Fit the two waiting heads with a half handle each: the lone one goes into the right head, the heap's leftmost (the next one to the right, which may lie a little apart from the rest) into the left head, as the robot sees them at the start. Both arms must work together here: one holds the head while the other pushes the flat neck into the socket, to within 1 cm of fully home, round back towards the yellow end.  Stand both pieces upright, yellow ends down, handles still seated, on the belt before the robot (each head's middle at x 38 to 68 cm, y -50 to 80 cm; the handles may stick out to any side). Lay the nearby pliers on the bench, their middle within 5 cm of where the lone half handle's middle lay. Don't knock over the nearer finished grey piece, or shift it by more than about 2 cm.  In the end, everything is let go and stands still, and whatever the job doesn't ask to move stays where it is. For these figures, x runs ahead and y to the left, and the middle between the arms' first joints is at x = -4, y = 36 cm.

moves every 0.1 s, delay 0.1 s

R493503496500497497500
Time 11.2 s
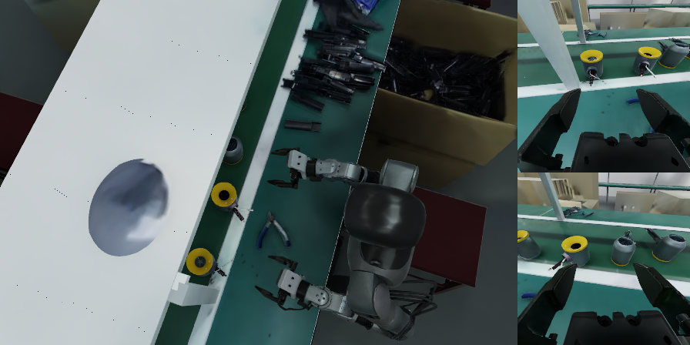C572 R512781343407533515516500599082e596771325 L506785270415534541544501590082e588764235

R486506492500495493500
R470514483500489484500
R460522476499485477500
R455528472499482472500
R457534472499482470500
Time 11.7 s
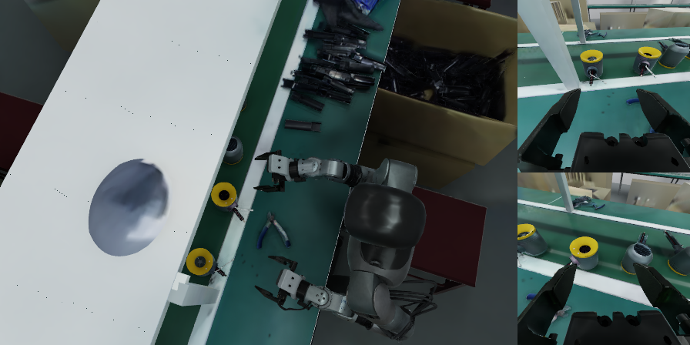C572 R499782337411546502501498600082e581771331 L506785270415534541544501590082e588764235

R469530479499486475500
R480525486499491481500
R492516494499496489500
R497507498500498495500
hold
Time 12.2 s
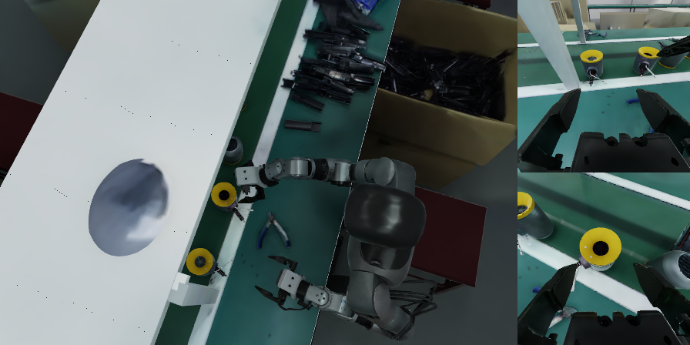C572 R488792330428569488483501599082e561763335 L506785270415534541544501590082e588764235

R498496500
R497496501
R497496501
R497497500
R498498501
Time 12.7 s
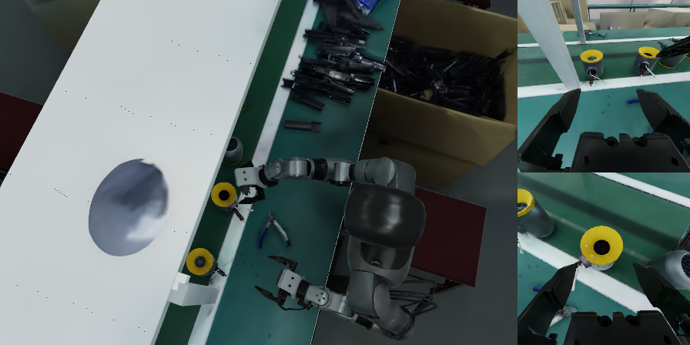C572 R487792329429569487483501598082e561763335 L506785270415534541544501590082e588764235

R499498501
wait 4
R497502498
R493505497
R487511496500499500500
R484515495
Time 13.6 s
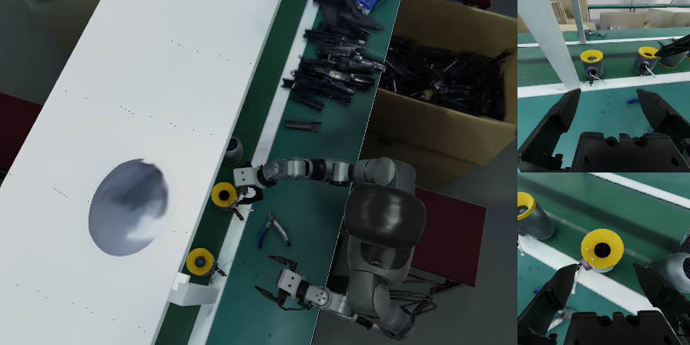C572 R486792329429569486482501598082e559762335 L506785270415534541544501590082e588764235

R482518495500498499500
R482520496
R485519498
R487518497
R490513499
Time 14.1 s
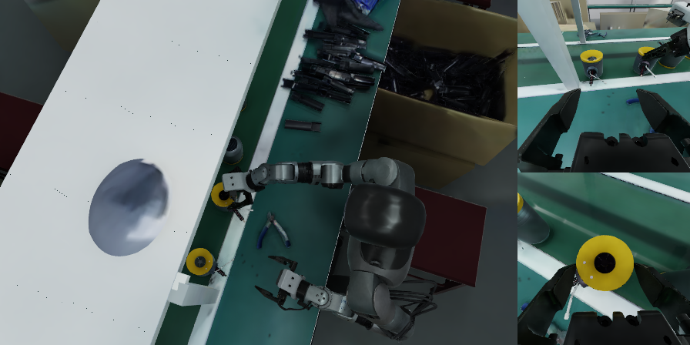C572 R478799326429569484481503598082e554759332 L506785270415534541544501590082e588764235

R493510500
R497506501502500500478
R498503500502500501478
R500502501502500500487
R501502500501500500489
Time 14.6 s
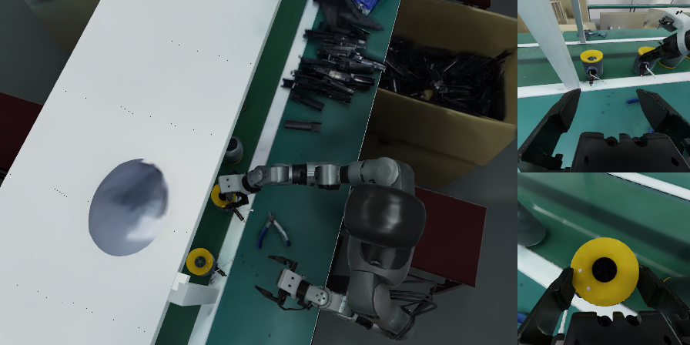C572 R476801326429569484481502598072e551757331 L506785270415534541544501590082e588764235

R501502501501500500489
R501502500501500500489
R502496500 L500501502501501498500
R503490500 L501503505502502497500
R506479500503498501490 L502506510504505493500
R506468499505495504490 L502507514506507491500e488504492
R509468498511488508490 L504510519508510487500e483507492
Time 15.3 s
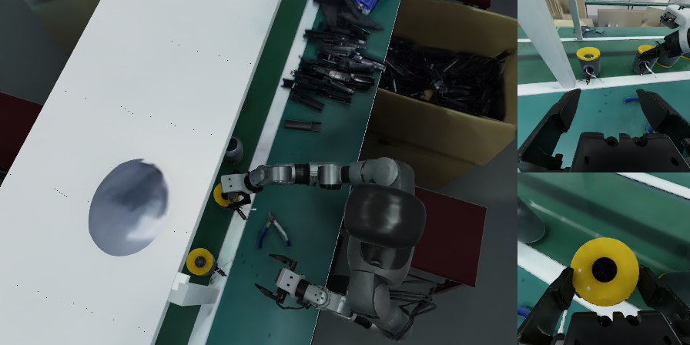C572 R478799327430570486481500598072e553759332 L506787272418537545546496588082e587765235

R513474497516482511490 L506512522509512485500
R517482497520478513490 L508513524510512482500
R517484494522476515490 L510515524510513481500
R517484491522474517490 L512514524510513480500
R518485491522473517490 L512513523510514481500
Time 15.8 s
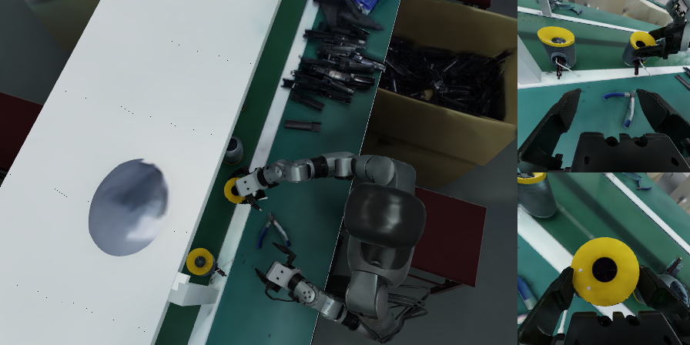C572 R486793328425565484458472586072e564762341 L508790282437545563558473577082e578769234

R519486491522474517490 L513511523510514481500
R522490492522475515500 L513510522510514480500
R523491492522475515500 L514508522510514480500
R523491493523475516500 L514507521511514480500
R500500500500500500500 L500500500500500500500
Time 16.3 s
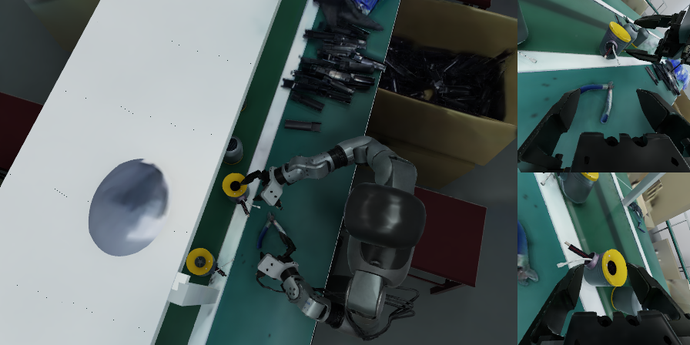C572 R496790327420554475441437551061e576760350 L513794292464547580561446559082e568773235

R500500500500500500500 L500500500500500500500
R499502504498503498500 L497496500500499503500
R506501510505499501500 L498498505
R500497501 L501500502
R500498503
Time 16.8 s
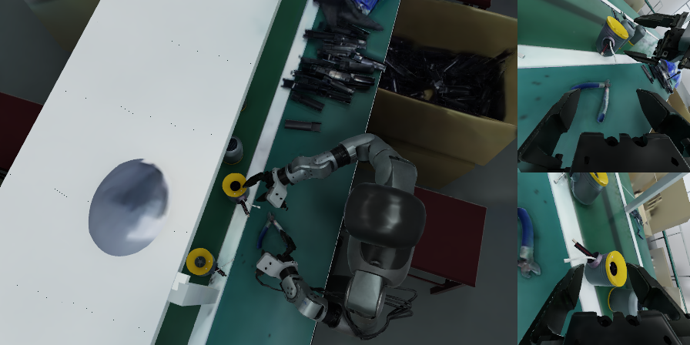C572 R497790325420554473440434546061e578759352 L514795293466547581560445558082e567773236

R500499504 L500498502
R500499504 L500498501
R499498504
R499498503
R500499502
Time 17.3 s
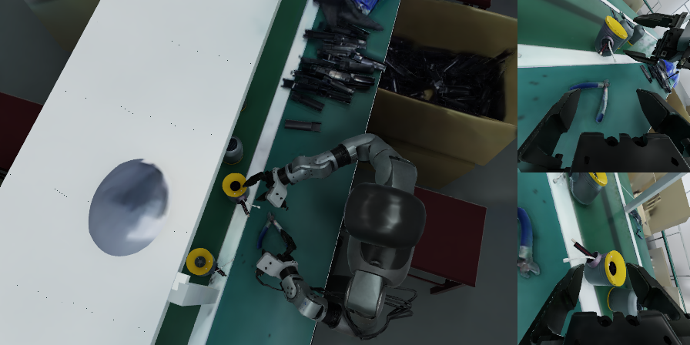C572 R497790326420553474441434546061e578759352 L514794293467547582560444557082e567773236

hold
hold
hold
hold
R499501501497503499521
R499501502495505498521
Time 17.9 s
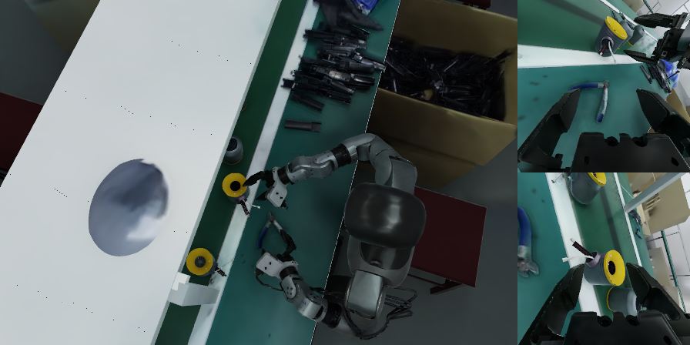C572 R497790326420553474441434546065e578760351 L514794293467547582560444557082e566773236

R499501504489512495513
R499502506484517493500
R499502507480522491500
R499503510479524490500
R500503510478525490500
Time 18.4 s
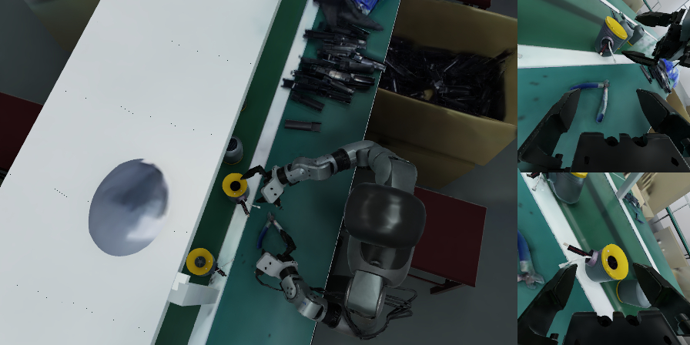C572 R496790328419556481449449569081e577763347 L514794293467547582560444557082e566773236

R500503510478525490500
R500503509478525490500
R500504509478525490500
R500503508480524490500
R501503507481522491500
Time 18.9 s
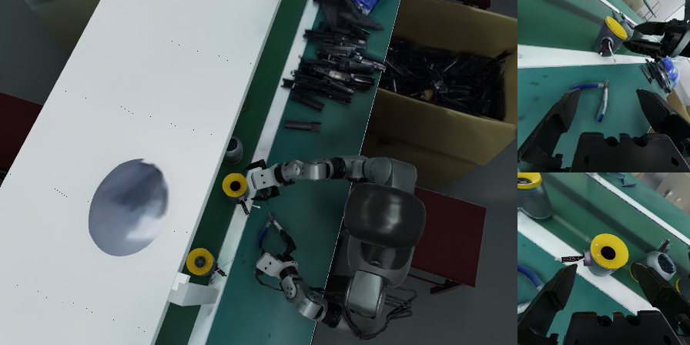C572 R496790333422562493477482596081e573767339 L514794293467547582560444557082e566773236

R502504505485516492500
R502505503489511494500
R500503499495505496500
R499502495497501498500
R499500493
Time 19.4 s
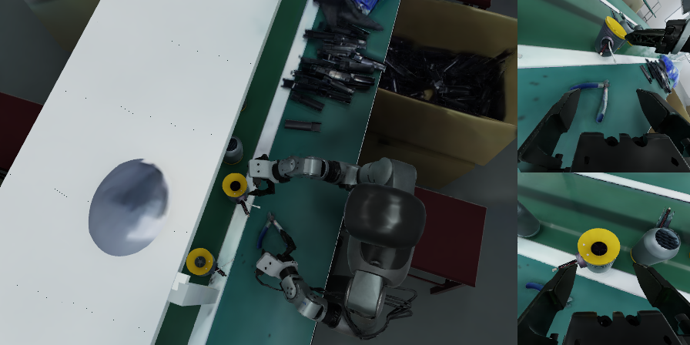C572 R496791336427568499498500600081e568768333 L514794293467547582560444557082e566773236

R499500493
R499500492500497500500
R498499491500497501500
R498499493
R498499496
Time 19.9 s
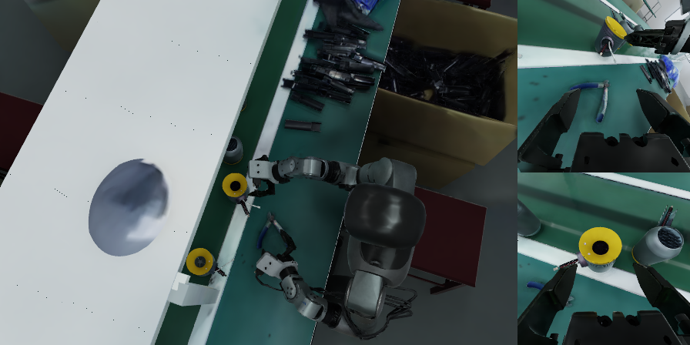C572 R496792335427568498497500600081e568767333 L514794293467547582560444557082e566773236

R499499498
hold
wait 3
R497503499
R494507499
R489513499500501499500
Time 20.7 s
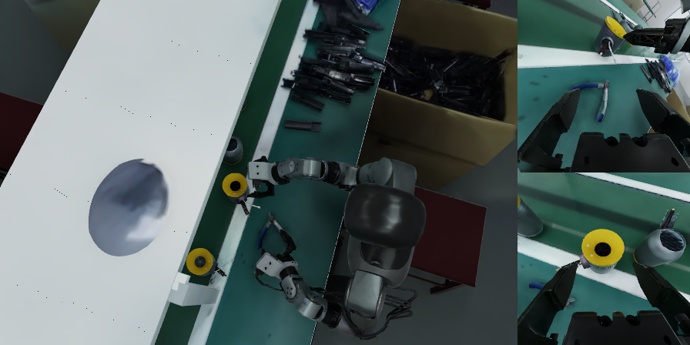C572 R495792334427568497496500600081e567767333 L514794293467547582560444557082e566773236

R486518499
R483520499
R482521501
R483518502
R486516503
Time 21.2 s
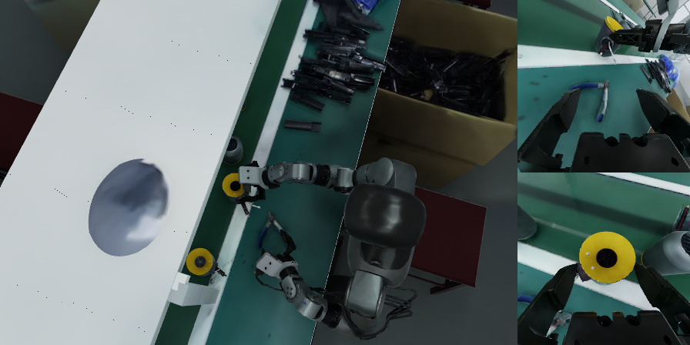C572 R488798333427568497496501600081e564766331 L514794293467547582560444557082e566773236

R490512503
R495512503
R500511503500502498479
R504510503500502497479
R506509503500502497487
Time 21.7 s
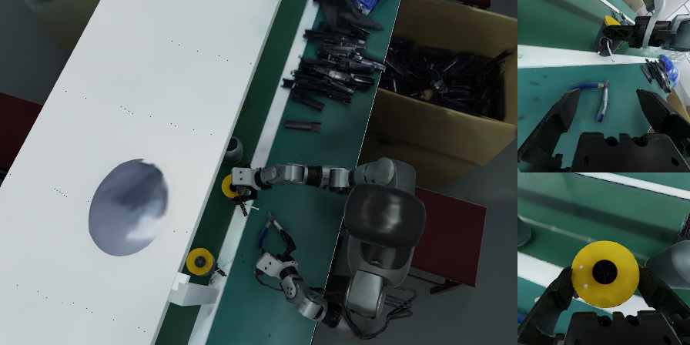C572 R483800333425566497497501600072e560765330 L514794293467547582560444557082e566773236

R506509502500501496490
R506508502500501496490
R506509501500501496490
R507502501500501497490 L500501501500501499500
R507494501 L501501502
R509482500503497499490 L502502504501503496500
R509472500506494501490 L503502506502503495500
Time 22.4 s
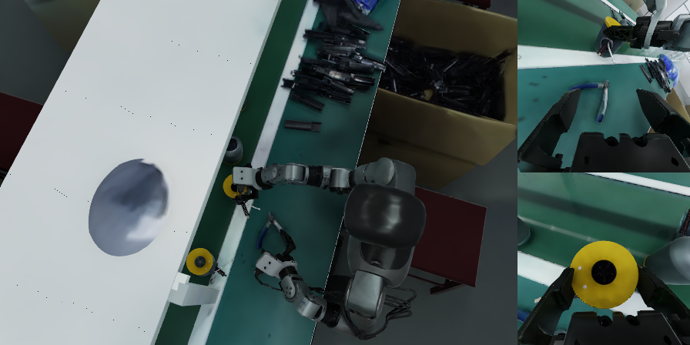C572 R485800333427568498498501600071e561765331 L514794293468547582560443556082e565773236

R508470499513487507490 L505502508503505493500
R505469496517481512490 L506503509504505491500
R505474494522476515490 L507503511505507489500
R504477490523473516490 L507503512505507488500
R505478488524471517490 L508502513506508487500
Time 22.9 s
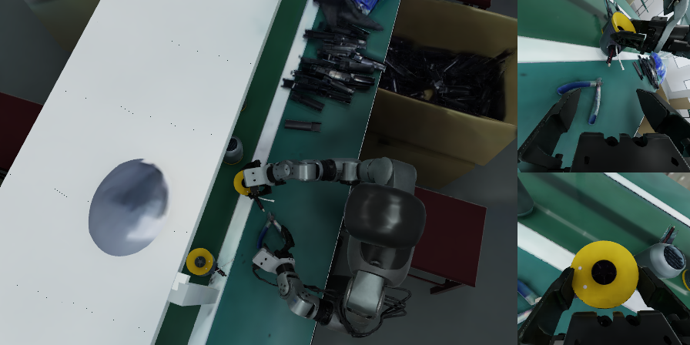C572 R493795335425567497478479595071e569766338 L515795297479545587558434548082e561774238

R506478487523471517490 L509502512506508486500
R507478487523471517490 L509502512506509486500
R508479487523471517490 L509502512506509486500
R510480487523471517490 L509501512506509486500
R512481486523471517490 L509500512506509486500
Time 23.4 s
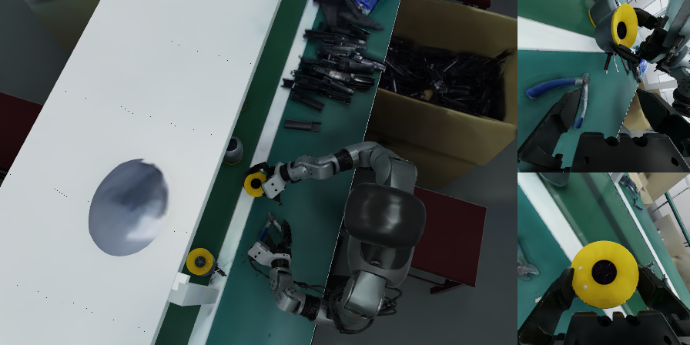C572 R500793334419557487450444567071e581762349 L518795303498539592549420535082e553774240

R512482486523471517490 L508499512506509486500
R514483486524471517490 L508499511506509486500
R516485486523472516490 L508498511506509486500e480493500
R518487487523472515490 L508498510506509486500e479492500
R518488486523472515490 L507496510507508486500
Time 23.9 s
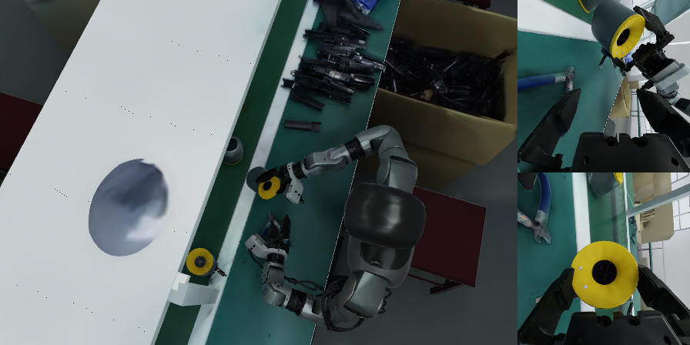C572 R508792331418550473444419520071e589754356 L521794307517530594536410523082e545773243

R519489487523472515490 L507495511507508486500
R521492488523472515490 L505496509506508486500
R523493489523472514490 L504496509506509486500
R524495490524472513490 L504498507505508487500
R524496491524473513490 L503499506504508488500
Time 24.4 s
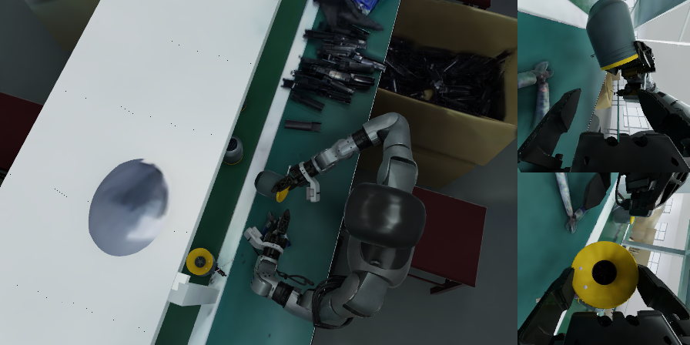C572 R518791327424549458461413470071e592746361 L523791312534514593518402508082e536769246

R524498493524473513490 L502499505504507490500
R525499494524473513490 L502500505503507491500
R524500495523474513490 L502500503502505492500
R523501496522475512490 L501500503502505494500
R516499498517481510490 L500500502501503496500
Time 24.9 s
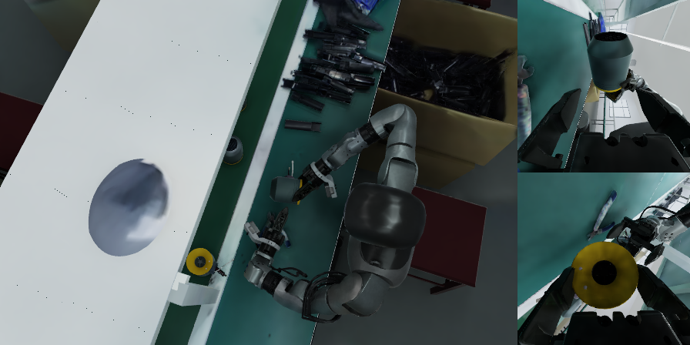C572 R530793325434554448493427432071e595739363 L524790314544502590503400501082e530765252

R511498499512486508490 L500500502501503498500
R504497499506492505490
R500496500503496503490
R498496501 L498500501
R498496501 L498499501
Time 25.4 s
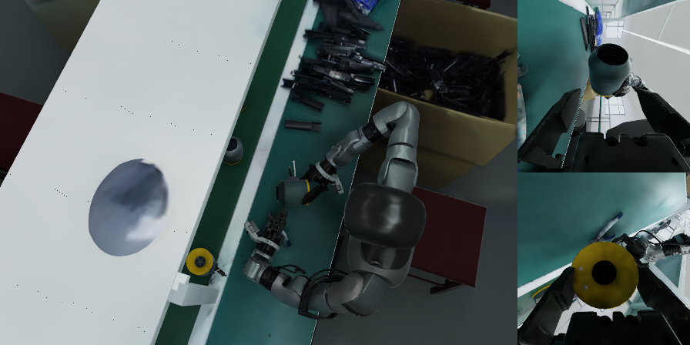C572 R534794325438557445510437423071e596737364 L525790314546499589499400499082e528764254

R498496501
R497496501
R497496501
R498497501
hold
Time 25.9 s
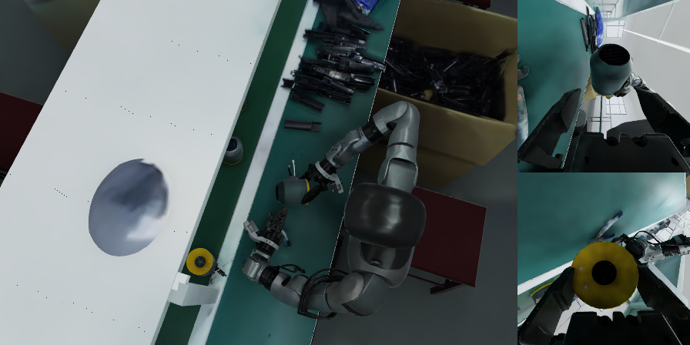C572 R534793325438556445511437423071e596736364 L524790314546500589500400499082e528764255

hold
hold
hold
L500498505499500501500
L501497509498501503500
L503494517497502504500
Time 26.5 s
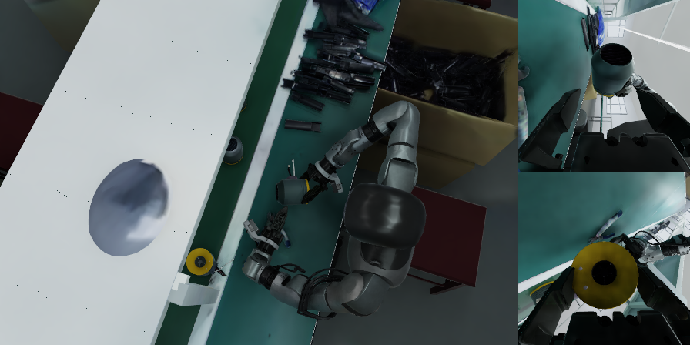C572 R534792325438556445511437423071e596736364 L525790315547502588502400501082e528764255

L505491523497502505500
L507492526498502504500
L508494525499501503500
L509497522
L509499519
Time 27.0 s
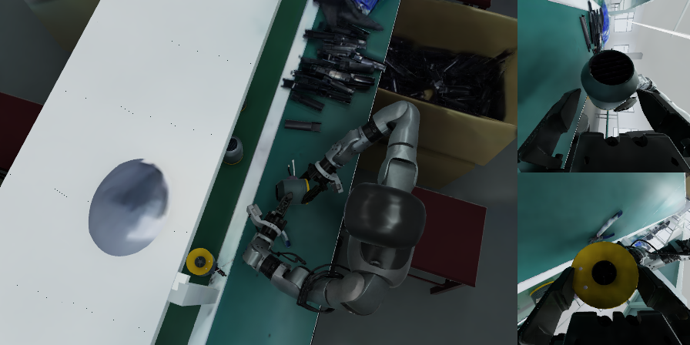C572 R534792325438556445511437423071e596736364 L528788324550509586509401505082e528764260

L507499515
L505499511
L502499506501499498478
L500499503501499499478
L500497502502499498484
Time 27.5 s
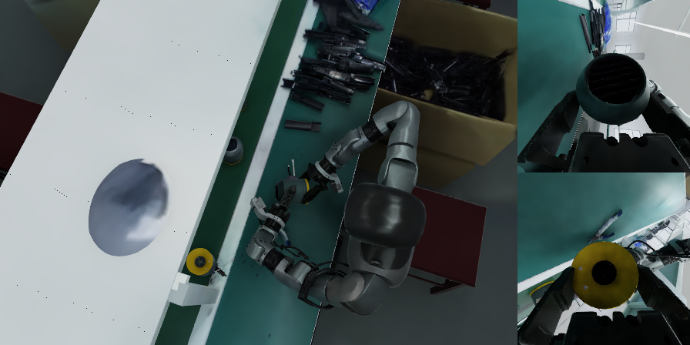C572 R534792325438556445511437423071e596736364 L530789329550511586510401507076e530764263

L501497502502500499484
L501496502502500499484
R501501500500500500514 L501497501
R501501500500500500512 L500497501
R501501500500500500509 L500497501
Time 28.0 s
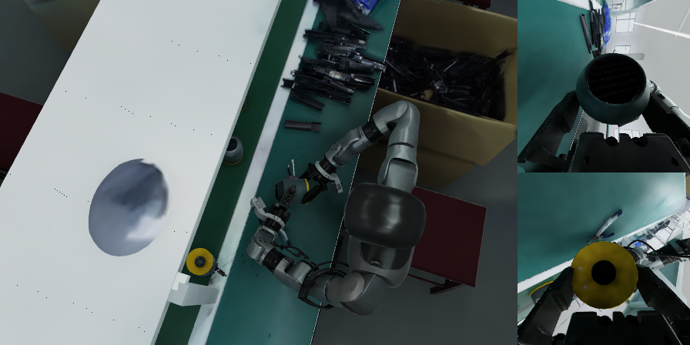C572 R533792325438556445511437423076e596736364 L530789329549510586510401506076e530764263

R501502501 L501497501
R501502501 L501498501
R501502500
R501502500
hold
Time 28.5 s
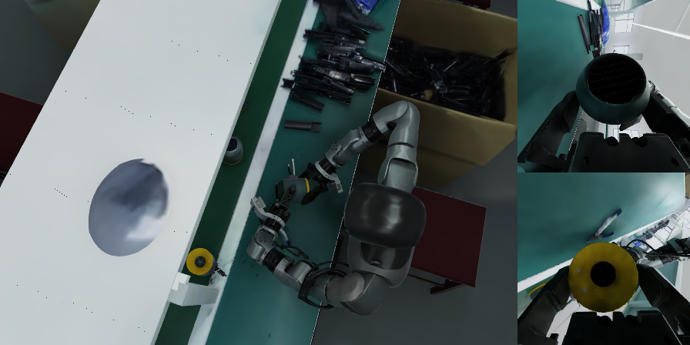C572 R533792325438555445511437423081e596736364 L530789329549509587509401505076e530764263

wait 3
R501501502
R501502504
R505497507
R508493510
R515483516
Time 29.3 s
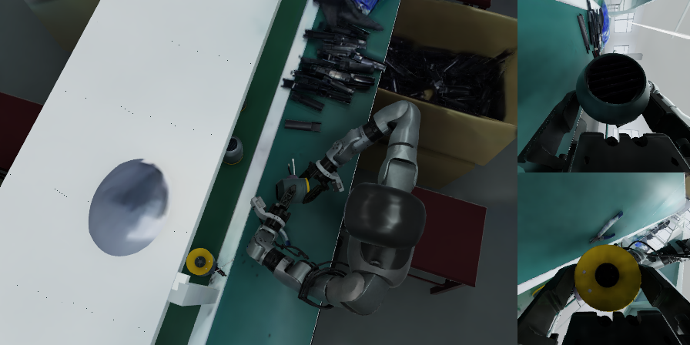C572 R535793326439557445511437423081e596734364 L530788329549509586509400505076e530764263

R519476521499502501500
R516476526496508499500
R507479527492513498500
R495487527488521496500 L498498499502498501490
R489495530486527493500 L497495499504497502490
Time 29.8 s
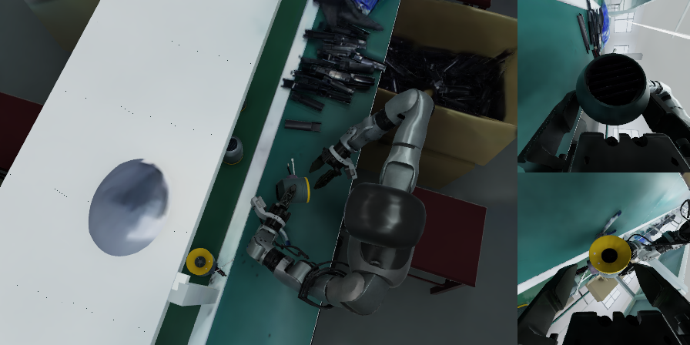C572 R543786336436557448501434425081e598721364 L530788329549508586509400505076e530764263

R487502533485532491471 L494490498509493504490
R489505534484532489471 L491487498513491506490
R491506535484533489482 L488482498517488508490
R492507534484533489500 L486479498519488509490
R493508535484533489500 L486478497520487509490
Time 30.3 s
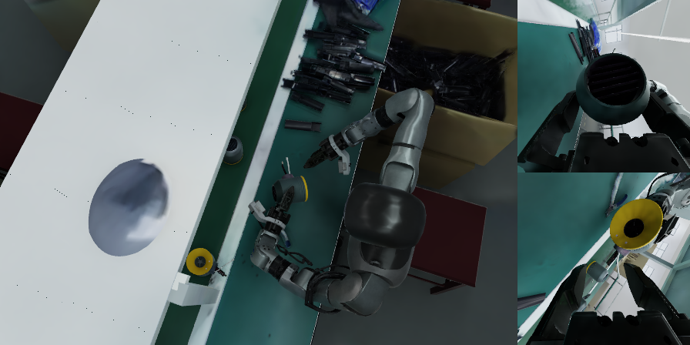C572 R539787349425558467462422450053e598720364 L527784328539498592516402491076e534768259

R494509535484532489500 L486478497520487509490
R496509535484532489500 L486479496520487509490
R497509534484533489500 L486479497520487509490
R498509534484533489500 L487480497520487509490
R499509533484533489500 L488482496519487510490
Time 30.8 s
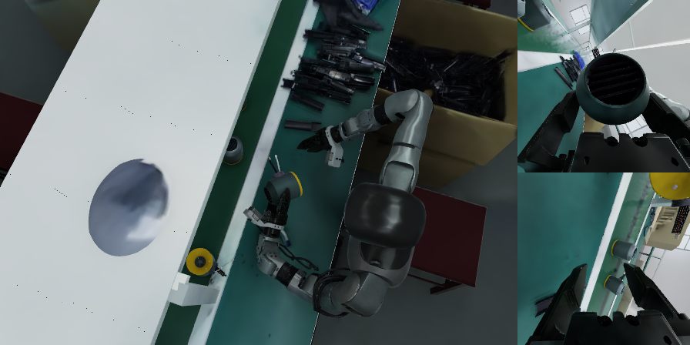C572 R538791362426566488434425493053e598722364 L521774327523473593532411466076e540771256

R501509533484532489500 L489484496517487510490
R502509532484533490500 L490486496516487509490
R503509532485533490500 L493491497511490506490
R504510531485533489500 L495496498507493504490
R505510530485533489500 L498501499502497503490
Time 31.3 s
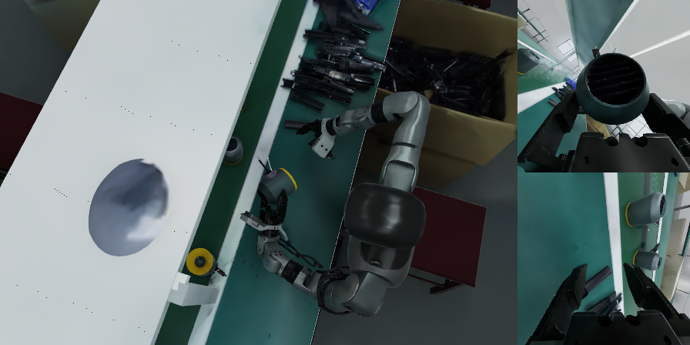C572 R539797374437578503430442542053e598725364 L516766325512452587548427452076e543773257

R507510529485533489500 L501504500
R509509527485533489500 L502505501
R509508526485533489500 L502504501
R510508524485533489500 L502504502
R511508522485533488500 L502504502
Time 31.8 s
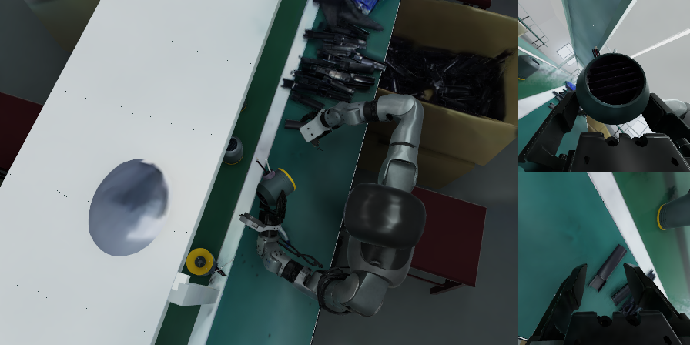C572 R542802383455589509451467581053e595731365 L516765325511450586550428452076e543773258

R512508521485534488500 L502504501
R512507519485534488500 L502503501
R513507517486532488500 L501502501
R513506516487531488500
R513504513490524490500
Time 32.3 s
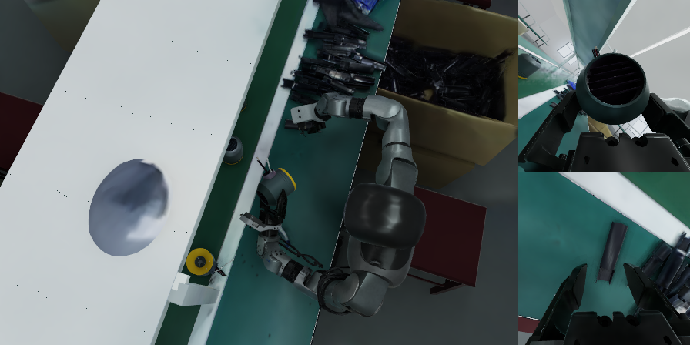C572 R544806388474597504490493599053e587737365 L516766325512451586551428452076e543773258

R512502511493518492500
R509500509497510496500
R504499506500505498500
R501497505
R500497504
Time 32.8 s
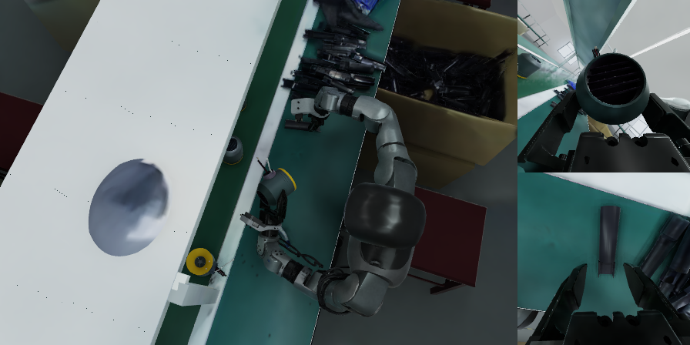C572 R547807390483598499509503600053e581739364 L516766325512451587551428453076e543773258

R499497504
R498497504
R499497504
R499497503
R499498502
R500499502
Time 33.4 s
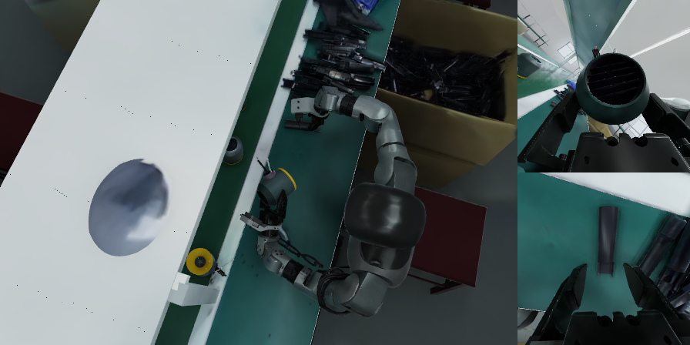C572 R547807391483599500509502600053e581739364 L516766325512451587551428453076e543773258

hold
hold
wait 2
R500505500
R500510500
R500518500500501500500
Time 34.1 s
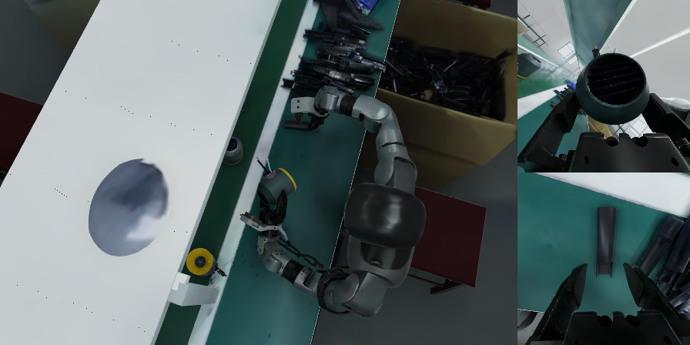C572 R547807392482598500509501600053e581740364 L516766325512451587551428453076e543773258

R500523501500502500500
R499523501
R500519502
R501514502
R501510501
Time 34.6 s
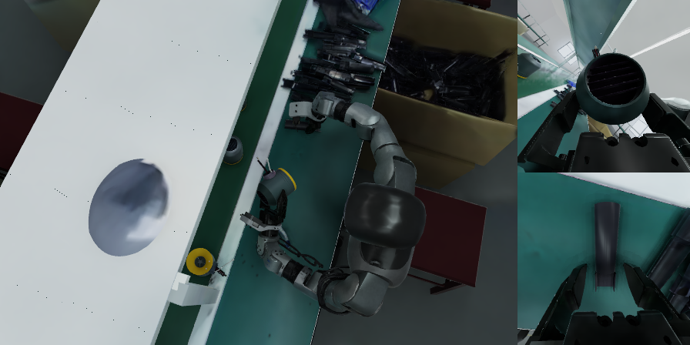C572 R546815392481598501512501599053e577745362 L516766325512451587551428453076e543773258

R501506500500499499465
R501503499500499499465
R502503497499499499478
R502503497499499498488
R502503497499499498488
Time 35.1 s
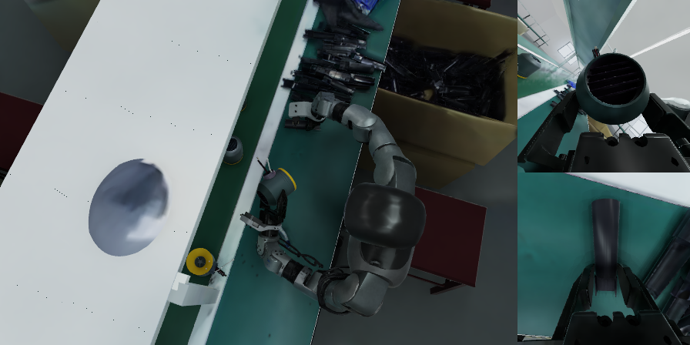C572 R546817393481598501512501599031e575746361 L516766325512451587551428453076e543773258

R502503497499499498488
R501496497
R501489497
R495477491496500504490
R486468486492501510490
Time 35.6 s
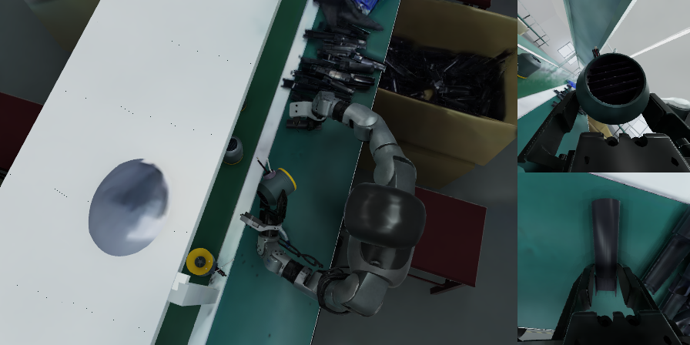C572 R547815392484599501511501599031e576745362 L516766325512451587551428453076e543773258

R472463474485501518490
R461464465480501524490
R456461460476502528490
R454458460475502530490
R455452462475502532490
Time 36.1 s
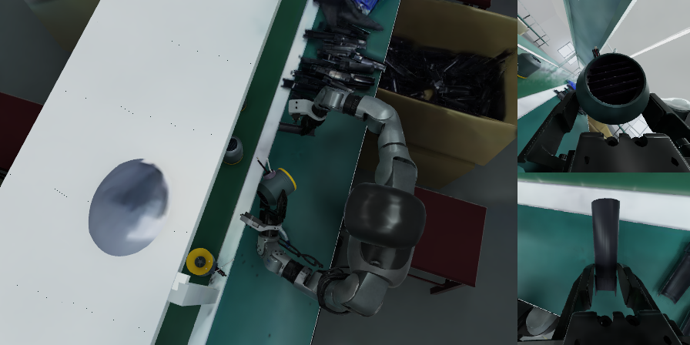C572 R537802380460589478510528596031e584740364 L516766325512451587551428453076e543773258

R456449464475502533490
R458444466474501533490
R459440468474501533490
R465438471475502532490
R469437472475502532490
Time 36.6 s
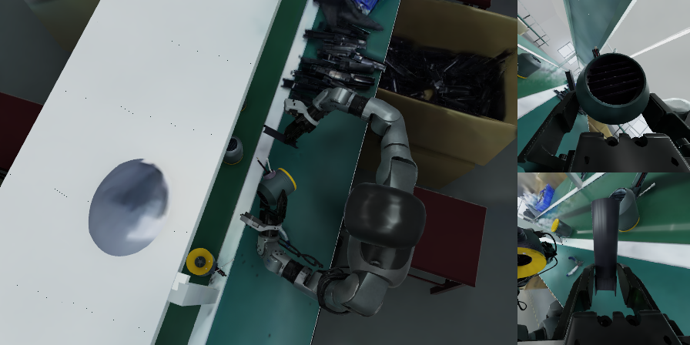C572 R522784365429552453494562578031e588743363 L516766325512451587551428453076e543773258

R472434476475502533490
R475432479474502533490
R479436481476502531490
R482439482477502529490
R483454480484502522490
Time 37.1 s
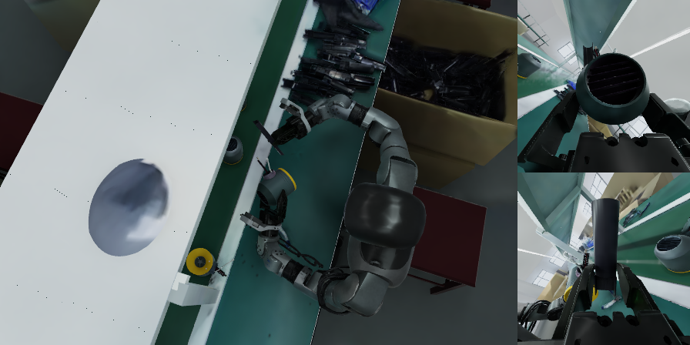C572 R512761354416500446466578552031e588750360 L516766325512451587551428453076e543773258

R483467479489501516490
R486479481495500510490
R489486485497500506490
R495491491499500504490
R497491495499500503490
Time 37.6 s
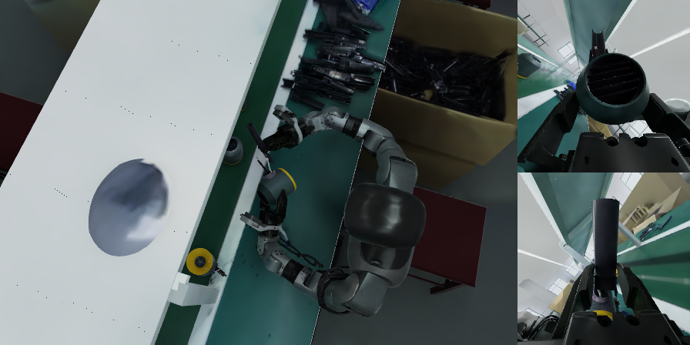C572 R506754346416481449455578543031e586756356 L516766325512451587551428453076e543773258

R499491499499500503490
R500491499499500503490
R500491499499500503490
R500491499499500503490
R500493501
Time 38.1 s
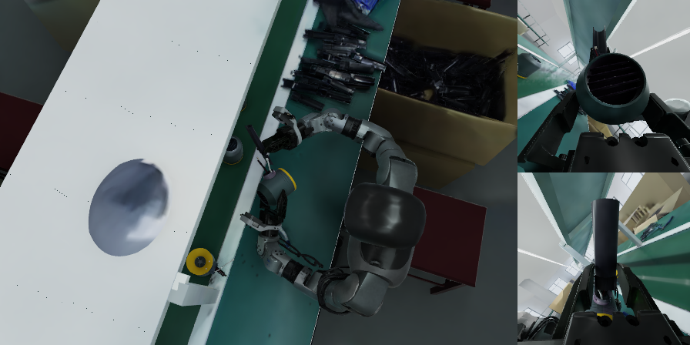C572 R505753345417480449455578543031e586756355 L516766325512451587551428453076e543773258

R500495501
R500497500
hold
hold
hold
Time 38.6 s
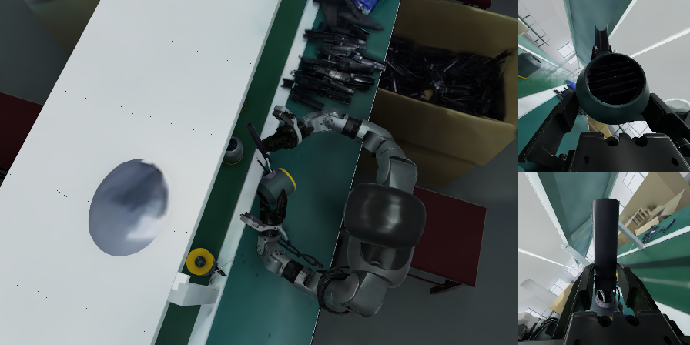C572 R505751346417478449453577543031e585756355 L516766325512451587551428453076e543773258

hold
R495503495498499504490
R489507491495498508490
R491510490497498506490
R497512492
R502509493
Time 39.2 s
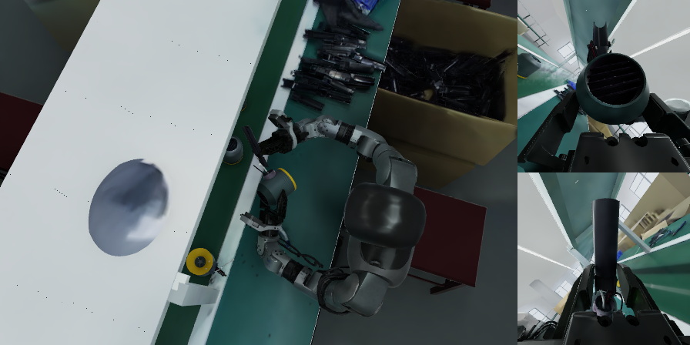C572 R503752343419469450447576539031e582759353 L516766325512451587551428453076e543773258

R503507493
R504505493
R504506493
R503504493
R503502494
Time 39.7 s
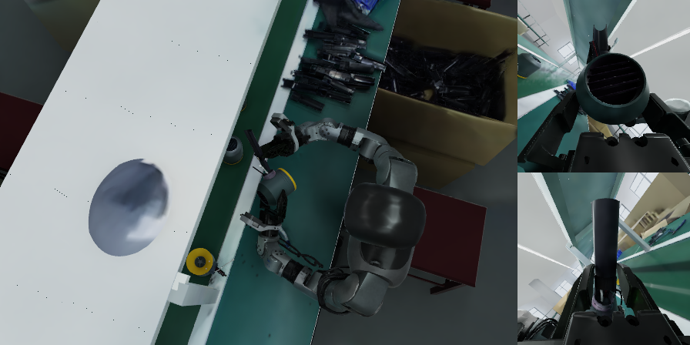C572 R504754342419469449447575539031e584760352 L516766325512451587551428453076e543773258

R503500494
R503498495
R501500496498499498490
R500503496495499496490
R498506496492498494490
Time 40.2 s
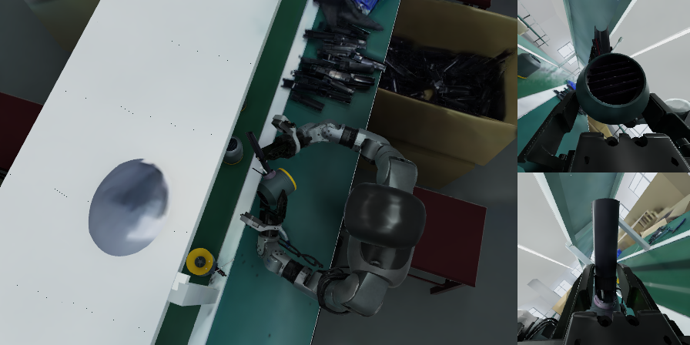C572 R505754340419470450448576539031e585760351 L516766325512451586551428452076e543773258

R497508496490497492490
R498510496490497491490
R499510495491497492490
R502510492493497494490
R505511491494498495490
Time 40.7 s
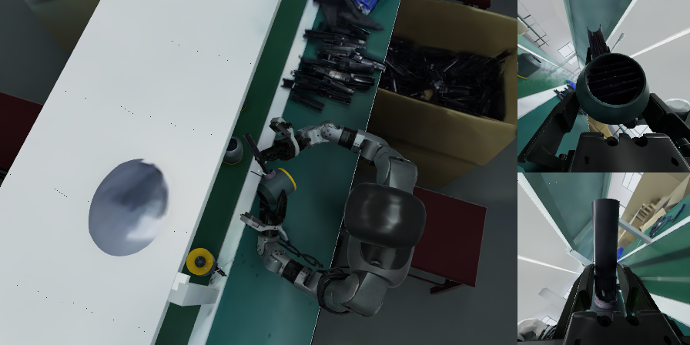C572 R504756340417472452455585528031e585761351 L516766326511451587551428453076e543773258

R507511489497498496490
R508509487499498498490
R505505490
R503504492
R501504494
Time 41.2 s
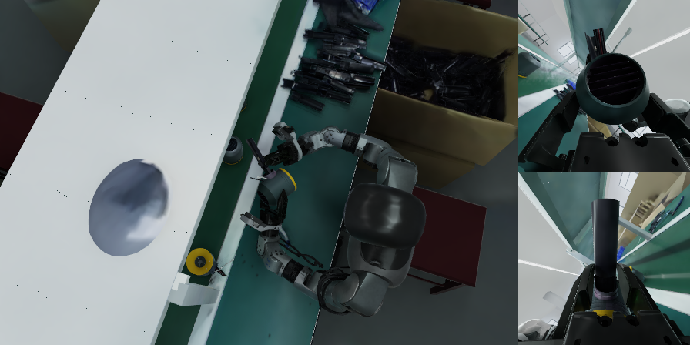C572 R506759338416472453457587524031e587762349 L516766325512451586550428452076e543773258

R501504494
R501504494
R501504495
R501504496
R501503497
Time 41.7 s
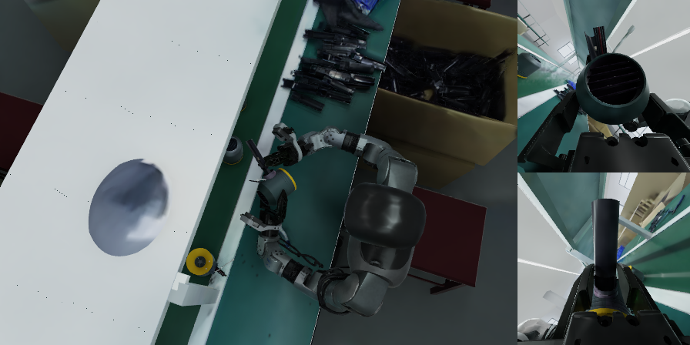C572 R506759337416472452457587524031e587763349 L516766325512451587551428453076e543773258

R501502498
R501502498
hold
R500501499500499499530
R500501499500499499530
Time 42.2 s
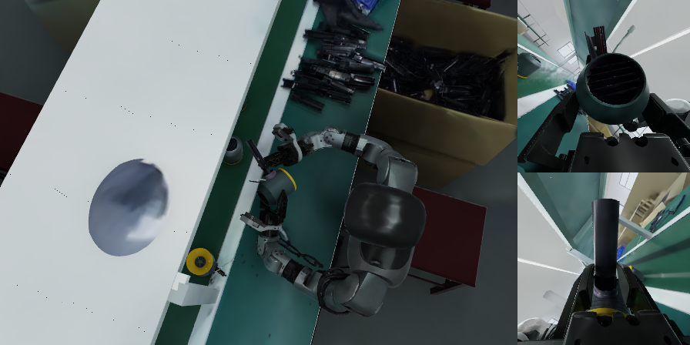C572 R506760336417473452458587524034e587763349 L516766325511451587551428453076e543773258

R500499502500501500521
R499497505
R499497505
R499497502
R499498501
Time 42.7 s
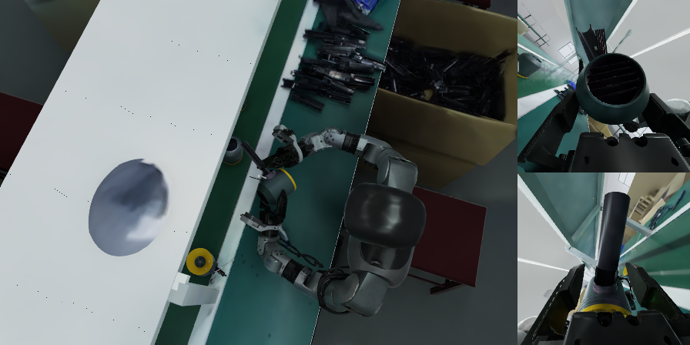C572 R506760336417474451458588524059e588763349 L516767326511452587551428453076e543773258

R504500504
R509502506
R519506512
R526510517501500499500
R525518522507503493500 L496503501497498501490
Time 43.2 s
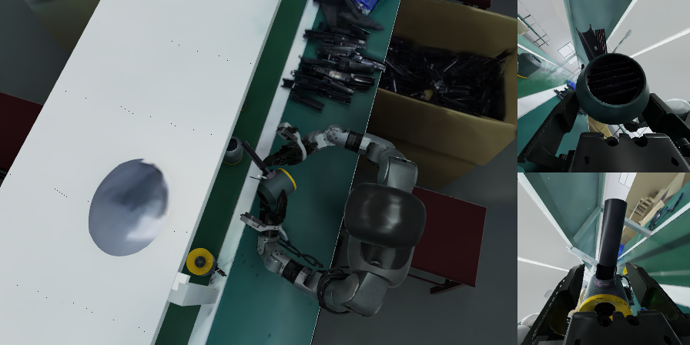C572 R510761339417473452458588524059e590762350 L516766325511451587551428453076e543773258

R521524525512505488500 L492506502493496503490
R514530530518508482500 L483514505484491507490
R510534533522511478500 L476520506477488511490
R511537537525512475491 L469524505472486514490
R513537540526512475491 L465526502470485515490
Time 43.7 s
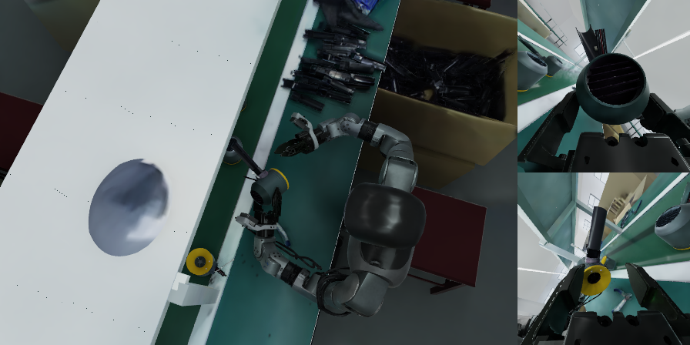C572 R518773351409504458482587546057e598756353 L510772327505470595560425473076e542772256

R516536544526512474494 L462527499469484515490
R519535546526513474500 L460527496469483515490
R523533549526513474500 L458526492469483516490
R525531551526513474500 L457525489469484516490
R529528553526513474500 L457524485468484516490
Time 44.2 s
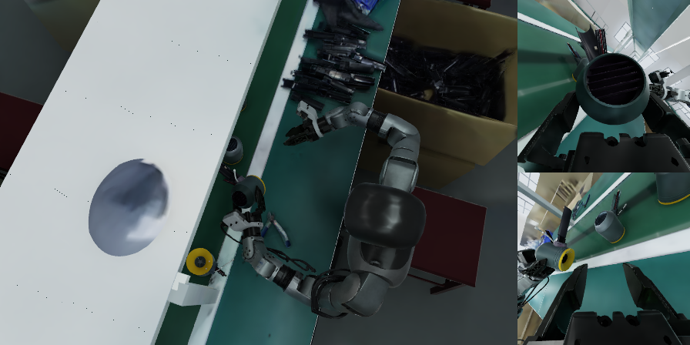C572 R525787369414549484522562575050e601750357 L494783326485514598576439521076e537770255

R532526554526514473500 L456522482468484515490
R536523556527514473500 L455520477468483516490
R538520557527514473500 L454518474468483516490
R541516557527513473500 L456519472470483515490
R543513557527513472500 L459519472471484514490
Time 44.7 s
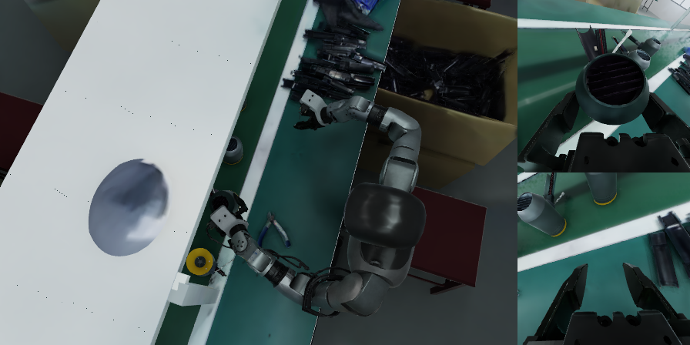C572 R537797390439576522552518584050e600746359 L476792319459548577577474558076e531766256

R544509555526513472500 L469523477479488511490
R545507554526513472500 L478527483485492508490
R540510544522511477500 L487527490492495505490
R535514536518509481500 L490523495496497505490
R523516522511506488500 L493514498498498504490
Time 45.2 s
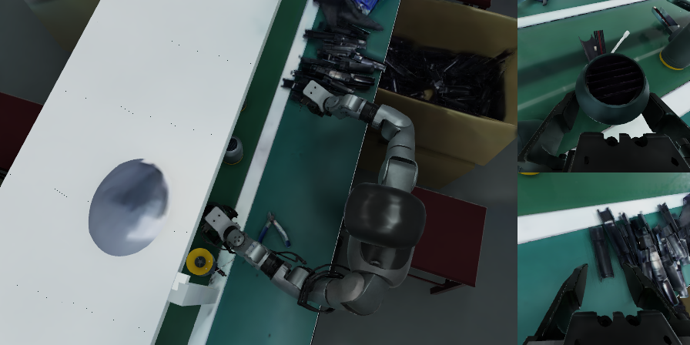C572 R551802409472578555563471572050e596746360 L468804313446561558571496571076e529764260

R516514514506503493500 L494508499498499504490
R511508508504501496500 L496505498498499503490
R508503506503501497500 L497507498498499502490
R506500505502500497500 L498507497
R507500505502501497500 L499508495497499501490
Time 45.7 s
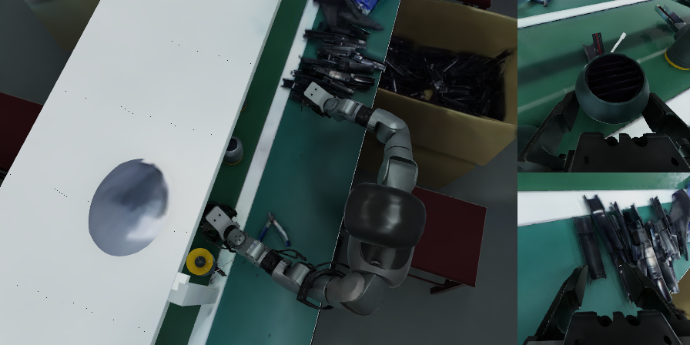C572 R554806412479576561563463568050e593749360 L467807315443558558570498571076e529763262

R507499505502501497500 L500507495497500500514
R506498505502501498500 L501507494497500500506
R505498504 L501507494496499499505
R503498503 L499503495497499501500
R502499502 L498502496
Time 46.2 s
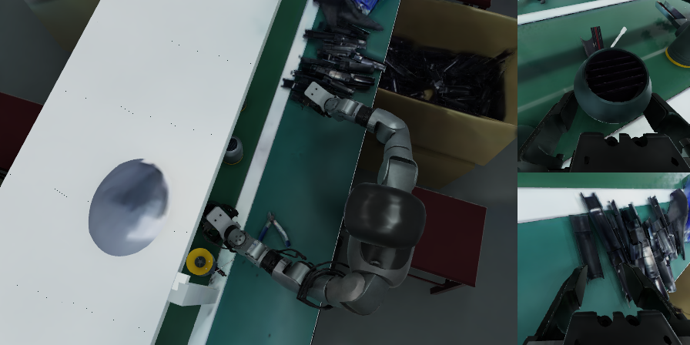C572 R555806413480576562563461568050e593749360 L468808314444559558571498571081e529763263

R502500501 L498501498
L499501498
L499501498
hold
hold
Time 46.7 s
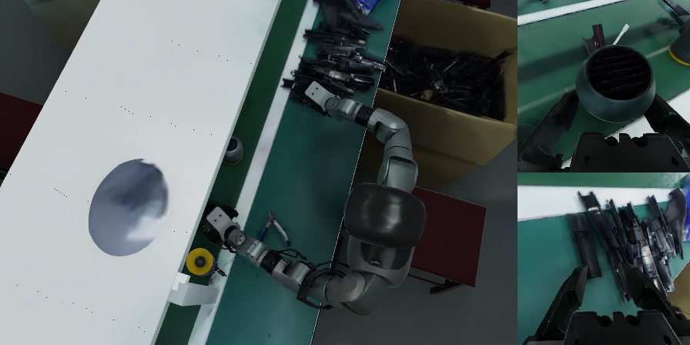C572 R556806413481576562563461567050e593749360 L467809314443559557571499571081e529763263

L500499499
L501497500
R501507497 L502492500
R502515493 L503488500
R502517494 L504484499
R502516496 L504481499
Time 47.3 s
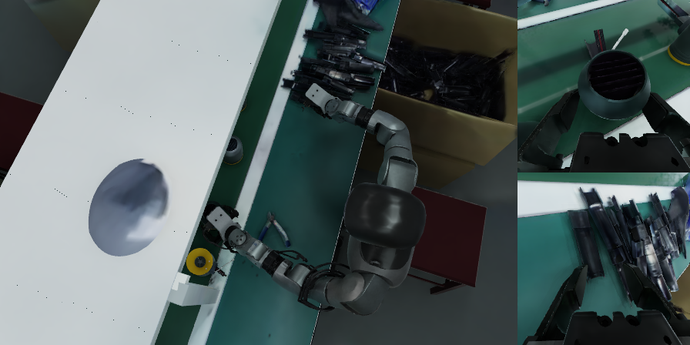C572 R556809412480576562563461567050e593750359 L468806313443560556570501571081e529764261

R501511498 L505478499
R498510497 L506477498
R499508497 L509475495
R500509497 L511474493
R501506496 L511475488502496498500
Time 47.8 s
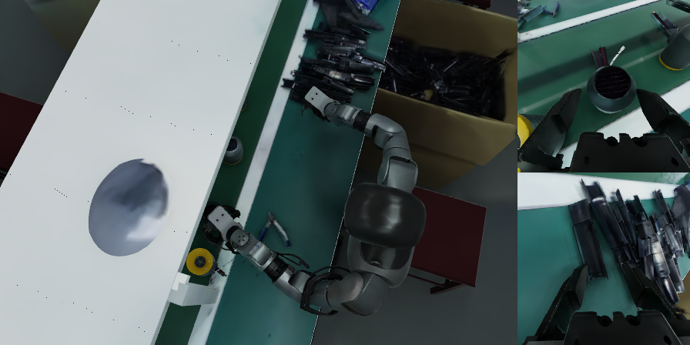C572 R556812413480575563563461567050e592752358 L470797311442559555570502571081e530766257

R502503496 L510478484501492497500
R502500494 L506484475501483495500
R501498494 L504489467500476493500
R497499490 L502496459499471492500
R492502486 L500500452498469492500
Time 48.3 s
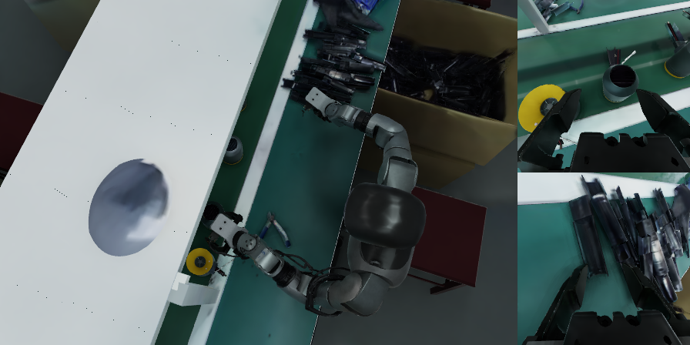C572 R556811412481575563562460567050e593752358 L472790301434563541553500585081e534768256

R493508488 L499507448498472493500
R496513493 L499511446499476494500
R501513501 L499511456499483496500
R503512505 L501509469500488497500
R503508503500500499468 L501506485500495498500
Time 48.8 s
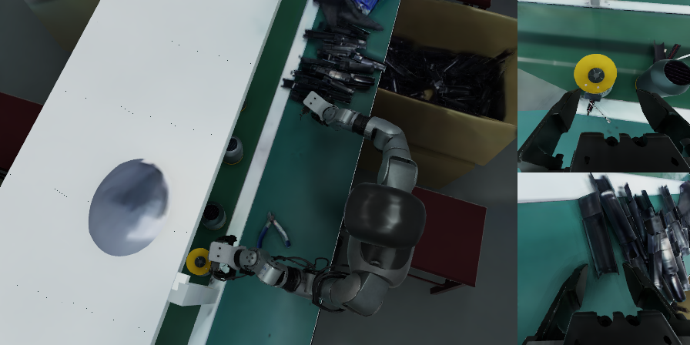C572 R555814410480575563563461567050e592754357 L471792280429569513519500598081e538771258

R503508498499500498468 L502504494
R501506496499500498480 L502503500
R501506495498499499484 L502503502
R501506495498499499484 L502502502
R500506495498499499484 L502502502
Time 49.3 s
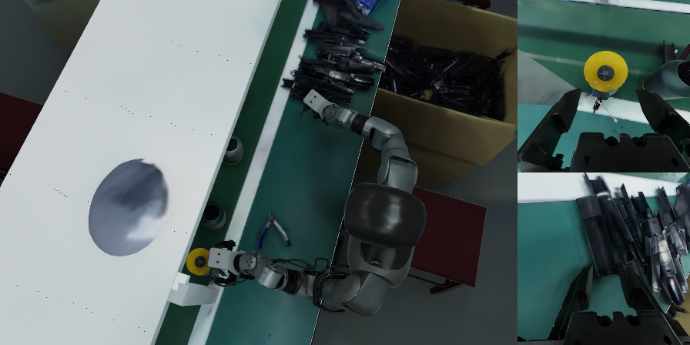C572 R555814412481574564563460566035e591754357 L471793277429570510515500599081e539771258

R501500491 L502502502
R502495488 L502502502
R501489486 L501501501
R499485489
R496487494
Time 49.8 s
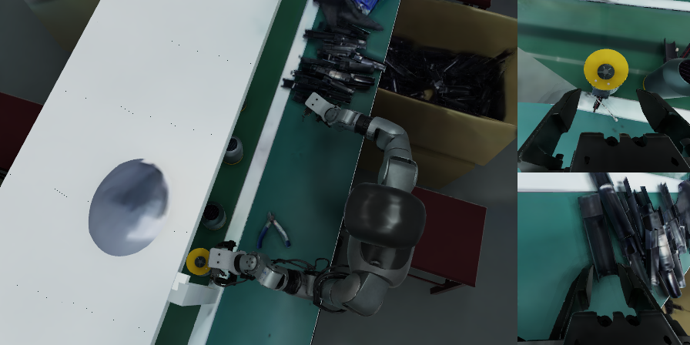C572 R557813408482576563562459567034e594753356 L471793277429570511515500599081e539771258

R495493496
R497497499
R498498500
R498498500
R498498500
R498499500
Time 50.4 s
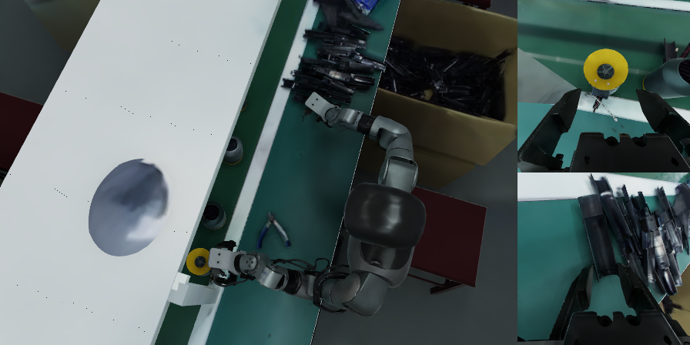C572 R556811407482576562562460567034e596753357 L471793277429570511515500599081e539771258

hold
hold
R498500493498501502490
R497500485495502504490
R493501470491502508490
R491502460488503510490
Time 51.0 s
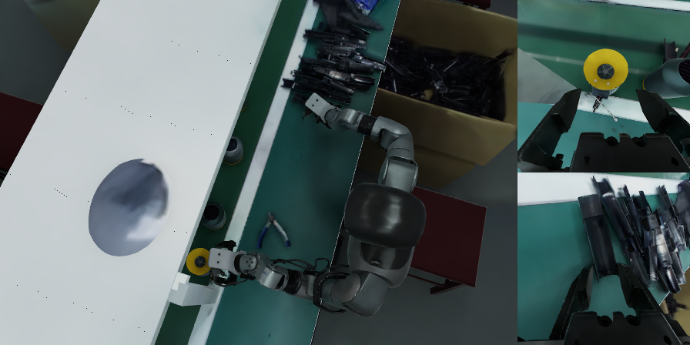C572 R556810404480577560564464567034e597753356 L471793277429570511515500599081e539771258

R491505464489502509490
R491507474492501507490
R496509487496501504490
R498510494
R500507498499500501515
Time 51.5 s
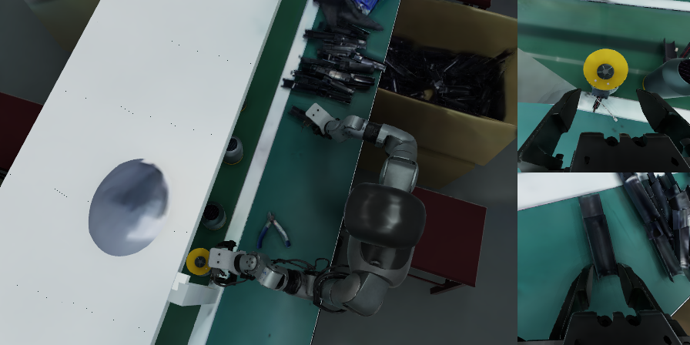C572 R553813393474582552569479569034e601756352 L471793277429570511515500599081e539771258

R502506499500499499515
R501503498500499500511
R501503498
R501502498
R501502498
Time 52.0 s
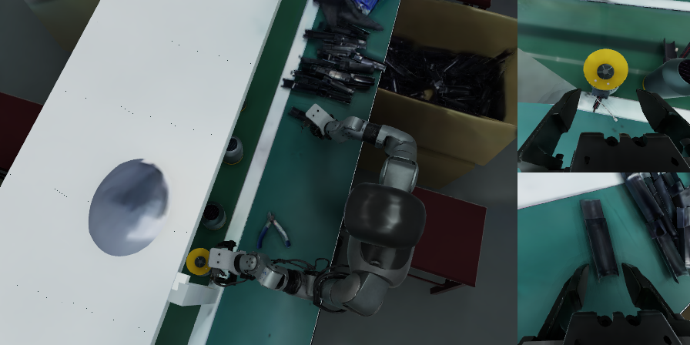C572 R553814393473582551569479569047e600756352 L471793277429570511515500599081e539771258

R501502498
R495500502499496504500
R489498506499492508500
R481498513498485515500
R475499517498480521500
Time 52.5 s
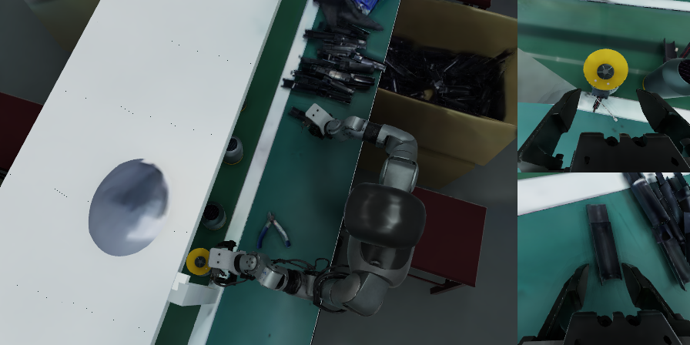C572 R550814393464580548566485574047e600756352 L471793277429570511515500599081e539771258

R478501517498481519500
R482501514499484516500
R492501508500491508500
R499501504500496503500
hold
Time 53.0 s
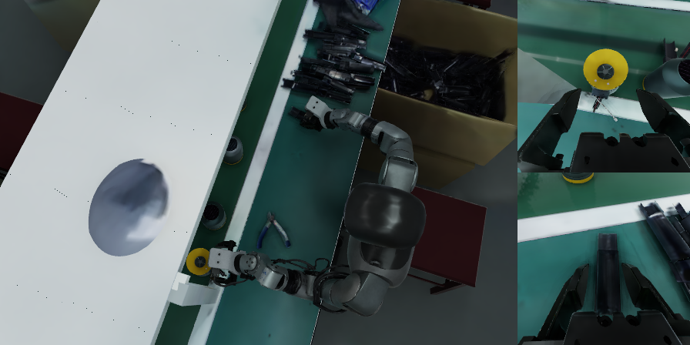C572 R542814398438570535550501587047e597756354 L471793277429570511515500599081e539771258

hold
R500499502
R500499502
hold
hold
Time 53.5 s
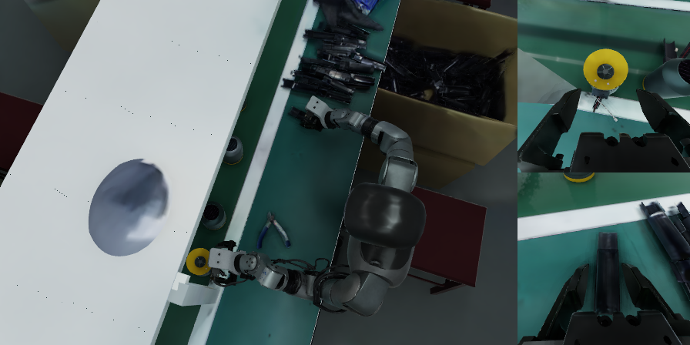C572 R543815398438570534549501587047e597755354 L471793277429570511515500599081e539771258

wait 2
L496503501
L493505501
L487511501
L482515501
R499502501500502500500 L480518501
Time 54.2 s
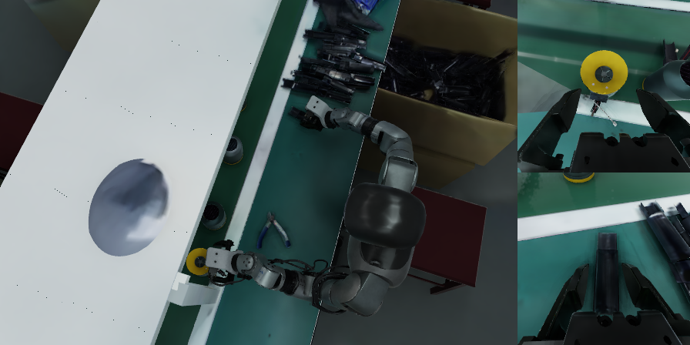C572 R543814399438570534549501587047e597756354 L469795278430570512516499599081e537770257

R498504502500503500500 L480519501
R497506503500504500500 L482518501
R497509503500503500500 L484516501
R497509503 L488512501
R498509503 L492508501
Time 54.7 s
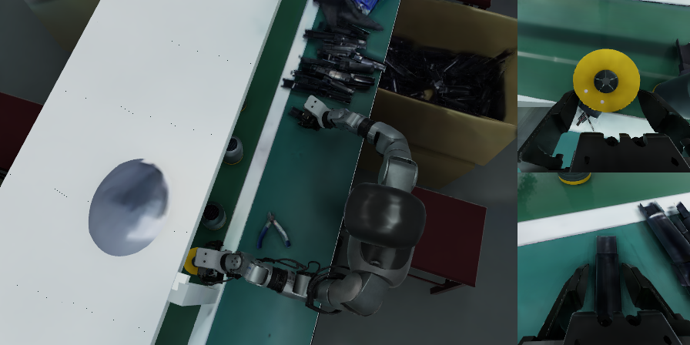C572 R541816400438570537552502585047e594757354 L461802279430570511515500599081e533768257

R500506501500500499471 L497506502500500500478
R501505499500500499471 L500504502500500499478
R502505496499500499482 L502504503500501499484
R502504496499500499487 L502504503500501499484
R502504496499500499487 L502504503500501499484
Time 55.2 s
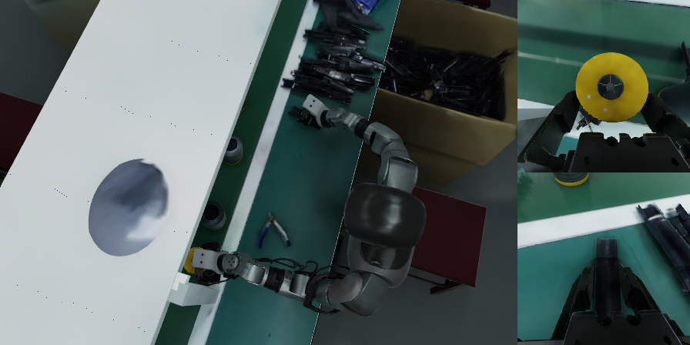C572 R540816401438569538553501585031e592757354 L459803278429569510514501599076e532767257

R502504496499500499487 L502504503
R502498496 L502498503
R502492497 L503491503
R498481491496499501490 L503476502
R493470487495499504490 L501461502
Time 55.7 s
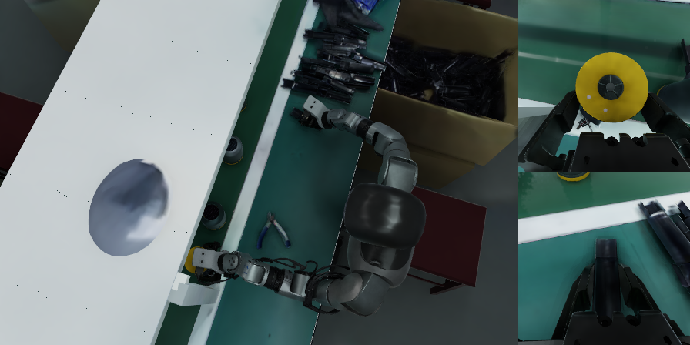C572 R541816400440571536552501585031e594757354 L460802278430571510515501599076e531766258

R483466470490497510490 L498446501
R476469455485496513490 L498442500
R472472442480495517490 L501452504505499500490
R470474435478494518490 L504462509509499497490
R471474432477494519490 L507480520517499493490
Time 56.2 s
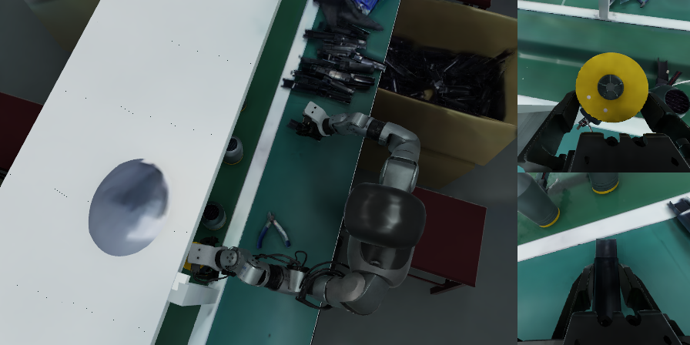C572 R536807382430569519546525585031e603755352 L460783280431571512515498599076e527762261

R472473432477494519490 L508492528524499490490
R475471433477494519490 L509501536529500488490
R477470433477494518490 L509503539532500487490
R479469434476493518490 L508501542533500487490
R480469433476493518490 L508498543534499487490e503499507
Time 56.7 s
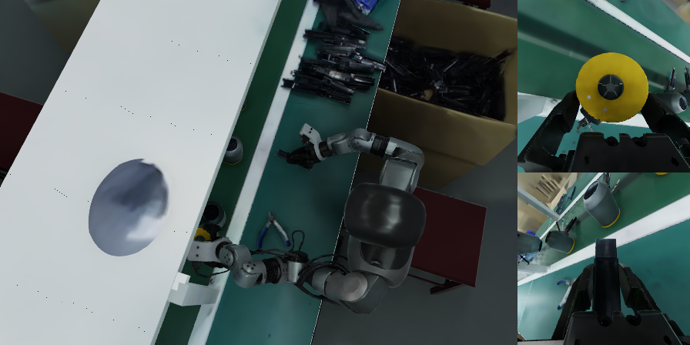C572 R526797353414550491529563573031e606760344 L465782293443573537510461591076e527759269

R482468433476492518490 L508495543534499487490e502500505
R483467433476492518490 L508492544535500488490
R485465436476493517490 L511492544535501486490
R486465436476493517490 L513491547535503486490
R484467448479494515490 L512488544535503486490
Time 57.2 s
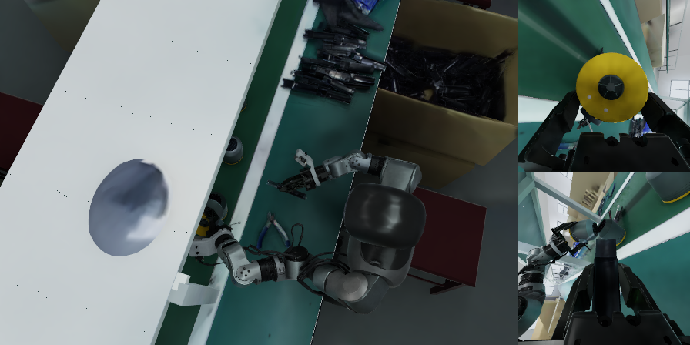C572 R519785326407521470504588547031e605766334 L467781308453558567494422563076e528759271

R481471460483494513490 L511487542535502486490
R475478480490496508490 L508482539536501487490
R471484493493497504490 L504478535536500488490
R469488503496499502490 L504478532534500488490
R470490507497500501490 L504479528532500488490
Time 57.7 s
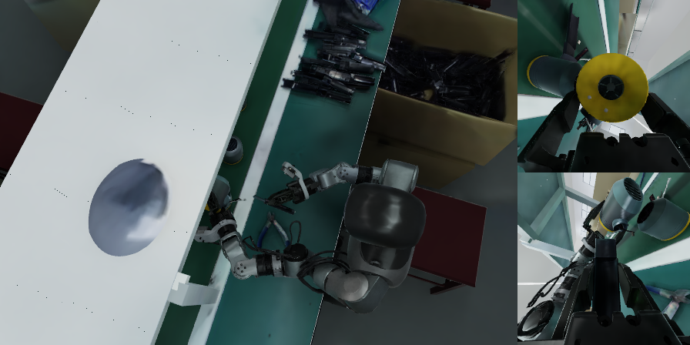C572 R508775315407502462489594531031e596770330 L471777323462528588475405520076e528758272

R477492506 L503482522526500491490
R484494504 L502484516520501494490
R492495501 L502488511511501497490
R496495499 L503492508505502499490
R499494497 L502493506
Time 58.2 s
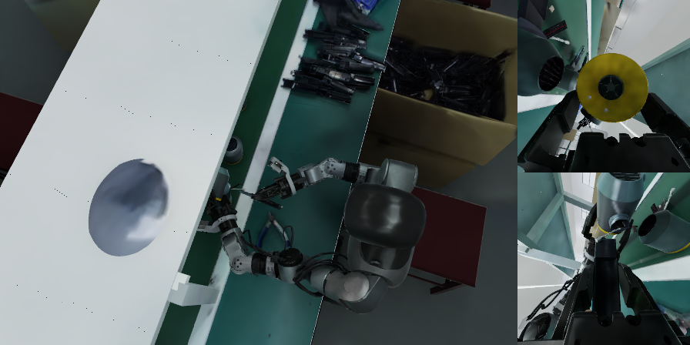C572 R500774318407502463490595531031e588771332 L471773329462507592464407493076e524756269

R499494497 L501493504
R499493497 L501493505
R499493497 L501492505
R499494497 L501494504
R499496497 L501497502
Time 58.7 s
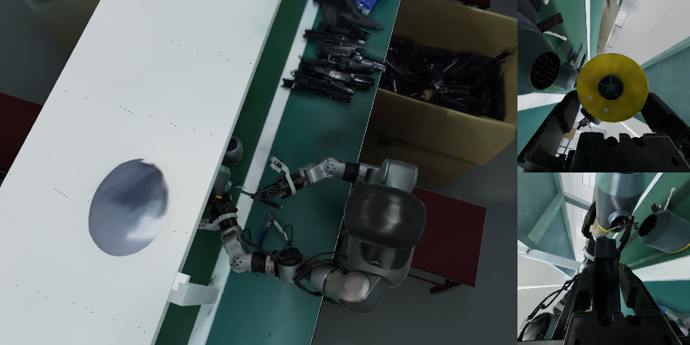C572 R500774318407502463490595530031e588771332 L471772330463506593464407492076e524756270

R499498498 L501499501
hold
hold
hold
hold
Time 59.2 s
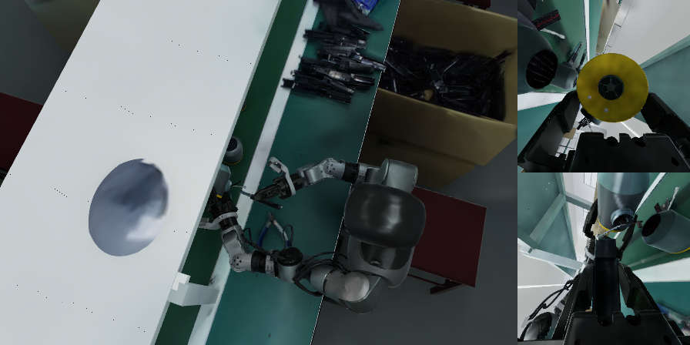C572 R500773317407501462489595529031e587771332 L472772330464505593464407491076e524756270

R500501501501499499490 L500500500499500496490
R500501503502497499490 L500501499498501491490
R500503505503496498490 L499500497498502482490
R500504507504497498490 L499499496497504476490
R501504507504497499490 L500500498498504477490
R500504507504497499490 L502501499498503481490
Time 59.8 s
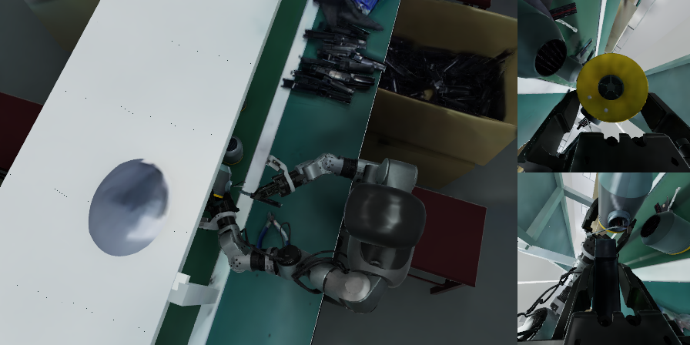C572 R500773318409503458489594533031e586770335 L472772330470517594446416498076e524754271

R500503506503498499490 L501503498499501489490
R500502504 L500501498500500495490
R500501503 L498500498
R500501503
R500501503
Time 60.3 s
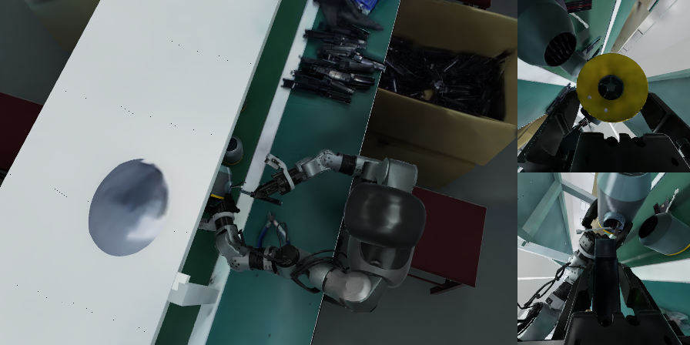C572 R500774319410505456488593535031e586769337 L473773329475522594436423501076e523753272

R500500503
hold
hold
hold
hold
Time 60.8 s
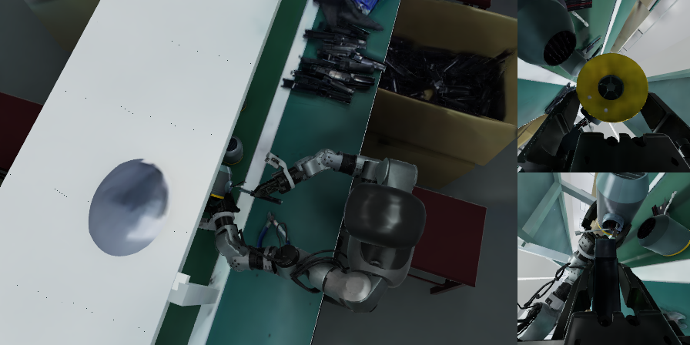C572 R500774320410505456488593535031e585769337 L473773330475522594436423501076e523753271

hold
R496501500500503499490
R493501501500506498490
R491501502500505498490
R491500503
R491501504
R492502504
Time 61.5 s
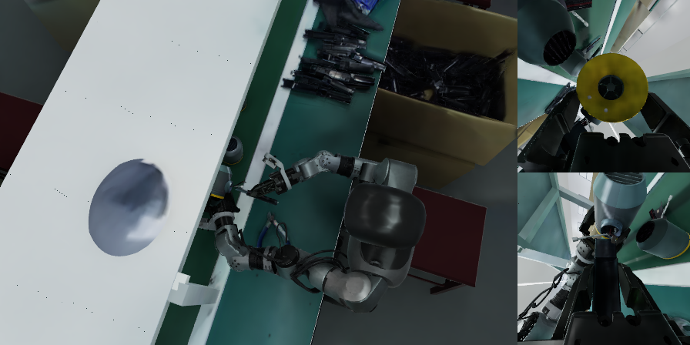C572 R497774320408507460492593535031e584770336 L473773330475522594436423501076e523753271

R493502503
R494502503
R496503503
R497504503
R498505504
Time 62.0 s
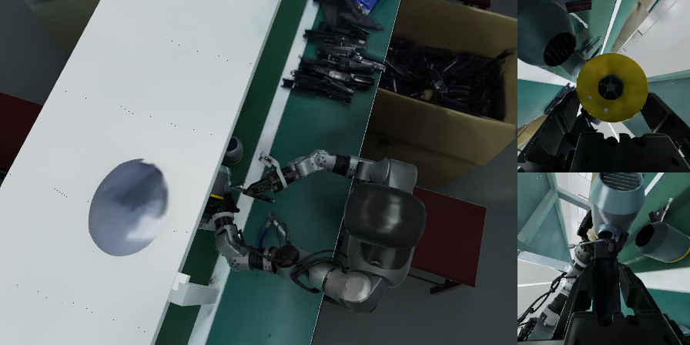C572 R494774321409507460492594534031e581769337 L472773329474522594436423500076e523753271

R499507504 L502499501
R498505505501502497490 L502499501
R497503505500503494490 L502499501
R496500506499505489490 L502499501
R496498507497506487490 L502499501
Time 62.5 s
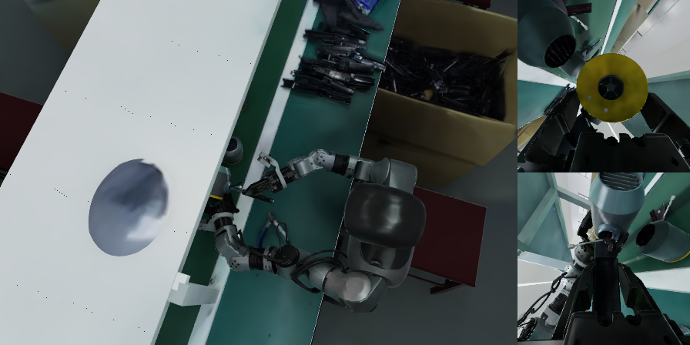C572 R494774321409508459493594533031e580769337 L472773329473523594436424500076e523753271

R495497508497507487490 L503499502
R494497508497507488490 L503500502
R491499509498506491490 L502500501
R488501511499506493490 L503501502
R486503513500505496490 L504502502
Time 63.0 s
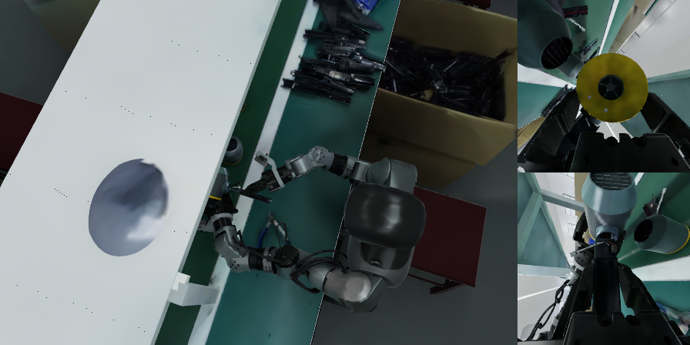C572 R492772320410520461508595529031e577769336 L470772328471521593436423498076e523753271

R485504515500506497490 L507502504
R489505516501506498490e491499498 L510503506499504499490
R491504516501507498490e494500497 L512502507500505500490
R493504517502508498490 L514502509500506500490
R494505517503508497490 L514502509499507500490
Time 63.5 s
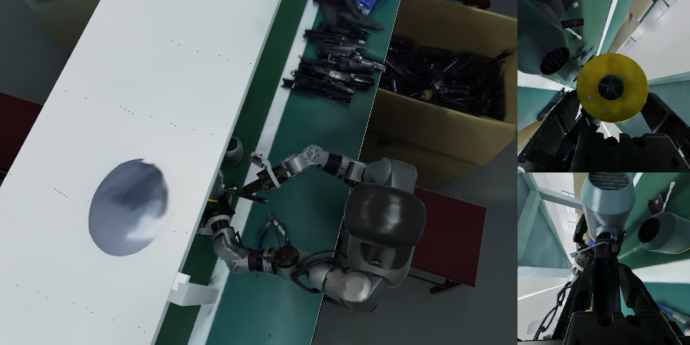C572 R490772319411520458509596527031e573769335 L468772326467521592436423495076e523753271

R494505517502508498490 L514503509499507500490
R494505517502508498490 L515503509499507500490
R494505517502508498490 L515503509499507500490
R494505517502508497490 L514503509499507500490
R494505516502507497490 L515503509499507500490
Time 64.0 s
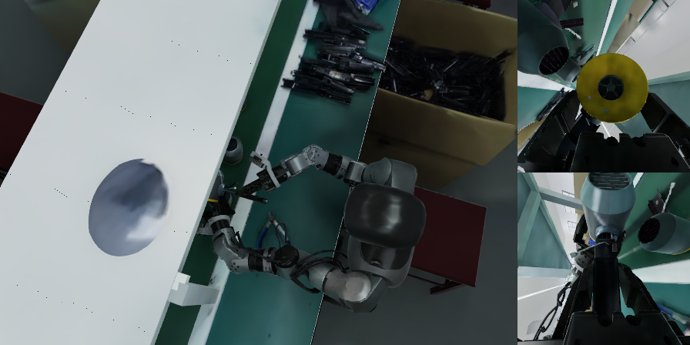C572 R490772319411519458508596527031e573769335 L468772326467521592436423494076e523753271

R494505516502507497490 L515503509499507500490
R494505517502508498490 L514503509499507500490
R494505516502508498490 L515503509499507500490
R494505517502508498490 L515503510499507500490
R494505517503508497490 L515503510499507501490
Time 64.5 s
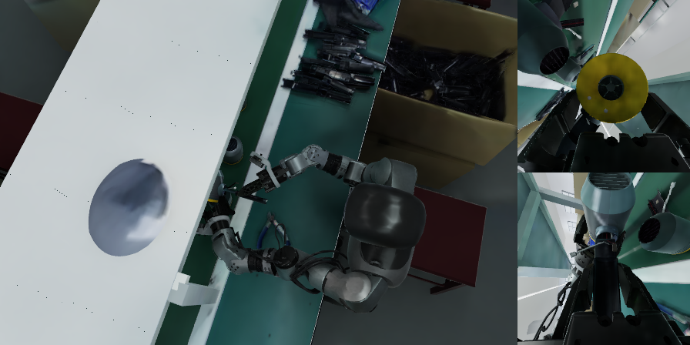C572 R490772319411520458508596527031e573769335 L468772326467521592436424494076e522753271

R494505516503507497490 L515503509499507500490
R495505516503507497490 L515503510499507500490
R495505516502507498490 L515503509499507500490
R495505516502508498490 L515503509499507500490
R495505516502508498490 L515503509499507500490
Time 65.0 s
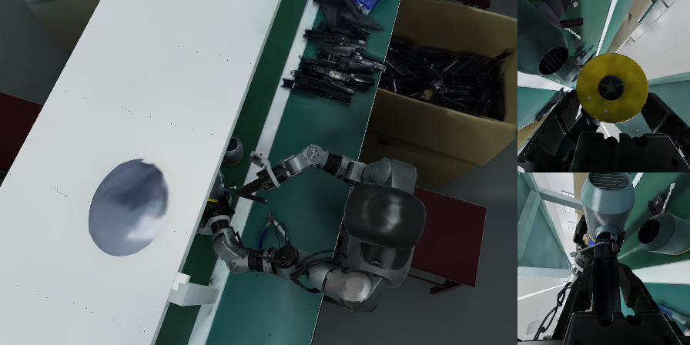C572 R490772320411520458509596527031e573769335 L468772326467521592436424494076e523753271

R497505515502508497490 L515503509499507500490
R499505514502507497490 L515503509499507501490
R504505510502507498490 L514503509499507501490
R509505507502507498490 L513503508499506501490
R513506504502506499490 L512504507499505500490
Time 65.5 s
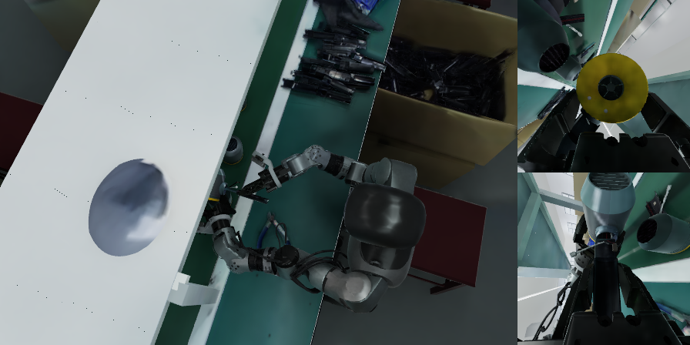C572 R491772320410520461509596527031e575769334 L469772327470521593436423496076e523753271

R514505501503503500490 L508503505499503500490
R511505499503501501490 L504502502
R509505497504499504490e509503494 L499502499
R508504495504497507490e508502495 L496502497
R508505495505496508490 L495502496
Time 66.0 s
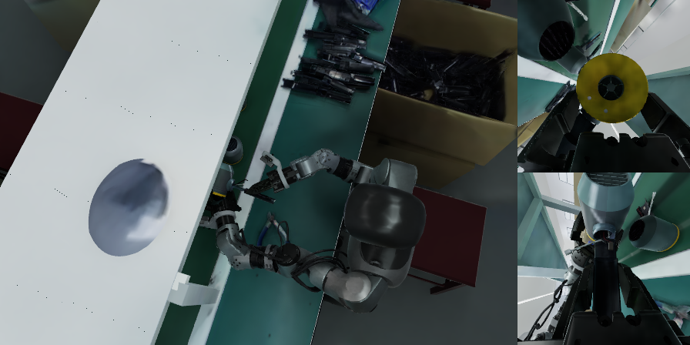C572 R496774321408519465508595529031e581771332 L474772331476520595436423501076e523753272

R507504497505497508490 L495503497
R505503496503498506490 L497502498
R505504496503497507490 L499502499
R505505497504496508490
R504506498503497506490
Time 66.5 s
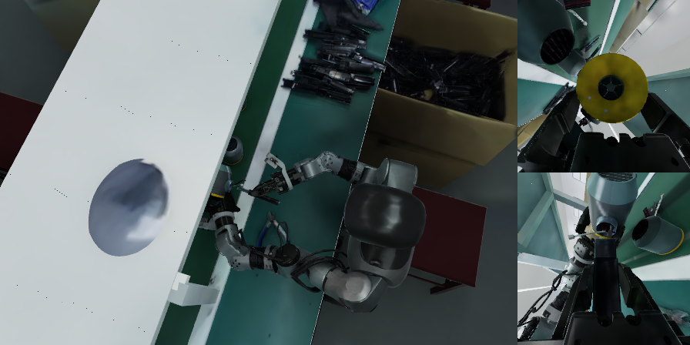C572 R499775321408510462496594534031e584771332 L473773330474521594436423499076e523753272

R502504498502499503490
R501502498
R501502497
R501501497
R501501497
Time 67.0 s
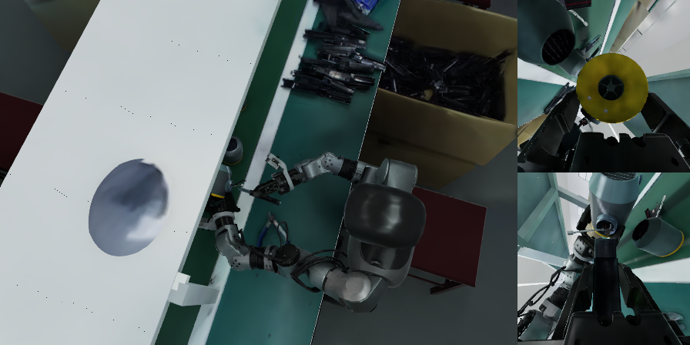C572 R499776321408507461492593536031e585771332 L473773330474521594436424500076e523753272

R500500498
hold
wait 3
R497497500
R494494500501499499490
R492495501
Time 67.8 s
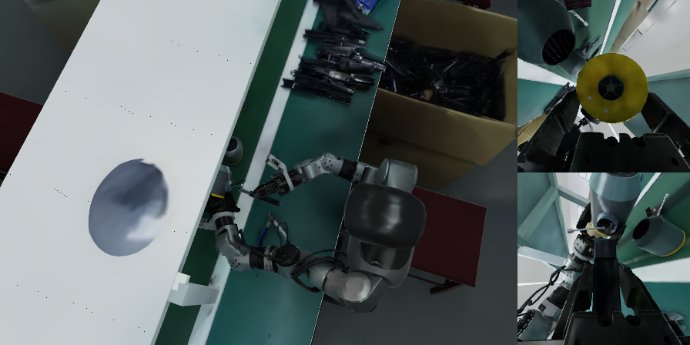C572 R499776320408507461492593537031e585771332 L473773330474521594436423500076e523753272

R492496502
R493500504
R493501504
R494502504
R494501504
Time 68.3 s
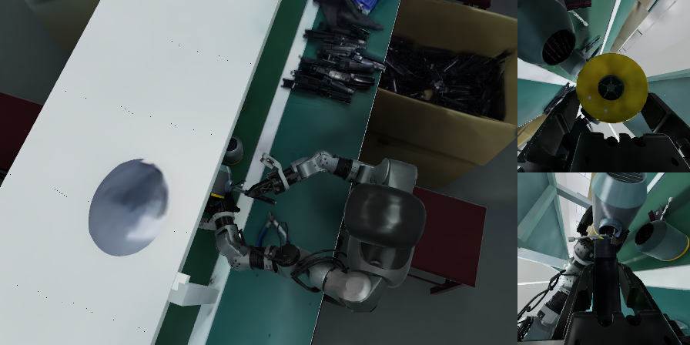C572 R496775320409508460492592537031e581770333 L473773330474521594436423500076e523753272

R495502505
R496503505
R498504505
R499504505
R498501504499502497490
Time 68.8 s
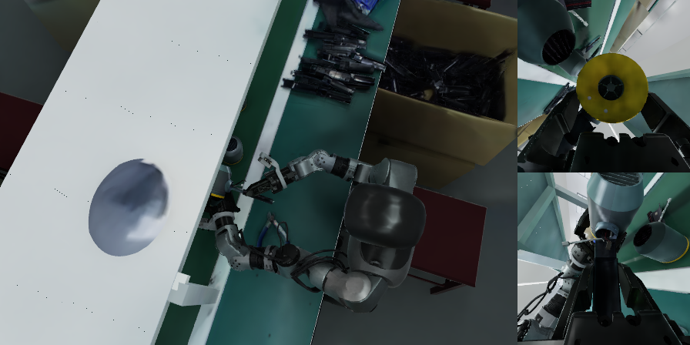C572 R494776321409508460492593537031e580770334 L473773330474521594436423500076e523753272

R497499504498503495490
R496495504496504491490
R496493505496505488490
R496493505496505488490
R496494504496504490490
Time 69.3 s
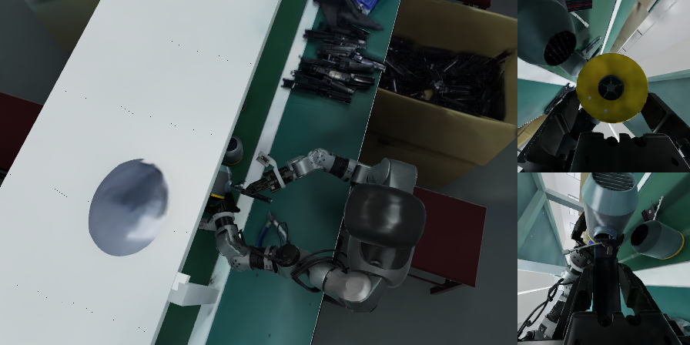C572 R493775322409517463504594534031e578770333 L473773329474522594436424500076e523753272

R493495505497503493490
R490496506497503495490
R487498506498502497490
R487499507498502499490
R490500507
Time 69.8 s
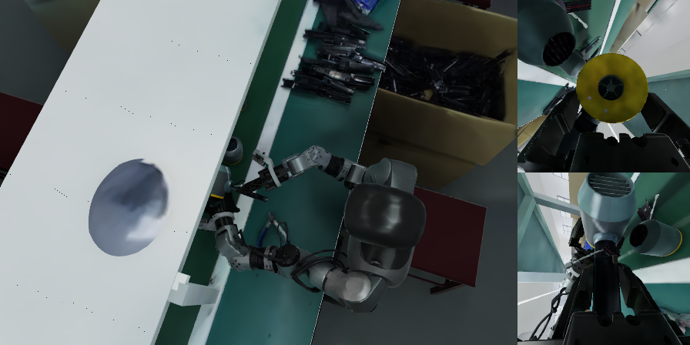C572 R490773322410524464513594530031e574769333 L472773329473521594436424499076e523753272

R494500508 L504499503
R496500508501503499490 L505499503
R497499507501503499490 L504499503
R497499507501503499490 L503499503
R496499508501503500490 L503499503
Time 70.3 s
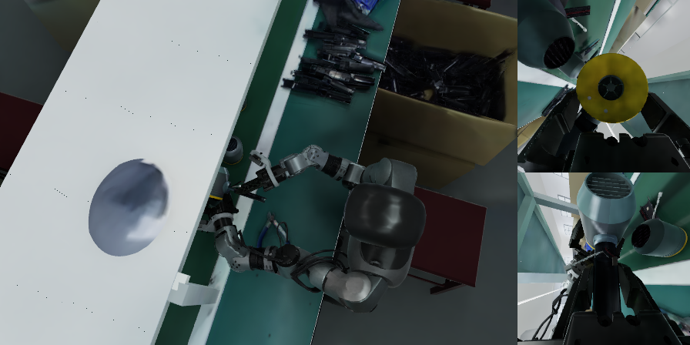C572 R489773322410523463513595529031e572769333 L471773328472522593435424498076e523753272

R496499508501503500490 L503500502
R496500508501503500490 L503500502
R497500507501503499490 L503499502
R497499507501503499490 L502500502
R497499507501503499490 L503500502
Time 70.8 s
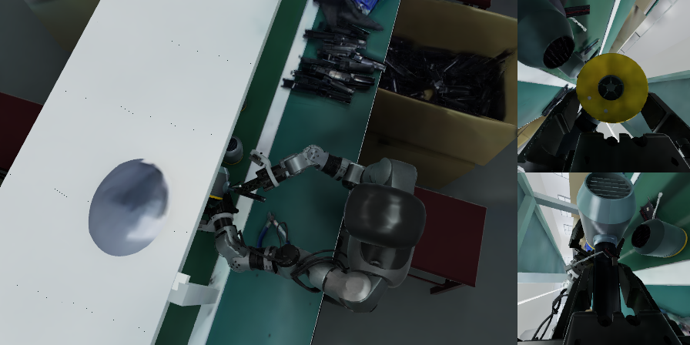C572 R489773322410523463512595529031e572769333 L471773328472522594436423498076e523753272

R496500507501503500490 L503500503
R496500507 L502500502
R496500507500503499490 L503500502
R497500507500503499490 L502500502
R497500507500503499490 L502500502
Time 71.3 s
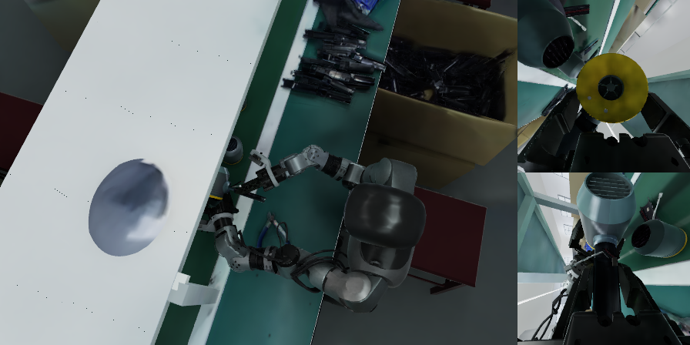C572 R489773322410523463512595529031e573769333 L471773329472521594436423498076e523753272

R498499505500504500490 L502500502
R500499503499504500490 L502500502
R499499504499504500490 L502500502
R497499504 L501500501
R495499505
R493499506
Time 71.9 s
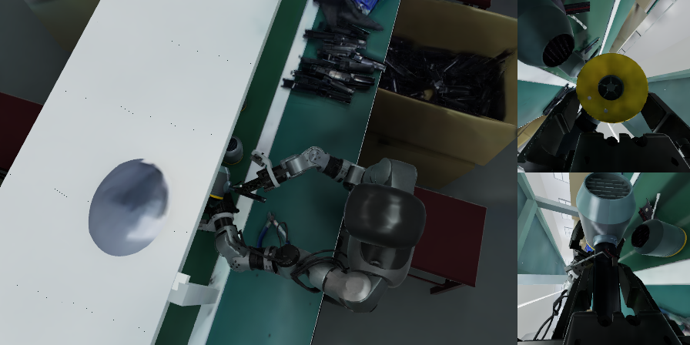C572 R489773322409523465513595528031e573769332 L472773329473521594436423499076e523753272

R493500507
R493499508
R495499507
R496499507
R496499507 L502501501
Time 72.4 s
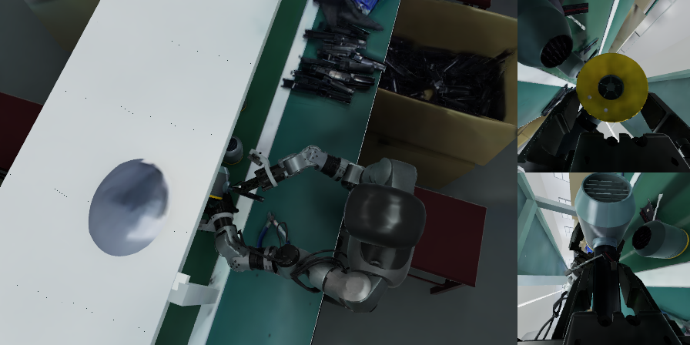C572 R488773322409523464513595528031e572769333 L471773329472521594436423498076e523753272

R496499507 L502501501
R496499507 L502501501
R496499507 L502501501
R496499507 L502501500
R497499507 L502501500
R497499507 L502501501
R497499506 L502501501
R497499507
R496499507 L502501501
R497499506
R497499506501502500540 L502501500
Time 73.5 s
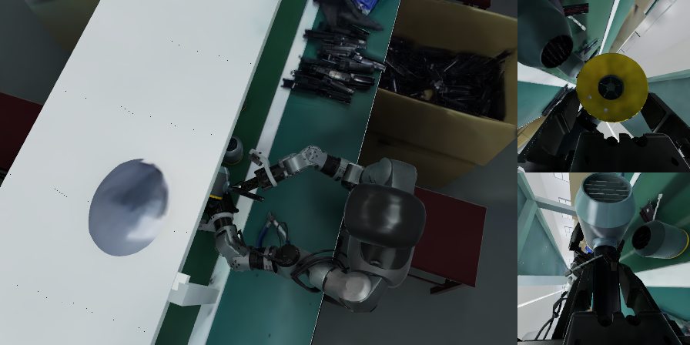C572 R488773322409522464513595527031e572769333 L471773329472521594436423498076e523753272

R497499507501502500540
R498499502501500500540 L496500498
R499499500500500500521 L489500492500495499490
R500499500500500500508 L491500494500496500490
L495500497
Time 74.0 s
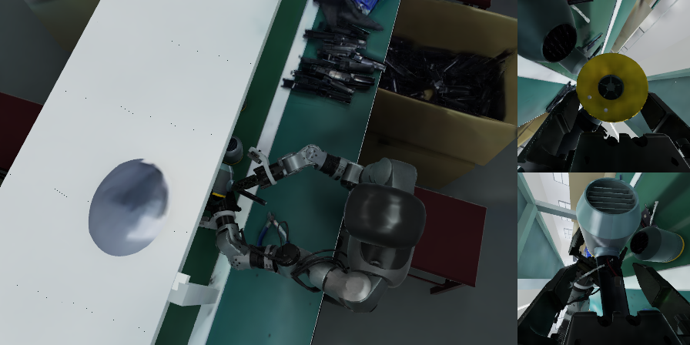C572 R487773324409523467514595528080e571769333 L474773330476522595436423501076e523753272

L498500498
hold
R498498503
R496497507
R491496515
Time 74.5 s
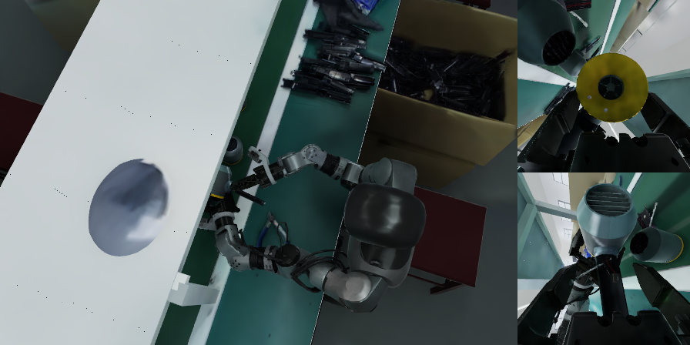C572 R486773325409523467514595529081e570768334 L473773330474522594436423500076e523753272

R488496521
R485496524499499500500
R484497524
R482500517
R481504511
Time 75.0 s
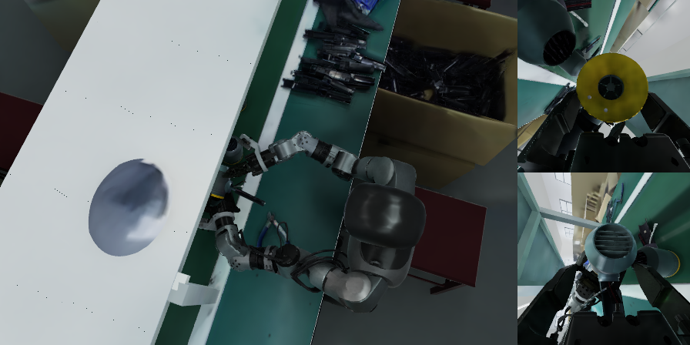C572 R480770333409522465512595529081e564763340 L473773329474521594436423500076e523753272

R481506503
R481505500
R485504498
R489503498
R494501499500500501479
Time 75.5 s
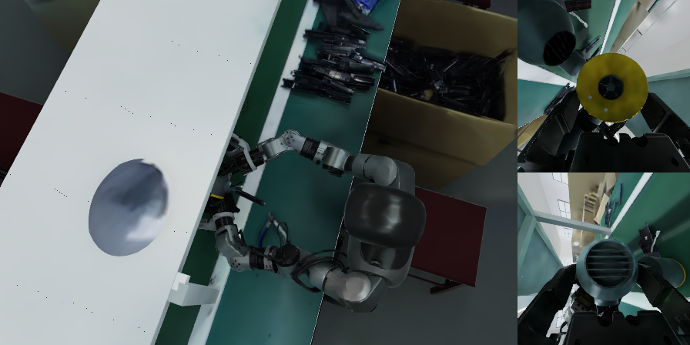C572 R473772334409523465514595528081e557758342 L473773329474522594436423500076e523753272

R497500500501500501479
R498497500501500501483
R498497500501500501483
R498497500501500501483
R498497500 L500499501500501500514
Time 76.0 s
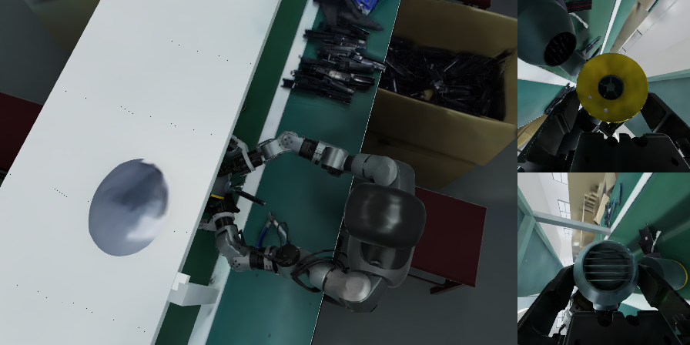C572 R472773333409523465514595528078e556757341 L472773329474522594436423500076e523753272

R499497500 L500499501500501500506
R499498501 L501500501500501500505
R499497501
R499498500
R499498500
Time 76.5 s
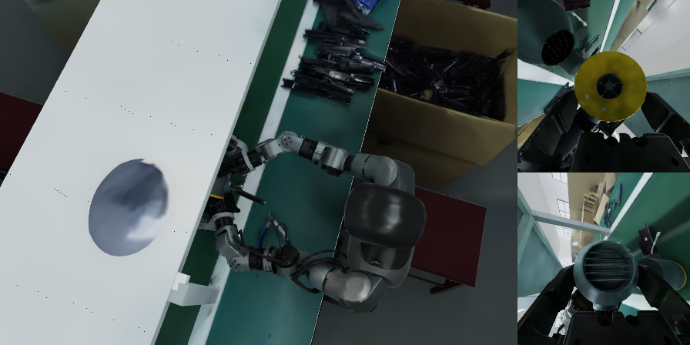C572 R472773333409524466514595529078e556757341 L472773329474521594436423499081e523753271

R500498500 L500501498
L500501496
L499502489
L496502483
R500502500503499500490 L494503473
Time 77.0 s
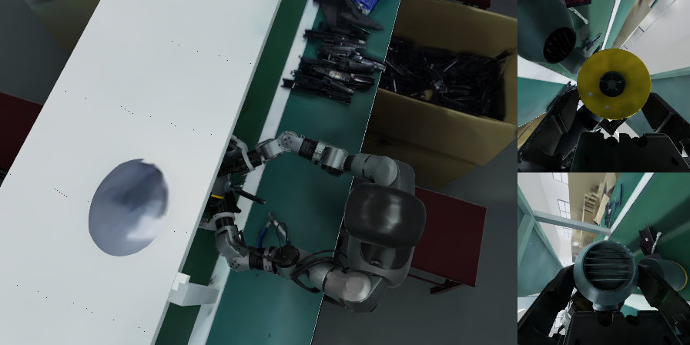C572 R472773333409523466513595529078e556757342 L473773329476521595437423501081e523753271

R501505500507498499490 L494504466
R502512501517495497490 L496505461497498502500
R504517502525493495490 L499506460495498506500
R504520504531491494490 L503508463489499514500
R505522504533491494490 L508509467485500520500
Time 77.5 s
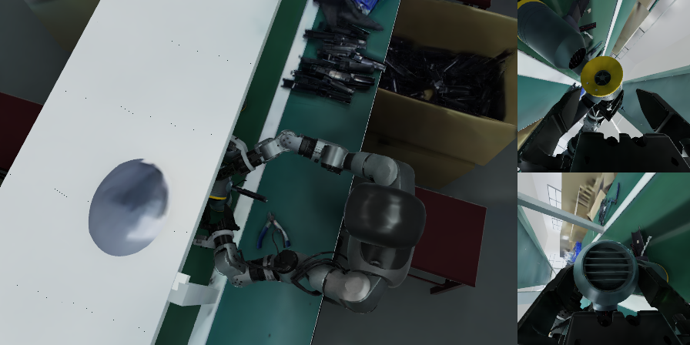C572 R473776334412534466514586548078e556755343 L473774316476524594440420505081e524756269

R505523507535491494490 L510508471480501526500
R505522509535491494490 L510507472478501528500
R508529517538492491490 L510506473477501530500
R511535523539494489490 L510505473477502530500e520525489
R515540528540496487490 L509501474477503531500
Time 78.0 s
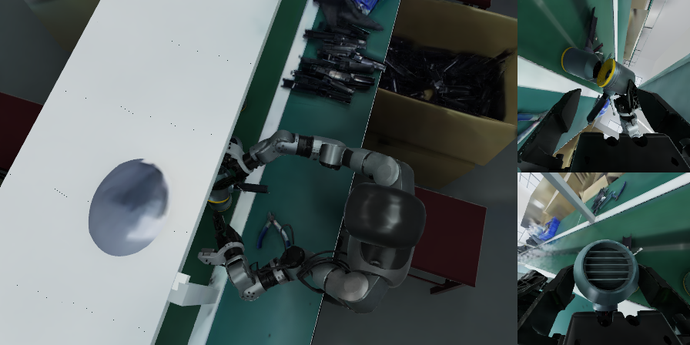C572 R472778332418548469502556583078e553751345 L478778305467540585472409532081e529760271

R518544531541497485490 L508494478478504532500
R520549530537498484490 L508493479478504532500
R500500500500500500490 L500500500500500500500
R500500500500500500490 L500500500500500500500
R504502500492503499490 L501501501503499497500
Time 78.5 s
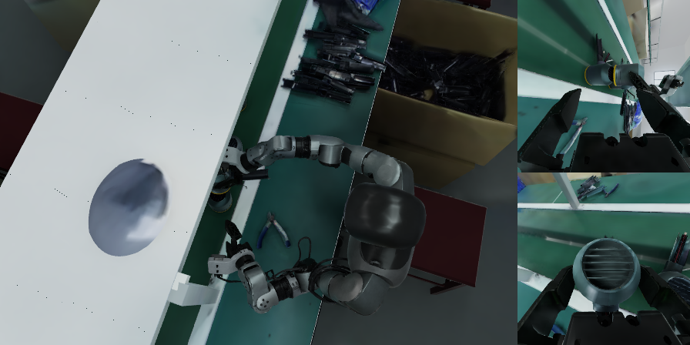C572 R472783337421559484499524597077e552749345 L481779298457547577502415553081e536768264

R502503500497501499490 L502501493498499504500
R502503501 L500502496
R502504502 L500503495
R502504502 L500504495
R501503502 L500504495
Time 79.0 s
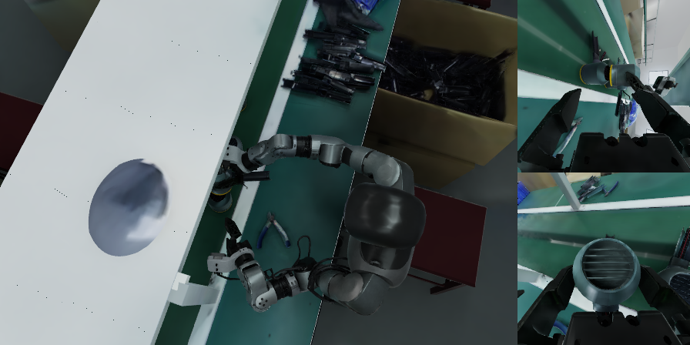C572 R473783337421559482500528596077e553749346 L482778299457546578503414552081e536768265

R501503502 L500502496
R501503501 L499501498
R501503501
R501502501
R501502501
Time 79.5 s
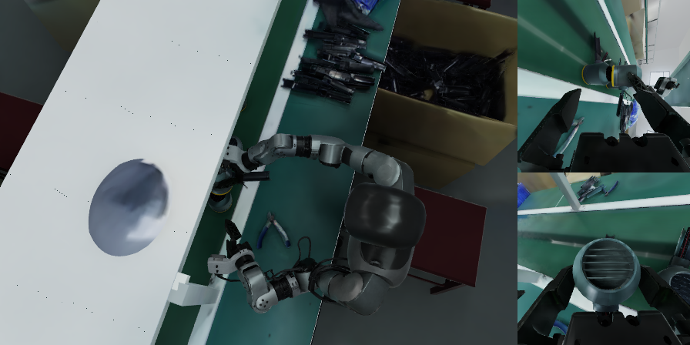C572 R473783337421559482500529596077e553749346 L481779298456546577502415552081e536768264

R501502501
R501502501
R501502501
R501500500
R501499501
R501494500
R501490500 Le503504490
R502483500 L502501501497501503500e505506488
R500476500 L503498504496502507500
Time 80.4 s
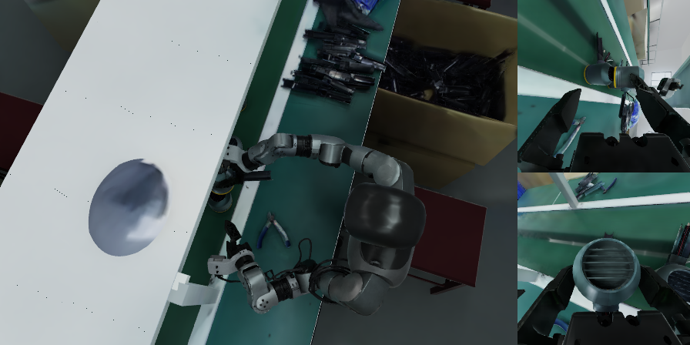C572 R474783338423561484502528596077e553749346 L481780297456548576501416554081e537769263

R501473503501501501490 L506498509491505514500
R501472507502501501490 L506504507485505518500
R505477512504502499490 L508507509481507523500e516510483
R508482515505502497490 L508505510479507526500e516510478
R510486516506503496490 L508503512479508528500
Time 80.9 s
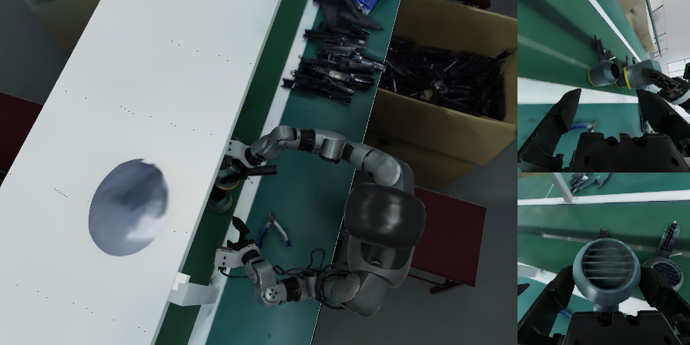C572 R478779341428568488505523597077e553747348 L484782299451551571524430567081e541772258

R510487517506503496490 L508499516481508528500
R510487517506503496490 L504503515482507525500
R509487518506503496490 L501506516483505523500
R509487518506503496490 L497511519485504520500
R510488519506503496490 L494514520487503518500
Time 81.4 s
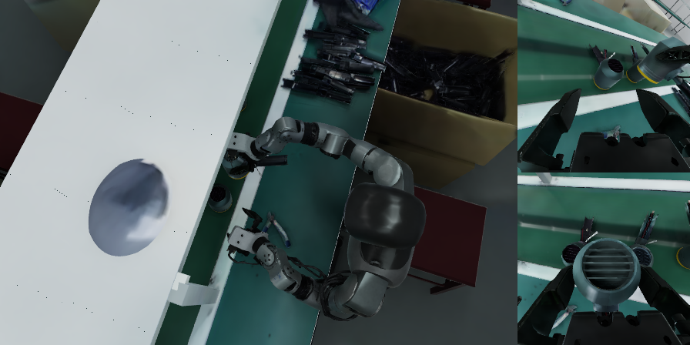C572 R485779348437577498512512599077e554744351 L488784306441549564553465577081e545774252

R510489518506504496490 L491519521488503516500
R509489517506503496490 L490519521488503515500
R505489512504502498490 L490517520489502515500
R502489511503502499490 L490516518489502514500
R498491506 L492512514492501511500
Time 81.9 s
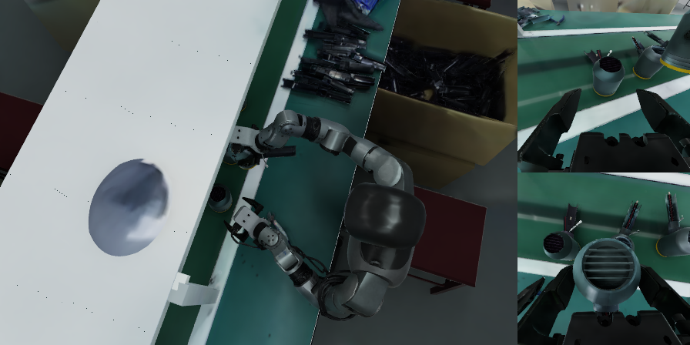C572 R491778355446584507516502599077e554742352 L485792316434546560564491577081e544773253

R496490504500501503490 L493509509494500508500
R495490502500501504490e503493506 L495504503497499505500
R494490502500501504490e503493506 L495500500499499503500
R494491501500501504490 L495498498
R493492499499500504490 L495498498
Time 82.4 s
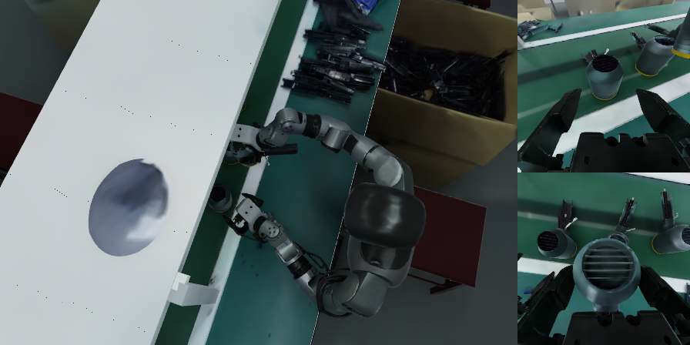C572 R492778356447584509517500599077e554740353 L485796320432545558566501575081e543773256

R495492501500500504490 L495497497
R496494502 L495497497
R498496502 L496497498
L497498499
hold
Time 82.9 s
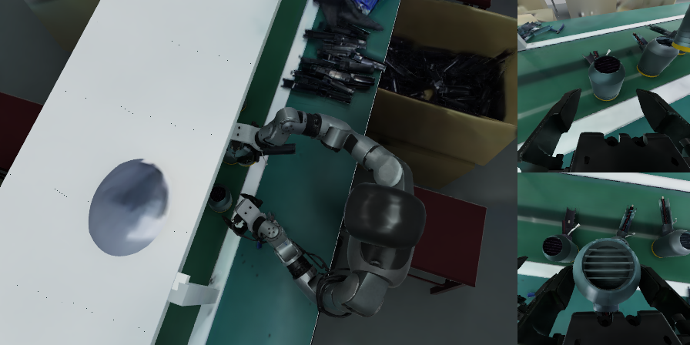C572 R490776356444582509517501599077e554740354 L484795319431544558565502576081e543773256

hold
hold
hold
L498501502
L496503504
L491506507
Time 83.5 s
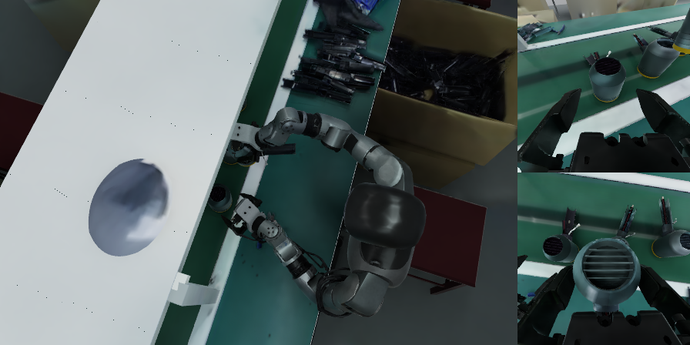C572 R490776356444582509517501599077e554740354 L483795320431544558565502576081e542773257

L490508508
L492507506
L493507504
L493505504
L493505505500500499500
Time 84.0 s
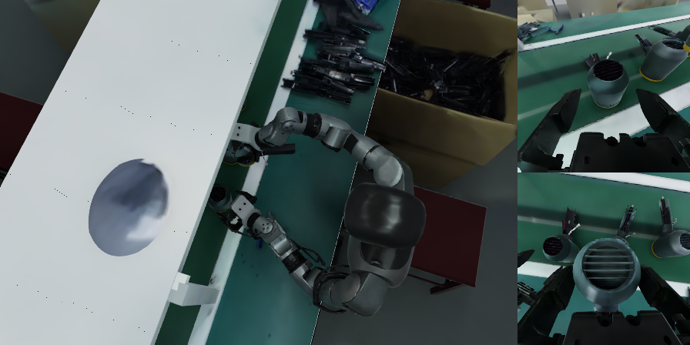C572 R490776356444582509517501599077e554740354 L479797323431544558565502576081e540771260

L494505505
L496504503
L496503503
L495503504
L496502504
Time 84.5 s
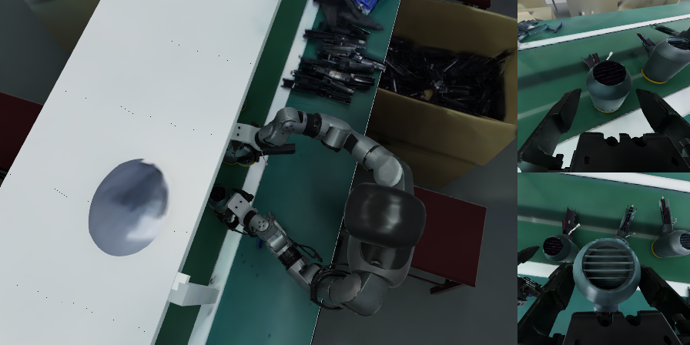C572 R490776356444582509517501599077e554740354 L477799324431544558565501576081e538770262

L498502502
hold
hold
hold
hold
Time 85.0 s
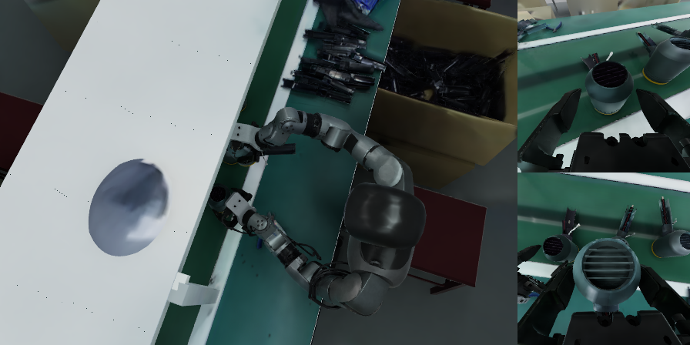C572 R490776356444582509517501599077e554740354 L476799325431544557565501576081e537769264

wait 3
L499501501
L498501501501500500500
L496503503
L495504504502500499500
L494504504
L494505503
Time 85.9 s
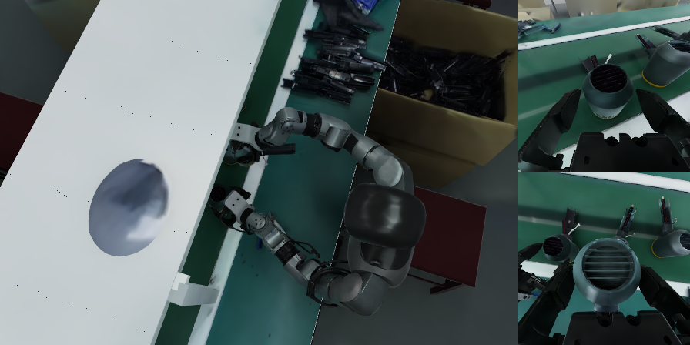C572 R490776356444582509517501599077e554740354 L475800327432544559565500576081e536768265

L496504502
L496504503501500500500
L495504503
L496503502
L497503501
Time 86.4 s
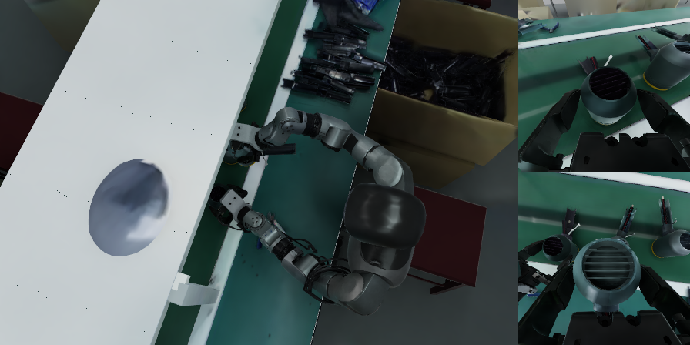C572 R490776356444582509517501599077e554740354 L473801328432543559565499576081e535766268

L498502501501499499500
L498501501
hold
hold
hold
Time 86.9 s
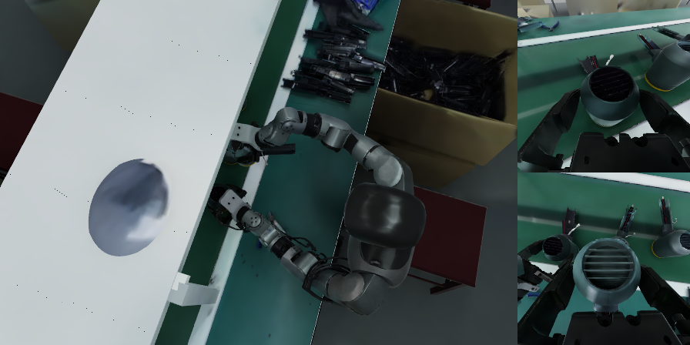C572 R490776356444582509517501599077e554740354 L472802328432543559564498576081e534765269

hold
L500500500500500500493
L500500500500500500493
L500500500500500500495
hold
hold
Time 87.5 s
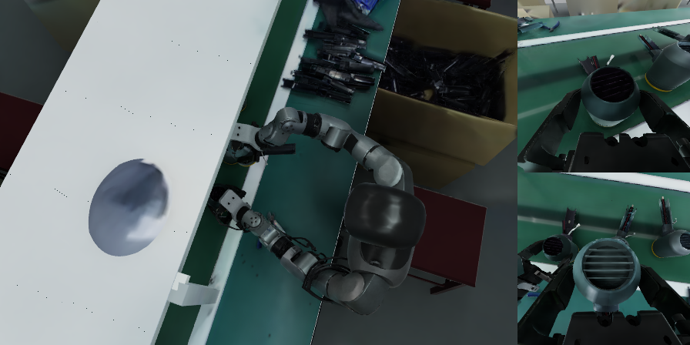C572 R490776356444582509517501599077e554740354 L472802328431543559564498577077e534765269

hold
L500500500500501500483
L500500500500501500483
L500500500500500500484
hold
hold
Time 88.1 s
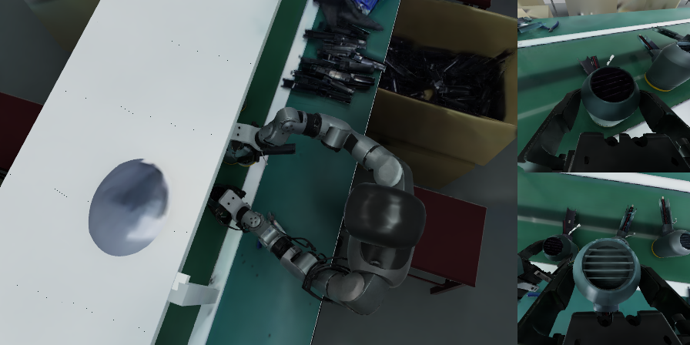C572 R490776356444582509517501599077e554740354 L472802328432543559565498576076e534765270

L500500501
L499499502499499498490
L498498502499498497490
L497498502499497497490
L497498502500497497490
L497498502500497497490
L497497501500497497490
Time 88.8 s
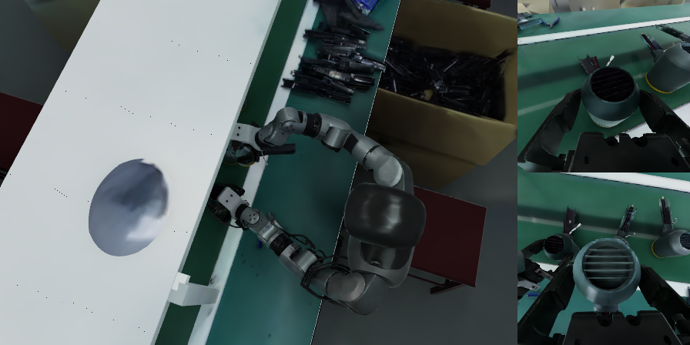C572 R490776356444582509517501599077e554740354 L471801329432546556563497578076e533763271

L496497501500498497490
L497497501
L498498501
L499497501
L499498501
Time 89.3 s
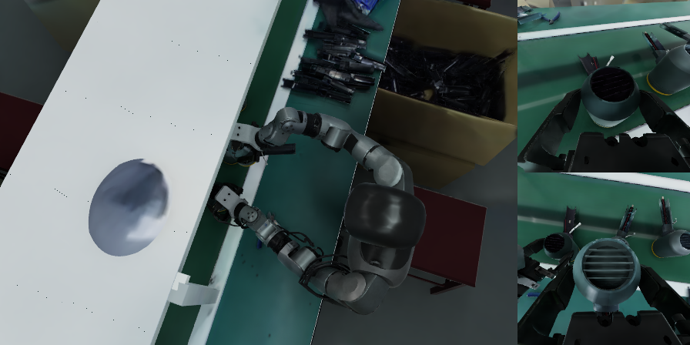C572 R490776356444582509517501599077e554740354 L470801329432549555561496579076e532762272

L499497501
L499498501
L499498500
L499498500
L499498500
L499498500
L499498500
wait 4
L499500500500498500490
L499500499500497500490
L499500499500496499490
L498499499500495499490
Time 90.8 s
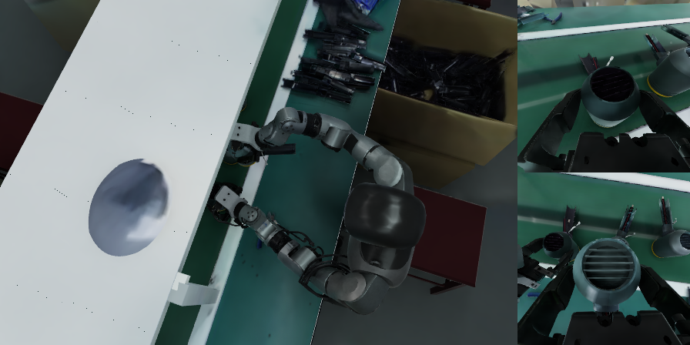C572 R490776356444582509517501599077e554740354 L470801329431549553559496581076e532762273

L499499499500495499490
L498499499500496499490
L498500499499496499490
L499500500500496499490
hold
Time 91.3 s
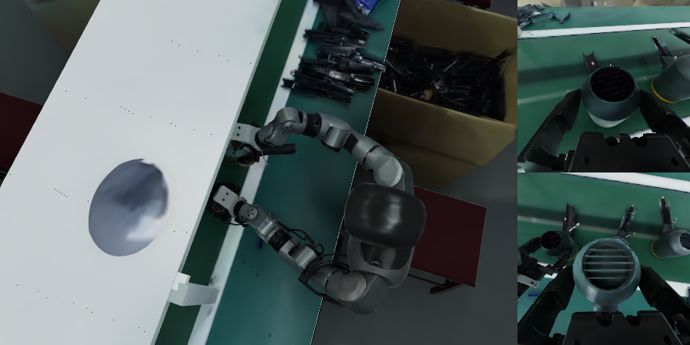C572 R490776356444582509517501599077e554740354 L469800329428550548553495585076e532762274

hold
hold
hold
hold
hold
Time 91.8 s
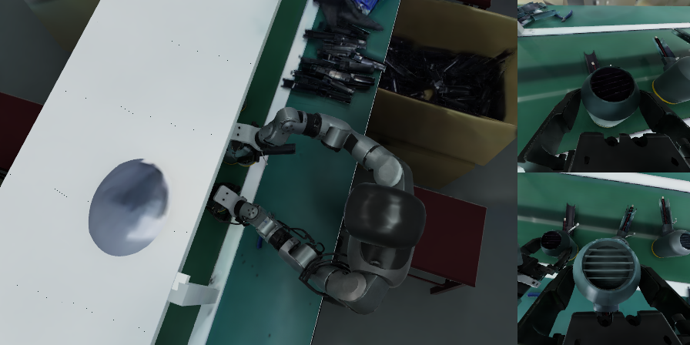C572 R490776356444582509517501599077e554740354 L469800328427550547552495586076e533762274

hold
L502495497
L504490494
L507485494
L507483493
R495504494500499502490 L504488490500502501490
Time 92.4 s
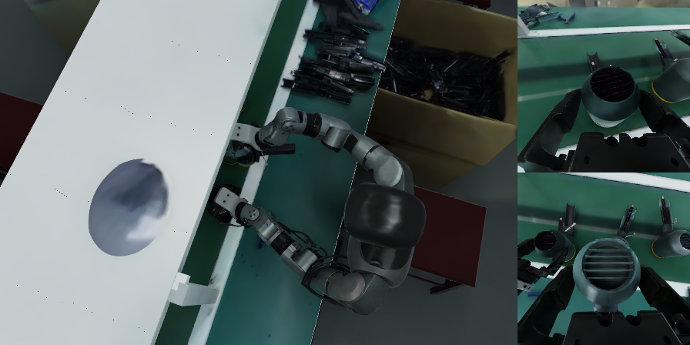C572 R490776356444582509517501599077e554740354 L470797326427550546551495586076e534764271

R490508489500497504490 L499493484
R483514480500494508490e501509496 L494498473499503502490
R478517476500493511490 L492498466500504502490
R477518473500492512490 L492497465500504502490
R478517474500492511490 L492496466501504502490
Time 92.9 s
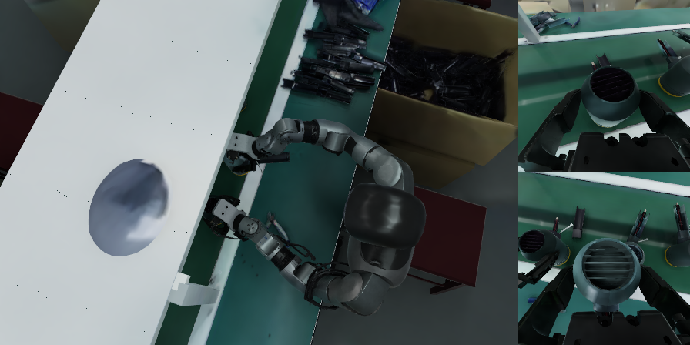C572 R485782349437578503510504599077e555743352 L468795316427549548554498584076e534767262

R480516479501493510490 L491497464501504502490
R481518480501494510490 L490497460501503502490
R486514487502496507490 L493497470
R490516492502498506490 L492497470502502502490
R493519495501498504490 L491499467502503502490
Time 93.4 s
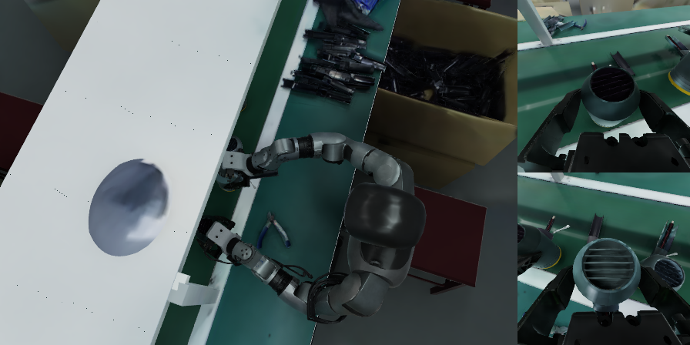C572 R478790340428569497501505600077e554749347 L465795302429547553559499581076e534768250

R494521494500498503490 L488500459500502503490
R496522498 L491506468
R498522500 L494510476501501501490
R499521501 L495512480
R499513500 L495508483
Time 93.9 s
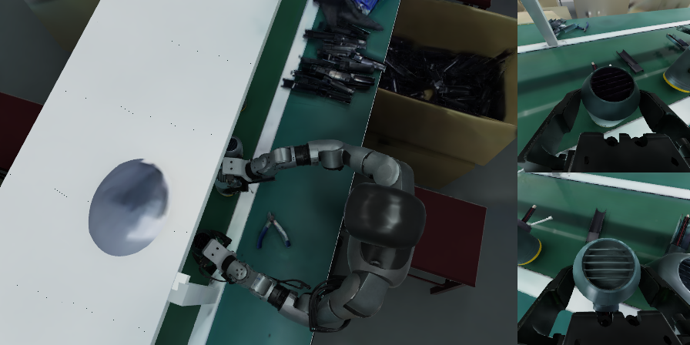C572 R477799338426567496499506600077e553752344 L462796291431544557563499578076e534767243

R499510500 L496509488
R500510500 L498510491
R500511499 L498511493
R500508499 L499508494
R500507500 L499508495
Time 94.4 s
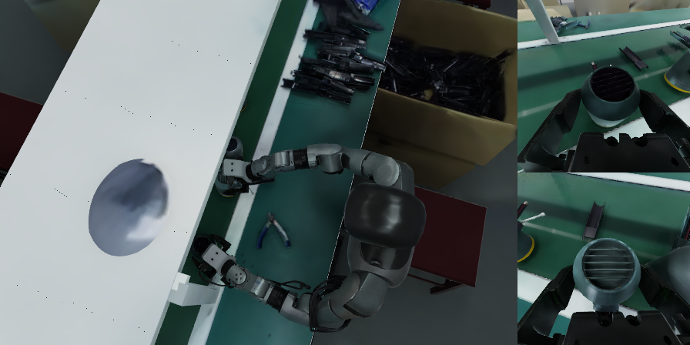C572 R477804339426567496500506600077e552753341 L462800290430544557563499578076e534767243

R499506501 L499506496
R500506500 L499507496
R502508501 L499506496
R503508500 L499506496
R503509500 L500506496
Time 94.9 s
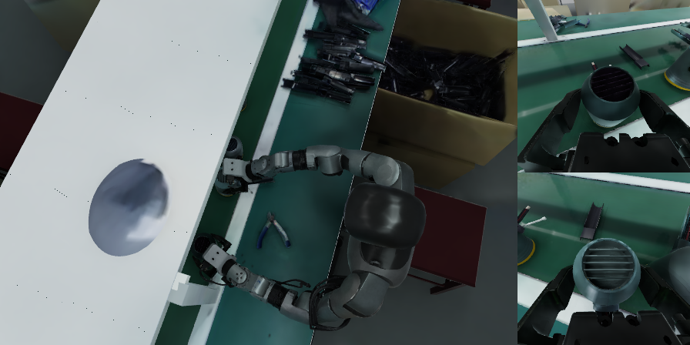C572 R476804340424565496500506600077e552753340 L462801290430543557563499578076e534768245

R504508499502499498514 L500506495498499500514
R505508498501499498506 L501506494498499499506
R505508498501499497500 L501506494498499499505
R504506498 L501506494
R503504499 L501506494
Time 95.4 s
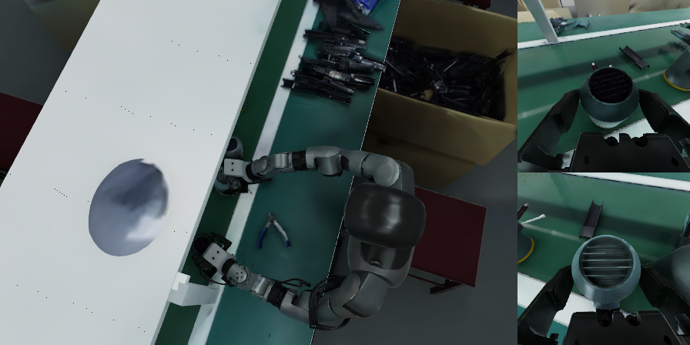C572 R476806340425566496500505600081e552753340 L461802291429542557563500578081e534768245

R501501498 L501506494
L501505494
L500504496
L500502497
hold
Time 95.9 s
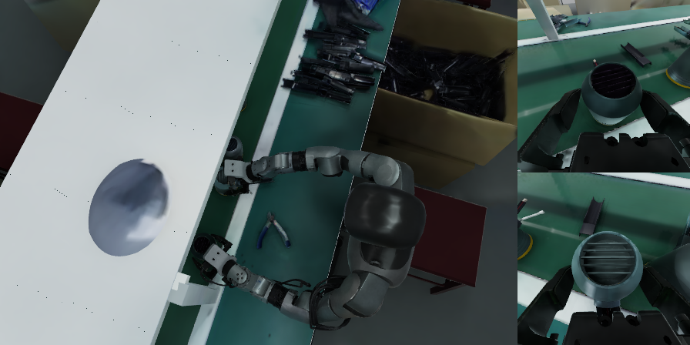C572 R477806340425566496499505600081e552753340 L462803289429543556562500578081e535768245

hold
hold
R500499499 L501498501
R501498498 L501496501
R502493497 L503492501
R502488496 L503488501
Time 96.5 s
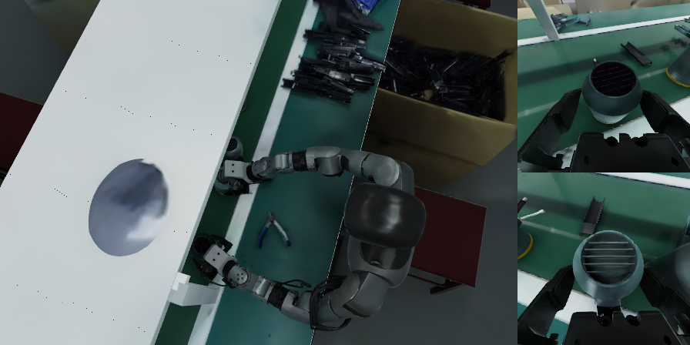C572 R477806340426567497499504600081e552753340 L462803289429544556562501578081e535768244

R502483496 L505483501
R502480496 L505480501
R505476496 L506478500
R507474496 L507478498
R511472496 L510476496
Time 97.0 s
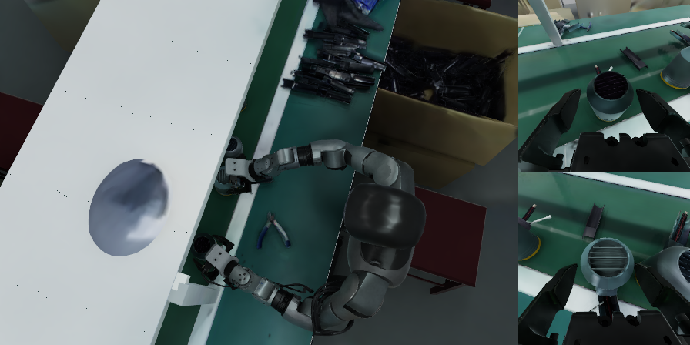C572 R479799340426567497499502600081e556753345 L464796288429544555562502578081e537768240

R514472497 L512475494
R522478499 L522475495502504500500
R528484499 L530476495503507500500
R536494499499500500471 L546480498504514501500
R540499499500500501471 L557482502505519501500
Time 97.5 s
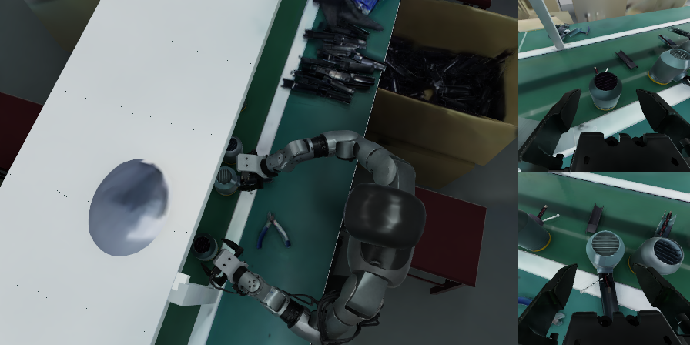C572 R490793340427568497499502600075e565754352 L473787284432544558566502575081e542766232

R543509500500500501482 L566489505505523502460
R542513501 L568491507506525504460
R531511501500500502500 L568498506506525504472
R520508503 L567503504506525505491
R508502501 L564507503505524505500
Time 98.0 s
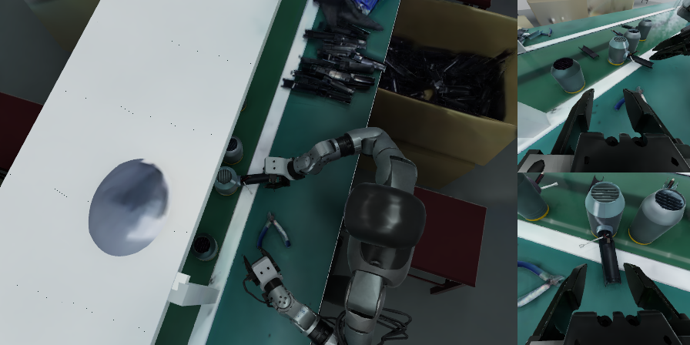C572 R509799340428570498499502600053e582756355 L502787284455540580587498550041e558762219

R503501502e507504497 L563510502505523505500
R499498502e503504497 L548509500503517504500
R500499504 L536508499502513502500
R500498504 L519504500501507501500
R501499502 L510504500
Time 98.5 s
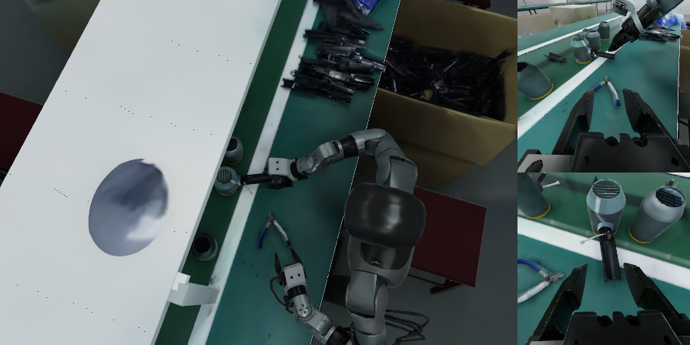C572 R510800340427569497498502600053e584757355 L523790284476534591597502524041e568758216

L505503499
L504503499
L504503499
L504503498
L503502499
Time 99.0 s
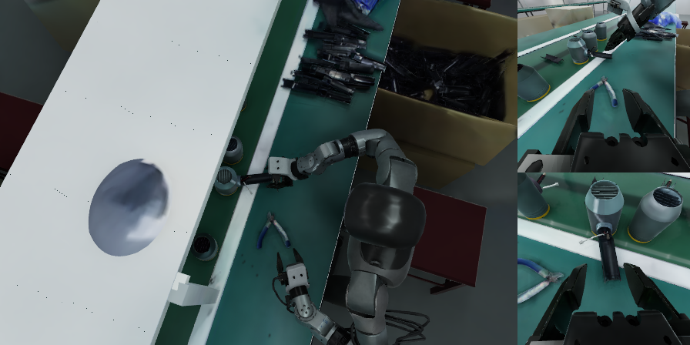C572 R510800340427568498499502600053e585757354 L524790284478534592597503523041e569757216

hold
hold
hold
R499496498500498499487
R499492495501496498487
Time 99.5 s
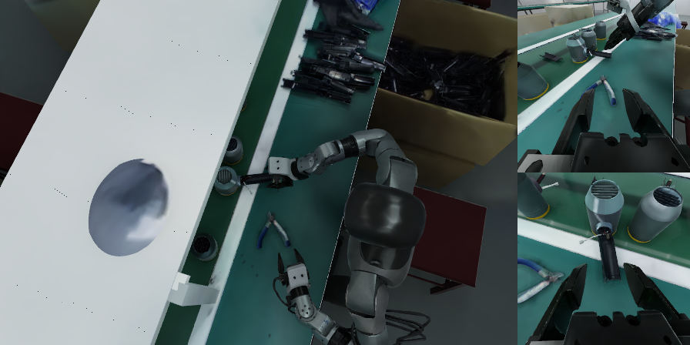C572 R510800340427569498499502600050e584757355 L525791284478534591597502523041e569757216

R499490484503488495493
R500491474504481492500
R503498466506473488500
R507505461506470485500
R509511461508468483500
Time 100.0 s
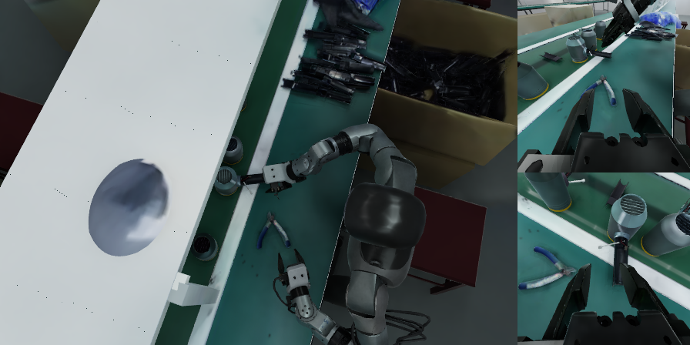C572 R508795331435574485473497596040e576753356 L525791284478534591597502523041e569757216

R509515463509469483500
R509520465510469483500
R509523466510469483500
R508524470510470484500
R507523473509471485500
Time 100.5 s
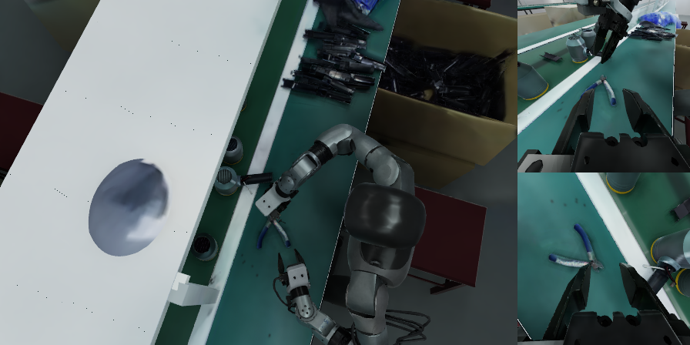C572 R511799313465588468430498571040e558747352 L525791284478534591597502523041e569757216

R505518482507479489500
R503513490506485492500
R501507499504493496500
R498503501502497499500
R497500503
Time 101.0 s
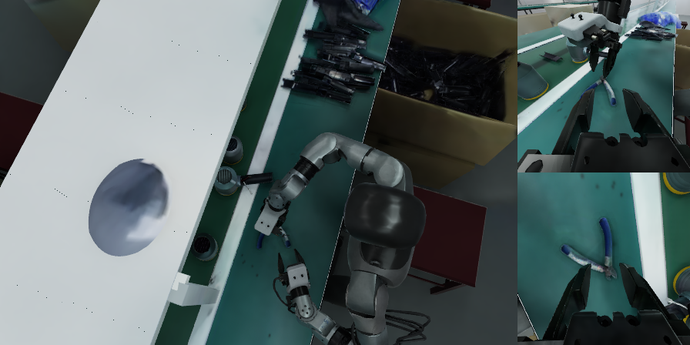C572 R513805306486594468413504550040e549744345 L525791284478534591597502523041e569757216

R496499502
R497499502
R497499502
R497499502
R497499502
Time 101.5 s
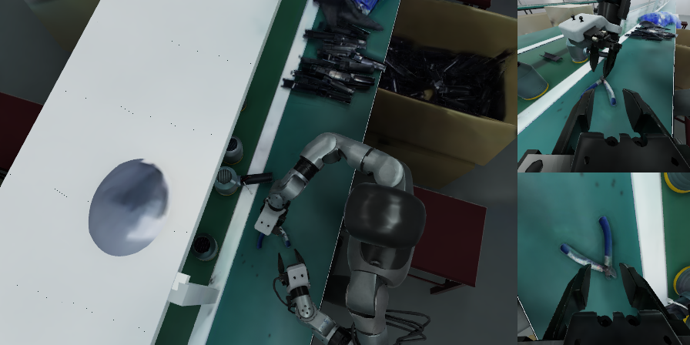C572 R513805306486594469413504550040e549744345 L525791284478534591597502523041e569757216

R498499501
hold
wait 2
R498505498
R497510495
R494519492500499500500
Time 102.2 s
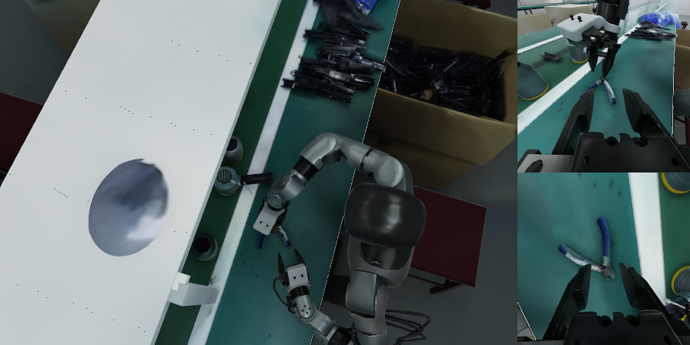C572 R512806306485594469413503550040e548744344 L525791284478534591597502523041e569757216

R494525490501498500500
R495525492
R497522496
R498516499
R500512498
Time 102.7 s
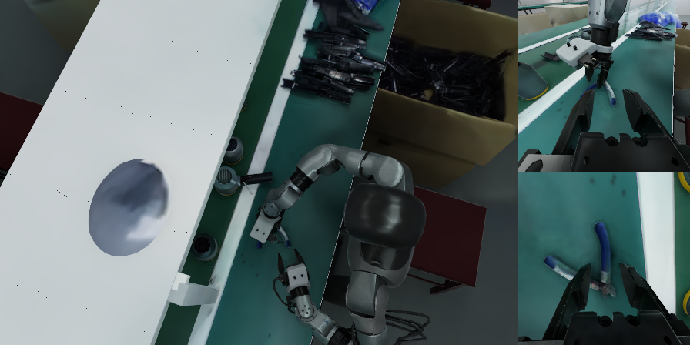C572 R509814302485594469413502549040e547748338 L525791284478534591597502523041e569757216

R501508499500500499460
R502505499500500499460
R502503499500500499474
R502502500500500500484
R502502500500500500484
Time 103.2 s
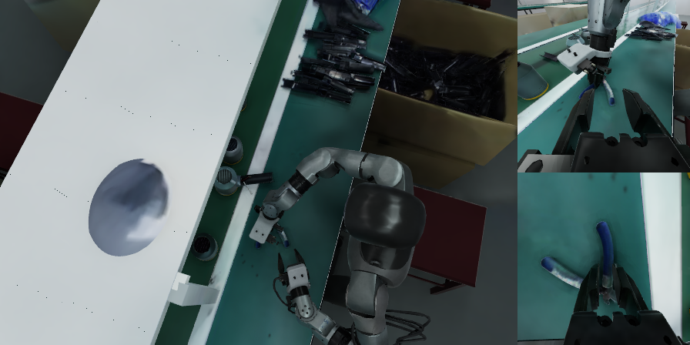C572 R509816302486594469413503549016e547749336 L525791284478534591597502523041e569757216

R502502500500500500484
R502497500
R501492500
R500481501495501498490
R496471500489501498490
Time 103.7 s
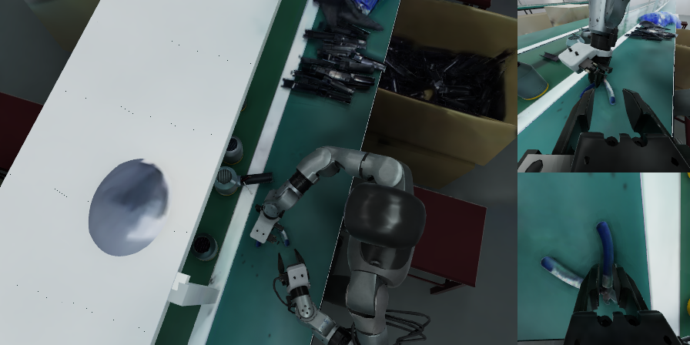C572 R509815303485594470413502549016e547749337 L525791284478534591597502523041e569757216

R492464501480502496490
R491463499473502495490
R490469498475502496490
R491475498481502498490
R495485497489501499490
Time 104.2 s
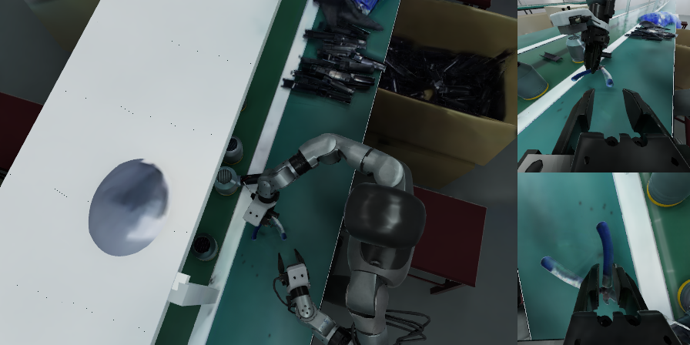C572 R506803305489584447415520549016e548744344 L525791284478534591597502523041e569757216

R497491498494500500490
R499495497496500500490
R499496497
R499496498
R499496498
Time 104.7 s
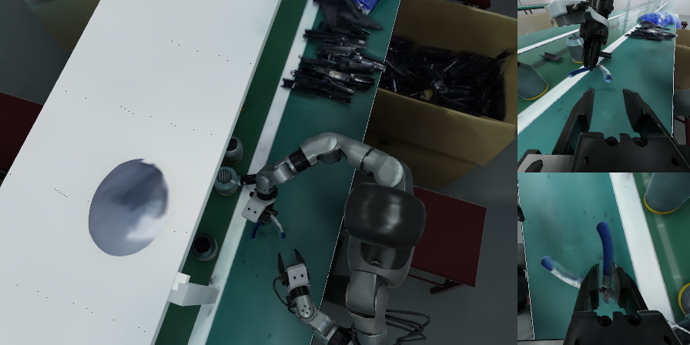C572 R506802305489581442416523549016e549744345 L525791284478534591597502523041e569757216

R499496498
R499497499
hold
hold
hold
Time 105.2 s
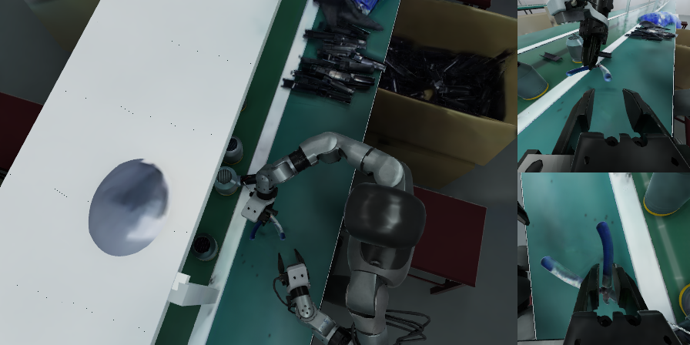C572 R506801305489580441416524548016e549744345 L525791284478534591597502523041e570758216

hold
L499502503501498500495
L499504507501495501495
L498509514502491503500
L498512518501489504500
L498513519501489504500
L498512517500491504500
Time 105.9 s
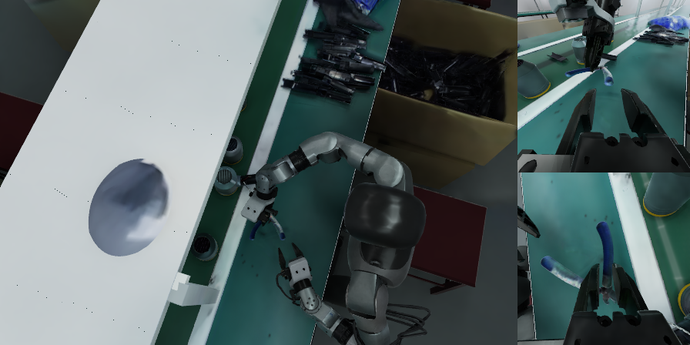C572 R505801304489580441416524548016e549744345 L524793289467530589594503534036e572761220

L499509512500495503500
L499506510
L498505509
L498503508
L499505507
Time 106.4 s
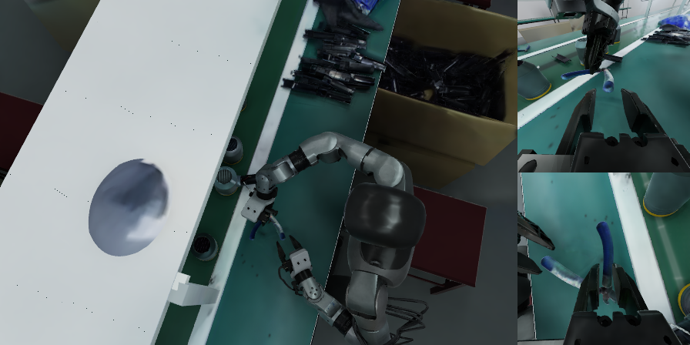C572 R505801304489580441416524548016e549744345 L522796294460528587591506540036e573765225

L499504508
L498505509
L498504507
L499504506
L500503504
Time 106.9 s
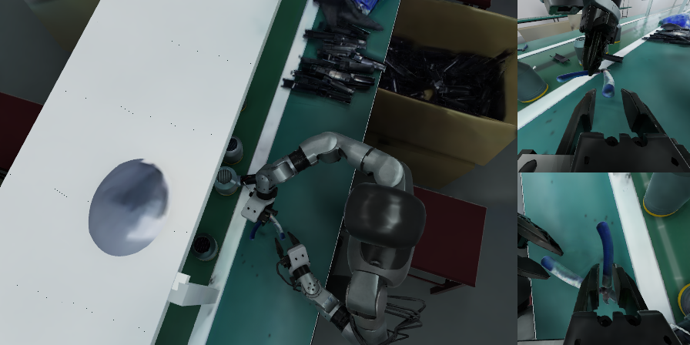C572 R505801304489580441416524548016e549744345 L521797297460529587591506540036e572767226

L501502503
L501502502
L501501502
L501501502
hold
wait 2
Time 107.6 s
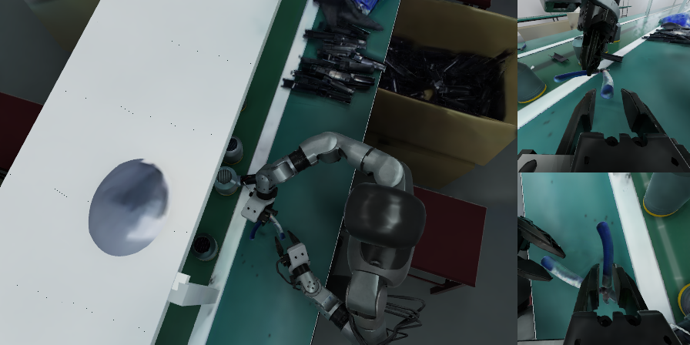C572 R505801304489580441416524548016e549744345 L521797298460529587592506540036e572768227

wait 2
L498498500
L497497500
L497497500
L498496499
L499497499501499500464
L499497499501499500464
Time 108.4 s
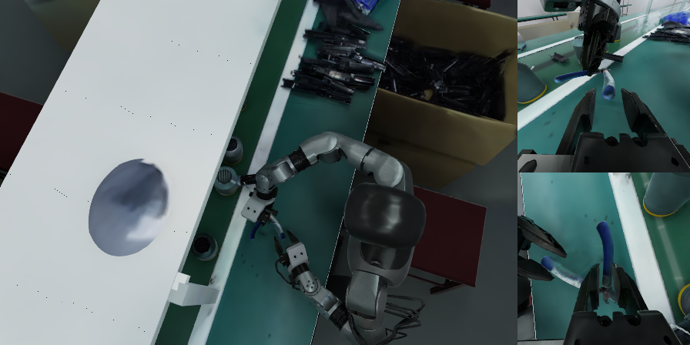C572 R505801304489580441416524548016e549744345 L521797298460530587592506540029e571768227

L499498500501500500477
L501498501501500500485
L501498500501500500485
L501498500501500500485
R499500500500500500515
R500500500500500500515
R500501500500500500512
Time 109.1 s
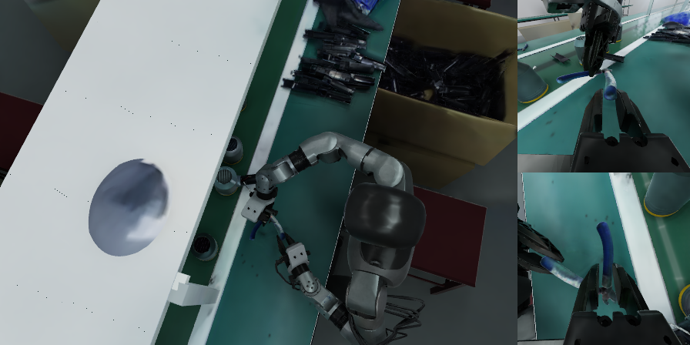C572 R505800304489580441416524548023e549744345 L521797298460529587591506540016e571768227

hold
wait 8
R500497503
R501494505
R501487510501501500500
R501480514
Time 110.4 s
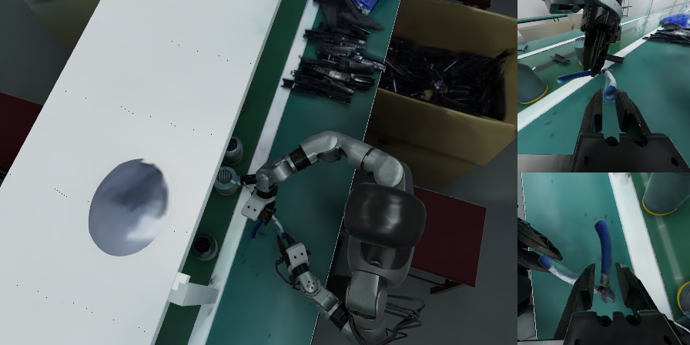C572 R506800306489580441416524548029e550743347 L521797298460529587591506540016e571768227

R497473524500508503530
R495470531500514505530
R490468543502522508518
R487468549502527509500
R484471555503531510500 L496499501497500502490
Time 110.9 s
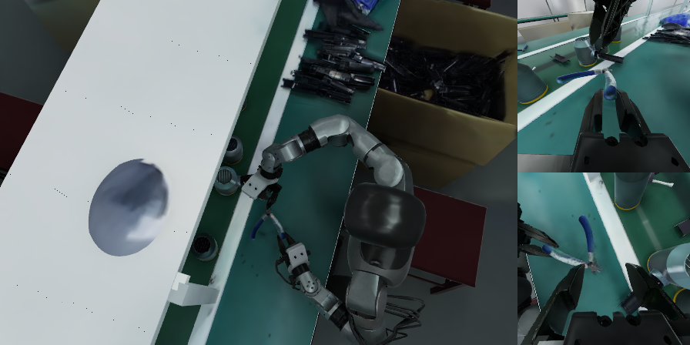C572 R504790321473581448426517565059e556738355 L521797298460529587591506540016e571768227

R483474556502532511500 L492497501495500505490
R483479555503531511500 L484494501488499511490
R484482554503529511500 L478491501484498516490
R488486542502522509500 L473489501480498519490
R491489533502517507500 L470489501478497521490
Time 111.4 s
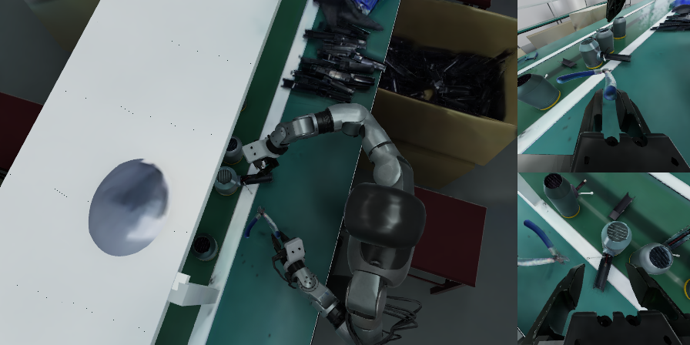C572 R498783344444578471460505591059e565736362 L515794298455534583589523539016e567768227

R494492518501509504500 L469490501477497521490
R496493509500505503500 L468491501477497521490
R498496505 L467494502477499521490
R499496503 L466496505476501520490
R499496503 L466500508475503519490
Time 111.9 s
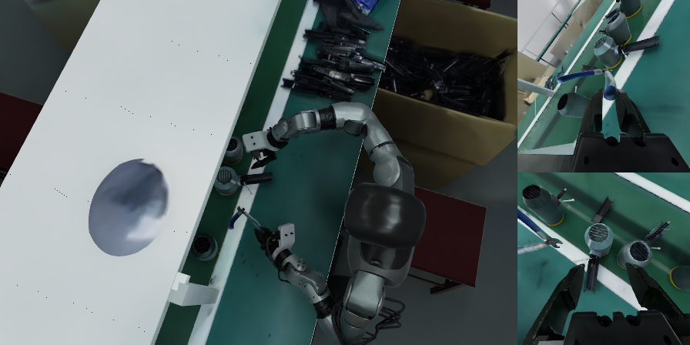C572 R497781350439576479470502595059e567736362 L502789301443542571576559526016e554770231

R499496502 L465504508474503518490
R499497501 L464505508474503518490
R499498501 L463505509475503519490
L463504509476503519490
L463503510477503518490
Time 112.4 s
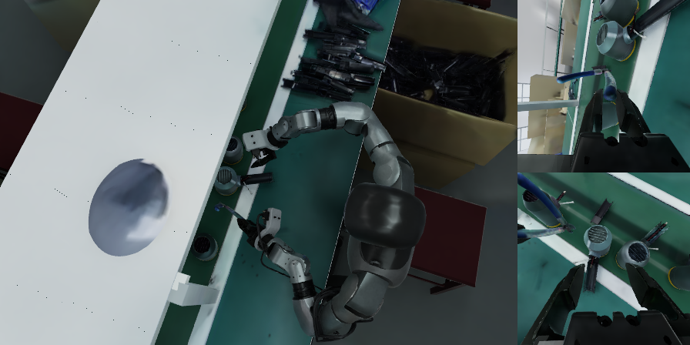C572 R496780350438575479470502595059e567736362 L489790307437549560559581495016e537767239

L464501511482502514490
L466501512487501511490
L468501512492500507490
L469500513494499505490
L469499514496498504490
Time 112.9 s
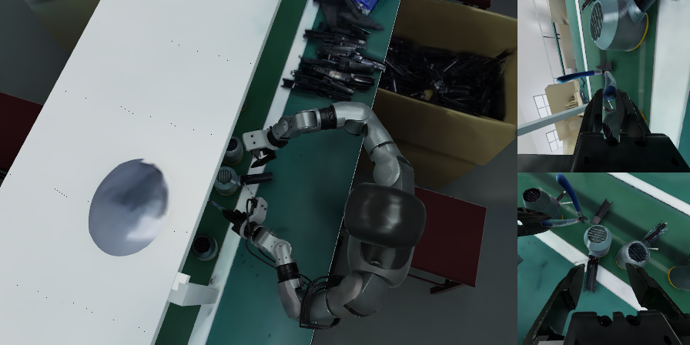C572 R496780350438575479470502596059e567736362 L477793313433553553546585474016e528763249

L469500514497498503490e492492528
L469500513497498503490
L469498512497498504490
L472494508498498505490
L478494505499498503490
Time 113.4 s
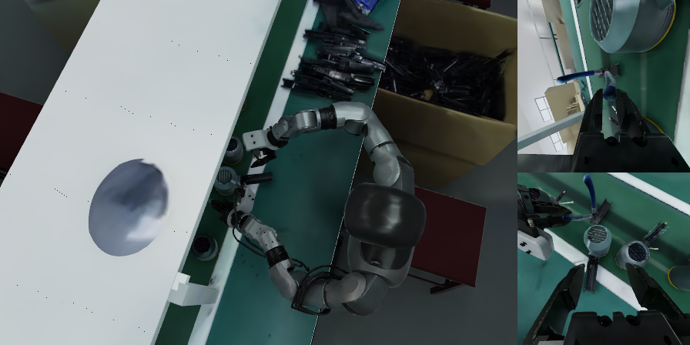C572 R496780351438575479471502596059e567736362 L468796320433554551545584469016e525760260

L485493501500498502490
L489491501501498503490
L491489501501498503490
L491488501501498503490
L492489501501498503490
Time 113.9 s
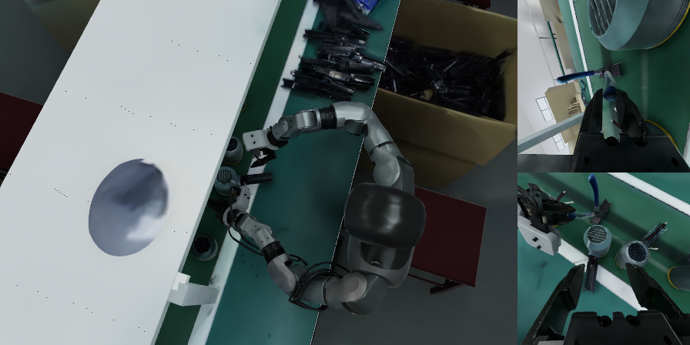C572 R496780351438575479471502596059e567736362 L466797321433555550544584468016e525759263

L491488501501498503490
L493491500
L496494500
L498497500
L499498501
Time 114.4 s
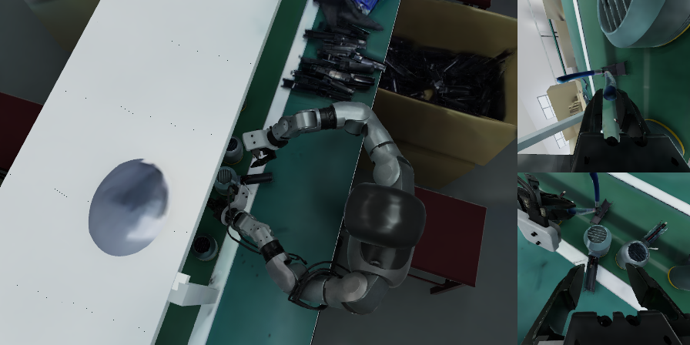C572 R496780351438575479471502596059e567736362 L464795321431553549544584469016e524758264

L499498501
hold
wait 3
L499502500
L497504500
L496507500
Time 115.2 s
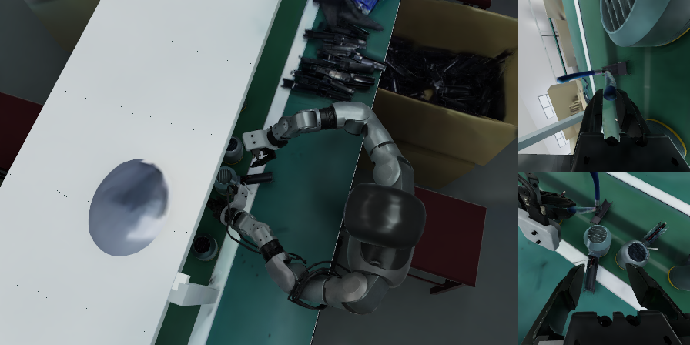C572 R496780351438575479471502596059e567736362 L464795321431553549543585469016e524758264

L495509501
L496511501
L496511500
L499511499
L500509500
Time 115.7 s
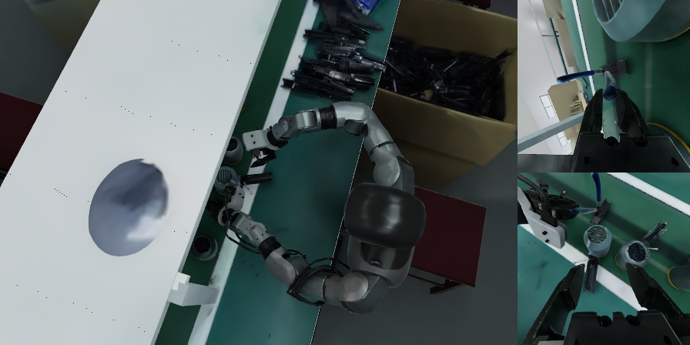C572 R496780351438575479471502596059e567736362 L461798321430552549542585469016e524757268

L501508500
L501508500
L502508500
L502509499
L503508498
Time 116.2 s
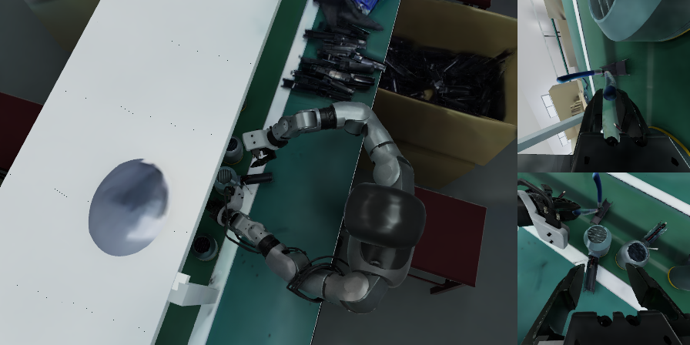C572 R496780351438575479471502596059e567736362 L461799322430551550541586470016e525756270

L503508498
L505508497499500497490
L506508496499500497490
L509507497499500497490
L511508496
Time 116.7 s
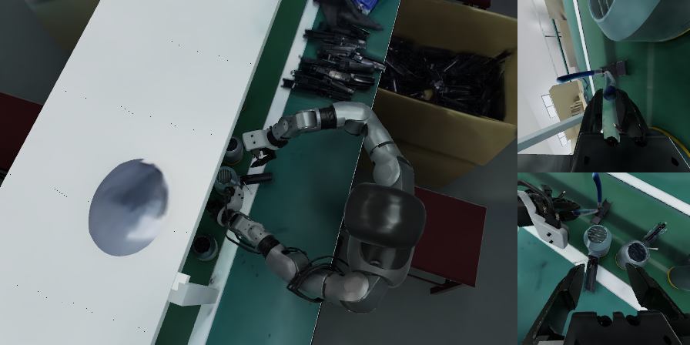C572 R496780351438575479471502596059e567736362 L461799322430551550541586470016e525756269

L513507496
L515507496
L517506496
L519507496
L520507495
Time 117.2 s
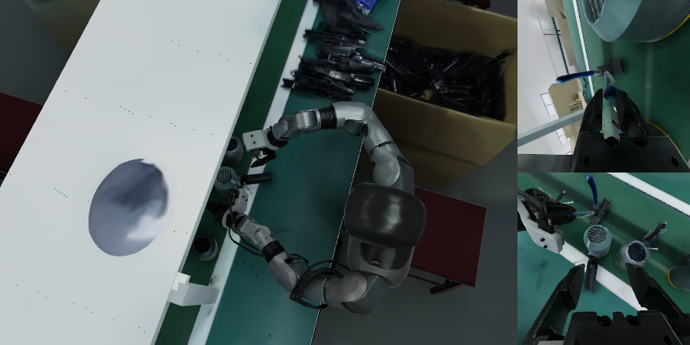C572 R496780351438575479471502596059e567736362 L464799319429551549541586471016e526760264

L519506496
L515506497
L513505497
L512505497
L513505497
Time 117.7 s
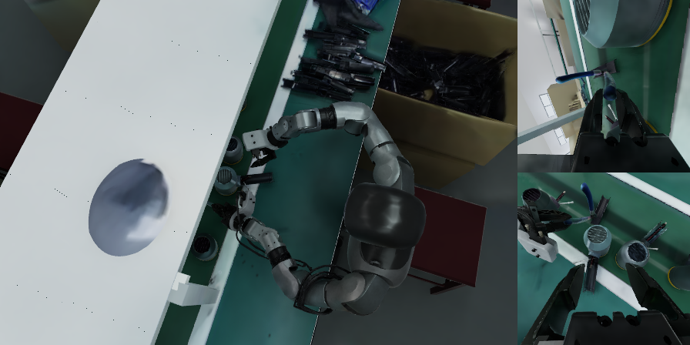C572 R496780351438575479471502596059e567736362 L470800318430552549542586470016e528763259

L511505497
L511504498
L511504497
L509504498
L506503499
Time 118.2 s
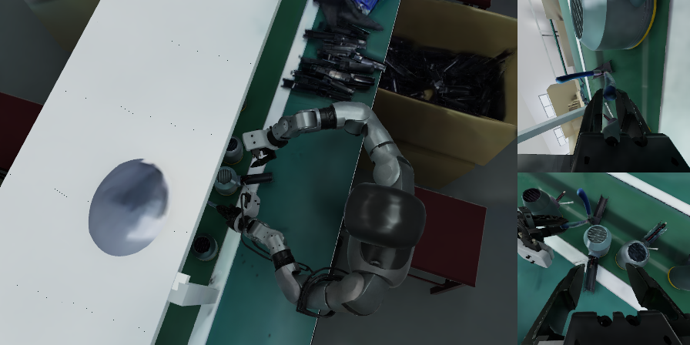C572 R496780351438575479471502596059e567736362 L473800317430552549543585470016e529764257

L504503500
L504503500
L504504499
L504503500
L503503500
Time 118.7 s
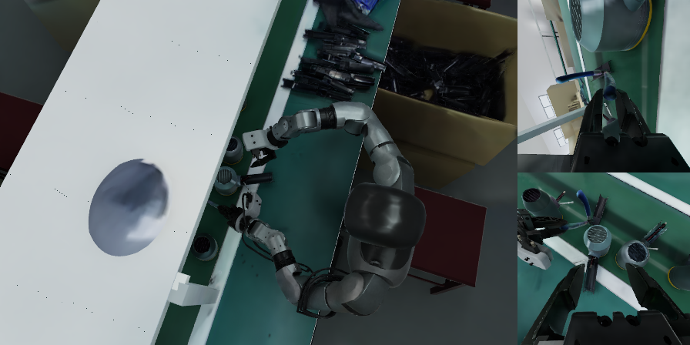C572 R496780351438575479471502596059e567736362 L474801317431552549543585470016e529764257

L502503499
L501502499
L501502499
L501502499
L501502499
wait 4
L500498500
L500494500
L499489500
L498485502
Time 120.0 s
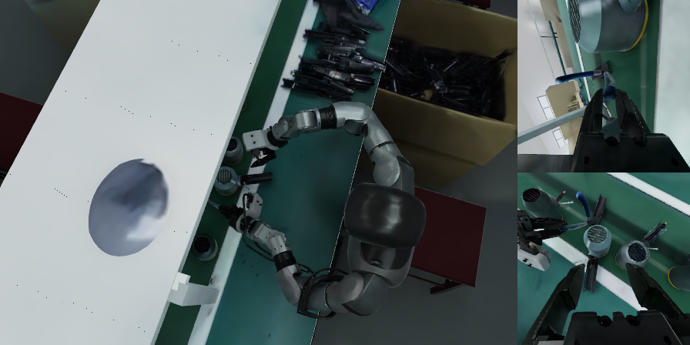C572 R496780351438575479471502596059e567736362 L475801316432554549544584469016e529764256

L490485504
L483486507502500503490
L477489507502500503490
L477493507
L476494508
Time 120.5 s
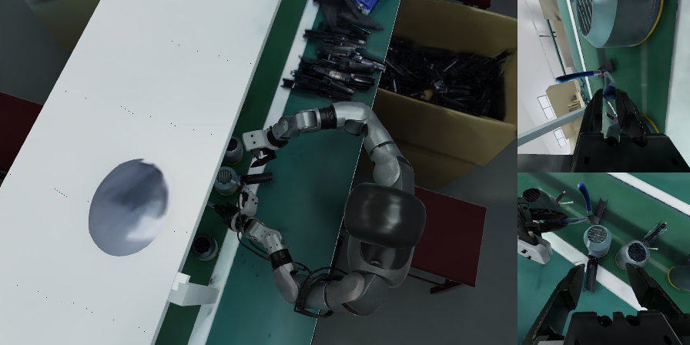C572 R496780351438575479471502596059e567736362 L470798317431554548543584467016e527762258

L477494507
L483494505
L487496503
L490496504
L492498504
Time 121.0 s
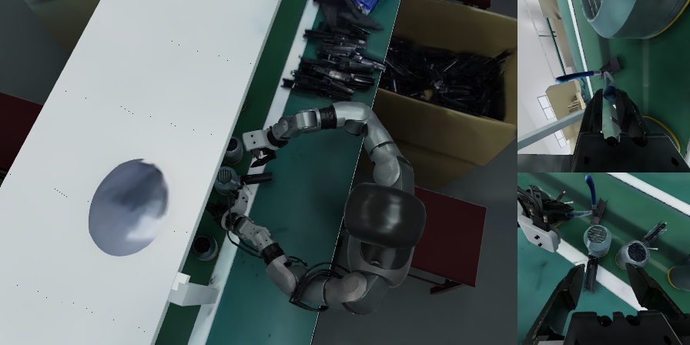C572 R496780351438575479471502596059e567736362 L464799318431554548543584467016e525759263

L494500503
L496501502
L496503501
L497504500
L497506500
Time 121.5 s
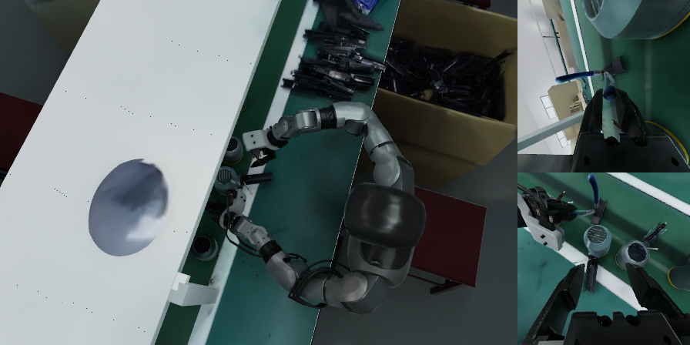C572 R496780351438575479471502596059e567736362 L462799320430552550541586469016e525758265

L498506499
L498507497
L499506497
L499505497499499497490
L500504497499499497490
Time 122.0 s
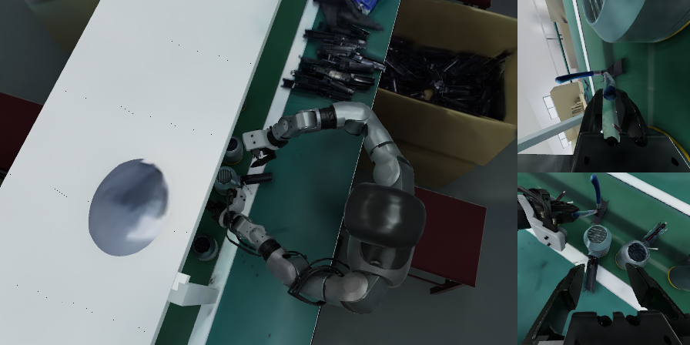C572 R496780351438575479471502596059e567736362 L462800321430550552539587470016e525758268

L500504497499498497490
L500504496499498497490
L500505496
L501504497
L500504497
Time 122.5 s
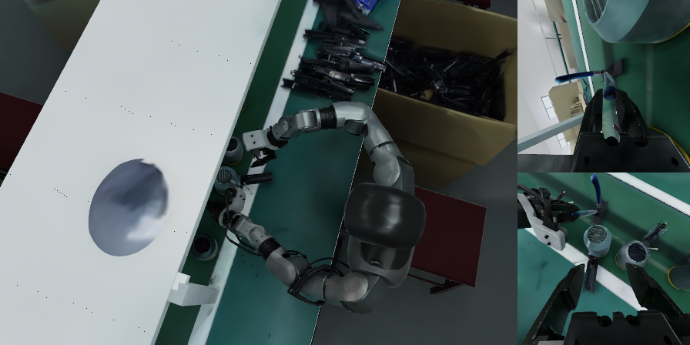C572 R496780351438575479471502596059e567736362 L462800321431551551541586470016e525757268

L500503497
L500503497
L501503497
L500503497
L500503498
L500503498
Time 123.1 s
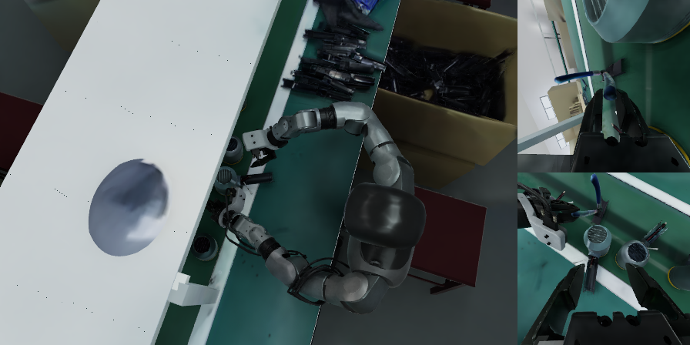C572 R496780351438575479471502596059e567736362 L462800321431551551542586470016e525757268

L500502498
hold
hold
hold
hold
L500497499
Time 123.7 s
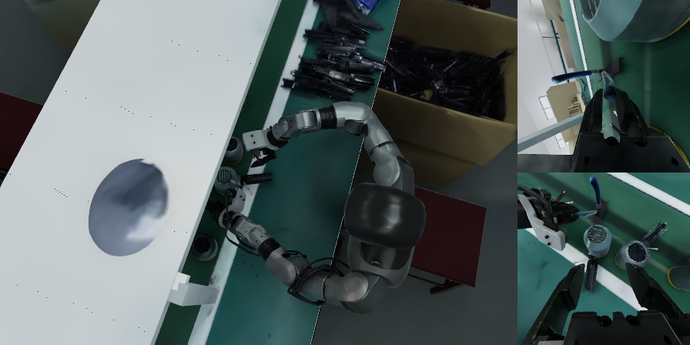C572 R496780351438575479471502596059e567736362 L462801321431552550542585469016e525757268

L500495499
L500491500
L500487502
L501485504
L502483506502502503490
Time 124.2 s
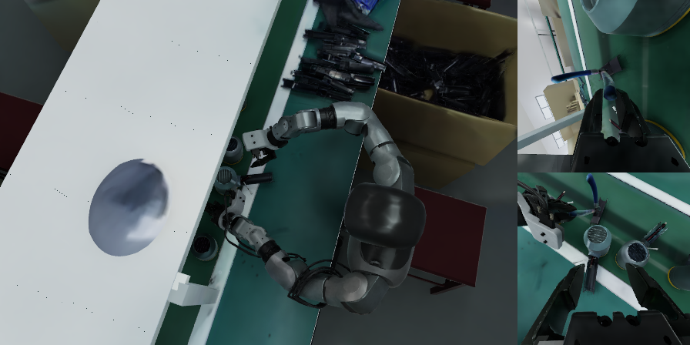C572 R496780351438575479471502596059e567736362 L462800318431555548545584469016e525758265

L509484509503503503490
L514484512503503504490
L511483514503504505490
L510481517504504506490
L509481516505505506490
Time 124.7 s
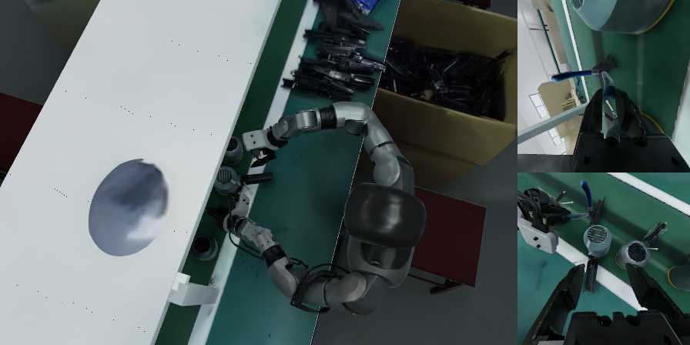C572 R496780351438575479471502596059e567736362 L466801315432558544549581468016e525760261

L509481515505504506490
L507481515504504506490
L504481516504504506490
L504481515505504506490
L505481515505504506490
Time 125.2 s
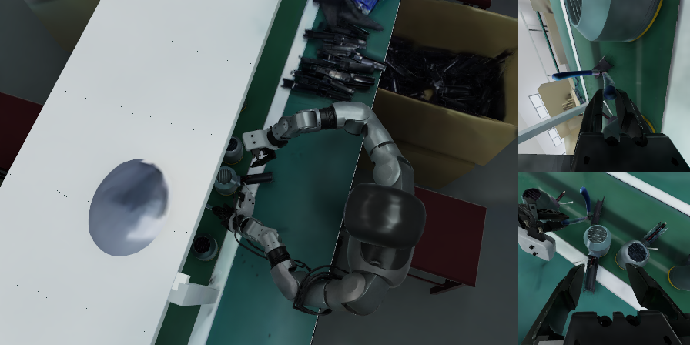C572 R496780351438575479471502596059e567736362 L470801316432559544549581467016e527762259

L505481515505504507490
L502480515505504507490
L499480514505504507490
L497480514505504507490
L497480514505504507490
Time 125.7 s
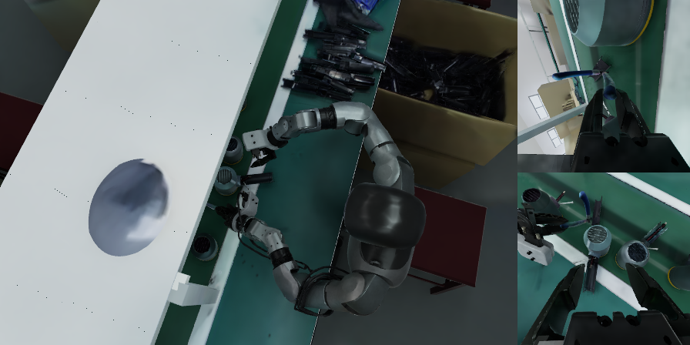C572 R496780351438575479471502596059e567736362 L472801316433559545549581467016e527763258

L497480514505504507490
L497480514505503507490
L496483512504503506490
L497488507503501504490
L498493504
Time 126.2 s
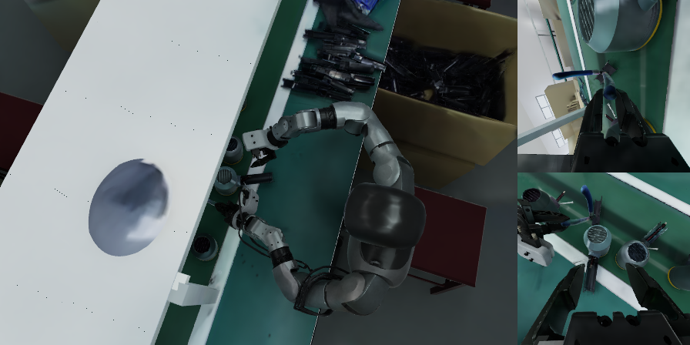C572 R496780351438575479471502596059e567736362 L472798319431554548544584469015e527763259

L499497501
hold
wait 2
L501500504
L503501507
L503504506
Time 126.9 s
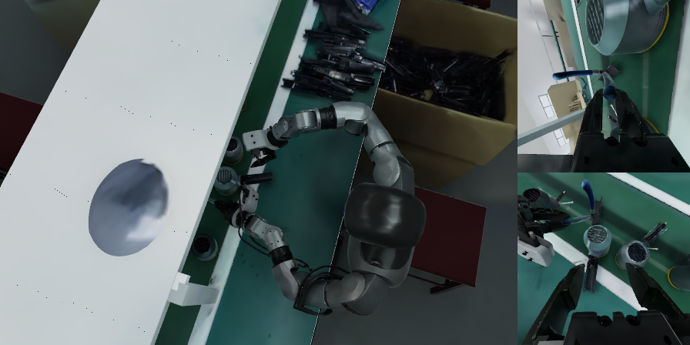C572 R496780351438575479471502596059e567736362 L472796320431552550543585470015e527762259

L503508503
L502509500
L500509499
L501508499
L501509499
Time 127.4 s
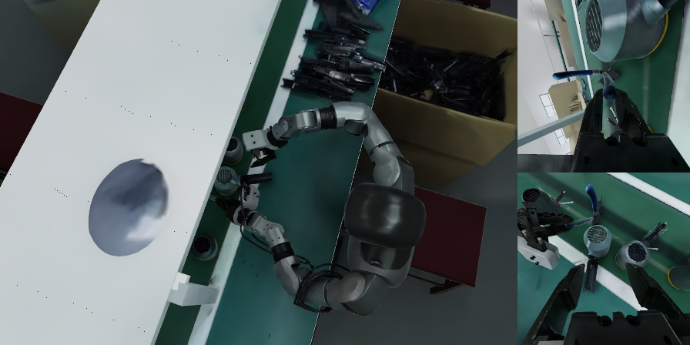C572 R496780351438575479471502596059e567736362 L472798322430552549542586471015e528763262

L501508500
L501509500
L502508500
L501507499
L501506499
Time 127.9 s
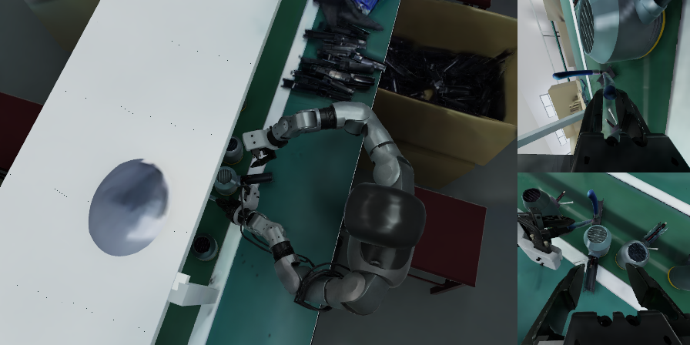C572 R496780351438575479471502596059e567736362 L472799322430552549542586470015e529763263

L502506499
L501505501
L501504502
L501504503
L500504502
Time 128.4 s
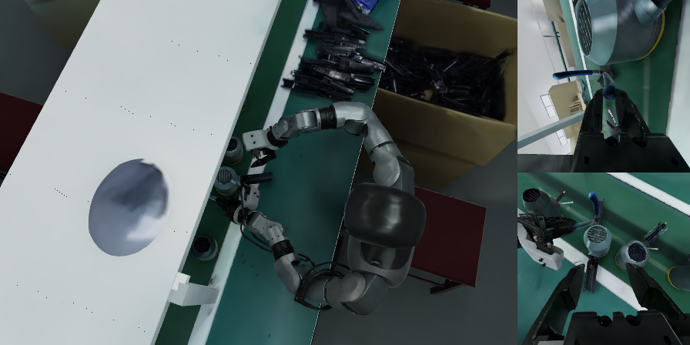C572 R496780351438575479471502596059e567736362 L472800323430551549542586470015e529763264

L500504503
L499504502
L499503503
L498504502
L498504502
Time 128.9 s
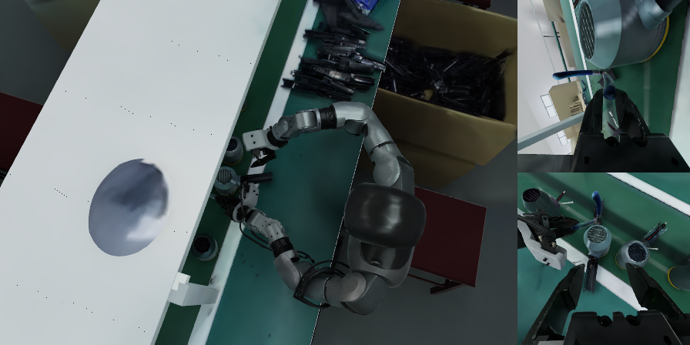C572 R496780351438575479471502596059e567736362 L471800324430551549541586470015e529762265

L498504501
L499503501
L500503500
L501504499
L501503499
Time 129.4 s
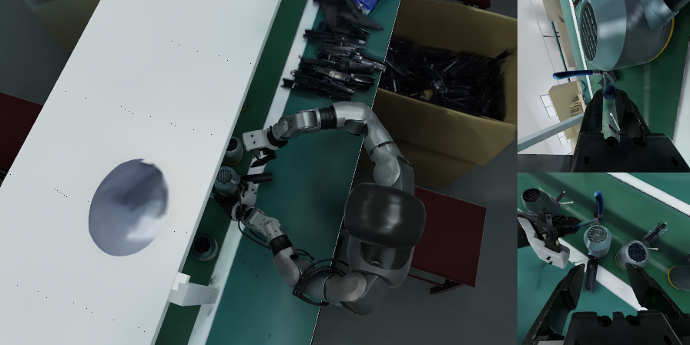C572 R496780351438575479471502596059e567736362 L471800325430552549542586469015e528761267

L501503499
L501503499
L501503499
L501503499
L500502499
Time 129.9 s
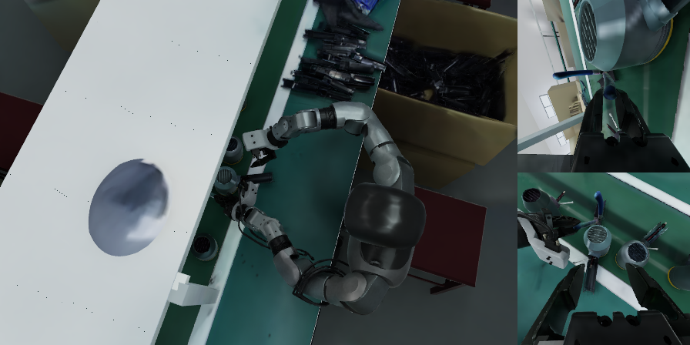C572 R496780351438575479471502596059e567736362 L471800325430552549542585470015e528761267

hold
hold
hold
hold
hold
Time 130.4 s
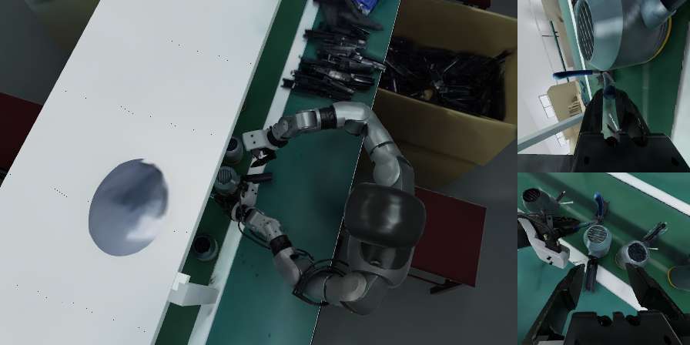C572 R496780351438575479471502596059e567736362 L471801325430552549543585470015e528761267

L501497500
L501495499
L503493496
L504495492
L503497493
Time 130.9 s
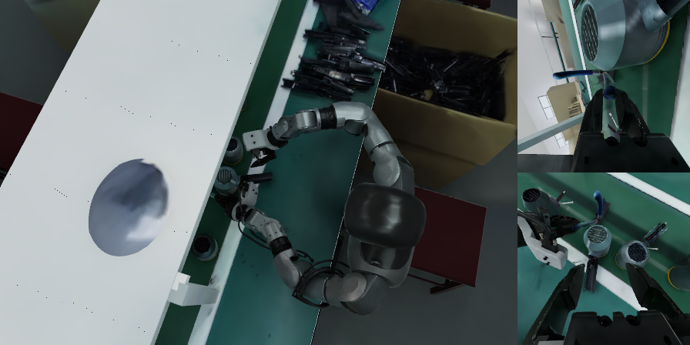C572 R496780351438575479471502596059e567736362 L471800324431553549544585470015e528762266

L503497496
L503499496
L503501497
L501502498
L500503499
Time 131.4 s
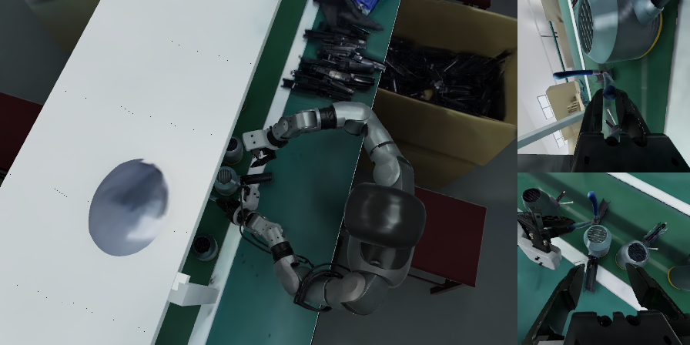C572 R496780351438575479471502596059e567736362 L472800322431553549544585470015e528763262

L500504499
L500505499
L501505499
L501505499
L501504499
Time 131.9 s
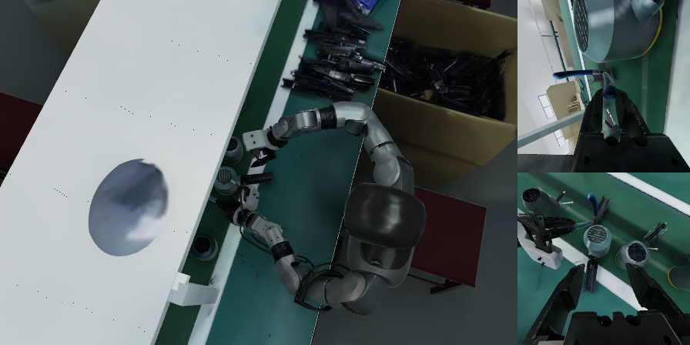C572 R496780351438575479471502596059e567736362 L472801322430552549543585470015e528763262

L501504499
L501503498
L501503498
L501503499
L501503499
L501503498
L501503498
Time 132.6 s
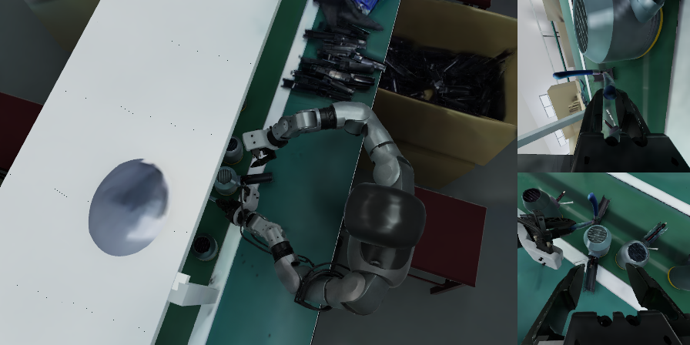C572 R496780351438575479471502596059e567736362 L472801322430552549542586470015e529763263

L501502498
L501502499
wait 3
L500500499
L500498500
L501496500
L500494500
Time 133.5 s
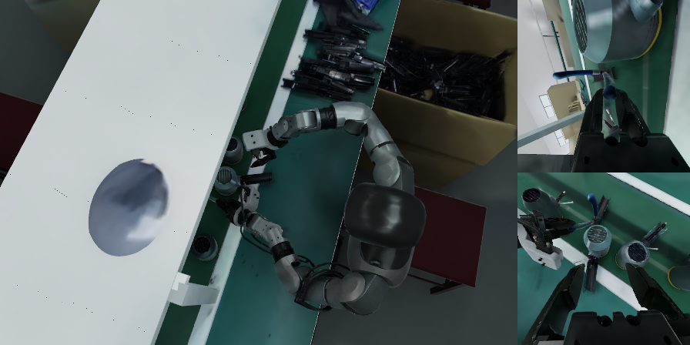C572 R496780351438575479471502596059e567736362 L472801322430552549543585470015e529763262

L500494498
L500494496
L500495495
L499494495
L498495498
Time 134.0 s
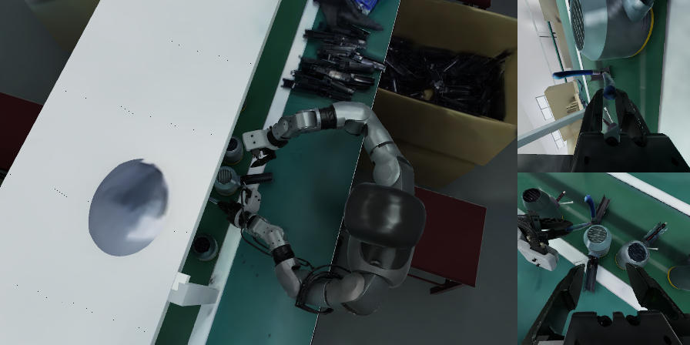C572 R496780351438575479471502596059e567736362 L474801320432554549544584469015e529764260

L497496500
L497498501
L497499501
L497499500
L497500500
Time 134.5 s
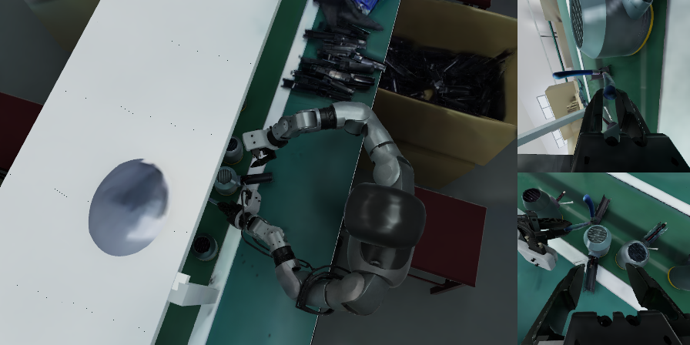C572 R496780351438575479471502596059e567736362 L474801319431553549544585470015e529764259

L497500500
L497501499
L498500500
L498498501
L498498502
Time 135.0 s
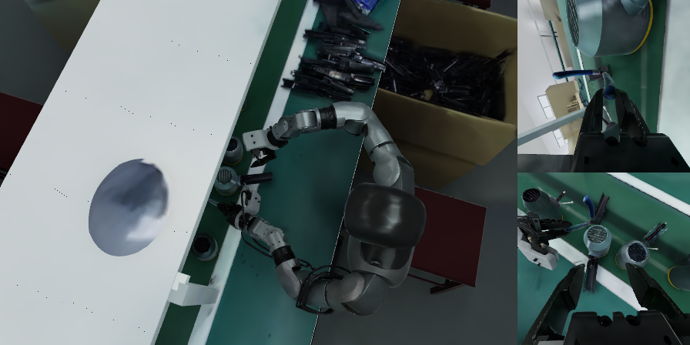C572 R496780351438575479471502596059e567736362 L473802319431553549543585470015e529764260

L499498503
L499499504
L498497505
L498498505
L499499505
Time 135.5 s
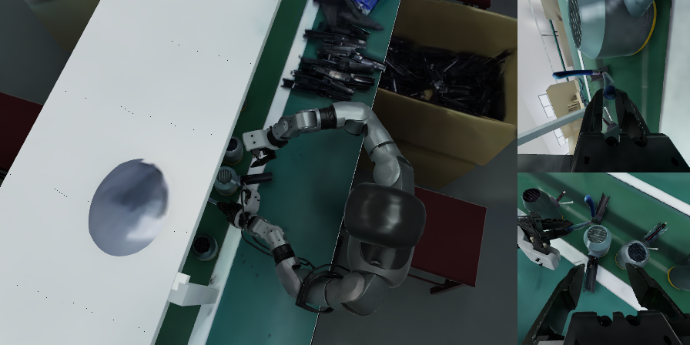C572 R496780351438575479471502596059e567736362 L473802320430553549543585470015e529764261

L499498506
L498497506
L498497506
L498497507
L498498507
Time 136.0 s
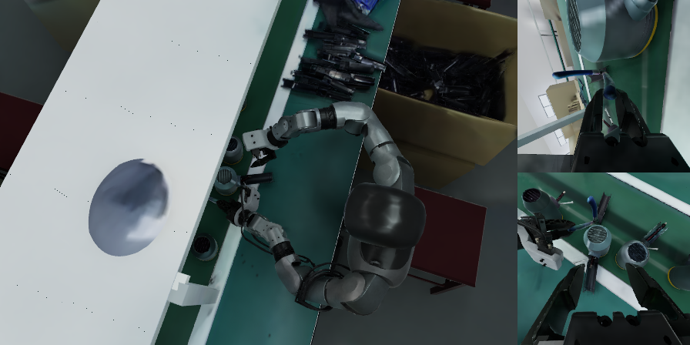C572 R496780351438575479471502596059e567736362 L473802321430553548543585469015e529763263

L498497507
L498497505
L499497503
L499497503
L499497503
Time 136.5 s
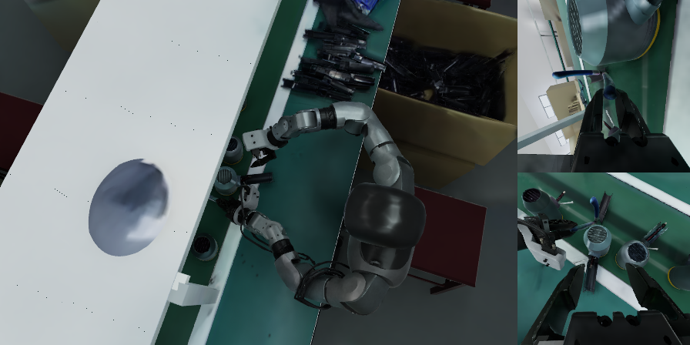C572 R496780351438575479471502596059e567736362 L472802322430553548543585469015e529763264

L499497503
L499497502
L500497502
L500497502
L500498502
L500498502
L500498502
L499498501
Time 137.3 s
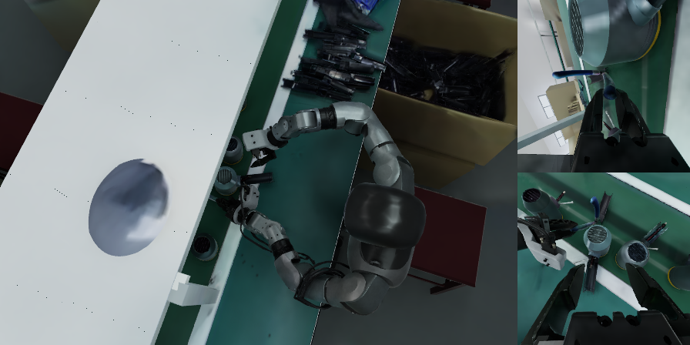C572 R496780351438575479471502596059e567736362 L472802323430553549543585469015e529763265

hold
hold
hold
hold
L500498499
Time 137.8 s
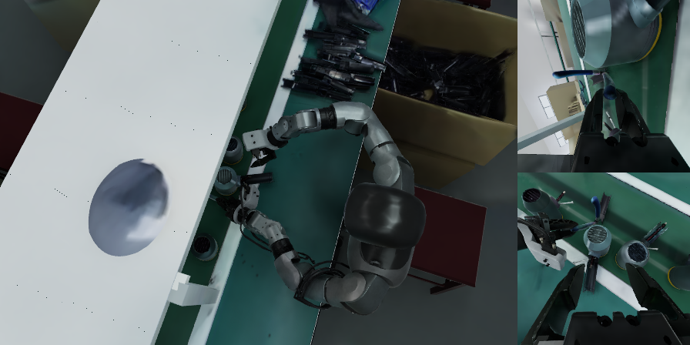C572 R496780351438575479471502596059e567736362 L472802323430553549543585469015e529763265

L501496499
L502494500
L502494499
L499495501499502500490
L495497503499504500490
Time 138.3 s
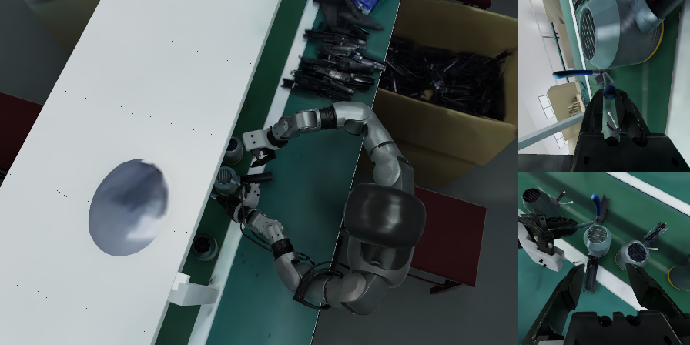C572 R496780351438575479471502596059e567736362 L473799324431552550543585470015e528762264

L493499504499505500490
L493501504499504499490
L492502502499503499490
L493502501
L495502502500503499490
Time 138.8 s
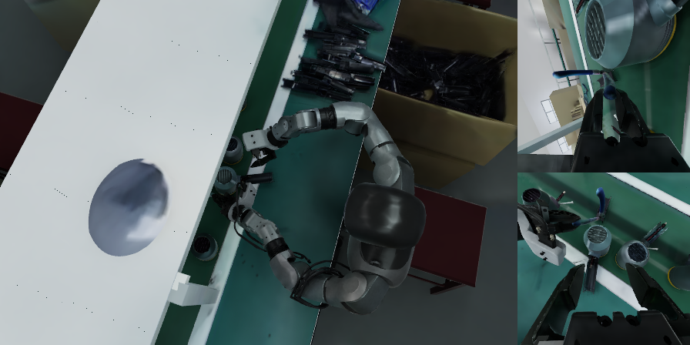C572 R496780351438575479471502596059e567736362 L469798325433553553541585466015e526760265

L495502503
L496501502
L497502499
hold
hold
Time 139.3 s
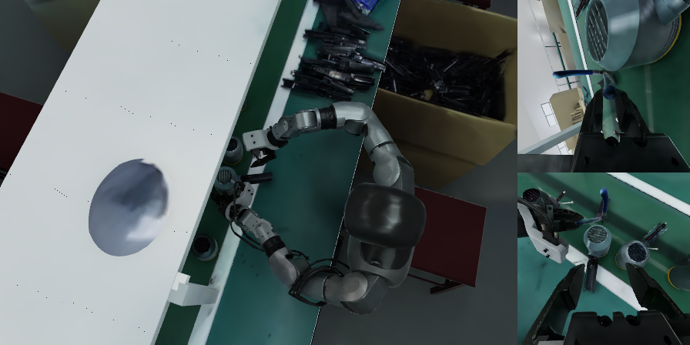C572 R496780351438575479471502596059e567736362 L468799326435553555540585465015e526758267

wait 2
L498501503
L497502507500499500490
L496505506
L496508501
L496509497
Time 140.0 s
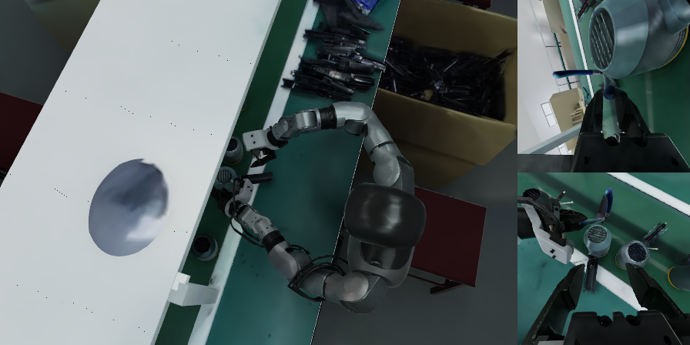C572 R496780351438575479471502596059e567736362 L468799329435553555540585466015e526757271

L497508496
L499507498
L500506499
L500505497
L500503496
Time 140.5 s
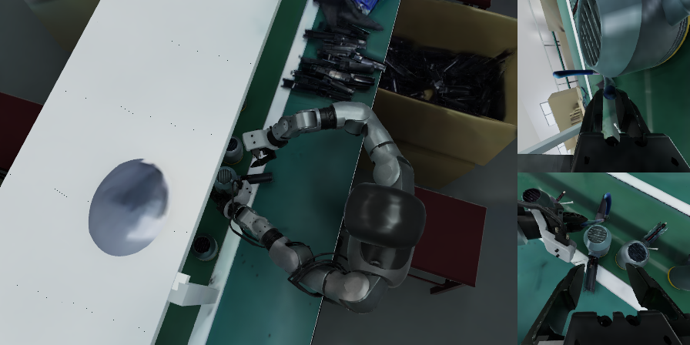C572 R496780351438575479471502596059e567736362 L467802328435553554541585466015e527756274

L499501494
L500503493
L501503493499499500490
L501502494
L501502494499498500490
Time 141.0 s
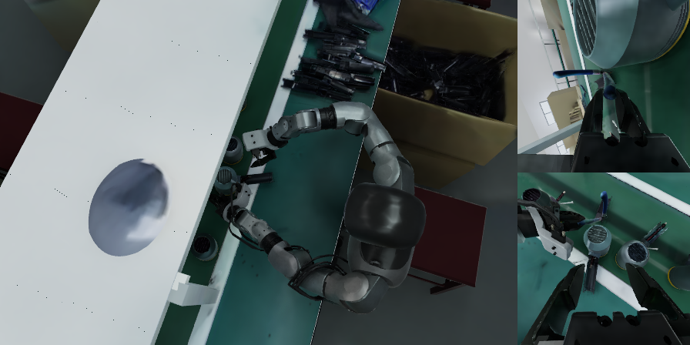C572 R496780351438575479471502596059e567736362 L466802326434553554541585467015e526757272

L500502493499498500490
L500502491499497500490
L500502490499497500490
L501501491499497501490
L501501491499497501490
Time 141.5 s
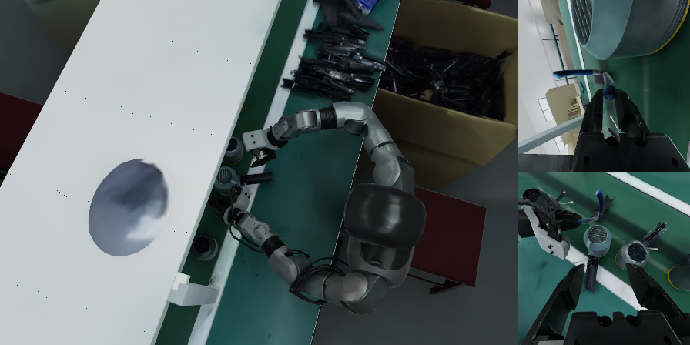C572 R496780351438575479471502596059e567736362 L466802323432553551543585469015e526759268

L501501491
L500501490499498500490
L500501493
L500501494499498501490
L500501493499498501490
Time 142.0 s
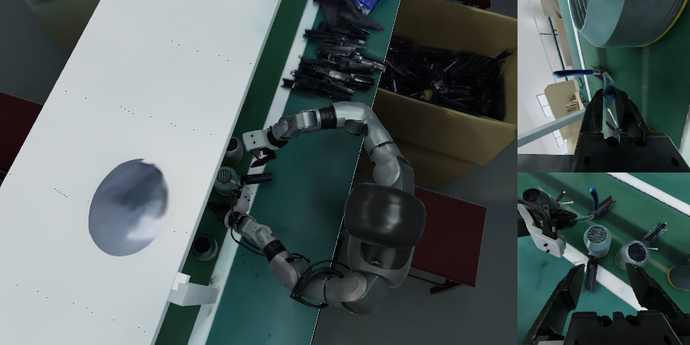C572 R496780351438575479471502596059e567736362 L466802320430553548544585471015e526760265

L500501493
L499501493
L500501495
L500502496
L501502498
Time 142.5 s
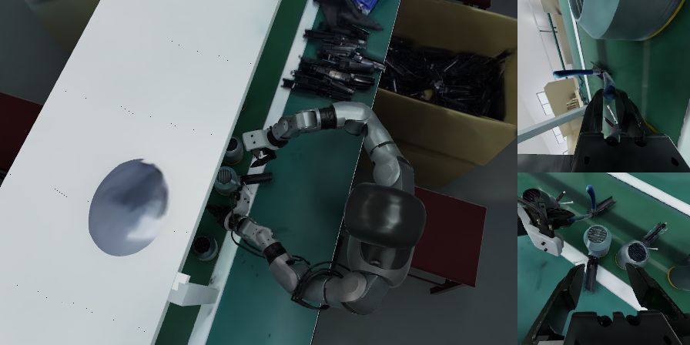C572 R496780351438575479471502596059e567736362 L465802318429553547544585471015e526761264

L501502498
L501502498
L501502498
hold
hold
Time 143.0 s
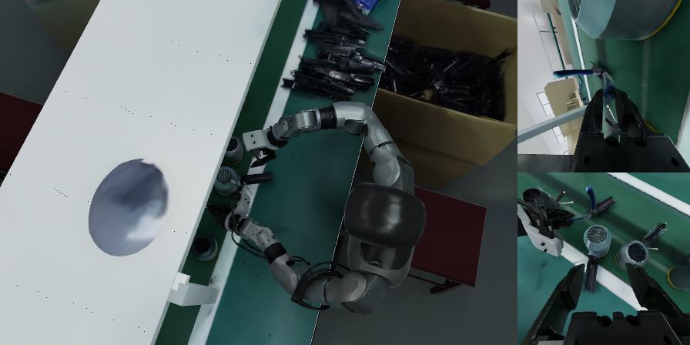C572 R496780351438575479471502596059e567736362 L466802318429553547544585471015e527761263

hold
hold
R495500498500498500500 L501499501
R490500497500497501500 L502498503
R480501495499494503500 L502495504500499500490
R475502494499493504500 L502494504500498500490
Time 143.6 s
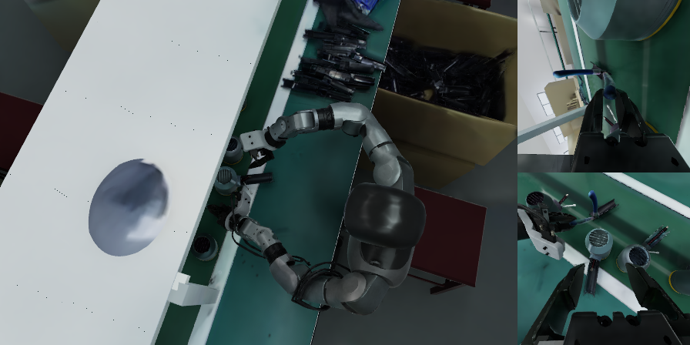C572 R494780349437574477468503595059e565736361 L466802318429553547544585471015e527761263

R479502496500494503500 L502494504
R483503499500495503500 L500494503500498500490
R485502499500496502500 L500494502
R484502497500495503500 L499494501
R487501498501496502500 L499493502501499501490
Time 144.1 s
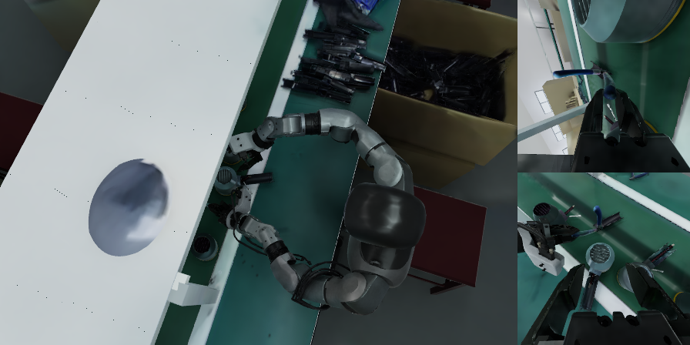C572 R485780347436570469460503592059e558737357 L467801318428554544546584472015e527761264

R490502499501497501500 L498494501
R494501499 L498495501
R494501499500498501500 L498496501500499501490
R493500498500497501500 L498497500500498501490
R491500497500497502500 L497497499
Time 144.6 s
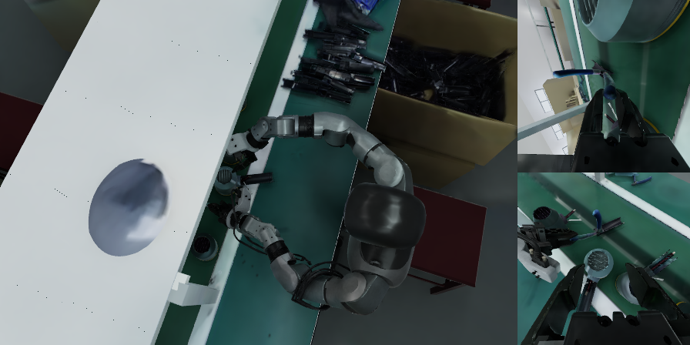C572 R481780346435569467457503590059e554737355 L466800318428554543546584472015e527761264

R494501499 L498497500501498500490
R497501500 L498498500
L498499500
hold
R499500498
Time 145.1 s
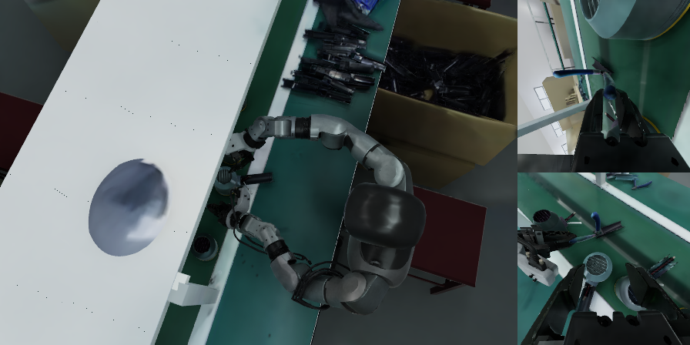C572 R479780346435567466456503590059e552737353 L466800317427553542546585473015e527761264

R499500498
hold
hold
hold
hold
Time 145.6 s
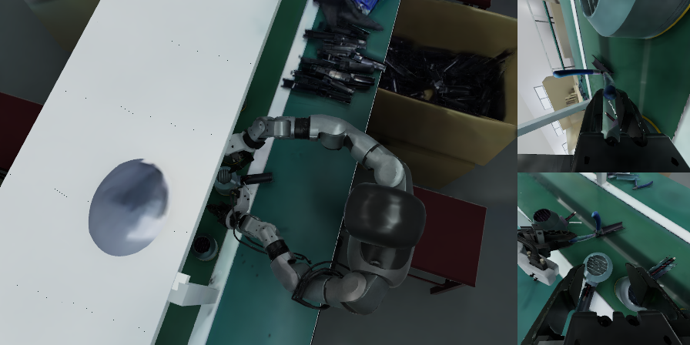C572 R479780346435568466455502589059e552737353 L466800317426553542546585474015e527761264

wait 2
L500500498
L499500495500501500490
L499502496
L501505498
L503506500
L502506499
L501506498
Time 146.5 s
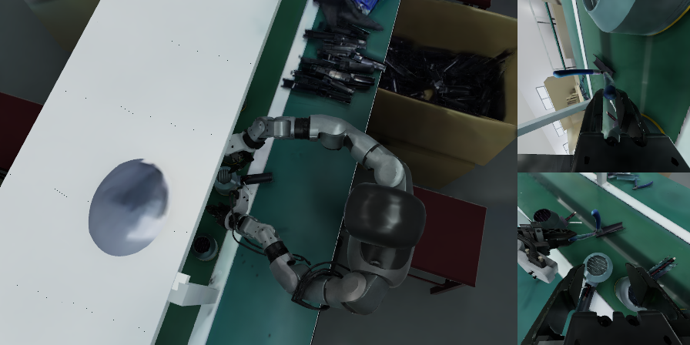C572 R479780346435568466455502589059e552737353 L465799317426552542545585474015e527761263

L502506498
L502504499
L502504499
L502504499
L502504499
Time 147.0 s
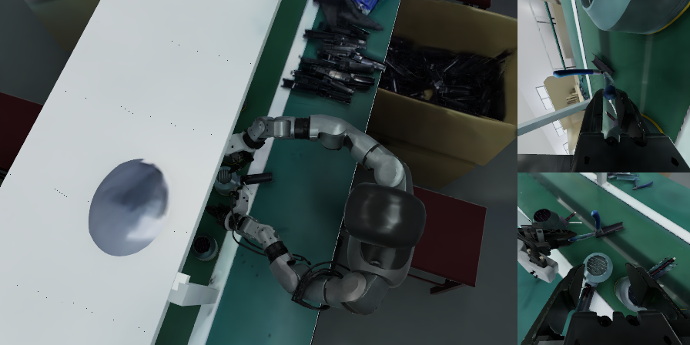C572 R479780346435568466455502589059e552737353 L465800316426552542545585474015e527761263

L502503499
L501502499
hold
hold
L499500499
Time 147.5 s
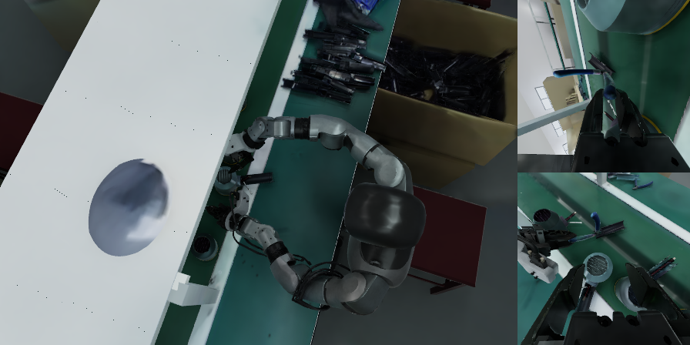C572 R479780346435568466455502589059e552737353 L465801316426553542546585473015e527761263

L499499499
L498499498
L498499498
L498499498500499500490
L498499497
L498499497
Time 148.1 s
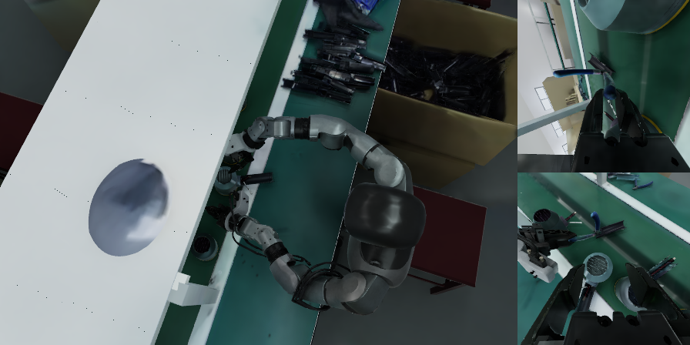C572 R479780346435568466455502589059e552737353 L465801316427553543546585473015e527761263

L498499498
L498499498500499501490
L498499498
L497499497
L497499498
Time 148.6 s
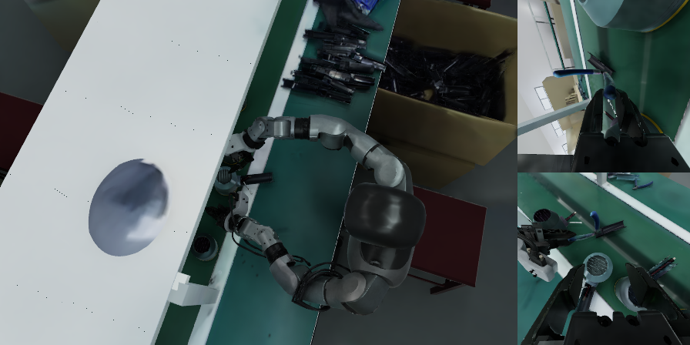C572 R479780346435568466455502589059e552737353 L465801315426553542546585474015e527761263

L498499498
L498499498
L498499499
L498499499
L499499499
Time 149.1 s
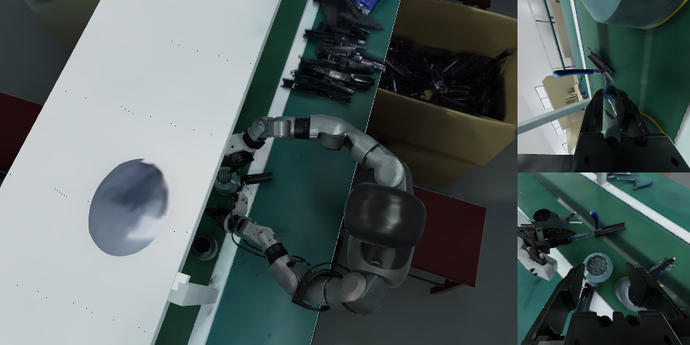C572 R479780346435568466455502589059e552737353 L464801315426553542546585474015e527761263

hold
hold
hold
hold
hold
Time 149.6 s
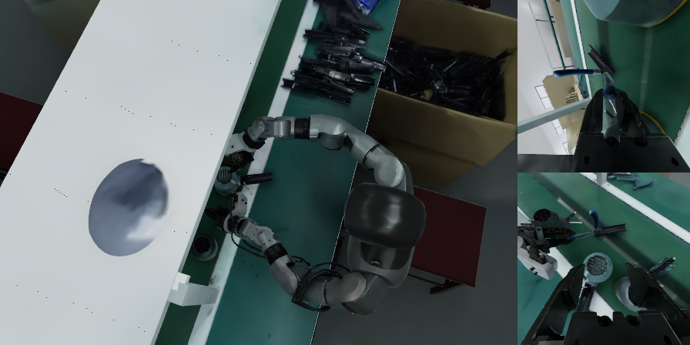C572 R479780346435568466455502589059e552737353 L464801314426553541546585474015e527761262

hold
hold
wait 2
L500499500
hold
L499499499500499499490
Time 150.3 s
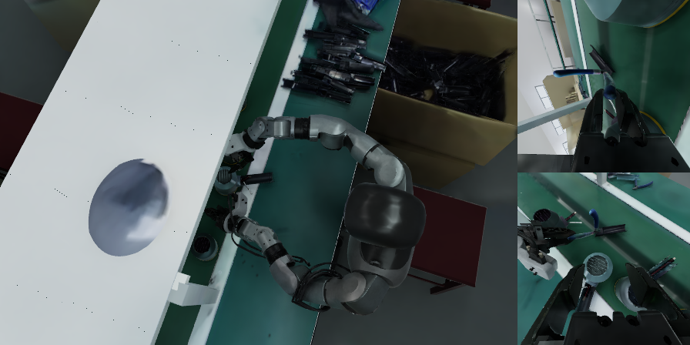C572 R479780346435568466455502589059e552737353 L464800315426552542546585474015e527761262

L498500498
L497499498
L497499498
L496499497500498501490
L496499497
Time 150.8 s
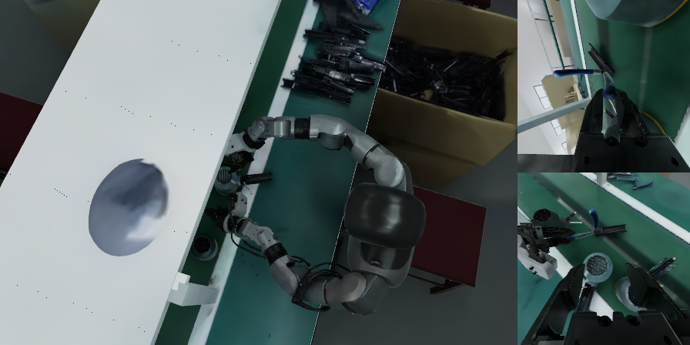C572 R479780346435568466455502589059e552737353 L464800314426553541547585474015e526761262

L495498497
L495498498
L495498498
L495498498
L495498499
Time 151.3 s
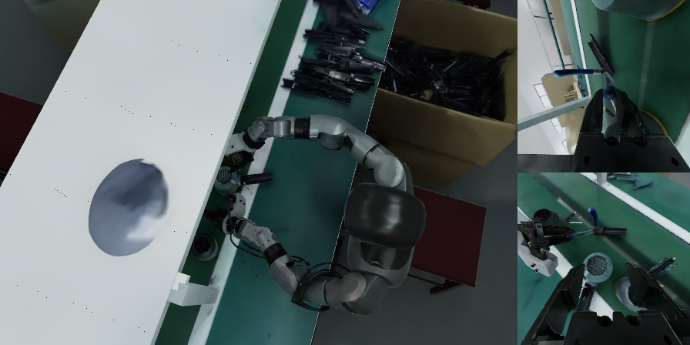C572 R479780346435568466455502589059e552737353 L463801313425553540547585475015e526761263

L496498499
L497499499
L498499500
L499499500
L499498500
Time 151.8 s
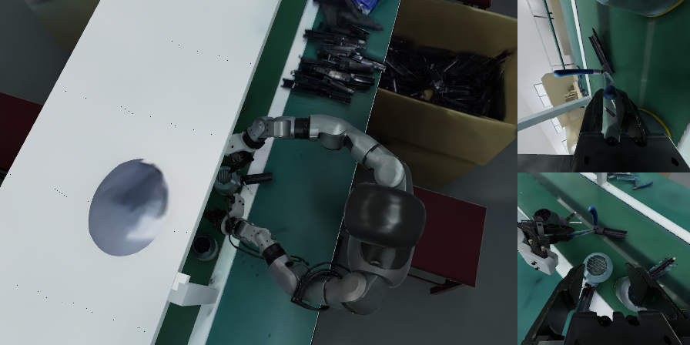C572 R479780346435568466455502589059e552737353 L462801313425553540546585475015e526761263

L499498501
L499498501
hold
hold
hold
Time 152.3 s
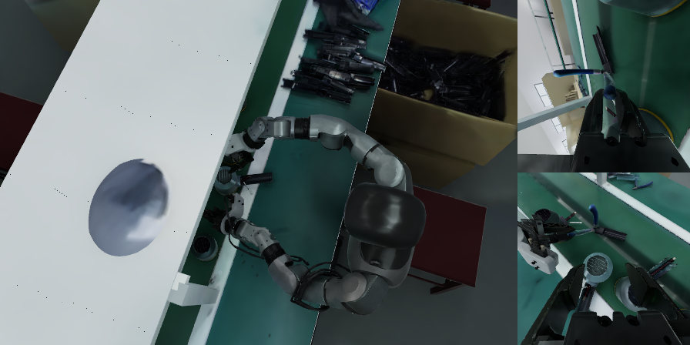C572 R479780346435568466455502589059e552737353 L462800313425552540546585475015e526760263

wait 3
L499500500
L498500500
L497500500
L497500500
L497501500
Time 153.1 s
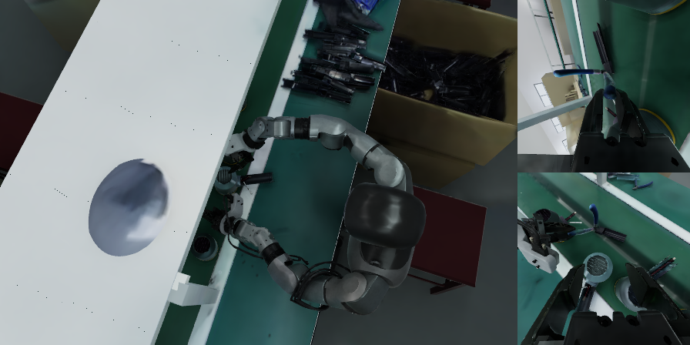C572 R479780346435568466455502589059e552737353 L461800313425553540546585475015e526760263

L497501500
L498500501
L498500501
L497500501
L497500501
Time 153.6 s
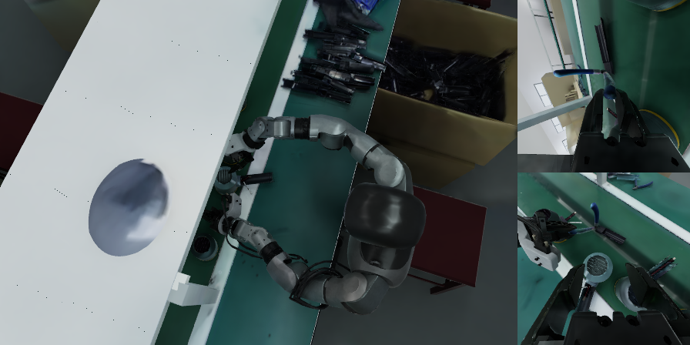C572 R479780346435568466455502589059e552737353 L460800313425553540546585475015e525759265

L497501501
L497501501
L497501501
L498501501500499500490
hold
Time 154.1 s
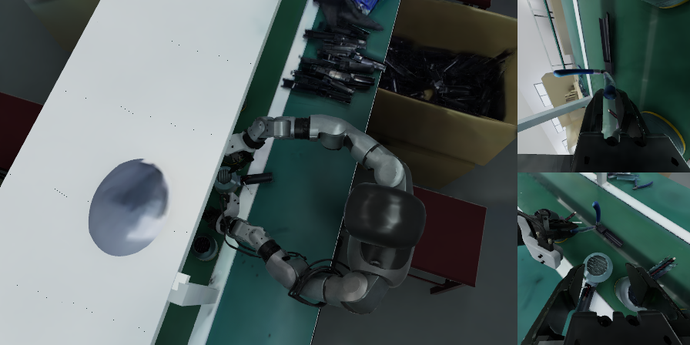C572 R479780346435568466455502589059e552737353 L458800313425552540546585475015e525758266

hold
hold
hold
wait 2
L499500500500501500490
L499500501
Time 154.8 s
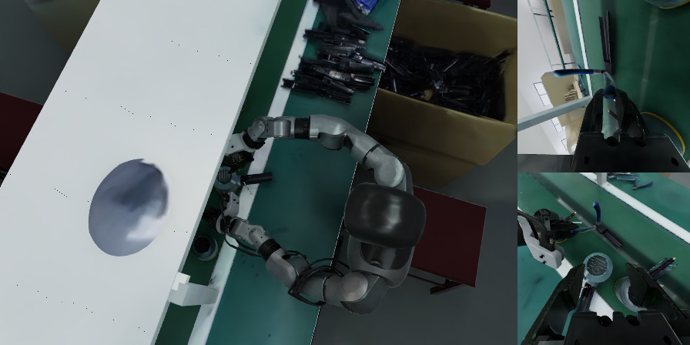C572 R479780346435568466455502589059e552737353 L458800314424552539546585476015e525758267

L499500501
L499500502
L499500502
L499500502
L499501502500501500490
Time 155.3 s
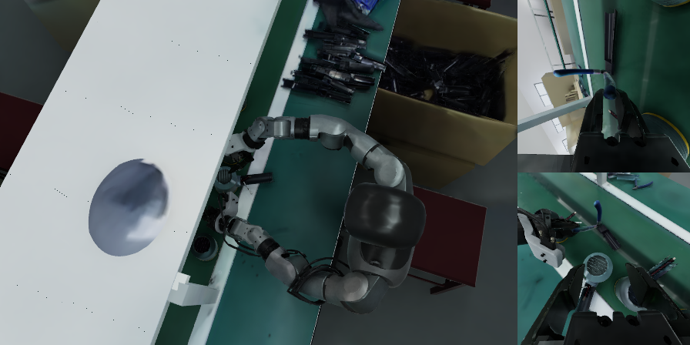C572 R479780346435568466455502589059e552737353 L457800314424552539546585475015e525757268

L499500502
L499500502
L499500503
L499501503
L499501502
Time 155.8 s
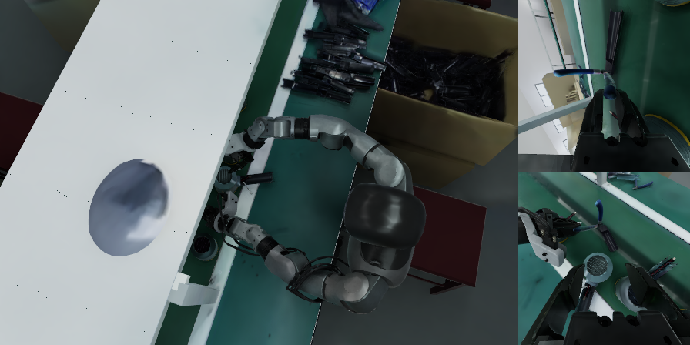C572 R479780346435568466455502589059e552737353 L457800315425552540546585475015e525756270

hold
hold
hold
hold
hold
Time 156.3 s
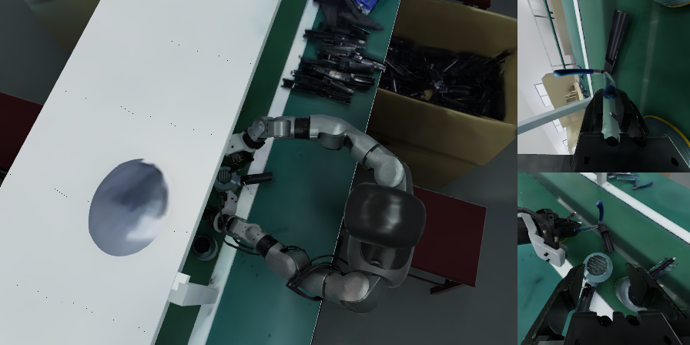C572 R479780346435568466455502589059e552737353 L456800315425552540546585475015e525755271

hold
hold
hold
hold
L501500501500501500490
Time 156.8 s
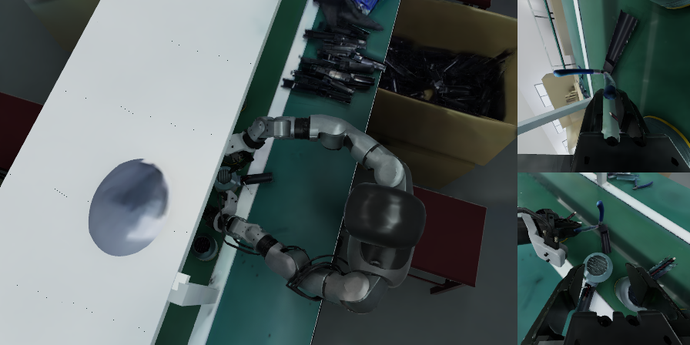C572 R479780346435568466455502589059e552737353 L456800315425552540546585475015e525755271

L501501501500502501490
L501501502
L501501502
L501502501
L501501502
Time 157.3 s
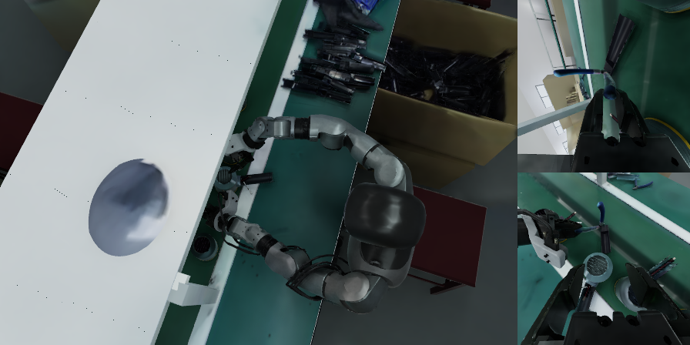C572 R479780346435568466455502589059e552737353 L457800316425552541545586475015e525755272

L501501502500501500490
L501501502
L502500503
L501500502499501500490
L501500502
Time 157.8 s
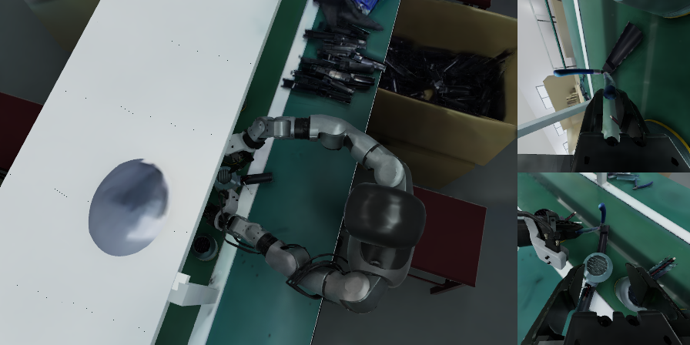C572 R479780346435568466455502589059e552737353 L457800317425552542545586474015e525754273

hold
hold
hold
hold
hold
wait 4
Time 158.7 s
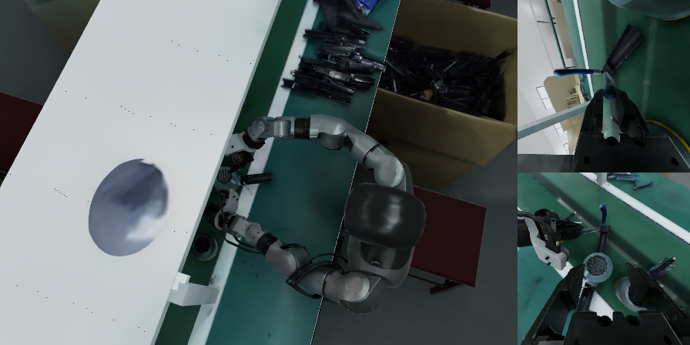C572 R479780346435568466455502589059e552737353 L457800317426552542545585474015e525754273

L501498499500501500490
L501495498500502500490
L503491502501503500490
L504488505
L508489511500504501490
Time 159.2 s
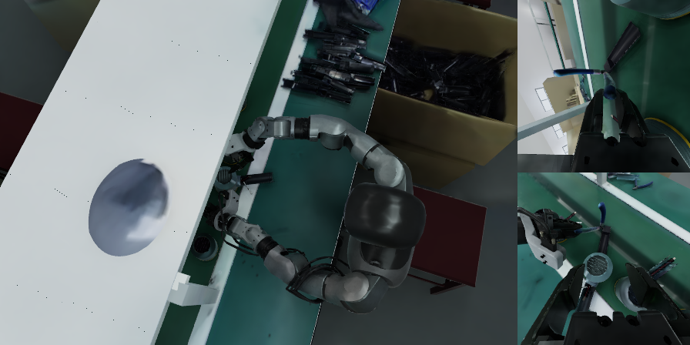C572 R479780346435568466455502589059e552737353 L458799317427553544545585473015e524756269

L511492515500505501490
L513496518500506501490
L514498519500506501490
L510500513500504500490
L508500512500503501490
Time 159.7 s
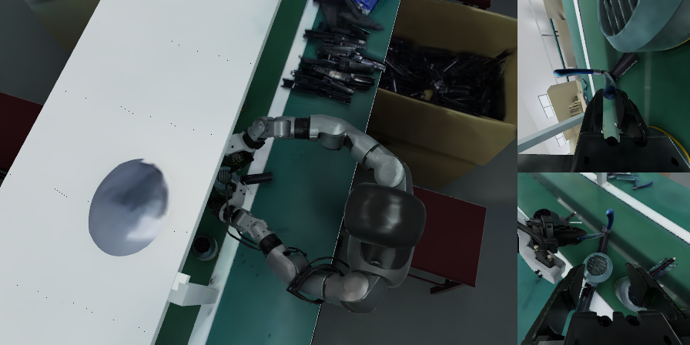C572 R479780346435568466455502589059e552737353 L463797324431553550543585470015e525756269

L507500511500503501490
L506500510500503501490
L503501506
L501503504
L499502502
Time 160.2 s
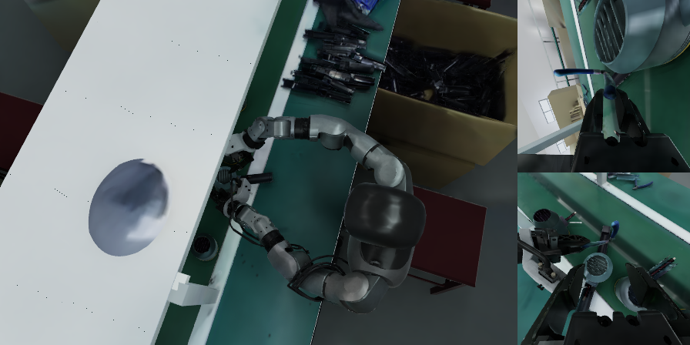C572 R479780346435568466455502589059e552737353 L466798328433553552542585468015e526756271

L498502500
L498504499
L498503498
L499503500
L498502499
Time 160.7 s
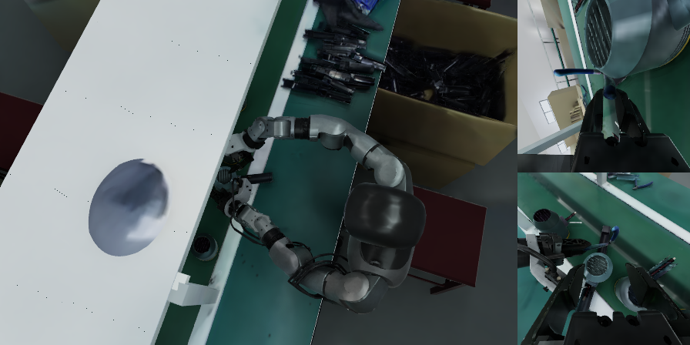C572 R479780346435568466455502589059e552737353 L467800329433553552541585467015e527756274

L497504497
L498502499
hold
L498500499
L498499500
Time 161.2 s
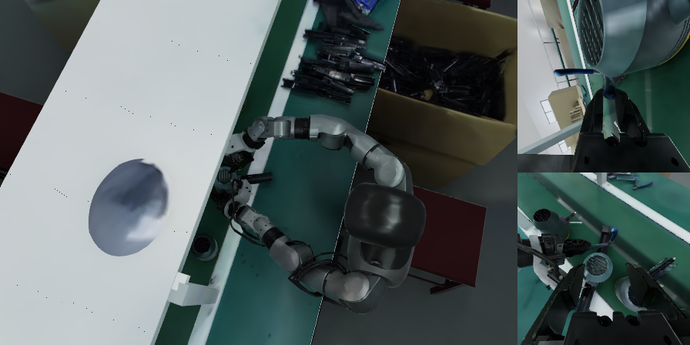C572 R479780346435568466455502589059e552737353 L466801328433553552541585467015e527755275

L499499500
hold
hold
hold
L500501499
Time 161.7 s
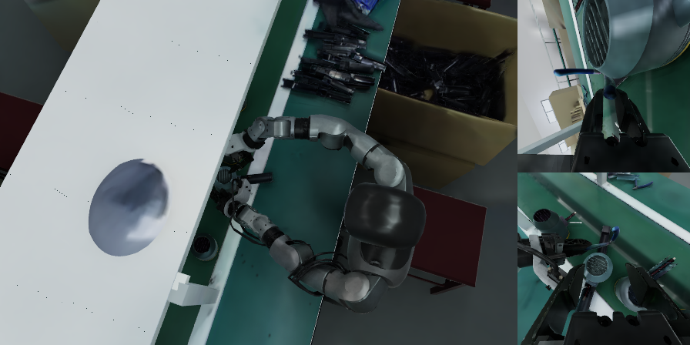C572 R479780346435568466455502589059e552737353 L466801329433552553541585468015e527755276

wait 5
L501502500
L501504500
L500504498500499500490
L499503497
L495498496500498501490
L494499495
L494499493500498500490
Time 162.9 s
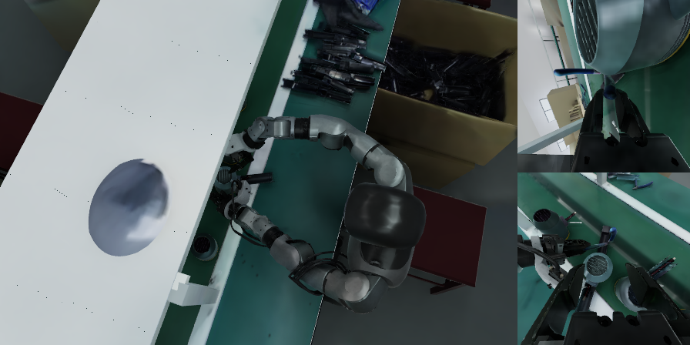C572 R479780346435568466455502589059e552737353 L466803327432553551542585468015e527755276

L493499493500498500490
L495497495
L495500493500498500490
L496498493500498501490
L498500492
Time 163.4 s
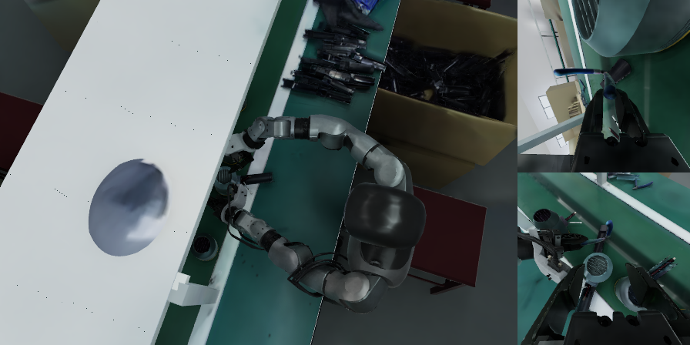C572 R479780346435568466455502589059e552737353 L463802324431553549543585469015e527755274

L500499492500498500490
L501499490
L503498490500498501490
L503499490
L503499492499498501490
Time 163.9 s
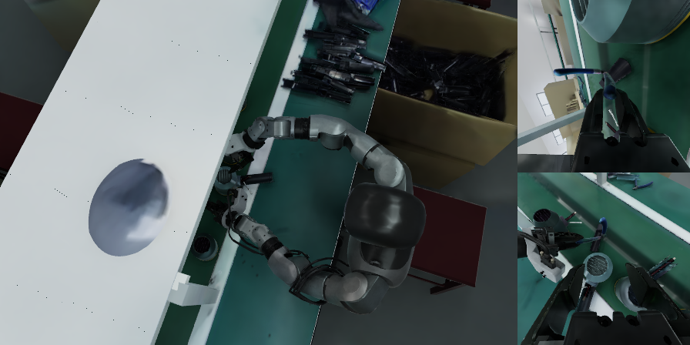C572 R479780346435568466455502589059e552737353 L464803320429552548544585472015e526759268

L501499495
L501499495
L502498494
L503498492
L503499494499499501490
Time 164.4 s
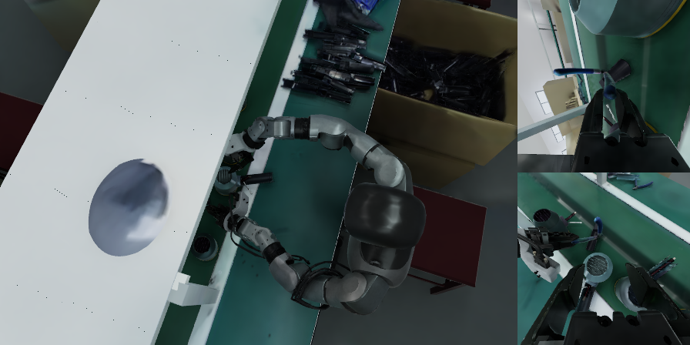C572 R479780346435568466455502589059e552737353 L465803317429553546545585472015e526761264

L501499497
L500499498
hold
hold
hold
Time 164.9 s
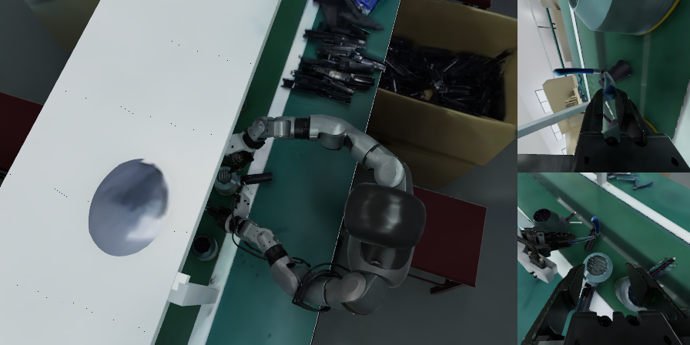C572 R479780346435568466455502589059e552737353 L466802316428553545545585473015e527762262

hold
hold
hold
hold
hold
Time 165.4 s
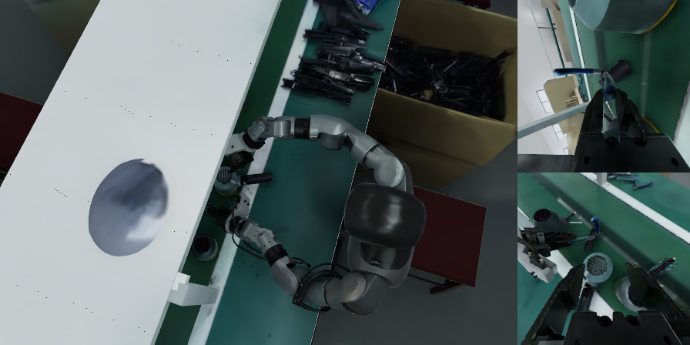C572 R479780345435568466455502589059e552737353 L465802315428553545544585472015e527762262

L502499499
L504498497500498499490
L506498496
L507499495
L507499494
L508499495
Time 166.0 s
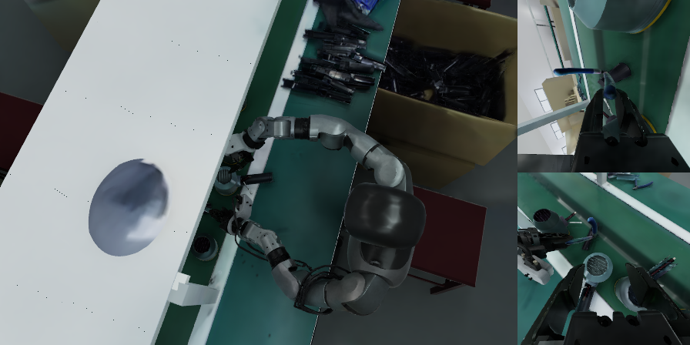C572 R479780345435568466455502589059e552737353 L467802314428553544546585473015e528763259

L506499498
L505499498
L505499497500499501490
L505500497
L505499497
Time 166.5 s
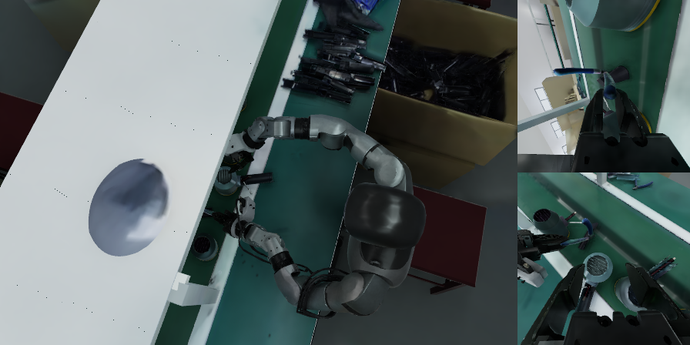C572 R479780345435568466455502589059e552737353 L470802312427553543546585473015e529764256

L506499496
L504499497
L503500499
hold
hold
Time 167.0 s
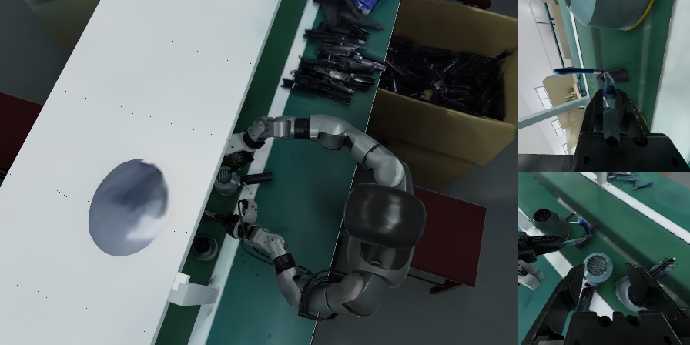C572 R479780345435568466455502589059e552737353 L471802310427553543546585473015e530765255

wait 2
L500499503
L499498505501501501490
L499492506
L498485507500499501490
L492479505500497501490
L485478501500495501490
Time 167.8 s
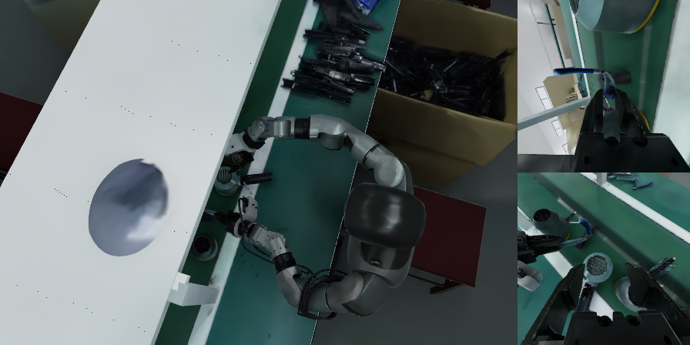C572 R479780345435568466455502589059e552737353 L471799312426552543545585474015e529764256

L475485497500493500490
L468491494501491500490
L476499493500492498490
L479503493500494498490
L480503495501496499490
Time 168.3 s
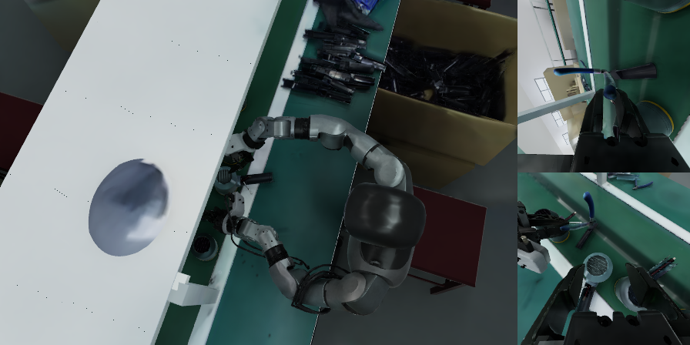C572 R479780345435568466455502589059e552737353 L462794311422552535547586477015e526761261

L479503495501496499490
L487503496
L489504498
L490504500
L489504500501498500490
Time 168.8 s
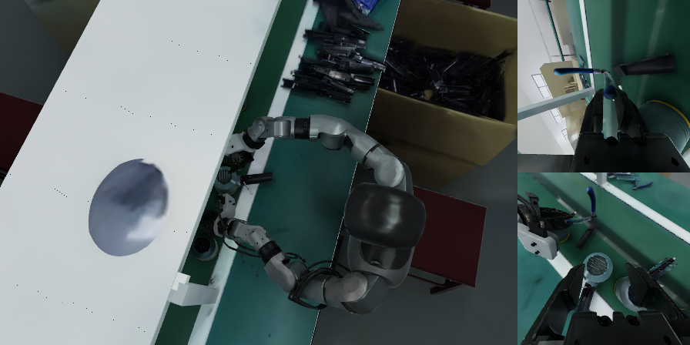C572 R479780345435568466455502589059e552737353 L455796309421552532548585479015e524758265

L492503499
L495504498
L496505499
L498503501
L498503500
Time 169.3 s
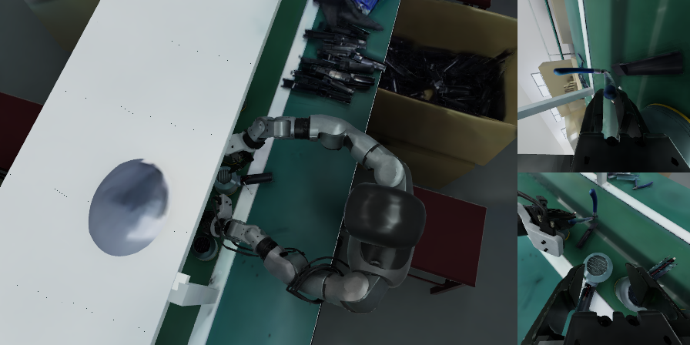C572 R479780345435568466455502589059e552737353 L453798309420552531548585479015e524756269

L499503500
L500503499
hold
L499497502
hold
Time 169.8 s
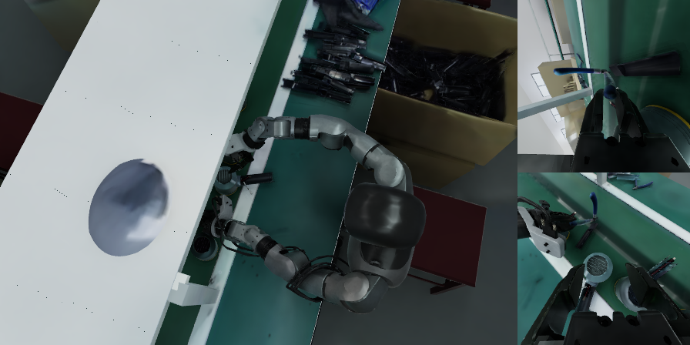C572 R479780345435568466455502589059e552737353 L453800309420552531548586480015e524755271

hold
L499498501
L499498501
hold
hold
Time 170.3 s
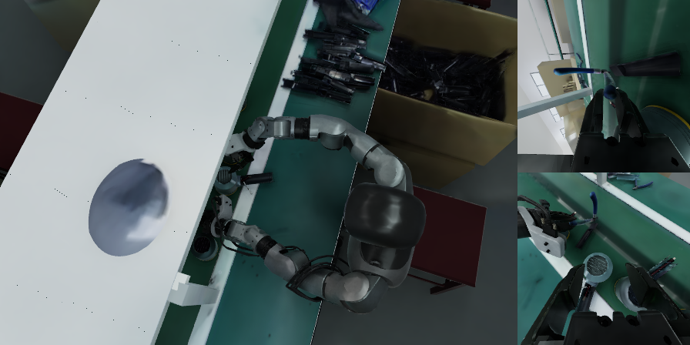C572 R479780345435568466455502589059e552737353 L453800309420552531548585480015e524755271

hold
L501502502
L502505503500501499490
L503508501
L503509498
L505507497
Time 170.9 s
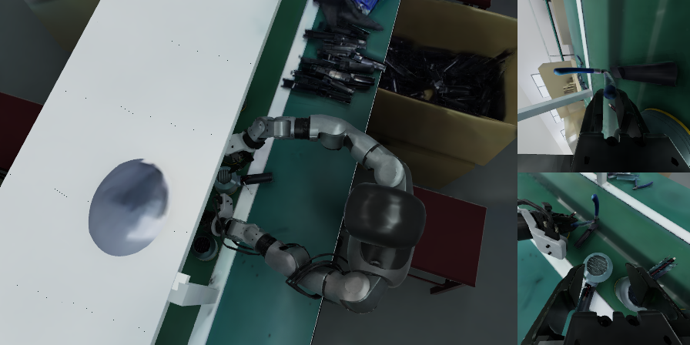C572 R479780345435568466455502589059e552737353 L454801310421552532548585480015e525754273

L507505498
L511502501500502500490
L514502500
L518501501
L520501501499502500490
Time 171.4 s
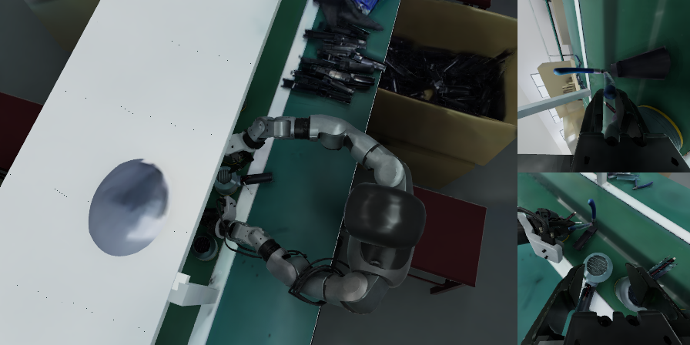C572 R479780345435568466455502589059e552737353 L457802309421552533548586480015e526759267

L521501500499504499490
L521501498499505500490
L521500498500505500490
L520500498500505500490
L514500499500504500490
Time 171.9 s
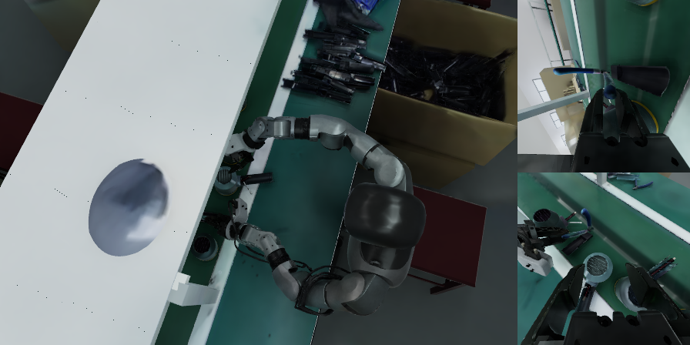C572 R479780346435568466455502589059e552737353 L465802308423552537547585477015e528763258

L512500499500503500490
L512500498500503500490
L511500497
L508500497
L507501497500502500490
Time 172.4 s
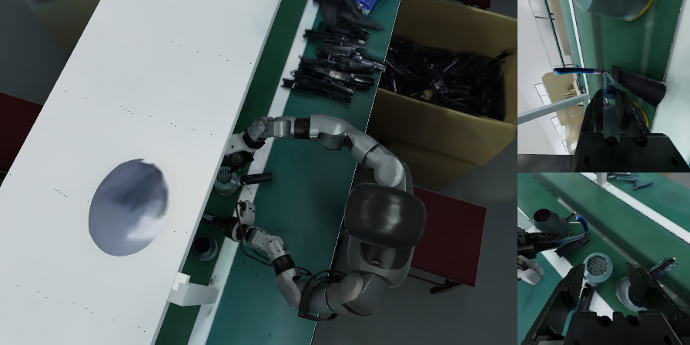C572 R479780346435568466455502589059e552737353 L470802308425552541546585475015e529765254

L508501496
L509501496499502500490
L509501497499502500490
L506501497
L503501497
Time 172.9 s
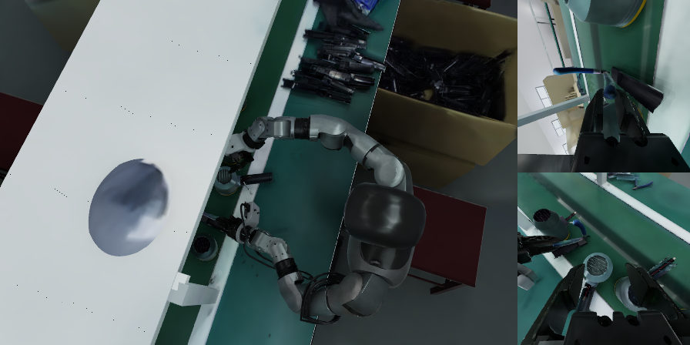C572 R479780346435568466455502589059e552737353 L473802308426552543545585473015e530766251

L501501497
L501501497
L501501496
L500501496
L500501497
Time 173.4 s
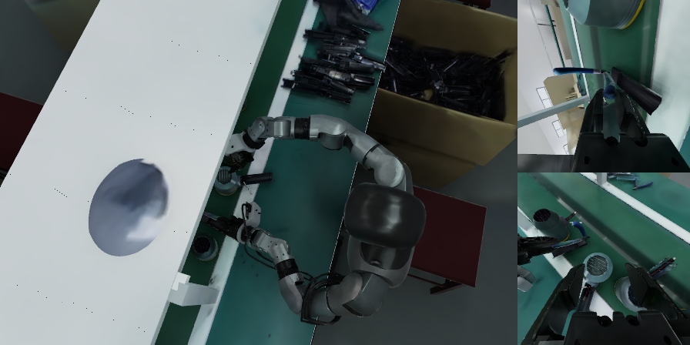C572 R479780346435568466455502589059e552737353 L474802308427552543545585473015e531766251

L499501498
L500501498
hold
hold
L498497501
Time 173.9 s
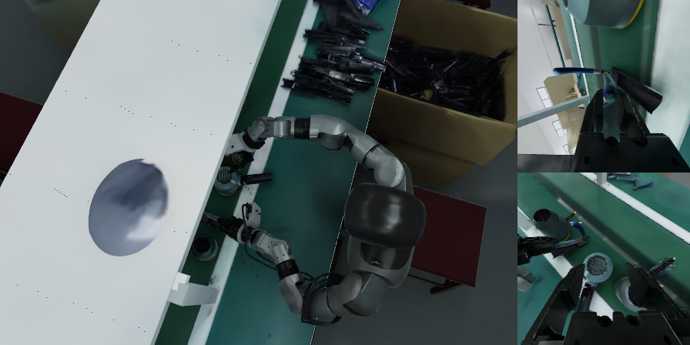C572 R479780346435568466455502589059e552737353 L474802308427552544545585473015e531766251

L496494501
L496486500499500497490
L498478500498500495490
L506473496497499493490
L514474493496499491490
L524479485495499492490
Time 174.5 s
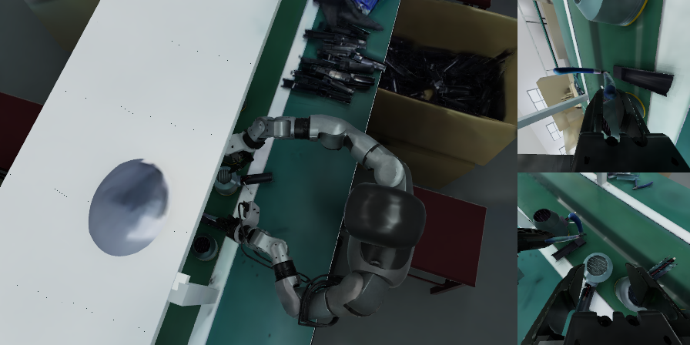C572 R479780346435568466455502589059e552737353 L474796306431560540552580470015e528763249

L530483482496500492490
L525487485498500495490
L526493484498499495490
L527496479498497496490
L523497480498497497490
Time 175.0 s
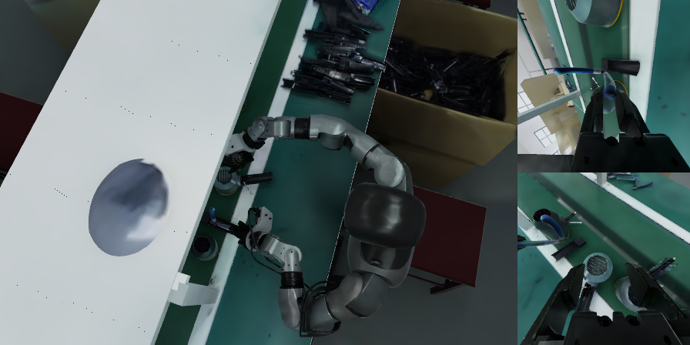C572 R479780346435568466455502589059e552737353 L485791297438570535561571465015e527761242

L517502484499498498490
L512507486500498498490
L507514490
L501513497
L500509504501501502490
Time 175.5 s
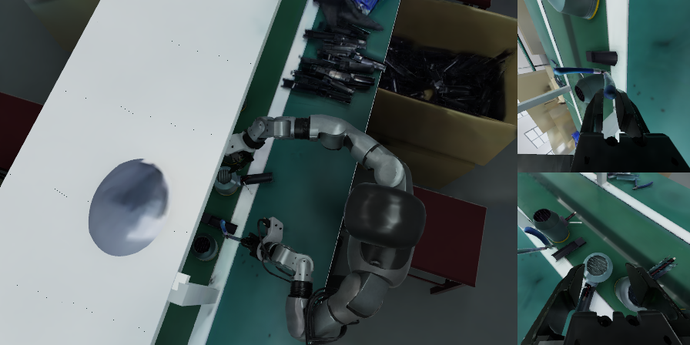C572 R479780346435568466455502589059e552737353 L492795290440574531566568466015e531762237

L504506507500503501490
L507502510500504501490
L509501511500505500490
L507499512500505501490
L505499512500505501490
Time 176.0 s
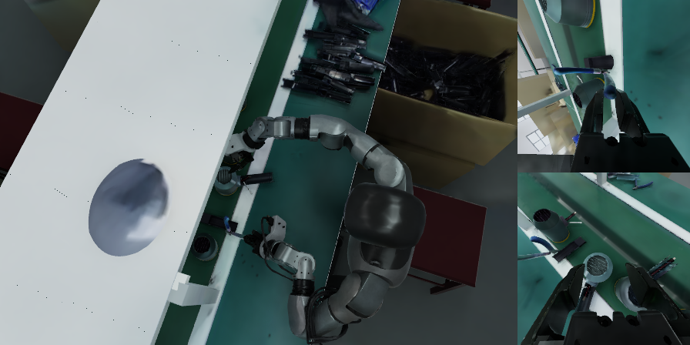C572 R479780346435568466455502589059e552737353 L495797293441574534564568464015e532763238

L505499511500505501490
L502499507500503501490
L501499507500503501490
L501499509500503501490
L502499510500504501490
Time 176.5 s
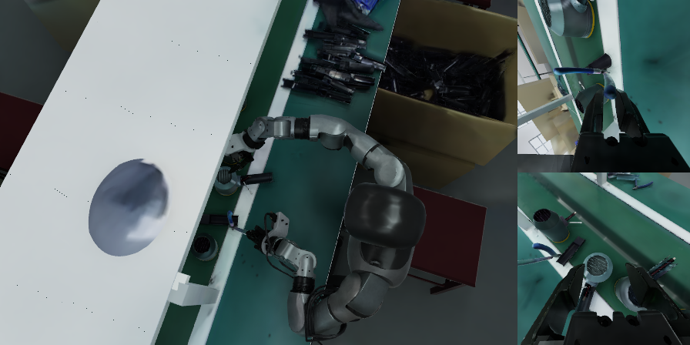C572 R479780346435568466455502589059e552737353 L496797297443573537562568461015e531763239

L501499508500503501490
L500499504
L501500503
hold
hold
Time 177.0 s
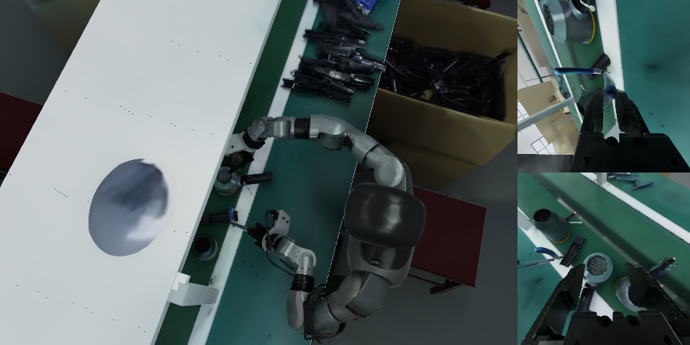C572 R479780346435568466455502589059e552737353 L497797299444573538561568460015e531763240

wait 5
L499495499
L499491497
L496484497500498500490
L493479500
L480479504500497500490
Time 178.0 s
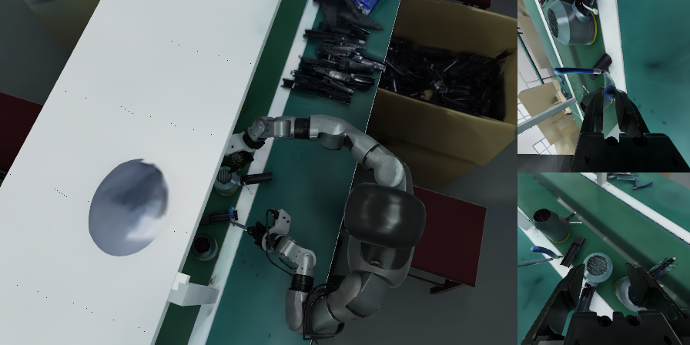C572 R479780346435568466455502589059e552737353 L497794299444573538560568458015e529762241

L470483507500496500490
L470490505500495499490
L469497506500496497490
L464500505499495497490
L461500507500495497490
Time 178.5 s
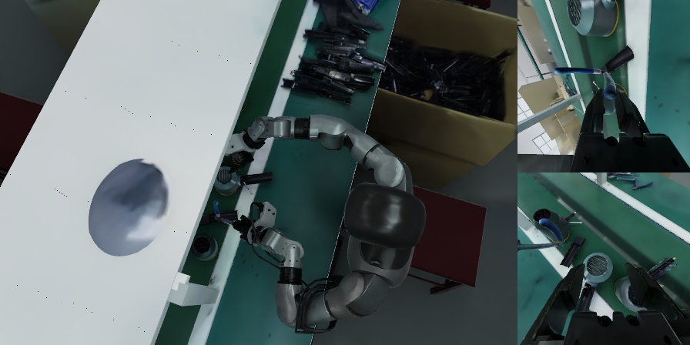C572 R479780346435568466455502589059e552737353 L485788302442573535562568461015e524758246

L460504505500495497490
L459507504500495497490
L462507504500495497490
L473510501499496497490
L484515499499497497490
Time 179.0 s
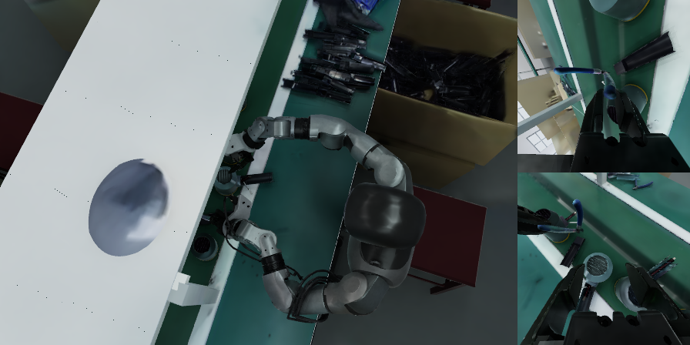C572 R479780346435568466455502589059e552737353 L469790305442575531566566463015e521755253

L492516498499498497490
L495514500500499497490
L500507500
L506503501501500499490
L511499501502501500490
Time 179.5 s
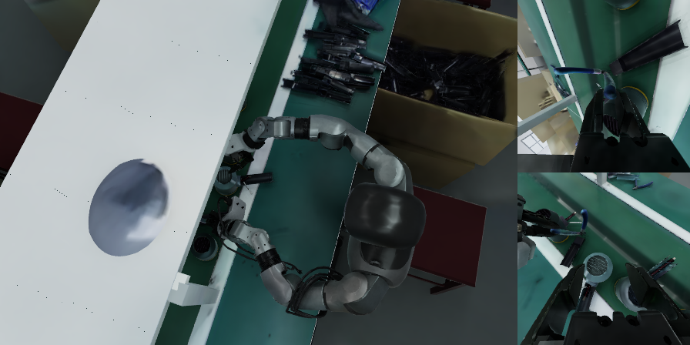C572 R479780346435568466455502589059e552737353 L467797305444578529568563462015e521755257

L515498501
L510497499
L509497500500501500490
L508497500
L509498499500501500490
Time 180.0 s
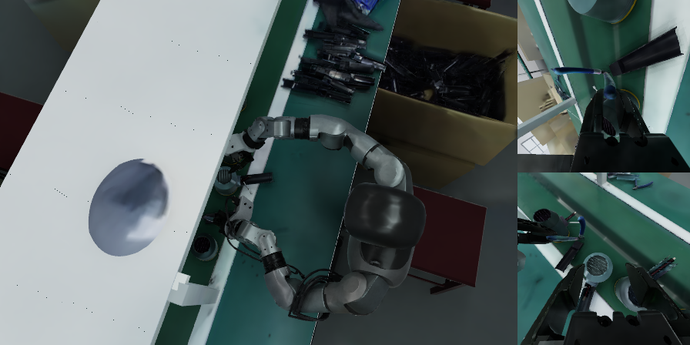C572 R479780346435568466455502589059e552737353 L473797306445578531567563461015e522757254

L506498499
L505498499
L506498499500501500490
L507499499
L507499499
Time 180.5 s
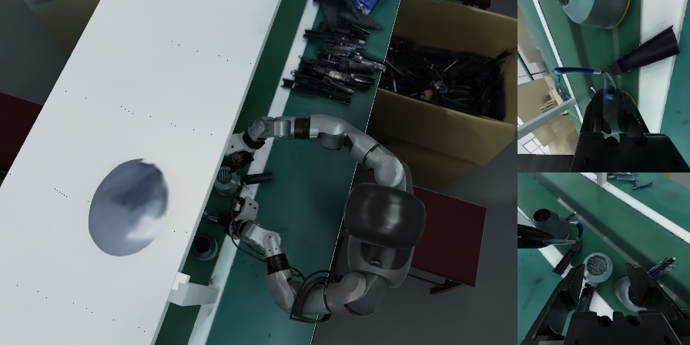C572 R479780346435568466455502589059e552737353 L476797306446578532566563460015e523758253

L505499499
L502498499
L500499498
L499499498
L499499498
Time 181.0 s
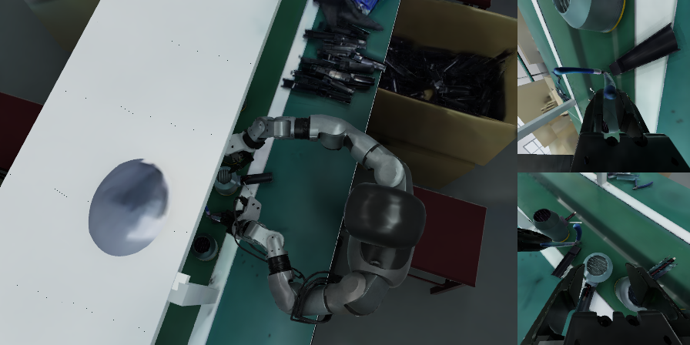C572 R479780346435568466455502589059e552737353 L478797306446578532566563459015e523758252

L499499498
hold
hold
hold
hold
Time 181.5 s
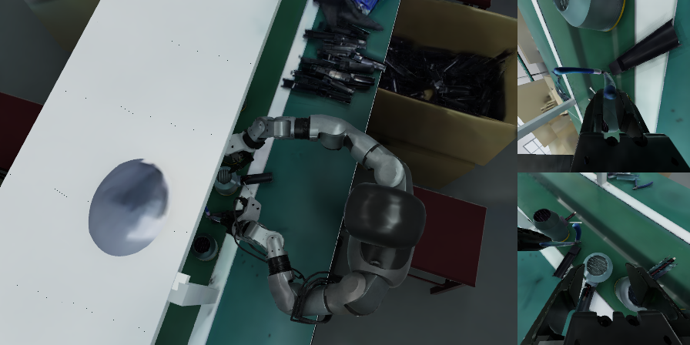C572 R479780346435568466455502589059e552737353 L477797306446578532566563460015e523758252

L504499500501501500490
L510499501
L514499501500503500490
L515499502500503500490
L516500502500504500490
L515500501500503500490
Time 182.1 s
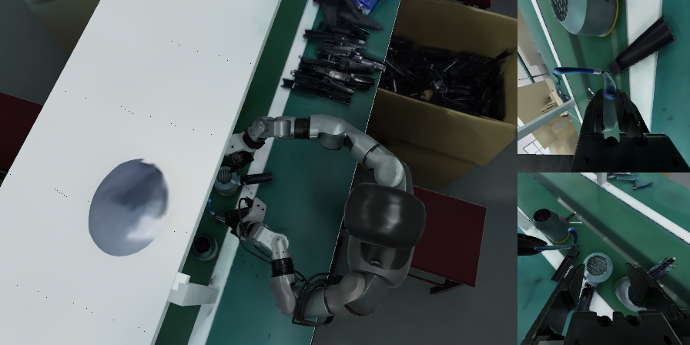C572 R479780346435568466455502589059e552737353 L482796306447578534566563459015e524759250

L514501501499503500490
L513501501
L509497501500502501490
L505494500
L505484498504501501490
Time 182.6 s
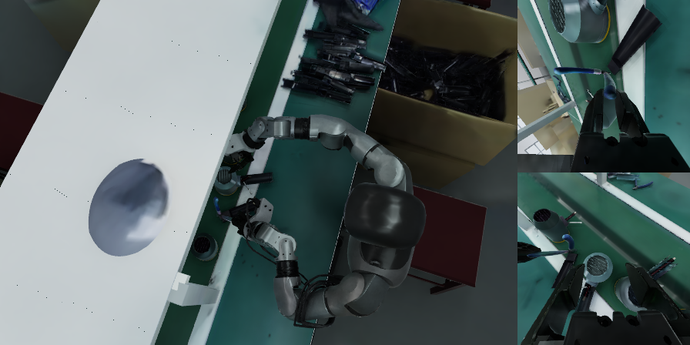C572 R479780346435568466455502589059e552737353 L486795306447577535564563457015e525760248

L507477496508500501490
L514474494517498498490
L521476493524498494490
R505500492500497499481 L526479493530497488490
R509500485499494499481 L527479494532497486490
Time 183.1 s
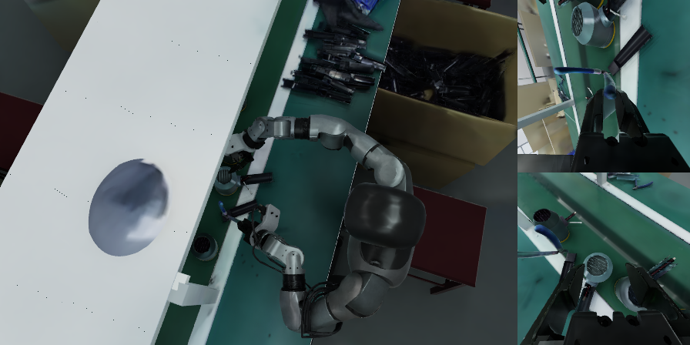C572 R479780345435568465455502589055e552737353 L492789302450572548569567472015e530762240

R521501467498488497489 L527481496534498485490
R529501454496484496500 L526483494534498485490
R537499442496480495500 L527488495535498485490
R540498436495478495500 L528490496536498485490
R541498438495478495500 L527492495534498486490
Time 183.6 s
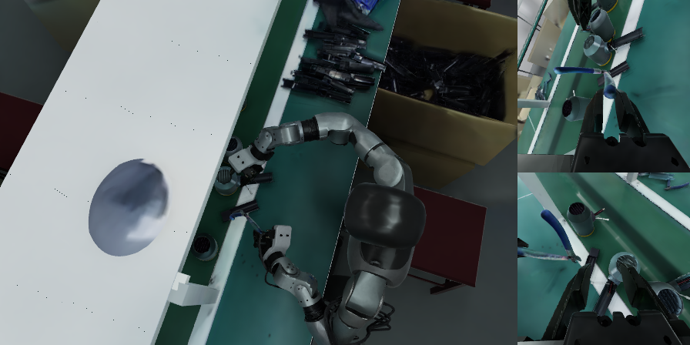C572 R489780330447569451437507578041e557738356 L504786297461554575585552507015e550768229

R540498442495479495500 L524494493533498486490
R531499457496484496500 L519494495526499489490
R524500470497489497500 L515495496520499492490
R513501484498495498500 L509496499511500495490
R507500492 L507498501506500497490
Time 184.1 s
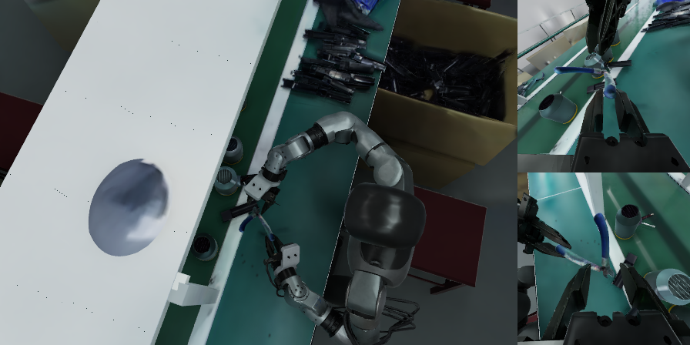C572 R502779310464569437421513559041e558738357 L512785294464530589591533526015e566768226

R502500497 L505499502503501497490
R502500498 L505500502503501497490
L506500502503501497490
L506501502502501498490
L505501502
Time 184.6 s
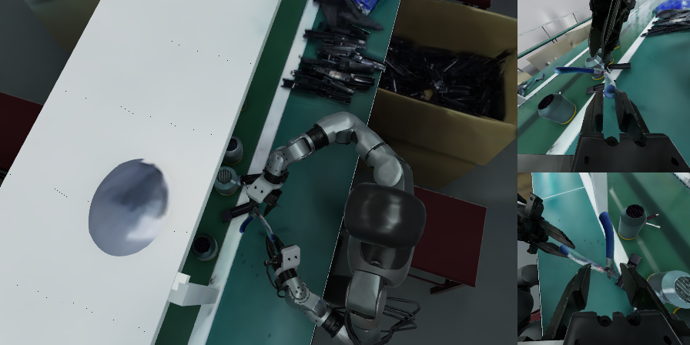C572 R503779309466569436420514558041e558738357 L512784294465528589591531527015e567767226

L503501502
hold
hold
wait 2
R498502499499502505500
R495505497497503510500
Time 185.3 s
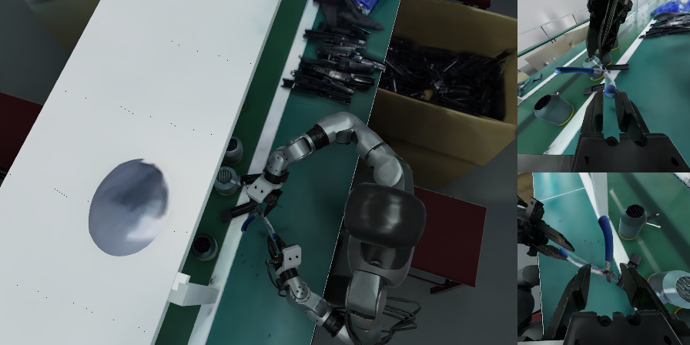C572 R504779309465568436421515559041e559739357 L513784295466527590592530526015e567767226

R492506494496504516500
R488504494496505519500
R490502494497504516500
R490500494499502511500
R492500494500500506500
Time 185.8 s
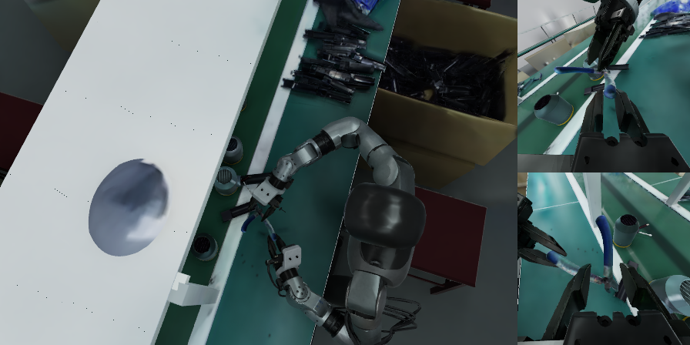C572 R501783307450557435423505564041e564746357 L513784295466527590592529526015e567767226

R494503494
R495505497
R495505497
R495504496
R497503497501500501460
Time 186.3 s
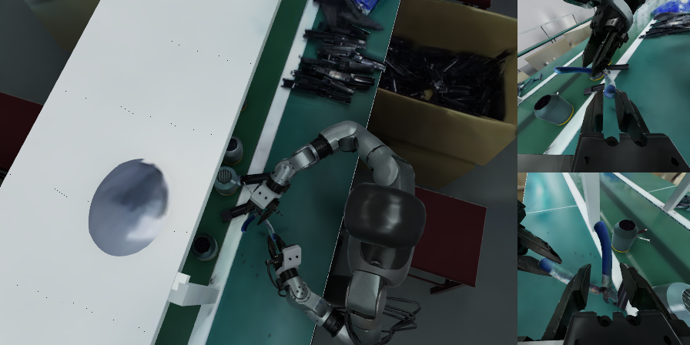C572 R499784304448554434423503564041e563748355 L513784295466527590592529526015e567767226

R499502499501500501460
R500501501502499501473
R499501501502500501484
R499501501502500501484
R499501501502500501484
hold
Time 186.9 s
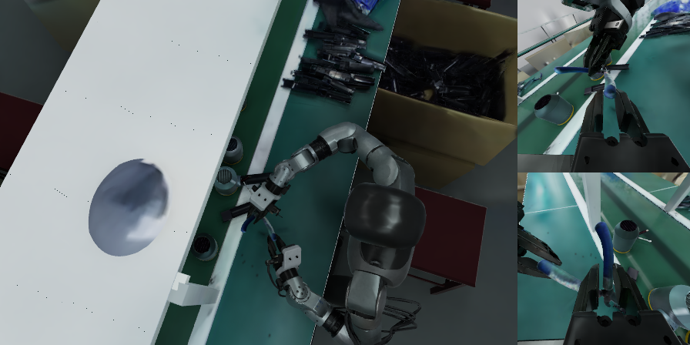C572 R499784304448554434423503564017e562748355 L513784295465527590592529527015e567767226

hold
hold
hold
L501499500500500500522
L501499500500500500522
L500499500500500500517
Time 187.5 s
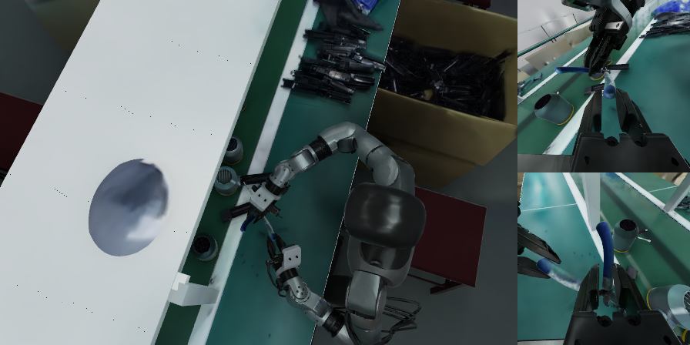C572 R498785304447555436423501564017e562748355 L513784295465527590592530526025e567767226

R501498498
R501499498
hold
hold
L501499496
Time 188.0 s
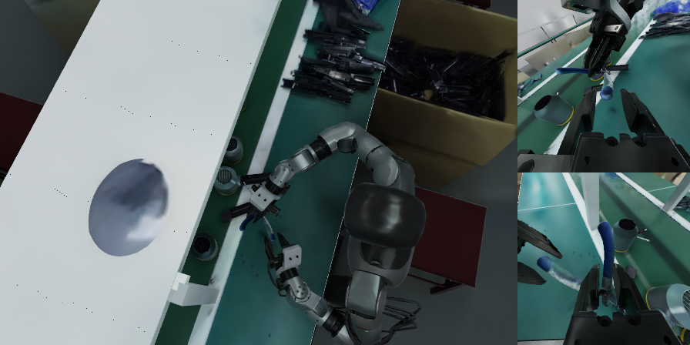C572 R498785304447555436423501564016e562748355 L513784295466527590592529526034e567767225

L502498493
L502496486501499499500
L501493481501498499500
R502501508499504498490 L487495478500491495500
R504501515499508496490 L474496479498485492500
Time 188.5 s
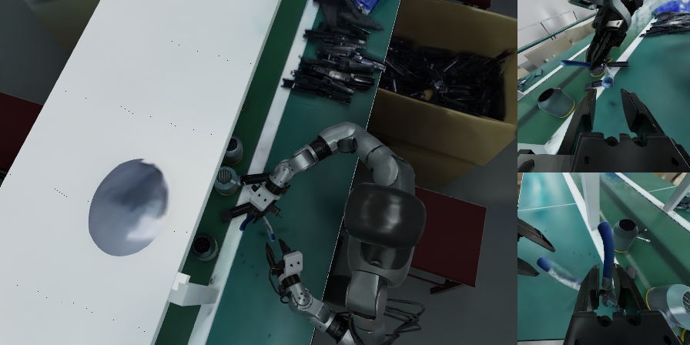C572 R498785304447555436423501564016e563748355 L514784289464529589592527528034e569766224

R510503532499517492490 L457504480497477486540
R514504543499523489490 L447509481496473483540
R519505555499529487490 L440517485495471480534
R522504558499531486490 L438523489494471479515
R525505561499532486490 L440530492494472478505
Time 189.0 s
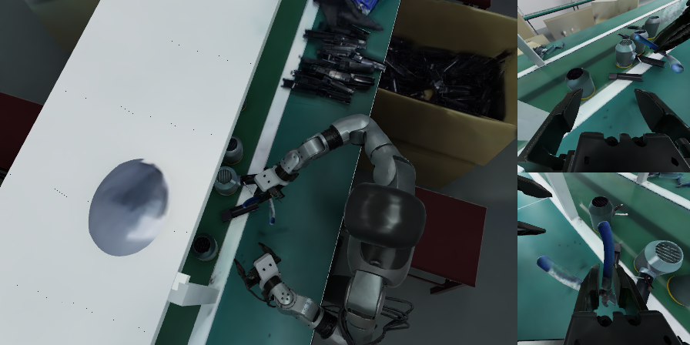C572 R504787322438564454447509584016e572746360 L493785284443540571581512558078e559769228

R526505561498532486490 L443534493494473479500
R526508562498532486490 L459530495494479483500
R526510563498533486490 L471524495495485487500
R527514565499534486490e519497502 L486514495496492493500
R530516567499534486490e515499500 L492506496497496497500
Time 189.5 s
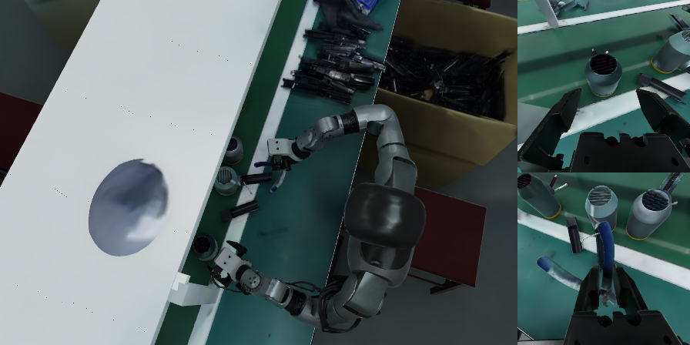C572 R515791349438577485496516599016e583741364 L474795283436559550561499579081e542771242

R532516567499533486490 L496500497
R534516567500533485490 L495497499
R535518562500532485490 L495496499
R537520556499530485490 L495496500
R536521549499527487490 L497497499
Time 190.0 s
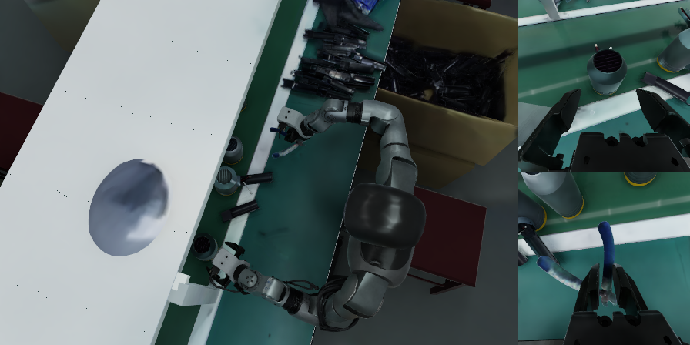C572 R527798376454588511545512589016e586741364 L473796282437561547559499581081e541771243

R536523543499525488490 L498498500
R535524537499522489490
R535523535500520489490
R530518528501515491490
R526515521501511492490
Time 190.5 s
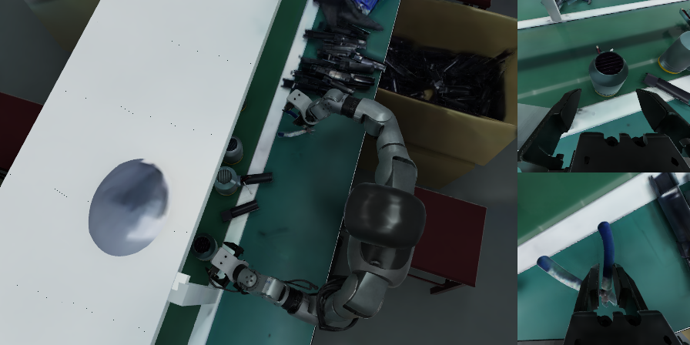C572 R538807392471593522572506569016e583742363 L472795282436561547559500581081e541771243

R518508512501506494490
R512504507501503496490
R509502504501501497490
R508502503500501497490
R509502503500501497490
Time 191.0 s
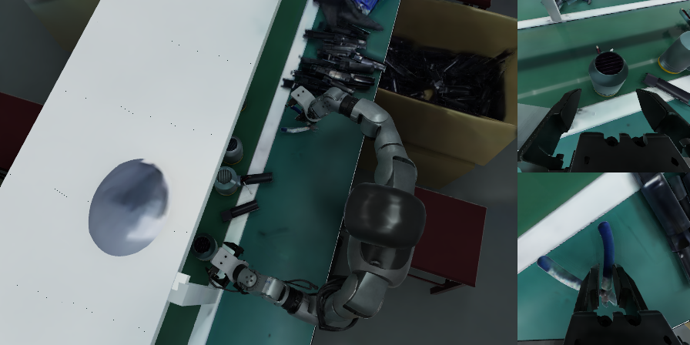C572 R541809396476594524577503563016e581743363 L472795282436561547559500581081e541771243

R509502502500500497490
R506501501
R504501502
R503500501
hold
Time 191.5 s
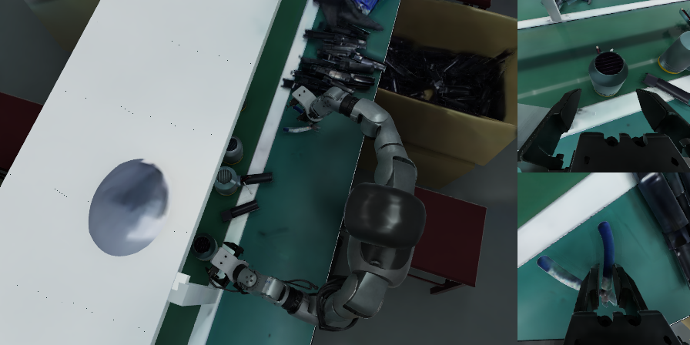C572 R543809396479595524577501563016e581743363 L472795282436561547559499581081e541771243

hold
hold
hold
R499505500
R499511500
R500517501
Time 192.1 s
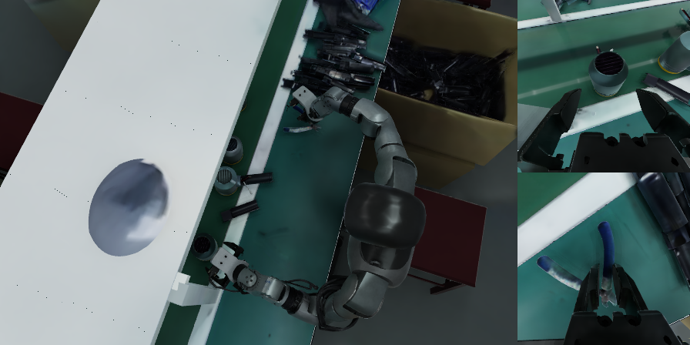C572 R543810396479595524577502563016e580743363 L472795282436561547559499581081e541771243

R501520501
R502516502
R502512502
R503506502502500499521
R501504500501500499521
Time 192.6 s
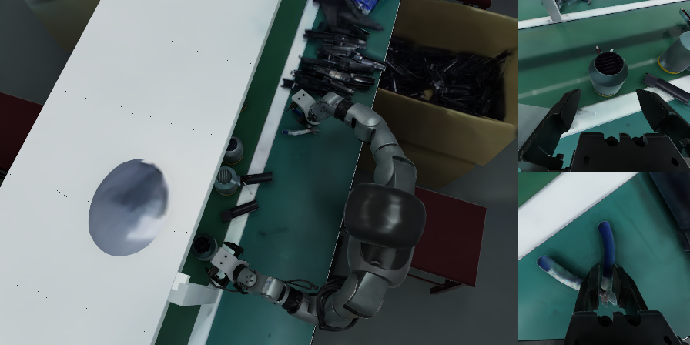C572 R543816396478595524578502563017e577746361 L472795282436561547559499581081e541771243

R500501500501499499516
R501502500
R501502499
R502502499
R501502498
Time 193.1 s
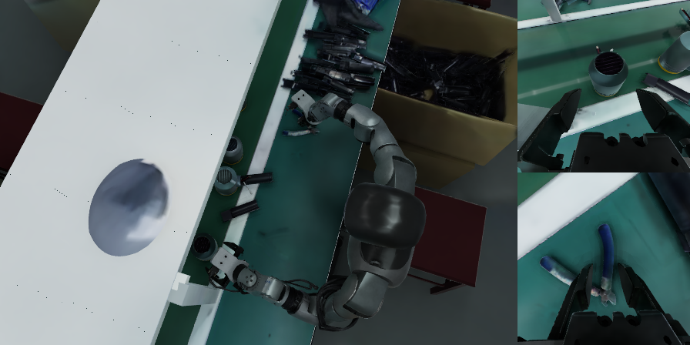C572 R542816397479594525578501563035e577746361 L472795282436561547559499581081e541771243

R501497497
R503492497
R503478491
R501465486
R490456473499496505500
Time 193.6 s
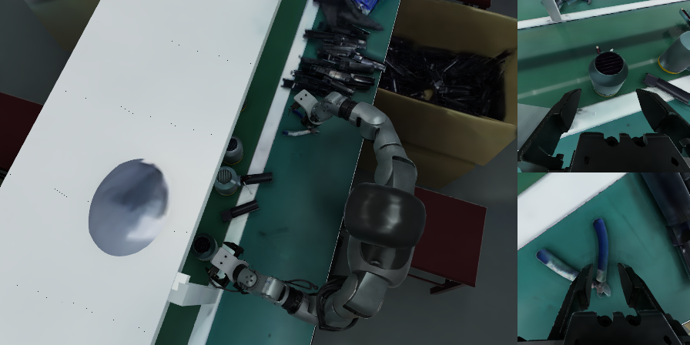C572 R546813396482595526578497563035e581745362 L472795282436561547559499581081e541771243

R479454463499491507500
R464460452499483510500e515504497
R456467447500478511500e504514494
R452473444501474513500
R455474448505472512500
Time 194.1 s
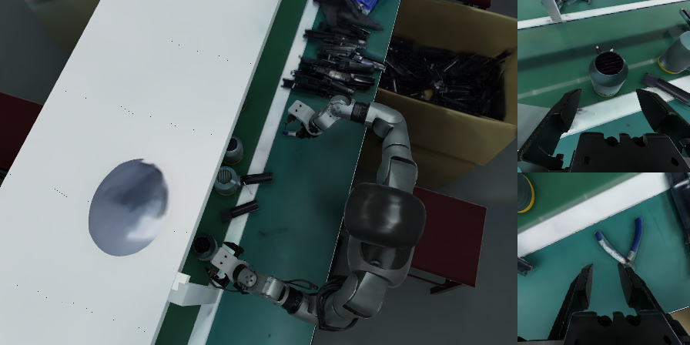C572 R536799377469593519563505578035e589745362 L472795282436561547559499581081e541771243

R455480444504471512515
R456486441504471510515
R457494441503472509509e470521487
R457499441503472509500e466520484
R459503442503473509500
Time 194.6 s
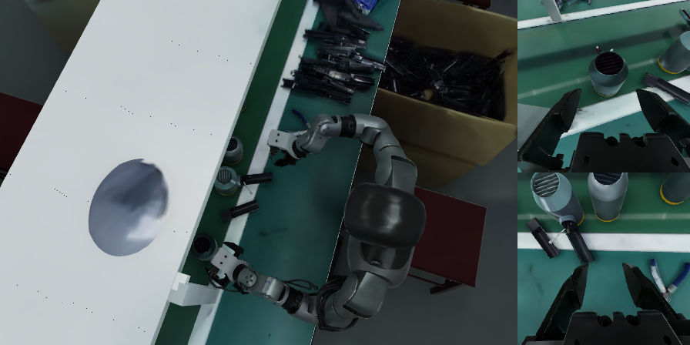C572 R516792352448585505524509597049e580750359 L472795282436561547559499581081e541771243

R460504445505473509500
R462509447504475509500
R465513453504477508500
R470520463503482507500
R473524469502484506500
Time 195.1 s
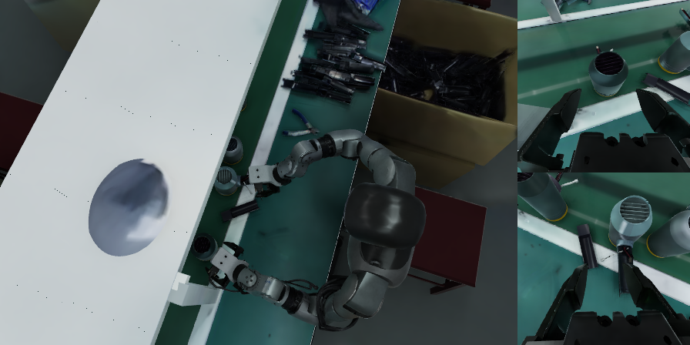C572 R500796329440579487485505599049e566754352 L472795282436561547559499581081e541771243

R476526475501487506500
R477525478502488506500
R482518484501491505500
R486512489501494504500
R491503494500497503500
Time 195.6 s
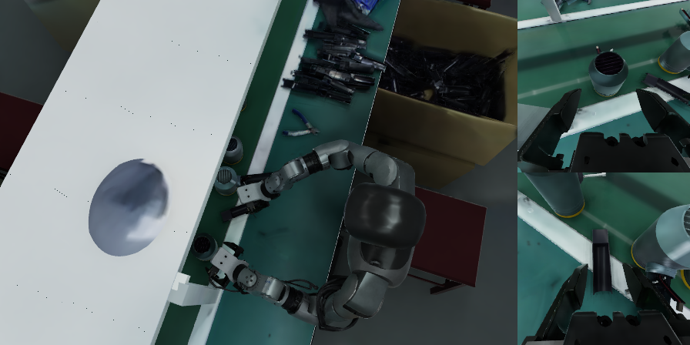C572 R492807320439576478468502595049e559756345 L472795282436561547559499581081e541771243

R493498494500498503500
R495495495
R495494494
R495494494
R495494494
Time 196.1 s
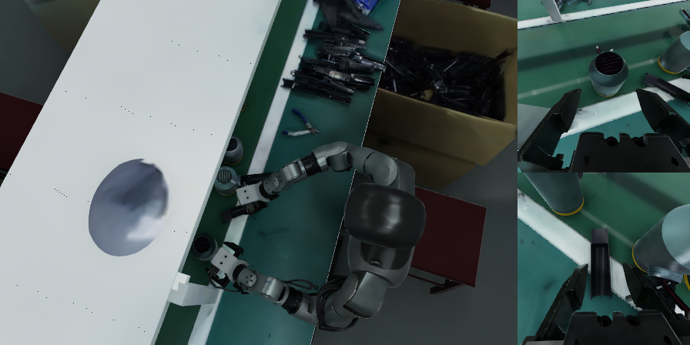C572 R491809320438575478467501594049e558756344 L472795282436561547559499581081e541771243

R496495496
R498497497
R499498498
R499498499
hold
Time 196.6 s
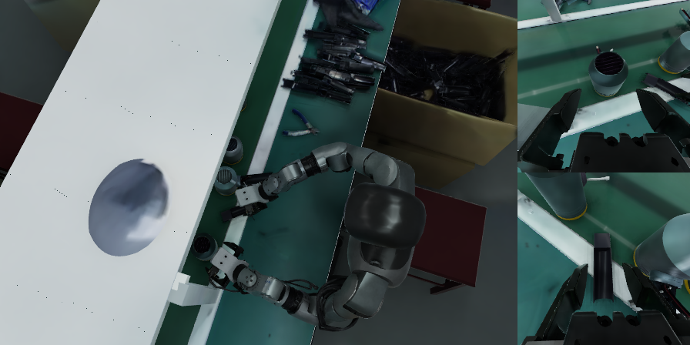C572 R490808319437574476466501594049e558756344 L472795282436561547559500581081e540771243

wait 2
R499503499 L497503502
R498506499 L493505505
R497510499 L487510509
R496512499 L484515511
R496513498 L482518512
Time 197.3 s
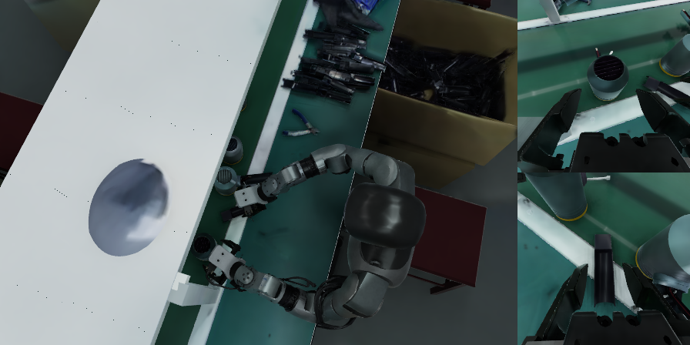C572 R489809318437574476466502594049e557757342 L469797285436560547559499581081e538770245

R496514499500499499500 L483519512500500500500
R496514500 L485517510
R496514500 L487516509
R496512500 L490512506
R497511500 L493509505
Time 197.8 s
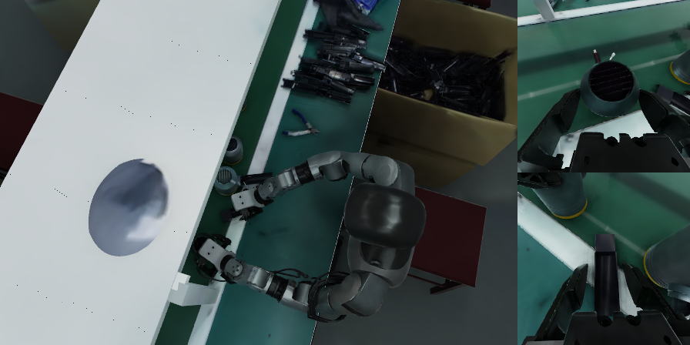C572 R487814316437574475466503594049e554757338 L463803290435560547558499581081e534768251

R498507502502500500468 L496505502499500500479
R500505502502500500468 L498502502500500500479
R501503502502499500480 L500500501500501501484
R502503501501499499488 L500500501500501501484
R502503501501499499488 L500500501500500500484
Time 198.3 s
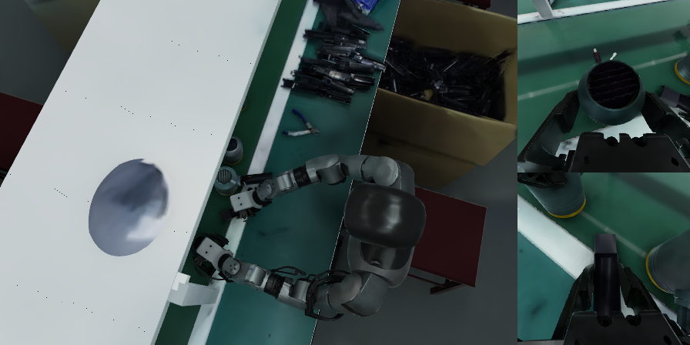C572 R486816316437573475466502594031e553757335 L461805290435560547558499581076e532767252

R502503501501500499488
R503498501 L501498501
R504493500 L501496501
R505483498501498500490 L502490501
R505474494500496501490 L502485500
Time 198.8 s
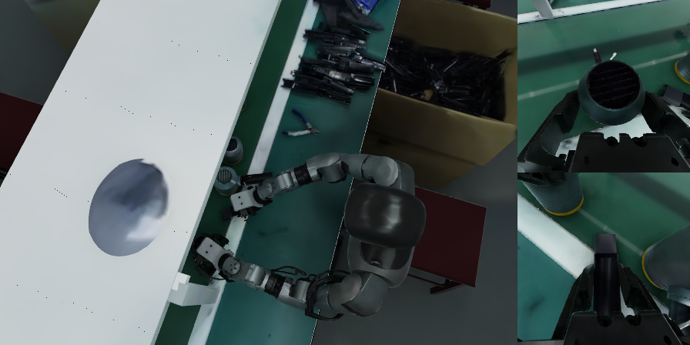C572 R486815317437574477465500594031e554756337 L462805290436561546558499581076e533767252

R505471496503488504490 L504478500500502503490
R504471496505482506490 L504474499501502504490
R504475499509475508490 L509475501501505507490
R503477500511471510490 L514478503500508508490
R503478502512469512490 L519482505499512512490
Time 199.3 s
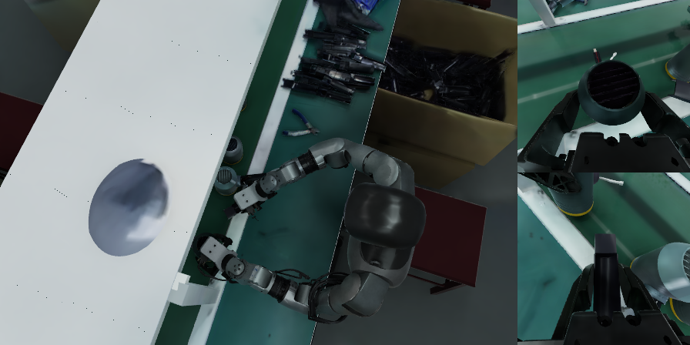C572 R489804318439573469446489583031e556752346 L465799289436560547561503579076e535769249

R504479502512468512490 L523485507499515515490
R505479503513467513490 L526487508498517518490
R505479504513467512490 L526486508498517520490
R506479505513468512490 L528486509498518520490
R507480506512468512490 L529487509498518520490
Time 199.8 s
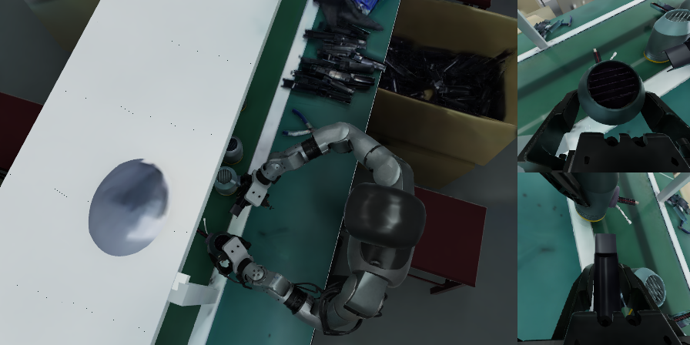C572 R491796321445570455418465545031e558745353 L477797290437551559575518564076e544771239

R508481509513469512490 L531488508498518520490
R508481510513468512490 L532488508498518520490
R509482511513469512490e499492502 L533489507498518519490
R510483512512469512490e496493500 L534490506498518519490
R508486507510475511490 L535492506498518519490
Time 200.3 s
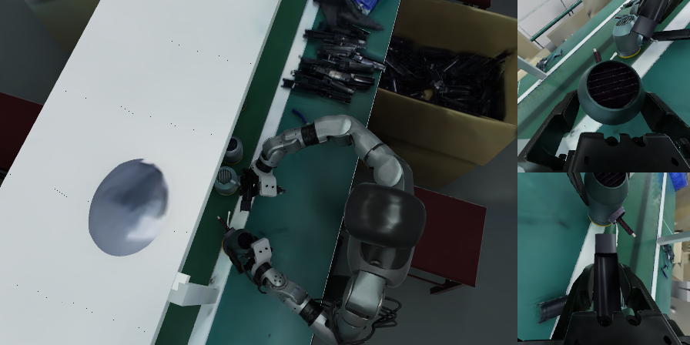C572 R495790324458572445416447495031e557740356 L491796292444540572582541541076e553770230

R507490501508480508490 L535493505498518519490
R506496488504488505490 L531493505499515516490
R504500482502494503490 L527496502499512513490
R502500481 L519497501499509509490
R500500487 L514498500500506507490
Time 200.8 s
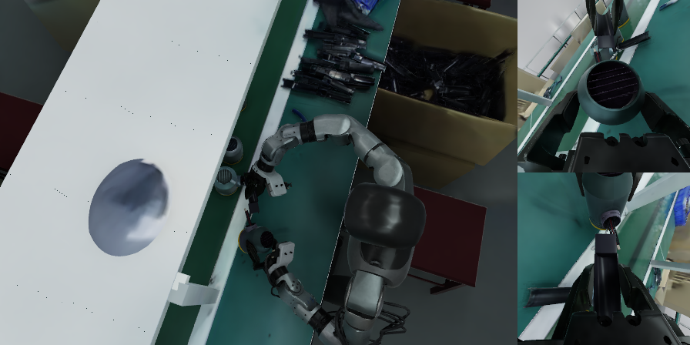C572 R498788321465574442425441470031e556739356 L504795294454532583577560520076e558767225

R498499494 L507498499500503504490
R498498499 L504499498
R498497501 L501499498
R498497501 L501499498
R497497502 L501499498
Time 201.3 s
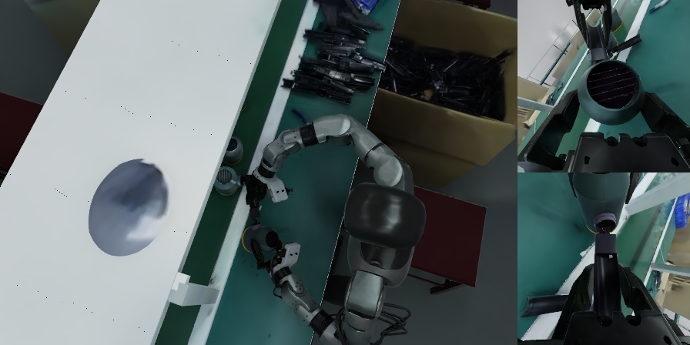C572 R499789318466574442425441469031e557740356 L507795294456530585575564516076e558766224

R497497502 L500499498
R497497502 L499498499
R498497501 L499498499
R499497500
hold
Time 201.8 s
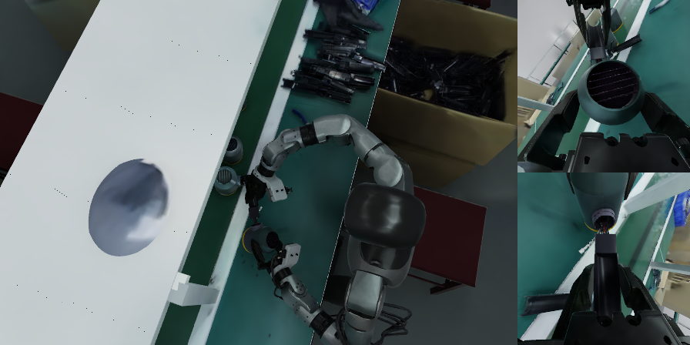C572 R498789319464574443425441470031e557739356 L507795294456530585575564517076e559766223

hold
hold
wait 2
R501502498498502501490
R501504496496504502490
R501504495496505502490
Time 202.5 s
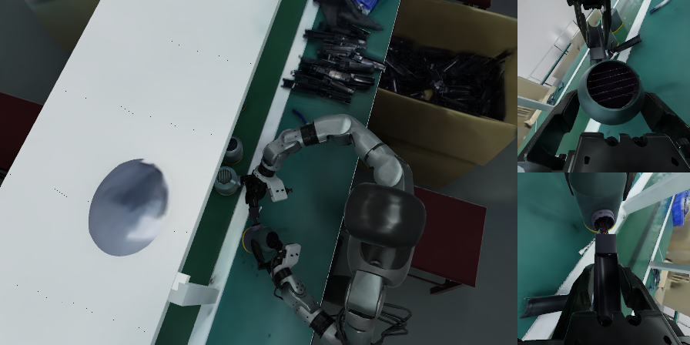C572 R499789318463572442425440473031e557740356 L507794294456530585575564517076e559766223

R500502494496504502490
R500501496498502502490
R500501497
hold
hold
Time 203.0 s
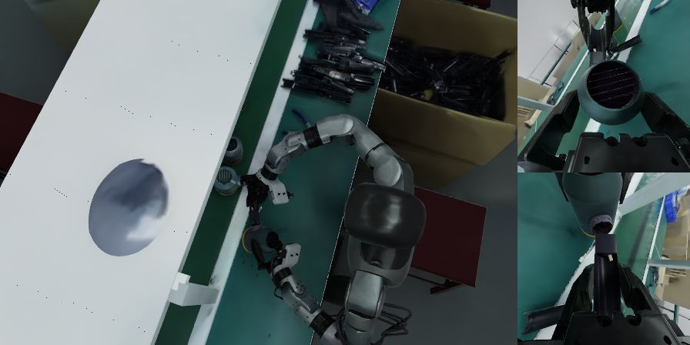C572 R499789316459569440425437479031e559741356 L507794294456530585575564517076e559766223

hold
hold
R501501498
R501501497501499502490
R501501496
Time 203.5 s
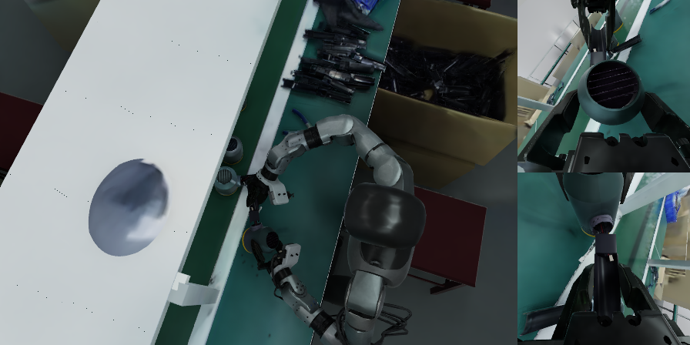C572 R499790316459569440425437479031e559742357 L507794294456530585575564517076e559766223

R501502496
R502503497
R503504498
R504504499
R504504500
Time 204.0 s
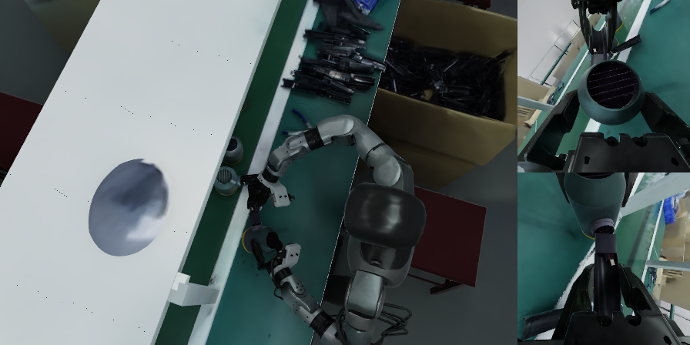C572 R500790315458568440427436478031e560742357 L507794294456530585575564517076e559766223

R503502499503497499490
R502500497505495499490
R500498495508492499490
R500496493509490498490
R500497492509490498490
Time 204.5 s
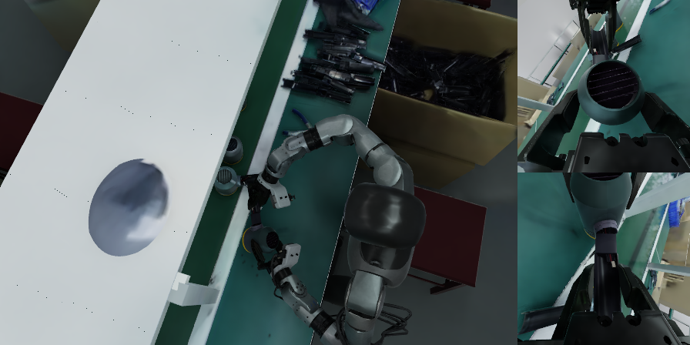C572 R500790314461572443427438470031e559741356 L507794294456530585575564517076e559766223

R500498491508491498490
R501501488505493499490
R502503486504494499490
R503505486502496500490
R503505486501497500490
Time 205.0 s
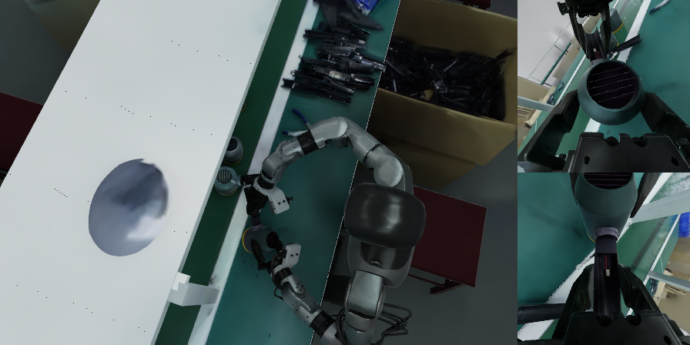C572 R499790311468578446430443458031e555740354 L507794294456530585575564516076e559766223

R503503490
R502502494
R502501496
R502501496
R502501496
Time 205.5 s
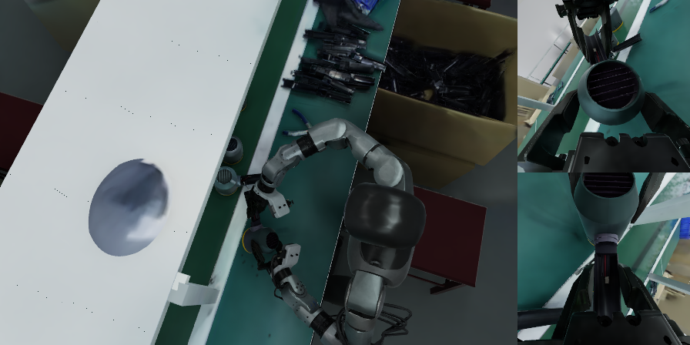C572 R499791309468578447430443457031e554740353 L507795293456530584575564516076e559766223

R502501496
R502500496
R502500497
R502500497
R502500497
R502500497
R502500497
R501500498
R501499498
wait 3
R501500499500500500526
R501500499500500500526
R498501502501502500518
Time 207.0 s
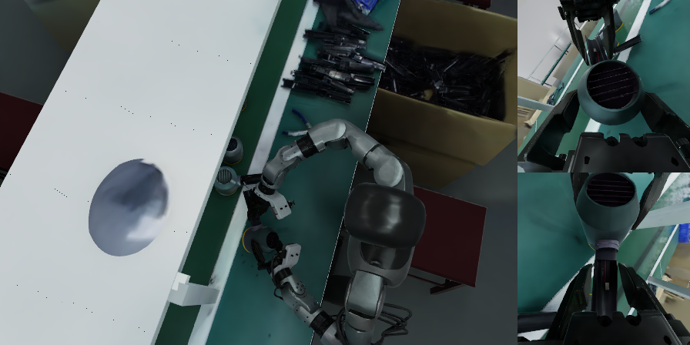C572 R501791306471578444432442455045e554740353 L507794294456529585575564517076e559766223

R493502512502505500500 L501505498
R495501509502503500500 L501505498
R497500506 L501504498
R498499502 L501503499
R499496503 L501502499
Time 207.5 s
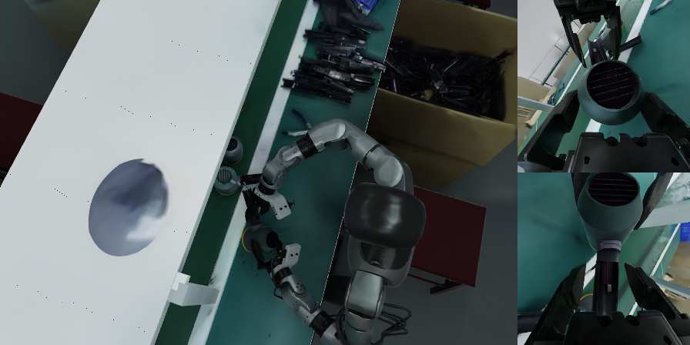C572 R501791308470579446431443456055e554740353 L507794294456529585575564517076e559766223

R501494504
R504488507
R506483508
R508478512498501500500
R509476513497502500500
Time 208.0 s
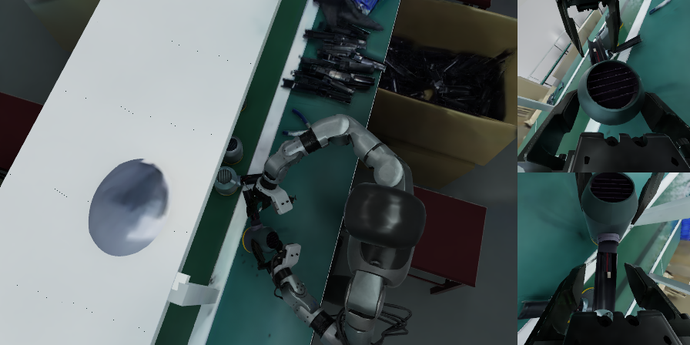C572 R502788312469579447430444456055e556738356 L507794294456530585575564517076e559766224

R509480512494509499500 L493500500501497497490
R509486510492514497500 L486499501502493495490
R506494509488522495500 L469498502504485488490
R502497508485527495500 L457496502505480484490
R502501510484530494500 L448495501507475480490
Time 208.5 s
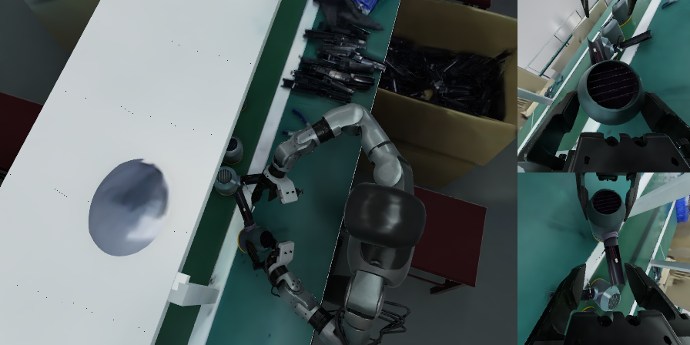C572 R506782318462575446421443477055e564735361 L501795294450532580578557526076e557768227

R501502511484531494500 L447497499507473478490
R501503514484531494500 L447500498507472477490
R502503515484531494500 L449502497506473476490
R502504517484531494500 L451506495505472476490
R502505517485531494500 L453507494505472475490
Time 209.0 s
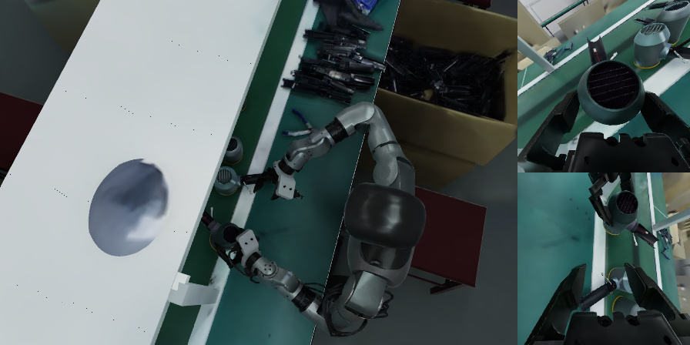C572 R507784323445568451417453529055e573738363 L478793295433543560573529561076e546772241

R501508519485531494500 L458509495506473477490
R501511522485531494500e515515498 L462511495506475478490
R500515524485531494500e514518496 L473518497504481483490
R497515524485531494500 L481522499503487487490
R497516527485531494500 L491522502502494493490
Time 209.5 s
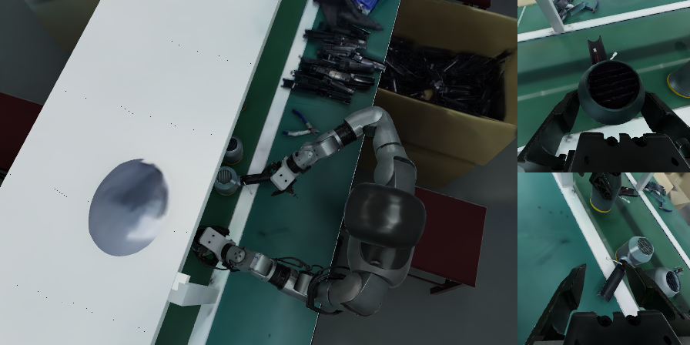C572 R508790331432565465437473573055e579743363 L462798293430561538551505586076e534768257

R500518528485531494500 L495517506502498498490
R502519527486530494500 L497508509
R502518525487529494500 L497502511502501503490
R503515520490522495500 L500503510
R503511515493516496500 L502505510
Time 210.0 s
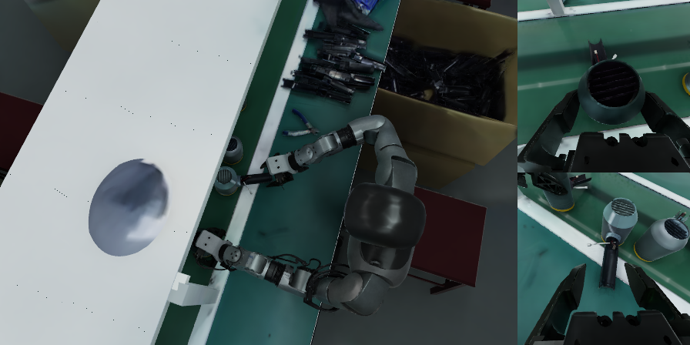C572 R508797341427566483474496596055e582749360 L459804293429562535546502589076e533767260

R503506509497508498500 L503505509
R502504503498503499500 L504506507499502498490
R502502501 L505506506499502498514
R502502501 L505505506499502498506
L505505506499503498505
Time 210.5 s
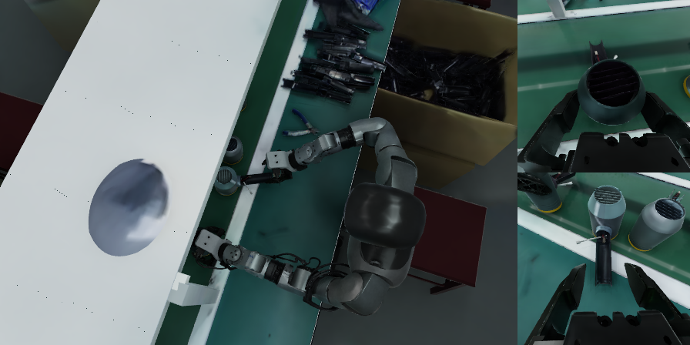C572 R508799344427567487484501599055e583751359 L459806294429561535545501589078e532767260

L502499507500503499500
L502498507
L502498507
L501498506
L501498505
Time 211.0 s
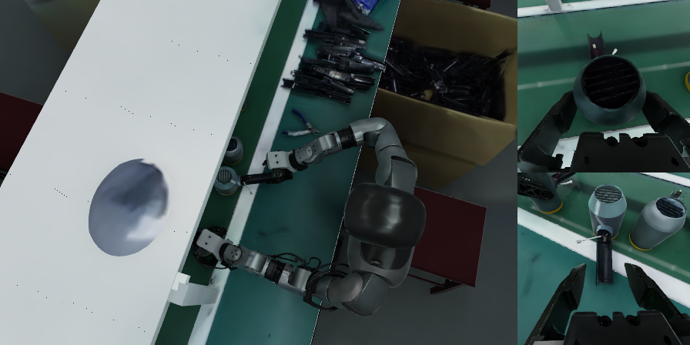C572 R509800344427567487484502599055e583751359 L460807294430563535546502589081e532767260

L500499503
hold
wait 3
L500497499
L500496499
L501490499
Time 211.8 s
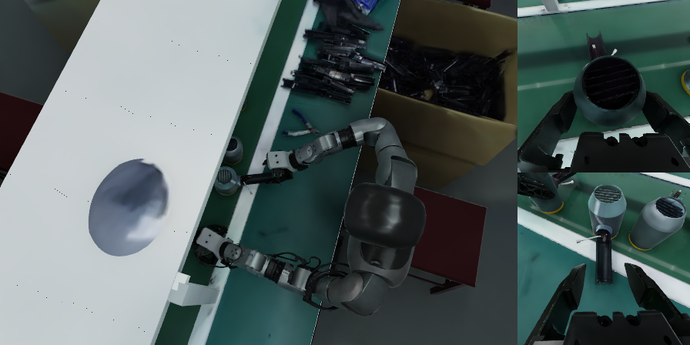C572 R509800344427567487484502599055e583751359 L460806295431563536547501588081e532767261

L502487497
L503483495
L504481495
L505479494
L507478493
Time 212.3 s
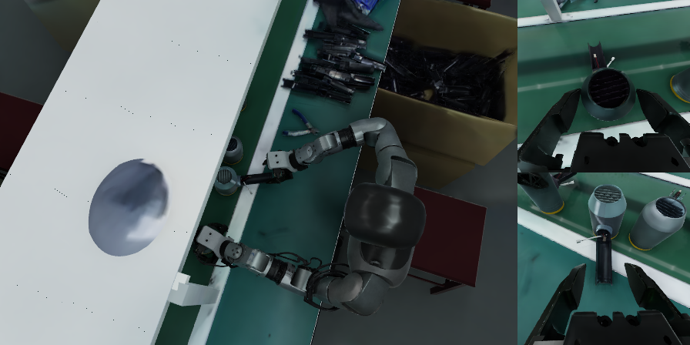C572 R509800344427567487484502599055e583751359 L461799296431562537548501588081e533767260

L510476491
L513475489
L516474486
L518473484
L520474483
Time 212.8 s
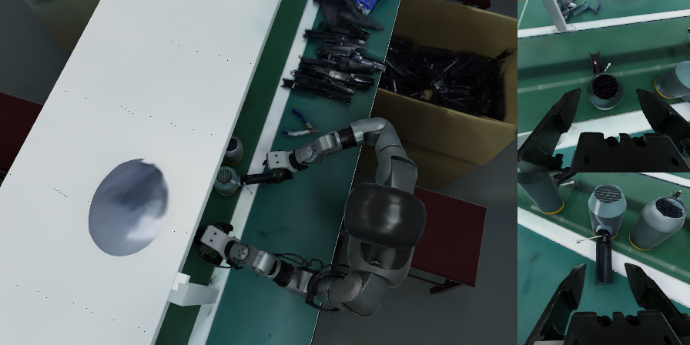C572 R509800344427567487484502599055e583751359 L466788294431562538549501587081e534768259

L522476483
L519483485
L514489487
L508496491
L504500494
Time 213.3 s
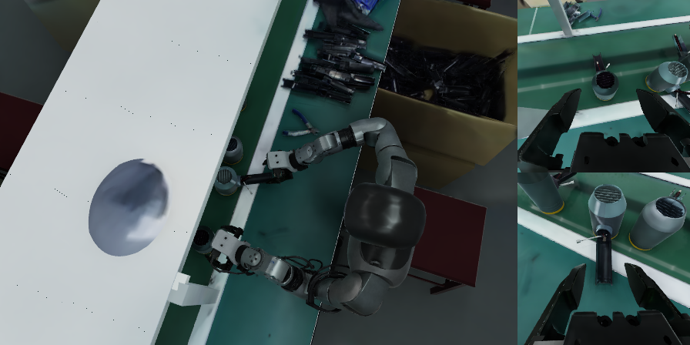C572 R509800344427567487484502599055e583751359 L473778290430561538548501588081e534768258

L502503495
L501504495
L501504495
L501504495
L500503496
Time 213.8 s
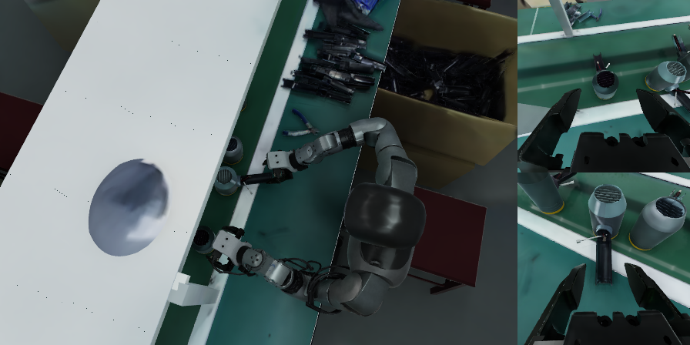C572 R509800344427567487484502599055e583751359 L474778289431561537548501588081e534768257

L500502498
L500502499
hold
hold
hold
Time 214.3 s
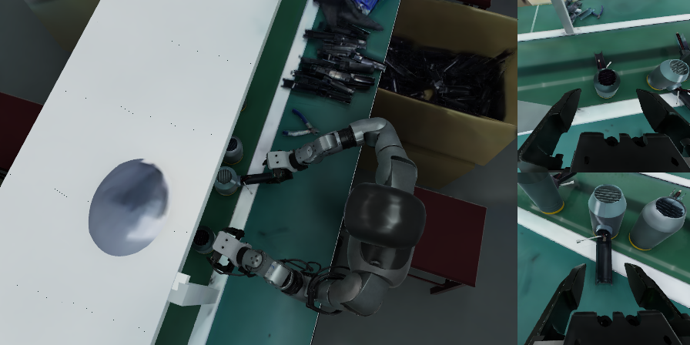C572 R509800344427567487484502599055e583751359 L474778288431562537547501588081e534768257

hold
hold
hold
hold
hold
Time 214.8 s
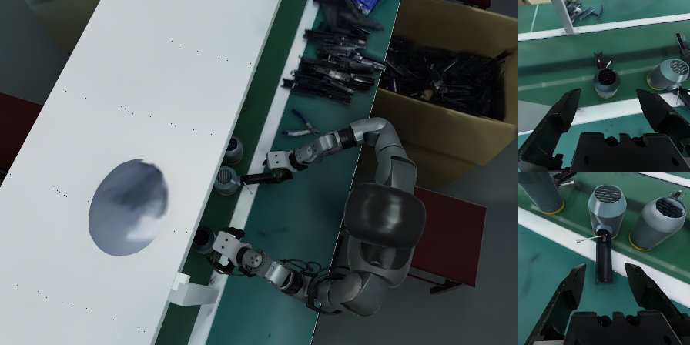C572 R509800344427567487484502599055e583751359 L474779288431562537547501588081e534768257

hold
hold
hold
hold
hold
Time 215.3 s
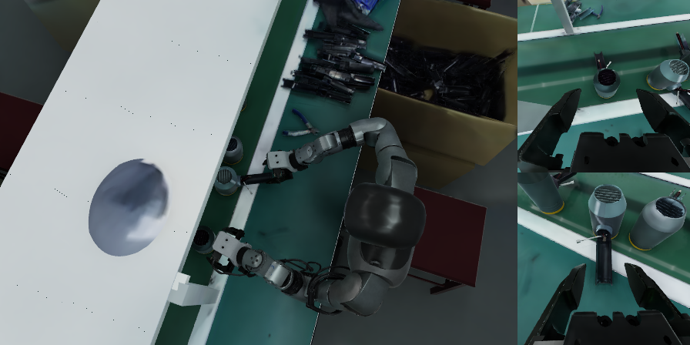C572 R509800344427567487484502599055e583751359 L474779288431562537547501588081e534768257

hold
hold
hold
hold
hold
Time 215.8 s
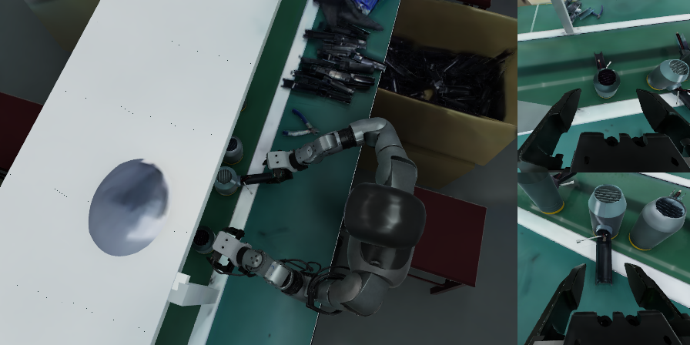C572 R509800344427567487484502599055e583751359 L474779288431562537547501588081e534768257

done
